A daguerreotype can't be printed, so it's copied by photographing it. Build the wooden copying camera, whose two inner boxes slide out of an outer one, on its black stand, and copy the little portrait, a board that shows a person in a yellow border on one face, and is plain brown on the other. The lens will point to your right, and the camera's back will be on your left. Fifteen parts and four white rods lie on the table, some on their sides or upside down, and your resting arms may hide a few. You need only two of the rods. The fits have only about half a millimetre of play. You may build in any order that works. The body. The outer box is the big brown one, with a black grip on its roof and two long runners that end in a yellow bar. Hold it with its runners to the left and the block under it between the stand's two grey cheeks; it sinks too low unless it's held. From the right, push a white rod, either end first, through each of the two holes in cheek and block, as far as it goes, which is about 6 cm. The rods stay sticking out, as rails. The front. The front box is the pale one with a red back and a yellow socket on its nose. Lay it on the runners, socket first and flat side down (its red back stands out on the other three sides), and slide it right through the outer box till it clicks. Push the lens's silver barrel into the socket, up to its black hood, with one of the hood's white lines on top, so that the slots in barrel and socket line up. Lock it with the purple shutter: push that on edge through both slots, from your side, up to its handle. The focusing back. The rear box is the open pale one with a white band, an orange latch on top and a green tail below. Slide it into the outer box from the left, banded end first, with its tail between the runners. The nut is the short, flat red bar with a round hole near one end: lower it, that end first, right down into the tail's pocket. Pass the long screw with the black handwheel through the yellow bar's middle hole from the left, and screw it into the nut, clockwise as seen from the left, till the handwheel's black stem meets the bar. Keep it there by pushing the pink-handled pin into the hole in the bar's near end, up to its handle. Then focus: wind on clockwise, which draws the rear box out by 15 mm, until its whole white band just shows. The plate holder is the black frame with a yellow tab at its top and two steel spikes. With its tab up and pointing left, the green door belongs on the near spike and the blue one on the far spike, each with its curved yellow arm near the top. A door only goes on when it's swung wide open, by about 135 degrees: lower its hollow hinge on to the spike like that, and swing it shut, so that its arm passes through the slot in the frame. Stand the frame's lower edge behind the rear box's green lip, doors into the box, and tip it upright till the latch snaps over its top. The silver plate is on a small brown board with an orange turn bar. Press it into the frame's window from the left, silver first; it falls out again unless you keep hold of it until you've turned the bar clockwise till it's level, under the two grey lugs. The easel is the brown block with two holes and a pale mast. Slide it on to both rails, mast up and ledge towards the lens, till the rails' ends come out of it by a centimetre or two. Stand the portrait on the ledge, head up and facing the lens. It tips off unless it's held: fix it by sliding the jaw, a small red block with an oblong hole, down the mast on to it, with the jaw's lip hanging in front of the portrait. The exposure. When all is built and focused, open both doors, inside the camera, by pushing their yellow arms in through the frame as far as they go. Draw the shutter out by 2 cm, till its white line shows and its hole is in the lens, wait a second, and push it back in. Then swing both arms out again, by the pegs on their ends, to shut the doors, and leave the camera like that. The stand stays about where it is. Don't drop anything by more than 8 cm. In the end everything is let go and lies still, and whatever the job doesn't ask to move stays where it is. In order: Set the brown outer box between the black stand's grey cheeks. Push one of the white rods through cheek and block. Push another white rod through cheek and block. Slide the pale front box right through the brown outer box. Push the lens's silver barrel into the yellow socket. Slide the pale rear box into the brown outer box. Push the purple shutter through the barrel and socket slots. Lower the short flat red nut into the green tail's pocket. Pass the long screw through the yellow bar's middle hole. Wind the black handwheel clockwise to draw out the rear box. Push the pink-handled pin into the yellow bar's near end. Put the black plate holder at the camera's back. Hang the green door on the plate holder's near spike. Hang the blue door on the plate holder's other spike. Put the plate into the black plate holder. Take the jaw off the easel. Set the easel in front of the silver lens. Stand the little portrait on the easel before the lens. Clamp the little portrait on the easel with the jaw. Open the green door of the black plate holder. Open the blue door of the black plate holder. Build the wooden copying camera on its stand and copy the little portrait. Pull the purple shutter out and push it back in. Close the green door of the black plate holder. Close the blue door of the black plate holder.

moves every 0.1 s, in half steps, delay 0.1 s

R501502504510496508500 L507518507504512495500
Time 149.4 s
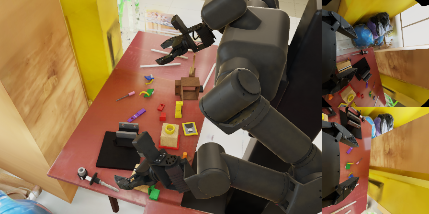C548 R492702509420557517520498598108e619684498 L470702367433559545557503582108e595665333

R500504510520490515500 L514536513508522490500
R510522500531482517500 L525558512511534480500e458470422
R511530502538480523500 L535568515515542475500e443468411
R514538495535480519500 L538566503510538476500
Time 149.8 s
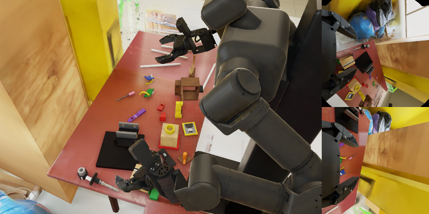C548 R490698513411540521515482597108e631673503 L474710371448560561572492569108e590662325

R514540500530484516500 L537556501510532479500
R509526503524488513500 L532540500507526483500
R508522504518492512500 L525530497505522487500
R501514509526486516500 L513514501503512493500
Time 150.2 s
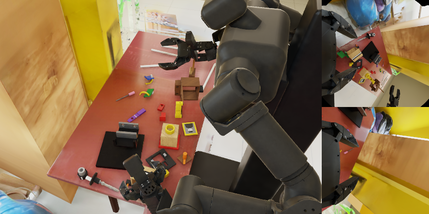C548 R491703514405523519509463593108e636665507 L481720371472562573583477551108e581659314

R500516514534478520500e481498533 L503508501
R496516519536462517485
R490518521537450511485
R483510529538442505471
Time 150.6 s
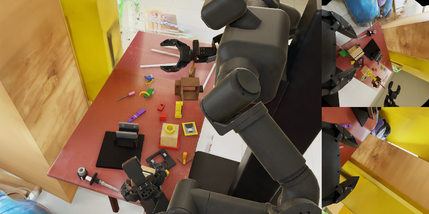C548 R491705515400508500496445583103e631663515 L482721371476562575584475548108e579659313

R482508530534438500478
R488510528538442498475
R493518525542446500485
R509534513548452503490
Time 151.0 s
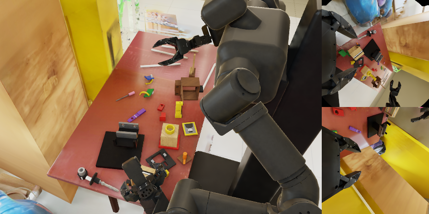C548 R490708517409512460465426558073e617660531 L482721371476562575584475548108e579659313

R518544509555460506500
R528550502558464506500
R530548501559464508500
R530546501557464509500
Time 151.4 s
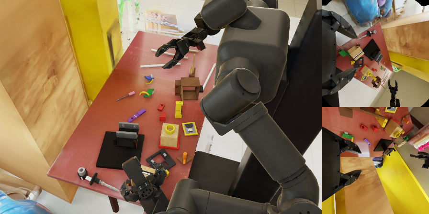C548 R497719517424531442455411512067e607660536 L482721371476562575584475548108e579659313

R532548500557464509500
R530544498556462503500
R530544498557460497500
R528540502555458488500
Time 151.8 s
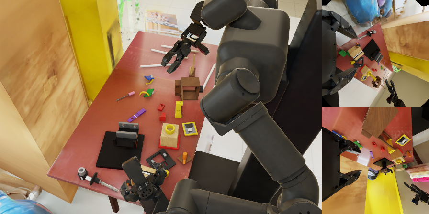C548 R504731517440554441461416463067e605657538 L482721371476562575584475548108e579659313

R527534501553460482500
R524532503551460479500
R526534502551458479500
R519532504553458478500
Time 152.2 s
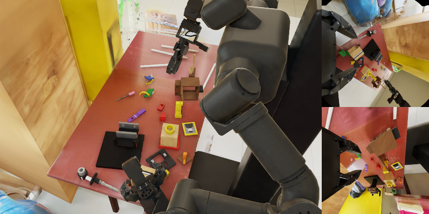C548 R512741519465582454467443425067e599653542 L482721371476562575584475548108e579659313

R517530503551460479500
R513530498550460480500
R517532500550458480500
R510538493536466485500e445518494
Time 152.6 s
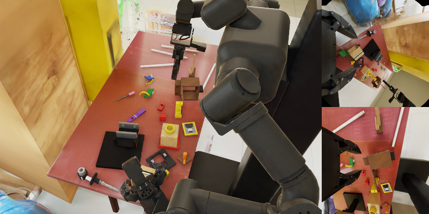C548 R518749522491598484485482403067e589657542 L482721371476562575584475548108e579659313

R504546492525478490500e457512494
R504546499517486493500
R501540494508492497500
R501522497
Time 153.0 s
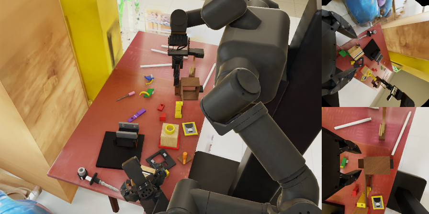C548 R520757521499600500499500400067e582660540 L482721371476562575584475548108e579659313

R501508497e495496503
Re495494503
hold
hold
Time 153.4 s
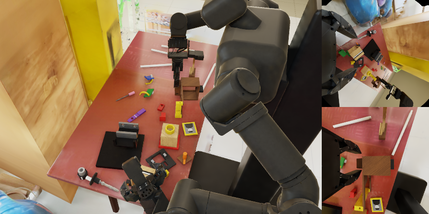C548 R520759521499600500500500400067e581661540 L482721371476562575584475548108e579659313

hold
R502514499
R505524497501500497500
R509528492
R506526491
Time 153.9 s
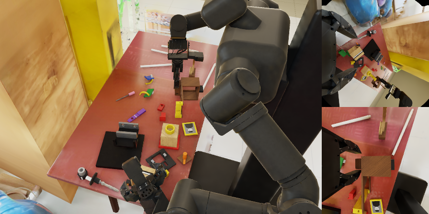C548 R520762521500600501500501400067e581662539 L482721371476562575584475548108e579659313

R504520495e492494503
R504514495e492490506
R502510503
R499510503
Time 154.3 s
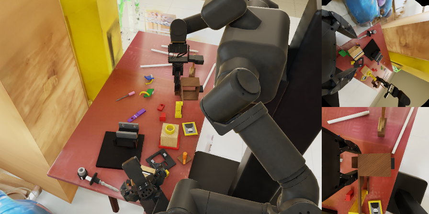C548 R521765520500600500500500400067e580662539 L482721371476562575584475548108e579659313

R501514502
R501514497
R501510497
R502506496499500498460
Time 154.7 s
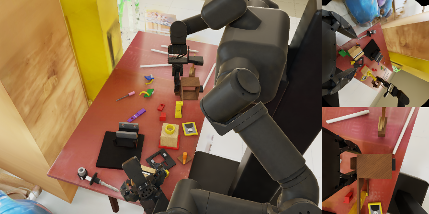C548 R521768521500600501500501400067e579662539 L482721371476562575584475548108e579659313

R501504497499500498460e493492505
R501502497500500500468e493490505
R501500502500500500486
R501500502500498500487
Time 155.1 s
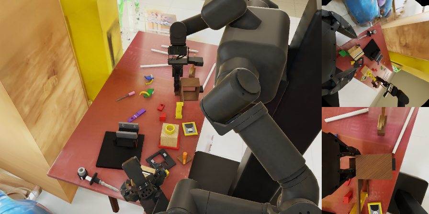C548 R521768520501600500499500400040e578661539 L482721371476562575584475548108e579659313

R498500501500500500486
hold
hold
hold
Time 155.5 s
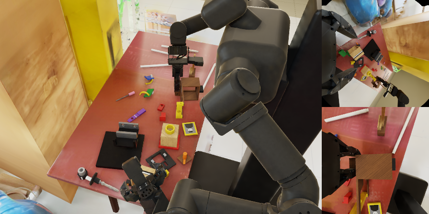C548 R521768520501600500500500400040e578661539 L482721371476562575584475548108e579659313

R497476492 L503494508503510505500
R494452485 L509488516506520508500
R484432463495502496490 L514486524508528512500
R476424444490506492490 L515482529510534515500
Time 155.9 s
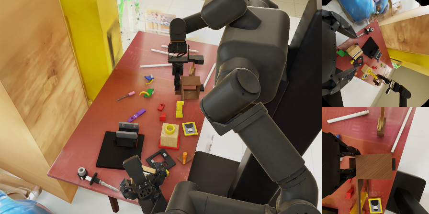C548 R521762517502600500499500400040e578660540 L483719373480559579589478539108e577659312

R465426417484512487490 L516482530511536516500
R466434405480516482490 L516482530511536516500
R465444393475516478490 L517482532511536516482
R465450393474518477490e431500482 L516482533511536516482
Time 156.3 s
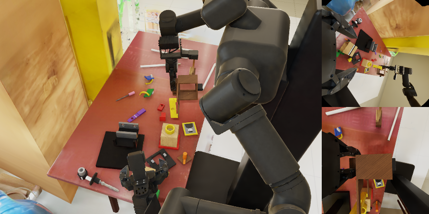C548 R516748500513598486488488401040e569661538 L487715380495551586598487513107e572660310

R465458393476518475490 L514482531511534516461
R468462394477516477490 L513482530511534516469
R469466388477518477490 L513482530511534516460
R469466385476518475490 L513482530511536516471
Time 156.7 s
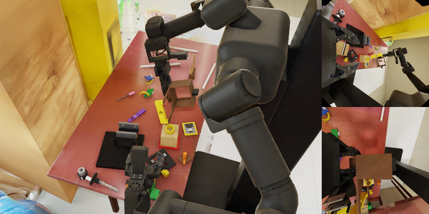C548 R511740480525591468474475407040e558662534 L490711385510544589600497490074e565663308

R468470381473518475490 L514480531511536516469
R467474379472520473490 L514480531511536516480
R468480381472520473490 L516480533513536518486
R468484381473520475490 L513480533513536518494
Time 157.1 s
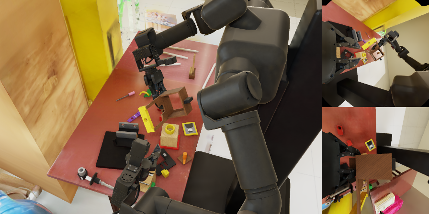C548 R503733454535576445453464420040e548667524 L493707392530539587592513463037e553667308

R474492389476518475490 L512480531510532515500
R478494398477516477490 L511482526509530513500
R481498416480514482490 L510484522508526512500e446492496
R484500428483512485490 L506486520507520510500e448486492
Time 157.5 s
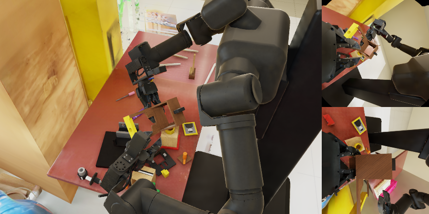C548 R498731435538561431439461431040e542673514 L496704397544538582581524446033e544670310

R487498443486508487490 L506492513505516507500
R489496452489508491490 L506494513506514505500
R492496471494504495490 L510488518507522510500
R497498485 L514482527510530515500e438498509
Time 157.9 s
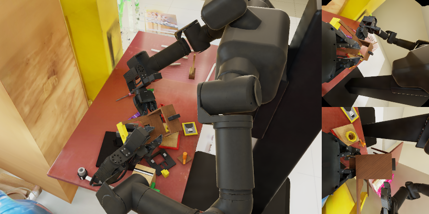C548 R495731423538551423431461439040e539676506 L498702400551537577572531438033e536669310

R498498494 L515476536514538520500e422498517
R498496497 L517476535514544520500
R499496498 L513478533511536516500
R498496497 L508480529511526512500e448504526
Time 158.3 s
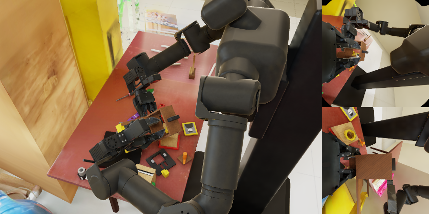C548 R495731422539550422430461440040e539677505 L502698406567539563546545424033e522671314

R498496497 L503490515506514508500e467492508
R498496497 L501498504
R501496497
R501496497
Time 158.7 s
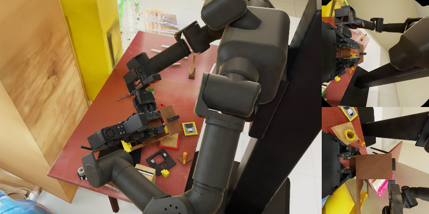C548 R495731422539550422430461440040e539677504 L502696409570540559537550422033e517672317

R499496498
hold
hold
R499496498
R499496498
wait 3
L521512517502498499505
L539524531502498499505
L547526533e509502496
L531514520e497490492
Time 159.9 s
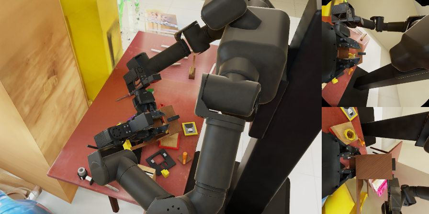C548 R495731421539550422430461440040e539677504 L507699413569540560539550423036e519673318

L522514511
L520512515
L523510518
L520508515
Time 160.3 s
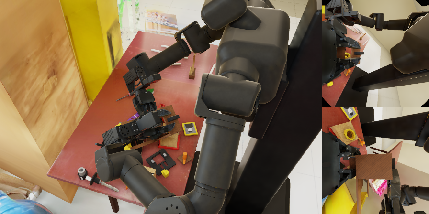C548 R495731421539550422430461440040e539677504 L511702416570540560538550422037e519673317

L516508513502498499500
L511506509e501498497
L509504506e496496498
L508504504
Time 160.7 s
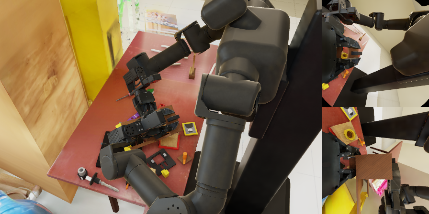C548 R495731421539550422430461440040e539677504 L514704419569539561539550423037e520673318

L507504507
L507504507
L507502507
L505502504
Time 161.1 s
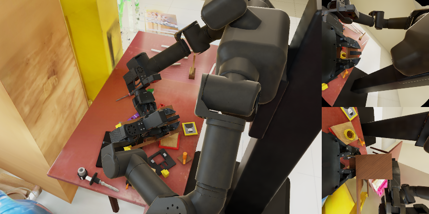C548 R495731421539550422430461440040e539677504 L516704420569539560539550423037e520673318

L504500502500500500462
L501500502500500500462
L501500502500500500471
L500500500500500500486
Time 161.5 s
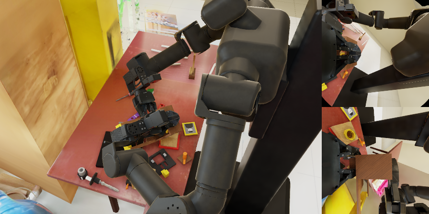C548 R495731421539550422430461440040e539677504 L516704420569539561539550423014e520674318

L500500500500500500486
L500500500500500500486
R500500500500502500514
hold
R496496505500500500507
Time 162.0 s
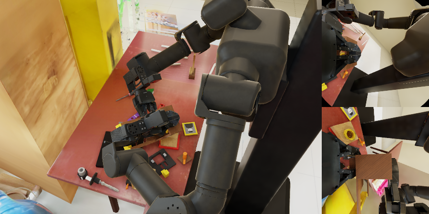C548 R495730421538549422430460441044e539677505 L516705420569540560539550423014e520674318

R497498514
R490492524
R486488532
R480488541501504502500
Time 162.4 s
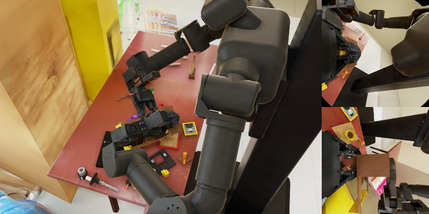C548 R494728423538549422430460441049e539676506 L516705420569540560539550423014e520674318

R479488544
R477490548504506502500
R471490547505506504500
R464492554506508505500 L496498501
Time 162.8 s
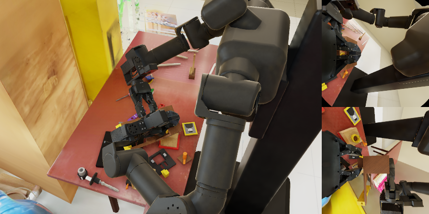C548 R490725430536549421429459443049e538674508 L516705420569540560539550423014e520674318

R461494559506510505500 L494496502501498497490
R458496563509512506500 L475486510503488491490
R458496563512514506500e496474529 L460476516503480483490
R469514553506512505500e494486512 L453476516502478482490
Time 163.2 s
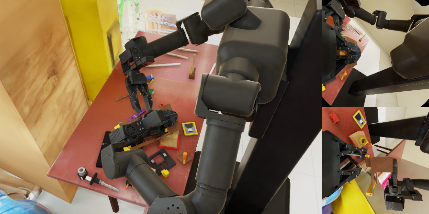C548 R481723442527554420426458447049e537671512 L513702421568535564545549426014e520674318

R484534547499506506500 L453478516500480483490
R494540531497504502500 L456482514501480484490
R495530518498504501500 L459482514503482486490
R498516508 L433480522502468474490
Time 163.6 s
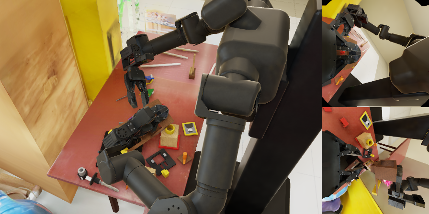C548 R477727450521554419426454451049e535670510 L504698425562526574561543434014e520674318

R502510503 L402476534504454463490
R503506501 L389486536505450458490e520524515
R503506501 L390496537505450458490e525532522
R503504501 L402508534504454461490
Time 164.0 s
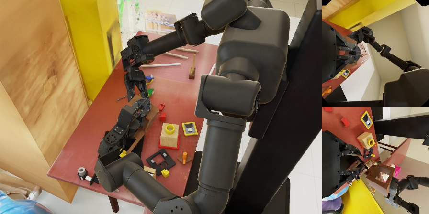C548 R477728451520554418425454452049e535670509 L488694430544512589584528454014e522676319

R504504502 L412518527505458465490
R504504502 L433530522503468473490
R504506502 L451536517501478480490
R504506502 L466536511501486487490
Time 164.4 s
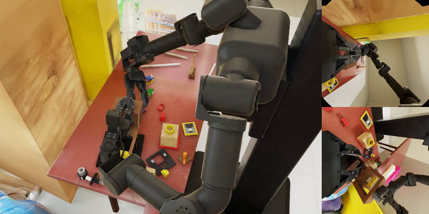C548 R477728450520554418426454452049e535670509 L469699437516501599599505484014e526681324

R502506503 L477532509502490492490
R502506503 L489520505501494497490
R504506502 L498506504
R503504501
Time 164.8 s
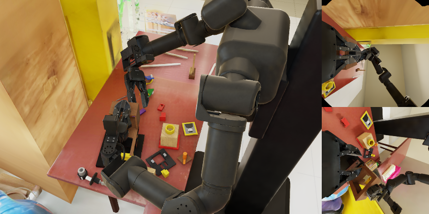C548 R477728451520554418425454452049e535670509 L465704438509500600600499491014e527684327

R503504501
R504506502
R504506502
R502506503
R502506503
R504506502
R503504501
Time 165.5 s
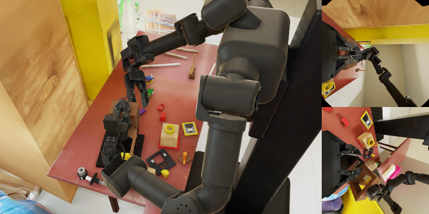C548 R477728450520554418425454452049e535670509 L465704438509500600600500491014e527684327

R504504502
R502506503
R502506503
R504506502
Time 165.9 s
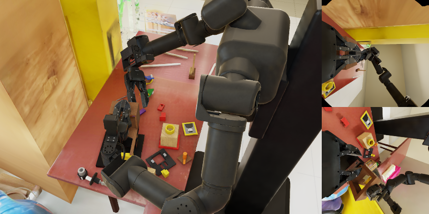C548 R477728450520554418425454452049e535670509 L465704438509500600600500491014e527684327

R503504501
R503504501
R502506503
R502506503
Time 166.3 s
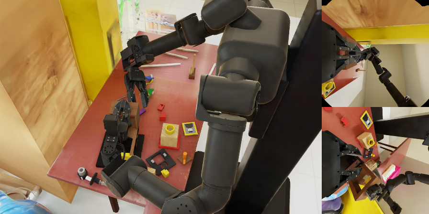C548 R477728450520554418425454452049e535670509 L465704438509500600600500491014e527684327

R504506502
R503504501
R503504501
R502506503
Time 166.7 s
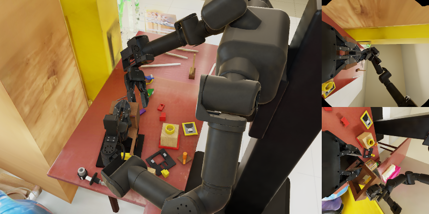C548 R477728450520554418425454452049e534670509 L465704438509500600600500491014e527684327

R502506503
R504506502
R503504501e500494507
R504504502
R505508507
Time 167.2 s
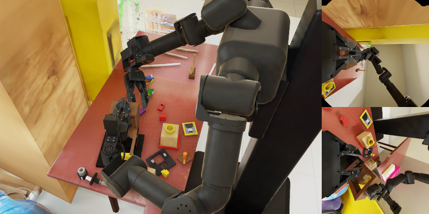C548 R477728450520553418425454452049e534670509 L465704438509500600600500491014e527684327

R503506505
R502506503
R504506502
R504506502
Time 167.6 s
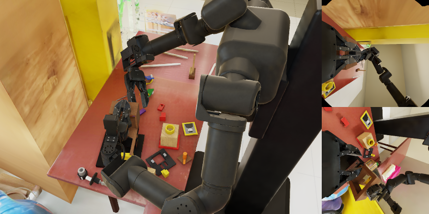C548 R477728450520554418425454452049e534669509 L465704438509500600600500491014e527684327

R503504501
R504506502
R504506502
R504506502 L500504500
R504506502 L502508499
R504506502 L502510499
R502506503 L502510499501502497490
R502506503 L502508499
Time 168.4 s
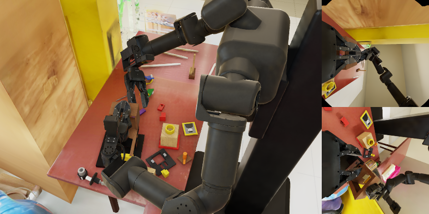C548 R477728450520554418425454452049e534669509 L465705438510500600600500490014e527684328

R502504503 L500506500
R503504501 L501506502
R503504501 L501508502
R503504501 L500508500
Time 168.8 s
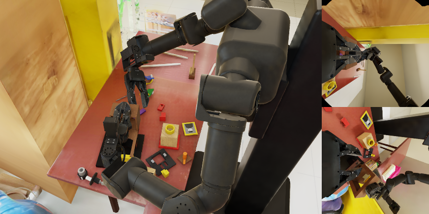C548 R477728450520554418425454452049e534669509 L465707438510500599599499490014e527685329

R503504501 L500510500
R503504501 L500510500
R503504501 L501506502
L501506502
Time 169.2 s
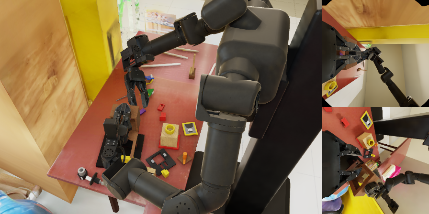C548 R477728451520554418425454452049e534669509 L465708438510500599599499490014e527686329

L501508502
L500510500
L500506500
L501506502
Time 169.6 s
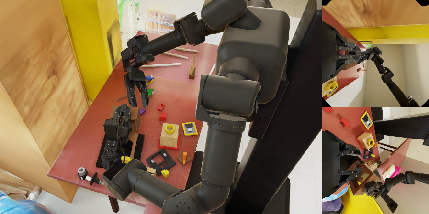C548 R477729451520554418425455451049e534669509 L465710438510500599599499490014e527686330

L503508501
L503508501
L501508502
L501510502
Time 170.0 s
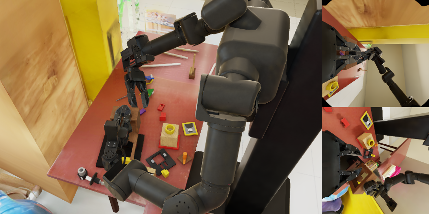C548 R477729451520554418425455451049e534669509 L465711438510500599599499490014e527686331

L501506502
hold
hold
hold
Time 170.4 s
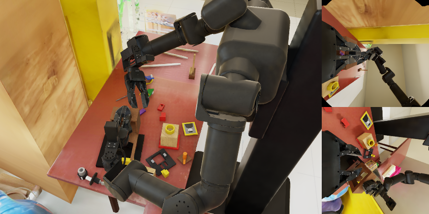C548 R477729450520554418425455451049e535669510 L465712438510500599599499490014e527687332

R497492517493514493500
R494482531488526486500
R494476555481540479500
R493466563476550475500
R495476581475556471500
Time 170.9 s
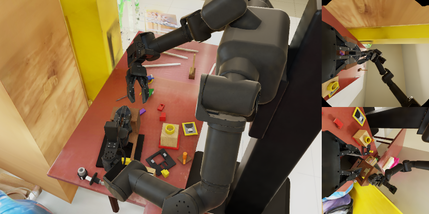C548 R475724457507543410412460474049e544670518 L465712438510500599599499490014e527687332

R498480589475556471500
R505508601483554475500
R510530612490550478500
R513548620495546479493
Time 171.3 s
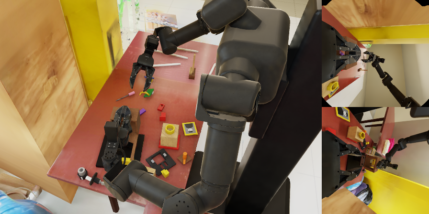C548 R473722476477531408404476516049e562669531 L465712438510500599599499490014e527687332

R512552619496544481493
R515552621499544481492
R519550623500544483495e558498511
R529542623501540484500e557496509
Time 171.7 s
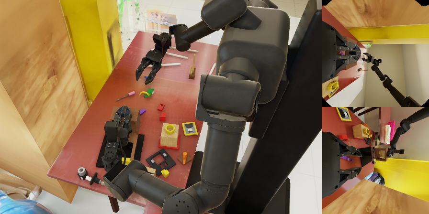C548 R475732499454534418412489545042e573667535 L465712438510500599599499490014e527687332

R537536623500538486500
R543532626503536486500
R547532623504536488500
R550532621504534488500
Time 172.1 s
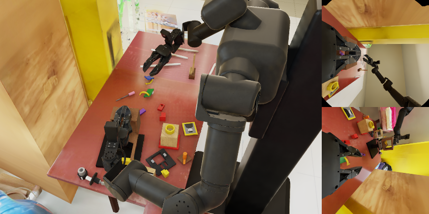C548 R481739523437539433426496567040e583665537 L465712438510500599599499490014e527687332

R552534620504534485500
R555536618506536484500
R560538612507534483500
R570546605508534480500
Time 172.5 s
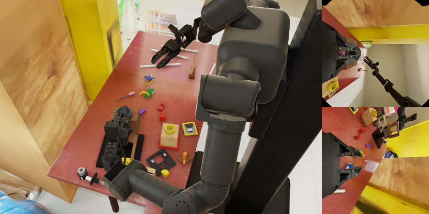C548 R491746547427548451444501583040e590661539 L465712438510500599599499490014e527687332

R572546604508536480500
R574546597508534480500
R573546591508532480500
R566544581506530481500
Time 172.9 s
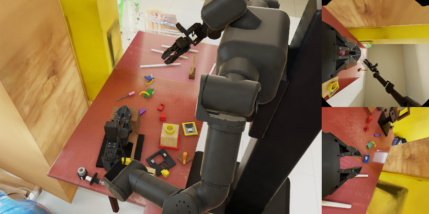C548 R504755567425560472467502594040e595658540 L465712438510500599599499490014e527687332

R558542574506526481500
R533540555505520487500e503516491
R512538542504516492500e494530485
R494536526502512496500
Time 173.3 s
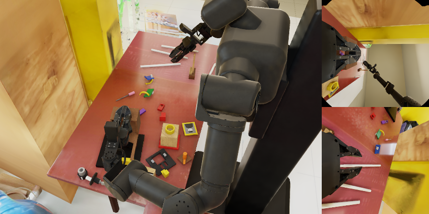C548 R514763580429570486481501598040e597657540 L465712438510500599599499490014e527687332

R490534521502510496500
R486514515
R493502505
R498496504
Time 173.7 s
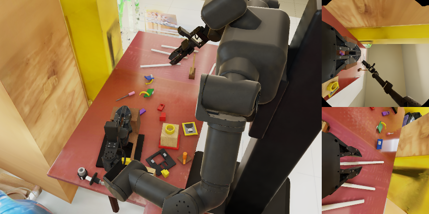C548 R513769583430571492488500599040e593664537 L465712438510500599599499490014e527687332

R499498503
hold
hold
hold
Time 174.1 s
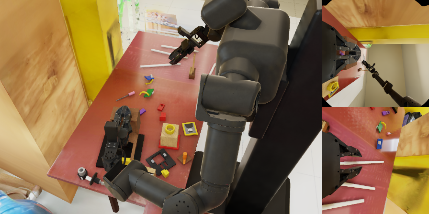C548 R513769584430571492488500599040e593663537 L465712438510500599599499490014e527687332

hold
R489508498
R481516496
R475518493498500501500
R481514496
R483510500
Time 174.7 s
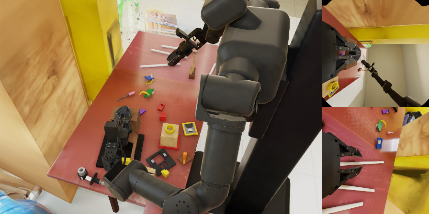C548 R510772583430571492488500599040e589667535 L465712438510500599599499490014e527687332

R489506498499500503500
R490506500
R493508500
R487506499
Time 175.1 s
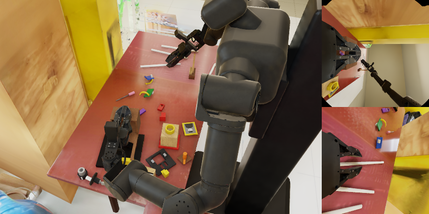C548 R508774583430571491488501599040e585670533 L465712438510500599599499490014e527687332

R487508499
R490506500
R494502499500500500460
R498498501500500500460
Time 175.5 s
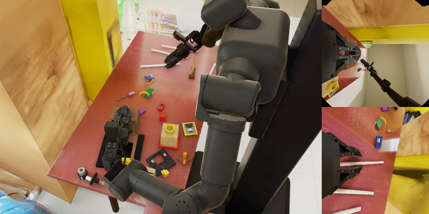C548 R506775582429570491489501599040e582672532 L465712438510500599599499490014e527687332

R500500500500500500470
R501500502500500500488
R501500502500500500488
R500500500500500500488
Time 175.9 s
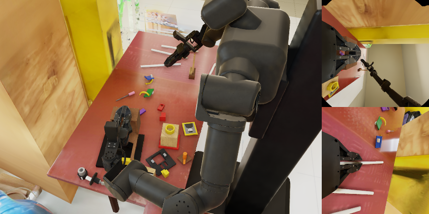C548 R506775583429570491488501599012e582672532 L465712438510500599599499490014e527687332

hold
R497476492
R495454486
R490430461506490505490
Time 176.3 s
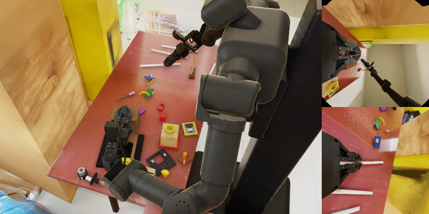C548 R505772582429570492489501599012e586669534 L465712438510500599599499490014e527687332

R480424436511482509490
R467430406517470517490
R458438390523460523490
R457454379524456525490
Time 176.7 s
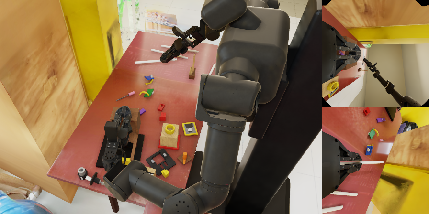C548 R498757569424564488475487596012e597656541 L465712438510500599599499490014e527687332

R455456383525456526490
R451460383525458529490
R446462379526456531490
R442466377526456531490
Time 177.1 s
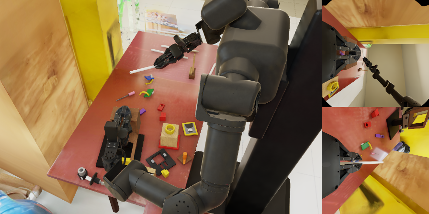C548 R489749545419552474451463579012e596657540 L465712438510500599599499490014e527687332

R440468381526456531490e477540482
R440472381526456531490e470546477
R437472385527458532490
R437478388527458532490
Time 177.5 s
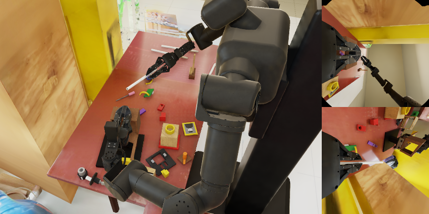C548 R479745520421543457439438550012e591665537 L465712438510500599599499490014e527687332

R438482390526458531490
R445492399524462527490
R449492409520468525490
R459494424515476519490
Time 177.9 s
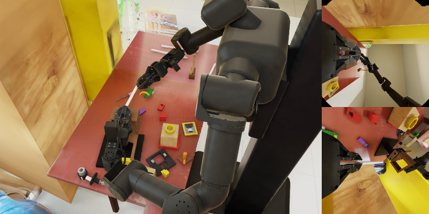C548 R469743498427537442444419519012e579672532 L465712438510500599599499490014e527687332

R469494431509482513490
R478496444506488508490
R484498453505492507490
R492498474503496505490
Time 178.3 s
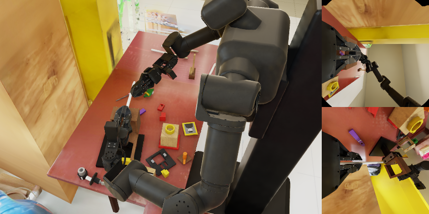C548 R464743485432536436449414507012e572674529 L465712438510500599599499490014e527687332

R498496490
hold
hold
hold
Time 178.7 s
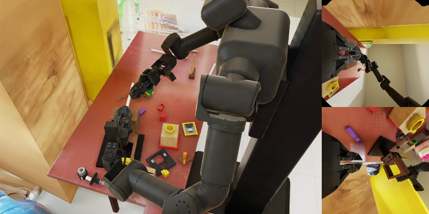C548 R463743483432535436451413505012e572675528 L465712438510500599599499490014e527687332

hold
R499502498
R500504493499500498490 L500498500
R500504490
R499504488
R501506487497498499490
R503504486 L499500498
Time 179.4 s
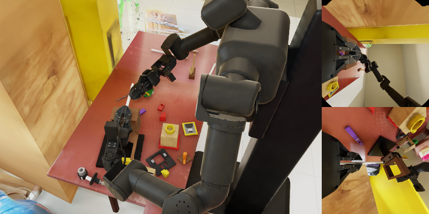C548 R463743482432535436450414506012e572675528 L465712438510500599599499490014e527687332

R500502490 L500500500
R499500491 L502500499
R499502488
R500502486 L499498498
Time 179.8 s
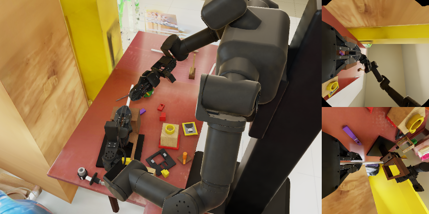C548 R463744481432535435450414506012e571676527 L465712438510500599599499490014e527687332

R500500486 L497500499
R500500486
R499500488 L496502498
R500500490 L499502498
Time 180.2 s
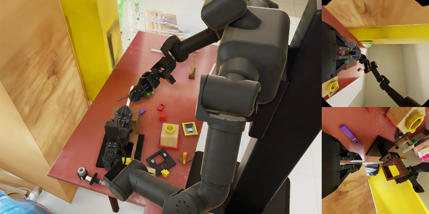C548 R463744479432535435450414506012e572676527 L465712438510500599599499490014e527687332

R500500493
R500498493 L499500498
R499498491 L499498498
R500498490 L497500499
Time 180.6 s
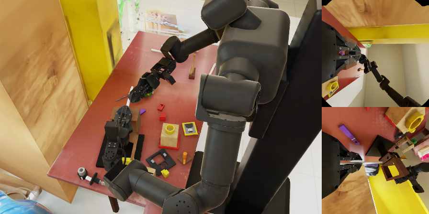C548 R463744478432535435450414506012e572676527 L465712438510500599599499490014e527687332

R501498487 L496502498
R500498486 L496502498
R500498483
R502496482 L499502498
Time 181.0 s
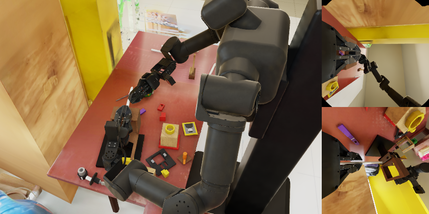C548 R462744477432535436450414506012e572676527 L465712438510499599599499490014e527687332

R504496481
R500500500500500500490 L500500500
hold
hold
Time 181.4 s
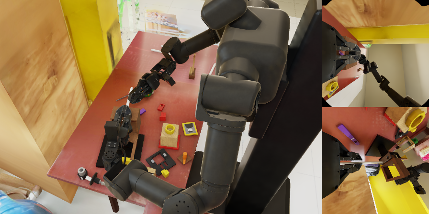C548 R462744477432536436450414506012e573677527 L465712439510499599599499490014e527687332

hold
hold
R502498499
R503498501
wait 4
R502498499 L499502498503500501490
R501498497 L498502497504500502490
hold
hold
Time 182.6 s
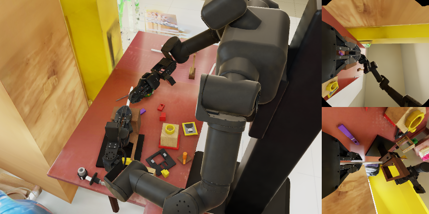C548 R462744477432536436450414506012e573676527 L466712438511498599599500489014e527687332

R499500496 L497500499
L497502499
hold
L496502501
L496502501
L496500501
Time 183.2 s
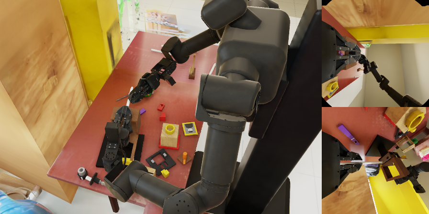C548 R462744477432536436450414506012e573676527 L465712438511498599599500489014e527687333

L496498501
L496498501
L498498501
L500498500
hold
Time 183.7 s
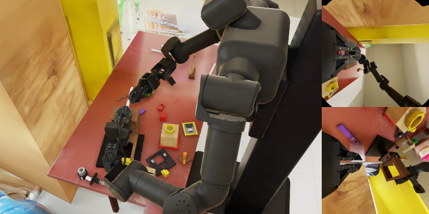C548 R462744477432536436450414506012e573676527 L465712438511498599599500489014e527687333

L502500499
L500502500
L500504500
R500500500 L497504499
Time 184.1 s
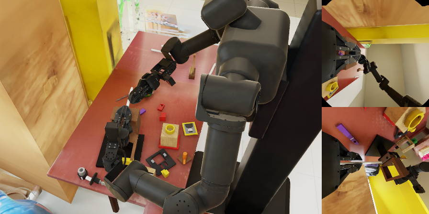C548 R462744476432535436450414506012e573677527 L465712438510498599599500490014e527687332

L496502501
R501500497 L496502501
R500500493
R499500491 L498500501
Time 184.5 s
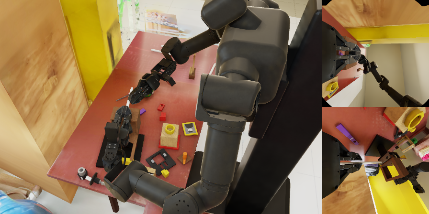C548 R462744476432535436450414506012e573677527 L465712438511498599599500489014e527688333

R500500493
R500500493
R500498490
R501498487 L500500500
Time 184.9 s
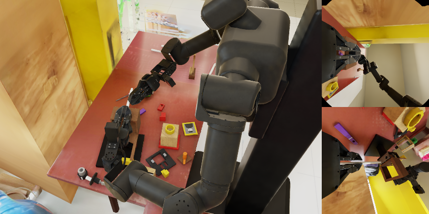C548 R462744474432536436450414506012e574677526 L465712438511498599599500489014e527688333

R500498490
R500500493
R499500491
R499500488
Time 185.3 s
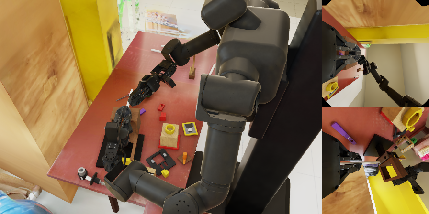C548 R462744472432536436450414506012e574677526 L465712438510498599599500490014e527688333

R499500491 L500500500
R499500491 L499500498
R499500491 L497500499
R498500490
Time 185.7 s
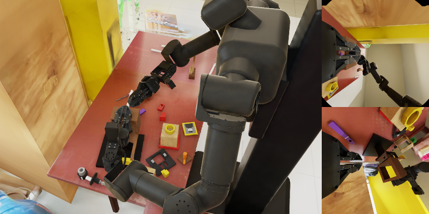C548 R462744471432535436450414506012e574678526 L465712438510498599599500490014e527687333

R499502491 L497502499
R499500491 L499502498
R499500491
R498500490 L500500500
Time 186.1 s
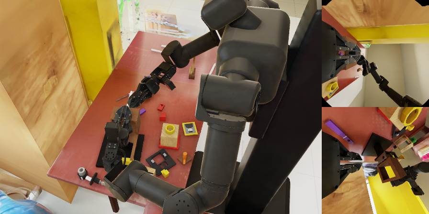C548 R462744469432535436450414506012e575678525 L465712438510498599599500490014e527687333

R499500491
R499500491
R499500488
R499500488
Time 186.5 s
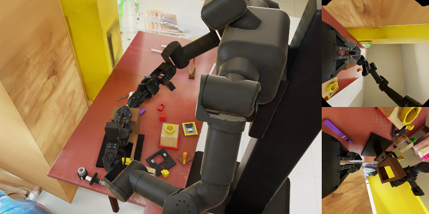C548 R462744468432536436450414506012e575679525 L465712438510498599599500490014e527687333

R501500487
R501500487 L497502499
R500500486 L497500499
R499500484 L500500500
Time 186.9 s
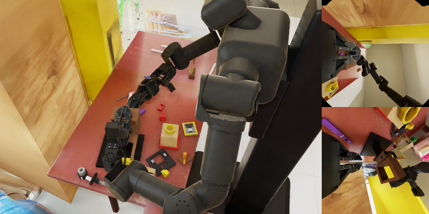C548 R462744466432536436450414506012e575679524 L465712438510498599599500490014e527687333

R499500488
R500500490
R502498492
R502498492
R500500500
hold
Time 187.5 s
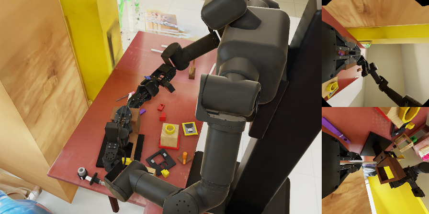C548 R461744465431536437450414506012e575679524 L465712438510498599599500490014e527688333

hold
hold
hold
R500500500500502500514
R499500498500502500507
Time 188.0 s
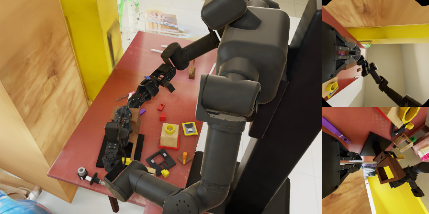C548 R461744465432536436450414506013e575679524 L465712438510498599599500490014e527688333

R502500499500500500516
R499502506502500499511
R505500511502502499509
R511496519
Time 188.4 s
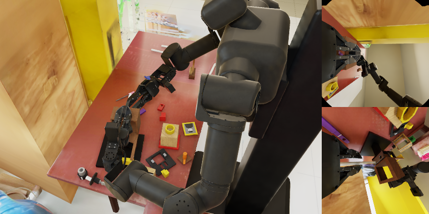C548 R462743464432535436450414506026e575679524 L465712438510498599599500490014e527688333

R527488539501504497500
R537478557499508496500
R545468586495520489500
R550460600489528481500
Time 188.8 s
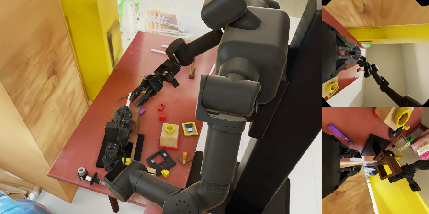C548 R467739472430535438448415510029e582674529 L465712438510498599599500490014e527688333

R550460614486536476500
R546462616483540475500
R548476618482540478500
R550484621482538481500
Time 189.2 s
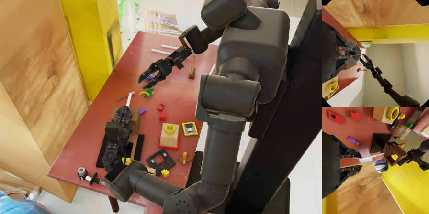C548 R475730494421540453442427536029e596660538 L465712438510498599599500490014e527688333

R552496624483538485505
R552502624484536487505
R554510623483536485507
R550512628483536485505
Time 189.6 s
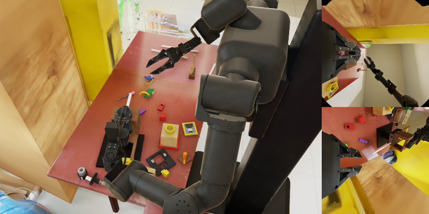C548 R483728515415541467448438558032e602647543 L465712438510498599599500490014e527688333

R546522626480532482500
R541532625481530479500
R534546623480528475500
R529556619478524472500
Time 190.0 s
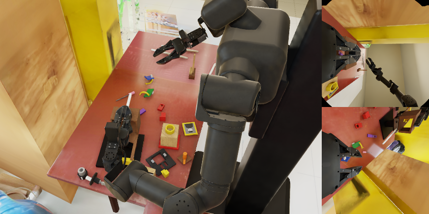C548 R492732542414548482459457580036e603640545 L465712438510498599599500490014e527688333

R523558621476524473500
R519554623477524474500e499552484
R530552618481530479500e501546484
R544546616481540484500
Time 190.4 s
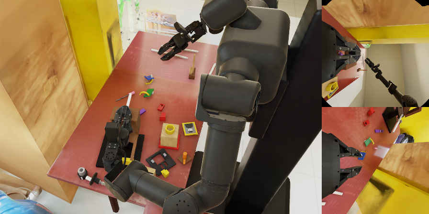C548 R498744565423562485467480592036e603646543 L465712438510498599599500490014e527688333

R568552601484544487500
R576544596487548492500
R588550588490548492500
R589548582492546491500
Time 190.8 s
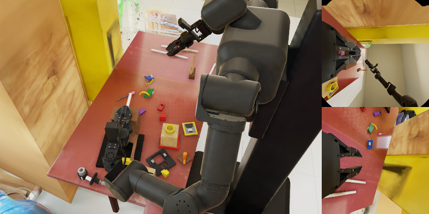C548 R510753585425566502497493600036e604651541 L465712438510498599599500490014e527688333

R579544572491542494500
R568540567492538496500
R542540554494530495500
R519538545497522495500
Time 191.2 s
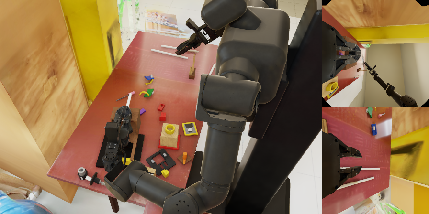C548 R525763599431570519525499597036e606655539 L465712438510498599599500490014e527688333

R495530535497514499500
R492532527498510501500
R493516517
R496504508
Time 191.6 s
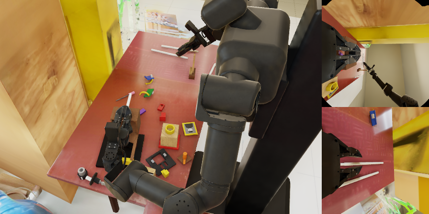C548 R526769604434571524534500594036e602662536 L465712438510498599599500490014e527688333

R501498504
hold
hold
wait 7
R489508505
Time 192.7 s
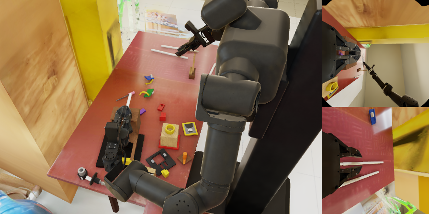C548 R525769605434571524535500594036e601663536 L465712438510498599599500490014e527688333

R480516509
R473518507
R477514506
R483510504
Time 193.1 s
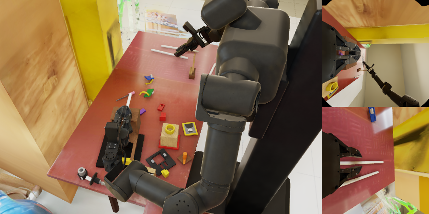C548 R523772607434571525534500594036e596667534 L465712438510498599599500490014e527688333

R488506501
R489508498
R490510500
R487512499
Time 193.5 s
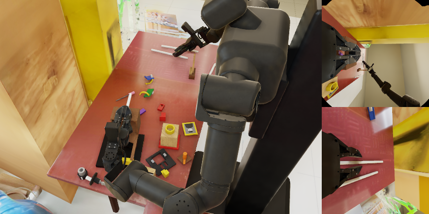C548 R521773608434571525535500594036e592669533 L465712438510498599599500490014e527688333

R486508500
R487506499
R493502497499502503463
R496502498499502503463
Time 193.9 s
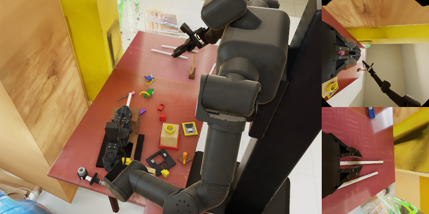C548 R519775608434571525535500594032e588671532 L465712438510498599599500490014e527688333

R498502497500500500473
R498502497500500500488
R498502497500500500488
R501502497500500500488
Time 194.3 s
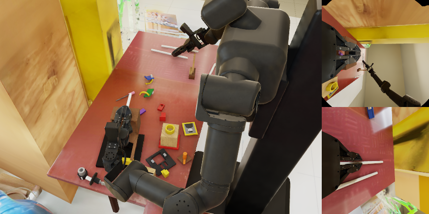C548 R519775608434570525536500593012e589671532 L465712438510498599599500490014e527688333

hold
R496480491
R494458485
R488430462505488504490
R484422438508482504490
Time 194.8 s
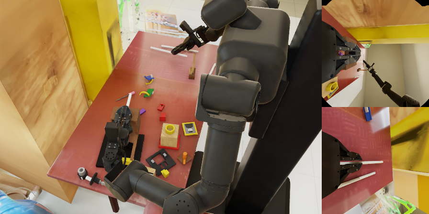C548 R518770608433570526536500593012e594667535 L465712438510498599599500490014e527688333

R476426409516470509490
R470430390522462511490
R472440378524458513490
R470440380524456513490
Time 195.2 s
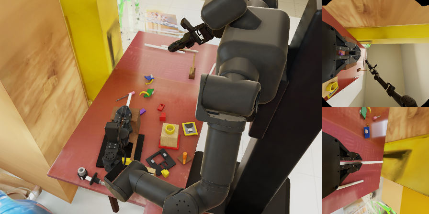C548 R510751590423560520515488598012e607651540 L465712438510498599599500490014e527688333

R469450378525454515490
R467458375526452516490
R464466374526454516490
R458466376529454517490
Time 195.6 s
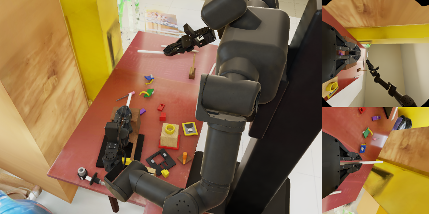C548 R503741566413549502485468594012e608646541 L465712438510498599599500490014e527687333

R454468374528452519490e505530487
R452472375526452521490e505542482
R451476376528454522490
R448480376528452522490
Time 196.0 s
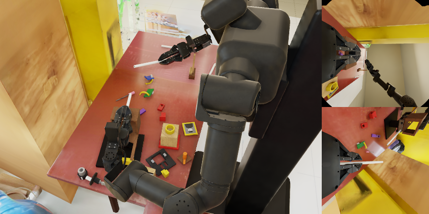C548 R495736540411540480459446574012e608652539 L465712438510498599599500490014e527687333

R447488374528452522490
R446496377529452521490
R447508378526454521490
R448516383525456522490
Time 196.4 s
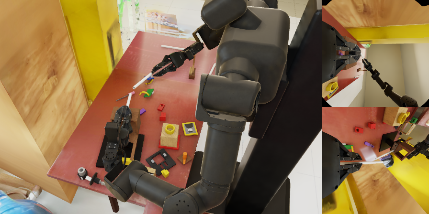C548 R488736517416536459447429546012e604661536 L465712438510498599599500490014e527687333

R453522394523460518490
R456518404521464517490
R463510419514474513490
R470506426508482509490
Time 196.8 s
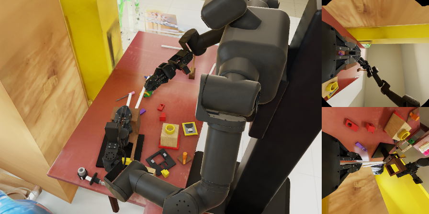C548 R480742495427536442447417516012e592672531 L465712438510498599599500490014e527687333

R481506440506486505490
R485502447503488505490
R491498470502494503490
R497498485
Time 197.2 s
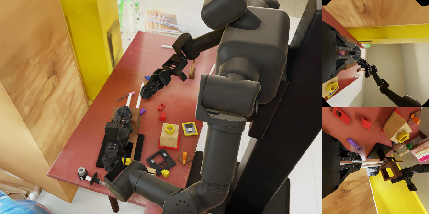C548 R476743483431536437450414505012e586676528 L465712438510498599599500490014e527687333

R501498494
hold
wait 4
R501500494
R502502492 L500498500
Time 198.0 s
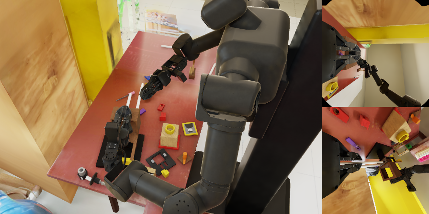C548 R476743482432536436450413505012e586676528 L465712438510498599599500490014e527687333

R502502489497500499490
R502502492
R502500489 L498498501
R504502488 L498500501
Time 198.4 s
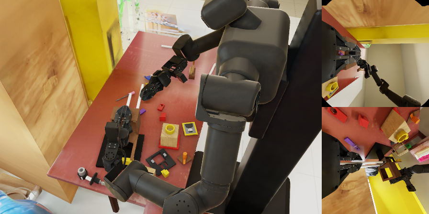C548 R476743481432535436450413505012e586676528 L465712438510498599599500490014e527687332

R503502486497498499490
R502502492
R500500493
R497498492 L500500500
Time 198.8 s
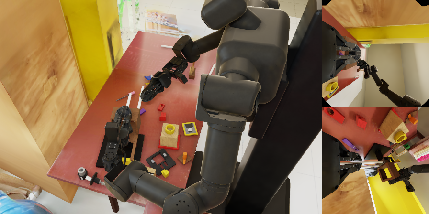C548 R477744479432535435450414506012e587677527 L465712438510498599599500490014e527687332

R498498490
R498500487 L500498500
R500500486 L498498501
R500500486 L498500501
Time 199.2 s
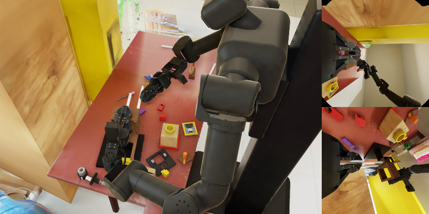C548 R476743478432535435450414506012e587677527 L465712438510498599599500490014e527687333

R500498486
R499498488
R500500490 L500500500
R500500490
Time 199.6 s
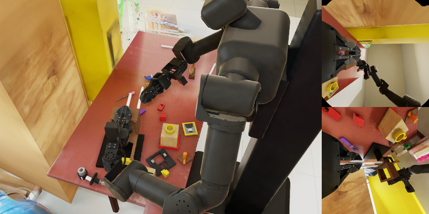C548 R476743477432535435450414506012e587677526 L465712438510498599599500490014e527687333

R500498490 L500498500
R500498490
R501498487 L498500501
R500498486 L500500500
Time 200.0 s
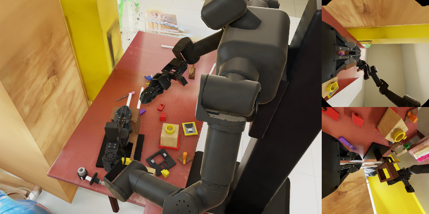C548 R476743476432535436450414506012e587678526 L465712438510498599599500490014e527687333

R500498483
R501498480 L501500502
R502496482
R502496482
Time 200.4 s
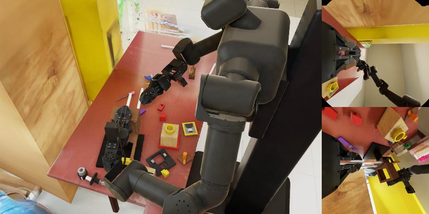C548 R476744474432535436450414506012e588678526 L465712438510498599599500489014e527687333

R501498484 L500500500
R500498483 L500498500
R501498484
R500498486
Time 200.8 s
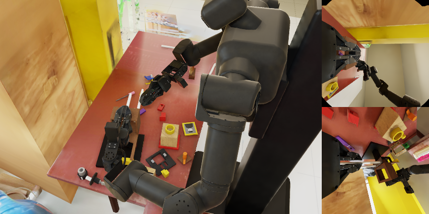C548 R476743472432535436450414506012e588678525 L465712438510498599599500490014e527687333

R501498484 L500500500
R500498483
R500498486
R500498486
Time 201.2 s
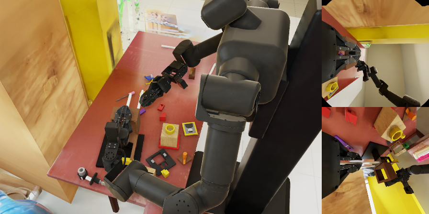C548 R476743470432535436450414506012e588679525 L465712438510498599599500490014e527687333

R500498486
R500498483 L502500499
R500498486 L503500501
R500498486 L500500500
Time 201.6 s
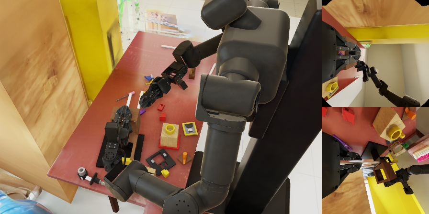C548 R476743469432535436450414506012e589679524 L465712438510498599599500490014e527687333

R500498483
R499498481
R500498483
R500498483
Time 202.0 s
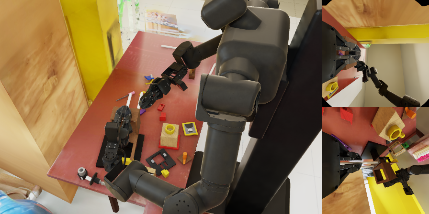C548 R475743468432535436450414506012e589680524 L465712438510498599599500490014e527687333

R500498483
R500498483 L498500501
R500498483 L500502500
R502498482 L500500500
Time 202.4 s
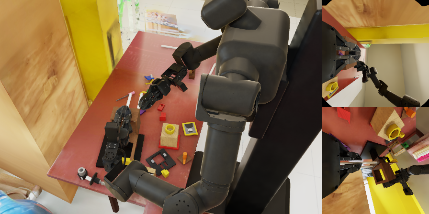C548 R475743466432535436450414506012e589680523 L465712438510498599599500490014e527687333

R500498483
R501498480
R502496482
R503496486
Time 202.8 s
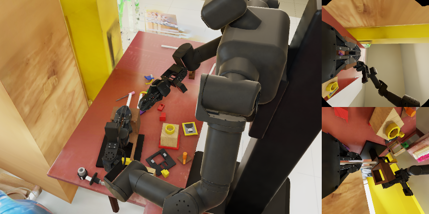C548 R475743464432535436450414506012e589681523 L465712438510498599599500490014e527688333

R502498492
R503498491
R503498491
R502498492
R502498492
R503498491
R503498491
R502496492
R502496492
R502496492
R502496492
R502496492
R502498492498498501514 L500500500502500499514
R502498492498498501508 L500500500502500499507
R502498492500500500516 L500500500500500500517
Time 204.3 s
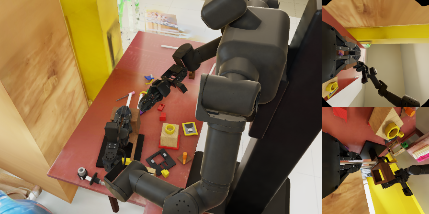C548 R475743463432535435450414506016e589681523 L465712438510498599599500490017e527688333

R498500501502502499510 L501500502500500500511
R504500509500500500508 L500502493500500500509
R508498522 L500502483
R512498528502502499500 L498504472
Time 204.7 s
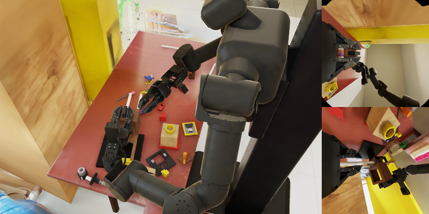C548 R476742462433534434450414506028e590680523 L465711438510497599600500490030e527687332

R515494529 L497504468
R521494520501504494500 L497504463
R521492517502504492500 L496504459
R525492512503502491500 L495504455
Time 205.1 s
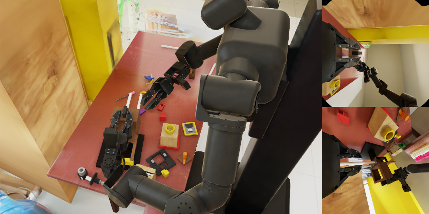C548 R480741466433536435448415507028e593678525 L465712432510497599599500490031e528686330

R524492513503502491500 L497504453
R529492499504504481500 L507502444
R533494487505506472500 L515500434
R531492478503504473511 L536494443497502499500
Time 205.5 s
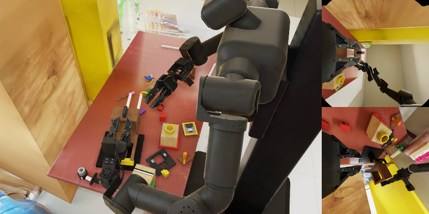C548 R485740466436545438438421506028e598674528 L465711422510497599600500490031e530683325

R525496480503504476511 L554488458
R518498487502504482517 L549490473e540480467
R515500490501502484512 L535496481497502499500e531486481
R518506487504504481530 L518498490
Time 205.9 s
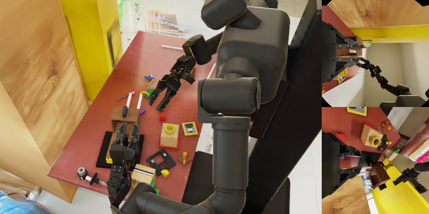C548 R490739461443556439427432506042e602671529 L473709415511498599599500489031e536679318

R520506484503504476525 L507500495
R528510473502504472540
R528514471504506468529
R545528452504508453528
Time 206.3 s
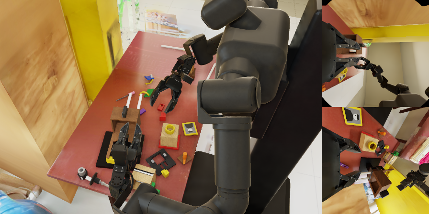C548 R494741459452566442417445506073e602671529 L474709414511498599599500489031e537678317

R556542440505510441516
R550548436505508443509
R541552440505508451500
R526556453503506466500
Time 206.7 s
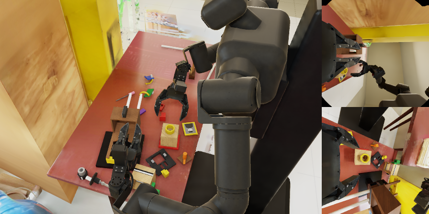C548 R507751448481583448402484511101e597681520 L474709414511499599599500489031e537678317

R515554458501504477500
R508550473503504486500
R503542476502502492500
R502526489
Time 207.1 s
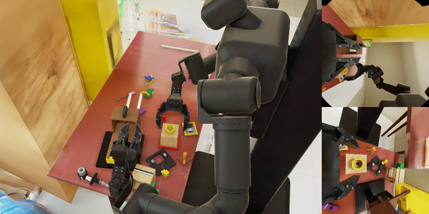C548 R511761439493586449401499513101e591688512 L474709414511499599599500489031e537678317

R497510499
R496502505
R498504504
R498504504
R498504504
R498502504
R498502504
R498502504
R499502503
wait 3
R499502503
hold
R497514495
R496524491
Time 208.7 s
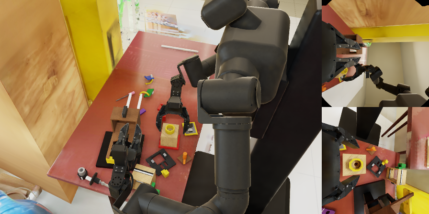C548 R511763438494586450401500513101e590689511 L474709414511499599599500489031e537678317

R495524486
R495520489
R496516491
R497510495
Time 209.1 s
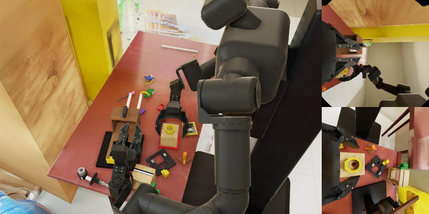C548 R510768436494586450401500514101e588690509 L474709414511499599599500489031e537678317

R497508495
R495508493
R497510492
R497510492
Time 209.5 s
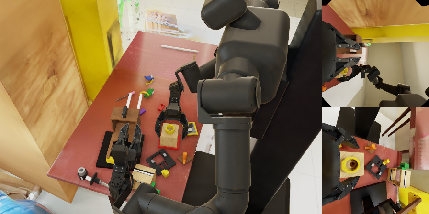C548 R510770435494586450401501514101e588691507 L474709414511499599599500489031e537678317

R498506494
R499502496500502500460
R499500498500502500460
R500498500500500500465
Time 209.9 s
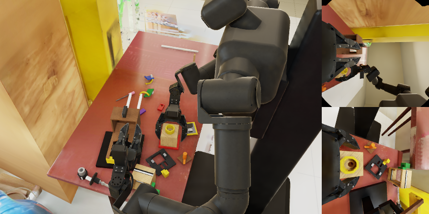C548 R510771435493586450401500514088e587691507 L474709414511499599599500489031e537678317

R500498500500500500483
R499498498500500500486
R499498498500500500486
R492484496498500501486 L511490516493502500500
R484468491 L523480533487504502500
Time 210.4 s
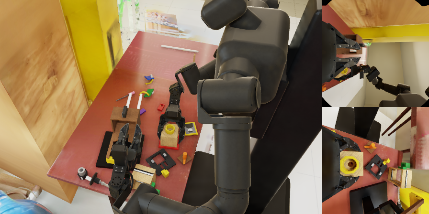C548 R510771435493587450401501514076e587691507 L475709414511500599599499489031e537677317

R473448492494500502490 L535470547485508503509
R465436495490502502490 L539470553482508503509
R467424513479504505490 L540474550482508503529
R474416525469506507490 L536476545484508501525
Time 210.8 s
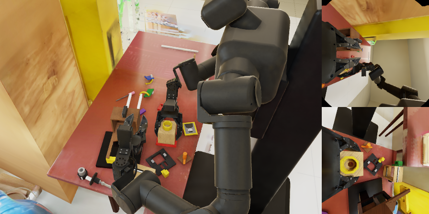C548 R506761433493583445401501515076e587690508 L480705423515512598599499485040e535671311

R485422545466508507490 L531486542486506500540
R493424549463508506490 L530488540487506502530
R497418558457510508490 L538494551482508503540
R498414564452510509490 L545496561478510503528e472510512
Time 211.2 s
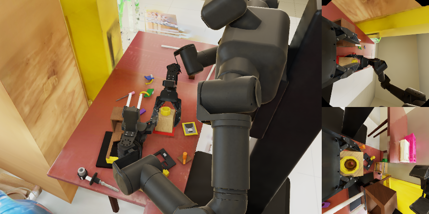C548 R503744439487564424402501518076e594686515 L486703431518524595598497482081e531668309

R500424563459510507490 L553500573475512503522e464526529
R500434556465510505490 L554504582475512503511
R501446540469508504490 L548508573481510504500
R500458534476506504490 L542510564483510504500
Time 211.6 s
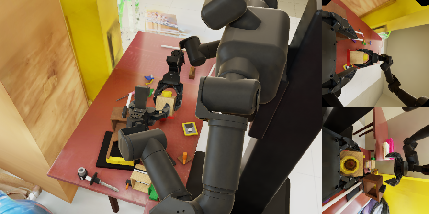C548 R503728449480539410403503523076e601682518 L496707444524543587597494476107e524672315

R501466526482504503490 L533512548487508502500
R498468521485504503490 L527506542491506501500
R500460524479504505490 L514502524
R500448532472504505490 L508496512
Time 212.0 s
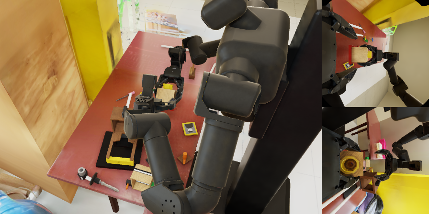C548 R504721453477527407403504525076e603681518 L501710452527551582596492473107e518677323

R498448536471506503490 L501496504
R498448536472506505490 L502496503
R501456529476506504490 L502496503
R499464523481504504490 L502498503
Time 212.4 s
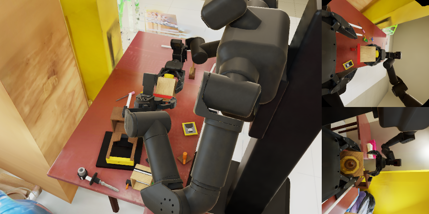C548 R504710460473505404404507527076e604682517 L502710453527551581596493473107e517678324

R499480513490502502490 L502498503
R497492507 L502498503
R498496504 L502498503
R498496504 L502498503
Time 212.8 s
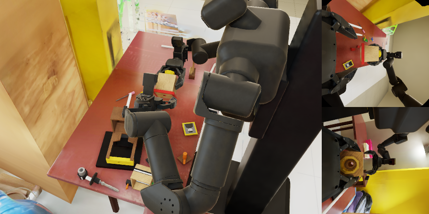C548 R504707462472499404404508528076e605682516 L502710453527551582596493473107e517678324

R498496501 L502498503
R498494501 L502498503
R498494501
R498494501
R498496501
R498496501
R498496501
R498496501
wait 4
L507516524
L515530543
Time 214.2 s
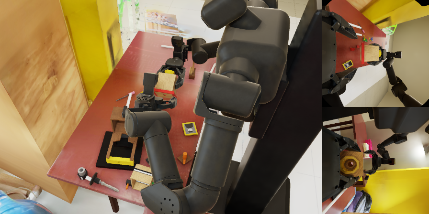C548 R504706462472499404404507528076e605682516 L502710454527551582596493473107e517679325

L521534544501502497500
L511522526
L508516522
L506516523
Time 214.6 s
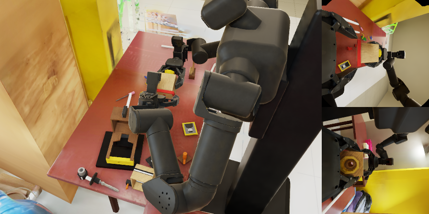C548 R504706462472499404404507528076e605682516 L505715461528550582596493472107e517683331

L510518522
L507516517
L505512514
L502508510
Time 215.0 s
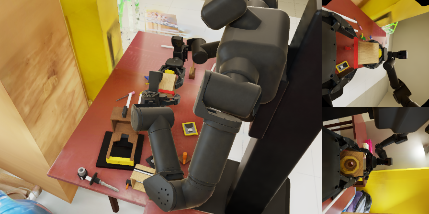C548 R504706462472499404404507528076e605682516 L506717466528550582596493472107e517685334

L503508508
L502508506
L502508506
L500508507
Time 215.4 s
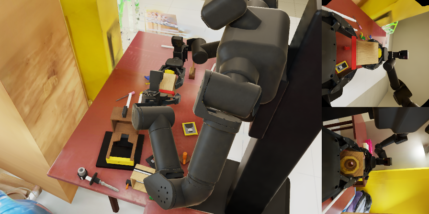C548 R504706462472499404404507528076e605682516 L507718467528550582596493472107e517686336

L503508508
L501506504
L501504502501500497473
L499502498502500499473
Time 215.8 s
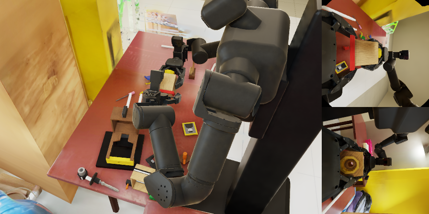C548 R504706462472499404404507528076e605682516 L507719469528550582596493472106e517687337

L499502498500500500477
L501502497499500498486
L501502497499500498486
L499504496499500498486
L501504497
L501502497
L501502497
L501504497
L501504497
L501502497
L501502497
L501504497
L501504497
L501502497
L501502497
L501504497
L501504497
L501502497
L501502497
L501504497
L501504497
L501502497
L501502497
L501504497
L501504497
R500500500500500500514 L501502497
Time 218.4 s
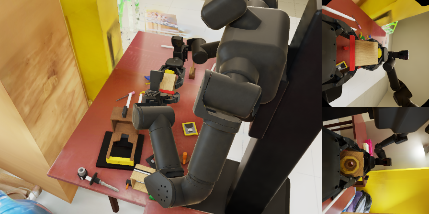C548 R504706462472499404404507528076e605682516 L507719469528549582596493472095e517687337

L501502497
R503500508500500500507 L499502498
R505502514
R509502528
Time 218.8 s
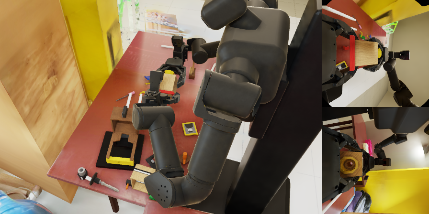C548 R504706462472498404404507528087e605682516 L507720469528550582596492472095e517687337

R511502536
R512496545
R513490547
R510488546502502499500 L498496494498500501490
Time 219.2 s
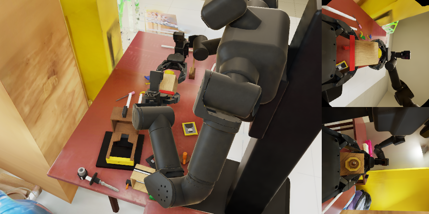C548 R506704469472498404404507528085e606680518 L507720469529550582596492472095e517687337

R510490542504504499500 L498494490497500502490
R507488534506504498500 L494480467489502505490
R503486529506502498500 L492470447480504506490
R499502530511500495500 L480452426475506513490
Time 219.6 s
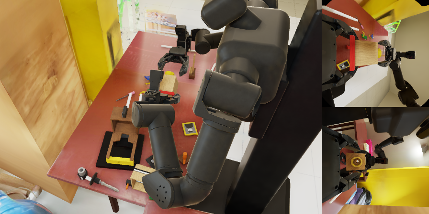C548 R507701477470500405405506530085e608676522 L507718464529555578595491471095e515685336

R497516534515498494500 L471442413471506515490
R498546543519494496500 L444442412474500515490
R501572550519490496500 L427444419478494518490
R495586535514496495500 L407454428484486519490
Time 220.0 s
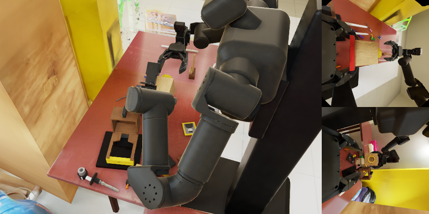C548 R508707485473512404404506527085e605674525 L501708447525571565595493471095e505676332

R486588519508506497500 L400460440488482518490
R485576496505514497500 L416476446491484511490
R482562481502520496500 L440484452493488507490
R490546478501518497500 L456492458495492506490
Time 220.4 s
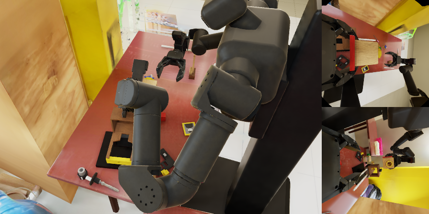C548 R505721488470518406405506532085e600678523 L485702437513578561598499480095e500669327

R496540481499514496500 L465496461495494503490
R500522490501506497500 L467502438492494503490
R504510495 L462506414491492501490
R502504499 L464514389488492501490
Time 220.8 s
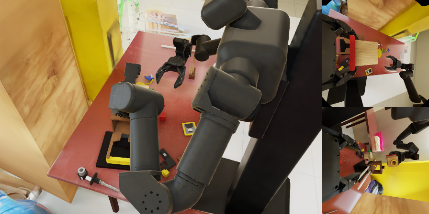C548 R503728485461519410409507541085e602680519 L477700426508581559599502485095e503662319

R502504499 L467518375487492499490e561402409
R503504498 L469526368486492497490e566398420
R503504498 L466528370487494499490
R502504499 L471558406489496498490
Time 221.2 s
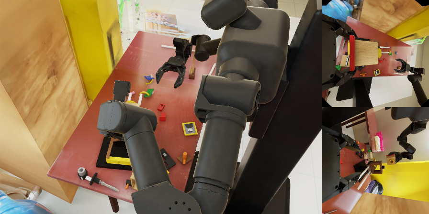C548 R503728485461519410409506541085e602680519 L471702406505584554599501489095e513647304

R502504499 L467586435491496497490
R503504498 L476596487495498496490
R502504496 L487562509
R501504497 L489558530
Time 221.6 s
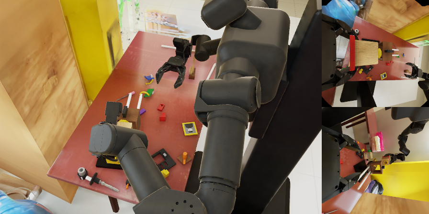C548 R503728485461519410409507541085e602680519 L464717395505586550600500491095e516645302

R502504499 L483564536
L491570540
L493552532503502501490
L495544525
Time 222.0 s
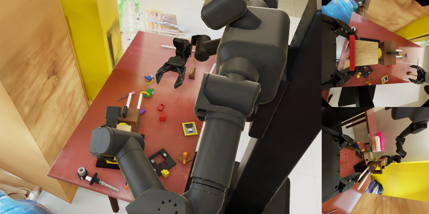C548 R503728485461519410409507541085e602680519 L462729401505586550600500490095e513654307

L498526511
L501510504
hold
hold
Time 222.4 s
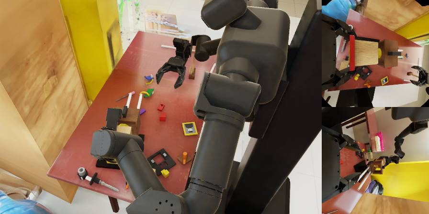C548 R503729485461519410409507541085e602680519 L461733404505586551599500490095e512659310

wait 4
L502506510
L505510521499502498490
L508508533
L503504539
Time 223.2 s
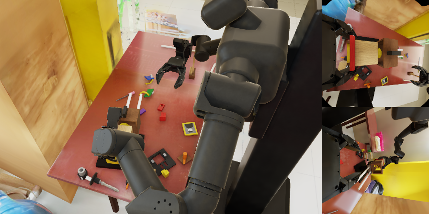C548 R503729485461519410409507541085e602680519 L462735405506586550599500489095e512660311

L504500544
L505498545
L507500541
L506500537
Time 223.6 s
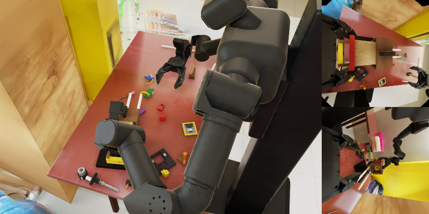C548 R503729485461519410409507541085e602680519 L463735414506586550599499489095e509666317

L505500528
L504500517
L502500513
L502500513
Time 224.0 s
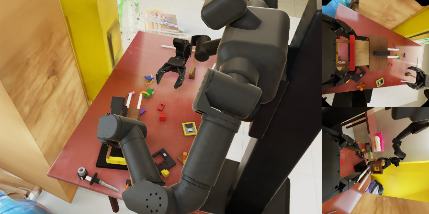C548 R503729485461519410409507541085e602680519 L463735419506586550599499489095e507669321

L502500513
L501500512
L501500512
L502500510
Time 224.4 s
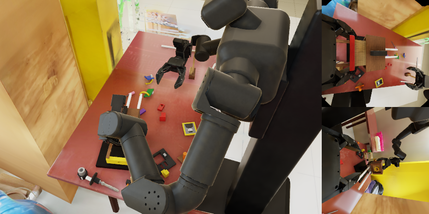C548 R503729485461519410409507541085e602680519 L463735421506586550599499489095e506670323

L501500509
L500500507
hold
hold
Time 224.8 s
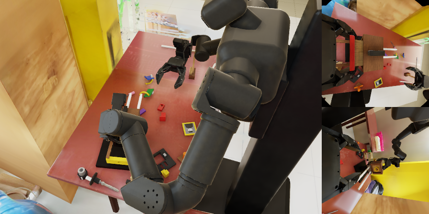C548 R503729485461519410409507541085e602680519 L464735423506586550599499489095e506671324

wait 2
L501500502
L502500506
L501500509
L501498509
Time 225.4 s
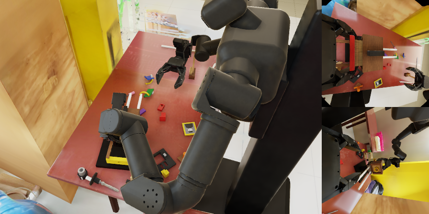C548 R503729485461519410409507541085e602680519 L464735423506586550599499489095e506671325

L501498504
hold
hold
hold
L500500500500500500514
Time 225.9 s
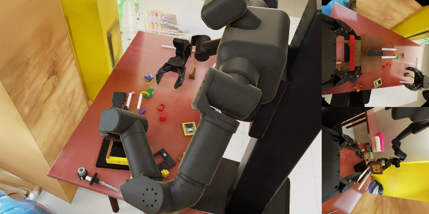C548 R503729485461519410409507541085e602680519 L464735424506586550599499489095e505672325

hold
L500500500500500500512
L500500500500500500506
L499500491
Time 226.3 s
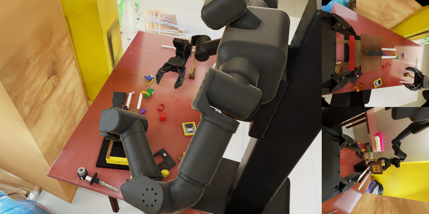C548 R503729485461519410409507541085e602680519 L464735424506586550599499489107e505671325

L499500484
L496502456502500499500
L494502436504500499500
L489502432516496499489
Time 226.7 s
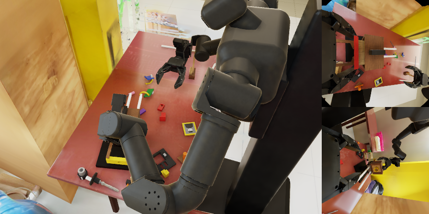C548 R503729485461519410409507541085e602680519 L464734420507585552599500488107e508669321

L493500441527496496488
L495504457521496495468
L497506475515498497473
L500502493513500498460
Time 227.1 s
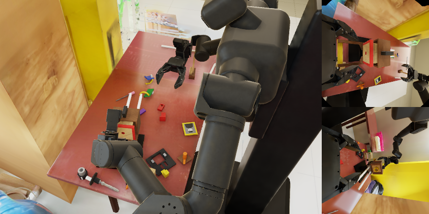C548 R503729485461519410409507541085e602680519 L463733412508576565599500488088e515664312

L499504491509498499470
L498502494508498497460
L499500496509498499469
L498500497513498498460
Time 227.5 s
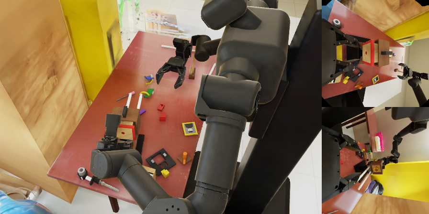C548 R503729485461519410409507541085e602680519 L463733412508571570599500488050e518664311

L501500497518498497471
L499498498533498494472
L501494502549498493483
L500502507539496493493
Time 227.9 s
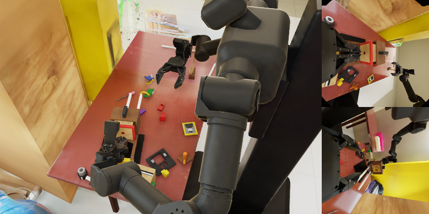C548 R503729485461519410409507541085e602680519 L463731413510555583599501488003e522667312

L500504514525496495500
L499498513513500498500
L498502504e507514510
hold
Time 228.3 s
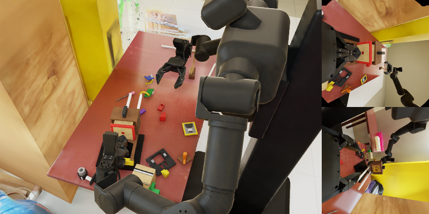C548 R503729485461519410409507541085e602680519 L463731415510541591599500489000e525674316

hold
L499502496
L501502497
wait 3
L499502503
L500502507
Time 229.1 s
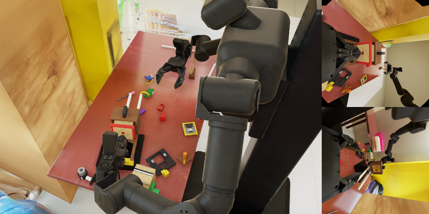C548 R503729485461519410409507541085e602680519 L463731415510540591599500489000e526675317

L500502510
L502500510
L502500510
L501500512
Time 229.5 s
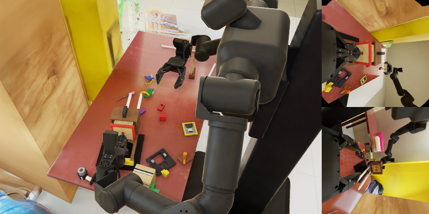C548 R503729485461519410409507541085e602680519 L463731416510541591599500489000e525675317

L502500513
L501500512
L504500512
L502500513
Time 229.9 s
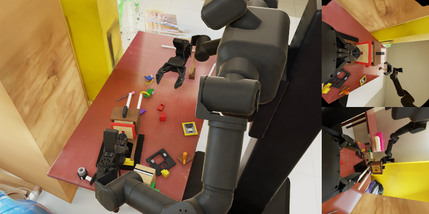C548 R503729485461519410409507541085e602680519 L463732418510541591599500489000e525676318

L502500513
L502500510
L502500510
L504500512
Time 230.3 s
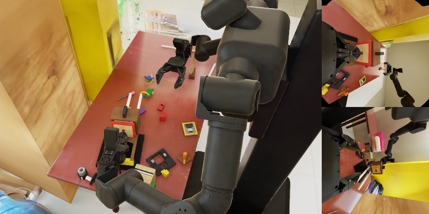C548 R503729485461519410409507541085e602680519 L463732420510541591599500489000e525676319

L503500515
L504500512
L504500512
L502498513
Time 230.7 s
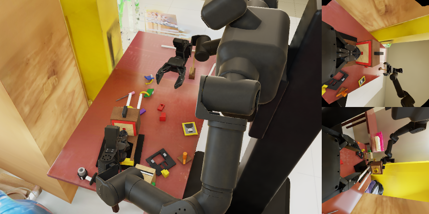C548 R503729485461519410409507541085e602680519 L463732422510541591599500489000e525677319

L502498513
L501498512
L501500512
L502500513
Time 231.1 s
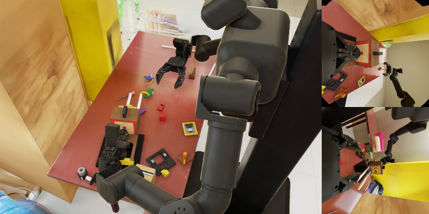C548 R503729485461519410409507541085e602680519 L464732424510541591599500489000e525678320

L502500513
L504498512
L504498512
L504500512
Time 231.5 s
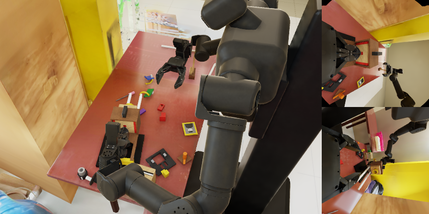C548 R503729485461519410409507541085e602680519 L464732426510541591599500489000e524678321

L502500513
L501500512
L502498513
L502498513
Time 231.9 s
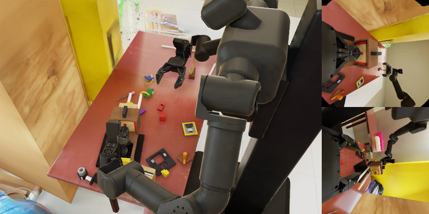C548 R503729485461519410409507541085e602680519 L464732427510541591599500489000e524679322

L502498513
L502500510
L504500512
L504500512
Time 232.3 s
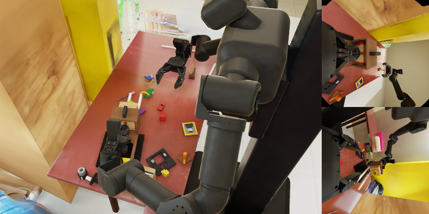C548 R503729485461519410409507541085e602680519 L464732429510541591599500489000e524680323

L502498513
L502498513
L502498513
L502500513
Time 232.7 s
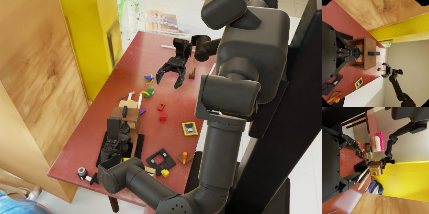C548 R503729485461519410409507541085e602680519 L464732431510541591599500489000e524680324

L502500510
L502500510
L504500512
L503498515
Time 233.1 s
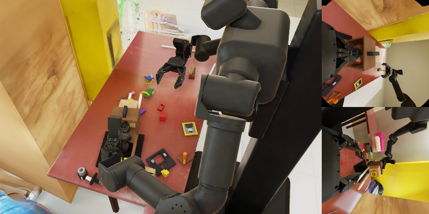C548 R503729485461519410409507541085e602680519 L464732433510541591599500489000e523681324

L503498515
L505498514
L505498514
L504498509
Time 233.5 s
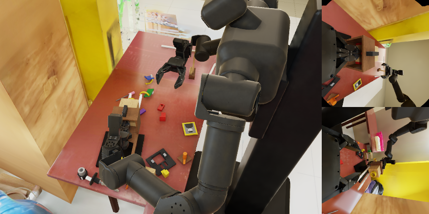C548 R503729485461519410409507541085e602680519 L465732435510541591599500489000e523681325

L503498508
L503500505
L503500505
L502500503
L502498503
L502498503
L502500503
L502500503
L502498503
L502498503
L502500503
L502500503
L502498503
L502498503
L502500503
L502500503
L502498503
L502498503
L502500503
L502500503
L502498503
L502498503
L502500503
L502500503
L502498506498498501500
L503498508
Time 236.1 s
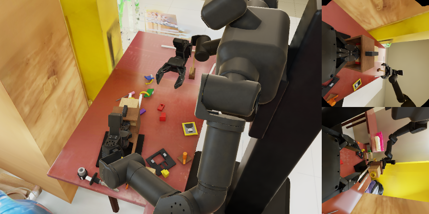C548 R503729485461519410409507541085e602680519 L465732436509541591599500490000e523682326

L505498507497500499500
L503500505
L503500505
L503500505
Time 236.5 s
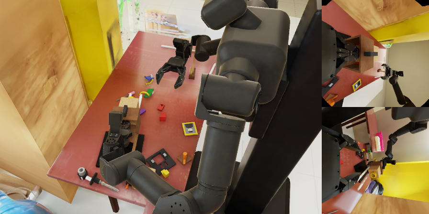C548 R503729485461519410409507541085e602680519 L465731436509542590600500491000e523681325

L503498505
L503498505
L503498505
L503498505
L503498505
L503498505
L502498489
L501498473
L495500447498502501500
L489502432497502502500
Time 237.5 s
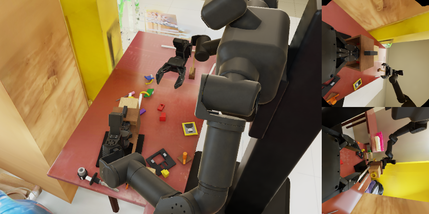C548 R503729485461519410409507541085e602680519 L465731433510542590599500490000e523680323

L475490425485512513500
L464480423477524523500
L443462442472536537514
L438460460465542541507
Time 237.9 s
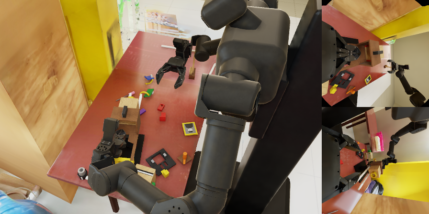C548 R503729485461519410409507541085e602680519 L460729419515554583597509476001e518673318

L440468473465544541521
L441482475467542540517
L444498475470538538537
L446502479472538537529
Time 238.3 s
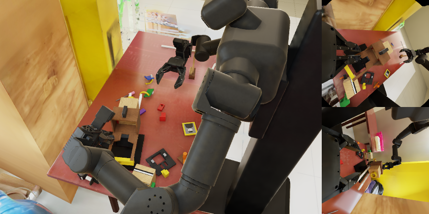C548 R503729485461519410409507541085e602680519 L449725412519577561579524444021e505667321

L448518478467540537529
L444528475466544538516
L444538475466546538510
L442544472465544541500
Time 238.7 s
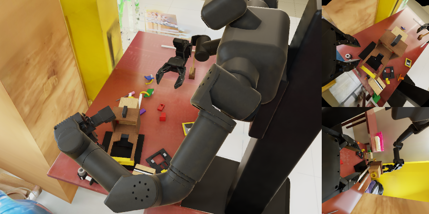C548 R503729485461519410409507541085e602680519 L439730406510593535551526418052e496666328

L446562474465544541500
L447576476466544538500e478508542
L456580479468538532500
L460576481473532528500
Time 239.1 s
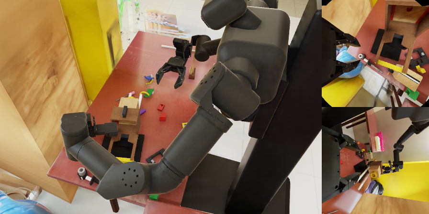C548 R503729485461519410409507541085e602680519 L427744400488599511517513402054e491666336

L471570486481524518500
L480564492488516511500
L482552495493508507500
L489544495495506503500
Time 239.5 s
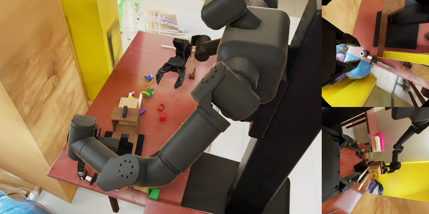C548 R503729485461519410409507541085e602680519 L421756398476597502501503400054e489668341

L494524499
L499508498
hold
hold
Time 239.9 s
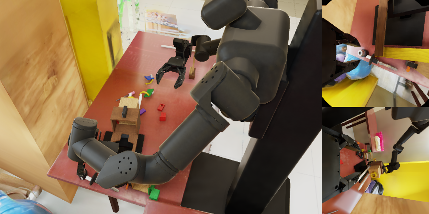C548 R503729485461519410409507541085e602680519 L420762397475597501499501400054e488669344

hold
L496514501
L494526502
L496528501
L496522501
L493516500
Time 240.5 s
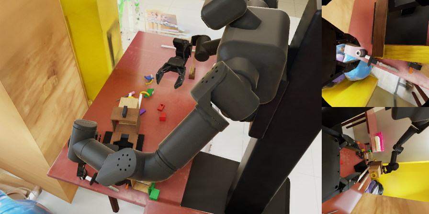C548 R503729485461519410409507541085e602680519 L419766397475597501498501400054e488669347

L497510502
L497508499
L497508499
L497510499
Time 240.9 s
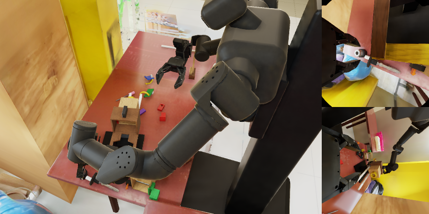C548 R503729485461519410409507541085e602680519 L418768397475597501498501400054e487669348

L497510502
L497510502
L498506501
L500502500500500500461
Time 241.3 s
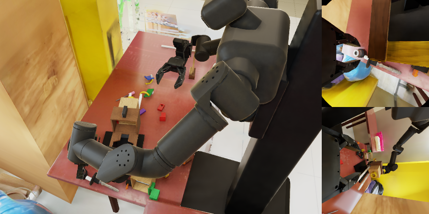C548 R503729485461519410409507541085e602680519 L417770397475597501498500400054e487670350

L500500500500500500461
L500500500500500500468
L500500500500500500486
L500500500500500500486
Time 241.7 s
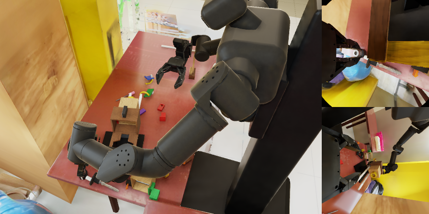C548 R503729485461519410409507541085e602681519 L417770397475597501498500400030e487670350

L500500500500500500486
R498508480496496501494 L504482502
R497516461492492503494 L508464504
R495526440489490505485 L511440505503502501490
R492530432489488505488 L515424504504504499490
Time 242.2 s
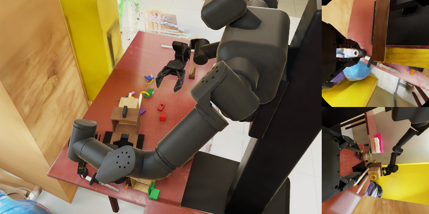C548 R503731480464515408407507537079e599683516 L419765398475597501498500400030e487669347

R491536424491488501482 L515410507509506496490
R490536422496490501487 L515402507514506495490
R493530430500492500490 L504410502513506498490
R492526440503492501500 L500426500512506499490
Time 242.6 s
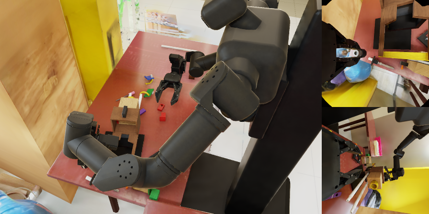C548 R502738465471511405405507530062e592689509 L423748400479597509494507400030e488665339

R496518459503494501500 L503438501510506498490
R497512471 L503438501510506498490
R499506488 L515418504515508497490
R499502496 L527398511519510499490
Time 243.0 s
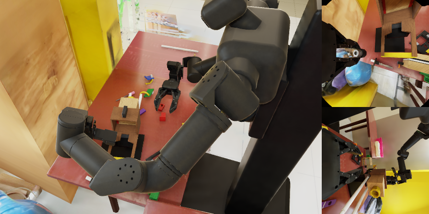C548 R501741458474512404404507527059e589691506 L425736401482597518489516402030e489660332

L555408520522510507490
L586430533524510510490
L618460537524510510490e575488419
L626472534524508510490e579478421
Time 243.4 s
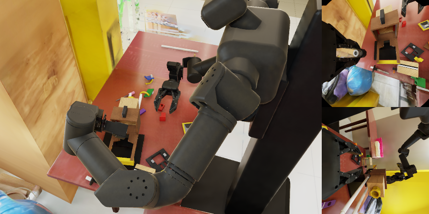C548 R501741457474512404404507527059e589691506 L437719406479591535482531407030e496654320

L636492518528508498490
L639502501531510488490
L634518480534510479490
L635528470535510473490
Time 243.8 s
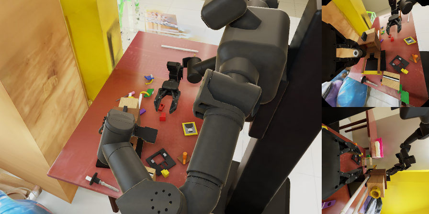C548 R501741457474512404404507527059e589691506 L463715411484580557478554419030e509642305

L624546482534508472490
L623560505536508471490
L590570549535502476490
L557576579530496484490
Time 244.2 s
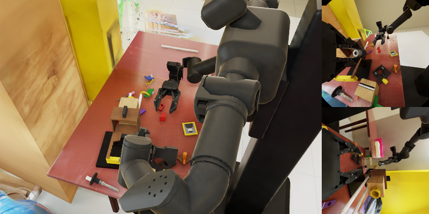C548 R501741457474512404404507527059e589691506 L485723412500563578484577438030e512632302

L538566593528494488490
L530560586525494490490e554642546
L520546571520494494490e545610547
L517540559518494495490
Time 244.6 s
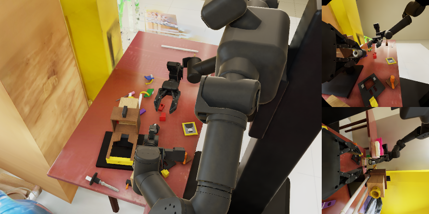C548 R501741457474512404404507527059e589691506 L494736429502548588492588453030e521661308

L512532545514498495490
L515528539511498495490
L503514522506498498490
L500504507
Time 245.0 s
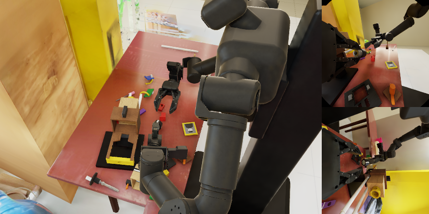C548 R501741457474512404404507527059e589691506 L496742437502539592496592461030e525672315

L496498501
hold
hold
R492506471500498500505
R488510448500498500505
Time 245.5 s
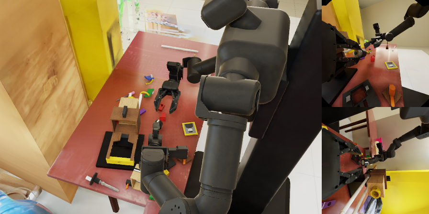C548 R501742457474512404404506527059e589691506 L496743438502539592496592461030e525673315

R486506441
R493502466
R493502473
R492502471
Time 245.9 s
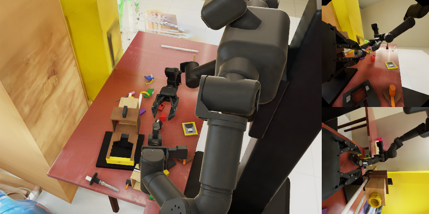C548 R499743449475512404404507526063e587693503 L496743438502539592496592461030e525673315

R493502469
R494500477
R495500482
R495500486
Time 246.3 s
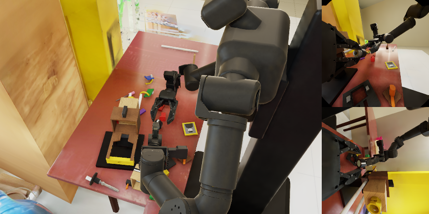C548 R498744444475512404404507526063e587694501 L496742438502539592496592461030e525673315

R495500486
R496500488
R497500485
R497502485
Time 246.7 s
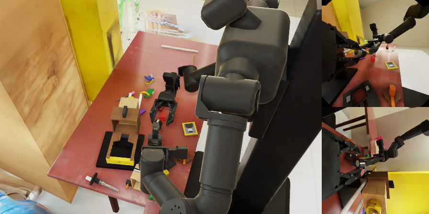C548 R497744441475512404404506526063e586694500 L496742438502539592496592461030e525673315

R498500490
R499498496498500501461
R500498500498500501461
R500500500500500500469
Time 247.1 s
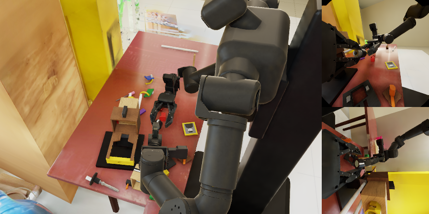C548 R496744440475512404404506526047e586694499 L496742438502539592496592461030e525673315

R500498500500500500486
R500498500500500500485
R502498499500500500485
hold
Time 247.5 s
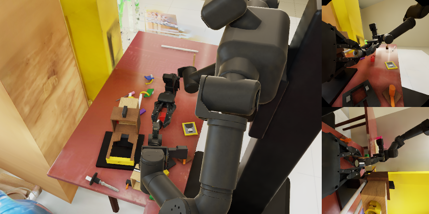C548 R496744440475512404404506526040e586694499 L496742438502539592496592461030e525673315

hold
hold
L500502500500500500514
hold
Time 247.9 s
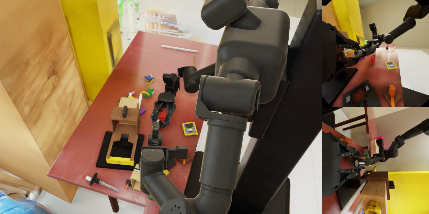C548 R496744440474512404404506526040e586694499 L496742438502539592496592461030e525673315

L502498492500500500507
L503494486
L503484462501498502500
L500476444503496501500
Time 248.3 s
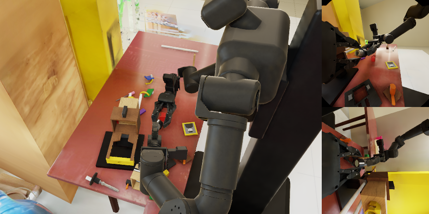C548 R497744440475512404404506526040e586694499 L495741436501539592496592462039e525671313

R498494501 L501478438504490502500
R501486502 L498480445505486504500
R503458505502506499490 L504486456505484504500
R507434510503508498490 L499490464508482504500
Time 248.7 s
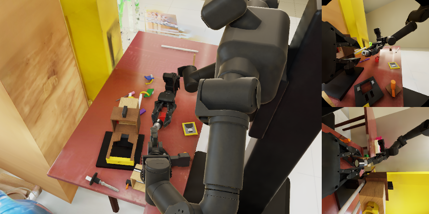C548 R496742440474512404404506527040e588693501 L493736425491535593495593465039e527662306

R514414510506508498490 L500490468512478506500
R514408510506508498490 L496490466511474509500
R514416513506506498490 L502494474508480504500
R510428515509504499490 L506498484506488501500
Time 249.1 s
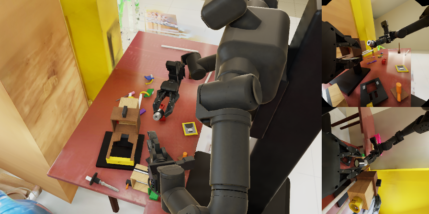C548 R498725441468516406406507533040e600687510 L490733419474527593495596471039e532658303

R494430541520494498490 L504498492503494501500
R482426566530484498490 L506500498
R452452596538480503490 L506500501
R433486607541478503490 L506500501
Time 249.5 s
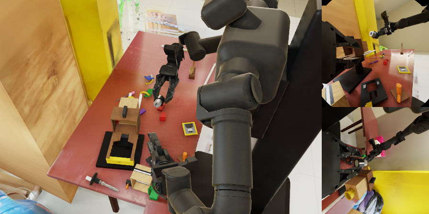C548 R497713451475531408404505528040e599679521 L491733417470525592495596473039e534657302

R418518606536488499490 L506500501
R409528597527496501490 L506500501
R416544575514494500490
R419550556503492501490
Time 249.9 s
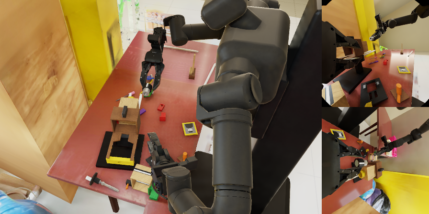C548 R485717469483550415402501520040e584676528 L491733417470525592495596473039e534657302

R433548527497492499490
R442540508496492501490
R455530492494492502490
R465526488494492502490
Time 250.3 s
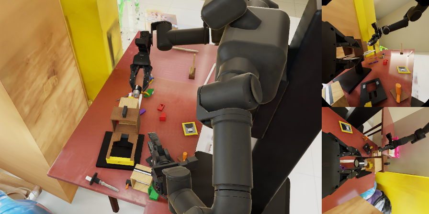C548 R472727475490549414401500512040e565678522 L491733417470525592495596473039e534657302

R480514492
R489502498
R496498501
hold
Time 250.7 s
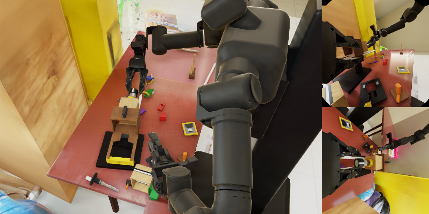C548 R469729474492548412400500509040e558679519 L491733417470525592496596473039e534657302

hold
R498498497
R497496492503502501490
R498494490
R502496489503502498490
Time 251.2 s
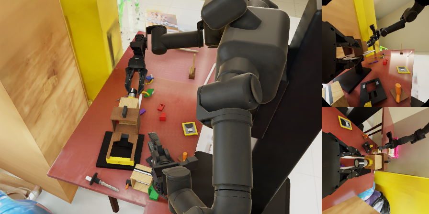C548 R468729473491548413400499510040e558679519 L491733417470525592496596473039e534657302

R502500492
R502500492
R502504492
R500502490
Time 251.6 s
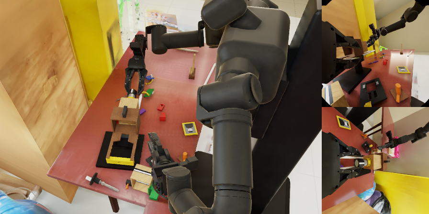C548 R468728471491549414401500511040e559679519 L491733417470525592496596473039e534657302

R501502487
R500498486
R500498486
R500500486
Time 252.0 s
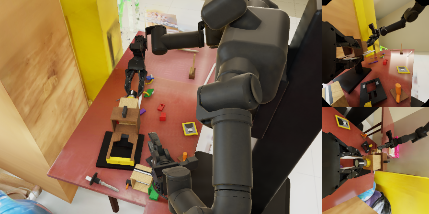C548 R468728469491550414401500511040e559679519 L491733417470525592496596473039e534657302

R500500486
R501500487
R499500488
R499500488
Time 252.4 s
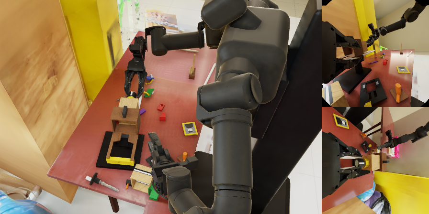C548 R467728467491550414401500511040e559680518 L491733417470525592496596473039e534657302

R499500488
R499500488
R499500491
R501500494
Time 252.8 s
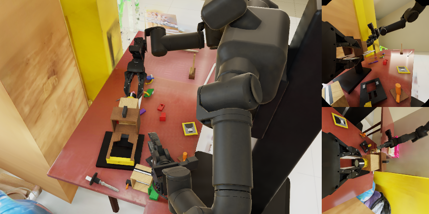C548 R467728466491550414401500511040e559680518 L491733417470525592496596473039e534657302

hold
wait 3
R499498498498500501514 L493494490499500491500
R499498498498500501507 L488486479498498480500
R499500498500500500516 L479478470496498473500
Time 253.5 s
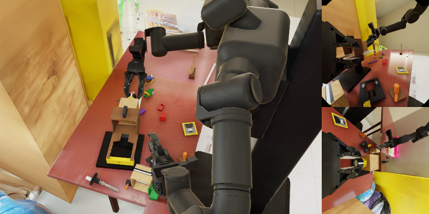C548 R467728465491549413401500511043e559680518 L491732416471527592501596472039e532654301

R501502502500500500511 L483478468495498472500
R501498509500500500508 L478474457494498463500
R503494518 L475474449493496451500
R505482545 L472482449493498454500
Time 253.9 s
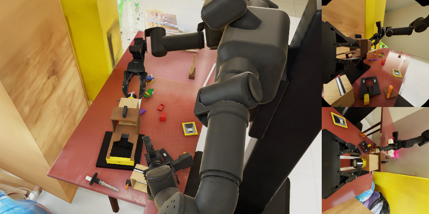C548 R467728465491549413401500510055e559680518 L488728410475535590522593470039e522641299

R508470568 L475496454495498457500
R511476572 L476506458495496465494
R516490562 L473506465495496472494
R514500541 L473510465494496470494
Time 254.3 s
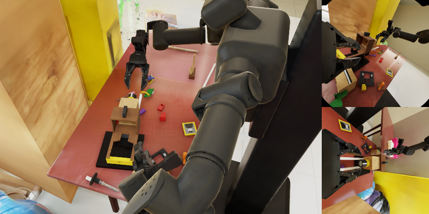C548 R470724476491549413401500510056e561677522 L483727400488546588553578467036e511629301

R508502526 L469514463494496467500
R505502511 L463526453495492462500
R503500508e502490513 L465520463498492470500
R502500506e502488513 L455530456499490460500
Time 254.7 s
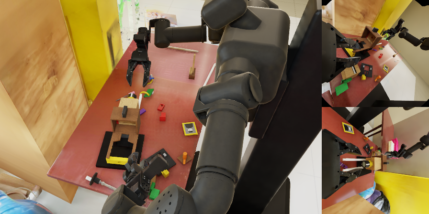C548 R471724479491549413401500511056e562676524 L480732391500552585572559464032e518640300

R502502506 L455552446495492447500e518614536
L464546462497492463500
R499500503 L462550466498492462500
R499500506 L466566458496494456500
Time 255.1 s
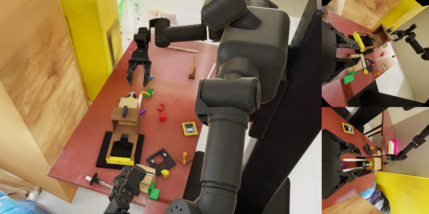C548 R472724479491549413401500510056e562675525 L475740382513553584588532465032e521658306

L467582462496492456500
L471568486497492468500
L476558504498494477500
L488544518500496486500
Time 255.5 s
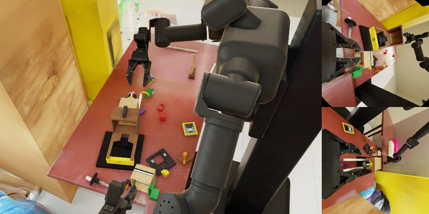C548 R471724480491549413401500511056e562675525 L471753375525551582594507467032e517673319

Re500490510 L492534527499496491500
Re500490510 L497518517
L498506508
hold
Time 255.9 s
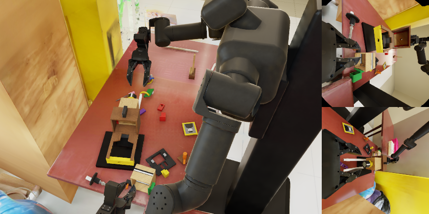C548 R471724480491549413401500511056e562674526 L470760378527550582595500469032e512679329

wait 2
L503508515
L506514523
L507512527
L505510521
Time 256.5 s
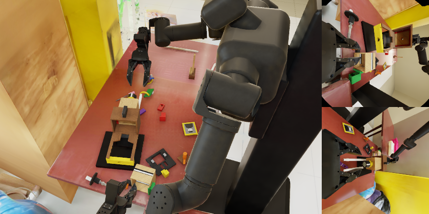C548 R471724480491549413401500511056e562674526 L471762380527550582595499469032e512680330

L504508517
L504506512
L501504509
L502504510
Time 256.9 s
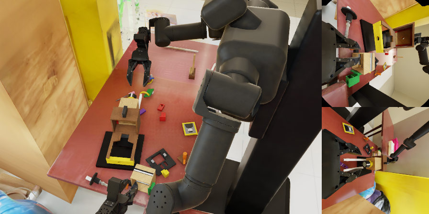C548 R471724480491549413401500511056e562674526 L472764383527550582595500469032e513681331

L504506512
L505506511
L502506510
L500504507
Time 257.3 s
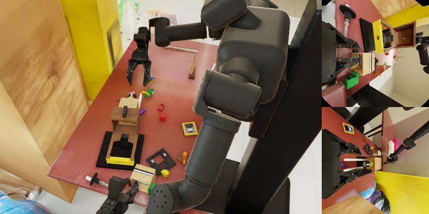C548 R471724480491549413401500511056e562674526 L472765385527550582595500469032e513681331

L501502504502500499468
L499500503500500500468
L498498504501498502476
L500498500501500502494
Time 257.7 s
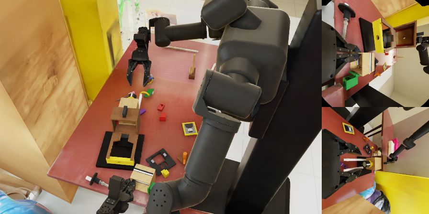C548 R471724480491549413401500511056e562674526 L472765386527550582595499469005e513682332

L501500497500500500495
L496498501500498500495
L497498502500498500495
hold
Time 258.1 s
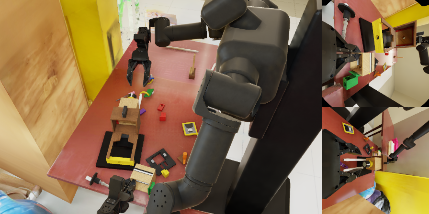C548 R471724480491549413401500511056e562674526 L473765386527550582595500469005e513682332

hold
hold
hold
L507482503
L516466506
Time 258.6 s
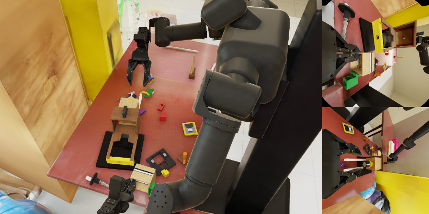C548 R471724480491549413401500511056e562674526 L473764386526550583595500470005e514680329

L539442504501502502495
L553428507502500503495
L570410495503498508495
L580398489505498511495
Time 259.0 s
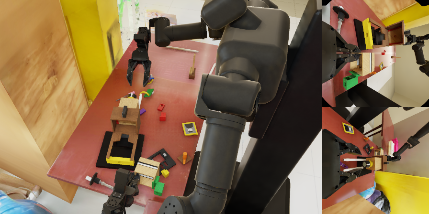C548 R471724480491549413401500511056e562674526 L478752387523550584596503472005e520667313

L584390478504498512495
L582392475504498512495
L561436482e446378489
L557450487501502504495
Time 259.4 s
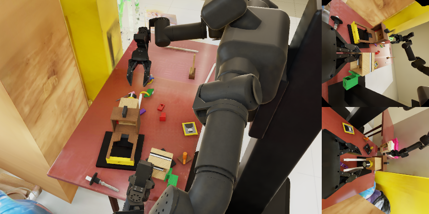C548 R471724480491549413401500511056e562674526 L488732384513549586596515477005e517638300

L538454491503496505495
L553428482503498508495e423392544
L526418502503486525495e441382548
L503406522500480539495e465376544
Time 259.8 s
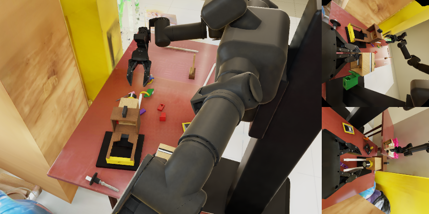C548 R471724480491549413401500511056e562674526 L496722382508548587596521480005e505620304

L452432553500474549495
L414460576500472553495
L402472583501478558495
L406470582502484562495
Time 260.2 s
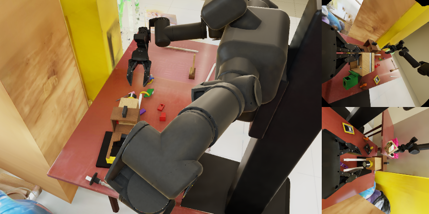C548 R471724480491549413401500511056e562674526 L485710391472546585583556497005e503604309

L417474567498498567495
L433478554495510569495
L440484539496514571495
L446488535499514569495
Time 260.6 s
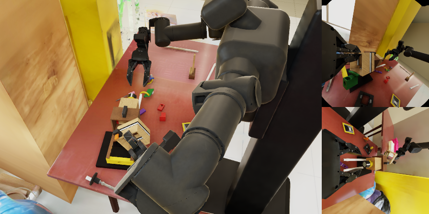C548 R471724480491549413401500511056e562674526 L469706403455530584546588493005e507616304

L462498522508514560495
L476504514518514553495
L487520509517510535495
L489528512511504519495
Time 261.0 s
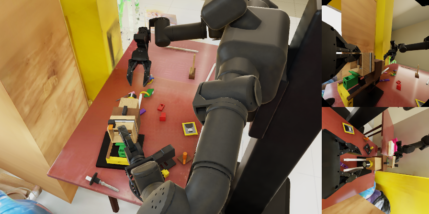C548 R471724480491549413401500511056e562674526 L465706408458506591507600497005e516636300

L490512510507500510495
L492502503
hold
hold
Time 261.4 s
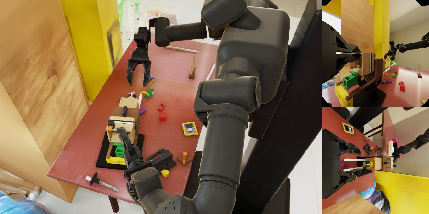C548 R471724480491549413401500511056e562674526 L463709409458500591500600500005e521647301

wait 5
L502504503
L501508504498500501495
L501510504
L499506503
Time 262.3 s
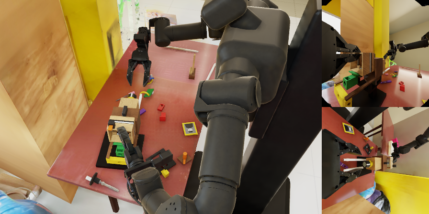C548 R471724480491549413401500511056e562674526 L463710410459500591500600500005e521648302

L499508503
L500510500
L500512500
L500510500
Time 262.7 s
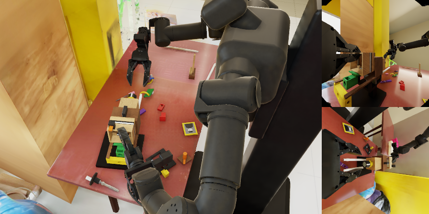C548 R471724480491549413401500511056e562674526 L463711411458500591500600500005e522650302

L500508500
L500510500
L500512500
L498510501
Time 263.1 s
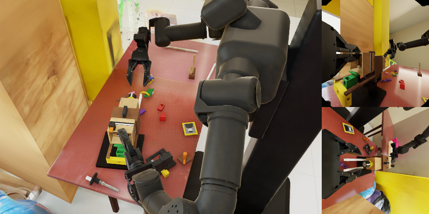C548 R471724480491549413401500511056e562674526 L464713411459500591500600500005e523652302

L498508501
L500510500
L500512500
L500510500
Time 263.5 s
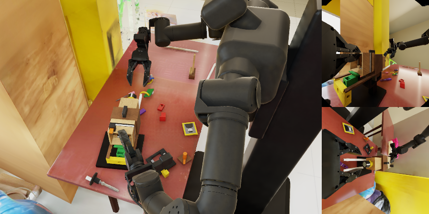C548 R471724480491549413401500511056e562674526 L463715411458500591500600500005e523654303

L499508498
L500508500
L500510500
L500510500
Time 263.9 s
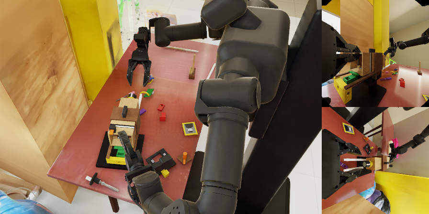C548 R471724480491549413401500511056e562674526 L463717411458500591500600500005e524655304

L499506498
hold
hold
hold
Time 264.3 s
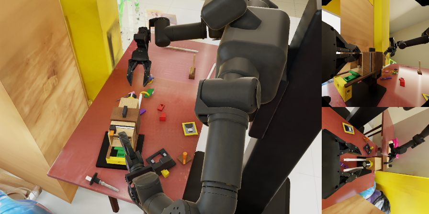C548 R471724480491549413401500511056e562674526 L463718411458500591500600500005e524656304

hold
L501500502
L501500504
L500500507
L501500509
L501500509
L502500510
L501500512
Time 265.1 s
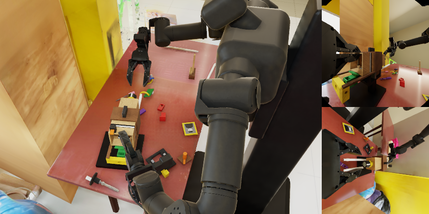C548 R471724480491549413401500511056e562674526 L464718412458500591500600500005e524657305

L501500512
L501500509
L503500508
L501500509
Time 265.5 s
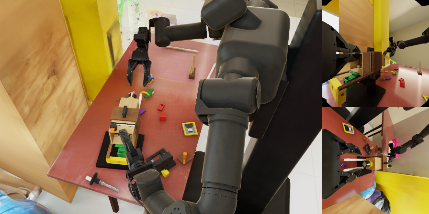C548 R471724480491549413401500511056e562674526 L464718414458500591500600500005e525658305

L502500510
L501500509
L501500509
L502500510
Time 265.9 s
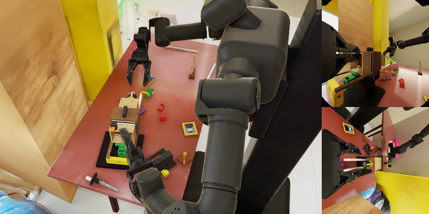C548 R471724480491549413401500511056e562674526 L464718415458500591500600500005e525659305

L504500512
L503500508
L501500509
L502500510
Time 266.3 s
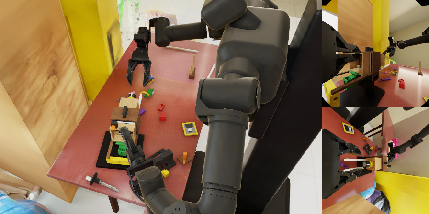C548 R471724480491549413401500511056e562674526 L464718417458500591500600500005e525660306

L502500510
L501500509
L501500509
L502500510
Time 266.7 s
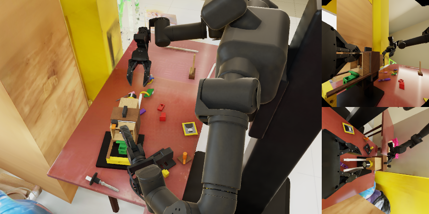C548 R471724480491549413401500511056e562674526 L464718419458500591500600500005e525661307

L502500510
L501500509
L501500509
L501500509
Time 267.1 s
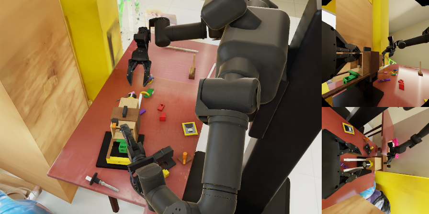C548 R471724480491549413401500511056e562674526 L465718420458500591500600500005e526662307

L502500510
L502500510
L502500506
hold
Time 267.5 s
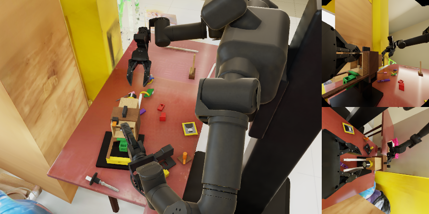C548 R471724480491549413401500511056e563674527 L465718422458500591500600500005e526663308

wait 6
R501502502509508496500 L502500503500502500514
R502502503517514493500 L502500503500502500510
R514504510520516494500 L501500502500500500516
R517506515520520494500 L499502498500500500510
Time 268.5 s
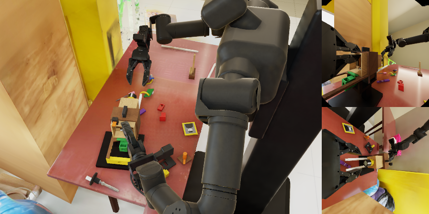C548 R471724481486556418402502518056e567672530 L465717422459499591499600500013e526663308

R529512528529528492494 L503502491499500498507
R537514540536534492494 L506502481
R550518533532534490493 L517506454
R552522522525532487495 L525508434
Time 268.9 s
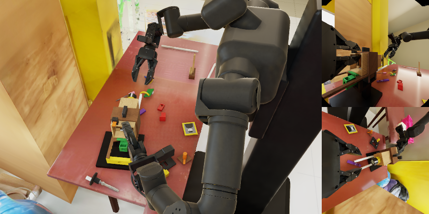C548 R475727488473572437409501540051e579666536 L466717420459499591500600501021e526661307

R549524507517528486500 L527518430
R543520502513524486500 L523522438
R536526499513520486500 L514520456
R532530500513520486500 L507516471
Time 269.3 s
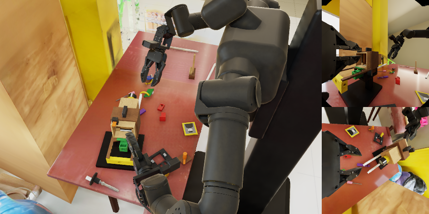C548 R484732492469583453419503559048e585664537 L471719409459499591500600501021e525655303

R512564496517520483500 L503508486
R498598494524520478500 L500506493
R478604486522512480500 L499504496
R465598485520504484500 L499502496
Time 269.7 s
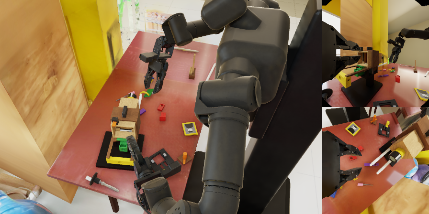C548 R486747493475592471429503570048e579671532 L471720406459499591500600500021e525654303

R466584490515502490500 L499502496
R475574485510500493500 L499504496
R483560490507500495500 L501504497
R488548489 L501502497
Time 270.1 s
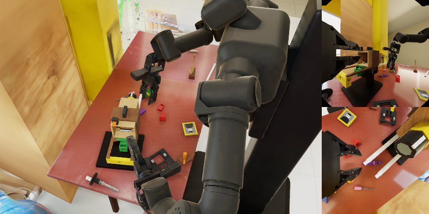C548 R480763492481596481430501572048e566677525 L471720406459500591500600500021e525654302

R492526496
R499510498 L501502497
L501504497
L501504497
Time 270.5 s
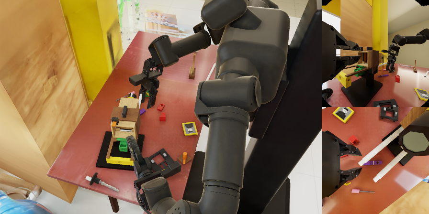C548 R479768491481596481430501572048e564679522 L471720406459500591500600500021e525654302

L501502497
hold
L501502497
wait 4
R495514496
R492524496
R494528495502498499500
R496522498
R495516496
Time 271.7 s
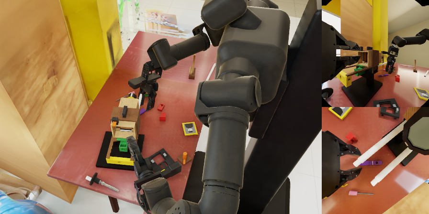C548 R478772490482597482430500571048e563680520 L471721406459500591500600500021e525654302

R496510501
R497508499
R497510499
R498512497
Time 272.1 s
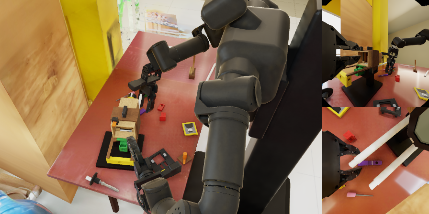C548 R477774490482597482430500571048e562680519 L471721406459500591500600500021e525654302

R498514497
R499510498
R500504500500500500461
R501500502500500500461
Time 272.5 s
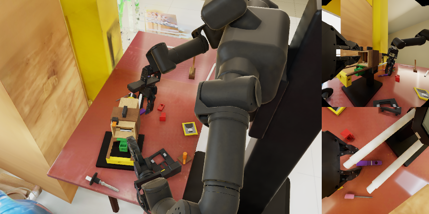C548 R477776489482597482430500571044e561681518 L471721406459500591500600500021e525654302

R501500502500500500470
R501500502499500498488
R501500502499500498488
R501500502500500500488
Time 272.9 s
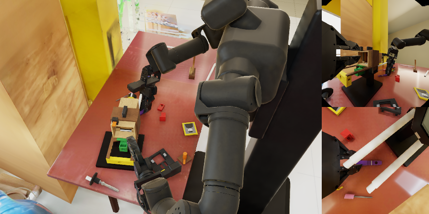C548 R477776489482597482429500571021e561681518 L471721406459500591500600500021e525654302

hold
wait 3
R507480503
R513458505
R534434496488502494490
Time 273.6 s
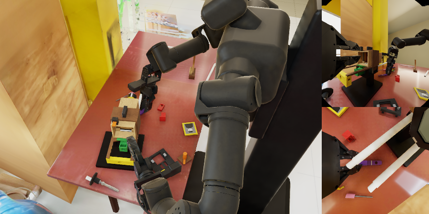C548 R478774489482597482429500571021e563680519 L471721406459500591500600500021e525654302

R554424487478502489490
R576432469462506480490
R594446449449508472490
R593454441446512467490
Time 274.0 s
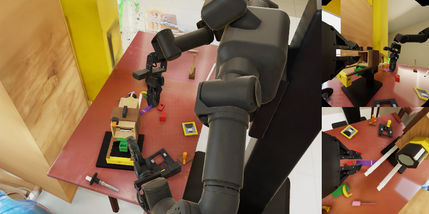C548 R491760483493592461432524569021e569677526 L471721406459500591500600500021e525654302

R583454437446516464490
R568450433447520462490
R558450436447524459490
R536444436445528463490
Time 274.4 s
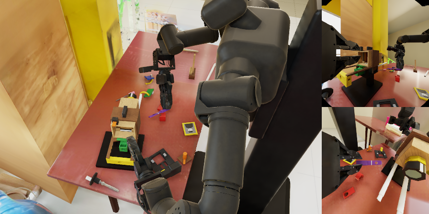C548 R506751471507573432448561560021e575677527 L471721406459500591500600500021e525654302

R524442440446530464490e512518482
R502440447445532470490e514518481
R486440459446534474490
R474450479446542479490
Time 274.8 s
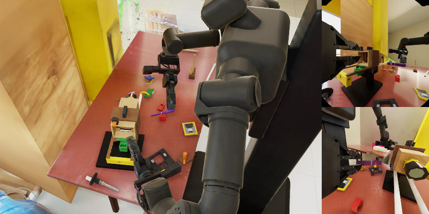C548 R512739457505539408477590537021e577681523 L471721406459500591500600500021e525654302

R469460497449548482490
R464478515458546485490
R459488518466540490490e526514477
R458492517477528494490e505504494
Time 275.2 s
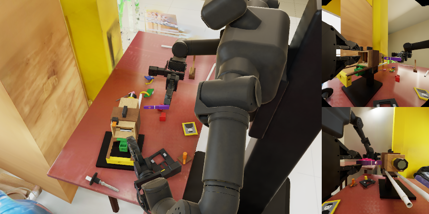C548 R504729456476503403497600504021e584687514 L471721406459500591500600500021e525654302

R466500514488516496490
R480498506494508499490
R488496501
R496498501
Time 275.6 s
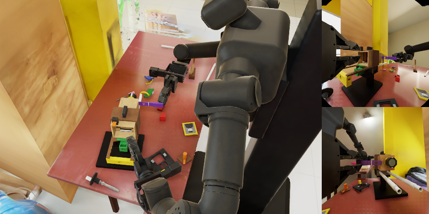C548 R499728458466496406499600496021e584688513 L471721406459500591500600500021e525654302

hold
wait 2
R494498502
R491498504
R488496504502500499490
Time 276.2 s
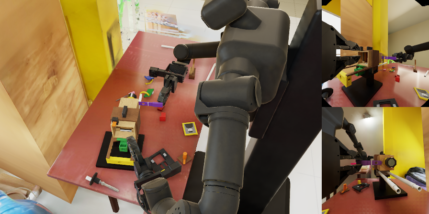C548 R498728458465495406499600496021e584688513 L471721406459500591500600500021e525654302

R490496502
R490494502e493492515
R490496502e494490516
R494504502
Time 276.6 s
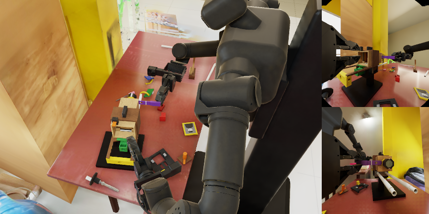C548 R496727458465496406499600496021e582687514 L471721406459500591500600500021e525654302

R491502501
R490500502
R487498502
R488498501
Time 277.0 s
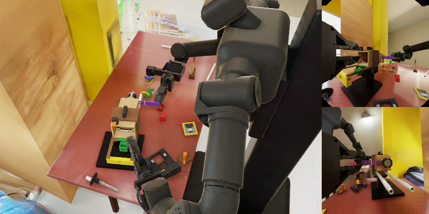C548 R494728459465496406499600496021e580686515 L471721406459500591500600500021e525654302

R488498501e489492512
R488500501e487490514
R491502501
R488500501
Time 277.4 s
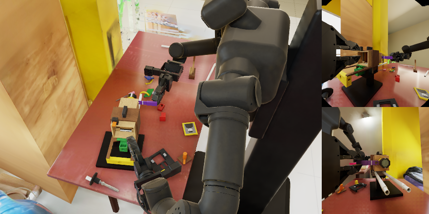C548 R492728459465496406499600496021e578685516 L471721406459500591500600500021e525654302

R488500501
R488498501
R488498501
R488500501
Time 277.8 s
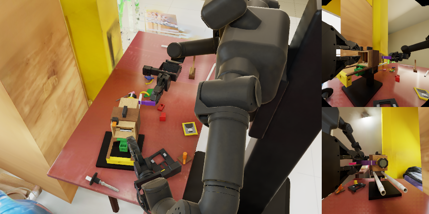C548 R490728459465496406499600496021e575685517 L471721406459500591500600500021e525654302

R488500501
R488500501e490492510
R488498501e488490511
R491500501
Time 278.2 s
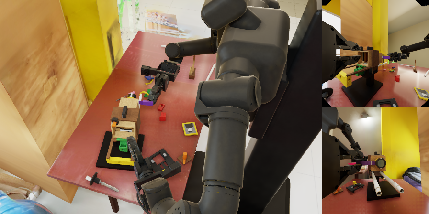C548 R488728459465496406499600496021e573685517 L471721406459500591500600500021e525654302

R488500501
R487500502
R488500501
R488500501
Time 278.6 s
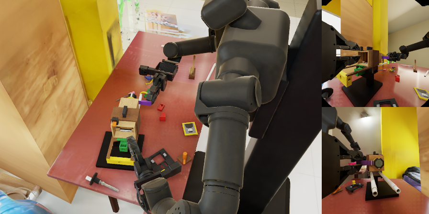C548 R486728460465496406499600496021e571684517 L471721406459500591500600500021e525654302

R488498501
R488498501
R488500501
R487500502
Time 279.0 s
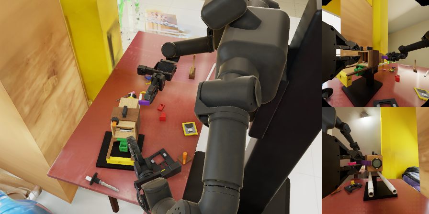C548 R484728460465496406499600496021e568684517 L471721406459500591500600500021e525654302

R488500501
R488498501
R488498501
R488498501
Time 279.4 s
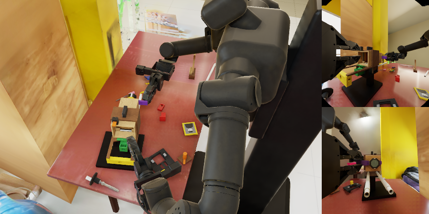C548 R482728460465496406499600496021e566683517 L471721406459500591500600500021e525654302

R491500501
R491500501e491492508
R490500502e490492507
R491500501
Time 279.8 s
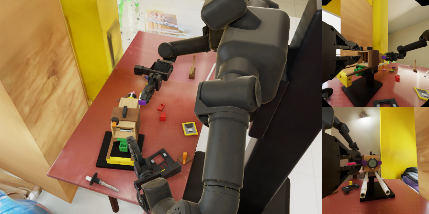C548 R480728460465496406499600496021e564683517 L471721406459500591500600500021e525654302

R494500502
R496498501
R496500501
R496500501
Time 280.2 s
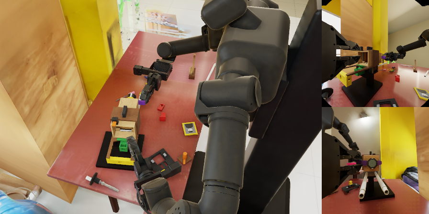C548 R479728460466496406500600496021e563682517 L471721406459500591500600500021e525654302

R496498501
R500500500
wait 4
R498500501500500500514 L502502499494502499500
R498500501500500500506 L503502498489506498500
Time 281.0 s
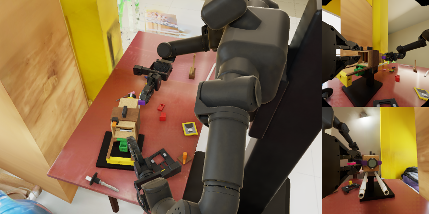C548 R479728460466496406499600496022e563682517 L472721406459501591500600499021e525653302

R500500500500500500516 L502502496488508496500
R500498500500500500511 L502500496487508495500
R503500508499500498509 L503500498485508496500
R507500517 L504498499488508496500
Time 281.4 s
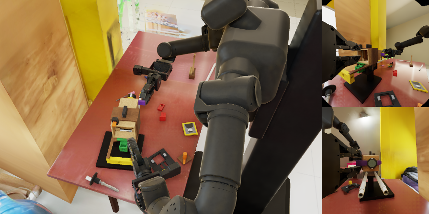C548 R479728460465496406499600496036e563682517 L472722405464511593503599489021e522647301

R518508541508494504500 L503498501493504497500
R527514559516490509500
R528526561531480517500
R531536552544470525500
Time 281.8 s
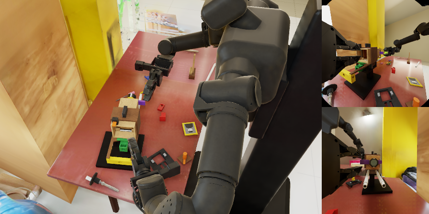C548 R482729467468499405496600500038e563679521 L473722405467516593504599485021e520644300

R527534542550466531500
R528534541552464530500
R528534541552464530508
R528536541550464531508
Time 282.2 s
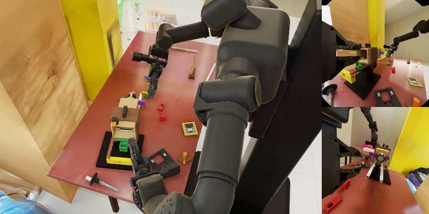C548 R489738478489532406470589534039e564672529 L473722405467516593504599485021e520644300

R530536540550464531509
R530536540550464531506
R530536540550464531500
R531536542549466529500
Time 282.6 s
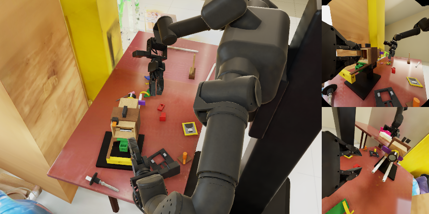C548 R494747487500564423441562552048e569666535 L473722405467516593504599485021e520644300

R533536540549466529500
R535538539551464528500
R537540535551464528500
R536540534548466527500
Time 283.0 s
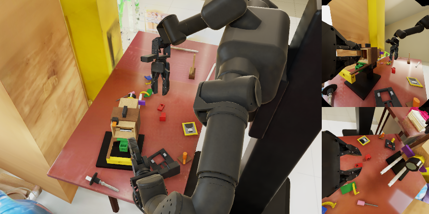C548 R498754497498588452418526552049e576661539 L473722405467515593504599485021e520644300

R532546522535474519500
R525550507525482512500
R516548499513488505500
R510544490507492503500
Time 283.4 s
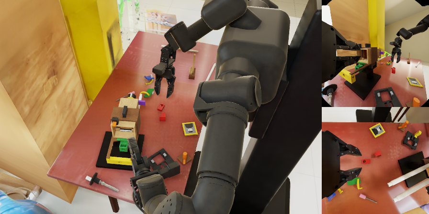C548 R502763502491596473409502541049e580659541 L473722405467516593504599485021e520644300

R505528497
R507512495
hold
hold
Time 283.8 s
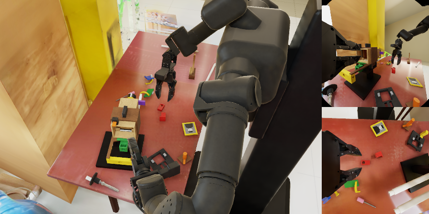C548 R503767501490596475408500538049e580661539 L473722405467516593504599485021e520644300

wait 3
R501514497
R498526494
R500530490
R502524492500502500500
R501518494
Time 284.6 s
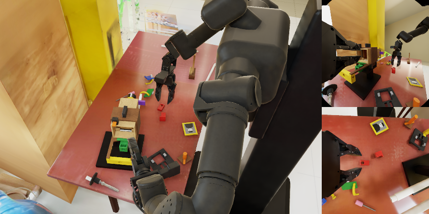C548 R502771501490596476408500539049e579663538 L473722405467516593504599485021e520644300

R502512496
R501510497
R499512496
R498512494
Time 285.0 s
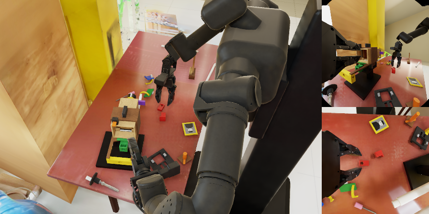C548 R502774500490597476408500539049e578665537 L473722405467516593504599485021e520644300

R499512496
R501510497
R502506499500500500461
R501502497500500500461
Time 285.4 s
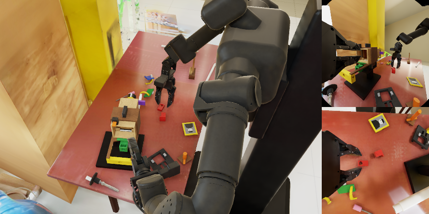C548 R502776499490597476408500539045e578666536 L473722405467516593504599485021e520644300

R499500498500500500469
R500500500500500500487
R500500500500500500487
R500500500500500500487
R501474497 L507504503499500488500
R499448496497500499490 L513506505498500477500
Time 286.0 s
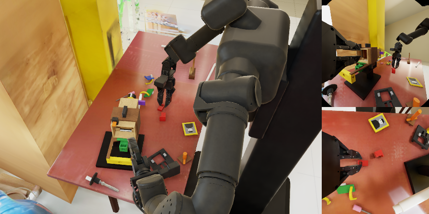C548 R503776499490597476408501539023e578666536 L473722405467516593506599485021e520643300

R496426469486498505490 L521508510498500465500
R494418449477498509490 L524508510496500456500
R499436411464494511490 L528508512497502453505
R500454388453494513490 L528508512497502453505
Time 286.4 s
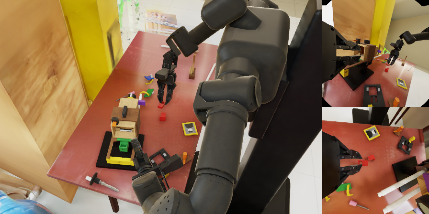C548 R502763490488592464407503538023e581662539 L478724406472527592533593482022e518641300

R507466376449494511490 L527508511497500453512
R507470381449494511490 L524508510497500453510
R505472380450494513490 L524510510497500453514
R504474383452494511490 L522510511498498455510
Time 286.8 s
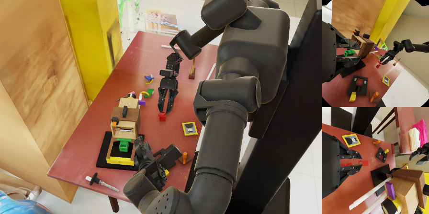C548 R503754464483572433405506531023e585665537 L483727408484538591563575480033e517640301

R505478395457496508490 L521508510497498461509
R504480404461496507490 L520508508498500465505
R504484422469496507490 L517506507499500471500
R503486434472498505490 L515506507500500476500
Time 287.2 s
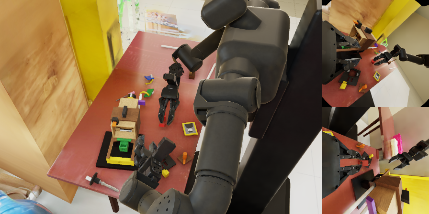C548 R503749444482548414403508525023e585674530 L488728410495543590581554479042e518643301

R504490449478498503490e501536463 L512504506499500481500
R503492459482498503490 L508502504500498486500
R498494480491500501490 L517506507499498471500
R497498495 L528510512496500456500
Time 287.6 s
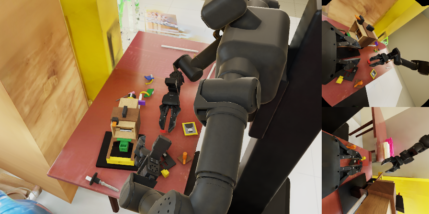C548 R504747434482535408403509522023e584680523 L490729411502544590589541478043e518645301

L531514513497500446500
R497496502 L532514514496498442500e518542509
R497496502 L526512513496498452500e518538509
L519506514498498462500
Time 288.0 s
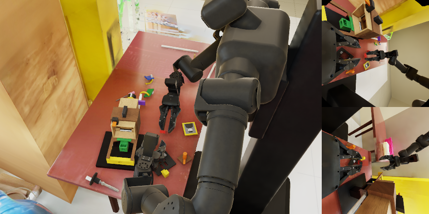C548 R504747433482534408403509522023e584681523 L497732413519544588597503478043e520650303

L510502508499500481500
L501502504
hold
hold
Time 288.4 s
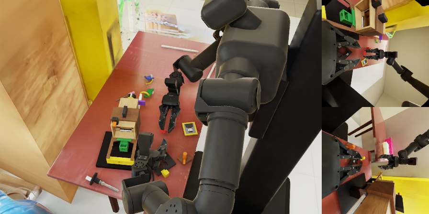C548 R504747433482534408403509522023e584681523 L499733414524542588597491478043e522654304

hold
L507512527502500499507
L511522548500500500507
L513520554502500499505
L504508534
L504508527
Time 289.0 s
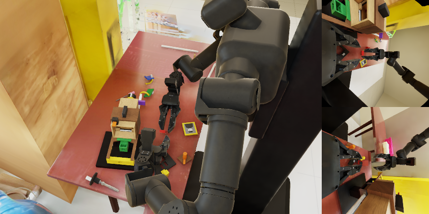C548 R504747434482534408403509522023e584681523 L501736421524542588597491478048e523661307

L505512525
L507512527
L503510522
L503508518
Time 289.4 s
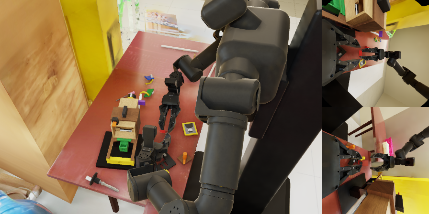C548 R504747434482534408403509522023e584681523 L502739426524541588597491478048e524665309

L504504512
L501504509
L501504509
L502504510
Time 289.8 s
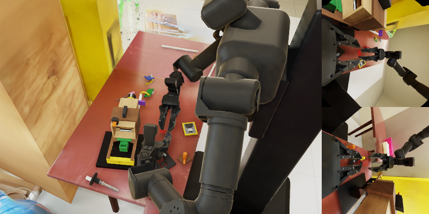C548 R504747434482534408403509522023e584681523 L503740428524541588597491478048e525667311

L502504510
L501504512
L500504507
L499502503500500500461
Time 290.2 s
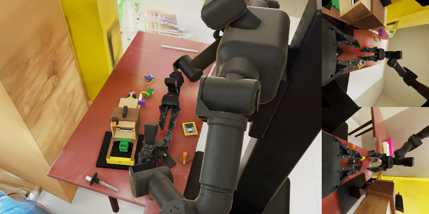C548 R504747434482534408403509522023e584681523 L503740430524541588597491478048e525669312

L497500499498500501461
L498500501500500500469
L500498500501500502487
L500498500501500502487
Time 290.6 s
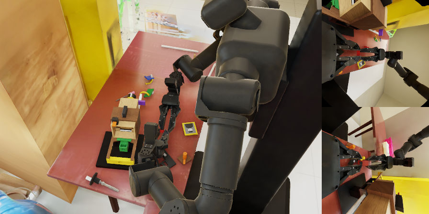C548 R504747434482534408403509522023e584681523 L503741430524542588597490478023e525669312

L500500500500500500487
hold
R502502499500500500514
hold
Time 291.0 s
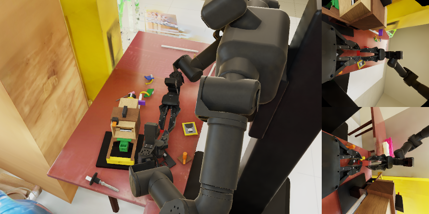C548 R504747434482534408403509522024e584681523 L503741430524542588597491478023e525669312

R501498504500500500507
R502496510
R504492524 L496492498
R504488531 L494484495
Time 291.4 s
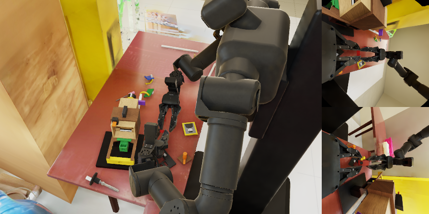C548 R504746435482534408403509522033e584680524 L503740430524542588597491478023e524668311

R502482545 L484460487
R499476552 L475440478497500499490
R485474552 L470430474
R471472547 L470428474497502499490
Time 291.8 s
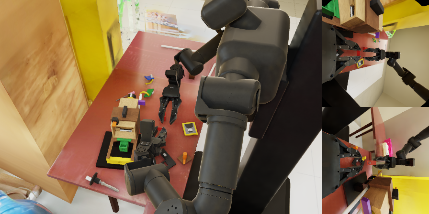C548 R504743444482534408403509522033e586676528 L500732427525542587597489478023e522662308

R466474538502502503500 L475438478
R470480533 L477448482497500499490
R484488516 L474434477498500497490
R492494506 L467416470
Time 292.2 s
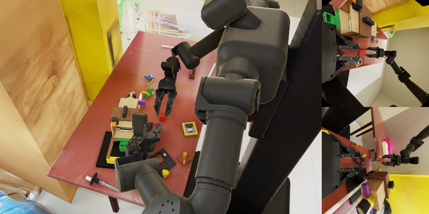C548 R500738450481535408403508523033e585674530 L495721424526543587597487478023e518652304

L456402468491502501490
L453400467484500499490
L441410475466498504490
L431426482450496508490
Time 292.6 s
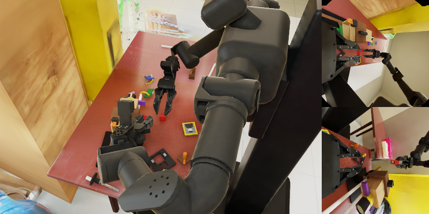C548 R499738451481535408403508523033e584674530 L486701417526550583596481481023e510627302

L438474470456500514490e475446517
L444522454464500515490e469444522
L455584456469500514490
L461606476478500518490
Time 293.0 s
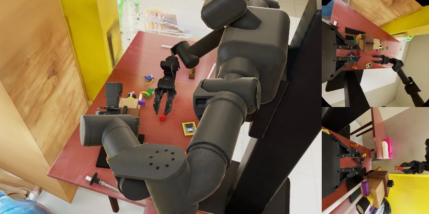C548 R498738451481535408403508523033e584674530 L474700409520574565598485487023e504615306

L466602500480500516490
L467594516480498514490
L476578522486498512490
L486570515490500507490
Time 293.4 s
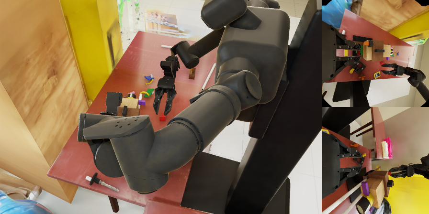C548 R498738451481535408403508523033e584674530 L466717409509583555599495490023e492609316

L491556511493500505490
L488544511493500505490
L497524507
L499508503e497512499
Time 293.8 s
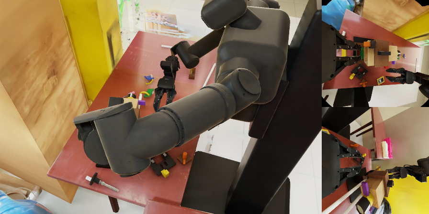C548 R498738451481535408403508523033e584674530 L463729412505586550600500491023e483611325

Le504510492
hold
hold
hold
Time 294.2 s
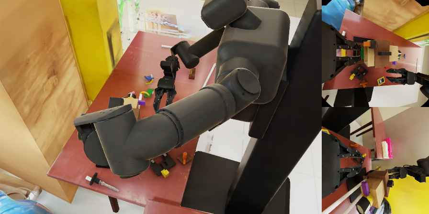C548 R498738451481535408403508523033e584674530 L463729412505587550600500491023e483613325

hold
L499504503
L499508503503500501490
L498508501
L497510499
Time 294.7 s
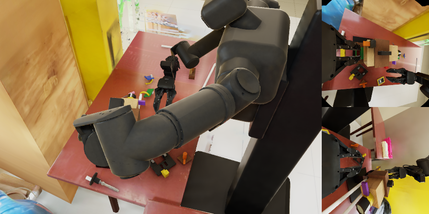C548 R498738451481535408403508523033e584674530 L463730412505586551600500491023e483613325

L497510499
L497508499
L498506501
L498506501
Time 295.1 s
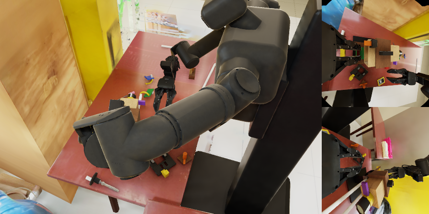C548 R498738451481535408403508523033e584674530 L463732412505586551600500491023e483614325

L498508501
L498510501
L498512501
L498506501
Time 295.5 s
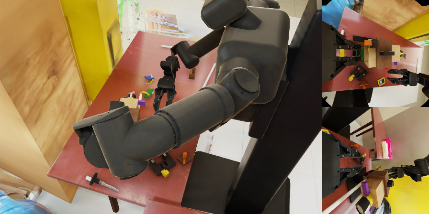C548 R498738451481535408403508523033e584674530 L463734412505586551600500491023e482615326

L498506501
L498508501
L498512501
L498506501
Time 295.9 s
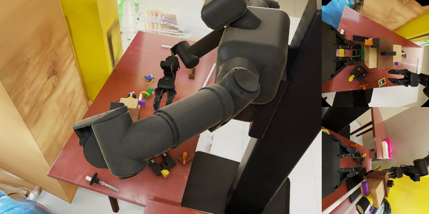C548 R498738451481535408403508523033e584674530 L463735412505586551600500491023e482616326

L498506501
L497508499
L497510499
L498510501
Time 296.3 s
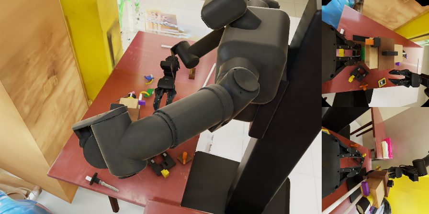C548 R498738451481535408403508523033e584674530 L463737412505586551600500491023e481617327

L498510501
L498510501
L498508501
L498506501
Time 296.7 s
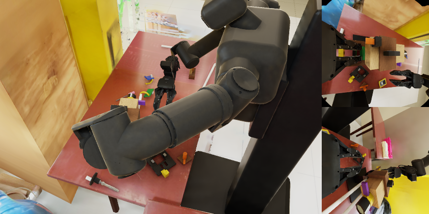C548 R498738451481535408403508523033e584674530 L463738412505586551600500491023e481618328

L500500500
hold
L500498500
hold
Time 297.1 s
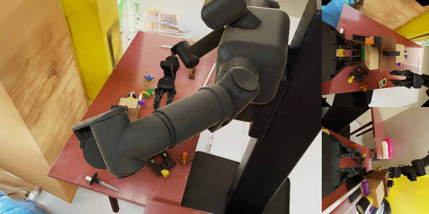C548 R498738451481535408403508523033e584674530 L463738412505586551600500491023e481618328

hold
hold
hold
L499500498500500500514
L499500498500500500508
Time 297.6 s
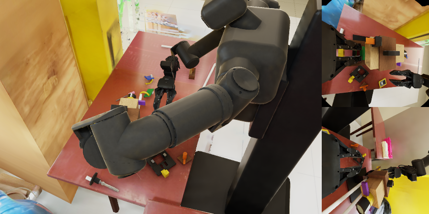C548 R498738451481535408403508523033e584674530 L463738412505586551600500491024e481618328

L500500500500500500516
L500500500500500500511
L498490494500500500508
L498478487
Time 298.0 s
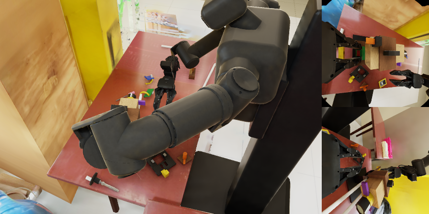C548 R498738451481535408403508523033e584674530 L463738412505586551600500491038e481617327

L483458468501504509500
L470444453504510519500
L442440441506518540500
L422442433507526556500
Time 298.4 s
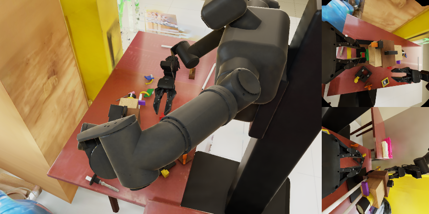C548 R498738451481535408403508523033e584674530 L458730404499586552598511484040e489615318

L416444432508530560500
L421448438507528559500e584532439
L445464460506514537500e537500477
L454476469506522537500
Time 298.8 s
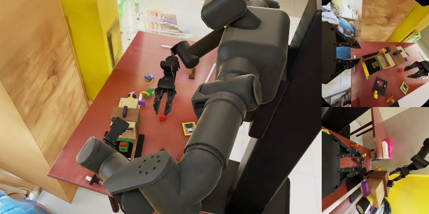C548 R498738451481535408403508523033e584674530 L444720392477578558581548467040e505620304

L453482467506536551500
L470504477509542552500
L488518496510544549500
L492528506507546546506
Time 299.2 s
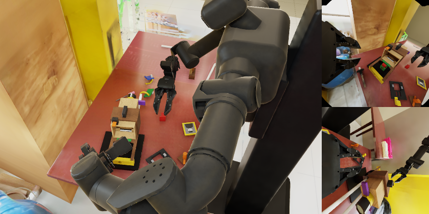C548 R498738451481535408403508523033e584674530 L438717388470567568553571453040e508622303

L483526507505548545506e522650528
L473526504489550540505
L477534494471550532500
L477534492464550529500
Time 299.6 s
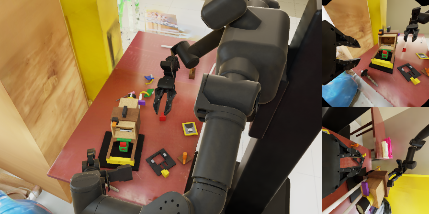C548 R498738451481535408403508523033e584674530 L438727388481562576504578437045e512651307

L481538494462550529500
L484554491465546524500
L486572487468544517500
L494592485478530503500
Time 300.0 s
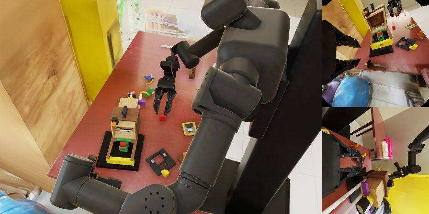C548 R498738451481535408403508523033e584674530 L436736385491577563470558425045e503655314

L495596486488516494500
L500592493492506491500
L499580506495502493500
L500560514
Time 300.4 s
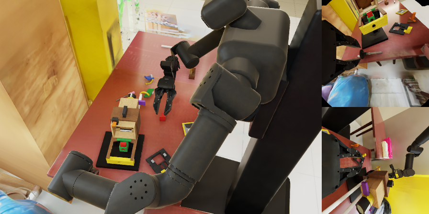C548 R498738451481535408403508523033e584674530 L435757382501584554458549424045e495662325

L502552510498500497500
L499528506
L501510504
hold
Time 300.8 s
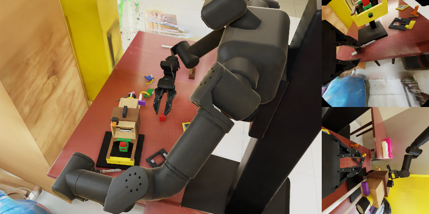C548 R498738451481535408403508523033e584674530 L435765384503585553459549423045e493666331

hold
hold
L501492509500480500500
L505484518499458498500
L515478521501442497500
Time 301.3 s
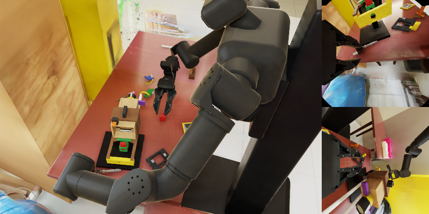C548 R498738451481535408403508523033e584674530 L434765385499585553463549421045e494666331

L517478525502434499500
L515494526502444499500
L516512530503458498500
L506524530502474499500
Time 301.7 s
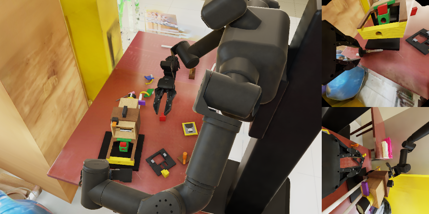C548 R498738451481535408403508523033e584674530 L435761391476585547502549413045e511674323

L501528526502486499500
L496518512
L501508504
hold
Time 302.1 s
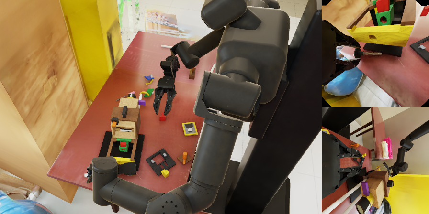C548 R498738451481535408403508523033e584674530 L436765395472585545510549414045e515679326

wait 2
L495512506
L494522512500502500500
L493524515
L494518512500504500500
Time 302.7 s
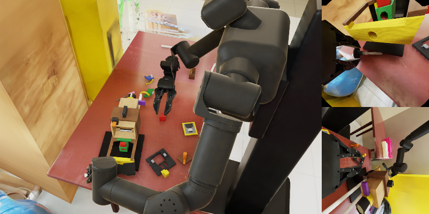C548 R498738451481535408403508523033e584674530 L435768396472585545510549414045e514680328

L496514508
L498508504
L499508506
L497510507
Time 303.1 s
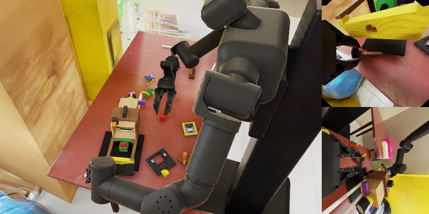C548 R498738451481535408403508523033e584674530 L434770397473585545509549413045e512680330

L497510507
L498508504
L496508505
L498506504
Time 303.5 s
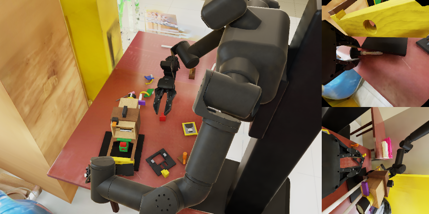C548 R498738451481535408403508523033e584674530 L433772398473585546508549413045e512681332

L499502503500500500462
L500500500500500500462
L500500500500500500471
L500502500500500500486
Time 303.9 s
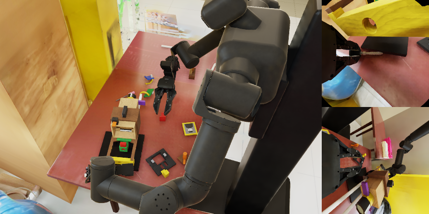C548 R498738451481535408403508523033e584674530 L433772399473585546508549413022e511681332

L500502500500500500486
L500502500500500500486
L502488496
L504474492
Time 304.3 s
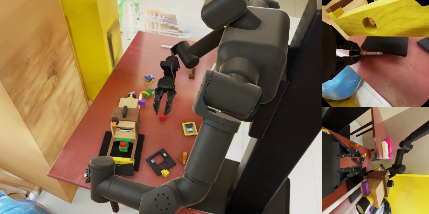C548 R498738451481535408403508523033e584674530 L433772399473585546508549413022e512681332

L505458487500498500490
L506452481501496502490
L514450468505486504490
L521450454506476505490
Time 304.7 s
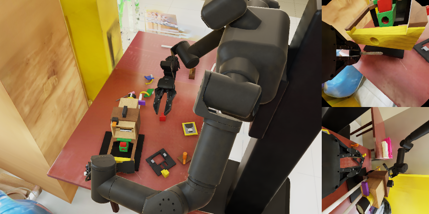C548 R498738451481535408403508523033e584674530 L434764397471584546511550414022e516679327

L529466433513460505490
L530480421522448507490
L524506401530444501490
L510520396538446498490
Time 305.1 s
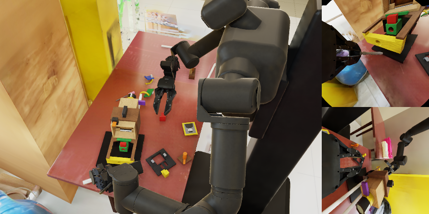C548 R498738451481535408403508523033e584674530 L437757384453576545532562428022e534677317

L517518401543452495490
L537510421546458493490
L553486444520454484490
L561466458495446472490
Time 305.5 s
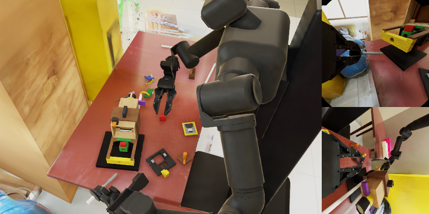C548 R498738451481535408403508523033e584674530 L442759367441566546554575462022e550677317

L556438486489448471490
L551438486488450472490
L539446497488460479490
L532458512490468482490
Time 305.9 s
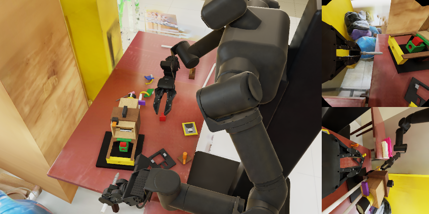C548 R498738451481535408403508523033e584674530 L453750361445582517579558481022e567679325

L523472523494478487490
L511476534498486494490
L506488523501494497490
L499494513e494500495
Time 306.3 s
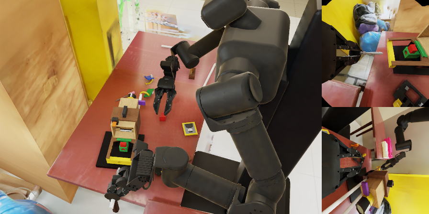C548 R498738451481535408403508523033e584674530 L458746364451587505586550491022e570684332

Le495496489
hold
hold
hold
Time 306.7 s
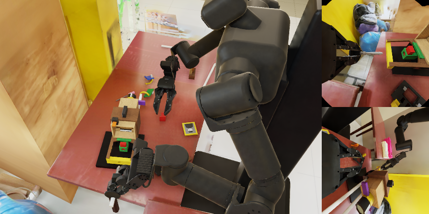C548 R498738451481535408403508523033e584674530 L457745365450587505586550491022e569684331

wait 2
L502500503
L503500508
L501500509
L501500509
L500498510
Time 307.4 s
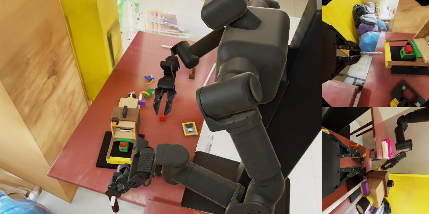C548 R498738451481535408403508523033e584674530 L458745366451587506586550491022e569684331

L500498510e491500494
L500498510e490500492
L498498511
L498498511
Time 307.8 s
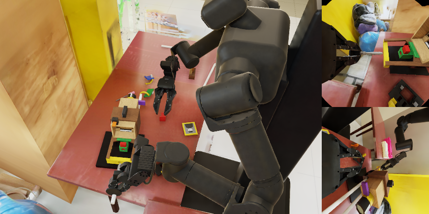C548 R498738451481535408403508523033e584674530 L458745368451587506586550491022e568684331

L500498510
L500500510
L500500510
L498500508
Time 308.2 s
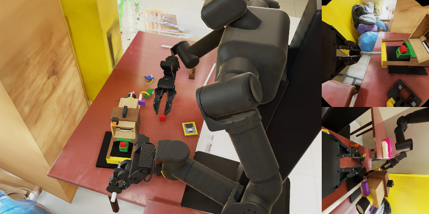C548 R498738451481535408403508523033e584674530 L458745370450587506586550491022e568684331

L500500510e491502497
L500500510e489502495
L500498507
L498498508
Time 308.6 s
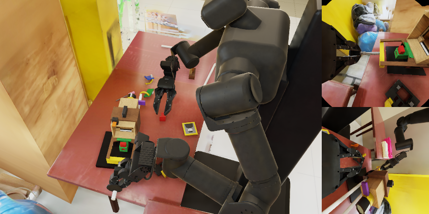C548 R498738451481535408403508523033e584674530 L458745371451587506586550491022e567685331

L500500510
L500500510
L500500507
L500500507
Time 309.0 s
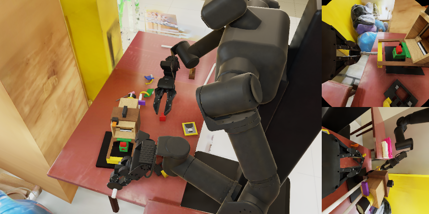C548 R498738451481535408403508523033e584674530 L458745373450587506586550491022e566685332

L500500510
L501500512
L500500507e489502498
L500500507e488502496
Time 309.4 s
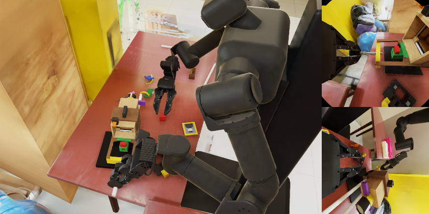C548 R498738451481535408403508523033e584674530 L459745375450587506586550491022e566686333

L500500510
L499500513
L498500508
L500500507
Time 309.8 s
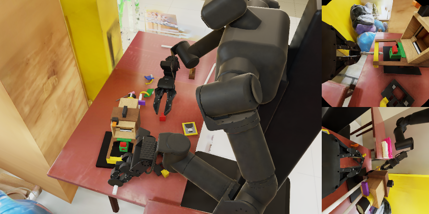C548 R498738451481535408403508523033e584674530 L459745377450587506586550491022e565686333

L500500507
L500500510
L498500508
L500500510
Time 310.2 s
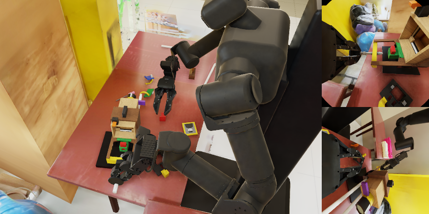C548 R498738451481535408403508523033e584674530 L459745378450587506586550491022e564687334

L500500510
L501500512e487504499
L500500507e488502496
L498500508
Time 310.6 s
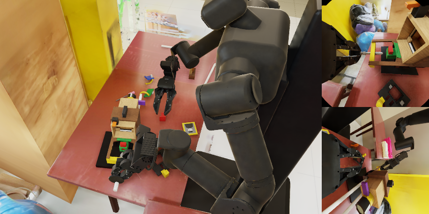C548 R498738451481535408403508523033e584674530 L459745380450587506586550491022e564687334

L498500508
L500500510
L500500507
L500500507
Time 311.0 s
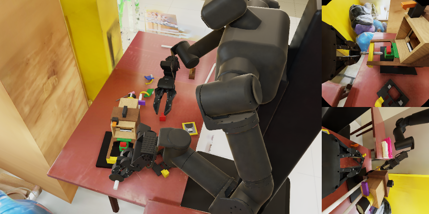C548 R498738451481535408403508523032e584674530 L459745382450587506586550491022e563688335

L500500510
L501500512
L498500508e488504501
L498500508e487502499
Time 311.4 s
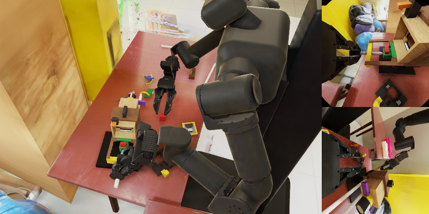C548 R498738451481535408403508523032e584674530 L460745383450587506586550491022e563688336

L500500510
L500500510
L500500507
L500500507
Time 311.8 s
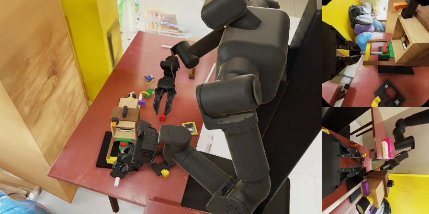C548 R498738451481535408403508523032e584674530 L460745385450587506586550491022e561689336

L500500510
L500500510
L498500508
L498500508e487502499
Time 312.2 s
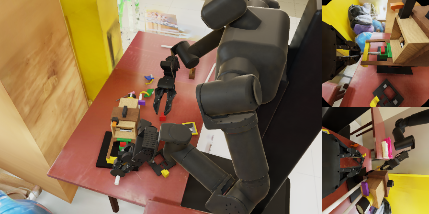C548 R498738451481535408403508523032e584674530 L460745387450587506586550491022e561689337

L500500510e486504500
L500500510
L500500510
L500500507
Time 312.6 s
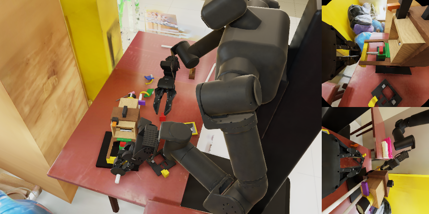C548 R498738451481535408403508523032e584674530 L460745388450587505586550491022e560690337

L500500507
L499500506
L501500504
L502500506
L502500506
L502500506
L501500504
L501500504
L501500504502500499514
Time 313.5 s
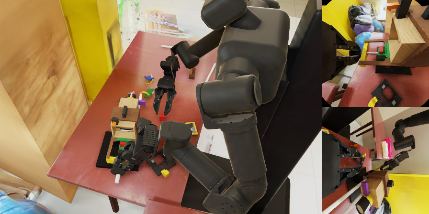C548 R498738451481535408403508523032e584674530 L460745388450587505586550491022e560690337

L501500504502500499506
L501500504500500500516
L498500501500498500511
L503494501500498500509
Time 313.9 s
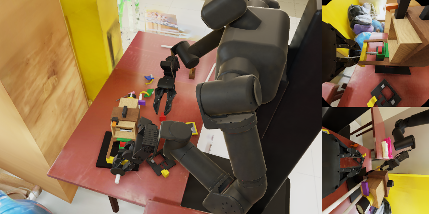C548 R498738451481535408403508523032e584674530 L460745389450587506586550491030e560690337

L505486497
L511474495502502499500e501490480
L516466491e502486472
L516450484509504499500
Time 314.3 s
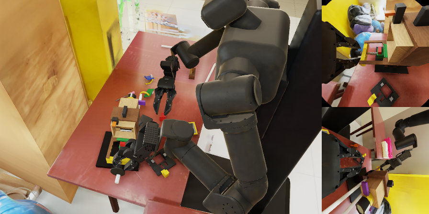C548 R498738451481535408403508523032e584674530 L461742389451587506587549492038e560690337

L515440483515506497500
L500426466530514491500
L490422458546522485500
L478440440551524486496e522428426
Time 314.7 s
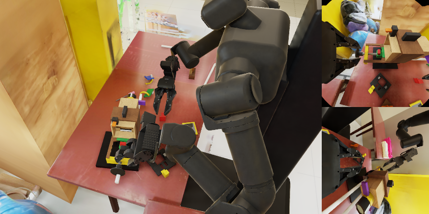C548 R498738451481535408403508523032e584674530 L465731388458587525589545492038e561682325

L479460449537514494500e522454458
L476474437545514491500e506466469
L479514439551520486500
L472550424550518485500
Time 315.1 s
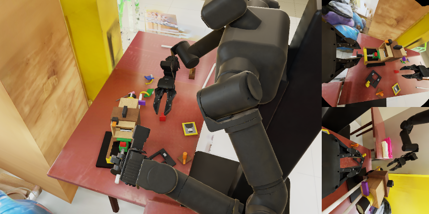C548 R498738451481535408403508523032e584674530 L464725382473576560592539492035e561674316

L477572443545516484500
L481580455537516487500
L486574480526512489500
L483564497519506492500
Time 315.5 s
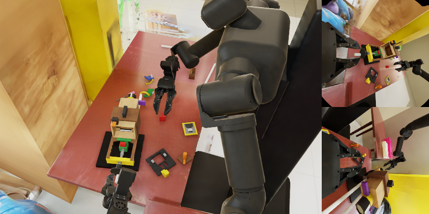C548 R498738451481535408403508523032e584674530 L462738373489555583594532491035e546677316

L487546514514504495500
L490538517510504498500
L492518510506502498500
L492506503
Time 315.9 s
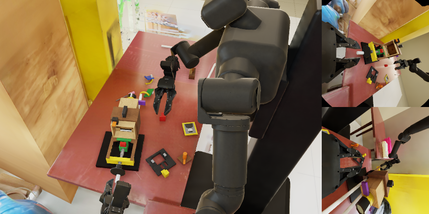C548 R498738451481535408403508523032e584674530 L460747374494548587595530490035e535682323

hold
hold
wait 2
L500504510
L498508518
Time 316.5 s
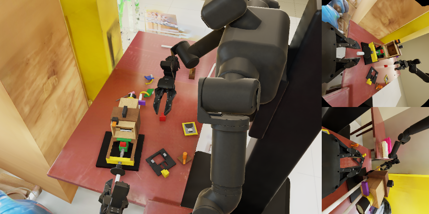C548 R498738451481535408403508523032e584674530 L459747375494548588595530490035e533683324

L498510521
L496506512
L497506507
L498506508
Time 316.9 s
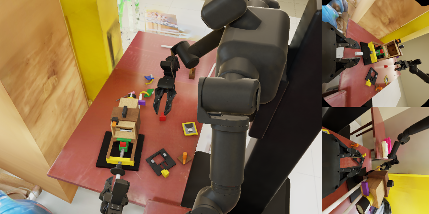C548 R498738451481535408403508523032e584674530 L459748378494547588595530490035e533684325

L498506511
L498506511
L497506509
L498506508
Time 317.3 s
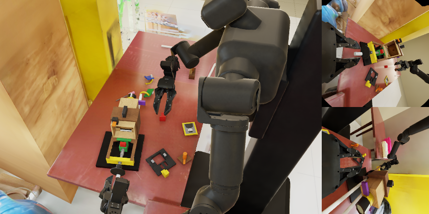C548 R498738451481535408403508523032e584674530 L459750379494547588595530490035e533684326

L499504506
L499502503500498500473
L500502500500498500473
L502502499500500500480
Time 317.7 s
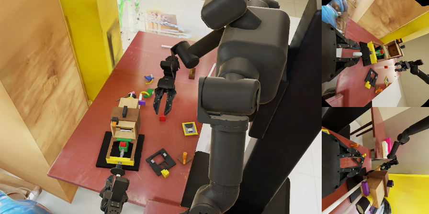C548 R498738451481535408403508523032e584674530 L459750381494547588595530491022e532685327

L501500497500500500493
L499500498500500500494
L500500500500500500494
L496498501
L493496500
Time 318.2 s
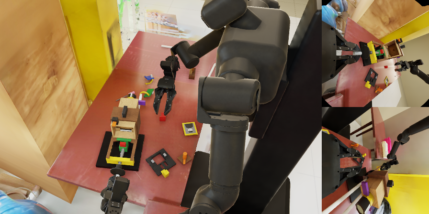C548 R498738451481535408403508523032e584674530 L459750380494547588595530491015e532685327

L491494501
L490494502
L491494501
L491494501
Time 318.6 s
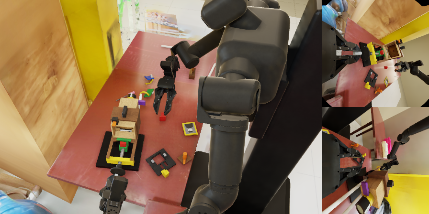C548 R498738451481535408403508523032e584674530 L457750381494547588595530491015e532685327

L491494501
L490492500
L490492500
L491492501
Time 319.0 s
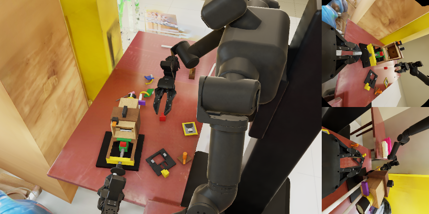C548 R498738451481535408403508523032e584674530 L456749381494547588595530491015e531685327

L493492500
L493490500
L493490500
L493488500
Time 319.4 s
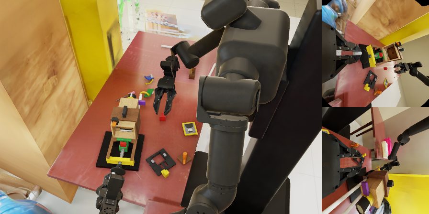C548 R498738451481535408403508523032e584674530 L455747381494547588595530491015e530685327

L494488499
L496488501
L496490501
L497488499
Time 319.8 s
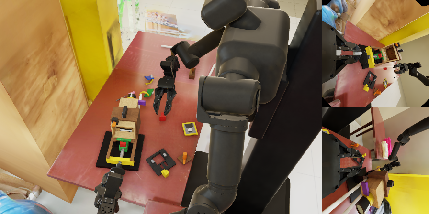C548 R498738451481535408403508523032e584674530 L454746382494547588595529490015e531684326

L497486499
L499486498
L500488500
L500488500
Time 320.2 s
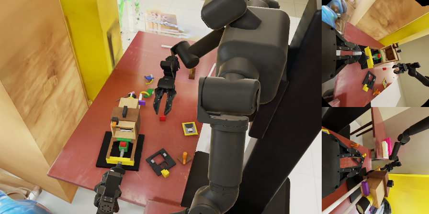C548 R498738451481535408403508523032e584674530 L454744382494547588595530490015e532684325

L502488499
L502488499
L502490499
L504490499
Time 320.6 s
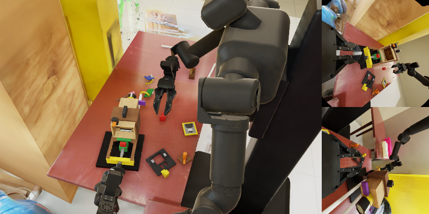C548 R498738451481535408403508523032e584674530 L455742382494547588595530490015e533683324

L504490499
L506490498
L504490499
L506492498
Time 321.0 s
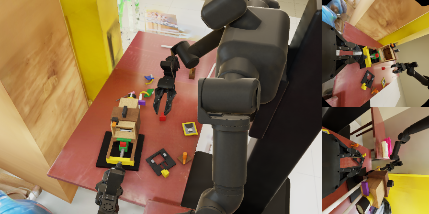C548 R498738451481535408403508523032e584674530 L456741382494547588595530491015e535683323

L507492500
L509494499
L509494499
L509496499
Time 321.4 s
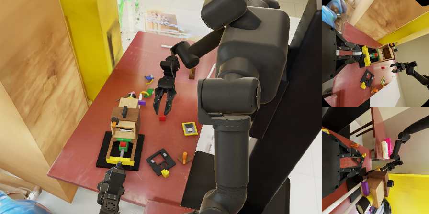C548 R498738451481535408403508523032e584674530 L457740382494547588595530491015e537682322

L509496499
L509498499
L509498499
L509500499
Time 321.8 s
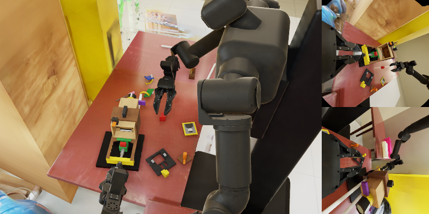C548 R498738451481535408403508523032e584674530 L459739382494547588595530490015e539682322

L509502499
L509502499
L509502499
L509504499
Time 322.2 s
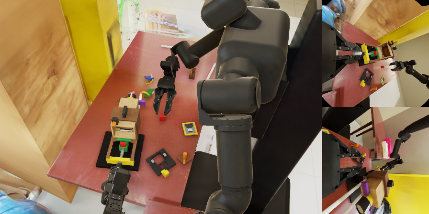C548 R498738451481535408403508523032e584674530 L461739382494547588595530491015e540682321

L509506499
L510508500
L510508500
L510510500
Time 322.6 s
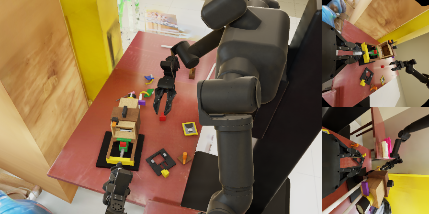C548 R498738451481535408403508523032e584674530 L462740382494547588595530491015e541682321

L509512499
L507514500
L507514500
L506512501
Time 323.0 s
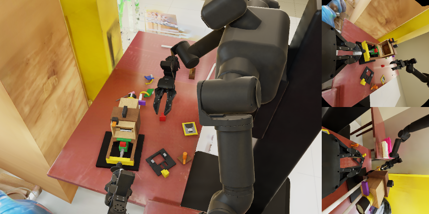C548 R498738451481535408403508523032e584674530 L464742382494547588595530490015e542682322

L501510502
L501512502
L498510501
L498508501
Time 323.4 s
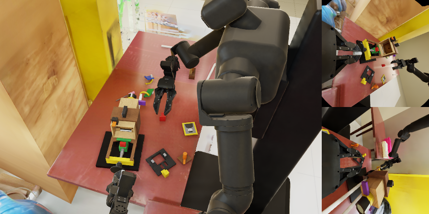C548 R498738451481535408403508523032e584674530 L464744382494547588595530490015e542683322

L496508501
L494510502
L494508502
L494506502
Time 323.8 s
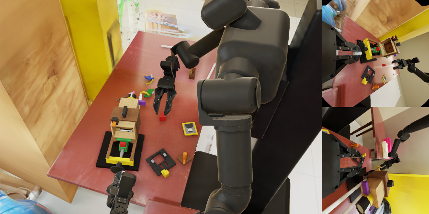C548 R498738451481535408403508523032e584674530 L464746382494547588595530490015e541683323

L491506501
L490508502
L491506501
L490504502
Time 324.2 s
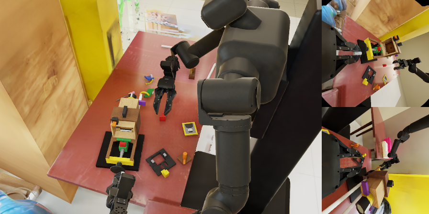C548 R498738451481535408403508523032e584674530 L464748382494548588595529490015e539684324

L490504502
L488504504
L490502502
L487502502
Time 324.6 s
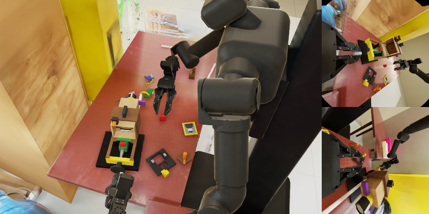C548 R498738451481535408403508523032e584674530 L462749382494548588595529490015e537685325

L487502502
L487500502
L490500502
L490500502
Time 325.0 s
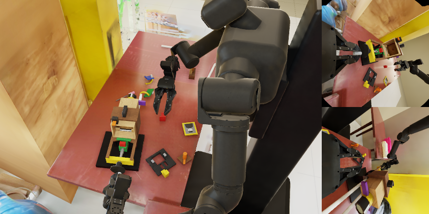C548 R498738451481535408403508523032e584674530 L460750383494547588595530491015e535685326

L488500504
L488498504
L490498502
L491498501
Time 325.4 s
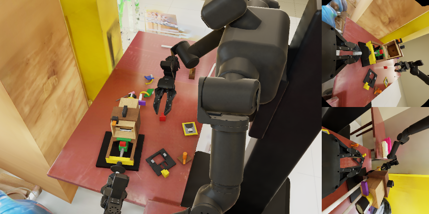C548 R498738451481535408403508523032e584674530 L458750383494547588595530491015e533685327

L491496501
L490496502
L490496502
L491494501
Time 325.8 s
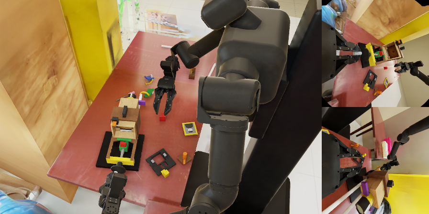C548 R498738451481535408403508523032e584674530 L456749383494547588595530491015e532686328

L493492500
L493492500
L492492498
L492490498
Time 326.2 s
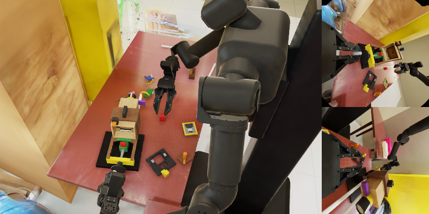C548 R498738451481535408403508523032e584674530 L455748384494547588595530491015e531685328

L492488498
L493488500
L494490499
L496488498
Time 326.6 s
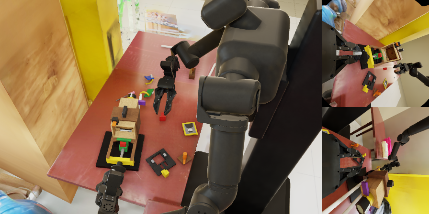C548 R498738451481535408403508523032e584674530 L454747384494547588595529490015e531685327

L496486498
L498486497
L499488498
L499488498
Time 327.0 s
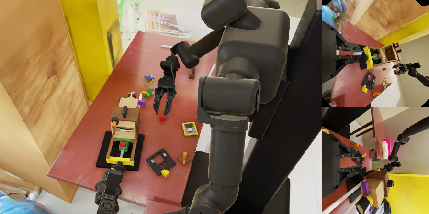C548 R498738451481535408403508523032e584674530 L454745384494547588595530491015e532685327

L501488497
L502486499
L502488499
L503490498
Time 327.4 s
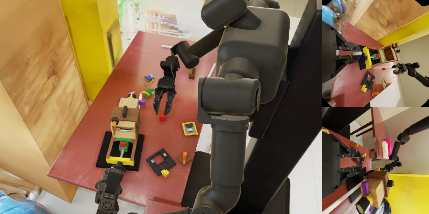C548 R498738451481535408403508523032e584674530 L454743384494547588595529491015e533684325

L503490498
L505488497
L506490498
L503494498
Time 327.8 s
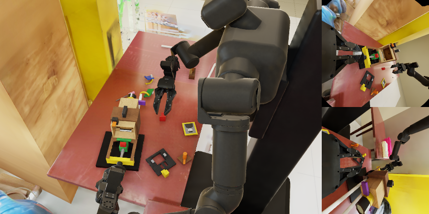C548 R498738451481535408403508523032e584674530 L455741384494547588595530491015e535684324

hold
hold
hold
hold
L502496499
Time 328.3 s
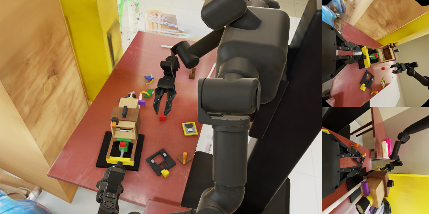C548 R498738451481535408403508523032e584674530 L456741384494547588595530491015e536683324

L506494498
L508494497
L506496498
L506496498
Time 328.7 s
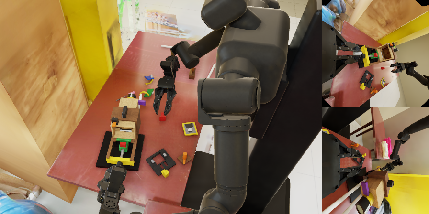C548 R498738451481535408403508523032e584674530 L457740384494547588595530490015e537683323

L508498497
L510498498
L509498499
L509500499
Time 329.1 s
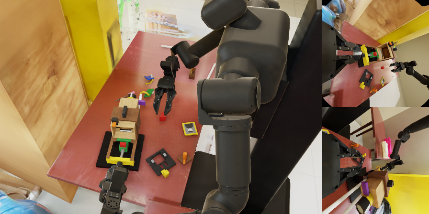C548 R498738451481535408403508523032e584674530 L459739384494547588595530490015e539683323

L509502499
L510502498
L509504499
L509506499
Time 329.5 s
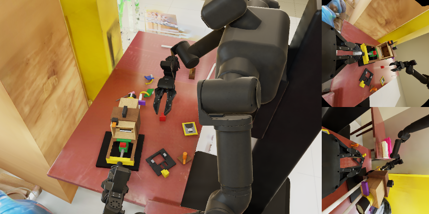C548 R498738451481535408403508523032e584674530 L460739383494547588595530490015e540682322

L509506499
L509508499
L509508499
L509510499
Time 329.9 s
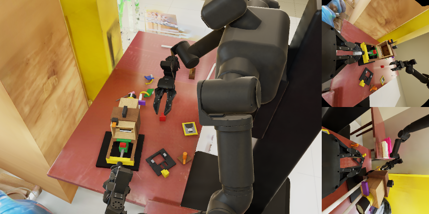C548 R498738451481535408403508523032e584674530 L462740383494547588595530491015e542682322

L509512499
L509512499
L509514499
L506516498
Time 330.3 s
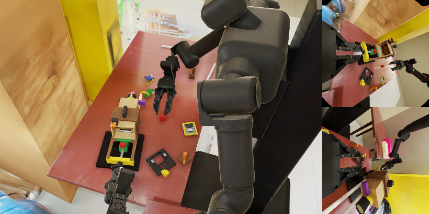C548 R498738451481535408403508523032e584674530 L463741383494547588595531491015e542682322

L504516499
L503514501
L501512502
L498512501
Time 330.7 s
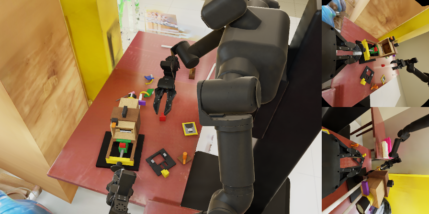C548 R498738451481535408403508523032e584674530 L464743383494547588595530490015e542683323

L498512501
L496512501
L496510501
L494510502
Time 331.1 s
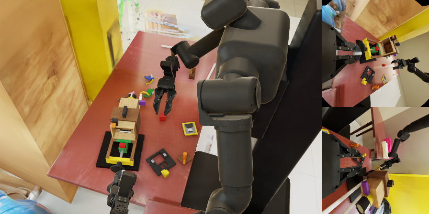C548 R498738451481535408403508523032e584674530 L465745383494547588595530490015e541684323

L494510502
L492510503
L492508503
L491506504
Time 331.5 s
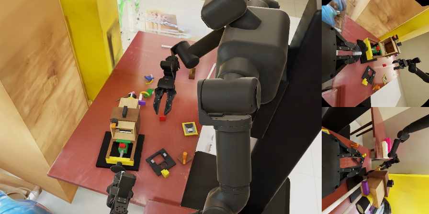C548 R498738451481535408403508523032e584674530 L464747383494547588595530490015e540684325

L490506502
L490506502
L491506504
L489504505
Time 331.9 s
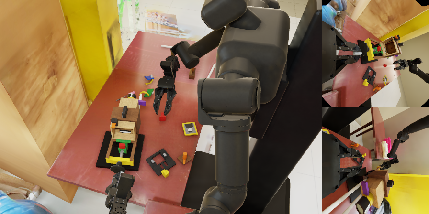C548 R498738451481535408403508523032e584674530 L463749383494548588595530490015e538685325

L488502504
L488502504
L491502504
L489502505
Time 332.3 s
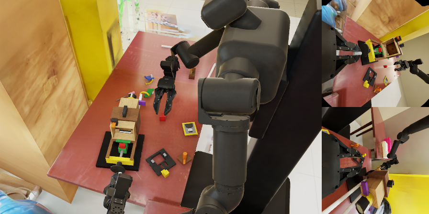C548 R498738451481535408403508523032e584674530 L461749383494547588595530491015e536685327

L489502505
L489500505
L491500504
L491500504
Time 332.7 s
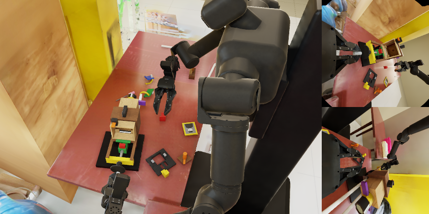C548 R498738451481535408403508523032e584674530 L459750383494547588595530491015e534686327

L491498504
L491496504
L492498503
L492496503
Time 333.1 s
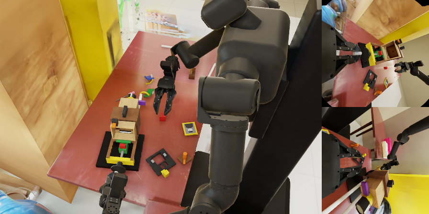C548 R498738451481535408403508523032e584674530 L457749383494547588595530491015e533686328

L491496501
L491494501
L493494500
L494494502
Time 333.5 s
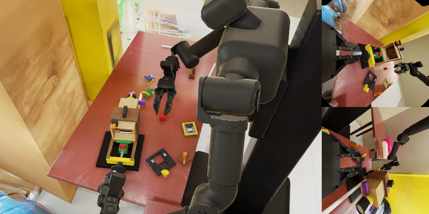C548 R498738451481535408403508523032e584674530 L455748384494547588595530491015e532686328

L494492502
L493490500
L494492499
L496490498
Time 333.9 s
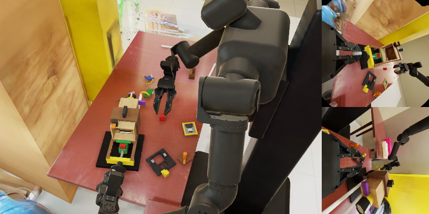C548 R498738451481535408403508523032e584674530 L455747384494547588595530491015e531685328

L497490499
L497490499
L499492498
L499490498
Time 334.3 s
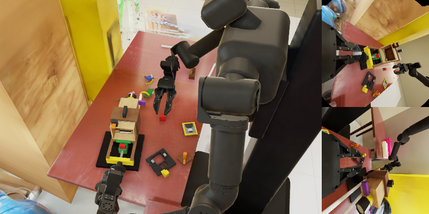C548 R498738451481535408403508523032e584674530 L454745384494547588595530491015e532685327

L502490499
L502490499
L502492499
L502492499
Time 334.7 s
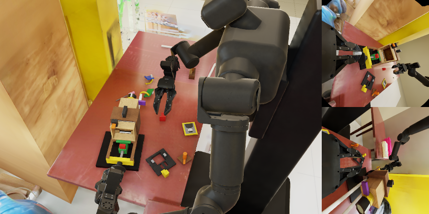C548 R498738451481535408403508523032e584674530 L454743384494547588595530491015e533684326

L503490498
L506490498
L504492499
L506494498
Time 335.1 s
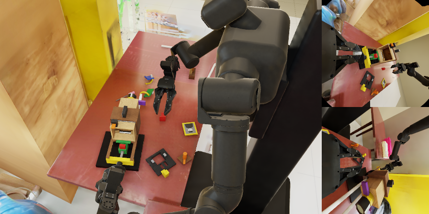C548 R498738451481535408403508523032e584674530 L455741384494547588595530490015e535684325

L506494498
L508494497
L506494498
L506496498
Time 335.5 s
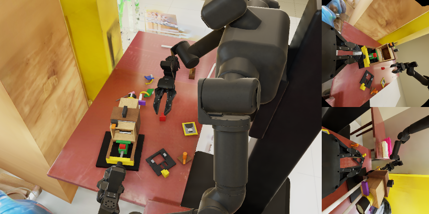C548 R498738451481535408403508523032e584674530 L457740384494547588595530490015e537683324

L508496497
L510496498
L509498499
L508500497
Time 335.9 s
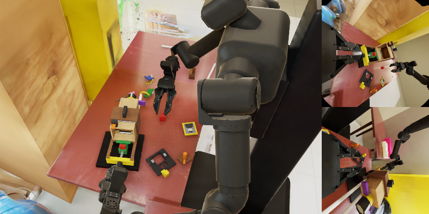C548 R498738451481535408403508523032e584674530 L458739384494547588595530490015e539683323

L508500497
L509502499
L509502499
L509504499
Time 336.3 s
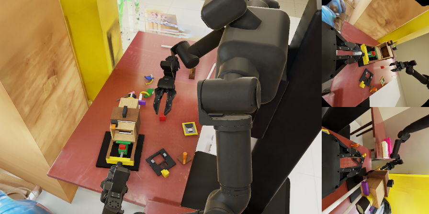C548 R498738451481535408403508523032e584674530 L460739383494547588595530490015e540683322

L509506499
L510506500
L510506500
L510510498
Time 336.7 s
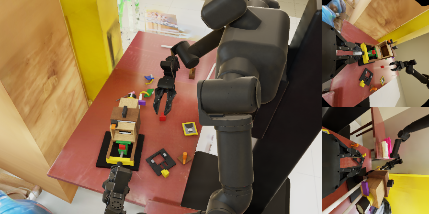C548 R498738451481535408403508523032e584674530 L461740383494547588595530491015e541683322

L509510499
L509512499
L509512499
L506514498
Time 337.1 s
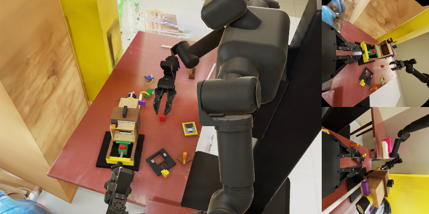C548 R498738451481535408403508523032e584674530 L463740383494547588595531490015e542683322

L506516498
L504516499
L503512501
L500510500
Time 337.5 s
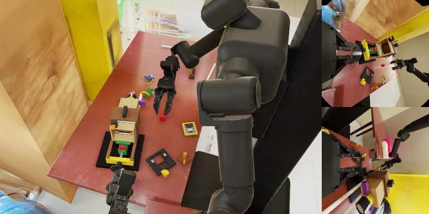C548 R498738451481535408403508523032e584674530 L464743383494547588595530490015e542683323

L498512501
L498514501
L497510502
L497506502
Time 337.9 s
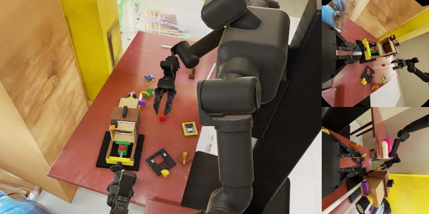C548 R498738451481535408403508523032e584674530 L465745383494547588595530490015e542684324

L497502502
hold
hold
hold
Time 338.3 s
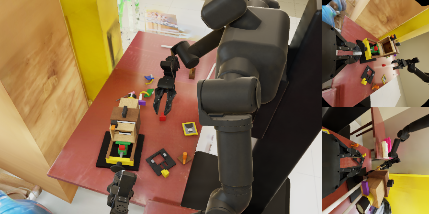C548 R498738451481535408403508523032e584674530 L465745383494547588595530490015e542684324

hold
hold
hold
hold
hold
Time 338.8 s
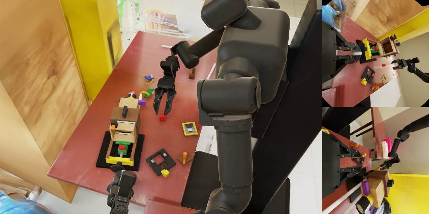C548 R498738451481535408403508523032e584673531 L465746383494547588595530490015e542684324

hold
R492492520503506498500 L498500501500500500514
R484484540507512495500
R478478559511516495500 L502500499500500500512
R476476563511518495500 L506502498500500500506
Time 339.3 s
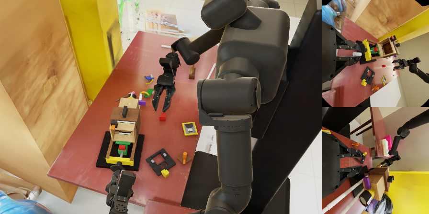C548 R496736456477538411405509529032e586670533 L463745383493547588595530491025e541684324

R469476578513522494500 L507500495
R463478591517524493500 L508500490
R460492603519528492505 L507490471
R456500608519530492505 L507484451
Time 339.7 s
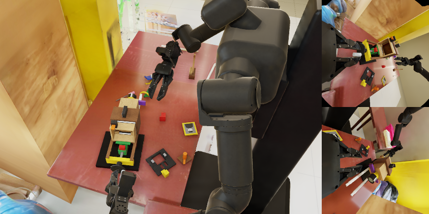C548 R490733472465548420411511545033e589661539 L463744382492546588595531492029e541684324

R458518604519528492507 L502486436
R456524601517528493505 L498492431
R465528583514524493500 L493496437
R473524567511518495500 L490498446
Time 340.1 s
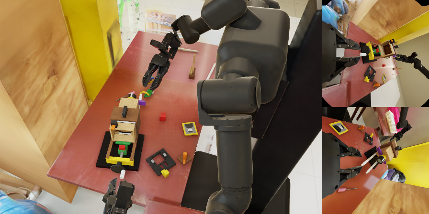C548 R482737492454560435423509563039e589657541 L463741371493546588595531492029e540681321

R472532565511518495500 L494500467
R469544570513520494500 L497502482
R466560577514522495500e482536481 L503502493
R463572584515524494500e476544475 L504502495
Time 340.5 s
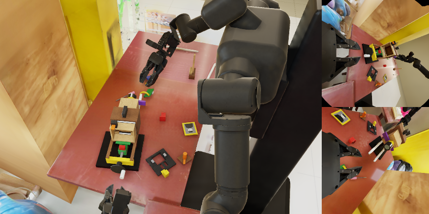C548 R476745507448568447433506574039e586659540 L461741366492546588595531492029e537680320

R468578573512524492500 L505502497
R468572563510520493500 L505502497
R467564540508514497500 L508502497
R466558518505510497500 L508502497
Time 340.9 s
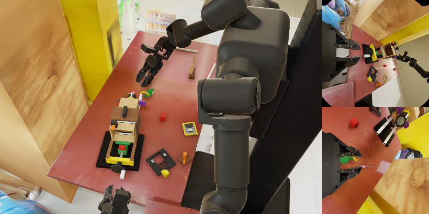C548 R471758521445574460443502582039e582666536 L461741366492546588595531492029e536680320

R470548502 L506502498
R473538499502504499500 L505502497
R486522500 L505502497
R493506497 L503502498
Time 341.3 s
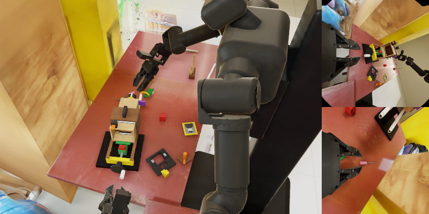C548 R465769523445576465448501585039e574673531 L461741365493547588595531492029e536680320

L503502498
L504502499
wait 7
R491510494
R484518491
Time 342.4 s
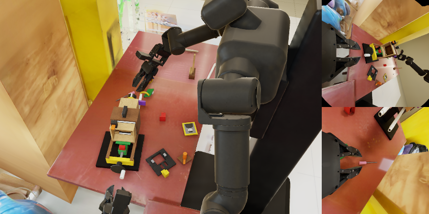C548 R464769523444576466448501585039e573673530 L462741365493547588595530491029e537680320

R484518487499500503500
R486514490
R491514494
R492508496
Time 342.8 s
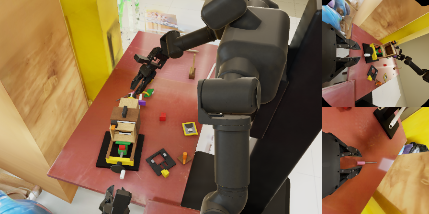C548 R461773521444575466448500586039e569676527 L462741365493547588595530491029e537680320

R493506497
R492508496
R492510496
R494510495
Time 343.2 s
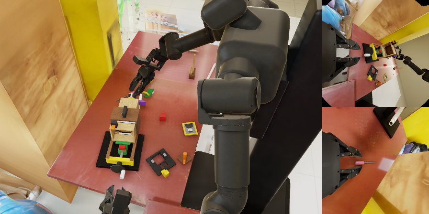C548 R460774521443575466448500586039e567676525 L462741365493547588595530491029e537680320

R495506496
R499502498500498500466
R500498500500498500466
R501498502500500500474
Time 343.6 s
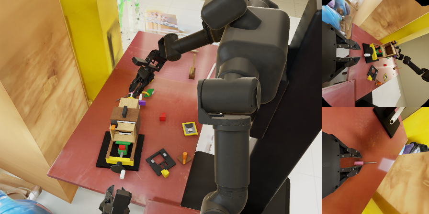C548 R459775520444575465448500585023e566677524 L462741365493547588595530491029e537680320

R501500502500500500491
R501500502500500500491
R501500502500500500491
hold
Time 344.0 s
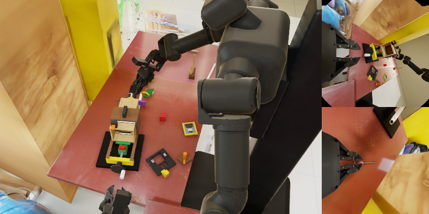C548 R459775520444575465448500585014e566677525 L462741365493547588595530491029e537680320

hold
R504476495
R506450488
R513416476494500502490
R520396466491500501490
R527382462487498502490
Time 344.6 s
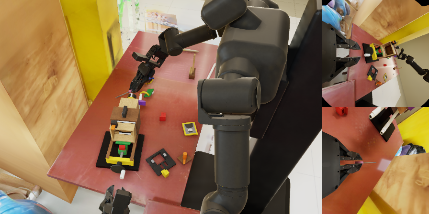C548 R461764516444574464448502585014e573672530 L462741365493547588595530491029e537680320

R528376456484498501490
R529376458482500503490
R530374455482498503490
R534378457482498503490
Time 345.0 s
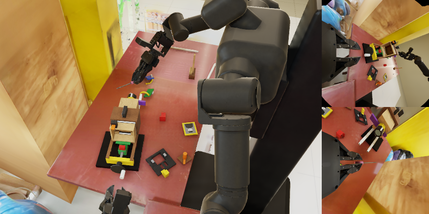C548 R466739507443569454448513584014e583663538 L462741365493547588595530491029e537680320

R531378457481500504490e544454521
R538394442472504502490e548462513
R543408429465508502490
R557452410453516499490
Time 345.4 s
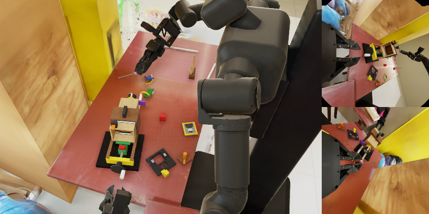C548 R472718497442560445448524582014e591654543 L462741365493547588595530491029e537680320

R564486392444524497490
R575512380442524494490
R573512377442522494490
R563512373447514490490e560568439
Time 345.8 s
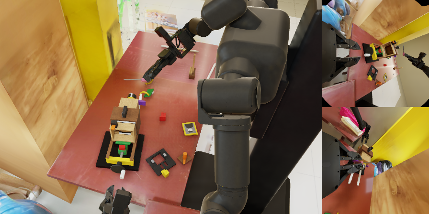C548 R483710474431534436461556573015e604654539 L462741365493547588595530491029e537680320

R559512371453508489490e553576429
R548504372457506491490
R546504370460504491490
R545504369460502491490
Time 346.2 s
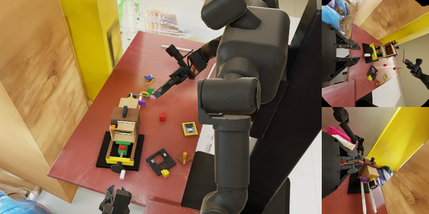C548 R492711452429520433468577556015e613666528 L462741365493547588595530491029e537680320

R545504369460502491490
R544506370460502489490
R545506369460500489490
R542510371462502490490
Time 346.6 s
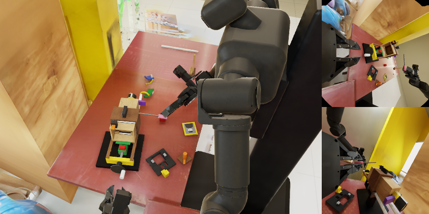C548 R501712427429505430474590534015e619678512 L462741365493547588595530491029e537680320

R539518373462502487490e522534385
R525548388467504484490
R507574405472508481490
R490594434484508480490
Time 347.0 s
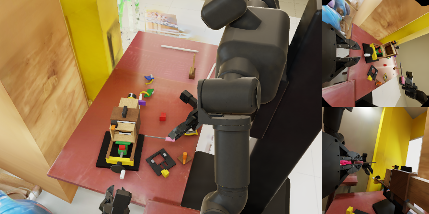C548 R508718400427493432483598508015e621686489 L462741365493547588595530491029e537680320

R479598456489508481490
R465582481494506485490
R461564486495504489490
R459544494497504492490
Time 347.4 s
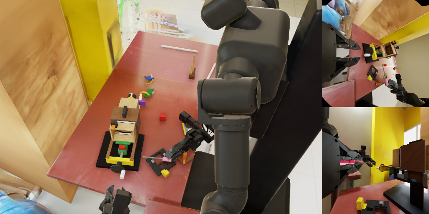C548 R504736392423497436496600501015e615691476 L462741365493547588595530491029e537680320

R463538496498504494490e456518496
R477520499e469512507
R493506497
hold
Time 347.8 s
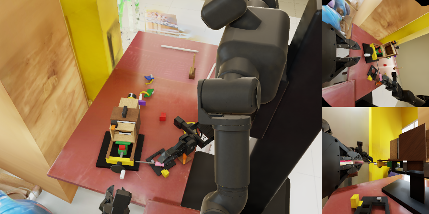C548 R498741391422499437499600499015e608694474 L462741365493547588595530491029e537680320

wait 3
R497502502
R492504503
R491504504
R491502504502498499490e484506519
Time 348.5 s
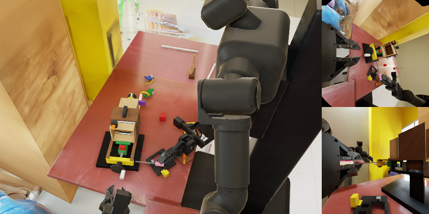C548 R498742391422499437499600500015e607694475 L462741365493547588595530491029e537680320

R490500502e480506521
R491500501
R492498498
R491500501
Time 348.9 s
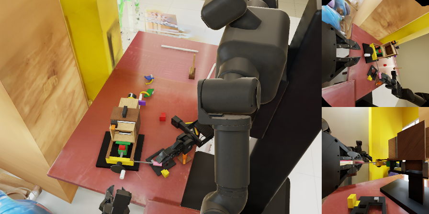C548 R496742392423500437499600500015e605695477 L462741365493547588595530491029e537680320

R488500501
R487500502e479504512
R485500503e479504515
R490500502
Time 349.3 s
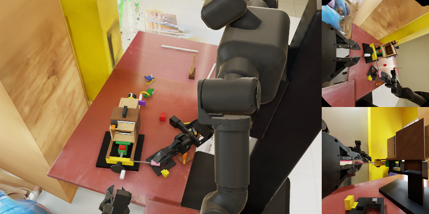C548 R494742392422500437500600500015e603696478 L462741365493547588595530491029e537680320

R487500502
R490500502
R487500502
R485500503e481504511
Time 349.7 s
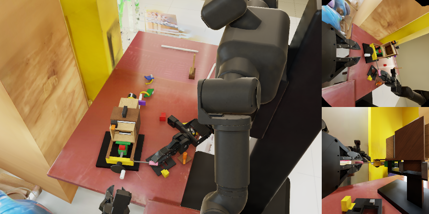C548 R492742392423500436499600500015e601696480 L462741365493547588595530491029e537680320

R485500503e479504512
R487502502
R487500502
R488500504
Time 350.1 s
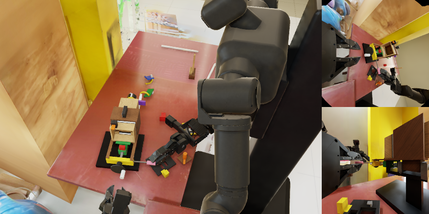C548 R489742392423500436499600500015e597697481 L462741365493547588595530491029e537680320

R487500502
R485500503
R485500503e480502509
R485500503e479502512
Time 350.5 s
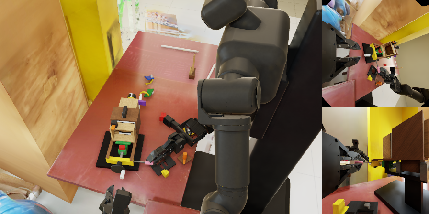C548 R488742393423500436499600500015e596697481 L462741365493547588595530491029e537680320

R487502502
R488500504
R488500504
R485500503
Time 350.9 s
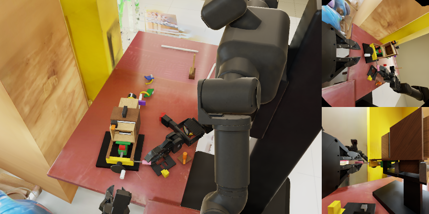C548 R485742393423500436499600500015e593697482 L462741365493547588595530491029e537680320

R485500503
R483500504e480502509
R483500504e478502510
R488502504
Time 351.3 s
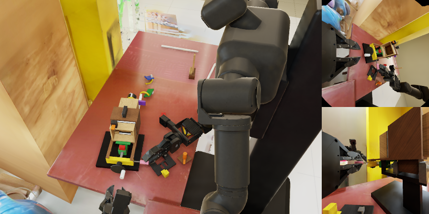C548 R483742393423500437500600500015e590698483 L462741365493547588595530491029e537680320

R488500504
R485500503
R485500503
R483500504
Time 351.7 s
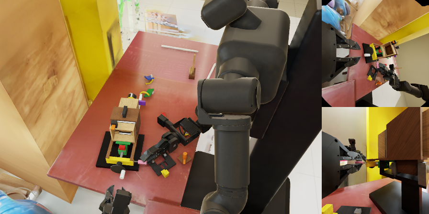C548 R481742393423500436499600500015e588698484 L462741365493547588595530491029e537680320

R483500504
R485500506e478500508
R486500505e480500509
R488502504
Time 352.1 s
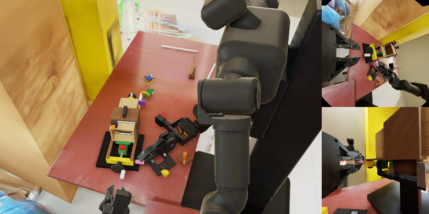C548 R478742394423500437500600500015e586698484 L462741365493547588595530491029e537680320

R488502504
R486500505
R491500504
R493500505
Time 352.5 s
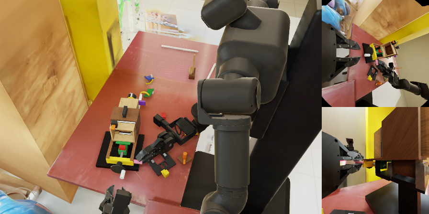C548 R477742394423500436499600500015e584698484 L462741365493547588595530491029e537680320

R495500503
R495500503
R497500502
R497500502
R497500502
hold
R497500502500502500514 L506494505496510505500
R497500502500502500508 L515488511494518512500
R499500503500502500516 L520480515491524516500
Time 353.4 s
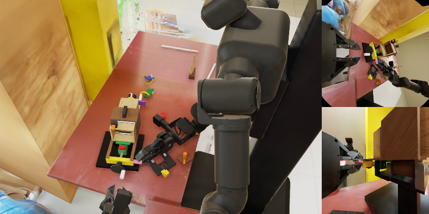C548 R476742394422500437499600500019e583698484 L463740366496548587594532487029e536680319

R507502495497498499510 L524480517490528517500
R516500501499498498508 L528478519488532521500
R526500509 L532476522489536522500
R544502535506498498500e530490550 L536474524488540525500
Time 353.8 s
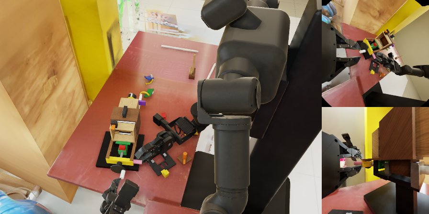C548 R476742395422500437500600500030e584698484 L467737369505554584586541468029e536678317

R559506557512496496500e543482570 L537474525485542527500
R551516581535494490500 L543482531481550533507
R534520595555494484500 L549490532481556535507
R515516613561496487500 L547496536482556537512
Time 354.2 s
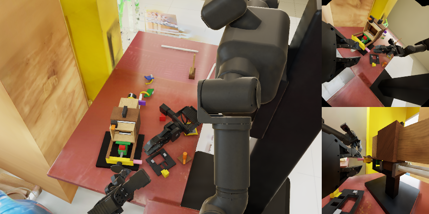C548 R484746409424517437506598519031e591693499 L476733374520567571557551436032e534676315

R510516620560496488500 L545500537483554536508
R505524623555500488500 L541504535484550533509
R503526624552500491500e512464552 L540508533484548530505
R503526624550502492500e514468541 L537514533488544528500e490500502
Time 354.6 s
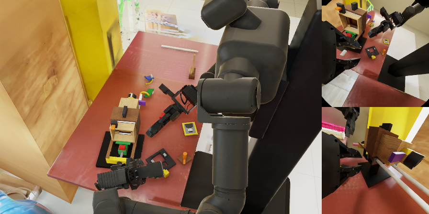C548 R486752434427548451515580557031e593685516 L486734380525582552516550415042e533676316

R502524630549506493500 L537518533487544526500e490500502
R506522628547506494500 L537520525487542526500
R504518629545508495500 L535520529488542525500
R502516630544508496500 L534524532488540525500e492508510
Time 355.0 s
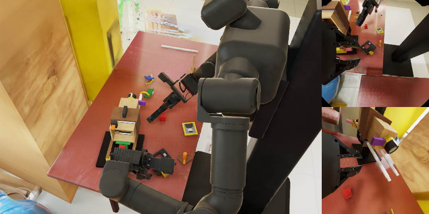C548 R486757462429565475522555581031e595679523 L493738385522591536480540410044e532677318

R504516629544510496500 L534528532488540525500e490504507
R503514631544510496500e511488509 L535534527487540524500
R506514628542512498500e512492504 L535540527489540522500
R507516619538512498500 L533540530490536521500
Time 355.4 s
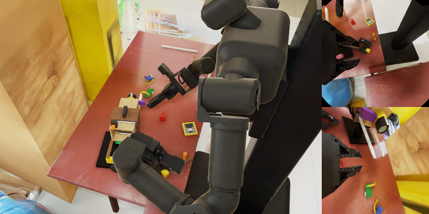C548 R485759489429570503530527592031e596675527 L499746389513597521450524417044e531680320

R508518606535510498500 L530538530492532520500e500514517
R494520587528508498500 L527534528494528516500e493504507
R485524566520506501500 L523530518493526515500
R480526545513504501500 L521528517494522512500
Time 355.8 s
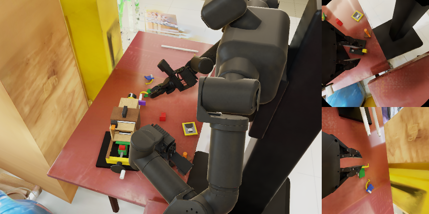C548 R485763510430568524537506593031e595675527 L504754393502599512431510429044e532683324

R481528533509502499500 L521524520496518508500e493504507
R486516515 L514530517497514507500e488498501
R495508503 L507538510497512507500
R501506497e504506492 L508542512498508504500
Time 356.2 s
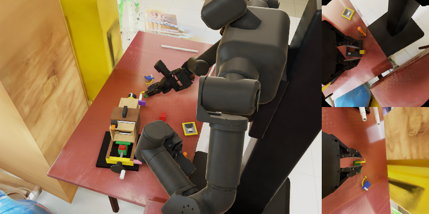C548 R481766517431566529539500592031e592678526 L507760395497600508422503437044e531684326

R502506496e504506492 L509542513499506503500e484496499
R505506494 L510524508e480490492
R505506494 L501506497
R505504494
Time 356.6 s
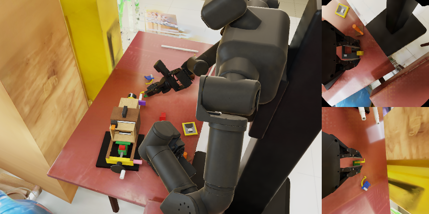C548 R481766517431566529539500592031e593678525 L508766396495600508420501440044e530684327

R505504494
R504504495
R502502496
R504502495
R502502496
R502502496
R502502496
R502502496
R502502496
R502502496
R502502496
R502502496
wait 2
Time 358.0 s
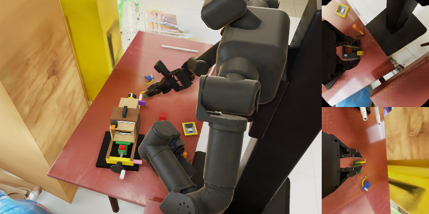C548 R482767516431566529539500592031e593678525 L508766397495600508420501440044e530684327

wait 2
L499514503
L501526504
L499528503
L501522504e471490496
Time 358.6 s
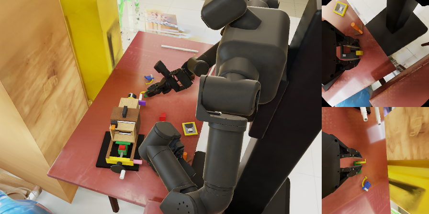C548 R482767516431566529538500592031e593678525 L508770397495600508420501440044e529684327

L499516506e465486495
L498512497
L500510500
L499510498
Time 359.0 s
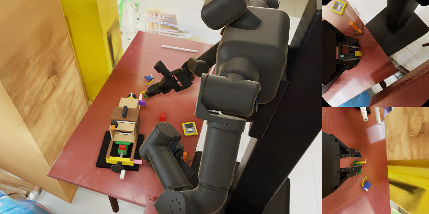C548 R482767516431566529538500592031e593678525 L508772398495600508420501440044e525683326

L497510499
L498510501e483494500
L498512501e481494501
L499508498
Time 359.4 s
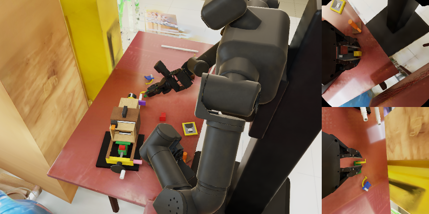C548 R482767516431566529538500592031e593678525 L508774398495600508420501440044e525683326

L499504498498500501464
L497500499498500501464
L501500502500500500471
L502500503500500500489
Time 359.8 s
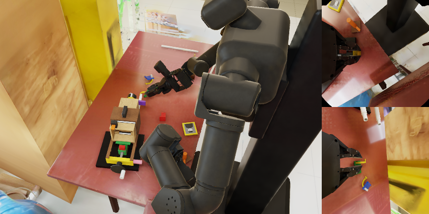C548 R482767516431566529538500592031e593678525 L507775397495600507420500440019e523682326

L501500502500500500488
L501500502500500500488e493498500
hold
hold
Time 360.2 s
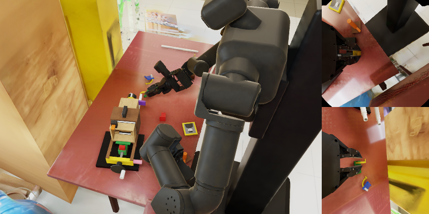C548 R482767516431566529538500592031e593678525 L508775398495600508420501440020e523682326

hold
hold
R488508504500498500500
R480514506501496502500
R476512512
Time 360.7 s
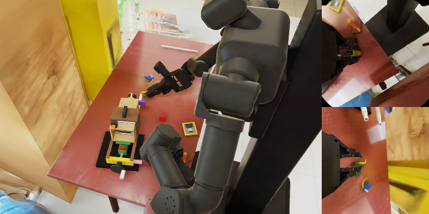C548 R481768516430566528537501593031e592679524 L508775398495600507420501440020e523682326

R481510511501498502500
R481508508
R488506508500498500500
R489504505
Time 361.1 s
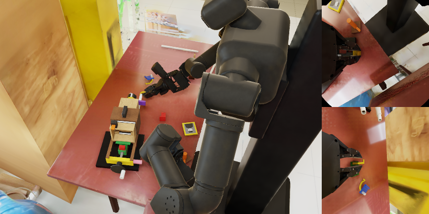C548 R477770517429566527536501593031e590680523 L508775398495600507420500440020e523682326

R491506508
R490506507
R489506505
R491504504
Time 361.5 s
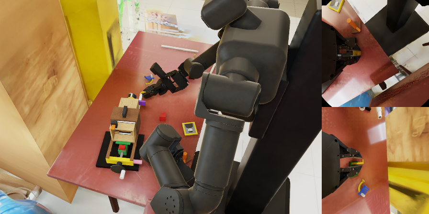C548 R476772518429566526535501594031e589681523 L508775398495600507420500440020e523682326

R495502503500500500468
R498500504500500500468
R498498504501500502477
R498498504501500502492
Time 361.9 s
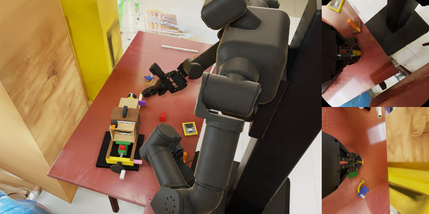C548 R475772518429566526535501594008e588681522 L508775398495600507420500440020e523682326

R498500504500500500492
R499500503500500500492
hold
R498498504
R498498504
R498498504
R498498504
R498498504
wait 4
L501476502
L499452503
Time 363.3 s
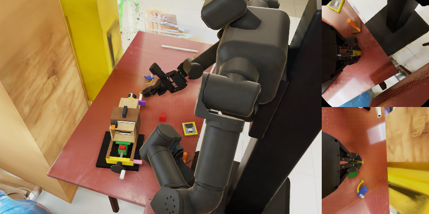C548 R475772518429565526535501594008e588681522 L508774398495600507420500440020e522682326

L502422513503494493490
L506406520504488488490
L508394536508482480490e466484497
L512388545509478474490e457480498
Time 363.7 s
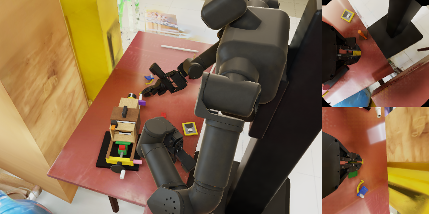C548 R475772518429565526535501594008e588681522 L510758401503600509425508435020e520680325

L513388550508474473490
L522388556510472469490
L520390557510470466490
L513392557509470464490
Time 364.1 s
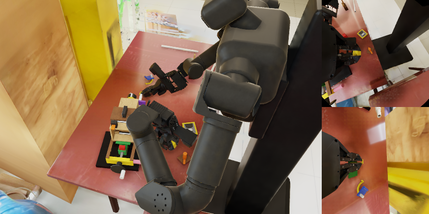C548 R475772518429565526535501594008e588681522 L515735411523596517443528423020e513677326

R502492499 L503410549506474469490e458476502
R502484499 L497426546503476473490e460474501
R502456496497500499492 L495436538502478474490
R504430492494500502492 L496436539504478471490
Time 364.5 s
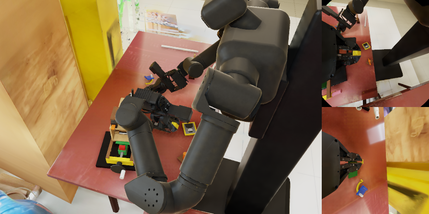C548 R475770518429566526535501594008e589679524 L516718421540588527467541415020e507674327

R507404471480500509492 L490426548504472463490
R516398450466500514492 L484416557502466457490e472488512
R524396432455500519492 L476418560501466453490e470488516
R529400426449500521492 L467426554499468452490
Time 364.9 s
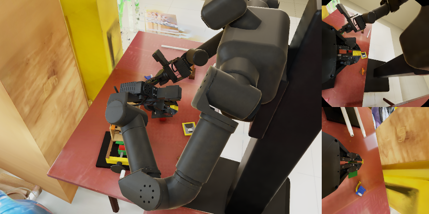C548 R476753513426565517535516592008e594672530 L515704430555575537494547412020e503673329

R533404421446498520492 L462434553499468450490
R533404421446498520492e557456512 L454436554500468447490
R535404420445500519492e554462504 L449448550498470445490
R535406420443500520492 L447456546498472445490
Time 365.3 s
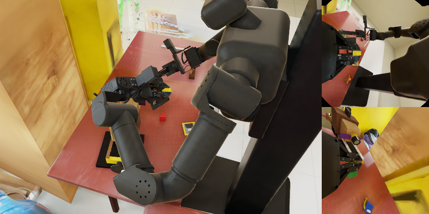C548 R481729495415552491528559576008e606661535 L507689441570549551535539415020e500674334

R533408421443500520492 L441476541498474445490
R535408420445500519492 L435492536499478442490
R531414425451500517492 L437502532501482446490
R528424432455500516492 L443506527500484451490
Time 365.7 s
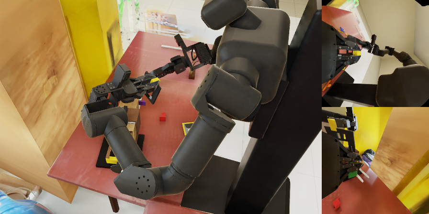C548 R486709480408531474516587546008e612655536 L495684449575520563560518422020e500678341

R522440448463500513492 L456506521500486461490e499510523
R518454459470500509492 L464504515500488468490e497504517
R514458461474500508492 L480504509500494483490
R513454459472500509492 L490502507500498493490
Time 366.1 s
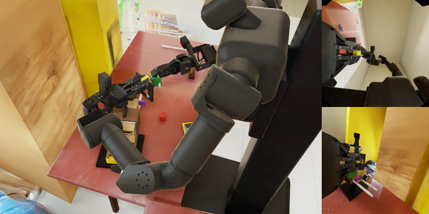C548 R490697470406514469507597523008e616655534 L486685452572501570570501428020e500680345

R509460457472500509492 L498498504
R505464455474500508492e524538461 L502496503
R499474457477500506492e522542458 L502498503
R493480466483500504492 L502498503
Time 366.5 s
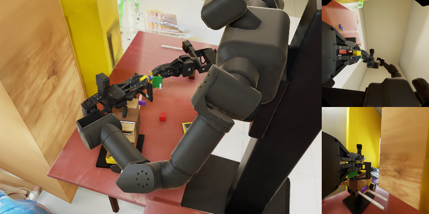C548 R491689462406503467501600505008e619660529 L485685453571500570570499429020e500681346

R495490479492500503492
R499496491 Le495494496
Le495494496
hold
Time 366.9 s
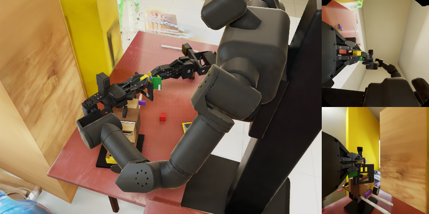C548 R490687458406499467499600500008e620664525 L486685453572500570570499428020e499680346

hold
hold
R499504498497498499492
R495508496
R494506499
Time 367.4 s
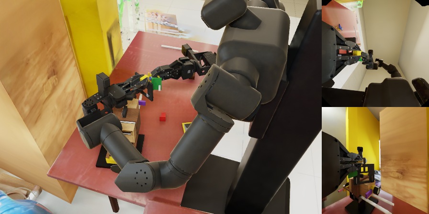C548 R490688458406499467499600499008e620664525 L486685453572500570570499428020e499680346

R496506498498498501492
R498510497
R497508499
R499504498
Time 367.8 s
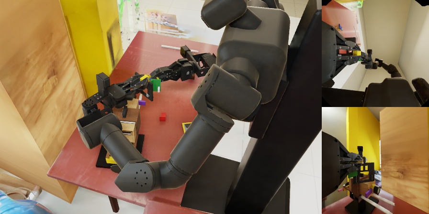C548 R490689458406499466499600499008e620665525 L486685453572500570570499428020e499680346

R500504500
R500506500
R500508500
R499510498
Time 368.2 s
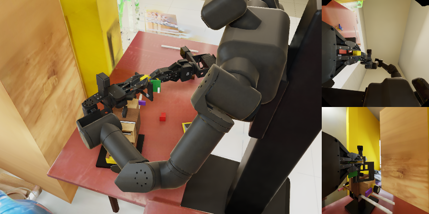C548 R489690458406499466499600499008e620666524 L486685453572500570570499428020e499680346

R499512498
R500510500
R500508500
R500512500
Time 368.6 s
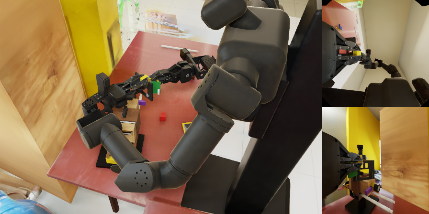C548 R489692458406499466499600498008e620667524 L486685453572500570570499428020e499680346

R500510500
R500510500
R500512500
R500510500
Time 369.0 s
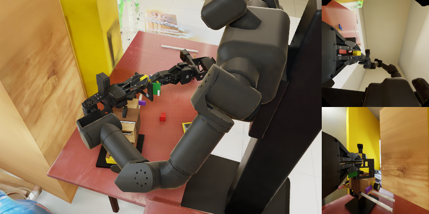C548 R489694458406499466499600498008e619667523 L486685453572500570570499428020e499680346

R500510500
R500510500
R500510500
R500510500
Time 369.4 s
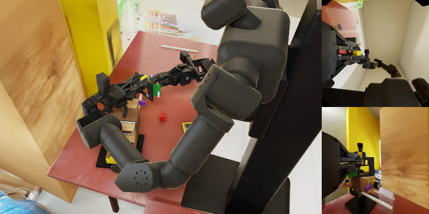C548 R489696458406499466499600498008e619668523 L486685453572500570570499428020e499680346

R500506500
hold
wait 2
R500502500500498500514
R500502500500498500508
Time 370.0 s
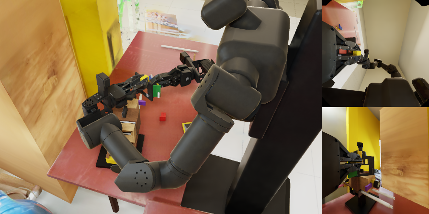C548 R489697457406498465499600498008e619668522 L486685453572500570570499428020e499680346

R500500500500500500516
R498498501500500500510
R504498502500500500508
R509498503
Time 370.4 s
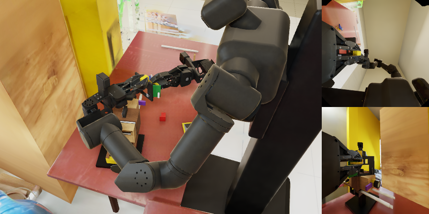C548 R490697457406499465499600498022e619668523 L486685453572500570570499428020e499680346

R531500513
R550502519499502503500
R567512512498498508490
R576520504497496514490
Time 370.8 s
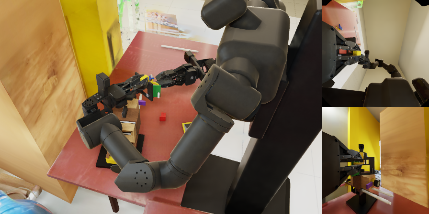C548 R496697460406495465496600498023e622663525 L486685453572500570570499428020e499680346

R546524471496490512483
R513518435492486510488
R485500433492490513487
R475498447494496512494
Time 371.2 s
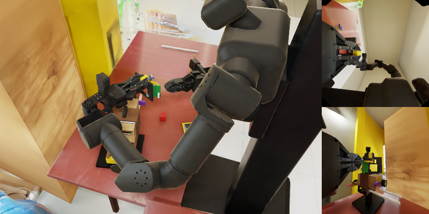C548 R504700452410485459487599493003e623665522 L486685453572500570570499428020e499680346

R473496461495500511500e496550449
R474498469497502509500e497542451
R484498487
R493498497
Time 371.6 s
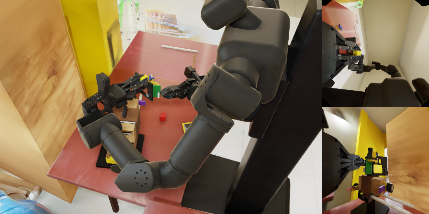C548 R499699444411478459480598491000e622674513 L486685453572500570570499428020e499680346

hold
hold
R494498499
R491498497
R488496496
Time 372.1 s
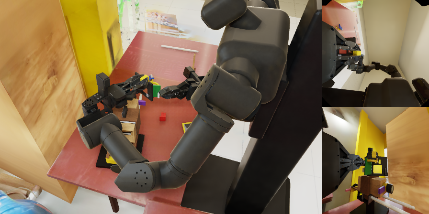C548 R498699444411478459480597491000e622675512 L486685453572500570570499428020e499680346

R492498498
R492498498
R489498498
R486496497
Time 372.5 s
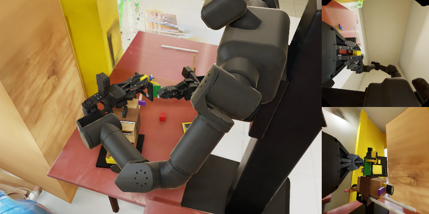C548 R496699444411478459480597491000e621676511 L486685453572500570570499428020e499680346

R492498498
R495498503
R496498505
R500498510
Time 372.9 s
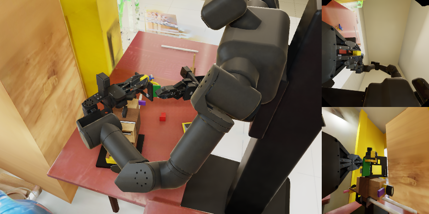C548 R495698443411478459480597491000e620677511 L486685453572500570570499428020e499680346

R502498513
R505498514
R504500509
R504500509
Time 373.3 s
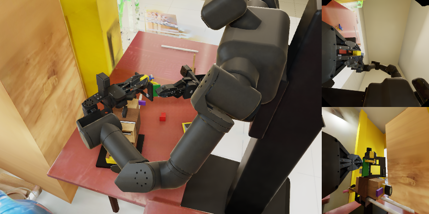C548 R495698445411478459480597491000e620676513 L486685453572500570570499428020e499680346

R505500511
R507500514
R504500509
R502500510
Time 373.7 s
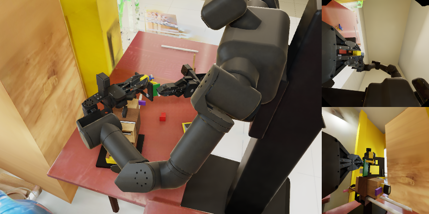C548 R496698447411478459480597491000e621675514 L486685453572500570570499428020e499680346

R502498513
R503500515
R501500509
R501500509
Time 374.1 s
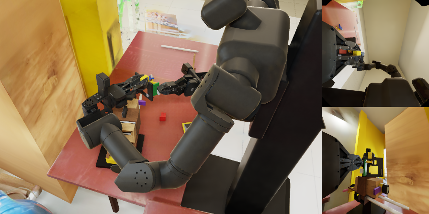C548 R496698449411477459480597491000e621673515 L486685453572500570570499428020e499680346

R501500512
R501500516
R501500512
R500500510
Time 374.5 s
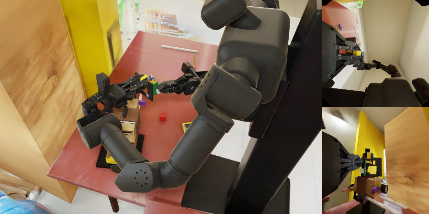C548 R496698451411478459480597491000e621672517 L486685453572500570570499428020e499680346

R499500513
R499500516
R500500510
R498500508
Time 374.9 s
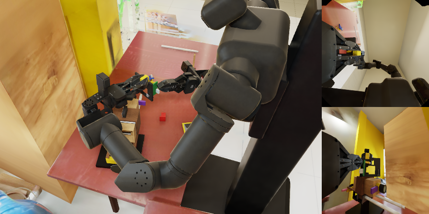C548 R496698453411477459480597490000e621671518 L486685453572500570570499428020e499680346

R498500511
R496500515
R498500511
R495500511
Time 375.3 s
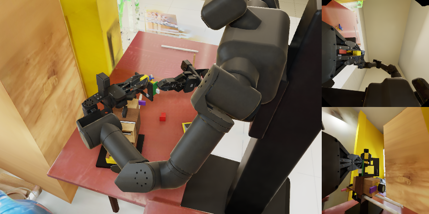C548 R496698455411478459480597490000e620671519 L486685453572500570570499428020e499680346

R494500512
R490500514
R494500509
R491498508
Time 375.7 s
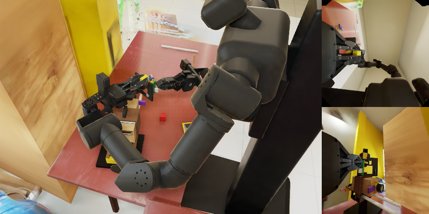C548 R495698456411478459480597490000e620671520 L486685453572500570570499428020e499680346

R490498510
R488498511
R493500507
R492500506
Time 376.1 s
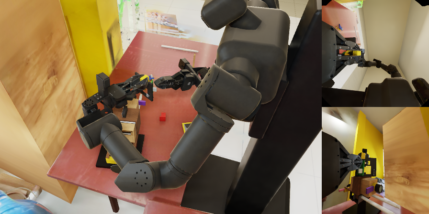C548 R493698458411477459480597490000e619671520 L486685453572500570570499428020e499680346

R489500505
R485500506
R489500505
R490498502
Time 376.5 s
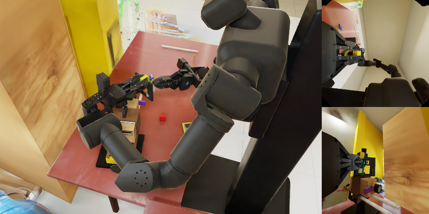C548 R491698458411478459480597491000e618672520 L486685453572500570570499428020e499680346

R488498501
R486498500
R490500502
R490500500
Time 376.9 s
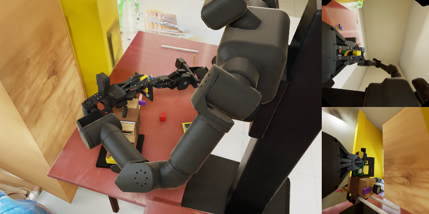C548 R489698458411478459480597491000e617673519 L486685453572500570570499428020e499680346

R489500498e501510487
R488498496e501510487
R494498502
hold
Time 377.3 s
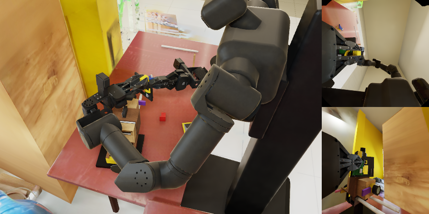C548 R488698458411478459480597490000e616674518 L486685453571500570570499429020e499680346

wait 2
R510502518502500499500
R524506535503498498500
R527522557515492497500
R524534573524488496500
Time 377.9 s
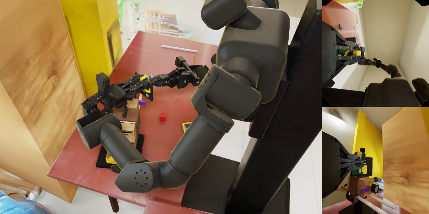C548 R490699462412479458480598492000e617670522 L486685453571500570570499429020e499680346

R513552596535484495514
R506562603541480493506e471440559
R497566614547480494509
R493562617550480495505
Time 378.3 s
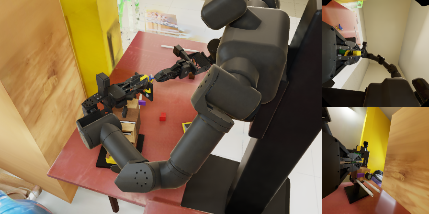C548 R493710479418495443484598514006e612658534 L486685453571500570570499429020e499680346

R493564617550480495523
R493560617548480496521
R493562617547480494529
R492562615547480494519
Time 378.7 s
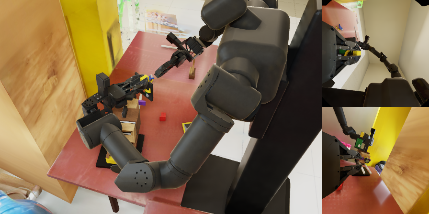C548 R494724501428519433483588544027e605653540 L486685453571500570570499429020e499680346

R489558617545480495514
R489558614545480495506
R488558613545480495500
R489556610544480494500
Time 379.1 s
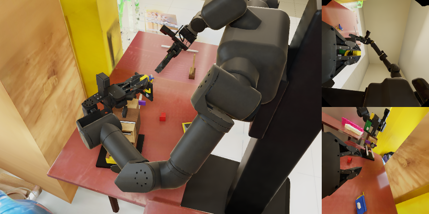C548 R494738524441546434478570568043e596655541 L486685453571500570570499429020e499680346

R488554606543482495500
R486552602541482496500
R488550588537482497500
R488544577532486497500
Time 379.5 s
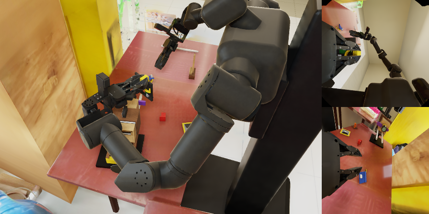C548 R494751545452567444470548583043e585659541 L486685453571500570570499429020e499680346

R485544549523490498500
R482546527516492499500
R481542508510494498500
R481536501506496498500
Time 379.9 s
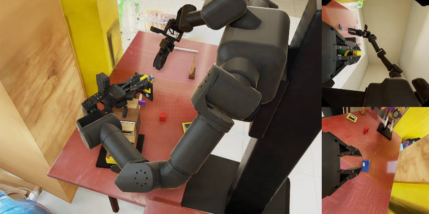C548 R492761555458577452464534587043e576663538 L486685453571500570570499429020e499680346

R489518498
R496506498
hold
hold
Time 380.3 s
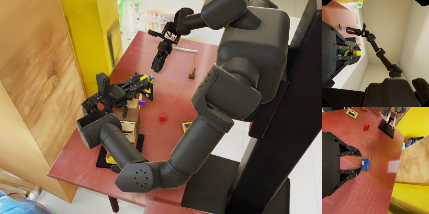C548 R490764555459578453463533587043e572665536 L486685453571500570570499429020e499680346

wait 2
R493510493501508502500
R486518487501514502500
R492520481500514500500
R493516486500512500500
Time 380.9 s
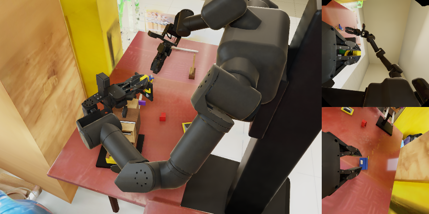C548 R488766554455578456469532589043e573666536 L486685453571500570570499429020e499680346

R494512487500508500500
R497506492
R496506491
R495508493
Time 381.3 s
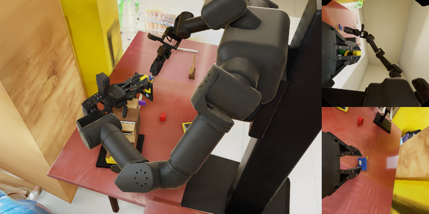C548 R487768552453578459473532591043e574667535 L486685453571500570570499429020e499680346

R494512495
R492510496
R494506495
R498502497500500500464
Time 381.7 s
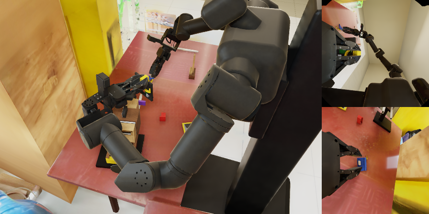C548 R486770551453578459473532591043e573668534 L486685453571500570570499429020e499680346

R500502500500500500464
R500502500500500500472
R500502500500500500490
R502500499500500500490
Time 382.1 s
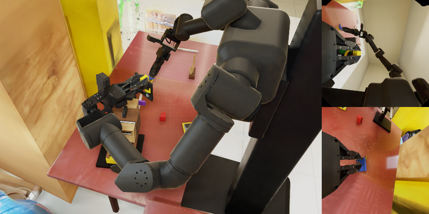C548 R485770551453578459473532591018e572668534 L486685453571500570570499429020e499680346

R502500499499500498490
hold
hold
hold
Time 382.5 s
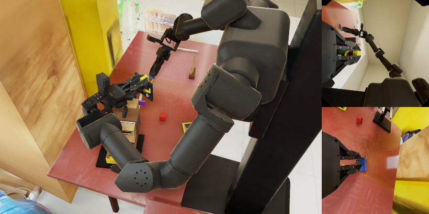C548 R486770551453578459473532591018e572668534 L486685453571500570570499429020e499680346

hold
R501480497 L519492485502508499490
R501458497 L536484471502518499490
R505428487496496498490 L553476454500528500490
R511412470493492493490 L563472444500534500490
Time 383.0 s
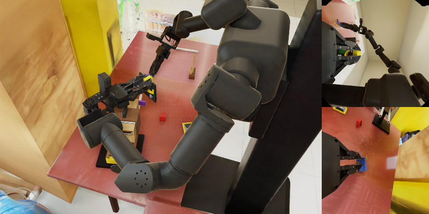C548 R486765549454578457473534590018e575665537 L491683449578499563563500422020e499679345

R517408447486488487490 L568468441500536500490
R520412430481484484490 L569470442500536500490
R517426433483484485490 L558472450501530502490e484474477
R515438441486486487490 L549476459500524500490e482472478
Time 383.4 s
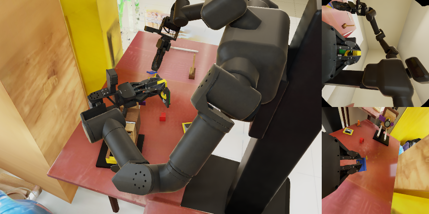C548 R490750540465577447471545585018e580657542 L503678439590498544544500410020e498677342

R515454451489490488490 L538486467498520501490
R510462459490492490490 L532488473498516501490
R514452446486488487490 L515492487500508500490
R519436429481484484490 L504498495e486478490
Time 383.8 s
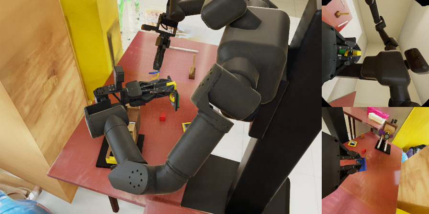C548 R494739527478574436469557576018e578653543 L512674432595498530530500405020e496674339

R521422415479482480490 Le482476491
R524418405475480478490 L498502497
R525414400475478478490
R527416401475478478490
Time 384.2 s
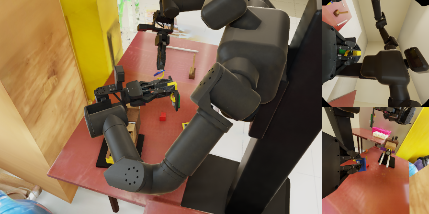C548 R499726512495565424470571564018e573651544 L512673431596498529529500404020e494671338

R525414400475478478490 Le488482494
R527418401477478477490 Le485478493
R527416401475478478490 L497504499
R528416400474478477490
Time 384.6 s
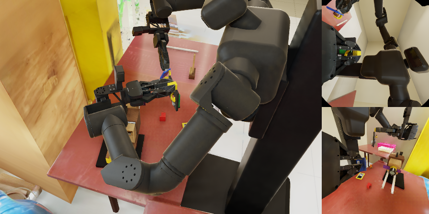C548 R506706489519547414477588543018e563649543 L512673431596498529529500404020e492669337

R528418403475478478490
R529420405475478478490e444478485
R527428413478480479490e443464488 Le489482495
R521438425485484481490 Le487480495
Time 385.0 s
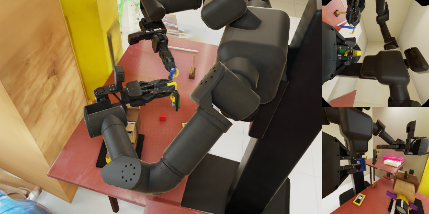C548 R512689469539525411488597522018e553647540 L512673432596498529529500404020e492668337

R509454435488488486490
R499468442489490491490
R496482452493492493490
R495486457494494495490
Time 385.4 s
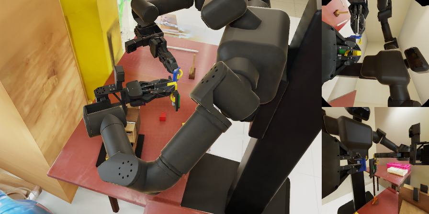C548 R514680456548513413496599512018e544643536 L512674431596498529529500404020e490666337

R497494478 Le492488496
R500498493e492492498 Le493488497
Re497490502
hold
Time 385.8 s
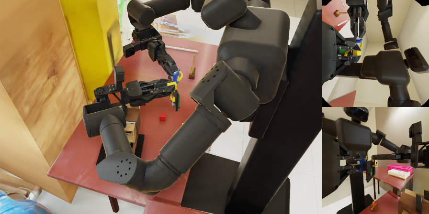C548 R514679452550510414497600510018e540643534 L512674431596498530530500404020e489664336

hold
hold
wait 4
R496504498502502499490
R492508496
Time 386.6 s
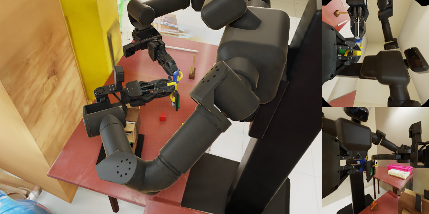C548 R514679452549510414497599510018e540642534 L512674431596498529529500404020e489664336

R495504496
R498506497502500499490e493480500
R498510497e492474503
R498512501
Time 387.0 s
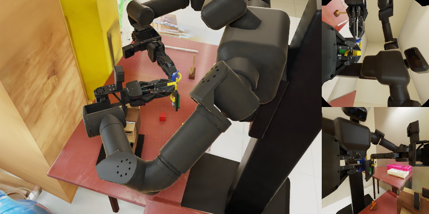C548 R513680451548510413498599511018e539641534 L512674431596498529530500404020e489664336

R500510500
R501508497
R501508497e494478502
R502510499e494472502
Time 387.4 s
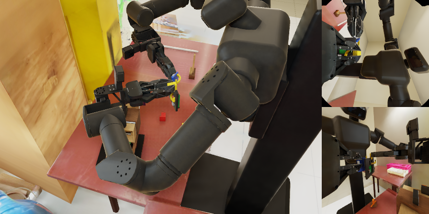C548 R512682451548511413498599511018e538639534 L512674431596498530530500404020e489664336

R501514504
R501510502
R502512499
R502514499e494486499
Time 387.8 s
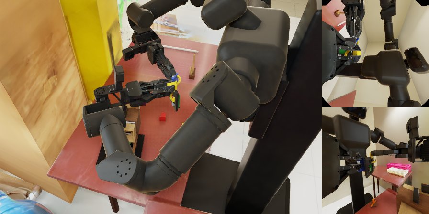C548 R512684452548511413498599511018e538637534 L512674431595498530530500404020e489664336

R502512499e493482497
R500510500
R500512500
R500512500
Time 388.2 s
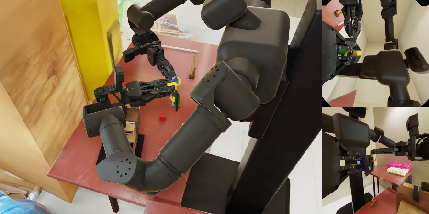C548 R512686452548511413498599511018e536635533 L512674431596498530530500404020e489664336

R502512499
R502512499
R502512499e496490498
R502512499e493488497
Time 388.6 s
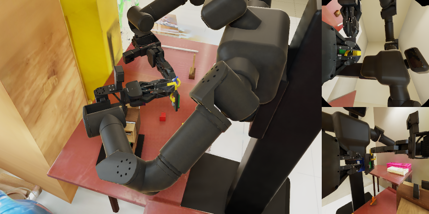C548 R512688452548511413498599512018e536635533 L512674431595498530530500405020e489664336

R501506502
hold
hold
hold
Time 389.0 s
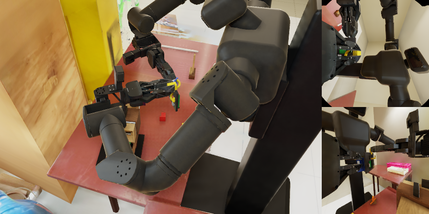C548 R512689452548511413498599511018e535634532 L512674431595498530530500404020e489664336

R502502499500500500514
R502502499500500500506
R502500499500500500516
R500500500500500500511
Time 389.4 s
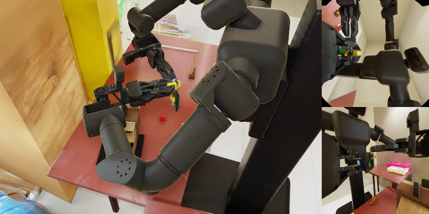C548 R512689452548511413498599512024e535634532 L512674431596498530530500404020e489664336

R497498507500500500509
R492498513
R475498534494508502500
R461500549489516505500
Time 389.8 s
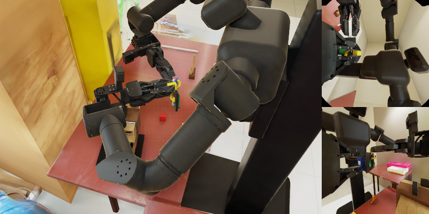C548 R511689454548510413498599511035e536634533 L512674431596498530530500404020e489664336

R456512542477534509500
R458520527466548511500
R466524518464556511495
R469520512465558512495
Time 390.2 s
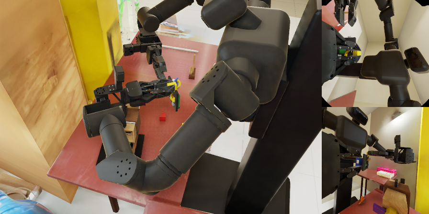C548 R501690461524496403490599494034e545640538 L512674431596498530530500404020e489664336

R481516504465558512482
R492514498466558511484
R502514496471560508479
R507514493473560504486
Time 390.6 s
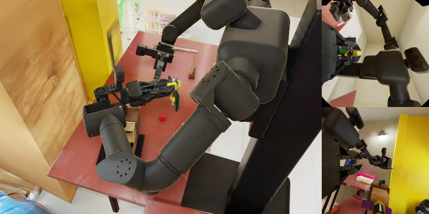C548 R496692461489476404476595479020e562649542 L512674431596498530530500404020e489664336

R525522490491560494485
R540530484507562485492
R555522491513558474500e624464511
R567516485512550465500e608454505
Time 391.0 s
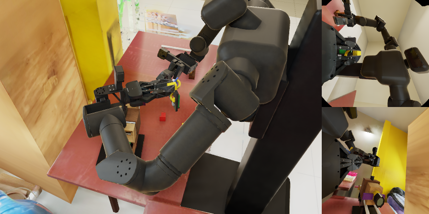C548 R497696461448471420467594488000e582651545 L512674431596498530530500404020e489664336

R559498491507538461500
R555486488500526461500
R529484485498518470500
R508488477498512477500
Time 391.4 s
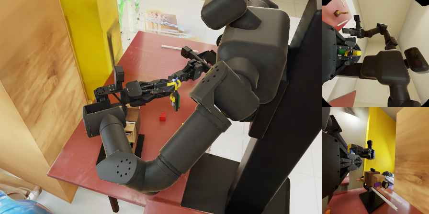C548 R508697459422496438493600502000e600640546 L512674431596498530530500404020e489664336

R499490484498506490500
R501494494
hold
hold
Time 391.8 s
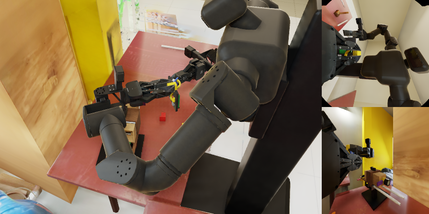C548 R508696456419501441500600501000e601639546 L512674431596498530530500404020e489664336

hold
R498500497
R493500493
R490500490
R489500491
R487498492
R485498493
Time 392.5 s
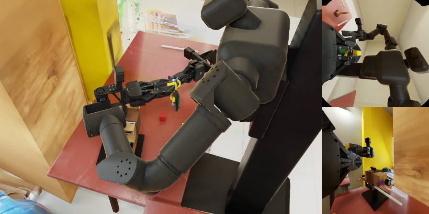C548 R507696454419501441501600501000e600641546 L512674431596498530530500404020e489664336

R492498496
R499498496
R505500497
R512500496
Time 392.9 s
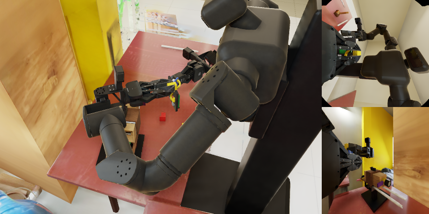C548 R506696454419501442500600501000e600642545 L512674431596498530530500404020e489664336

R513500498
R509500499
R507500500
R512500499
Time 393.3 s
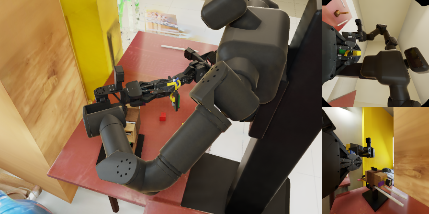C548 R508696453419501441500600501000e600642545 L512674431596498530530500404020e489664336

R514500500
R513500498
R512500496
R514500495
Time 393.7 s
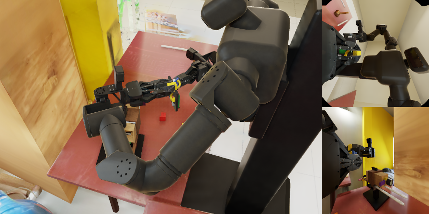C548 R510696453419501441500600501000e601641545 L512674431596498530530500404020e489664336

R514500495
R513500494
R513500494
R512500492
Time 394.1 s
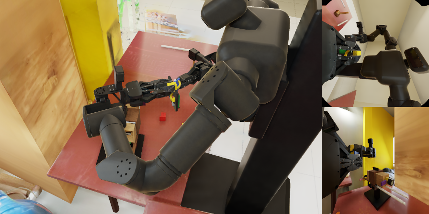C548 R512696452419501441500600501000e602641545 L512674431596498530530500404020e489664336

R510500490
R510500490
R509500489
R508500487
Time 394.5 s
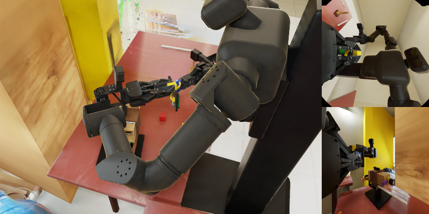C548 R514696451419501441500600501000e602642545 L512674431596498530530500404020e489664336

R508500487
R505500487
R504500485
R504500485
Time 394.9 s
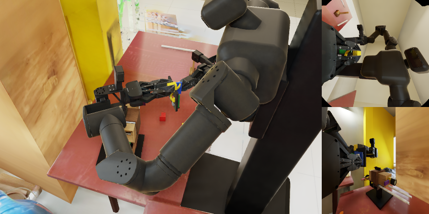C548 R516696448419501442500600501000e602643544 L512674431596498530530500404020e489664336

R503500486
R500500486
R500500486
R500500486
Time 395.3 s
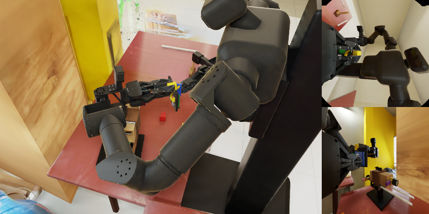C548 R516696446419501441500600501000e602646544 L512674431596498530530500404020e489664336

R498500487
R495500486
R494500487
R492498488
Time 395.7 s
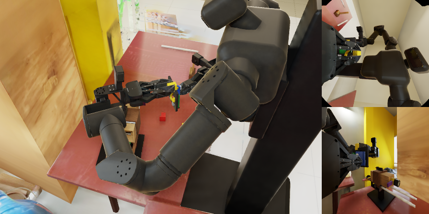C548 R515696443419501441500600501000e601648543 L512674431596498530530500404020e489664336

R492498488
R489498491
R487498492
R488498494
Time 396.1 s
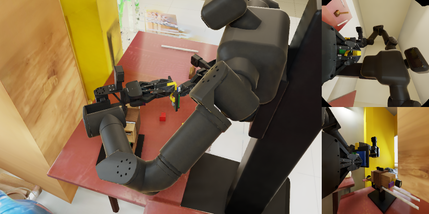C548 R514696441419501441501600501000e600650543 L512674431596498530530500404020e489664336

R493500497
R494498499
R500500500
hold
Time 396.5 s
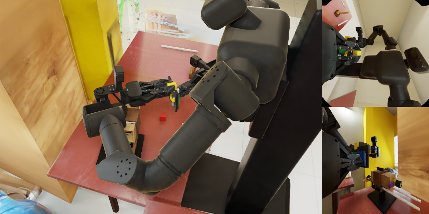C548 R513697441419501441501600501000e599651542 L512674431596498530530500404020e489664336

hold
hold
R522500504
R543500506
R559506498
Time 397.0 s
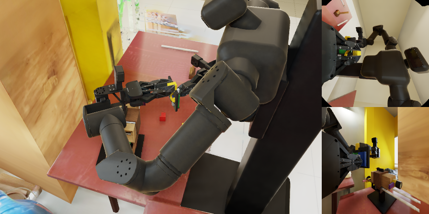C548 R516696441419500441499600501000e600651542 L512674431596498529529500404020e489664336

R564506487
R550506485 L501496497500496500490e496484488
R535508488 L502492496500492500490e500480478
R515504494 L506480484502476496490
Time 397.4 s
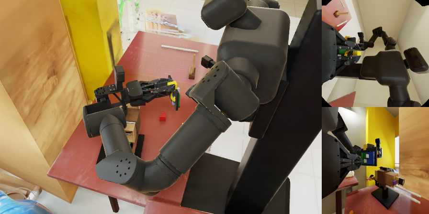C548 R526696439419501441500600501000e604650542 L512673432595498531531500405020e490663334

R508504497 L510468476506460491490
L484474448514456481490
L457478430521458471490
L424498421519462467490
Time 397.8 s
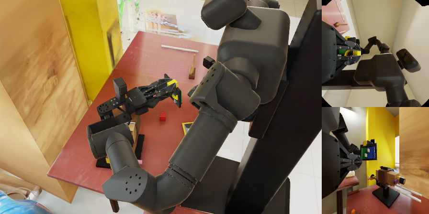C548 R527697439419501441500600501000e605650541 L510666425583485554555504417020e497657320

L407508418518466470490
L396514421514466481490
L396514424505464489490e527494479
L393510426498462497490
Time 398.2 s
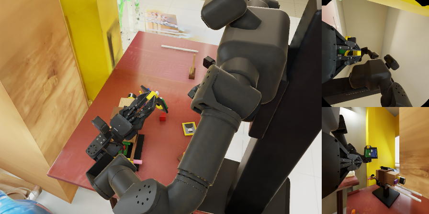C548 R527697439419501441500600501000e605650541 L494666411565464567572502431020e504655313

L390510425494462502490
L391514427493462505490
L391516430492460506490
L418548448492462503490
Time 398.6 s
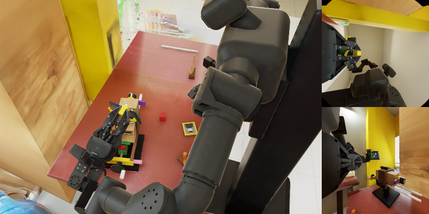C548 R527697439419501441500600501000e605650541 L469668395542465584590501456020e508653309

L440578466492462503490
L484608499494470499490
L517622517496478498490
L531618527498484497490e537582535
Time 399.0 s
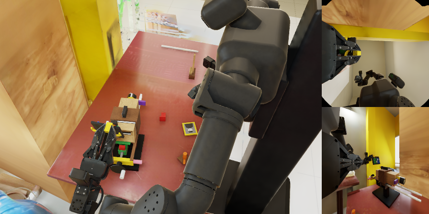C548 R527697439419501441500600501000e605650541 L460683391521470593598502479020e510658311

L529610528496484498490e539578539
L518580529497486499490
L515562536496492498490
L512542535
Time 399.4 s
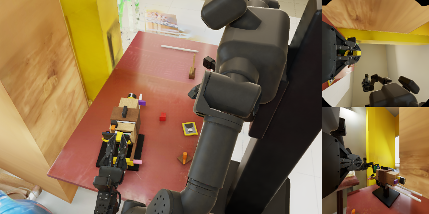C548 R527697439419501441500600501000e605650541 L465703397512471595599500488020e516672318

L512534531497498499490
L504518517
L502506506
hold
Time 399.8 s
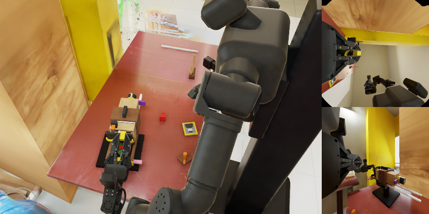C548 R527697439419501441500600501000e605650541 L466708402510472596599499490020e516676322

hold
hold
L501502504
L500502507497500502490
L500500507
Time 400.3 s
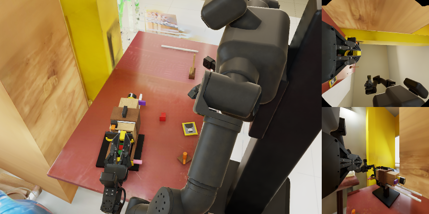C548 R527697439419501441500600501000e605650541 L466709403510473596599500490020e516676322

L502500506
L502500506497500499490
L502500506
L502504503
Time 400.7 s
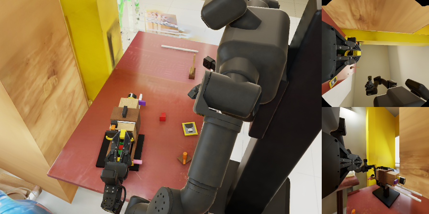C548 R527697439419501441500600501000e605650541 L466709405509474596600500490020e516675322

L501508504498500501490
L502510506496500501490
L501510504
L501506502
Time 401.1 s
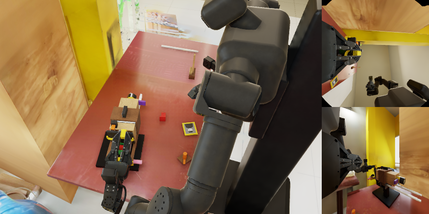C548 R527697439419501441500600501000e605650541 L467710405509476597600500490020e516676322

L501502504493502500490
L501500509488502501490
L501498504491500501490
L502500503493500500490
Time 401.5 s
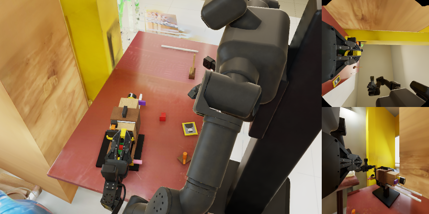C548 R527697439419501441500600501000e605650541 L467710407510481598600500490020e515673320

L503500508491500501490
L503500505493502500490
L503500505493502500490
L502500506491500501490
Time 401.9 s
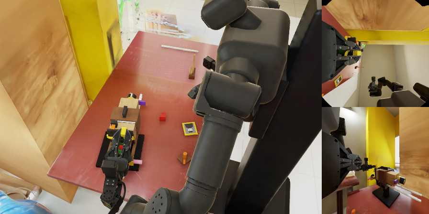C548 R527697439419501441500600501000e605650541 L467710408510486598600500490020e514670318

L502500503491500501490
L501500504491502501490
L502500506488502501490
L501500504493500500490
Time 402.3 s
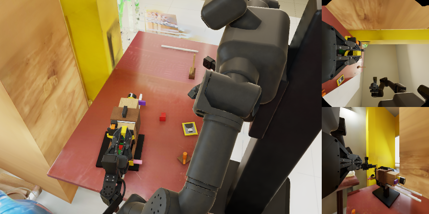C548 R527697439419501441500600501000e605650541 L467710410510492599599500490020e514667315

L502500503493500500490
L503502508490500500490
L503500505491502501490
L503500505493502500490
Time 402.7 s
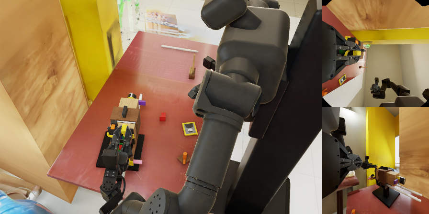C548 R527697439419501441500600501000e605650541 L467710411510497599600500490020e513664313

L500500507491500501490
L502500506493500500490
hold
L502504499
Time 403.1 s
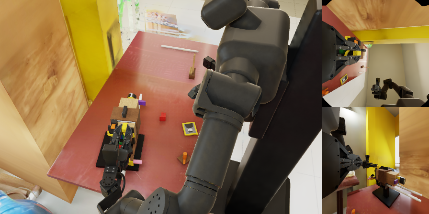C548 R527697439419501441500600501000e605650541 L467709413510501599599500490020e512661311

L501504497
L501504497
L502504499
L502504499
L502504499
L502504499
L502504499
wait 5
R517498500 L502502499498500501514
R535496498 L502502499498500501506
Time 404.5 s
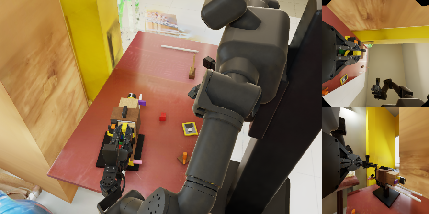C548 R528697439419500441500600501000e605650541 L467710413510502599599500490020e512661311

R539502497 L500498500500500500516
R533502499 L497494499503500501511
R517502500 L497494495503500501509
R507504503 L494494492
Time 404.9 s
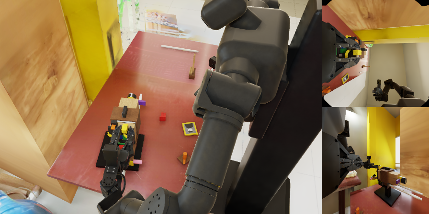C548 R534696438419500441500600501000e607649541 L468711412511503599599500489034e512660311

L497488468501502502500
L498484445499504506500
L514466449490514517500
L534448469481526525500
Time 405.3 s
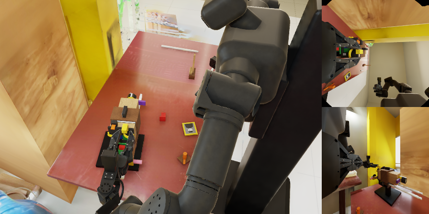C548 R534696438419501441500600501000e607649541 L469709405515505599599502485036e512656309

L552428498475538534500
L561422518474544540500
L567444529475548541500
L569472530472550541500
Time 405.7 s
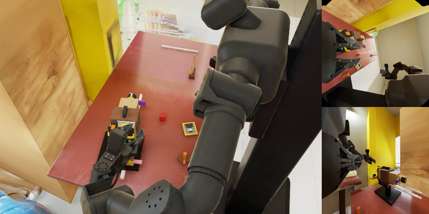C548 R534696438419501441500600501000e607649541 L481700404537530588588518457036e510640303

L570496531472550541505
L569506533475548541505
L572532533474548540505
L574550534474550540500
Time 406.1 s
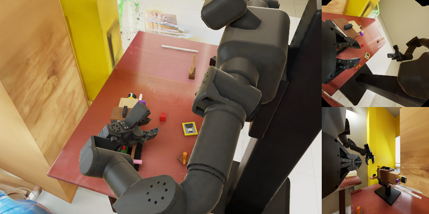C548 R534696438419501441500600501000e607649541 L496703408550561561561525425040e508638304

L574566536475548537500
L574576536475546534500e484612557
L569588533479542529500e494618565
L566594532483538524500
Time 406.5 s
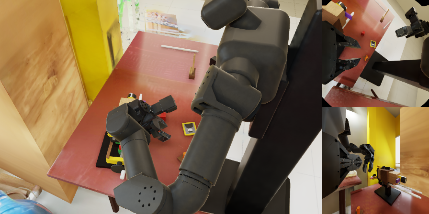C548 R534696438419501441500600501000e607649541 L508720413545585529526518405041e504654313

L562604523483534521500
L559606522484530519500
L550598516484526516500
L547588516486524515500
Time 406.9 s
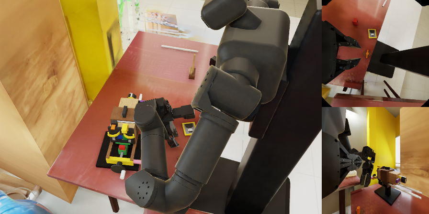C548 R534696438419501441500600501000e607649541 L518742417533594508502508400041e505672326

L537574511491518508500
L533564509495512503500
L521554502495506503500
L524544503497506502500
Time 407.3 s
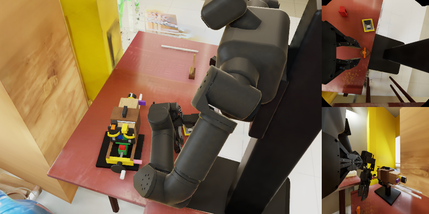C548 R534696438419501441500600501000e607649541 L524757418526596498491501400041e507680335

L514522503
L509506503
L503498505
L503498505
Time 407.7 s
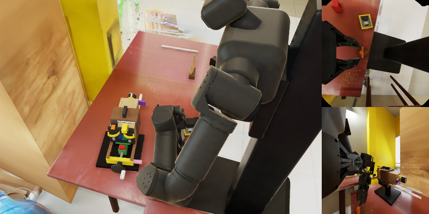C548 R534696438419501441500600501000e607649541 L526761418525597496489499401041e508682336

L502498503
L502498503
L502498503
L502498503
L502498503
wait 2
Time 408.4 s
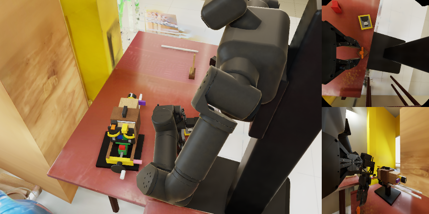C548 R534696438419501441500600501000e607649541 L526761418526597497489499401041e508682337

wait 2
L504512502
L508522502
L509526499502500499500
L508522497
L505518497
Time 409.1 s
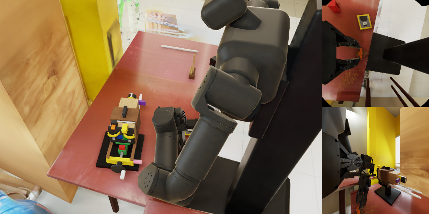C548 R534696438419501441500600501000e607649541 L527765419526596498489501401041e509683337

L505512497
L504508499
L503510498
L503512498
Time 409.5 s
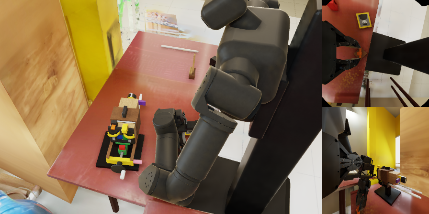C548 R534696438419501441500600501000e607649541 L528767419526596498489501401041e509683338

L505512497
L503512498
L503508498499502498464
L502504499500502500464
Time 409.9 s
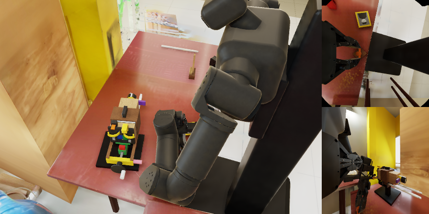C548 R534696438419501441500600501000e607649541 L529769419527596498489501401038e510683338

L500500500500500500473
L499500498498500501490
L499500498498500501490
L499500498500500500490
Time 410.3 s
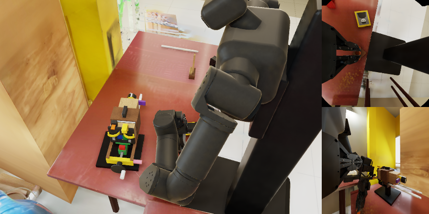C548 R534696438419501441500600501000e607649541 L529769419527596498489501401017e510684338

hold
hold
hold
hold
hold
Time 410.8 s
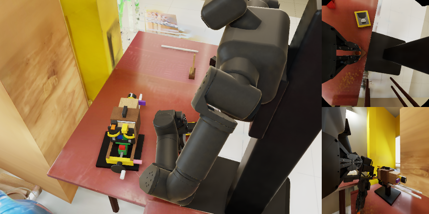C548 R534696438419501441500600501000e607649541 L529769419527596498489501401017e510683338

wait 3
L500474500
L500448500
L484416499510496508490
L472398495519494514490
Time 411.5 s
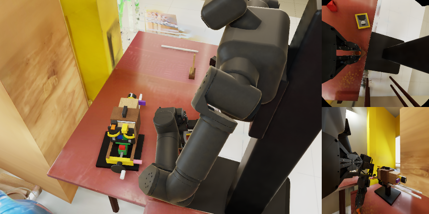C548 R534696438419501441500600501000e607649541 L529762419526596499489502401017e509681335

L456386486533490523490
L445382484544486528490
L439382472545484530490
L439384472546486531490
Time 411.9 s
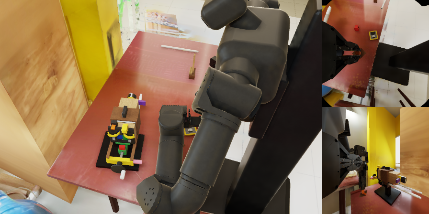C548 R534696438419501441500600501000e607649541 L519739417509596525495526404017e510663316

L432394465546498531490
L424402458544508532490
L408414447543520534490
L404424445540528533490
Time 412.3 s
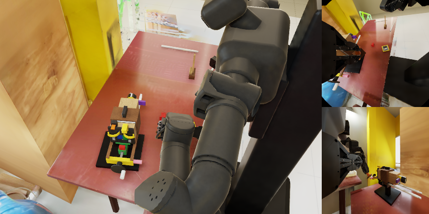C548 R534696438419501441500600501000e607649541 L505717412491580559485557419017e514625300

L394438435543536531490e517372517
L395452426544540528490e501438516
L405484420544548518490
L410508416541552510490
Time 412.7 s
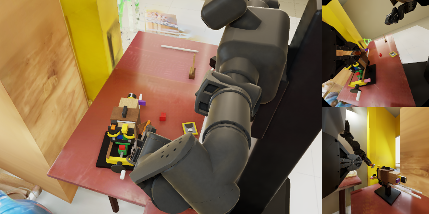C548 R534696438419501441500600501000e607649541 L488704401499554584455575452017e516606302

L408546445538542513490
L406572473537532518490
L421582499531522517490
L423580512527514518490
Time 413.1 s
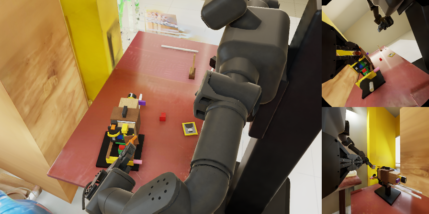C548 R534696438419501441500600501000e607649541 L473714391523530592438578490017e511634303

L443562527520510515490
L459552538515504511490
L473538535510504508490
L482534534508504504490
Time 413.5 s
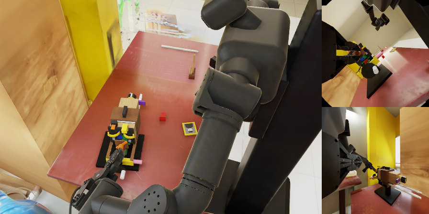C548 R534696438419501441500600501000e607649541 L464725395527521594431572504016e508658312

L488516521
L496506508
hold
hold
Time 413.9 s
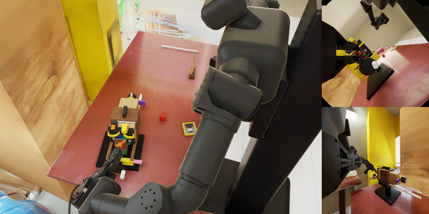C548 R534696438419501441500600501000e607649541 L462729399529518594430571508016e506664318

hold
L501502504
L501504509
L502504510
L504502512498500501490
L502502513
L501500509
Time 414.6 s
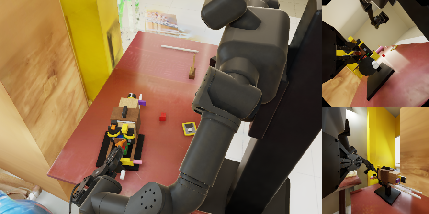C548 R534696438419501441500600501000e607649541 L462730401528519594429571507016e506664318

L501502509
L504502512
L504502512498502501490
L502502510
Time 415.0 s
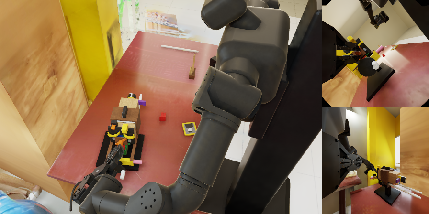C548 R534696438419501441500600501000e607649541 L462730402528520594429570507016e505664318

L502500513
L502502513
L502502510
L501502509
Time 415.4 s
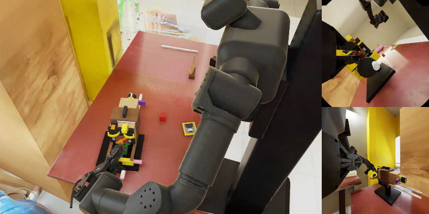C548 R534696438419501441500600501000e607649541 L462730404529520594429570507016e505664319

L503500508
L502498506
L501498504
L498500504
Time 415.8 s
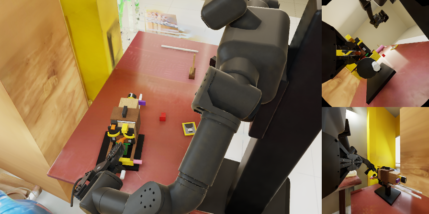C548 R534696438419501441500600501000e607649541 L462730405529520594429570507017e505665319

hold
L498502504
L499502503
L502502503
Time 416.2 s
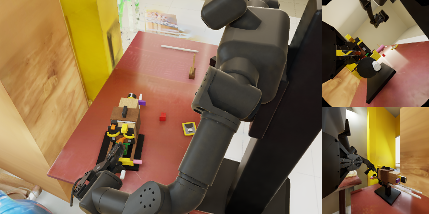C548 R534696438419501441500600501000e607649541 L462730405529520594429570507017e505665319

L504502502
L504500502
L504500502
L503498501
L500500500e493492497
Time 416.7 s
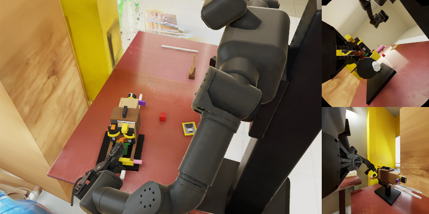C548 R534696438419501441500600501000e607649541 L462730406529520594429570507017e505665319

Le493494500
L498502504
L497500507
L499500506
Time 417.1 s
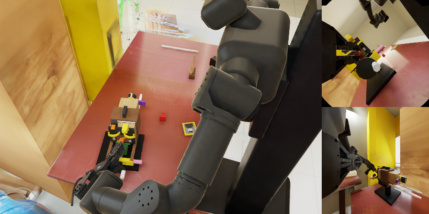C548 R534696438419501441500600501000e607649541 L463730406529520594429570507017e504664319

L501500504
L501500504
L501500504
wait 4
L499500503501500512490
L501500502503500525490
L500502500503500532490
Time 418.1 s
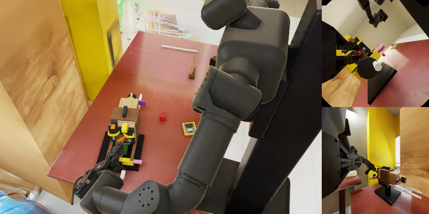C548 R534696438419501441500600501000e607649541 L462730406528521594425566507017e505663318

L500500500503500532490
L500500500502500530490
L500500500502500530490
L500502500503500532490
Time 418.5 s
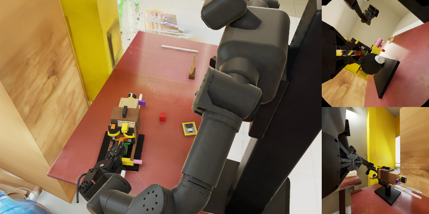C548 R534696438419501441500600501000e607649541 L462730406523526594412547509017e508662315

L500502500504500531490
L500500500503500529490
L500500500502500530490
L500500500503500532490
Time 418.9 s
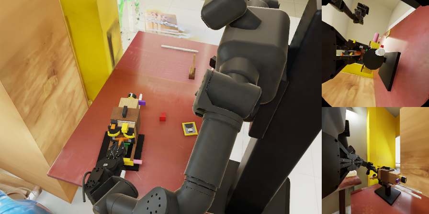C548 R534696438419501441500600501000e607649541 L462730406518528594404526510017e510662313

L500500500504500531490
L500500500504500531490
L500500500504500531490
L500500500503498518490
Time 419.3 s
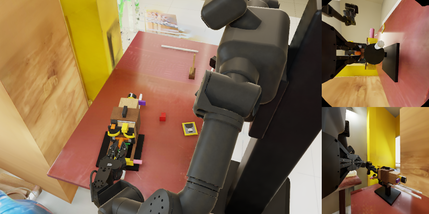C548 R534696438419501441500600501000e607649541 L462730406511529595401503511017e512662312

hold
hold
hold
hold
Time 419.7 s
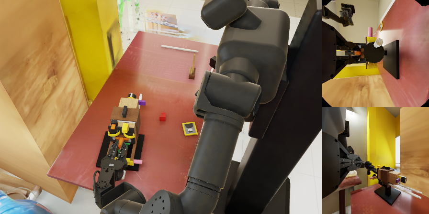C548 R534696438419501441500600501000e607649541 L462731406509529595401498510017e513662312

R502518513509500499500 L500500500500500500514
R503538529516502499500
R504554544524502500500 L500500500500500500516
R504560548527502501500 L500500500500500500509
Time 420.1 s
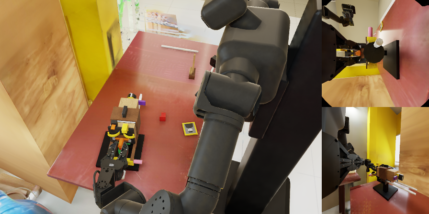C548 R535701442419506442501600508000e607647541 L462730406509529595401498510027e513662312

R506572561532504500514 L499500496500500500505
R509580569537504501506 L499498491
R510586581542504500508 L496484473
R512586587540504499500 L494472456
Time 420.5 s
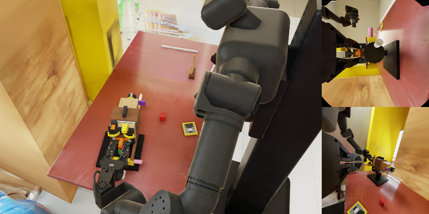C548 R536714453417517446501596528006e607646542 L462730406509528595401498510033e513662312

R511582597540504499517 L492440460496500501500
R513578603542504500516 L493416473494500499500
R513574610542504500525 L495394496493502500500
R515572609542506500518 L503394515492502498500
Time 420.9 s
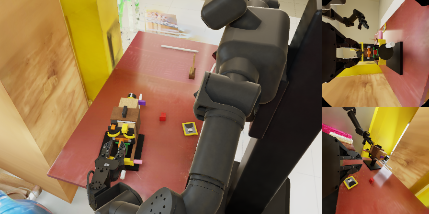C548 R539733475416533458503582558021e608645542 L460717399509531595400499510033e513648305

R515562613542506500518 L521406541490502500506
R520556613539504500511e511502495 L535424558487500502506
R522548619539504500507e512500496 L559448578486500500511
R525544624538506498500 L569466589484498501509
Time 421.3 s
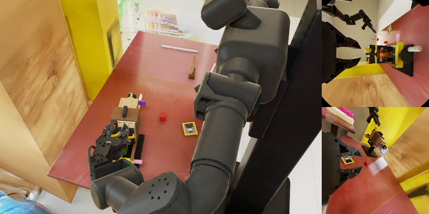C548 R542745498414543472506562578041e608646541 L465701408508539592400501508038e511630301

R528540624538506498500 L578478599482498503513
R526536625539506500500 L581480602482500503509
R531528622539506500500 L581486607482502503509
R534522620538506498500 L578490609481502501505
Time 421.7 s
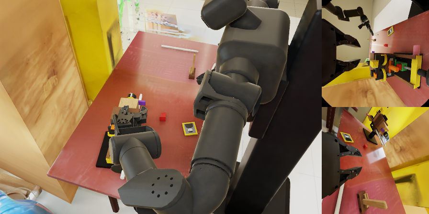C548 R547752524414549489510538592042e609647541 L479699427505552585400501505050e509632303

R535518614537504497500 L572492608483504500500e459686592
R533514611535504498500 L568494609483504500500e439680637
R527512598530504498500 L559496600483502500500e431640660
R523512586526504499500e517520483 L558498591484506501500
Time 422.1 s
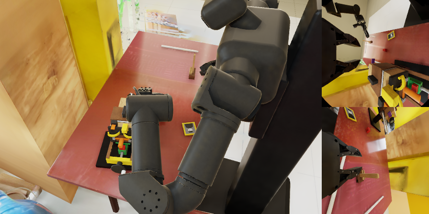C548 R554756547414551505514514598042e610650539 L493701446506565576400504504054e502662321

R499518562519502499500e513522484 L542508571487504499500
R485524545512502499500 L535518558489502498500
R477520526507502500500 L525530543492502498500e473502555
R481512518 L524536535494502499500e473484524
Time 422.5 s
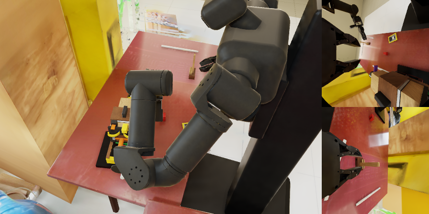C548 R554759559415551512515503599042e612654537 L500703458506571570400504505054e494676346

R488506508 L510578518494498502500
R492502503 L513608515
R494500499 L517632500497498499500
L513638494
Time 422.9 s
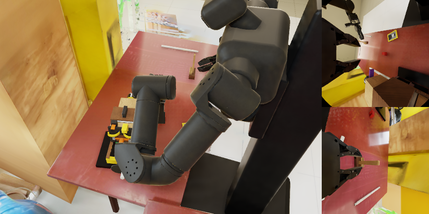C548 R552760561415551513516501599042e611656536 L502715465505572569400503504054e494676347

L513642491497498499500
L506642491500498500500
L510636490500498500500
L506630491
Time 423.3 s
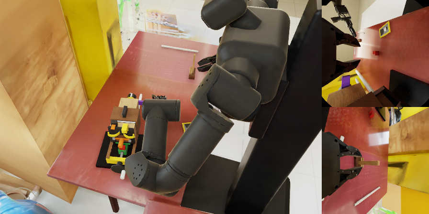C548 R552760561415551513516501599042e611656536 L503740466502570571400501503054e500679342

L509604506499498498500
L507584517
L506562520
L505552518
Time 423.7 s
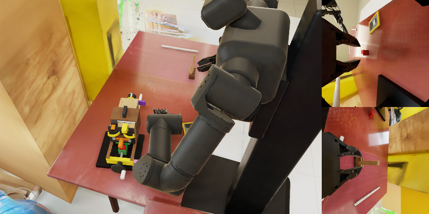C548 R552760561415551513516501599042e611656536 L503763468501570571400500501054e505684346

L502530510
L504512502
hold
hold
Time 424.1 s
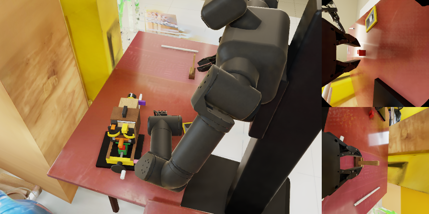C548 R552760561415551513516501599042e611656536 L503767470501571571400501501054e506686350

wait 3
L501512509
L501520516
L504520519
L501516516
L501514512
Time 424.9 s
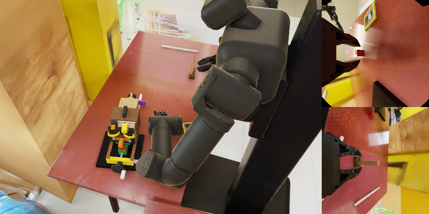C548 R552760561415551513516501599042e611656536 L503771473501571571400501501054e507687353

L500508507
L499506506
L500506507
L500508507
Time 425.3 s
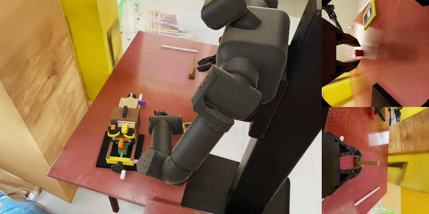C548 R552760561415551513516501599042e611656536 L503772474501571570400501501054e507688355

L500508507
L500508507
L500504507
L499502503501500502462
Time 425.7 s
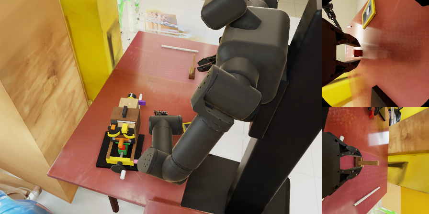C548 R552760561415551513516501599042e611656536 L503774476501571570400501501054e507689356

L500500500501500502462
L499500498500500500469
L499502498498500501487
L499502498498500501487
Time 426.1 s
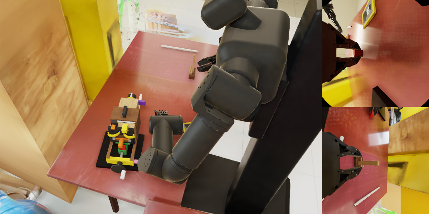C548 R552760561415551513516501599042e611656536 L504774476501570571400500501029e508689357

L499502498500500500487
hold
hold
hold
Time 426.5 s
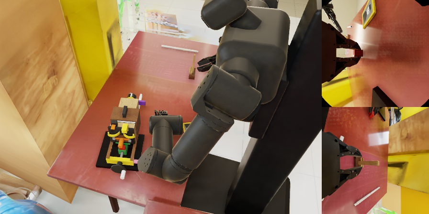C548 R552760561415551513516501599042e611656536 L504774476501570571400500501029e508689357

hold
R487506502
R476510504501500502500
R472510505
R478508503
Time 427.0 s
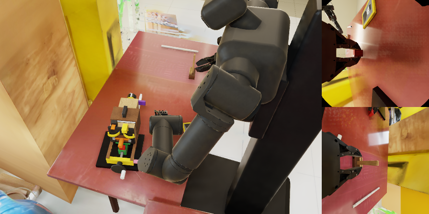C548 R549762561415550514516501599042e610657536 L504774476501570571400500501029e508689357

R482506503
R488504501
R490506500
R490506502
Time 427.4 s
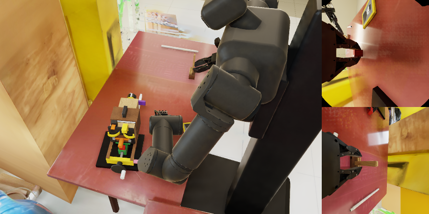C548 R546763562415550514516501599042e609658536 L504774476501570571400500501029e508689357

R488506504
R490506502
R491504501
R496502501501500502464
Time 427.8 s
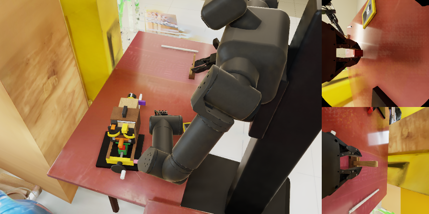C548 R544764562415550514516500599042e608659536 L504774476501570571400500501029e508689357

R498500501501500502464
R502500499500500500473
R502500499500500500490
R503500501500500500489
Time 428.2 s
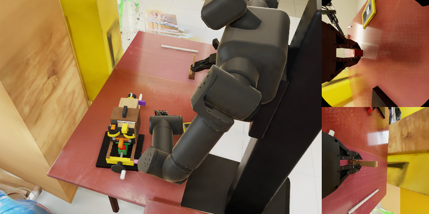C548 R543764562414549514516500599018e608659535 L504774476501570571400500501029e508689356

R503500501500500500489
R495476496 L497474492
R488452494 L498448487
R465436478500486500490 L521420505499492488490
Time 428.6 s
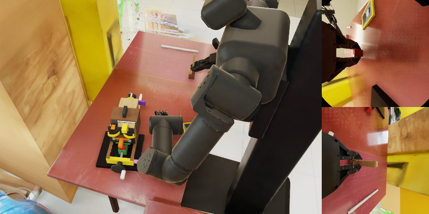C548 R543761561414549514516500599018e608657537 L504772474501572570400500501029e507688355

R445434460500474500490 L548404523497484478490
R425444448499460503490 L584408544496478466490
R415458440499452503490 L606420558495472457490
R402464432501444504490 L595438542497466451490
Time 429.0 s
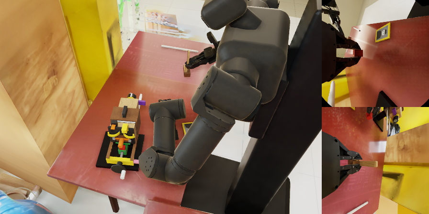C548 R532751551414550493493501600018e606646543 L515758476505576565402517487029e510690355

R397464428501442504490 L569450518504464449490
R393464430503440505490 L519476472511460449490
R389462428502440506490 L493488444518458449490
R385462426501440504490 L467506418517456451490
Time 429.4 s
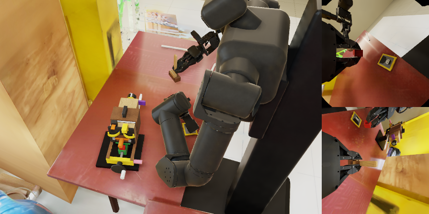C548 R514746534425550457451502587018e600645544 L526750476515570570421551466029e525695353

R384462424501438504490 L471502420521458449490
R383460426500440507490e421564484 L469504417519458450490
R383462426500440507490e399574473 L468506415517458451490
R389464428497444507490 L470506421517460454490
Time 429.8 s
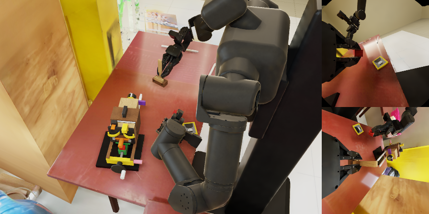C548 R497741519448550430420502561018e589653544 L521751462516555582452577458029e534690335

R392466431499448506490 L469508424515462455490
R406470438499456506490 L473506433513466462490e525472459
R417472443499462506490 L475506442512470468490
R441482451499474503490 L484502460509476474490
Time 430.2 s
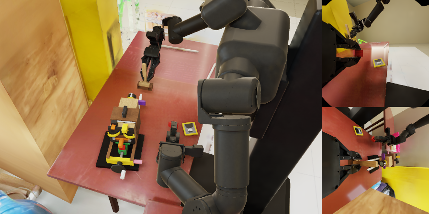C548 R478736503481548414403501522018e561665533 L516752445508540591493592461029e541684324

R455486449499484503490 L487502467508478480490
R477494463501490502490 L491496477507480483490
R486498473500492500490 L492500478506482484490
R495500489 L495494472513468474490
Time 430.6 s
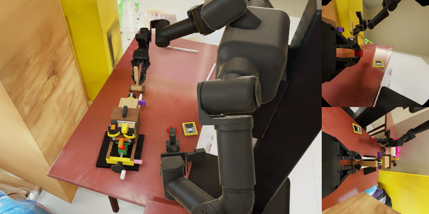C548 R471733495489547412401499512018e548667525 L515752439501535594510593465029e545681320

R497500495 L497492461518454463490
L510496454518448456490
L510496454517446454490
L511496453517444454490
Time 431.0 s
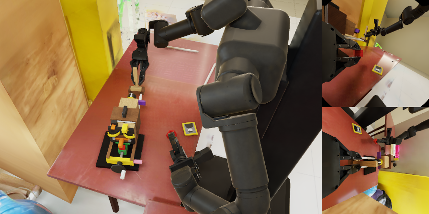C548 R470733493491547412400500510018e546667524 L514750431479526594544589486029e557677318

L511496453518444456490
L511494453520444455490
L509496453520446455490
L509496453518446456490
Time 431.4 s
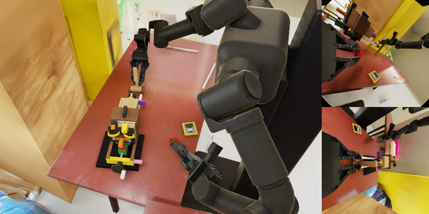C548 R470733493491547412400500510018e546667524 L516749423455524586568572515029e571672319

Re506496508 L509494453518444456490
Re506496508 L506496452517444454490
L500502451516446453490
L475524447508452448490
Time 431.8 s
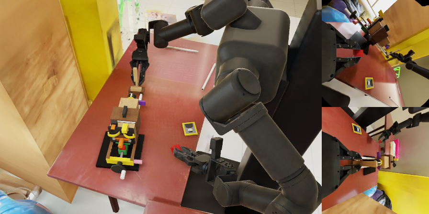C548 R470733493492547412400500510018e545667523 L518749414435532568574544550029e585665322

L454544444503458444490
L436546447501464448490
L435546452499470452490
L446544464498478465490
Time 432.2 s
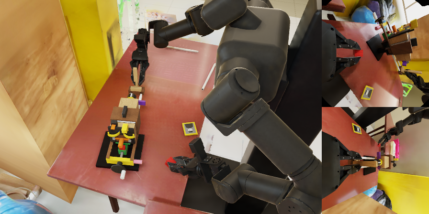C548 R470733493491547412400500510018e545667524 L511760402436561548566511574029e592661326

L452540477500482478490
L470542484500488486490e473532504
Re507498507 L478538489499492491490e471528496
Re507498507 L489522495
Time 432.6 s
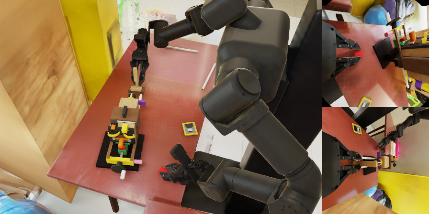C548 R470733493491547412400500510018e545667524 L504767397442570541559501581029e590666328

Re507498507 L494506502
Re507498507
Re507498507
Re507498507
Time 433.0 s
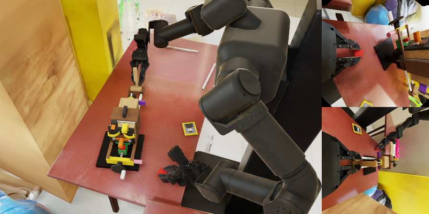C548 R470733493491547412400500510018e545667524 L503770396443571540558501581029e588668328

Re507498507
hold
L498502501
L498506501
L500508500
L500508500
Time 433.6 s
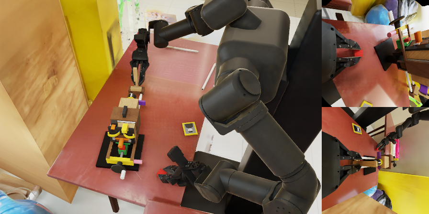C548 R470733493491547412400500510018e545666524 L502771396443572540558501581029e588669328

L501508502503500501490e487504492
L499508503e486504490
L500506500
hold
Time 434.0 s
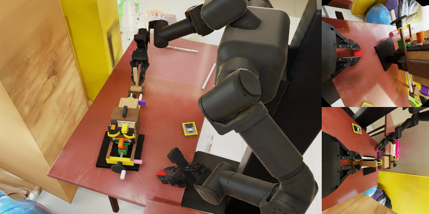C548 R470733493491547412400500510018e545666524 L502772396442571541558500582029e586669327

hold
hold
R501500494
R500500490503502501490
R505502487e521494520
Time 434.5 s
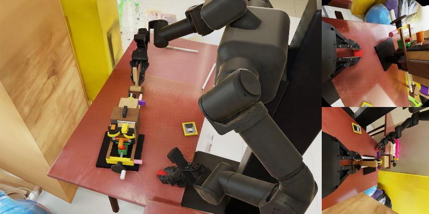C548 R469733493490547413401499511018e546666524 L502772397442571541558500582029e586670327

R510504486
R505506487
R504504488
R502502489
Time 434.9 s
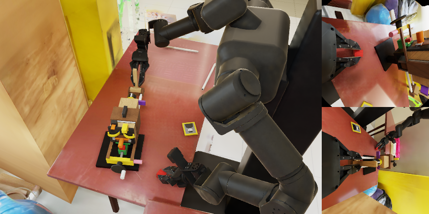C548 R470733491490548413401499511018e549665527 L502772397442571541558500581029e586670327

R504502488
R501502484
R500500483
R500500483
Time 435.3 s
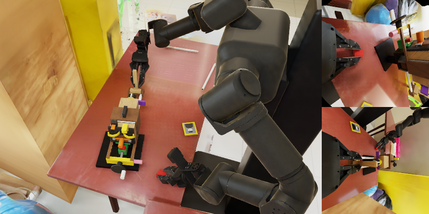C548 R470733489490548413401499511018e550665528 L502772397442571541558500581029e586670327

R503500486
R501502484
R501502484
R501500484
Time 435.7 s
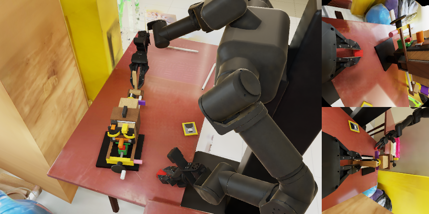C548 R469733487490548413401499511018e550665528 L502772397442571541558500581029e586670327

R501500484
R501500487
R500502486
R501502484
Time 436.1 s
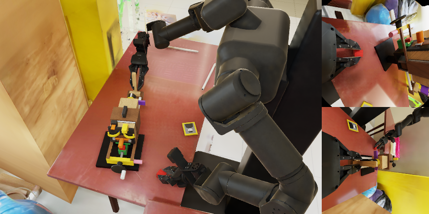C548 R469733484490548413401499511018e551665529 L502772397442571541558500581029e586670327

R501500484
R503500486
R501500484
R501500484
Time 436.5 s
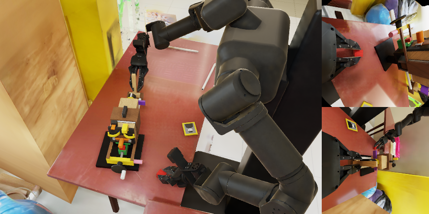C548 R469733483490548413401499511018e551665529 L502772397442571541558500581029e586670327

R501500484
R500500483
R501500484
R501500487
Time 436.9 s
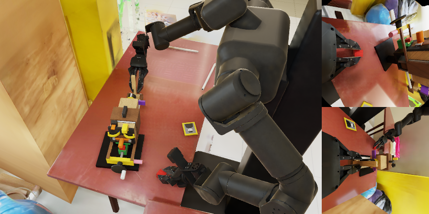C548 R469733480490548413401499511018e551664529 L502772397442571541558500581029e586670327

R501502487
R500500490
R503500493
R501500494
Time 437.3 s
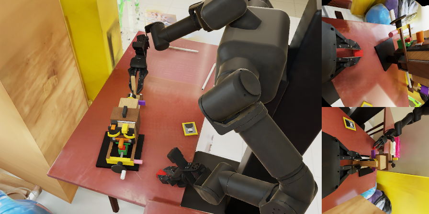C548 R469733479490548413401499511018e552665529 L502772397442571541558500582029e586670327

R501500494
R502500496
R502500496
R502500496
R502502496
R502502496
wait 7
R499500498500500500514 L500500500500500500514
R499500498500500500507
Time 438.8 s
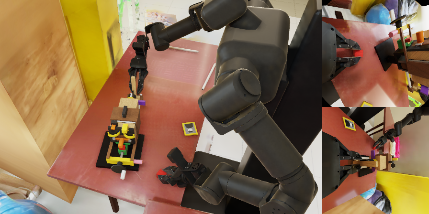C548 R469733478490548413401499511018e552665529 L502772397442571541558500582029e586670327

R500500500500500500516 L500500500500500500511
R499500503500500500511 L497494502
R501496512500500500508 L503486498
R501492519 L510480493
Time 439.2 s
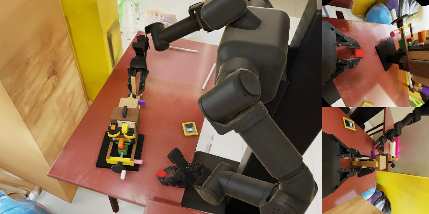C548 R469733478490548413401499510032e551665529 L503773396443571541558500581040e586670327

R511482541 L523466487498504501500
R522474560 L530456484497508502500
R557486568 L533460502493524505500
R587498559 L531470520491536504500
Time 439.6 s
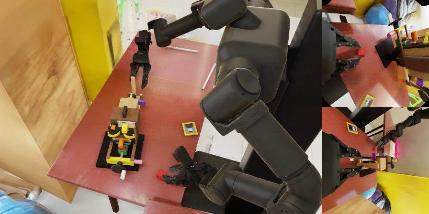C548 R472731484491548413401500510034e554663532 L507767395444571542560501580041e588664323

R610518546 L521482537490540502500
R610526533 L514490544490540502500
R598528522 L505492543493534505500
R583524518 L501492536495528503500
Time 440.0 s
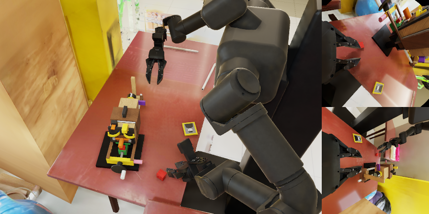C548 R492732494490548413401498511034e569659539 L513764401457575550581508558041e580662316

R560516512 L503496529495522503500
R546514510 L499494527496520505500
R523508506 L508494543491536504514
R509504503 L509494559486552505514
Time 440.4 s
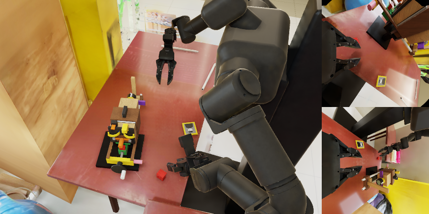C548 R503735496490548413401499511034e576658541 L515765406465577554590511542042e572665314

L508488575487560506534
L509490576486564507527
L510488581486566507540
L508488582486566507528
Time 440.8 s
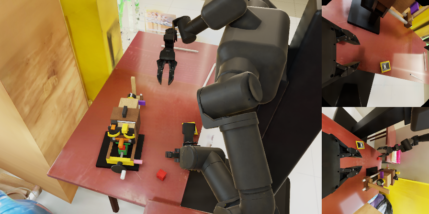C548 R503735496490548413401499511034e577658541 L519765419488583554599516499074e555674315

L509488584486568507522
L509492584484570509511
L509492586484570509500
L508492585486570507500
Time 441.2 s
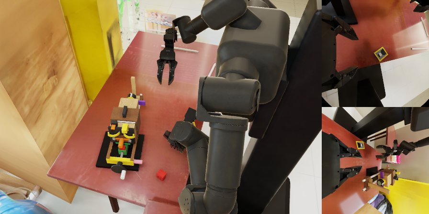C548 R503735496490548413401499511034e577658541 L524764433510589544586515450100e534685327

L508492585486570507500
L506492583484570509500
L506494583484568509500
L504496580484568509500
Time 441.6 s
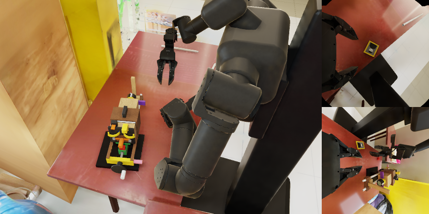C548 R503735496490548413401499511034e577658541 L528764448525594523550508414101e517691349

L507510563488554508500
L508522550492538506500
L511534526494522502500
L509532520497514502500
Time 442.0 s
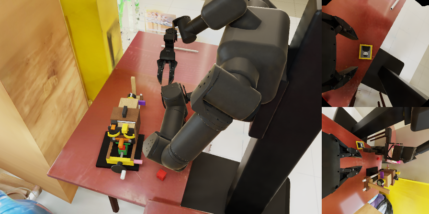C548 R503735496490548413401499511034e577658541 L531767459527596506519501402101e508690369

L506520508498506501500
L505504507
L501498504
L501496504
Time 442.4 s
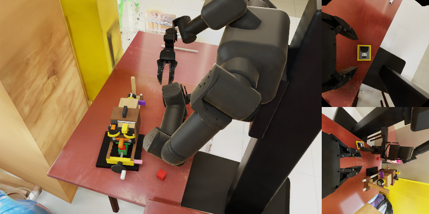C548 R503735496490548413401499511034e577658541 L532770460526596504515500401101e509690374

L501496504
L501496504
L501496504
L501496504
L501498504
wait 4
L502512503
L507522503
L510526500
L513524498
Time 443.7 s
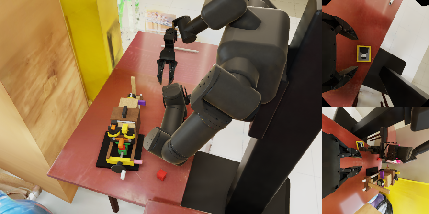C548 R503735496490548413401499511034e577658541 L532772461526596505515501401101e509691374

L509520499
L508512497
L506510498
L506510498
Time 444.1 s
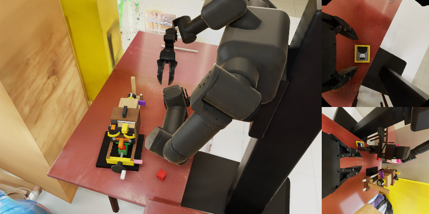C548 R503735496490548413401499511034e577658541 L533776461526596504515501401101e510691375

L508512497
L508512497
L509512499
L506508498
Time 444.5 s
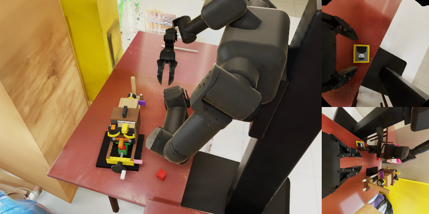C548 R503735496490548413401499511034e577658541 L533778461526596505515501401101e511691376

L503504498500502500460
L503502498500502500460
L503502498498500501465
L502502499498500501481
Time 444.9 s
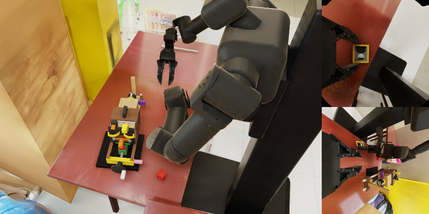C548 R503735496490548413401499511034e577658541 L534778461526596505514501401080e511692376

L501504497500500500487
L502504496500500500487
L501502494500500500487
L501502494
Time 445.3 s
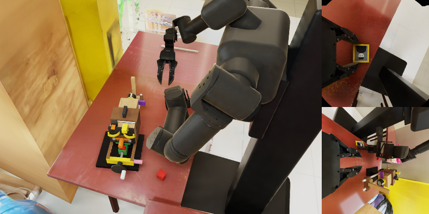C548 R503735496490548413401499511034e577658541 L534778462526596505514501401075e511692376

L501504494
L502504496
L502502496
L502502496
L502504496
L502504496
L502502496
L502502496
L502504496
L502504496
L502502496
L502502496
L502504496
L502504496
L502502496
L502502496
L502502496
L502504496
L502504496
R510504490497504507505 L501478497
R519510482494508512505 L501454497
R532518476491508511519 L497420502500498493490
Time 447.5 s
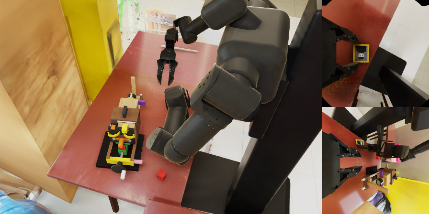C548 R503735495487547413401495513036e578658541 L535775461526596504514500401075e511691375

R533518474491510511516 L491398504499498488490
R532518476492510513531 L484378509500494483490
R533518477494508512523 L484370509500494476490
R537520472490510514527 L484374511502490472490e456474496
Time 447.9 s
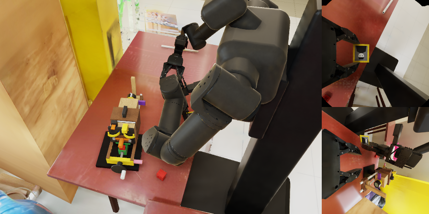C548 R508738491476540411403486520061e583661540 L534754461537593503516497401075e507689373

R539520465486514519517 L486384515501486470490e456472499
R541524464487512516510 L491420511501484477490
R539522468489512515500 L501454512502484482490
R522514480492508510500 L518476509501480480490e495498486
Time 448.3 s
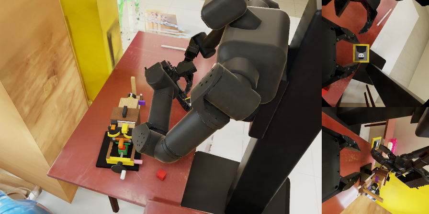C548 R515741484464529411408475529082e586667536 L533735464553584508524494403075e501686373

R516512489495504503500 L525482512501474477490e497500482
R502504496 L537484515501462470490
R503502498 L555484523502450460490
L566486525501444456490
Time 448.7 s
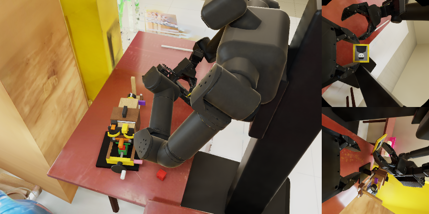C548 R518742482461525412409473533082e587670533 L539731468565573523544489411075e505688368

L566486525503444454490
L557486519501444453490
L548490513501442453490
L508500490500442454490
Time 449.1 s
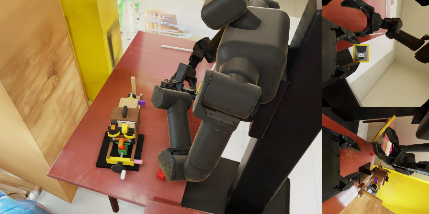C548 R518742482461525412409473533082e588670533 L549728473570553548567475431075e523696361

L474508469499444452490e610494426
L435522452496442456490e596482428
Re508506494 L425526445496442456490
Re508506494 L420530441496440456490
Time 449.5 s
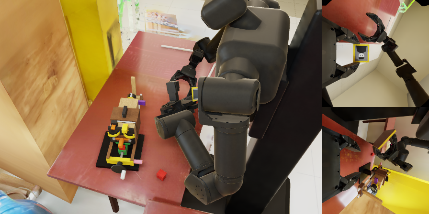C548 R518742482461525411409473533082e588670533 L543728468556530578578448464075e548695348

L419530442496440456490
L423534459495442455490
L426540474494444453490e557488516
L441546509495454455490e529502536
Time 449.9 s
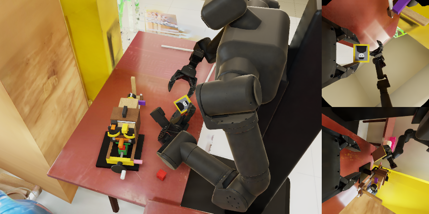C548 R518742483460525412409473533082e589671532 L527734459527518595566425496075e565692346

L453554535496462459490
L468542552499472467490
L473536548498478472490e491512543
L477528538498484480490e480510521
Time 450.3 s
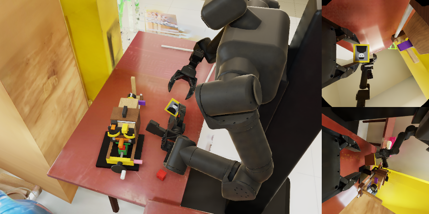C548 R518742482460525412409473533082e589671532 L518744466507517598542410512075e570693355

L486524529499488484490
L493512517500494493490
L496500508e493502500
hold
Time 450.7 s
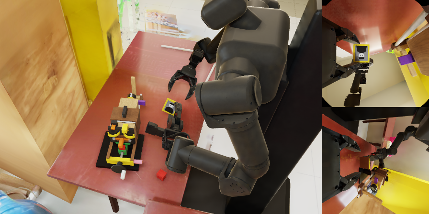C548 R518742482460525412409473533082e589671532 L516747471501517599533407516075e568694359

hold
hold
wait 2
R486506473500500500507
R475512454501500502507
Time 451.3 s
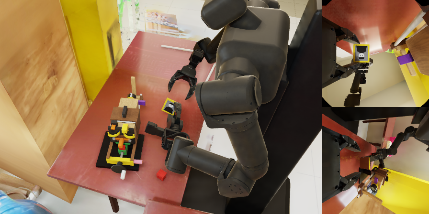C548 R517743482461525412409474533083e589671532 L516747471502517599533407515075e567694358

R472506449498500504506
R481502472
R485502479
R485504479
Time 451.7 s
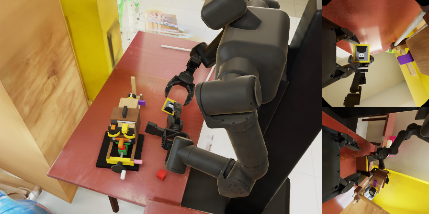C548 R514745474460524411410473533089e587673530 L516747471502517599533407515075e567695358

R484502477
R486502480
R488502486
R490500490
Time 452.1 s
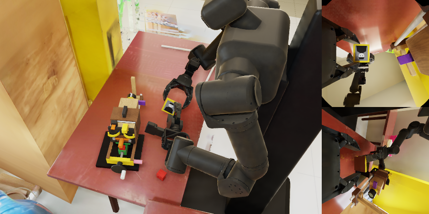C548 R512746469460524411410473533089e587674529 L516747471502517599533407515075e567695358

R492500491
R492500491
R490500490
R490500490
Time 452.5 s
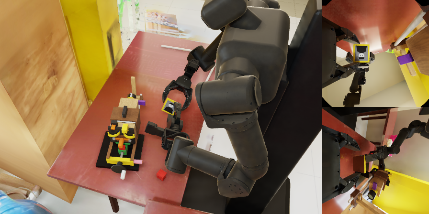C548 R511746468460524411410473533089e586675529 L516747471502517599533407515075e567695358

R494498495
R496498501500502500461
R497498502500502500461
R499498503500500500467
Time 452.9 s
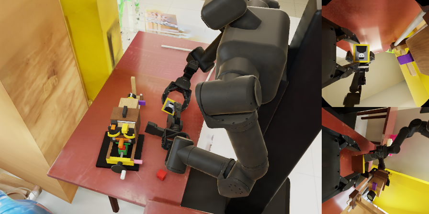C548 R510746466460524412410473533073e586675529 L516747471502517599533407515075e567695358

R499500503500500500485
R499500503500500500486
R499500503500500500486
L500500500500500500514
hold
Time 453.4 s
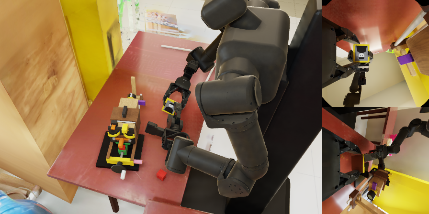C548 R510746466460524412410473534064e586675529 L516747471502517599533407516075e567695358

L499498491500500500507
L499498481e480498458
L500490454498502501500e475492429
L504484432496506505500
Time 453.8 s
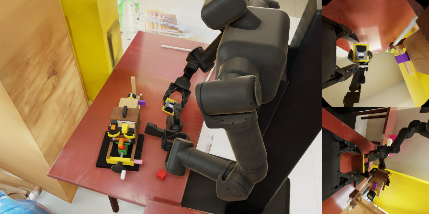C548 R510746466460524412410473534064e586675529 L515746468501516599533407515085e565694354

R498492501 L501470431497508507500
R494486502501498497490 L499468432496510508500
R483458507503496493490 L496460437495514513500e473476429
R471434511502496489490 L494452439494518516500e465474429
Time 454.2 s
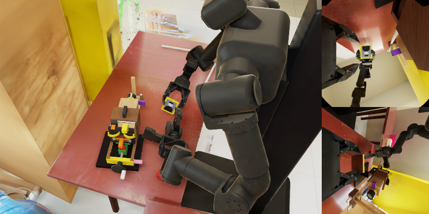C548 R509744467461525411409475533064e586673531 L515740455507519598539409515084e562690340

R460404516501494487490 L493438430492524523500
R456390514501490484490 L491422421492528527500
R451376510503488486490 L497428412494528531500
R449370506504486488490 L508442409497526534500
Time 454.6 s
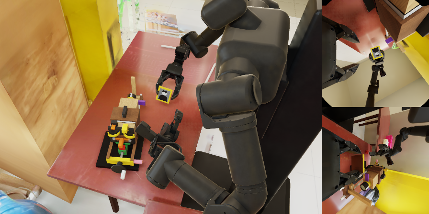C548 R501727469469530410405486528064e587660540 L514727441520525595555417511084e555683324

R442372504503486491490 L527472406506520537488
R435376504503486491490 L540490404513516537488
R414410506505490489490 L557514400517514535481
R393438511509492492490e425520486 L555524396518514536487
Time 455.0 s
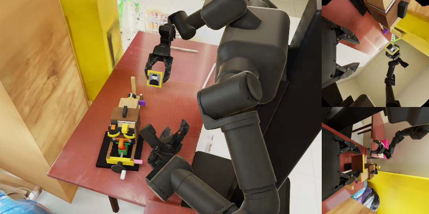C548 R492706470480534408402495520064e583650545 L517720425526526593574433498076e555669310

R402486510513492494490e418536477 L535536410511514529489
R416518512516494499490 L511538429503514522494e513494501
R445544509513494498490 L489534449498514518495
R462546505509496499490 L479532459495514518500
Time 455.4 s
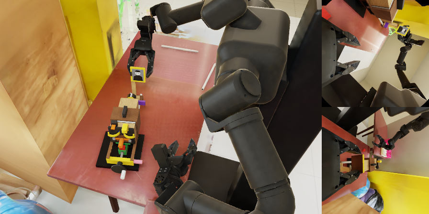C548 R474704473488544411401499513064e567656540 L524726406532524592587454482062e562662307

R475552503506496498490 L475530464494516516500
R482552503506496498490 L474532467493514515500
R490552500 L473532468493516515500
R494552499 L472534466493518515500
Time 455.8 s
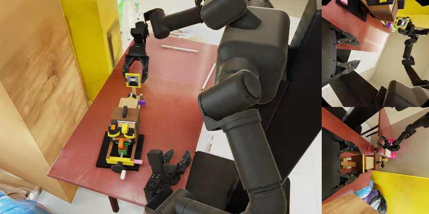C548 R469714474491548413401499510064e559660536 L520732399539531587589463474060e556664307

R500552500 L466536465491518516500
R502552499 L466538465490518517500
R502546499 L464540462491520518500
R503540498 L464542459491522518500
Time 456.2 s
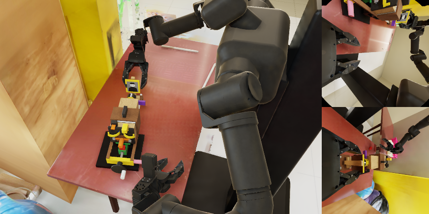C548 R468722474491549413401499510064e557664533 L515738393545540580589470465060e549666307

R503524498 L449558455488526528500
R503510498 L436572454485530535500
L433574481486524536500
L435570508489518537500
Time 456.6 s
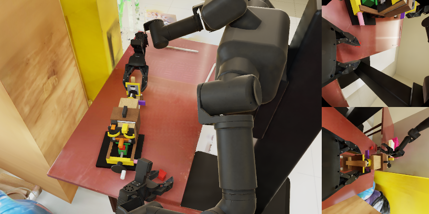C548 R468727474491549413401500510064e556666531 L504752383549558565585485449060e539672311

L463560531495510528500
L483554539498506518500
L499544537500504510500
L501536533500502507500
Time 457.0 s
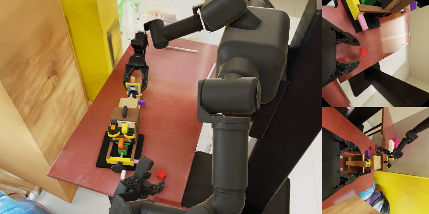C548 R468727474491549413401500510064e556666531 L498764387542569558582498443060e534678317

L501520519
L503506508
hold
hold
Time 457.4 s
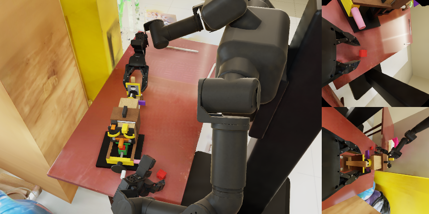C548 R468727474491549413401500510064e556666530 L498768390541570558582500442060e534680320

R500506500
R500510500
R501510502498502501490
R499508503
R499508503
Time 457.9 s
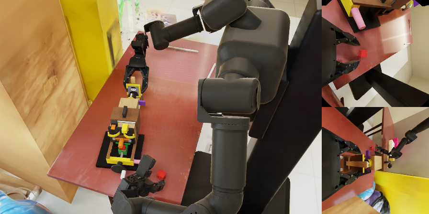C548 R469728474491548413401499510064e555667530 L498768390541570558582500442060e534680320

R498506504
R498506504
R500500500
R500500500
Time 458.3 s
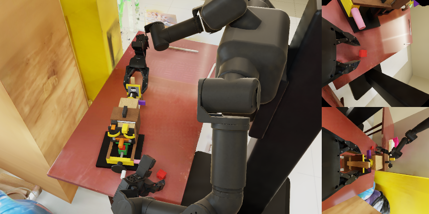C548 R469729474490548413401499511064e555667529 L498768391541570558582500442060e534680320

hold
R499502503
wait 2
L507510510
L511518516
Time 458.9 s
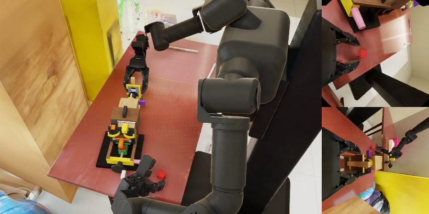C548 R469729474490548413401499510064e555667529 L498768391541571558582500442060e534680320

L513518518
L507514514
L505512511
L505508507
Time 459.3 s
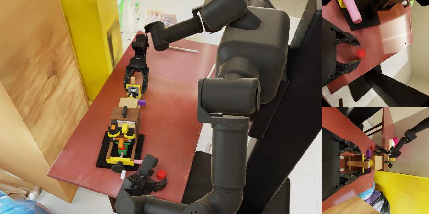C548 R469729474490548413401499511064e555667529 L500771394541571558582500442060e535682322

L503506505
L503506508
L503506508
L503506508
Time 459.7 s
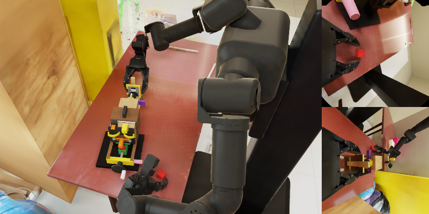C548 R469729474490548413401499511064e555667529 L501773395541570558582500442060e535683323

L503506508
L502504506
L499502503502500499460
L498500501500500500460
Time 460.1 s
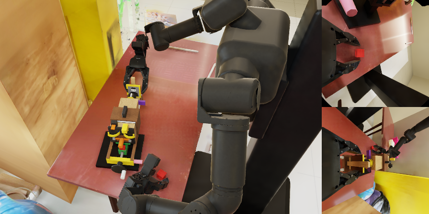C548 R469729474490548413401499511064e555667529 L502774396541570558582500442056e535683324

L498498501500500500468
L498498501500500500486
L500500500500500500487
L500500500500500500487
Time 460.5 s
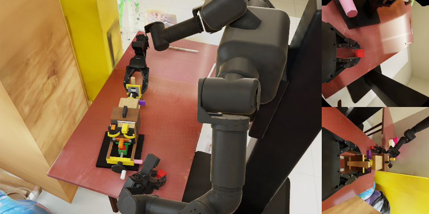C548 R469729474490548413401499511064e555667529 L501774396541570558582500442033e535683324

L504480502
L509462503
L512440506502502506490
L514428513504504509490
L512420521507508517490
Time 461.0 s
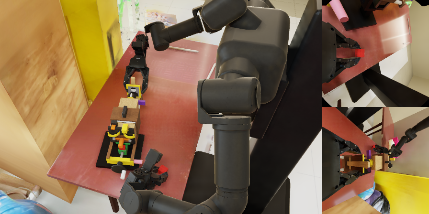C548 R469729474490548413401499511064e555667529 L503765398540571559581502442033e539680319

L509420523509510523490
L506406533511514534490
L501394540514518541490
L500384546516522547490
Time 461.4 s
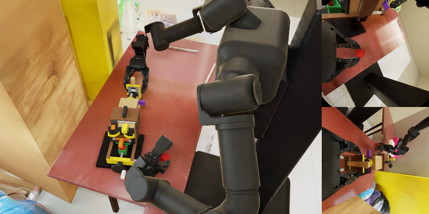C548 R469729474490548413401499511064e555667529 L504748404530573561574522437033e544673312

L499382547517522549490
L500380549518522551490
L497382548518522551490
L485390556519526552490
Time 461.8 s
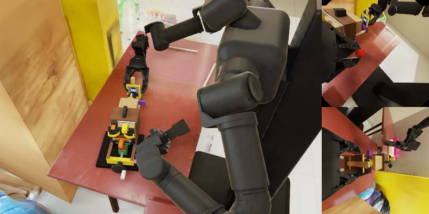C548 R469729474490548413401499511064e555667529 L504725414513573567551553432033e547667308

L473400563519528555490
L451418570517532556490
L441430577517536556490
L437442580515538557490
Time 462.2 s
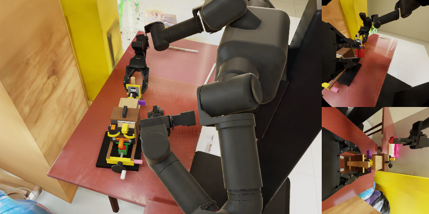C548 R469729474490548413401499511064e555667529 L499708425502567574517572433033e542668308

L438446582514538559490
L448456594511536561490
L460462608511534561490
L477468618508534560490
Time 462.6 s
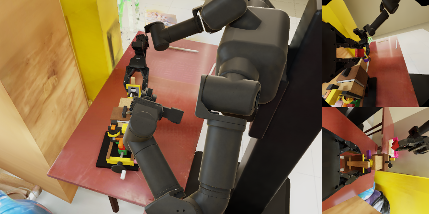C548 R469729474490548413401499511064e555667529 L486699444495559580463574443033e520675320

L480474619505534560490
L482478607503538557490
L476486592499542554490
L467498569490546548490
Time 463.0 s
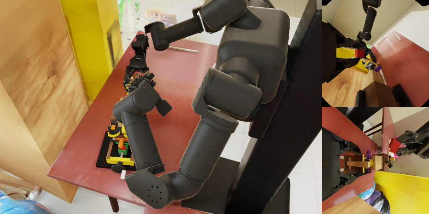C548 R469729474490548413401499511064e555667529 L483696463492555583428555457033e507681337

L465504551484550543490
L457506540482550544490
L457508537479550544490
L467516530482542537490
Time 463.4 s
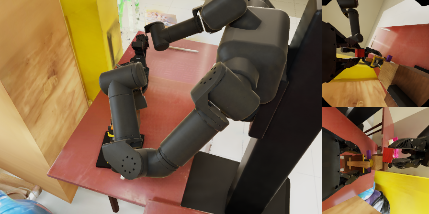C548 R469729474490548413401499511064e555667529 L475698475503562578403521488033e488672353

L471522525486534532490
L483532514489524520490
L488532508494514512490
L495520503496506505490
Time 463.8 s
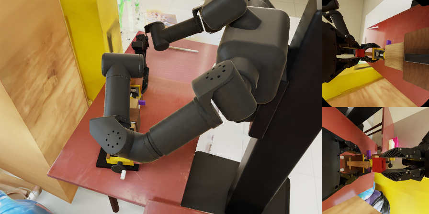C548 R469729474490548413401499511064e555667529 L470702480507570571400502508033e479661359

L500508500
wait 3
L500502500
L499508498
L499510498
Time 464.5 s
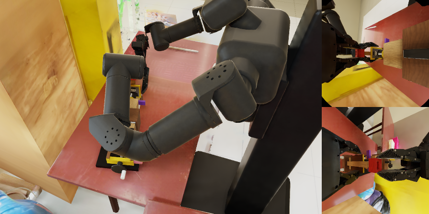C548 R469729474490548413401499511064e555667529 L470705480508571570401501510033e478660359

L498510497
L498510497
L498510497
L499512496
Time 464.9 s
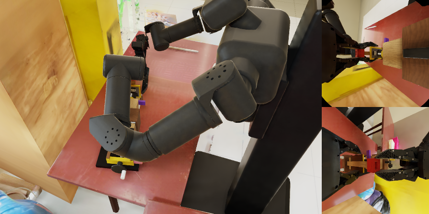C548 R469729474490548413401499511064e555667529 L470706480508571570401500510033e478661359

L498512497
L498514497
L498514497
L499514496
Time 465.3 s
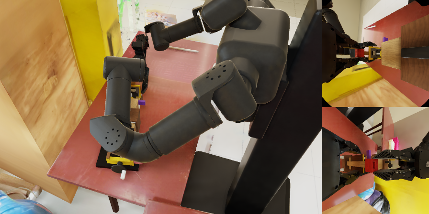C548 R469729474490548413401499511064e555667529 L470708480508571570401500510033e479661359

L499510496
L499510496
L498512497
L498514494
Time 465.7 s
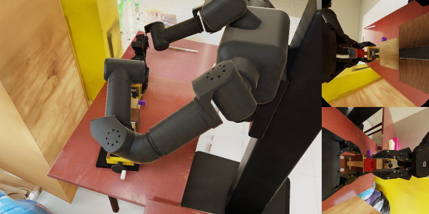C548 R469729474490548413401499511064e555667529 L470709480508571570401500510033e479662358

L498512494
L498512497
L499512498
L501514497
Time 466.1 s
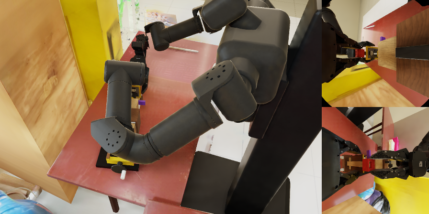C548 R469729474490548413401499511064e555667529 L470711480508571570401500510033e479662358

L501510497
L498510497
L498512497
L498514497
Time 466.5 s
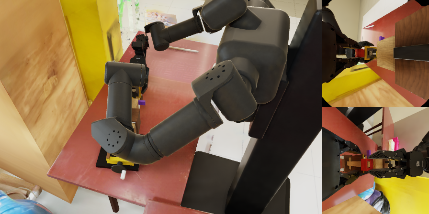C548 R469729474490548413401499511064e555667529 L470713480508571570401500510033e480663358

L499512496
L499512496
L498512497
L498514497
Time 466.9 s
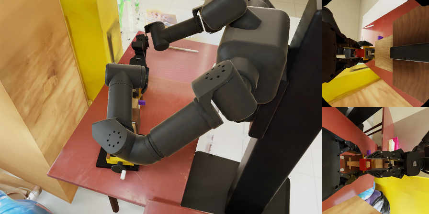C548 R469729474490548413401499511064e555667529 L470714480508571570401500510033e480663358

L498514497
L499510496
L499506496
L499504496
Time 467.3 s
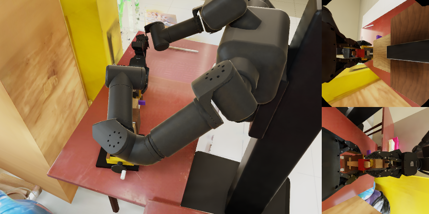C548 R469729474490548413401499511064e555667529 L470716480508571570401500510033e480663358

L499504496
L499504496
L501504497
L499504498
L499504498
L499504498
L499504498
L499504498
hold
R500500500500500500514 L499502498500500500514
R500500500500500500507 L499502498500500500507
R500500500500500500516 L499502498498500501516
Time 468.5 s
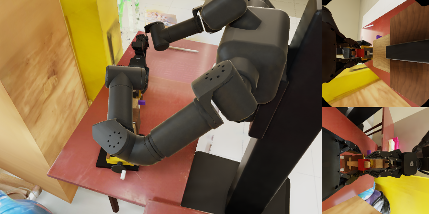C548 R469729474490548413401499511067e555667529 L470716479508571570401501510037e480663357

R500500500500500500511 L501496502501500502511
R500494510500500500508 L499486496501500502509
R501490519 L499478488
R507472541497502499500 L490454475502498496500
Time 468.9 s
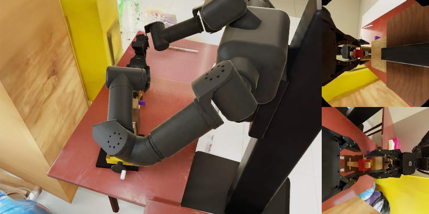C548 R469729474491548413401499510080e555667529 L470717478508571570401501510049e480663357

R512456555496506501500 L483434465504494492500
R527430557486516500500 L463412465507482483500
R546410546476524497500 L453402467508474473500
R567404534467532494500 L446402472509468464500
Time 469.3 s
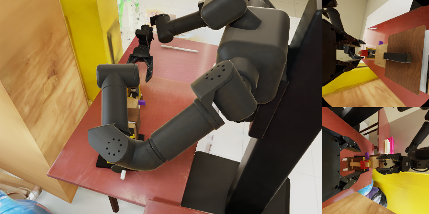C548 R471720482486542411401500516080e561663535 L468707471510570571401509505050e480660351

R577400520461534493500 L449408475509466457500
R597426518458534488488 L481434462506466449494
R607446521454536486488 L511456453503468444494
R609490524451536478472 L542486437499470440488
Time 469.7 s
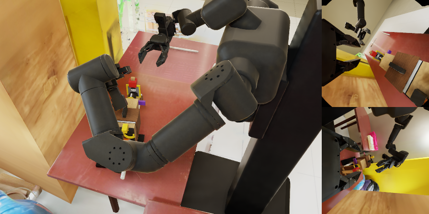C548 R486697489461513409410513541075e588651544 L463690463515563576412544481048e481659347

R605522522447532473477 L553498429497470436490
R567536512447530466482 L562508425494472436486e547498409
R527532503449530462492 L564510427494472436490e554488402
R500520500451530464500 L570512425494472436486
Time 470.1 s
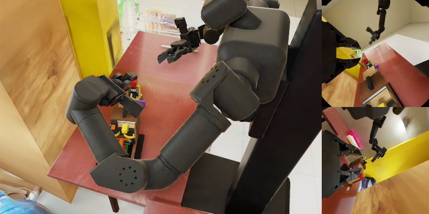C548 R500698494440491421427546550050e600645545 L474688450526554580447577465035e489661334

R496520498451530464500e523508491 L574514424493474434490
R492528481451530464500e524522486 L567516424493474434487
R490536465449532465500 L556518427494472436491
R491556431450530467500 L529530426496472437493
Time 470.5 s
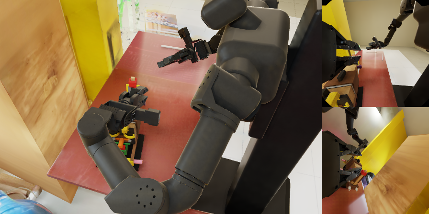C548 R498702493420484442454578542048e604648542 L488690435534542584495590457021e501655316

R489570408450530467500 L505540426496472437500
R490574398451528468500 L485546430497472439500
R489570400452526470500 L482546435497472443500
R488562413460524474500 L482542442497476451500
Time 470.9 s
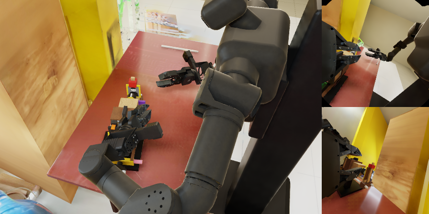C548 R495716477407489466482596520048e607664532 L488696421532529590542581459016e509649307

R487554421465522478500 L485538447498478455500e520512494
R475538442474516484500 L485530457498482462500e519514496
R462526456483510490500 L488524465500484468500
R461514476491506494500 L489518474500488476500
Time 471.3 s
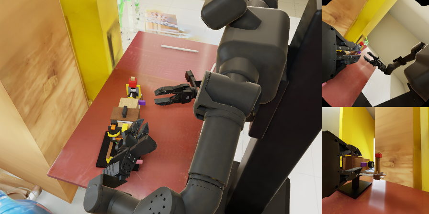C548 R491726464402497480497600500048e608678519 L485702411526521594569564467016e512650306

R467506481493504497500e492524471 L494518477500490478500
R482504491e499512481 L487524463500484466500
R493500497 L482534447500476451500
L477550453498474441500
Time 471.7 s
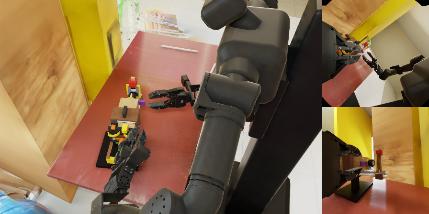C548 R485727461402498483499600496048e607682514 L481706404520515597585546476016e514652306

L472552466498478438500
L473542504499484450500
L478530532498490462500
L483510546501496477500
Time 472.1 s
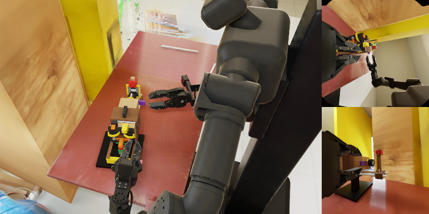C548 R485728461402499483499600496048e607682514 L476715398511512599598513488016e516655306

L486504544503498486500
L492498527503500493500
L496496512
L496496505
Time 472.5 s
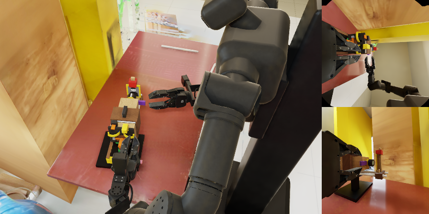C548 R485728461402499483499600496048e607682514 L474718405510511599599500490016e515658308

L496496505
L498496504
L498496504
L498496504
L498496504
L498496504
L498496504
L498496504
L499498503
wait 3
L499498506
L498498508
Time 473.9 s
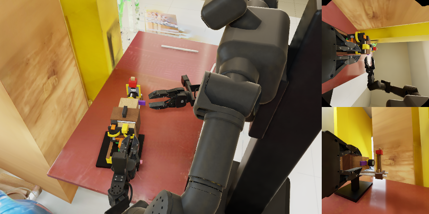C548 R485728461402499483499600496048e607682514 L474717406510510599599500490016e515658309

L500498510
L500500507
L498500508
L500498510
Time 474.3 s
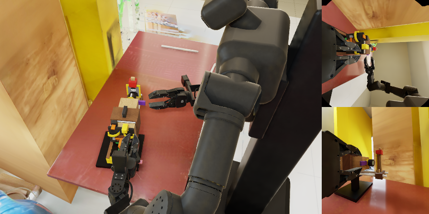C548 R485728461402499483499600496048e607682514 L474717407510510599599500490016e515658309

L498498511
L498498508
L497498507
L496498508500498500500
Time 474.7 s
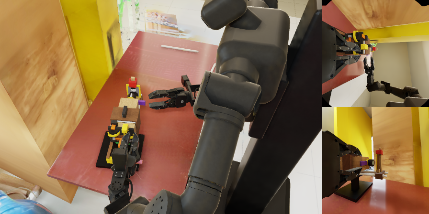C548 R485728461402499483499600496048e607682514 L474717409510510599599500490016e514659309

L496500508
L495500503
L491500501
L487500499
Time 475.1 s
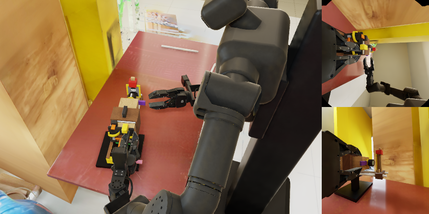C548 R485728461402499483499600496048e607682514 L473717410509510599600500490016e514659309

L489498498
L489500498
L489500498
L487500499
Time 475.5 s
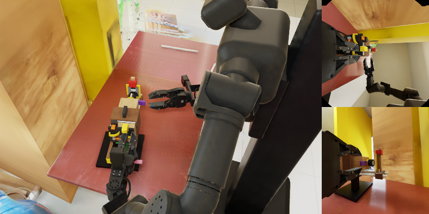C548 R485728461402499483499600496048e607682514 L472717410510510599600500490016e514660310

L490500500
L490500500
L488500501
L487500502
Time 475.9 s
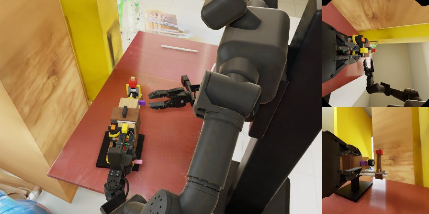C548 R485728461402499483499600496048e607682514 L470717410510510599600500490016e513660310

L490498502
L490498502
L490500502
L488500504
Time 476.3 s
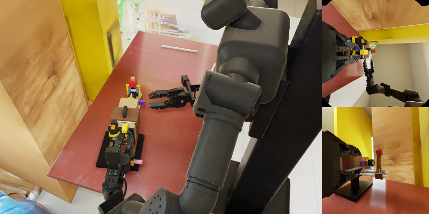C548 R485728461402499483499600496048e607682514 L468717411510510599600500490016e513661311

L491500501
L491498501
L490500502
L487500502
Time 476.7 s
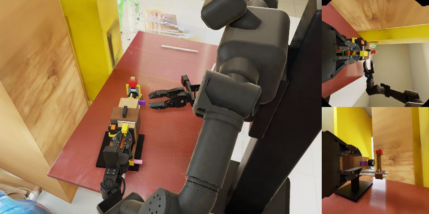C548 R485728461402499483499600496048e607682514 L467717411510510599600500490016e513662312

L490500500
L494498499
hold
hold
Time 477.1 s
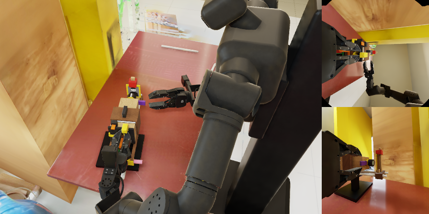C548 R485728461402499483499600496048e607682514 L465717411509510599600500490016e512662312

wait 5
L499500484
L498502470
L473504472
L450506484
L431500502
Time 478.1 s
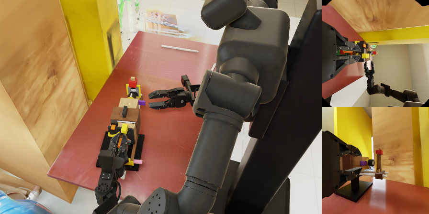C548 R485728461402499483499600496048e607682514 L462717407510510599600500490016e512662313

L428498509
L449496521
L470498530
L492502523
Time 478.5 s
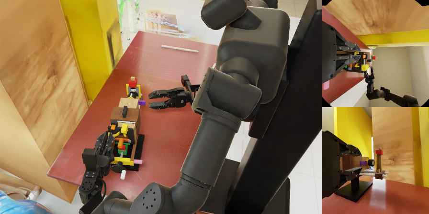C548 R485728461402499483499600496048e607682514 L451717408509510599600500491016e508666318

L498502508
L503504501
L504504502
L503504501
L503504501
L504504502
L504504502
L504504502
L504504502
L504504502
L504504502
L504502502
hold
L505502504
L507502507
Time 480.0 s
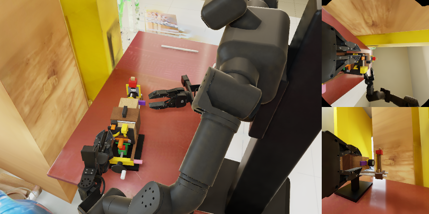C548 R485728461402499483499600496048e607682514 L450717411509510599600500491016e507667320

L508502509
L506502505
L507504500
L510502498
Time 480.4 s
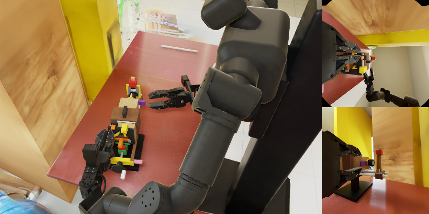C548 R485728461402499483499600496048e607682514 L450717413509510599600500491016e507667320

L514502495
L511502495
L511504495
L512502496
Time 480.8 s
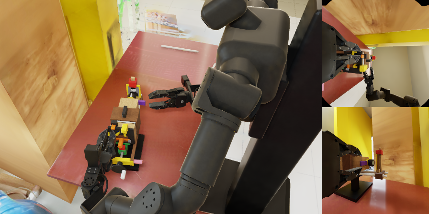C548 R485728461402499483499600496048e607682514 L452717412509510599600500491016e508667319

L514502495
L509502496
L510502498
L513502498
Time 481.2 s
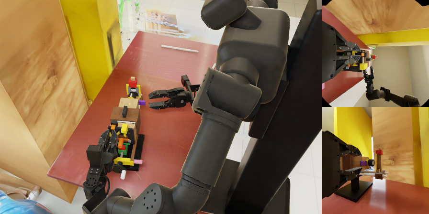C548 R485728461402499483499600496048e607682514 L454717412509510599600500491016e508666318

L515502497
L510502498
L509502499
L512502499
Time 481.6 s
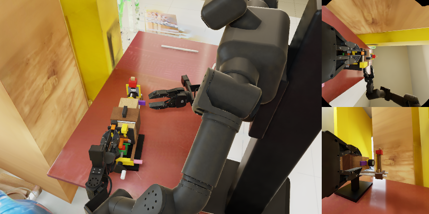C548 R485728461402499483499600496048e607682514 L455717412509510599600500491016e509665317

L513502501
L512502499
L512502499
L512502499
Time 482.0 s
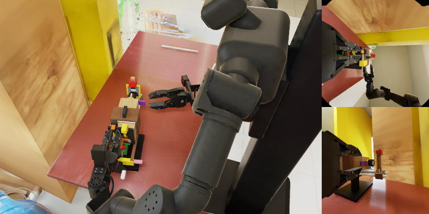C548 R485728461402499483499600496048e607682514 L457717412509510599600500491016e510665316

L514502500
L510502498
L506502498
L503502498
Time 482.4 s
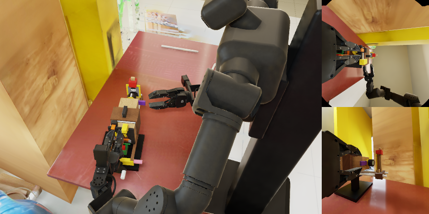C548 R485728461402499483499600496048e607682514 L459717412509510599600500491016e510665315

L503502498
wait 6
L503500501
L504500499500502500500
L504500499
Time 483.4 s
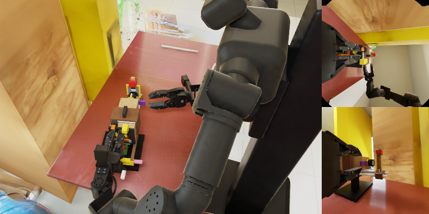C548 R485728461402499483499600496048e607682514 L460717412510510599600500490016e510664315

L502500499
hold
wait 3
L494500487
L486500476
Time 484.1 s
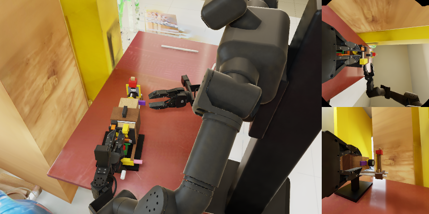C548 R485728461402499483499600496048e607682514 L460717412510510599599500490016e510664315

L503500473
L525498476
L541500486
L547502494
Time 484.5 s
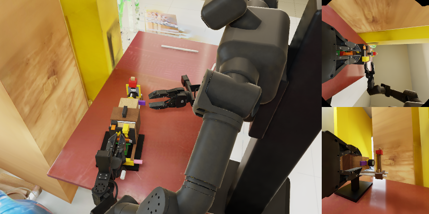C548 R485728461402499483499600496048e607682514 L462717407510510599599500490016e512663313

L537500511
L520500522
L507498517
L502498506
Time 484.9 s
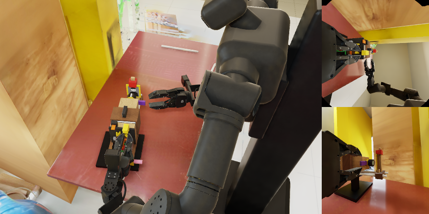C548 R485728461402499483499600496048e607682514 L468717408510510599599500490016e513661311

hold
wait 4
L497498507
L495498511
L495498511
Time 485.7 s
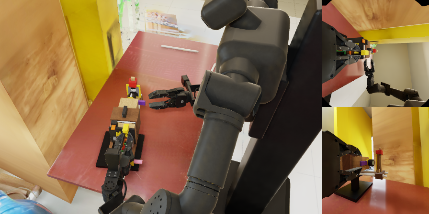C548 R485728461402499483499600496048e607682514 L468717409510510599599500490016e513661311

L496498505
L495498503
L493498505
L491498504
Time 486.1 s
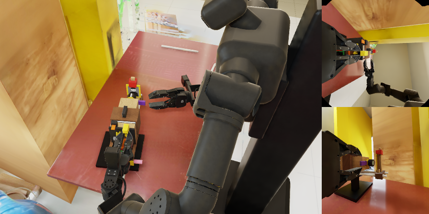C548 R485728461402499483499600496048e607682514 L468717411510510599599500490016e513661311

L491500501
L490500500
L490498500
L491496501
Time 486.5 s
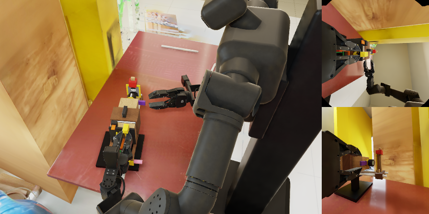C548 R485728461402499483499600496048e607682514 L467718411510510599599500490016e513662312

L493498500
L494498499
L496498498
L497496499
L497496499
L496498498
L496498498
L496498498
L496498498
L496498498
L496498498
L496498498
L497498499
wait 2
R486502500
R473502499
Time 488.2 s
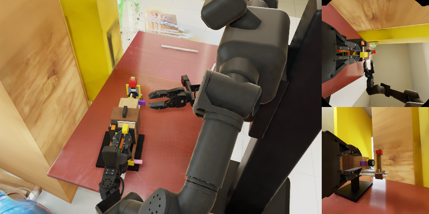C548 R485728461402499483499600496048e606683514 L466717411510510599599500490016e512662312

R468500500
R474498501498502501500
R480500502
R487500502
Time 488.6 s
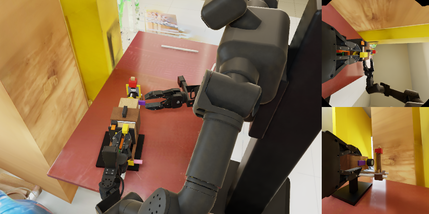C548 R480728460401499483499600496048e604684513 L466717411510510599599500490016e512662312

R487498502
R487498499
R484498499
R486500500
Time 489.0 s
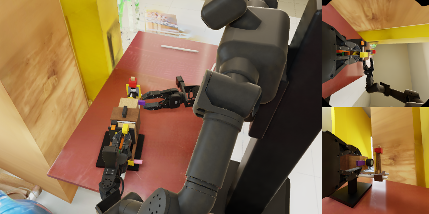C548 R478728460401499483499600495048e603685512 L466717411510510599599500490016e512662312

R488500501
R494500502500500500461
R497498502500500500461
R497498502500500500470
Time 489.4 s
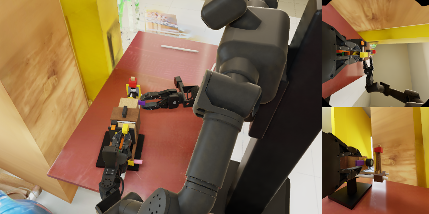C548 R477728460401498483499600495030e602686512 L466717411510510599599500490016e512662312

R498500504500500500488
R499500503500500500488
R499500503500500500488
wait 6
R504500502
R508500502
R510500500
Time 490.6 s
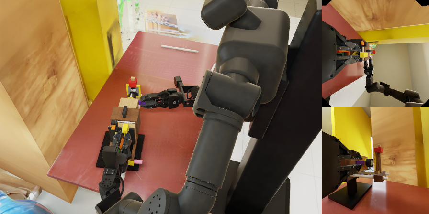C548 R477728460401498483499600495022e602686512 L466717411510510599599500490016e512662312

R512500499
R516500499
R516502499
R500500500
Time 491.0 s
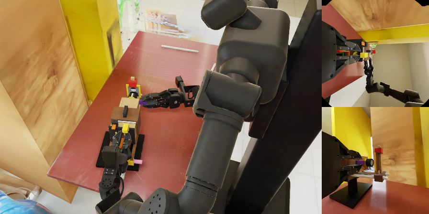C548 R478728460401498483499600495022e603685512 L466717411510510599599500490016e512662312

R500500500
hold
hold
hold
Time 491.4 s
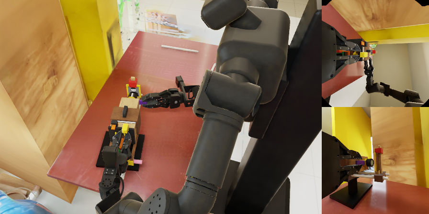C548 R478728460401498483499600495022e603685512 L466717411510510599599500490016e512662312

hold
R507500500
R512500499
R512500499
R500500500
R500500500
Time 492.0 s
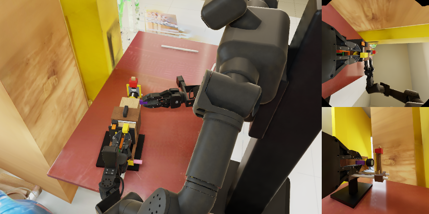C548 R479727460401499483499600495022e603685512 L466717411510510599599500490016e512662312

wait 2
R504500499
R509500499
R513500498
R518502497
R500500500
R500500500
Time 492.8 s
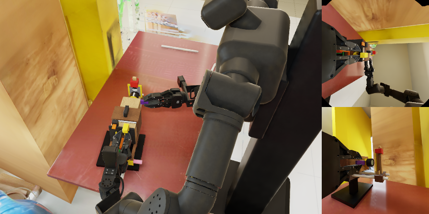C548 R480727460401498483499600495022e604684512 L466717411510510599599500490016e512662312

hold
hold
hold
hold
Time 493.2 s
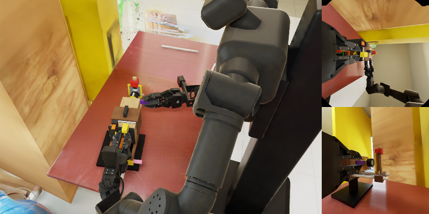C548 R480727460401499483499600495022e604684513 L466717411510510599599500490016e512662312

R501500497503502501490
R499502496504502499490
R498502494
R499502496
hold
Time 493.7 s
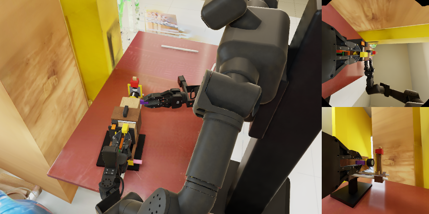C548 R480727460401499484499600497022e604685512 L466717411510510599599500490016e512662312

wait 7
R502500499
R506500498
R508500497
R510500498
R510500498
R510500498
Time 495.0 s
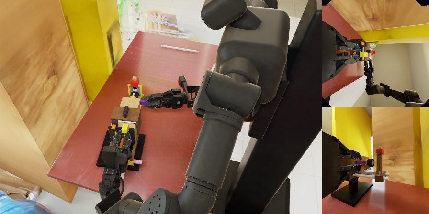C548 R481727459401499484499600497022e605685512 L466717411510510599599500490016e512662312

R510500498
R510500498
R510500498
R510500498
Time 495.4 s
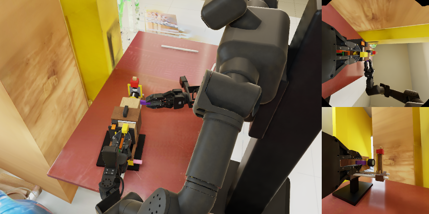C548 R483727459401499484500600497022e605684512 L466717411510510599599500490016e512662312

R509500499
R506500498
hold
hold
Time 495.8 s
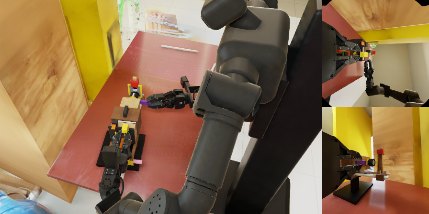C548 R484728459401499484500600497022e606684512 L466717411510510599599500490016e512662312

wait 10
R497500502
R495500503
R491500504
R488500504
R486500505
R500500500
R500500500
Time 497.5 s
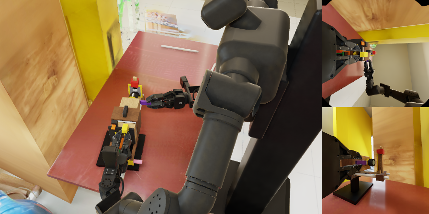C548 R483728459401499484500600497022e606684512 L466717411510510599599500490016e512662312

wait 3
R498500504
R499500506
R498500504
R498500504
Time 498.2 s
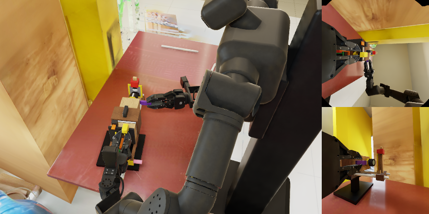C548 R484728459401499484500600497021e606684512 L466717411510510599599500490016e512662312

R498500504
R498500504
R498500504
R498500504
R498500504
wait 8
R497500502
R494500502
R491500501
R491498501
R491498501
R491500501
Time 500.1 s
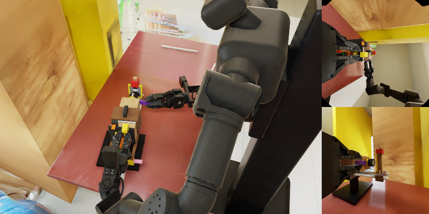C548 R482728459401499484500600497021e605684512 L466717411510510599599500490016e512662312

R491500501
R491500501
R490500500
R490500500
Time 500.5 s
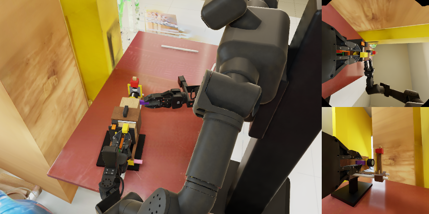C548 R481728460401499484500600497021e604685512 L466717411510510599599500490016e512662312

R490498500
R491498501
R491498501
R491500501
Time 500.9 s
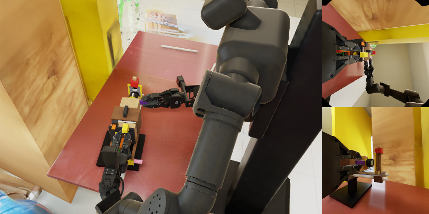C548 R479728460401499484500600497021e603685512 L466717411510510599599500490016e512662312

R494500499
hold
R500500500
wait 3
L504500499
L509500499
L510500498
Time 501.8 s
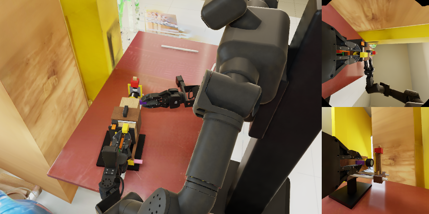C548 R478728460401499484500600497021e603685512 L466717411510510599599500490016e512662312

L512502499
L512502499
L514502500497502499500
L513502498
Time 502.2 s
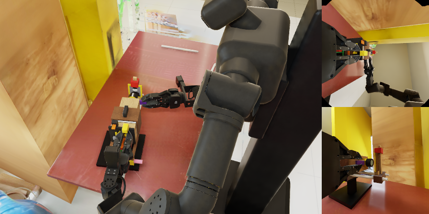C548 R478728460401499484500600497021e603685512 L468717411510510599599500490016e513661311

L512500499
L513502498
L515502497
L514502495
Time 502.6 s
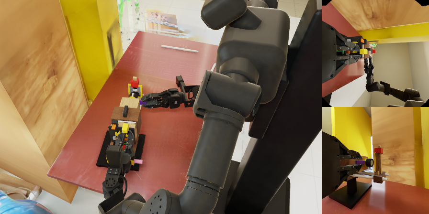C548 R478728460401499484500600497021e603685512 L470717411510511599599500489016e513660310

L512502496
L512502496
L513502498
L513502498
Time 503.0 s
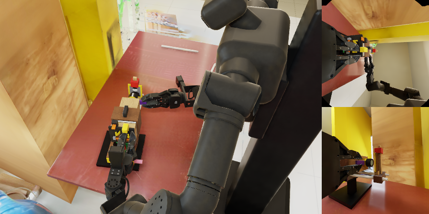C548 R478728460401499484500600497021e603685512 L471717410511511599599500489016e514659310

L513502498
L513502498
L513502501
L513502501
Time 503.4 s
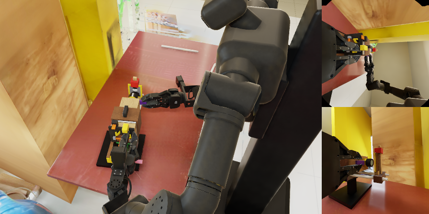C548 R478728460401499484500600497021e603685512 L473717410511511599599500489016e514658309

L513502501
L513502501
L514502503
L514502503
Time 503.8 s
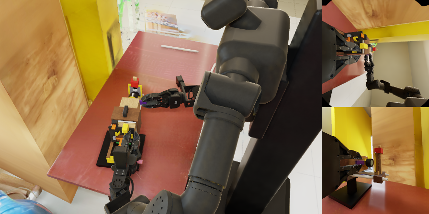C548 R478728460401499484500600497021e603685512 L475717410511511599599500489016e515658309

L513502501
L508502502
L506502501
hold
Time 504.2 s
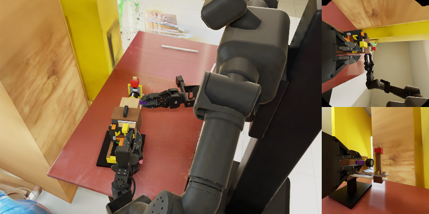C548 R478728460401499484500600497022e603685512 L476717410511511599599500489016e515658308

hold
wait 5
L492500488
L482500478
L464500476
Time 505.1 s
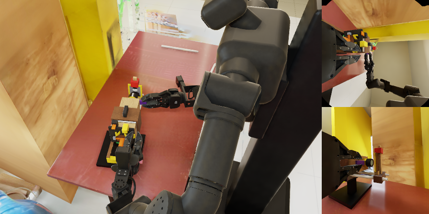C548 R478728460401499484500600497022e603685512 L476717409511511599599500489016e515658308

L450498481
L439496493
L435496504
L433494512
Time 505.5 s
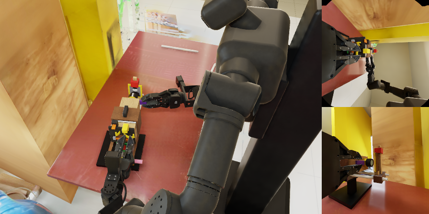C548 R478728460401499484500600497022e603685512 L468718406512511599599499488016e513660310

L435494516
L455494524
L474494530
L489496520
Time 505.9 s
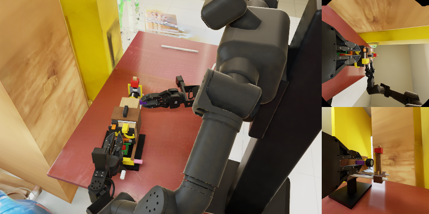C548 R478728460401499484500600497022e603685512 L459718409511511599599499489016e510664315

L494494509
L497496502
L497496502
L496498501
L496498501
L496498501
L497496502
L497496502
L498498501
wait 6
L495498503
L493498507
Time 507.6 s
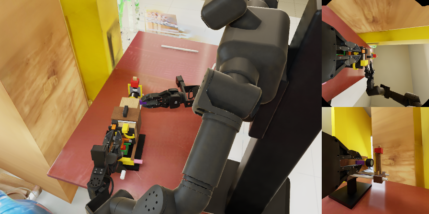C548 R478728460401499484500600497022e603685512 L458717411511511599599500489016e509665316

L493498507
L492500503
L488500501
L488500501
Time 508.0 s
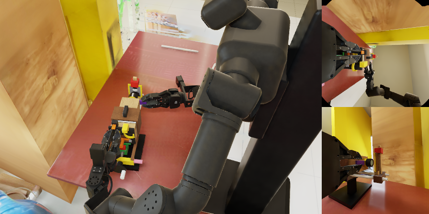C548 R478728460401499484500600497022e603685512 L457717412511511599599500489016e509665316

L490500500
L491500497
L489500498
L487500499
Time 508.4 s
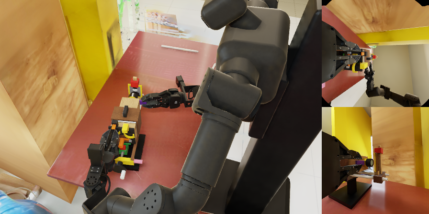C548 R478728460401499484500600497022e603685512 L455717412511511599599500489016e508666317

L490500500
L489498498
L489498498
L487498499
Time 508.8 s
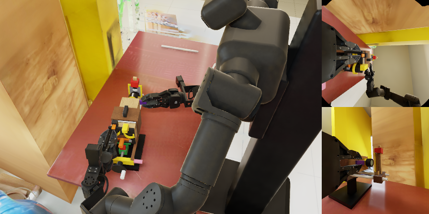C548 R478728460401499484500600497022e603685512 L453717412511511599599500489016e508666318

L490500500
L490500502
L490500502
L488500504
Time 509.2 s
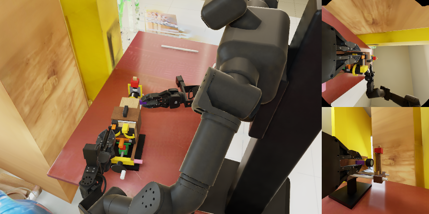C548 R478728460401499484500600497022e603685512 L452717412511511599599500489016e507667319

L490500502
L490498502
L490498502
L488498504
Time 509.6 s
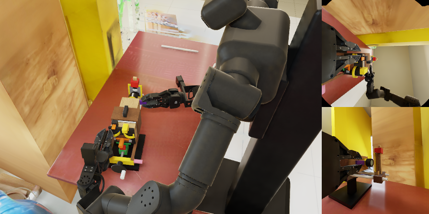C548 R478728460401499484500600497022e603685512 L450717413511511599599500489016e506668320

L492500503
L496500501
hold
hold
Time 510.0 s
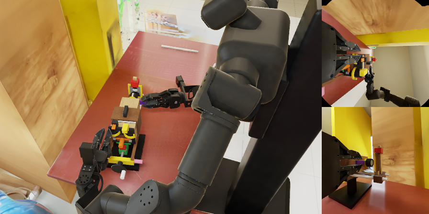C548 R478728460401499484500600497022e603685512 L449717413511511599599500489016e506668321

hold
R500500500500500500514 L503500493
R500500500500500500508 L508500487502498499500
R499500498500500500516 L507498468502498499504
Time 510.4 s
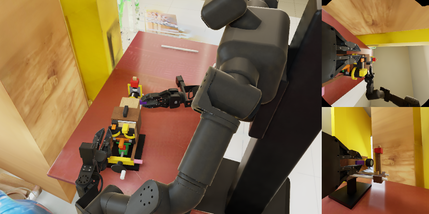C548 R478728460401499484500600497023e603685512 L448717413511511599599500489016e506668321

R502500496500498500510 L505496455
R510500498500498500508 L498482433498500501520
R519500499 L494472417498500501518
R540498502 L490464415498500501533
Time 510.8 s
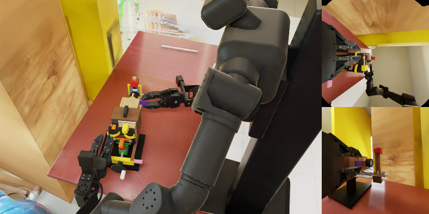C548 R479728461401499484499600497038e603685512 L449714403511509599599500489027e508665317

R557496505 L491464424498500501525
R561498504 L494468439498498501529
R557496502 L495476450499498498519
R566486503499498498514 L501488473499500498513
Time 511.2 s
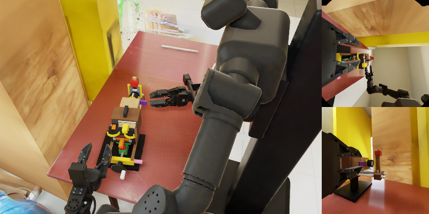C548 R487727462401499484499600497038e608682515 L447707390510510599599501490056e509659312

R577476505499498498514 L501496487500500500506
R582472506501498497521e554452521 L501500494
R581470505499498498515e550450519
R568474507499500498516
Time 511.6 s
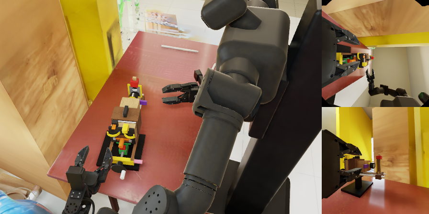C548 R502721465401499484499600498056e617673519 L447705387510510599599500490069e509657311

R556480503499500498510
R530488498500498500506
R514498495
R505498497
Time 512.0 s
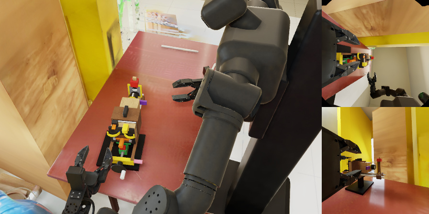C548 R510718466401499484500600497068e621667522 L447705387510510599599500490069e509657311

R504498495
R502498496
R502498496
R502500496
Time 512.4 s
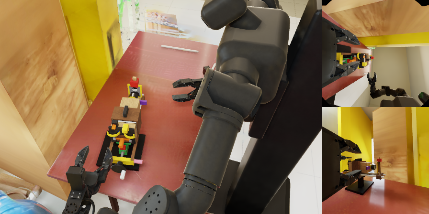C548 R510718466401499484499600498068e621667522 L447705386510510599599500490069e509657311

R502500496
R502500496
R504500495
R504500495
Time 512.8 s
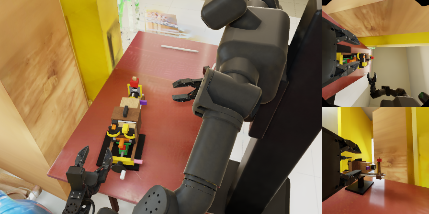C548 R510718466401499484499600498068e621667522 L447705386510510599599500490069e509657311

R502500496
R502500496
R502500496
hold
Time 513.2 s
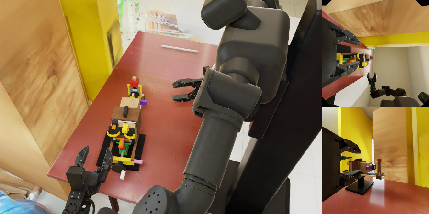C548 R510718466401499484500600498068e621667522 L447705386510510599599500490069e509657311

hold
hold
hold
hold
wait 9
done
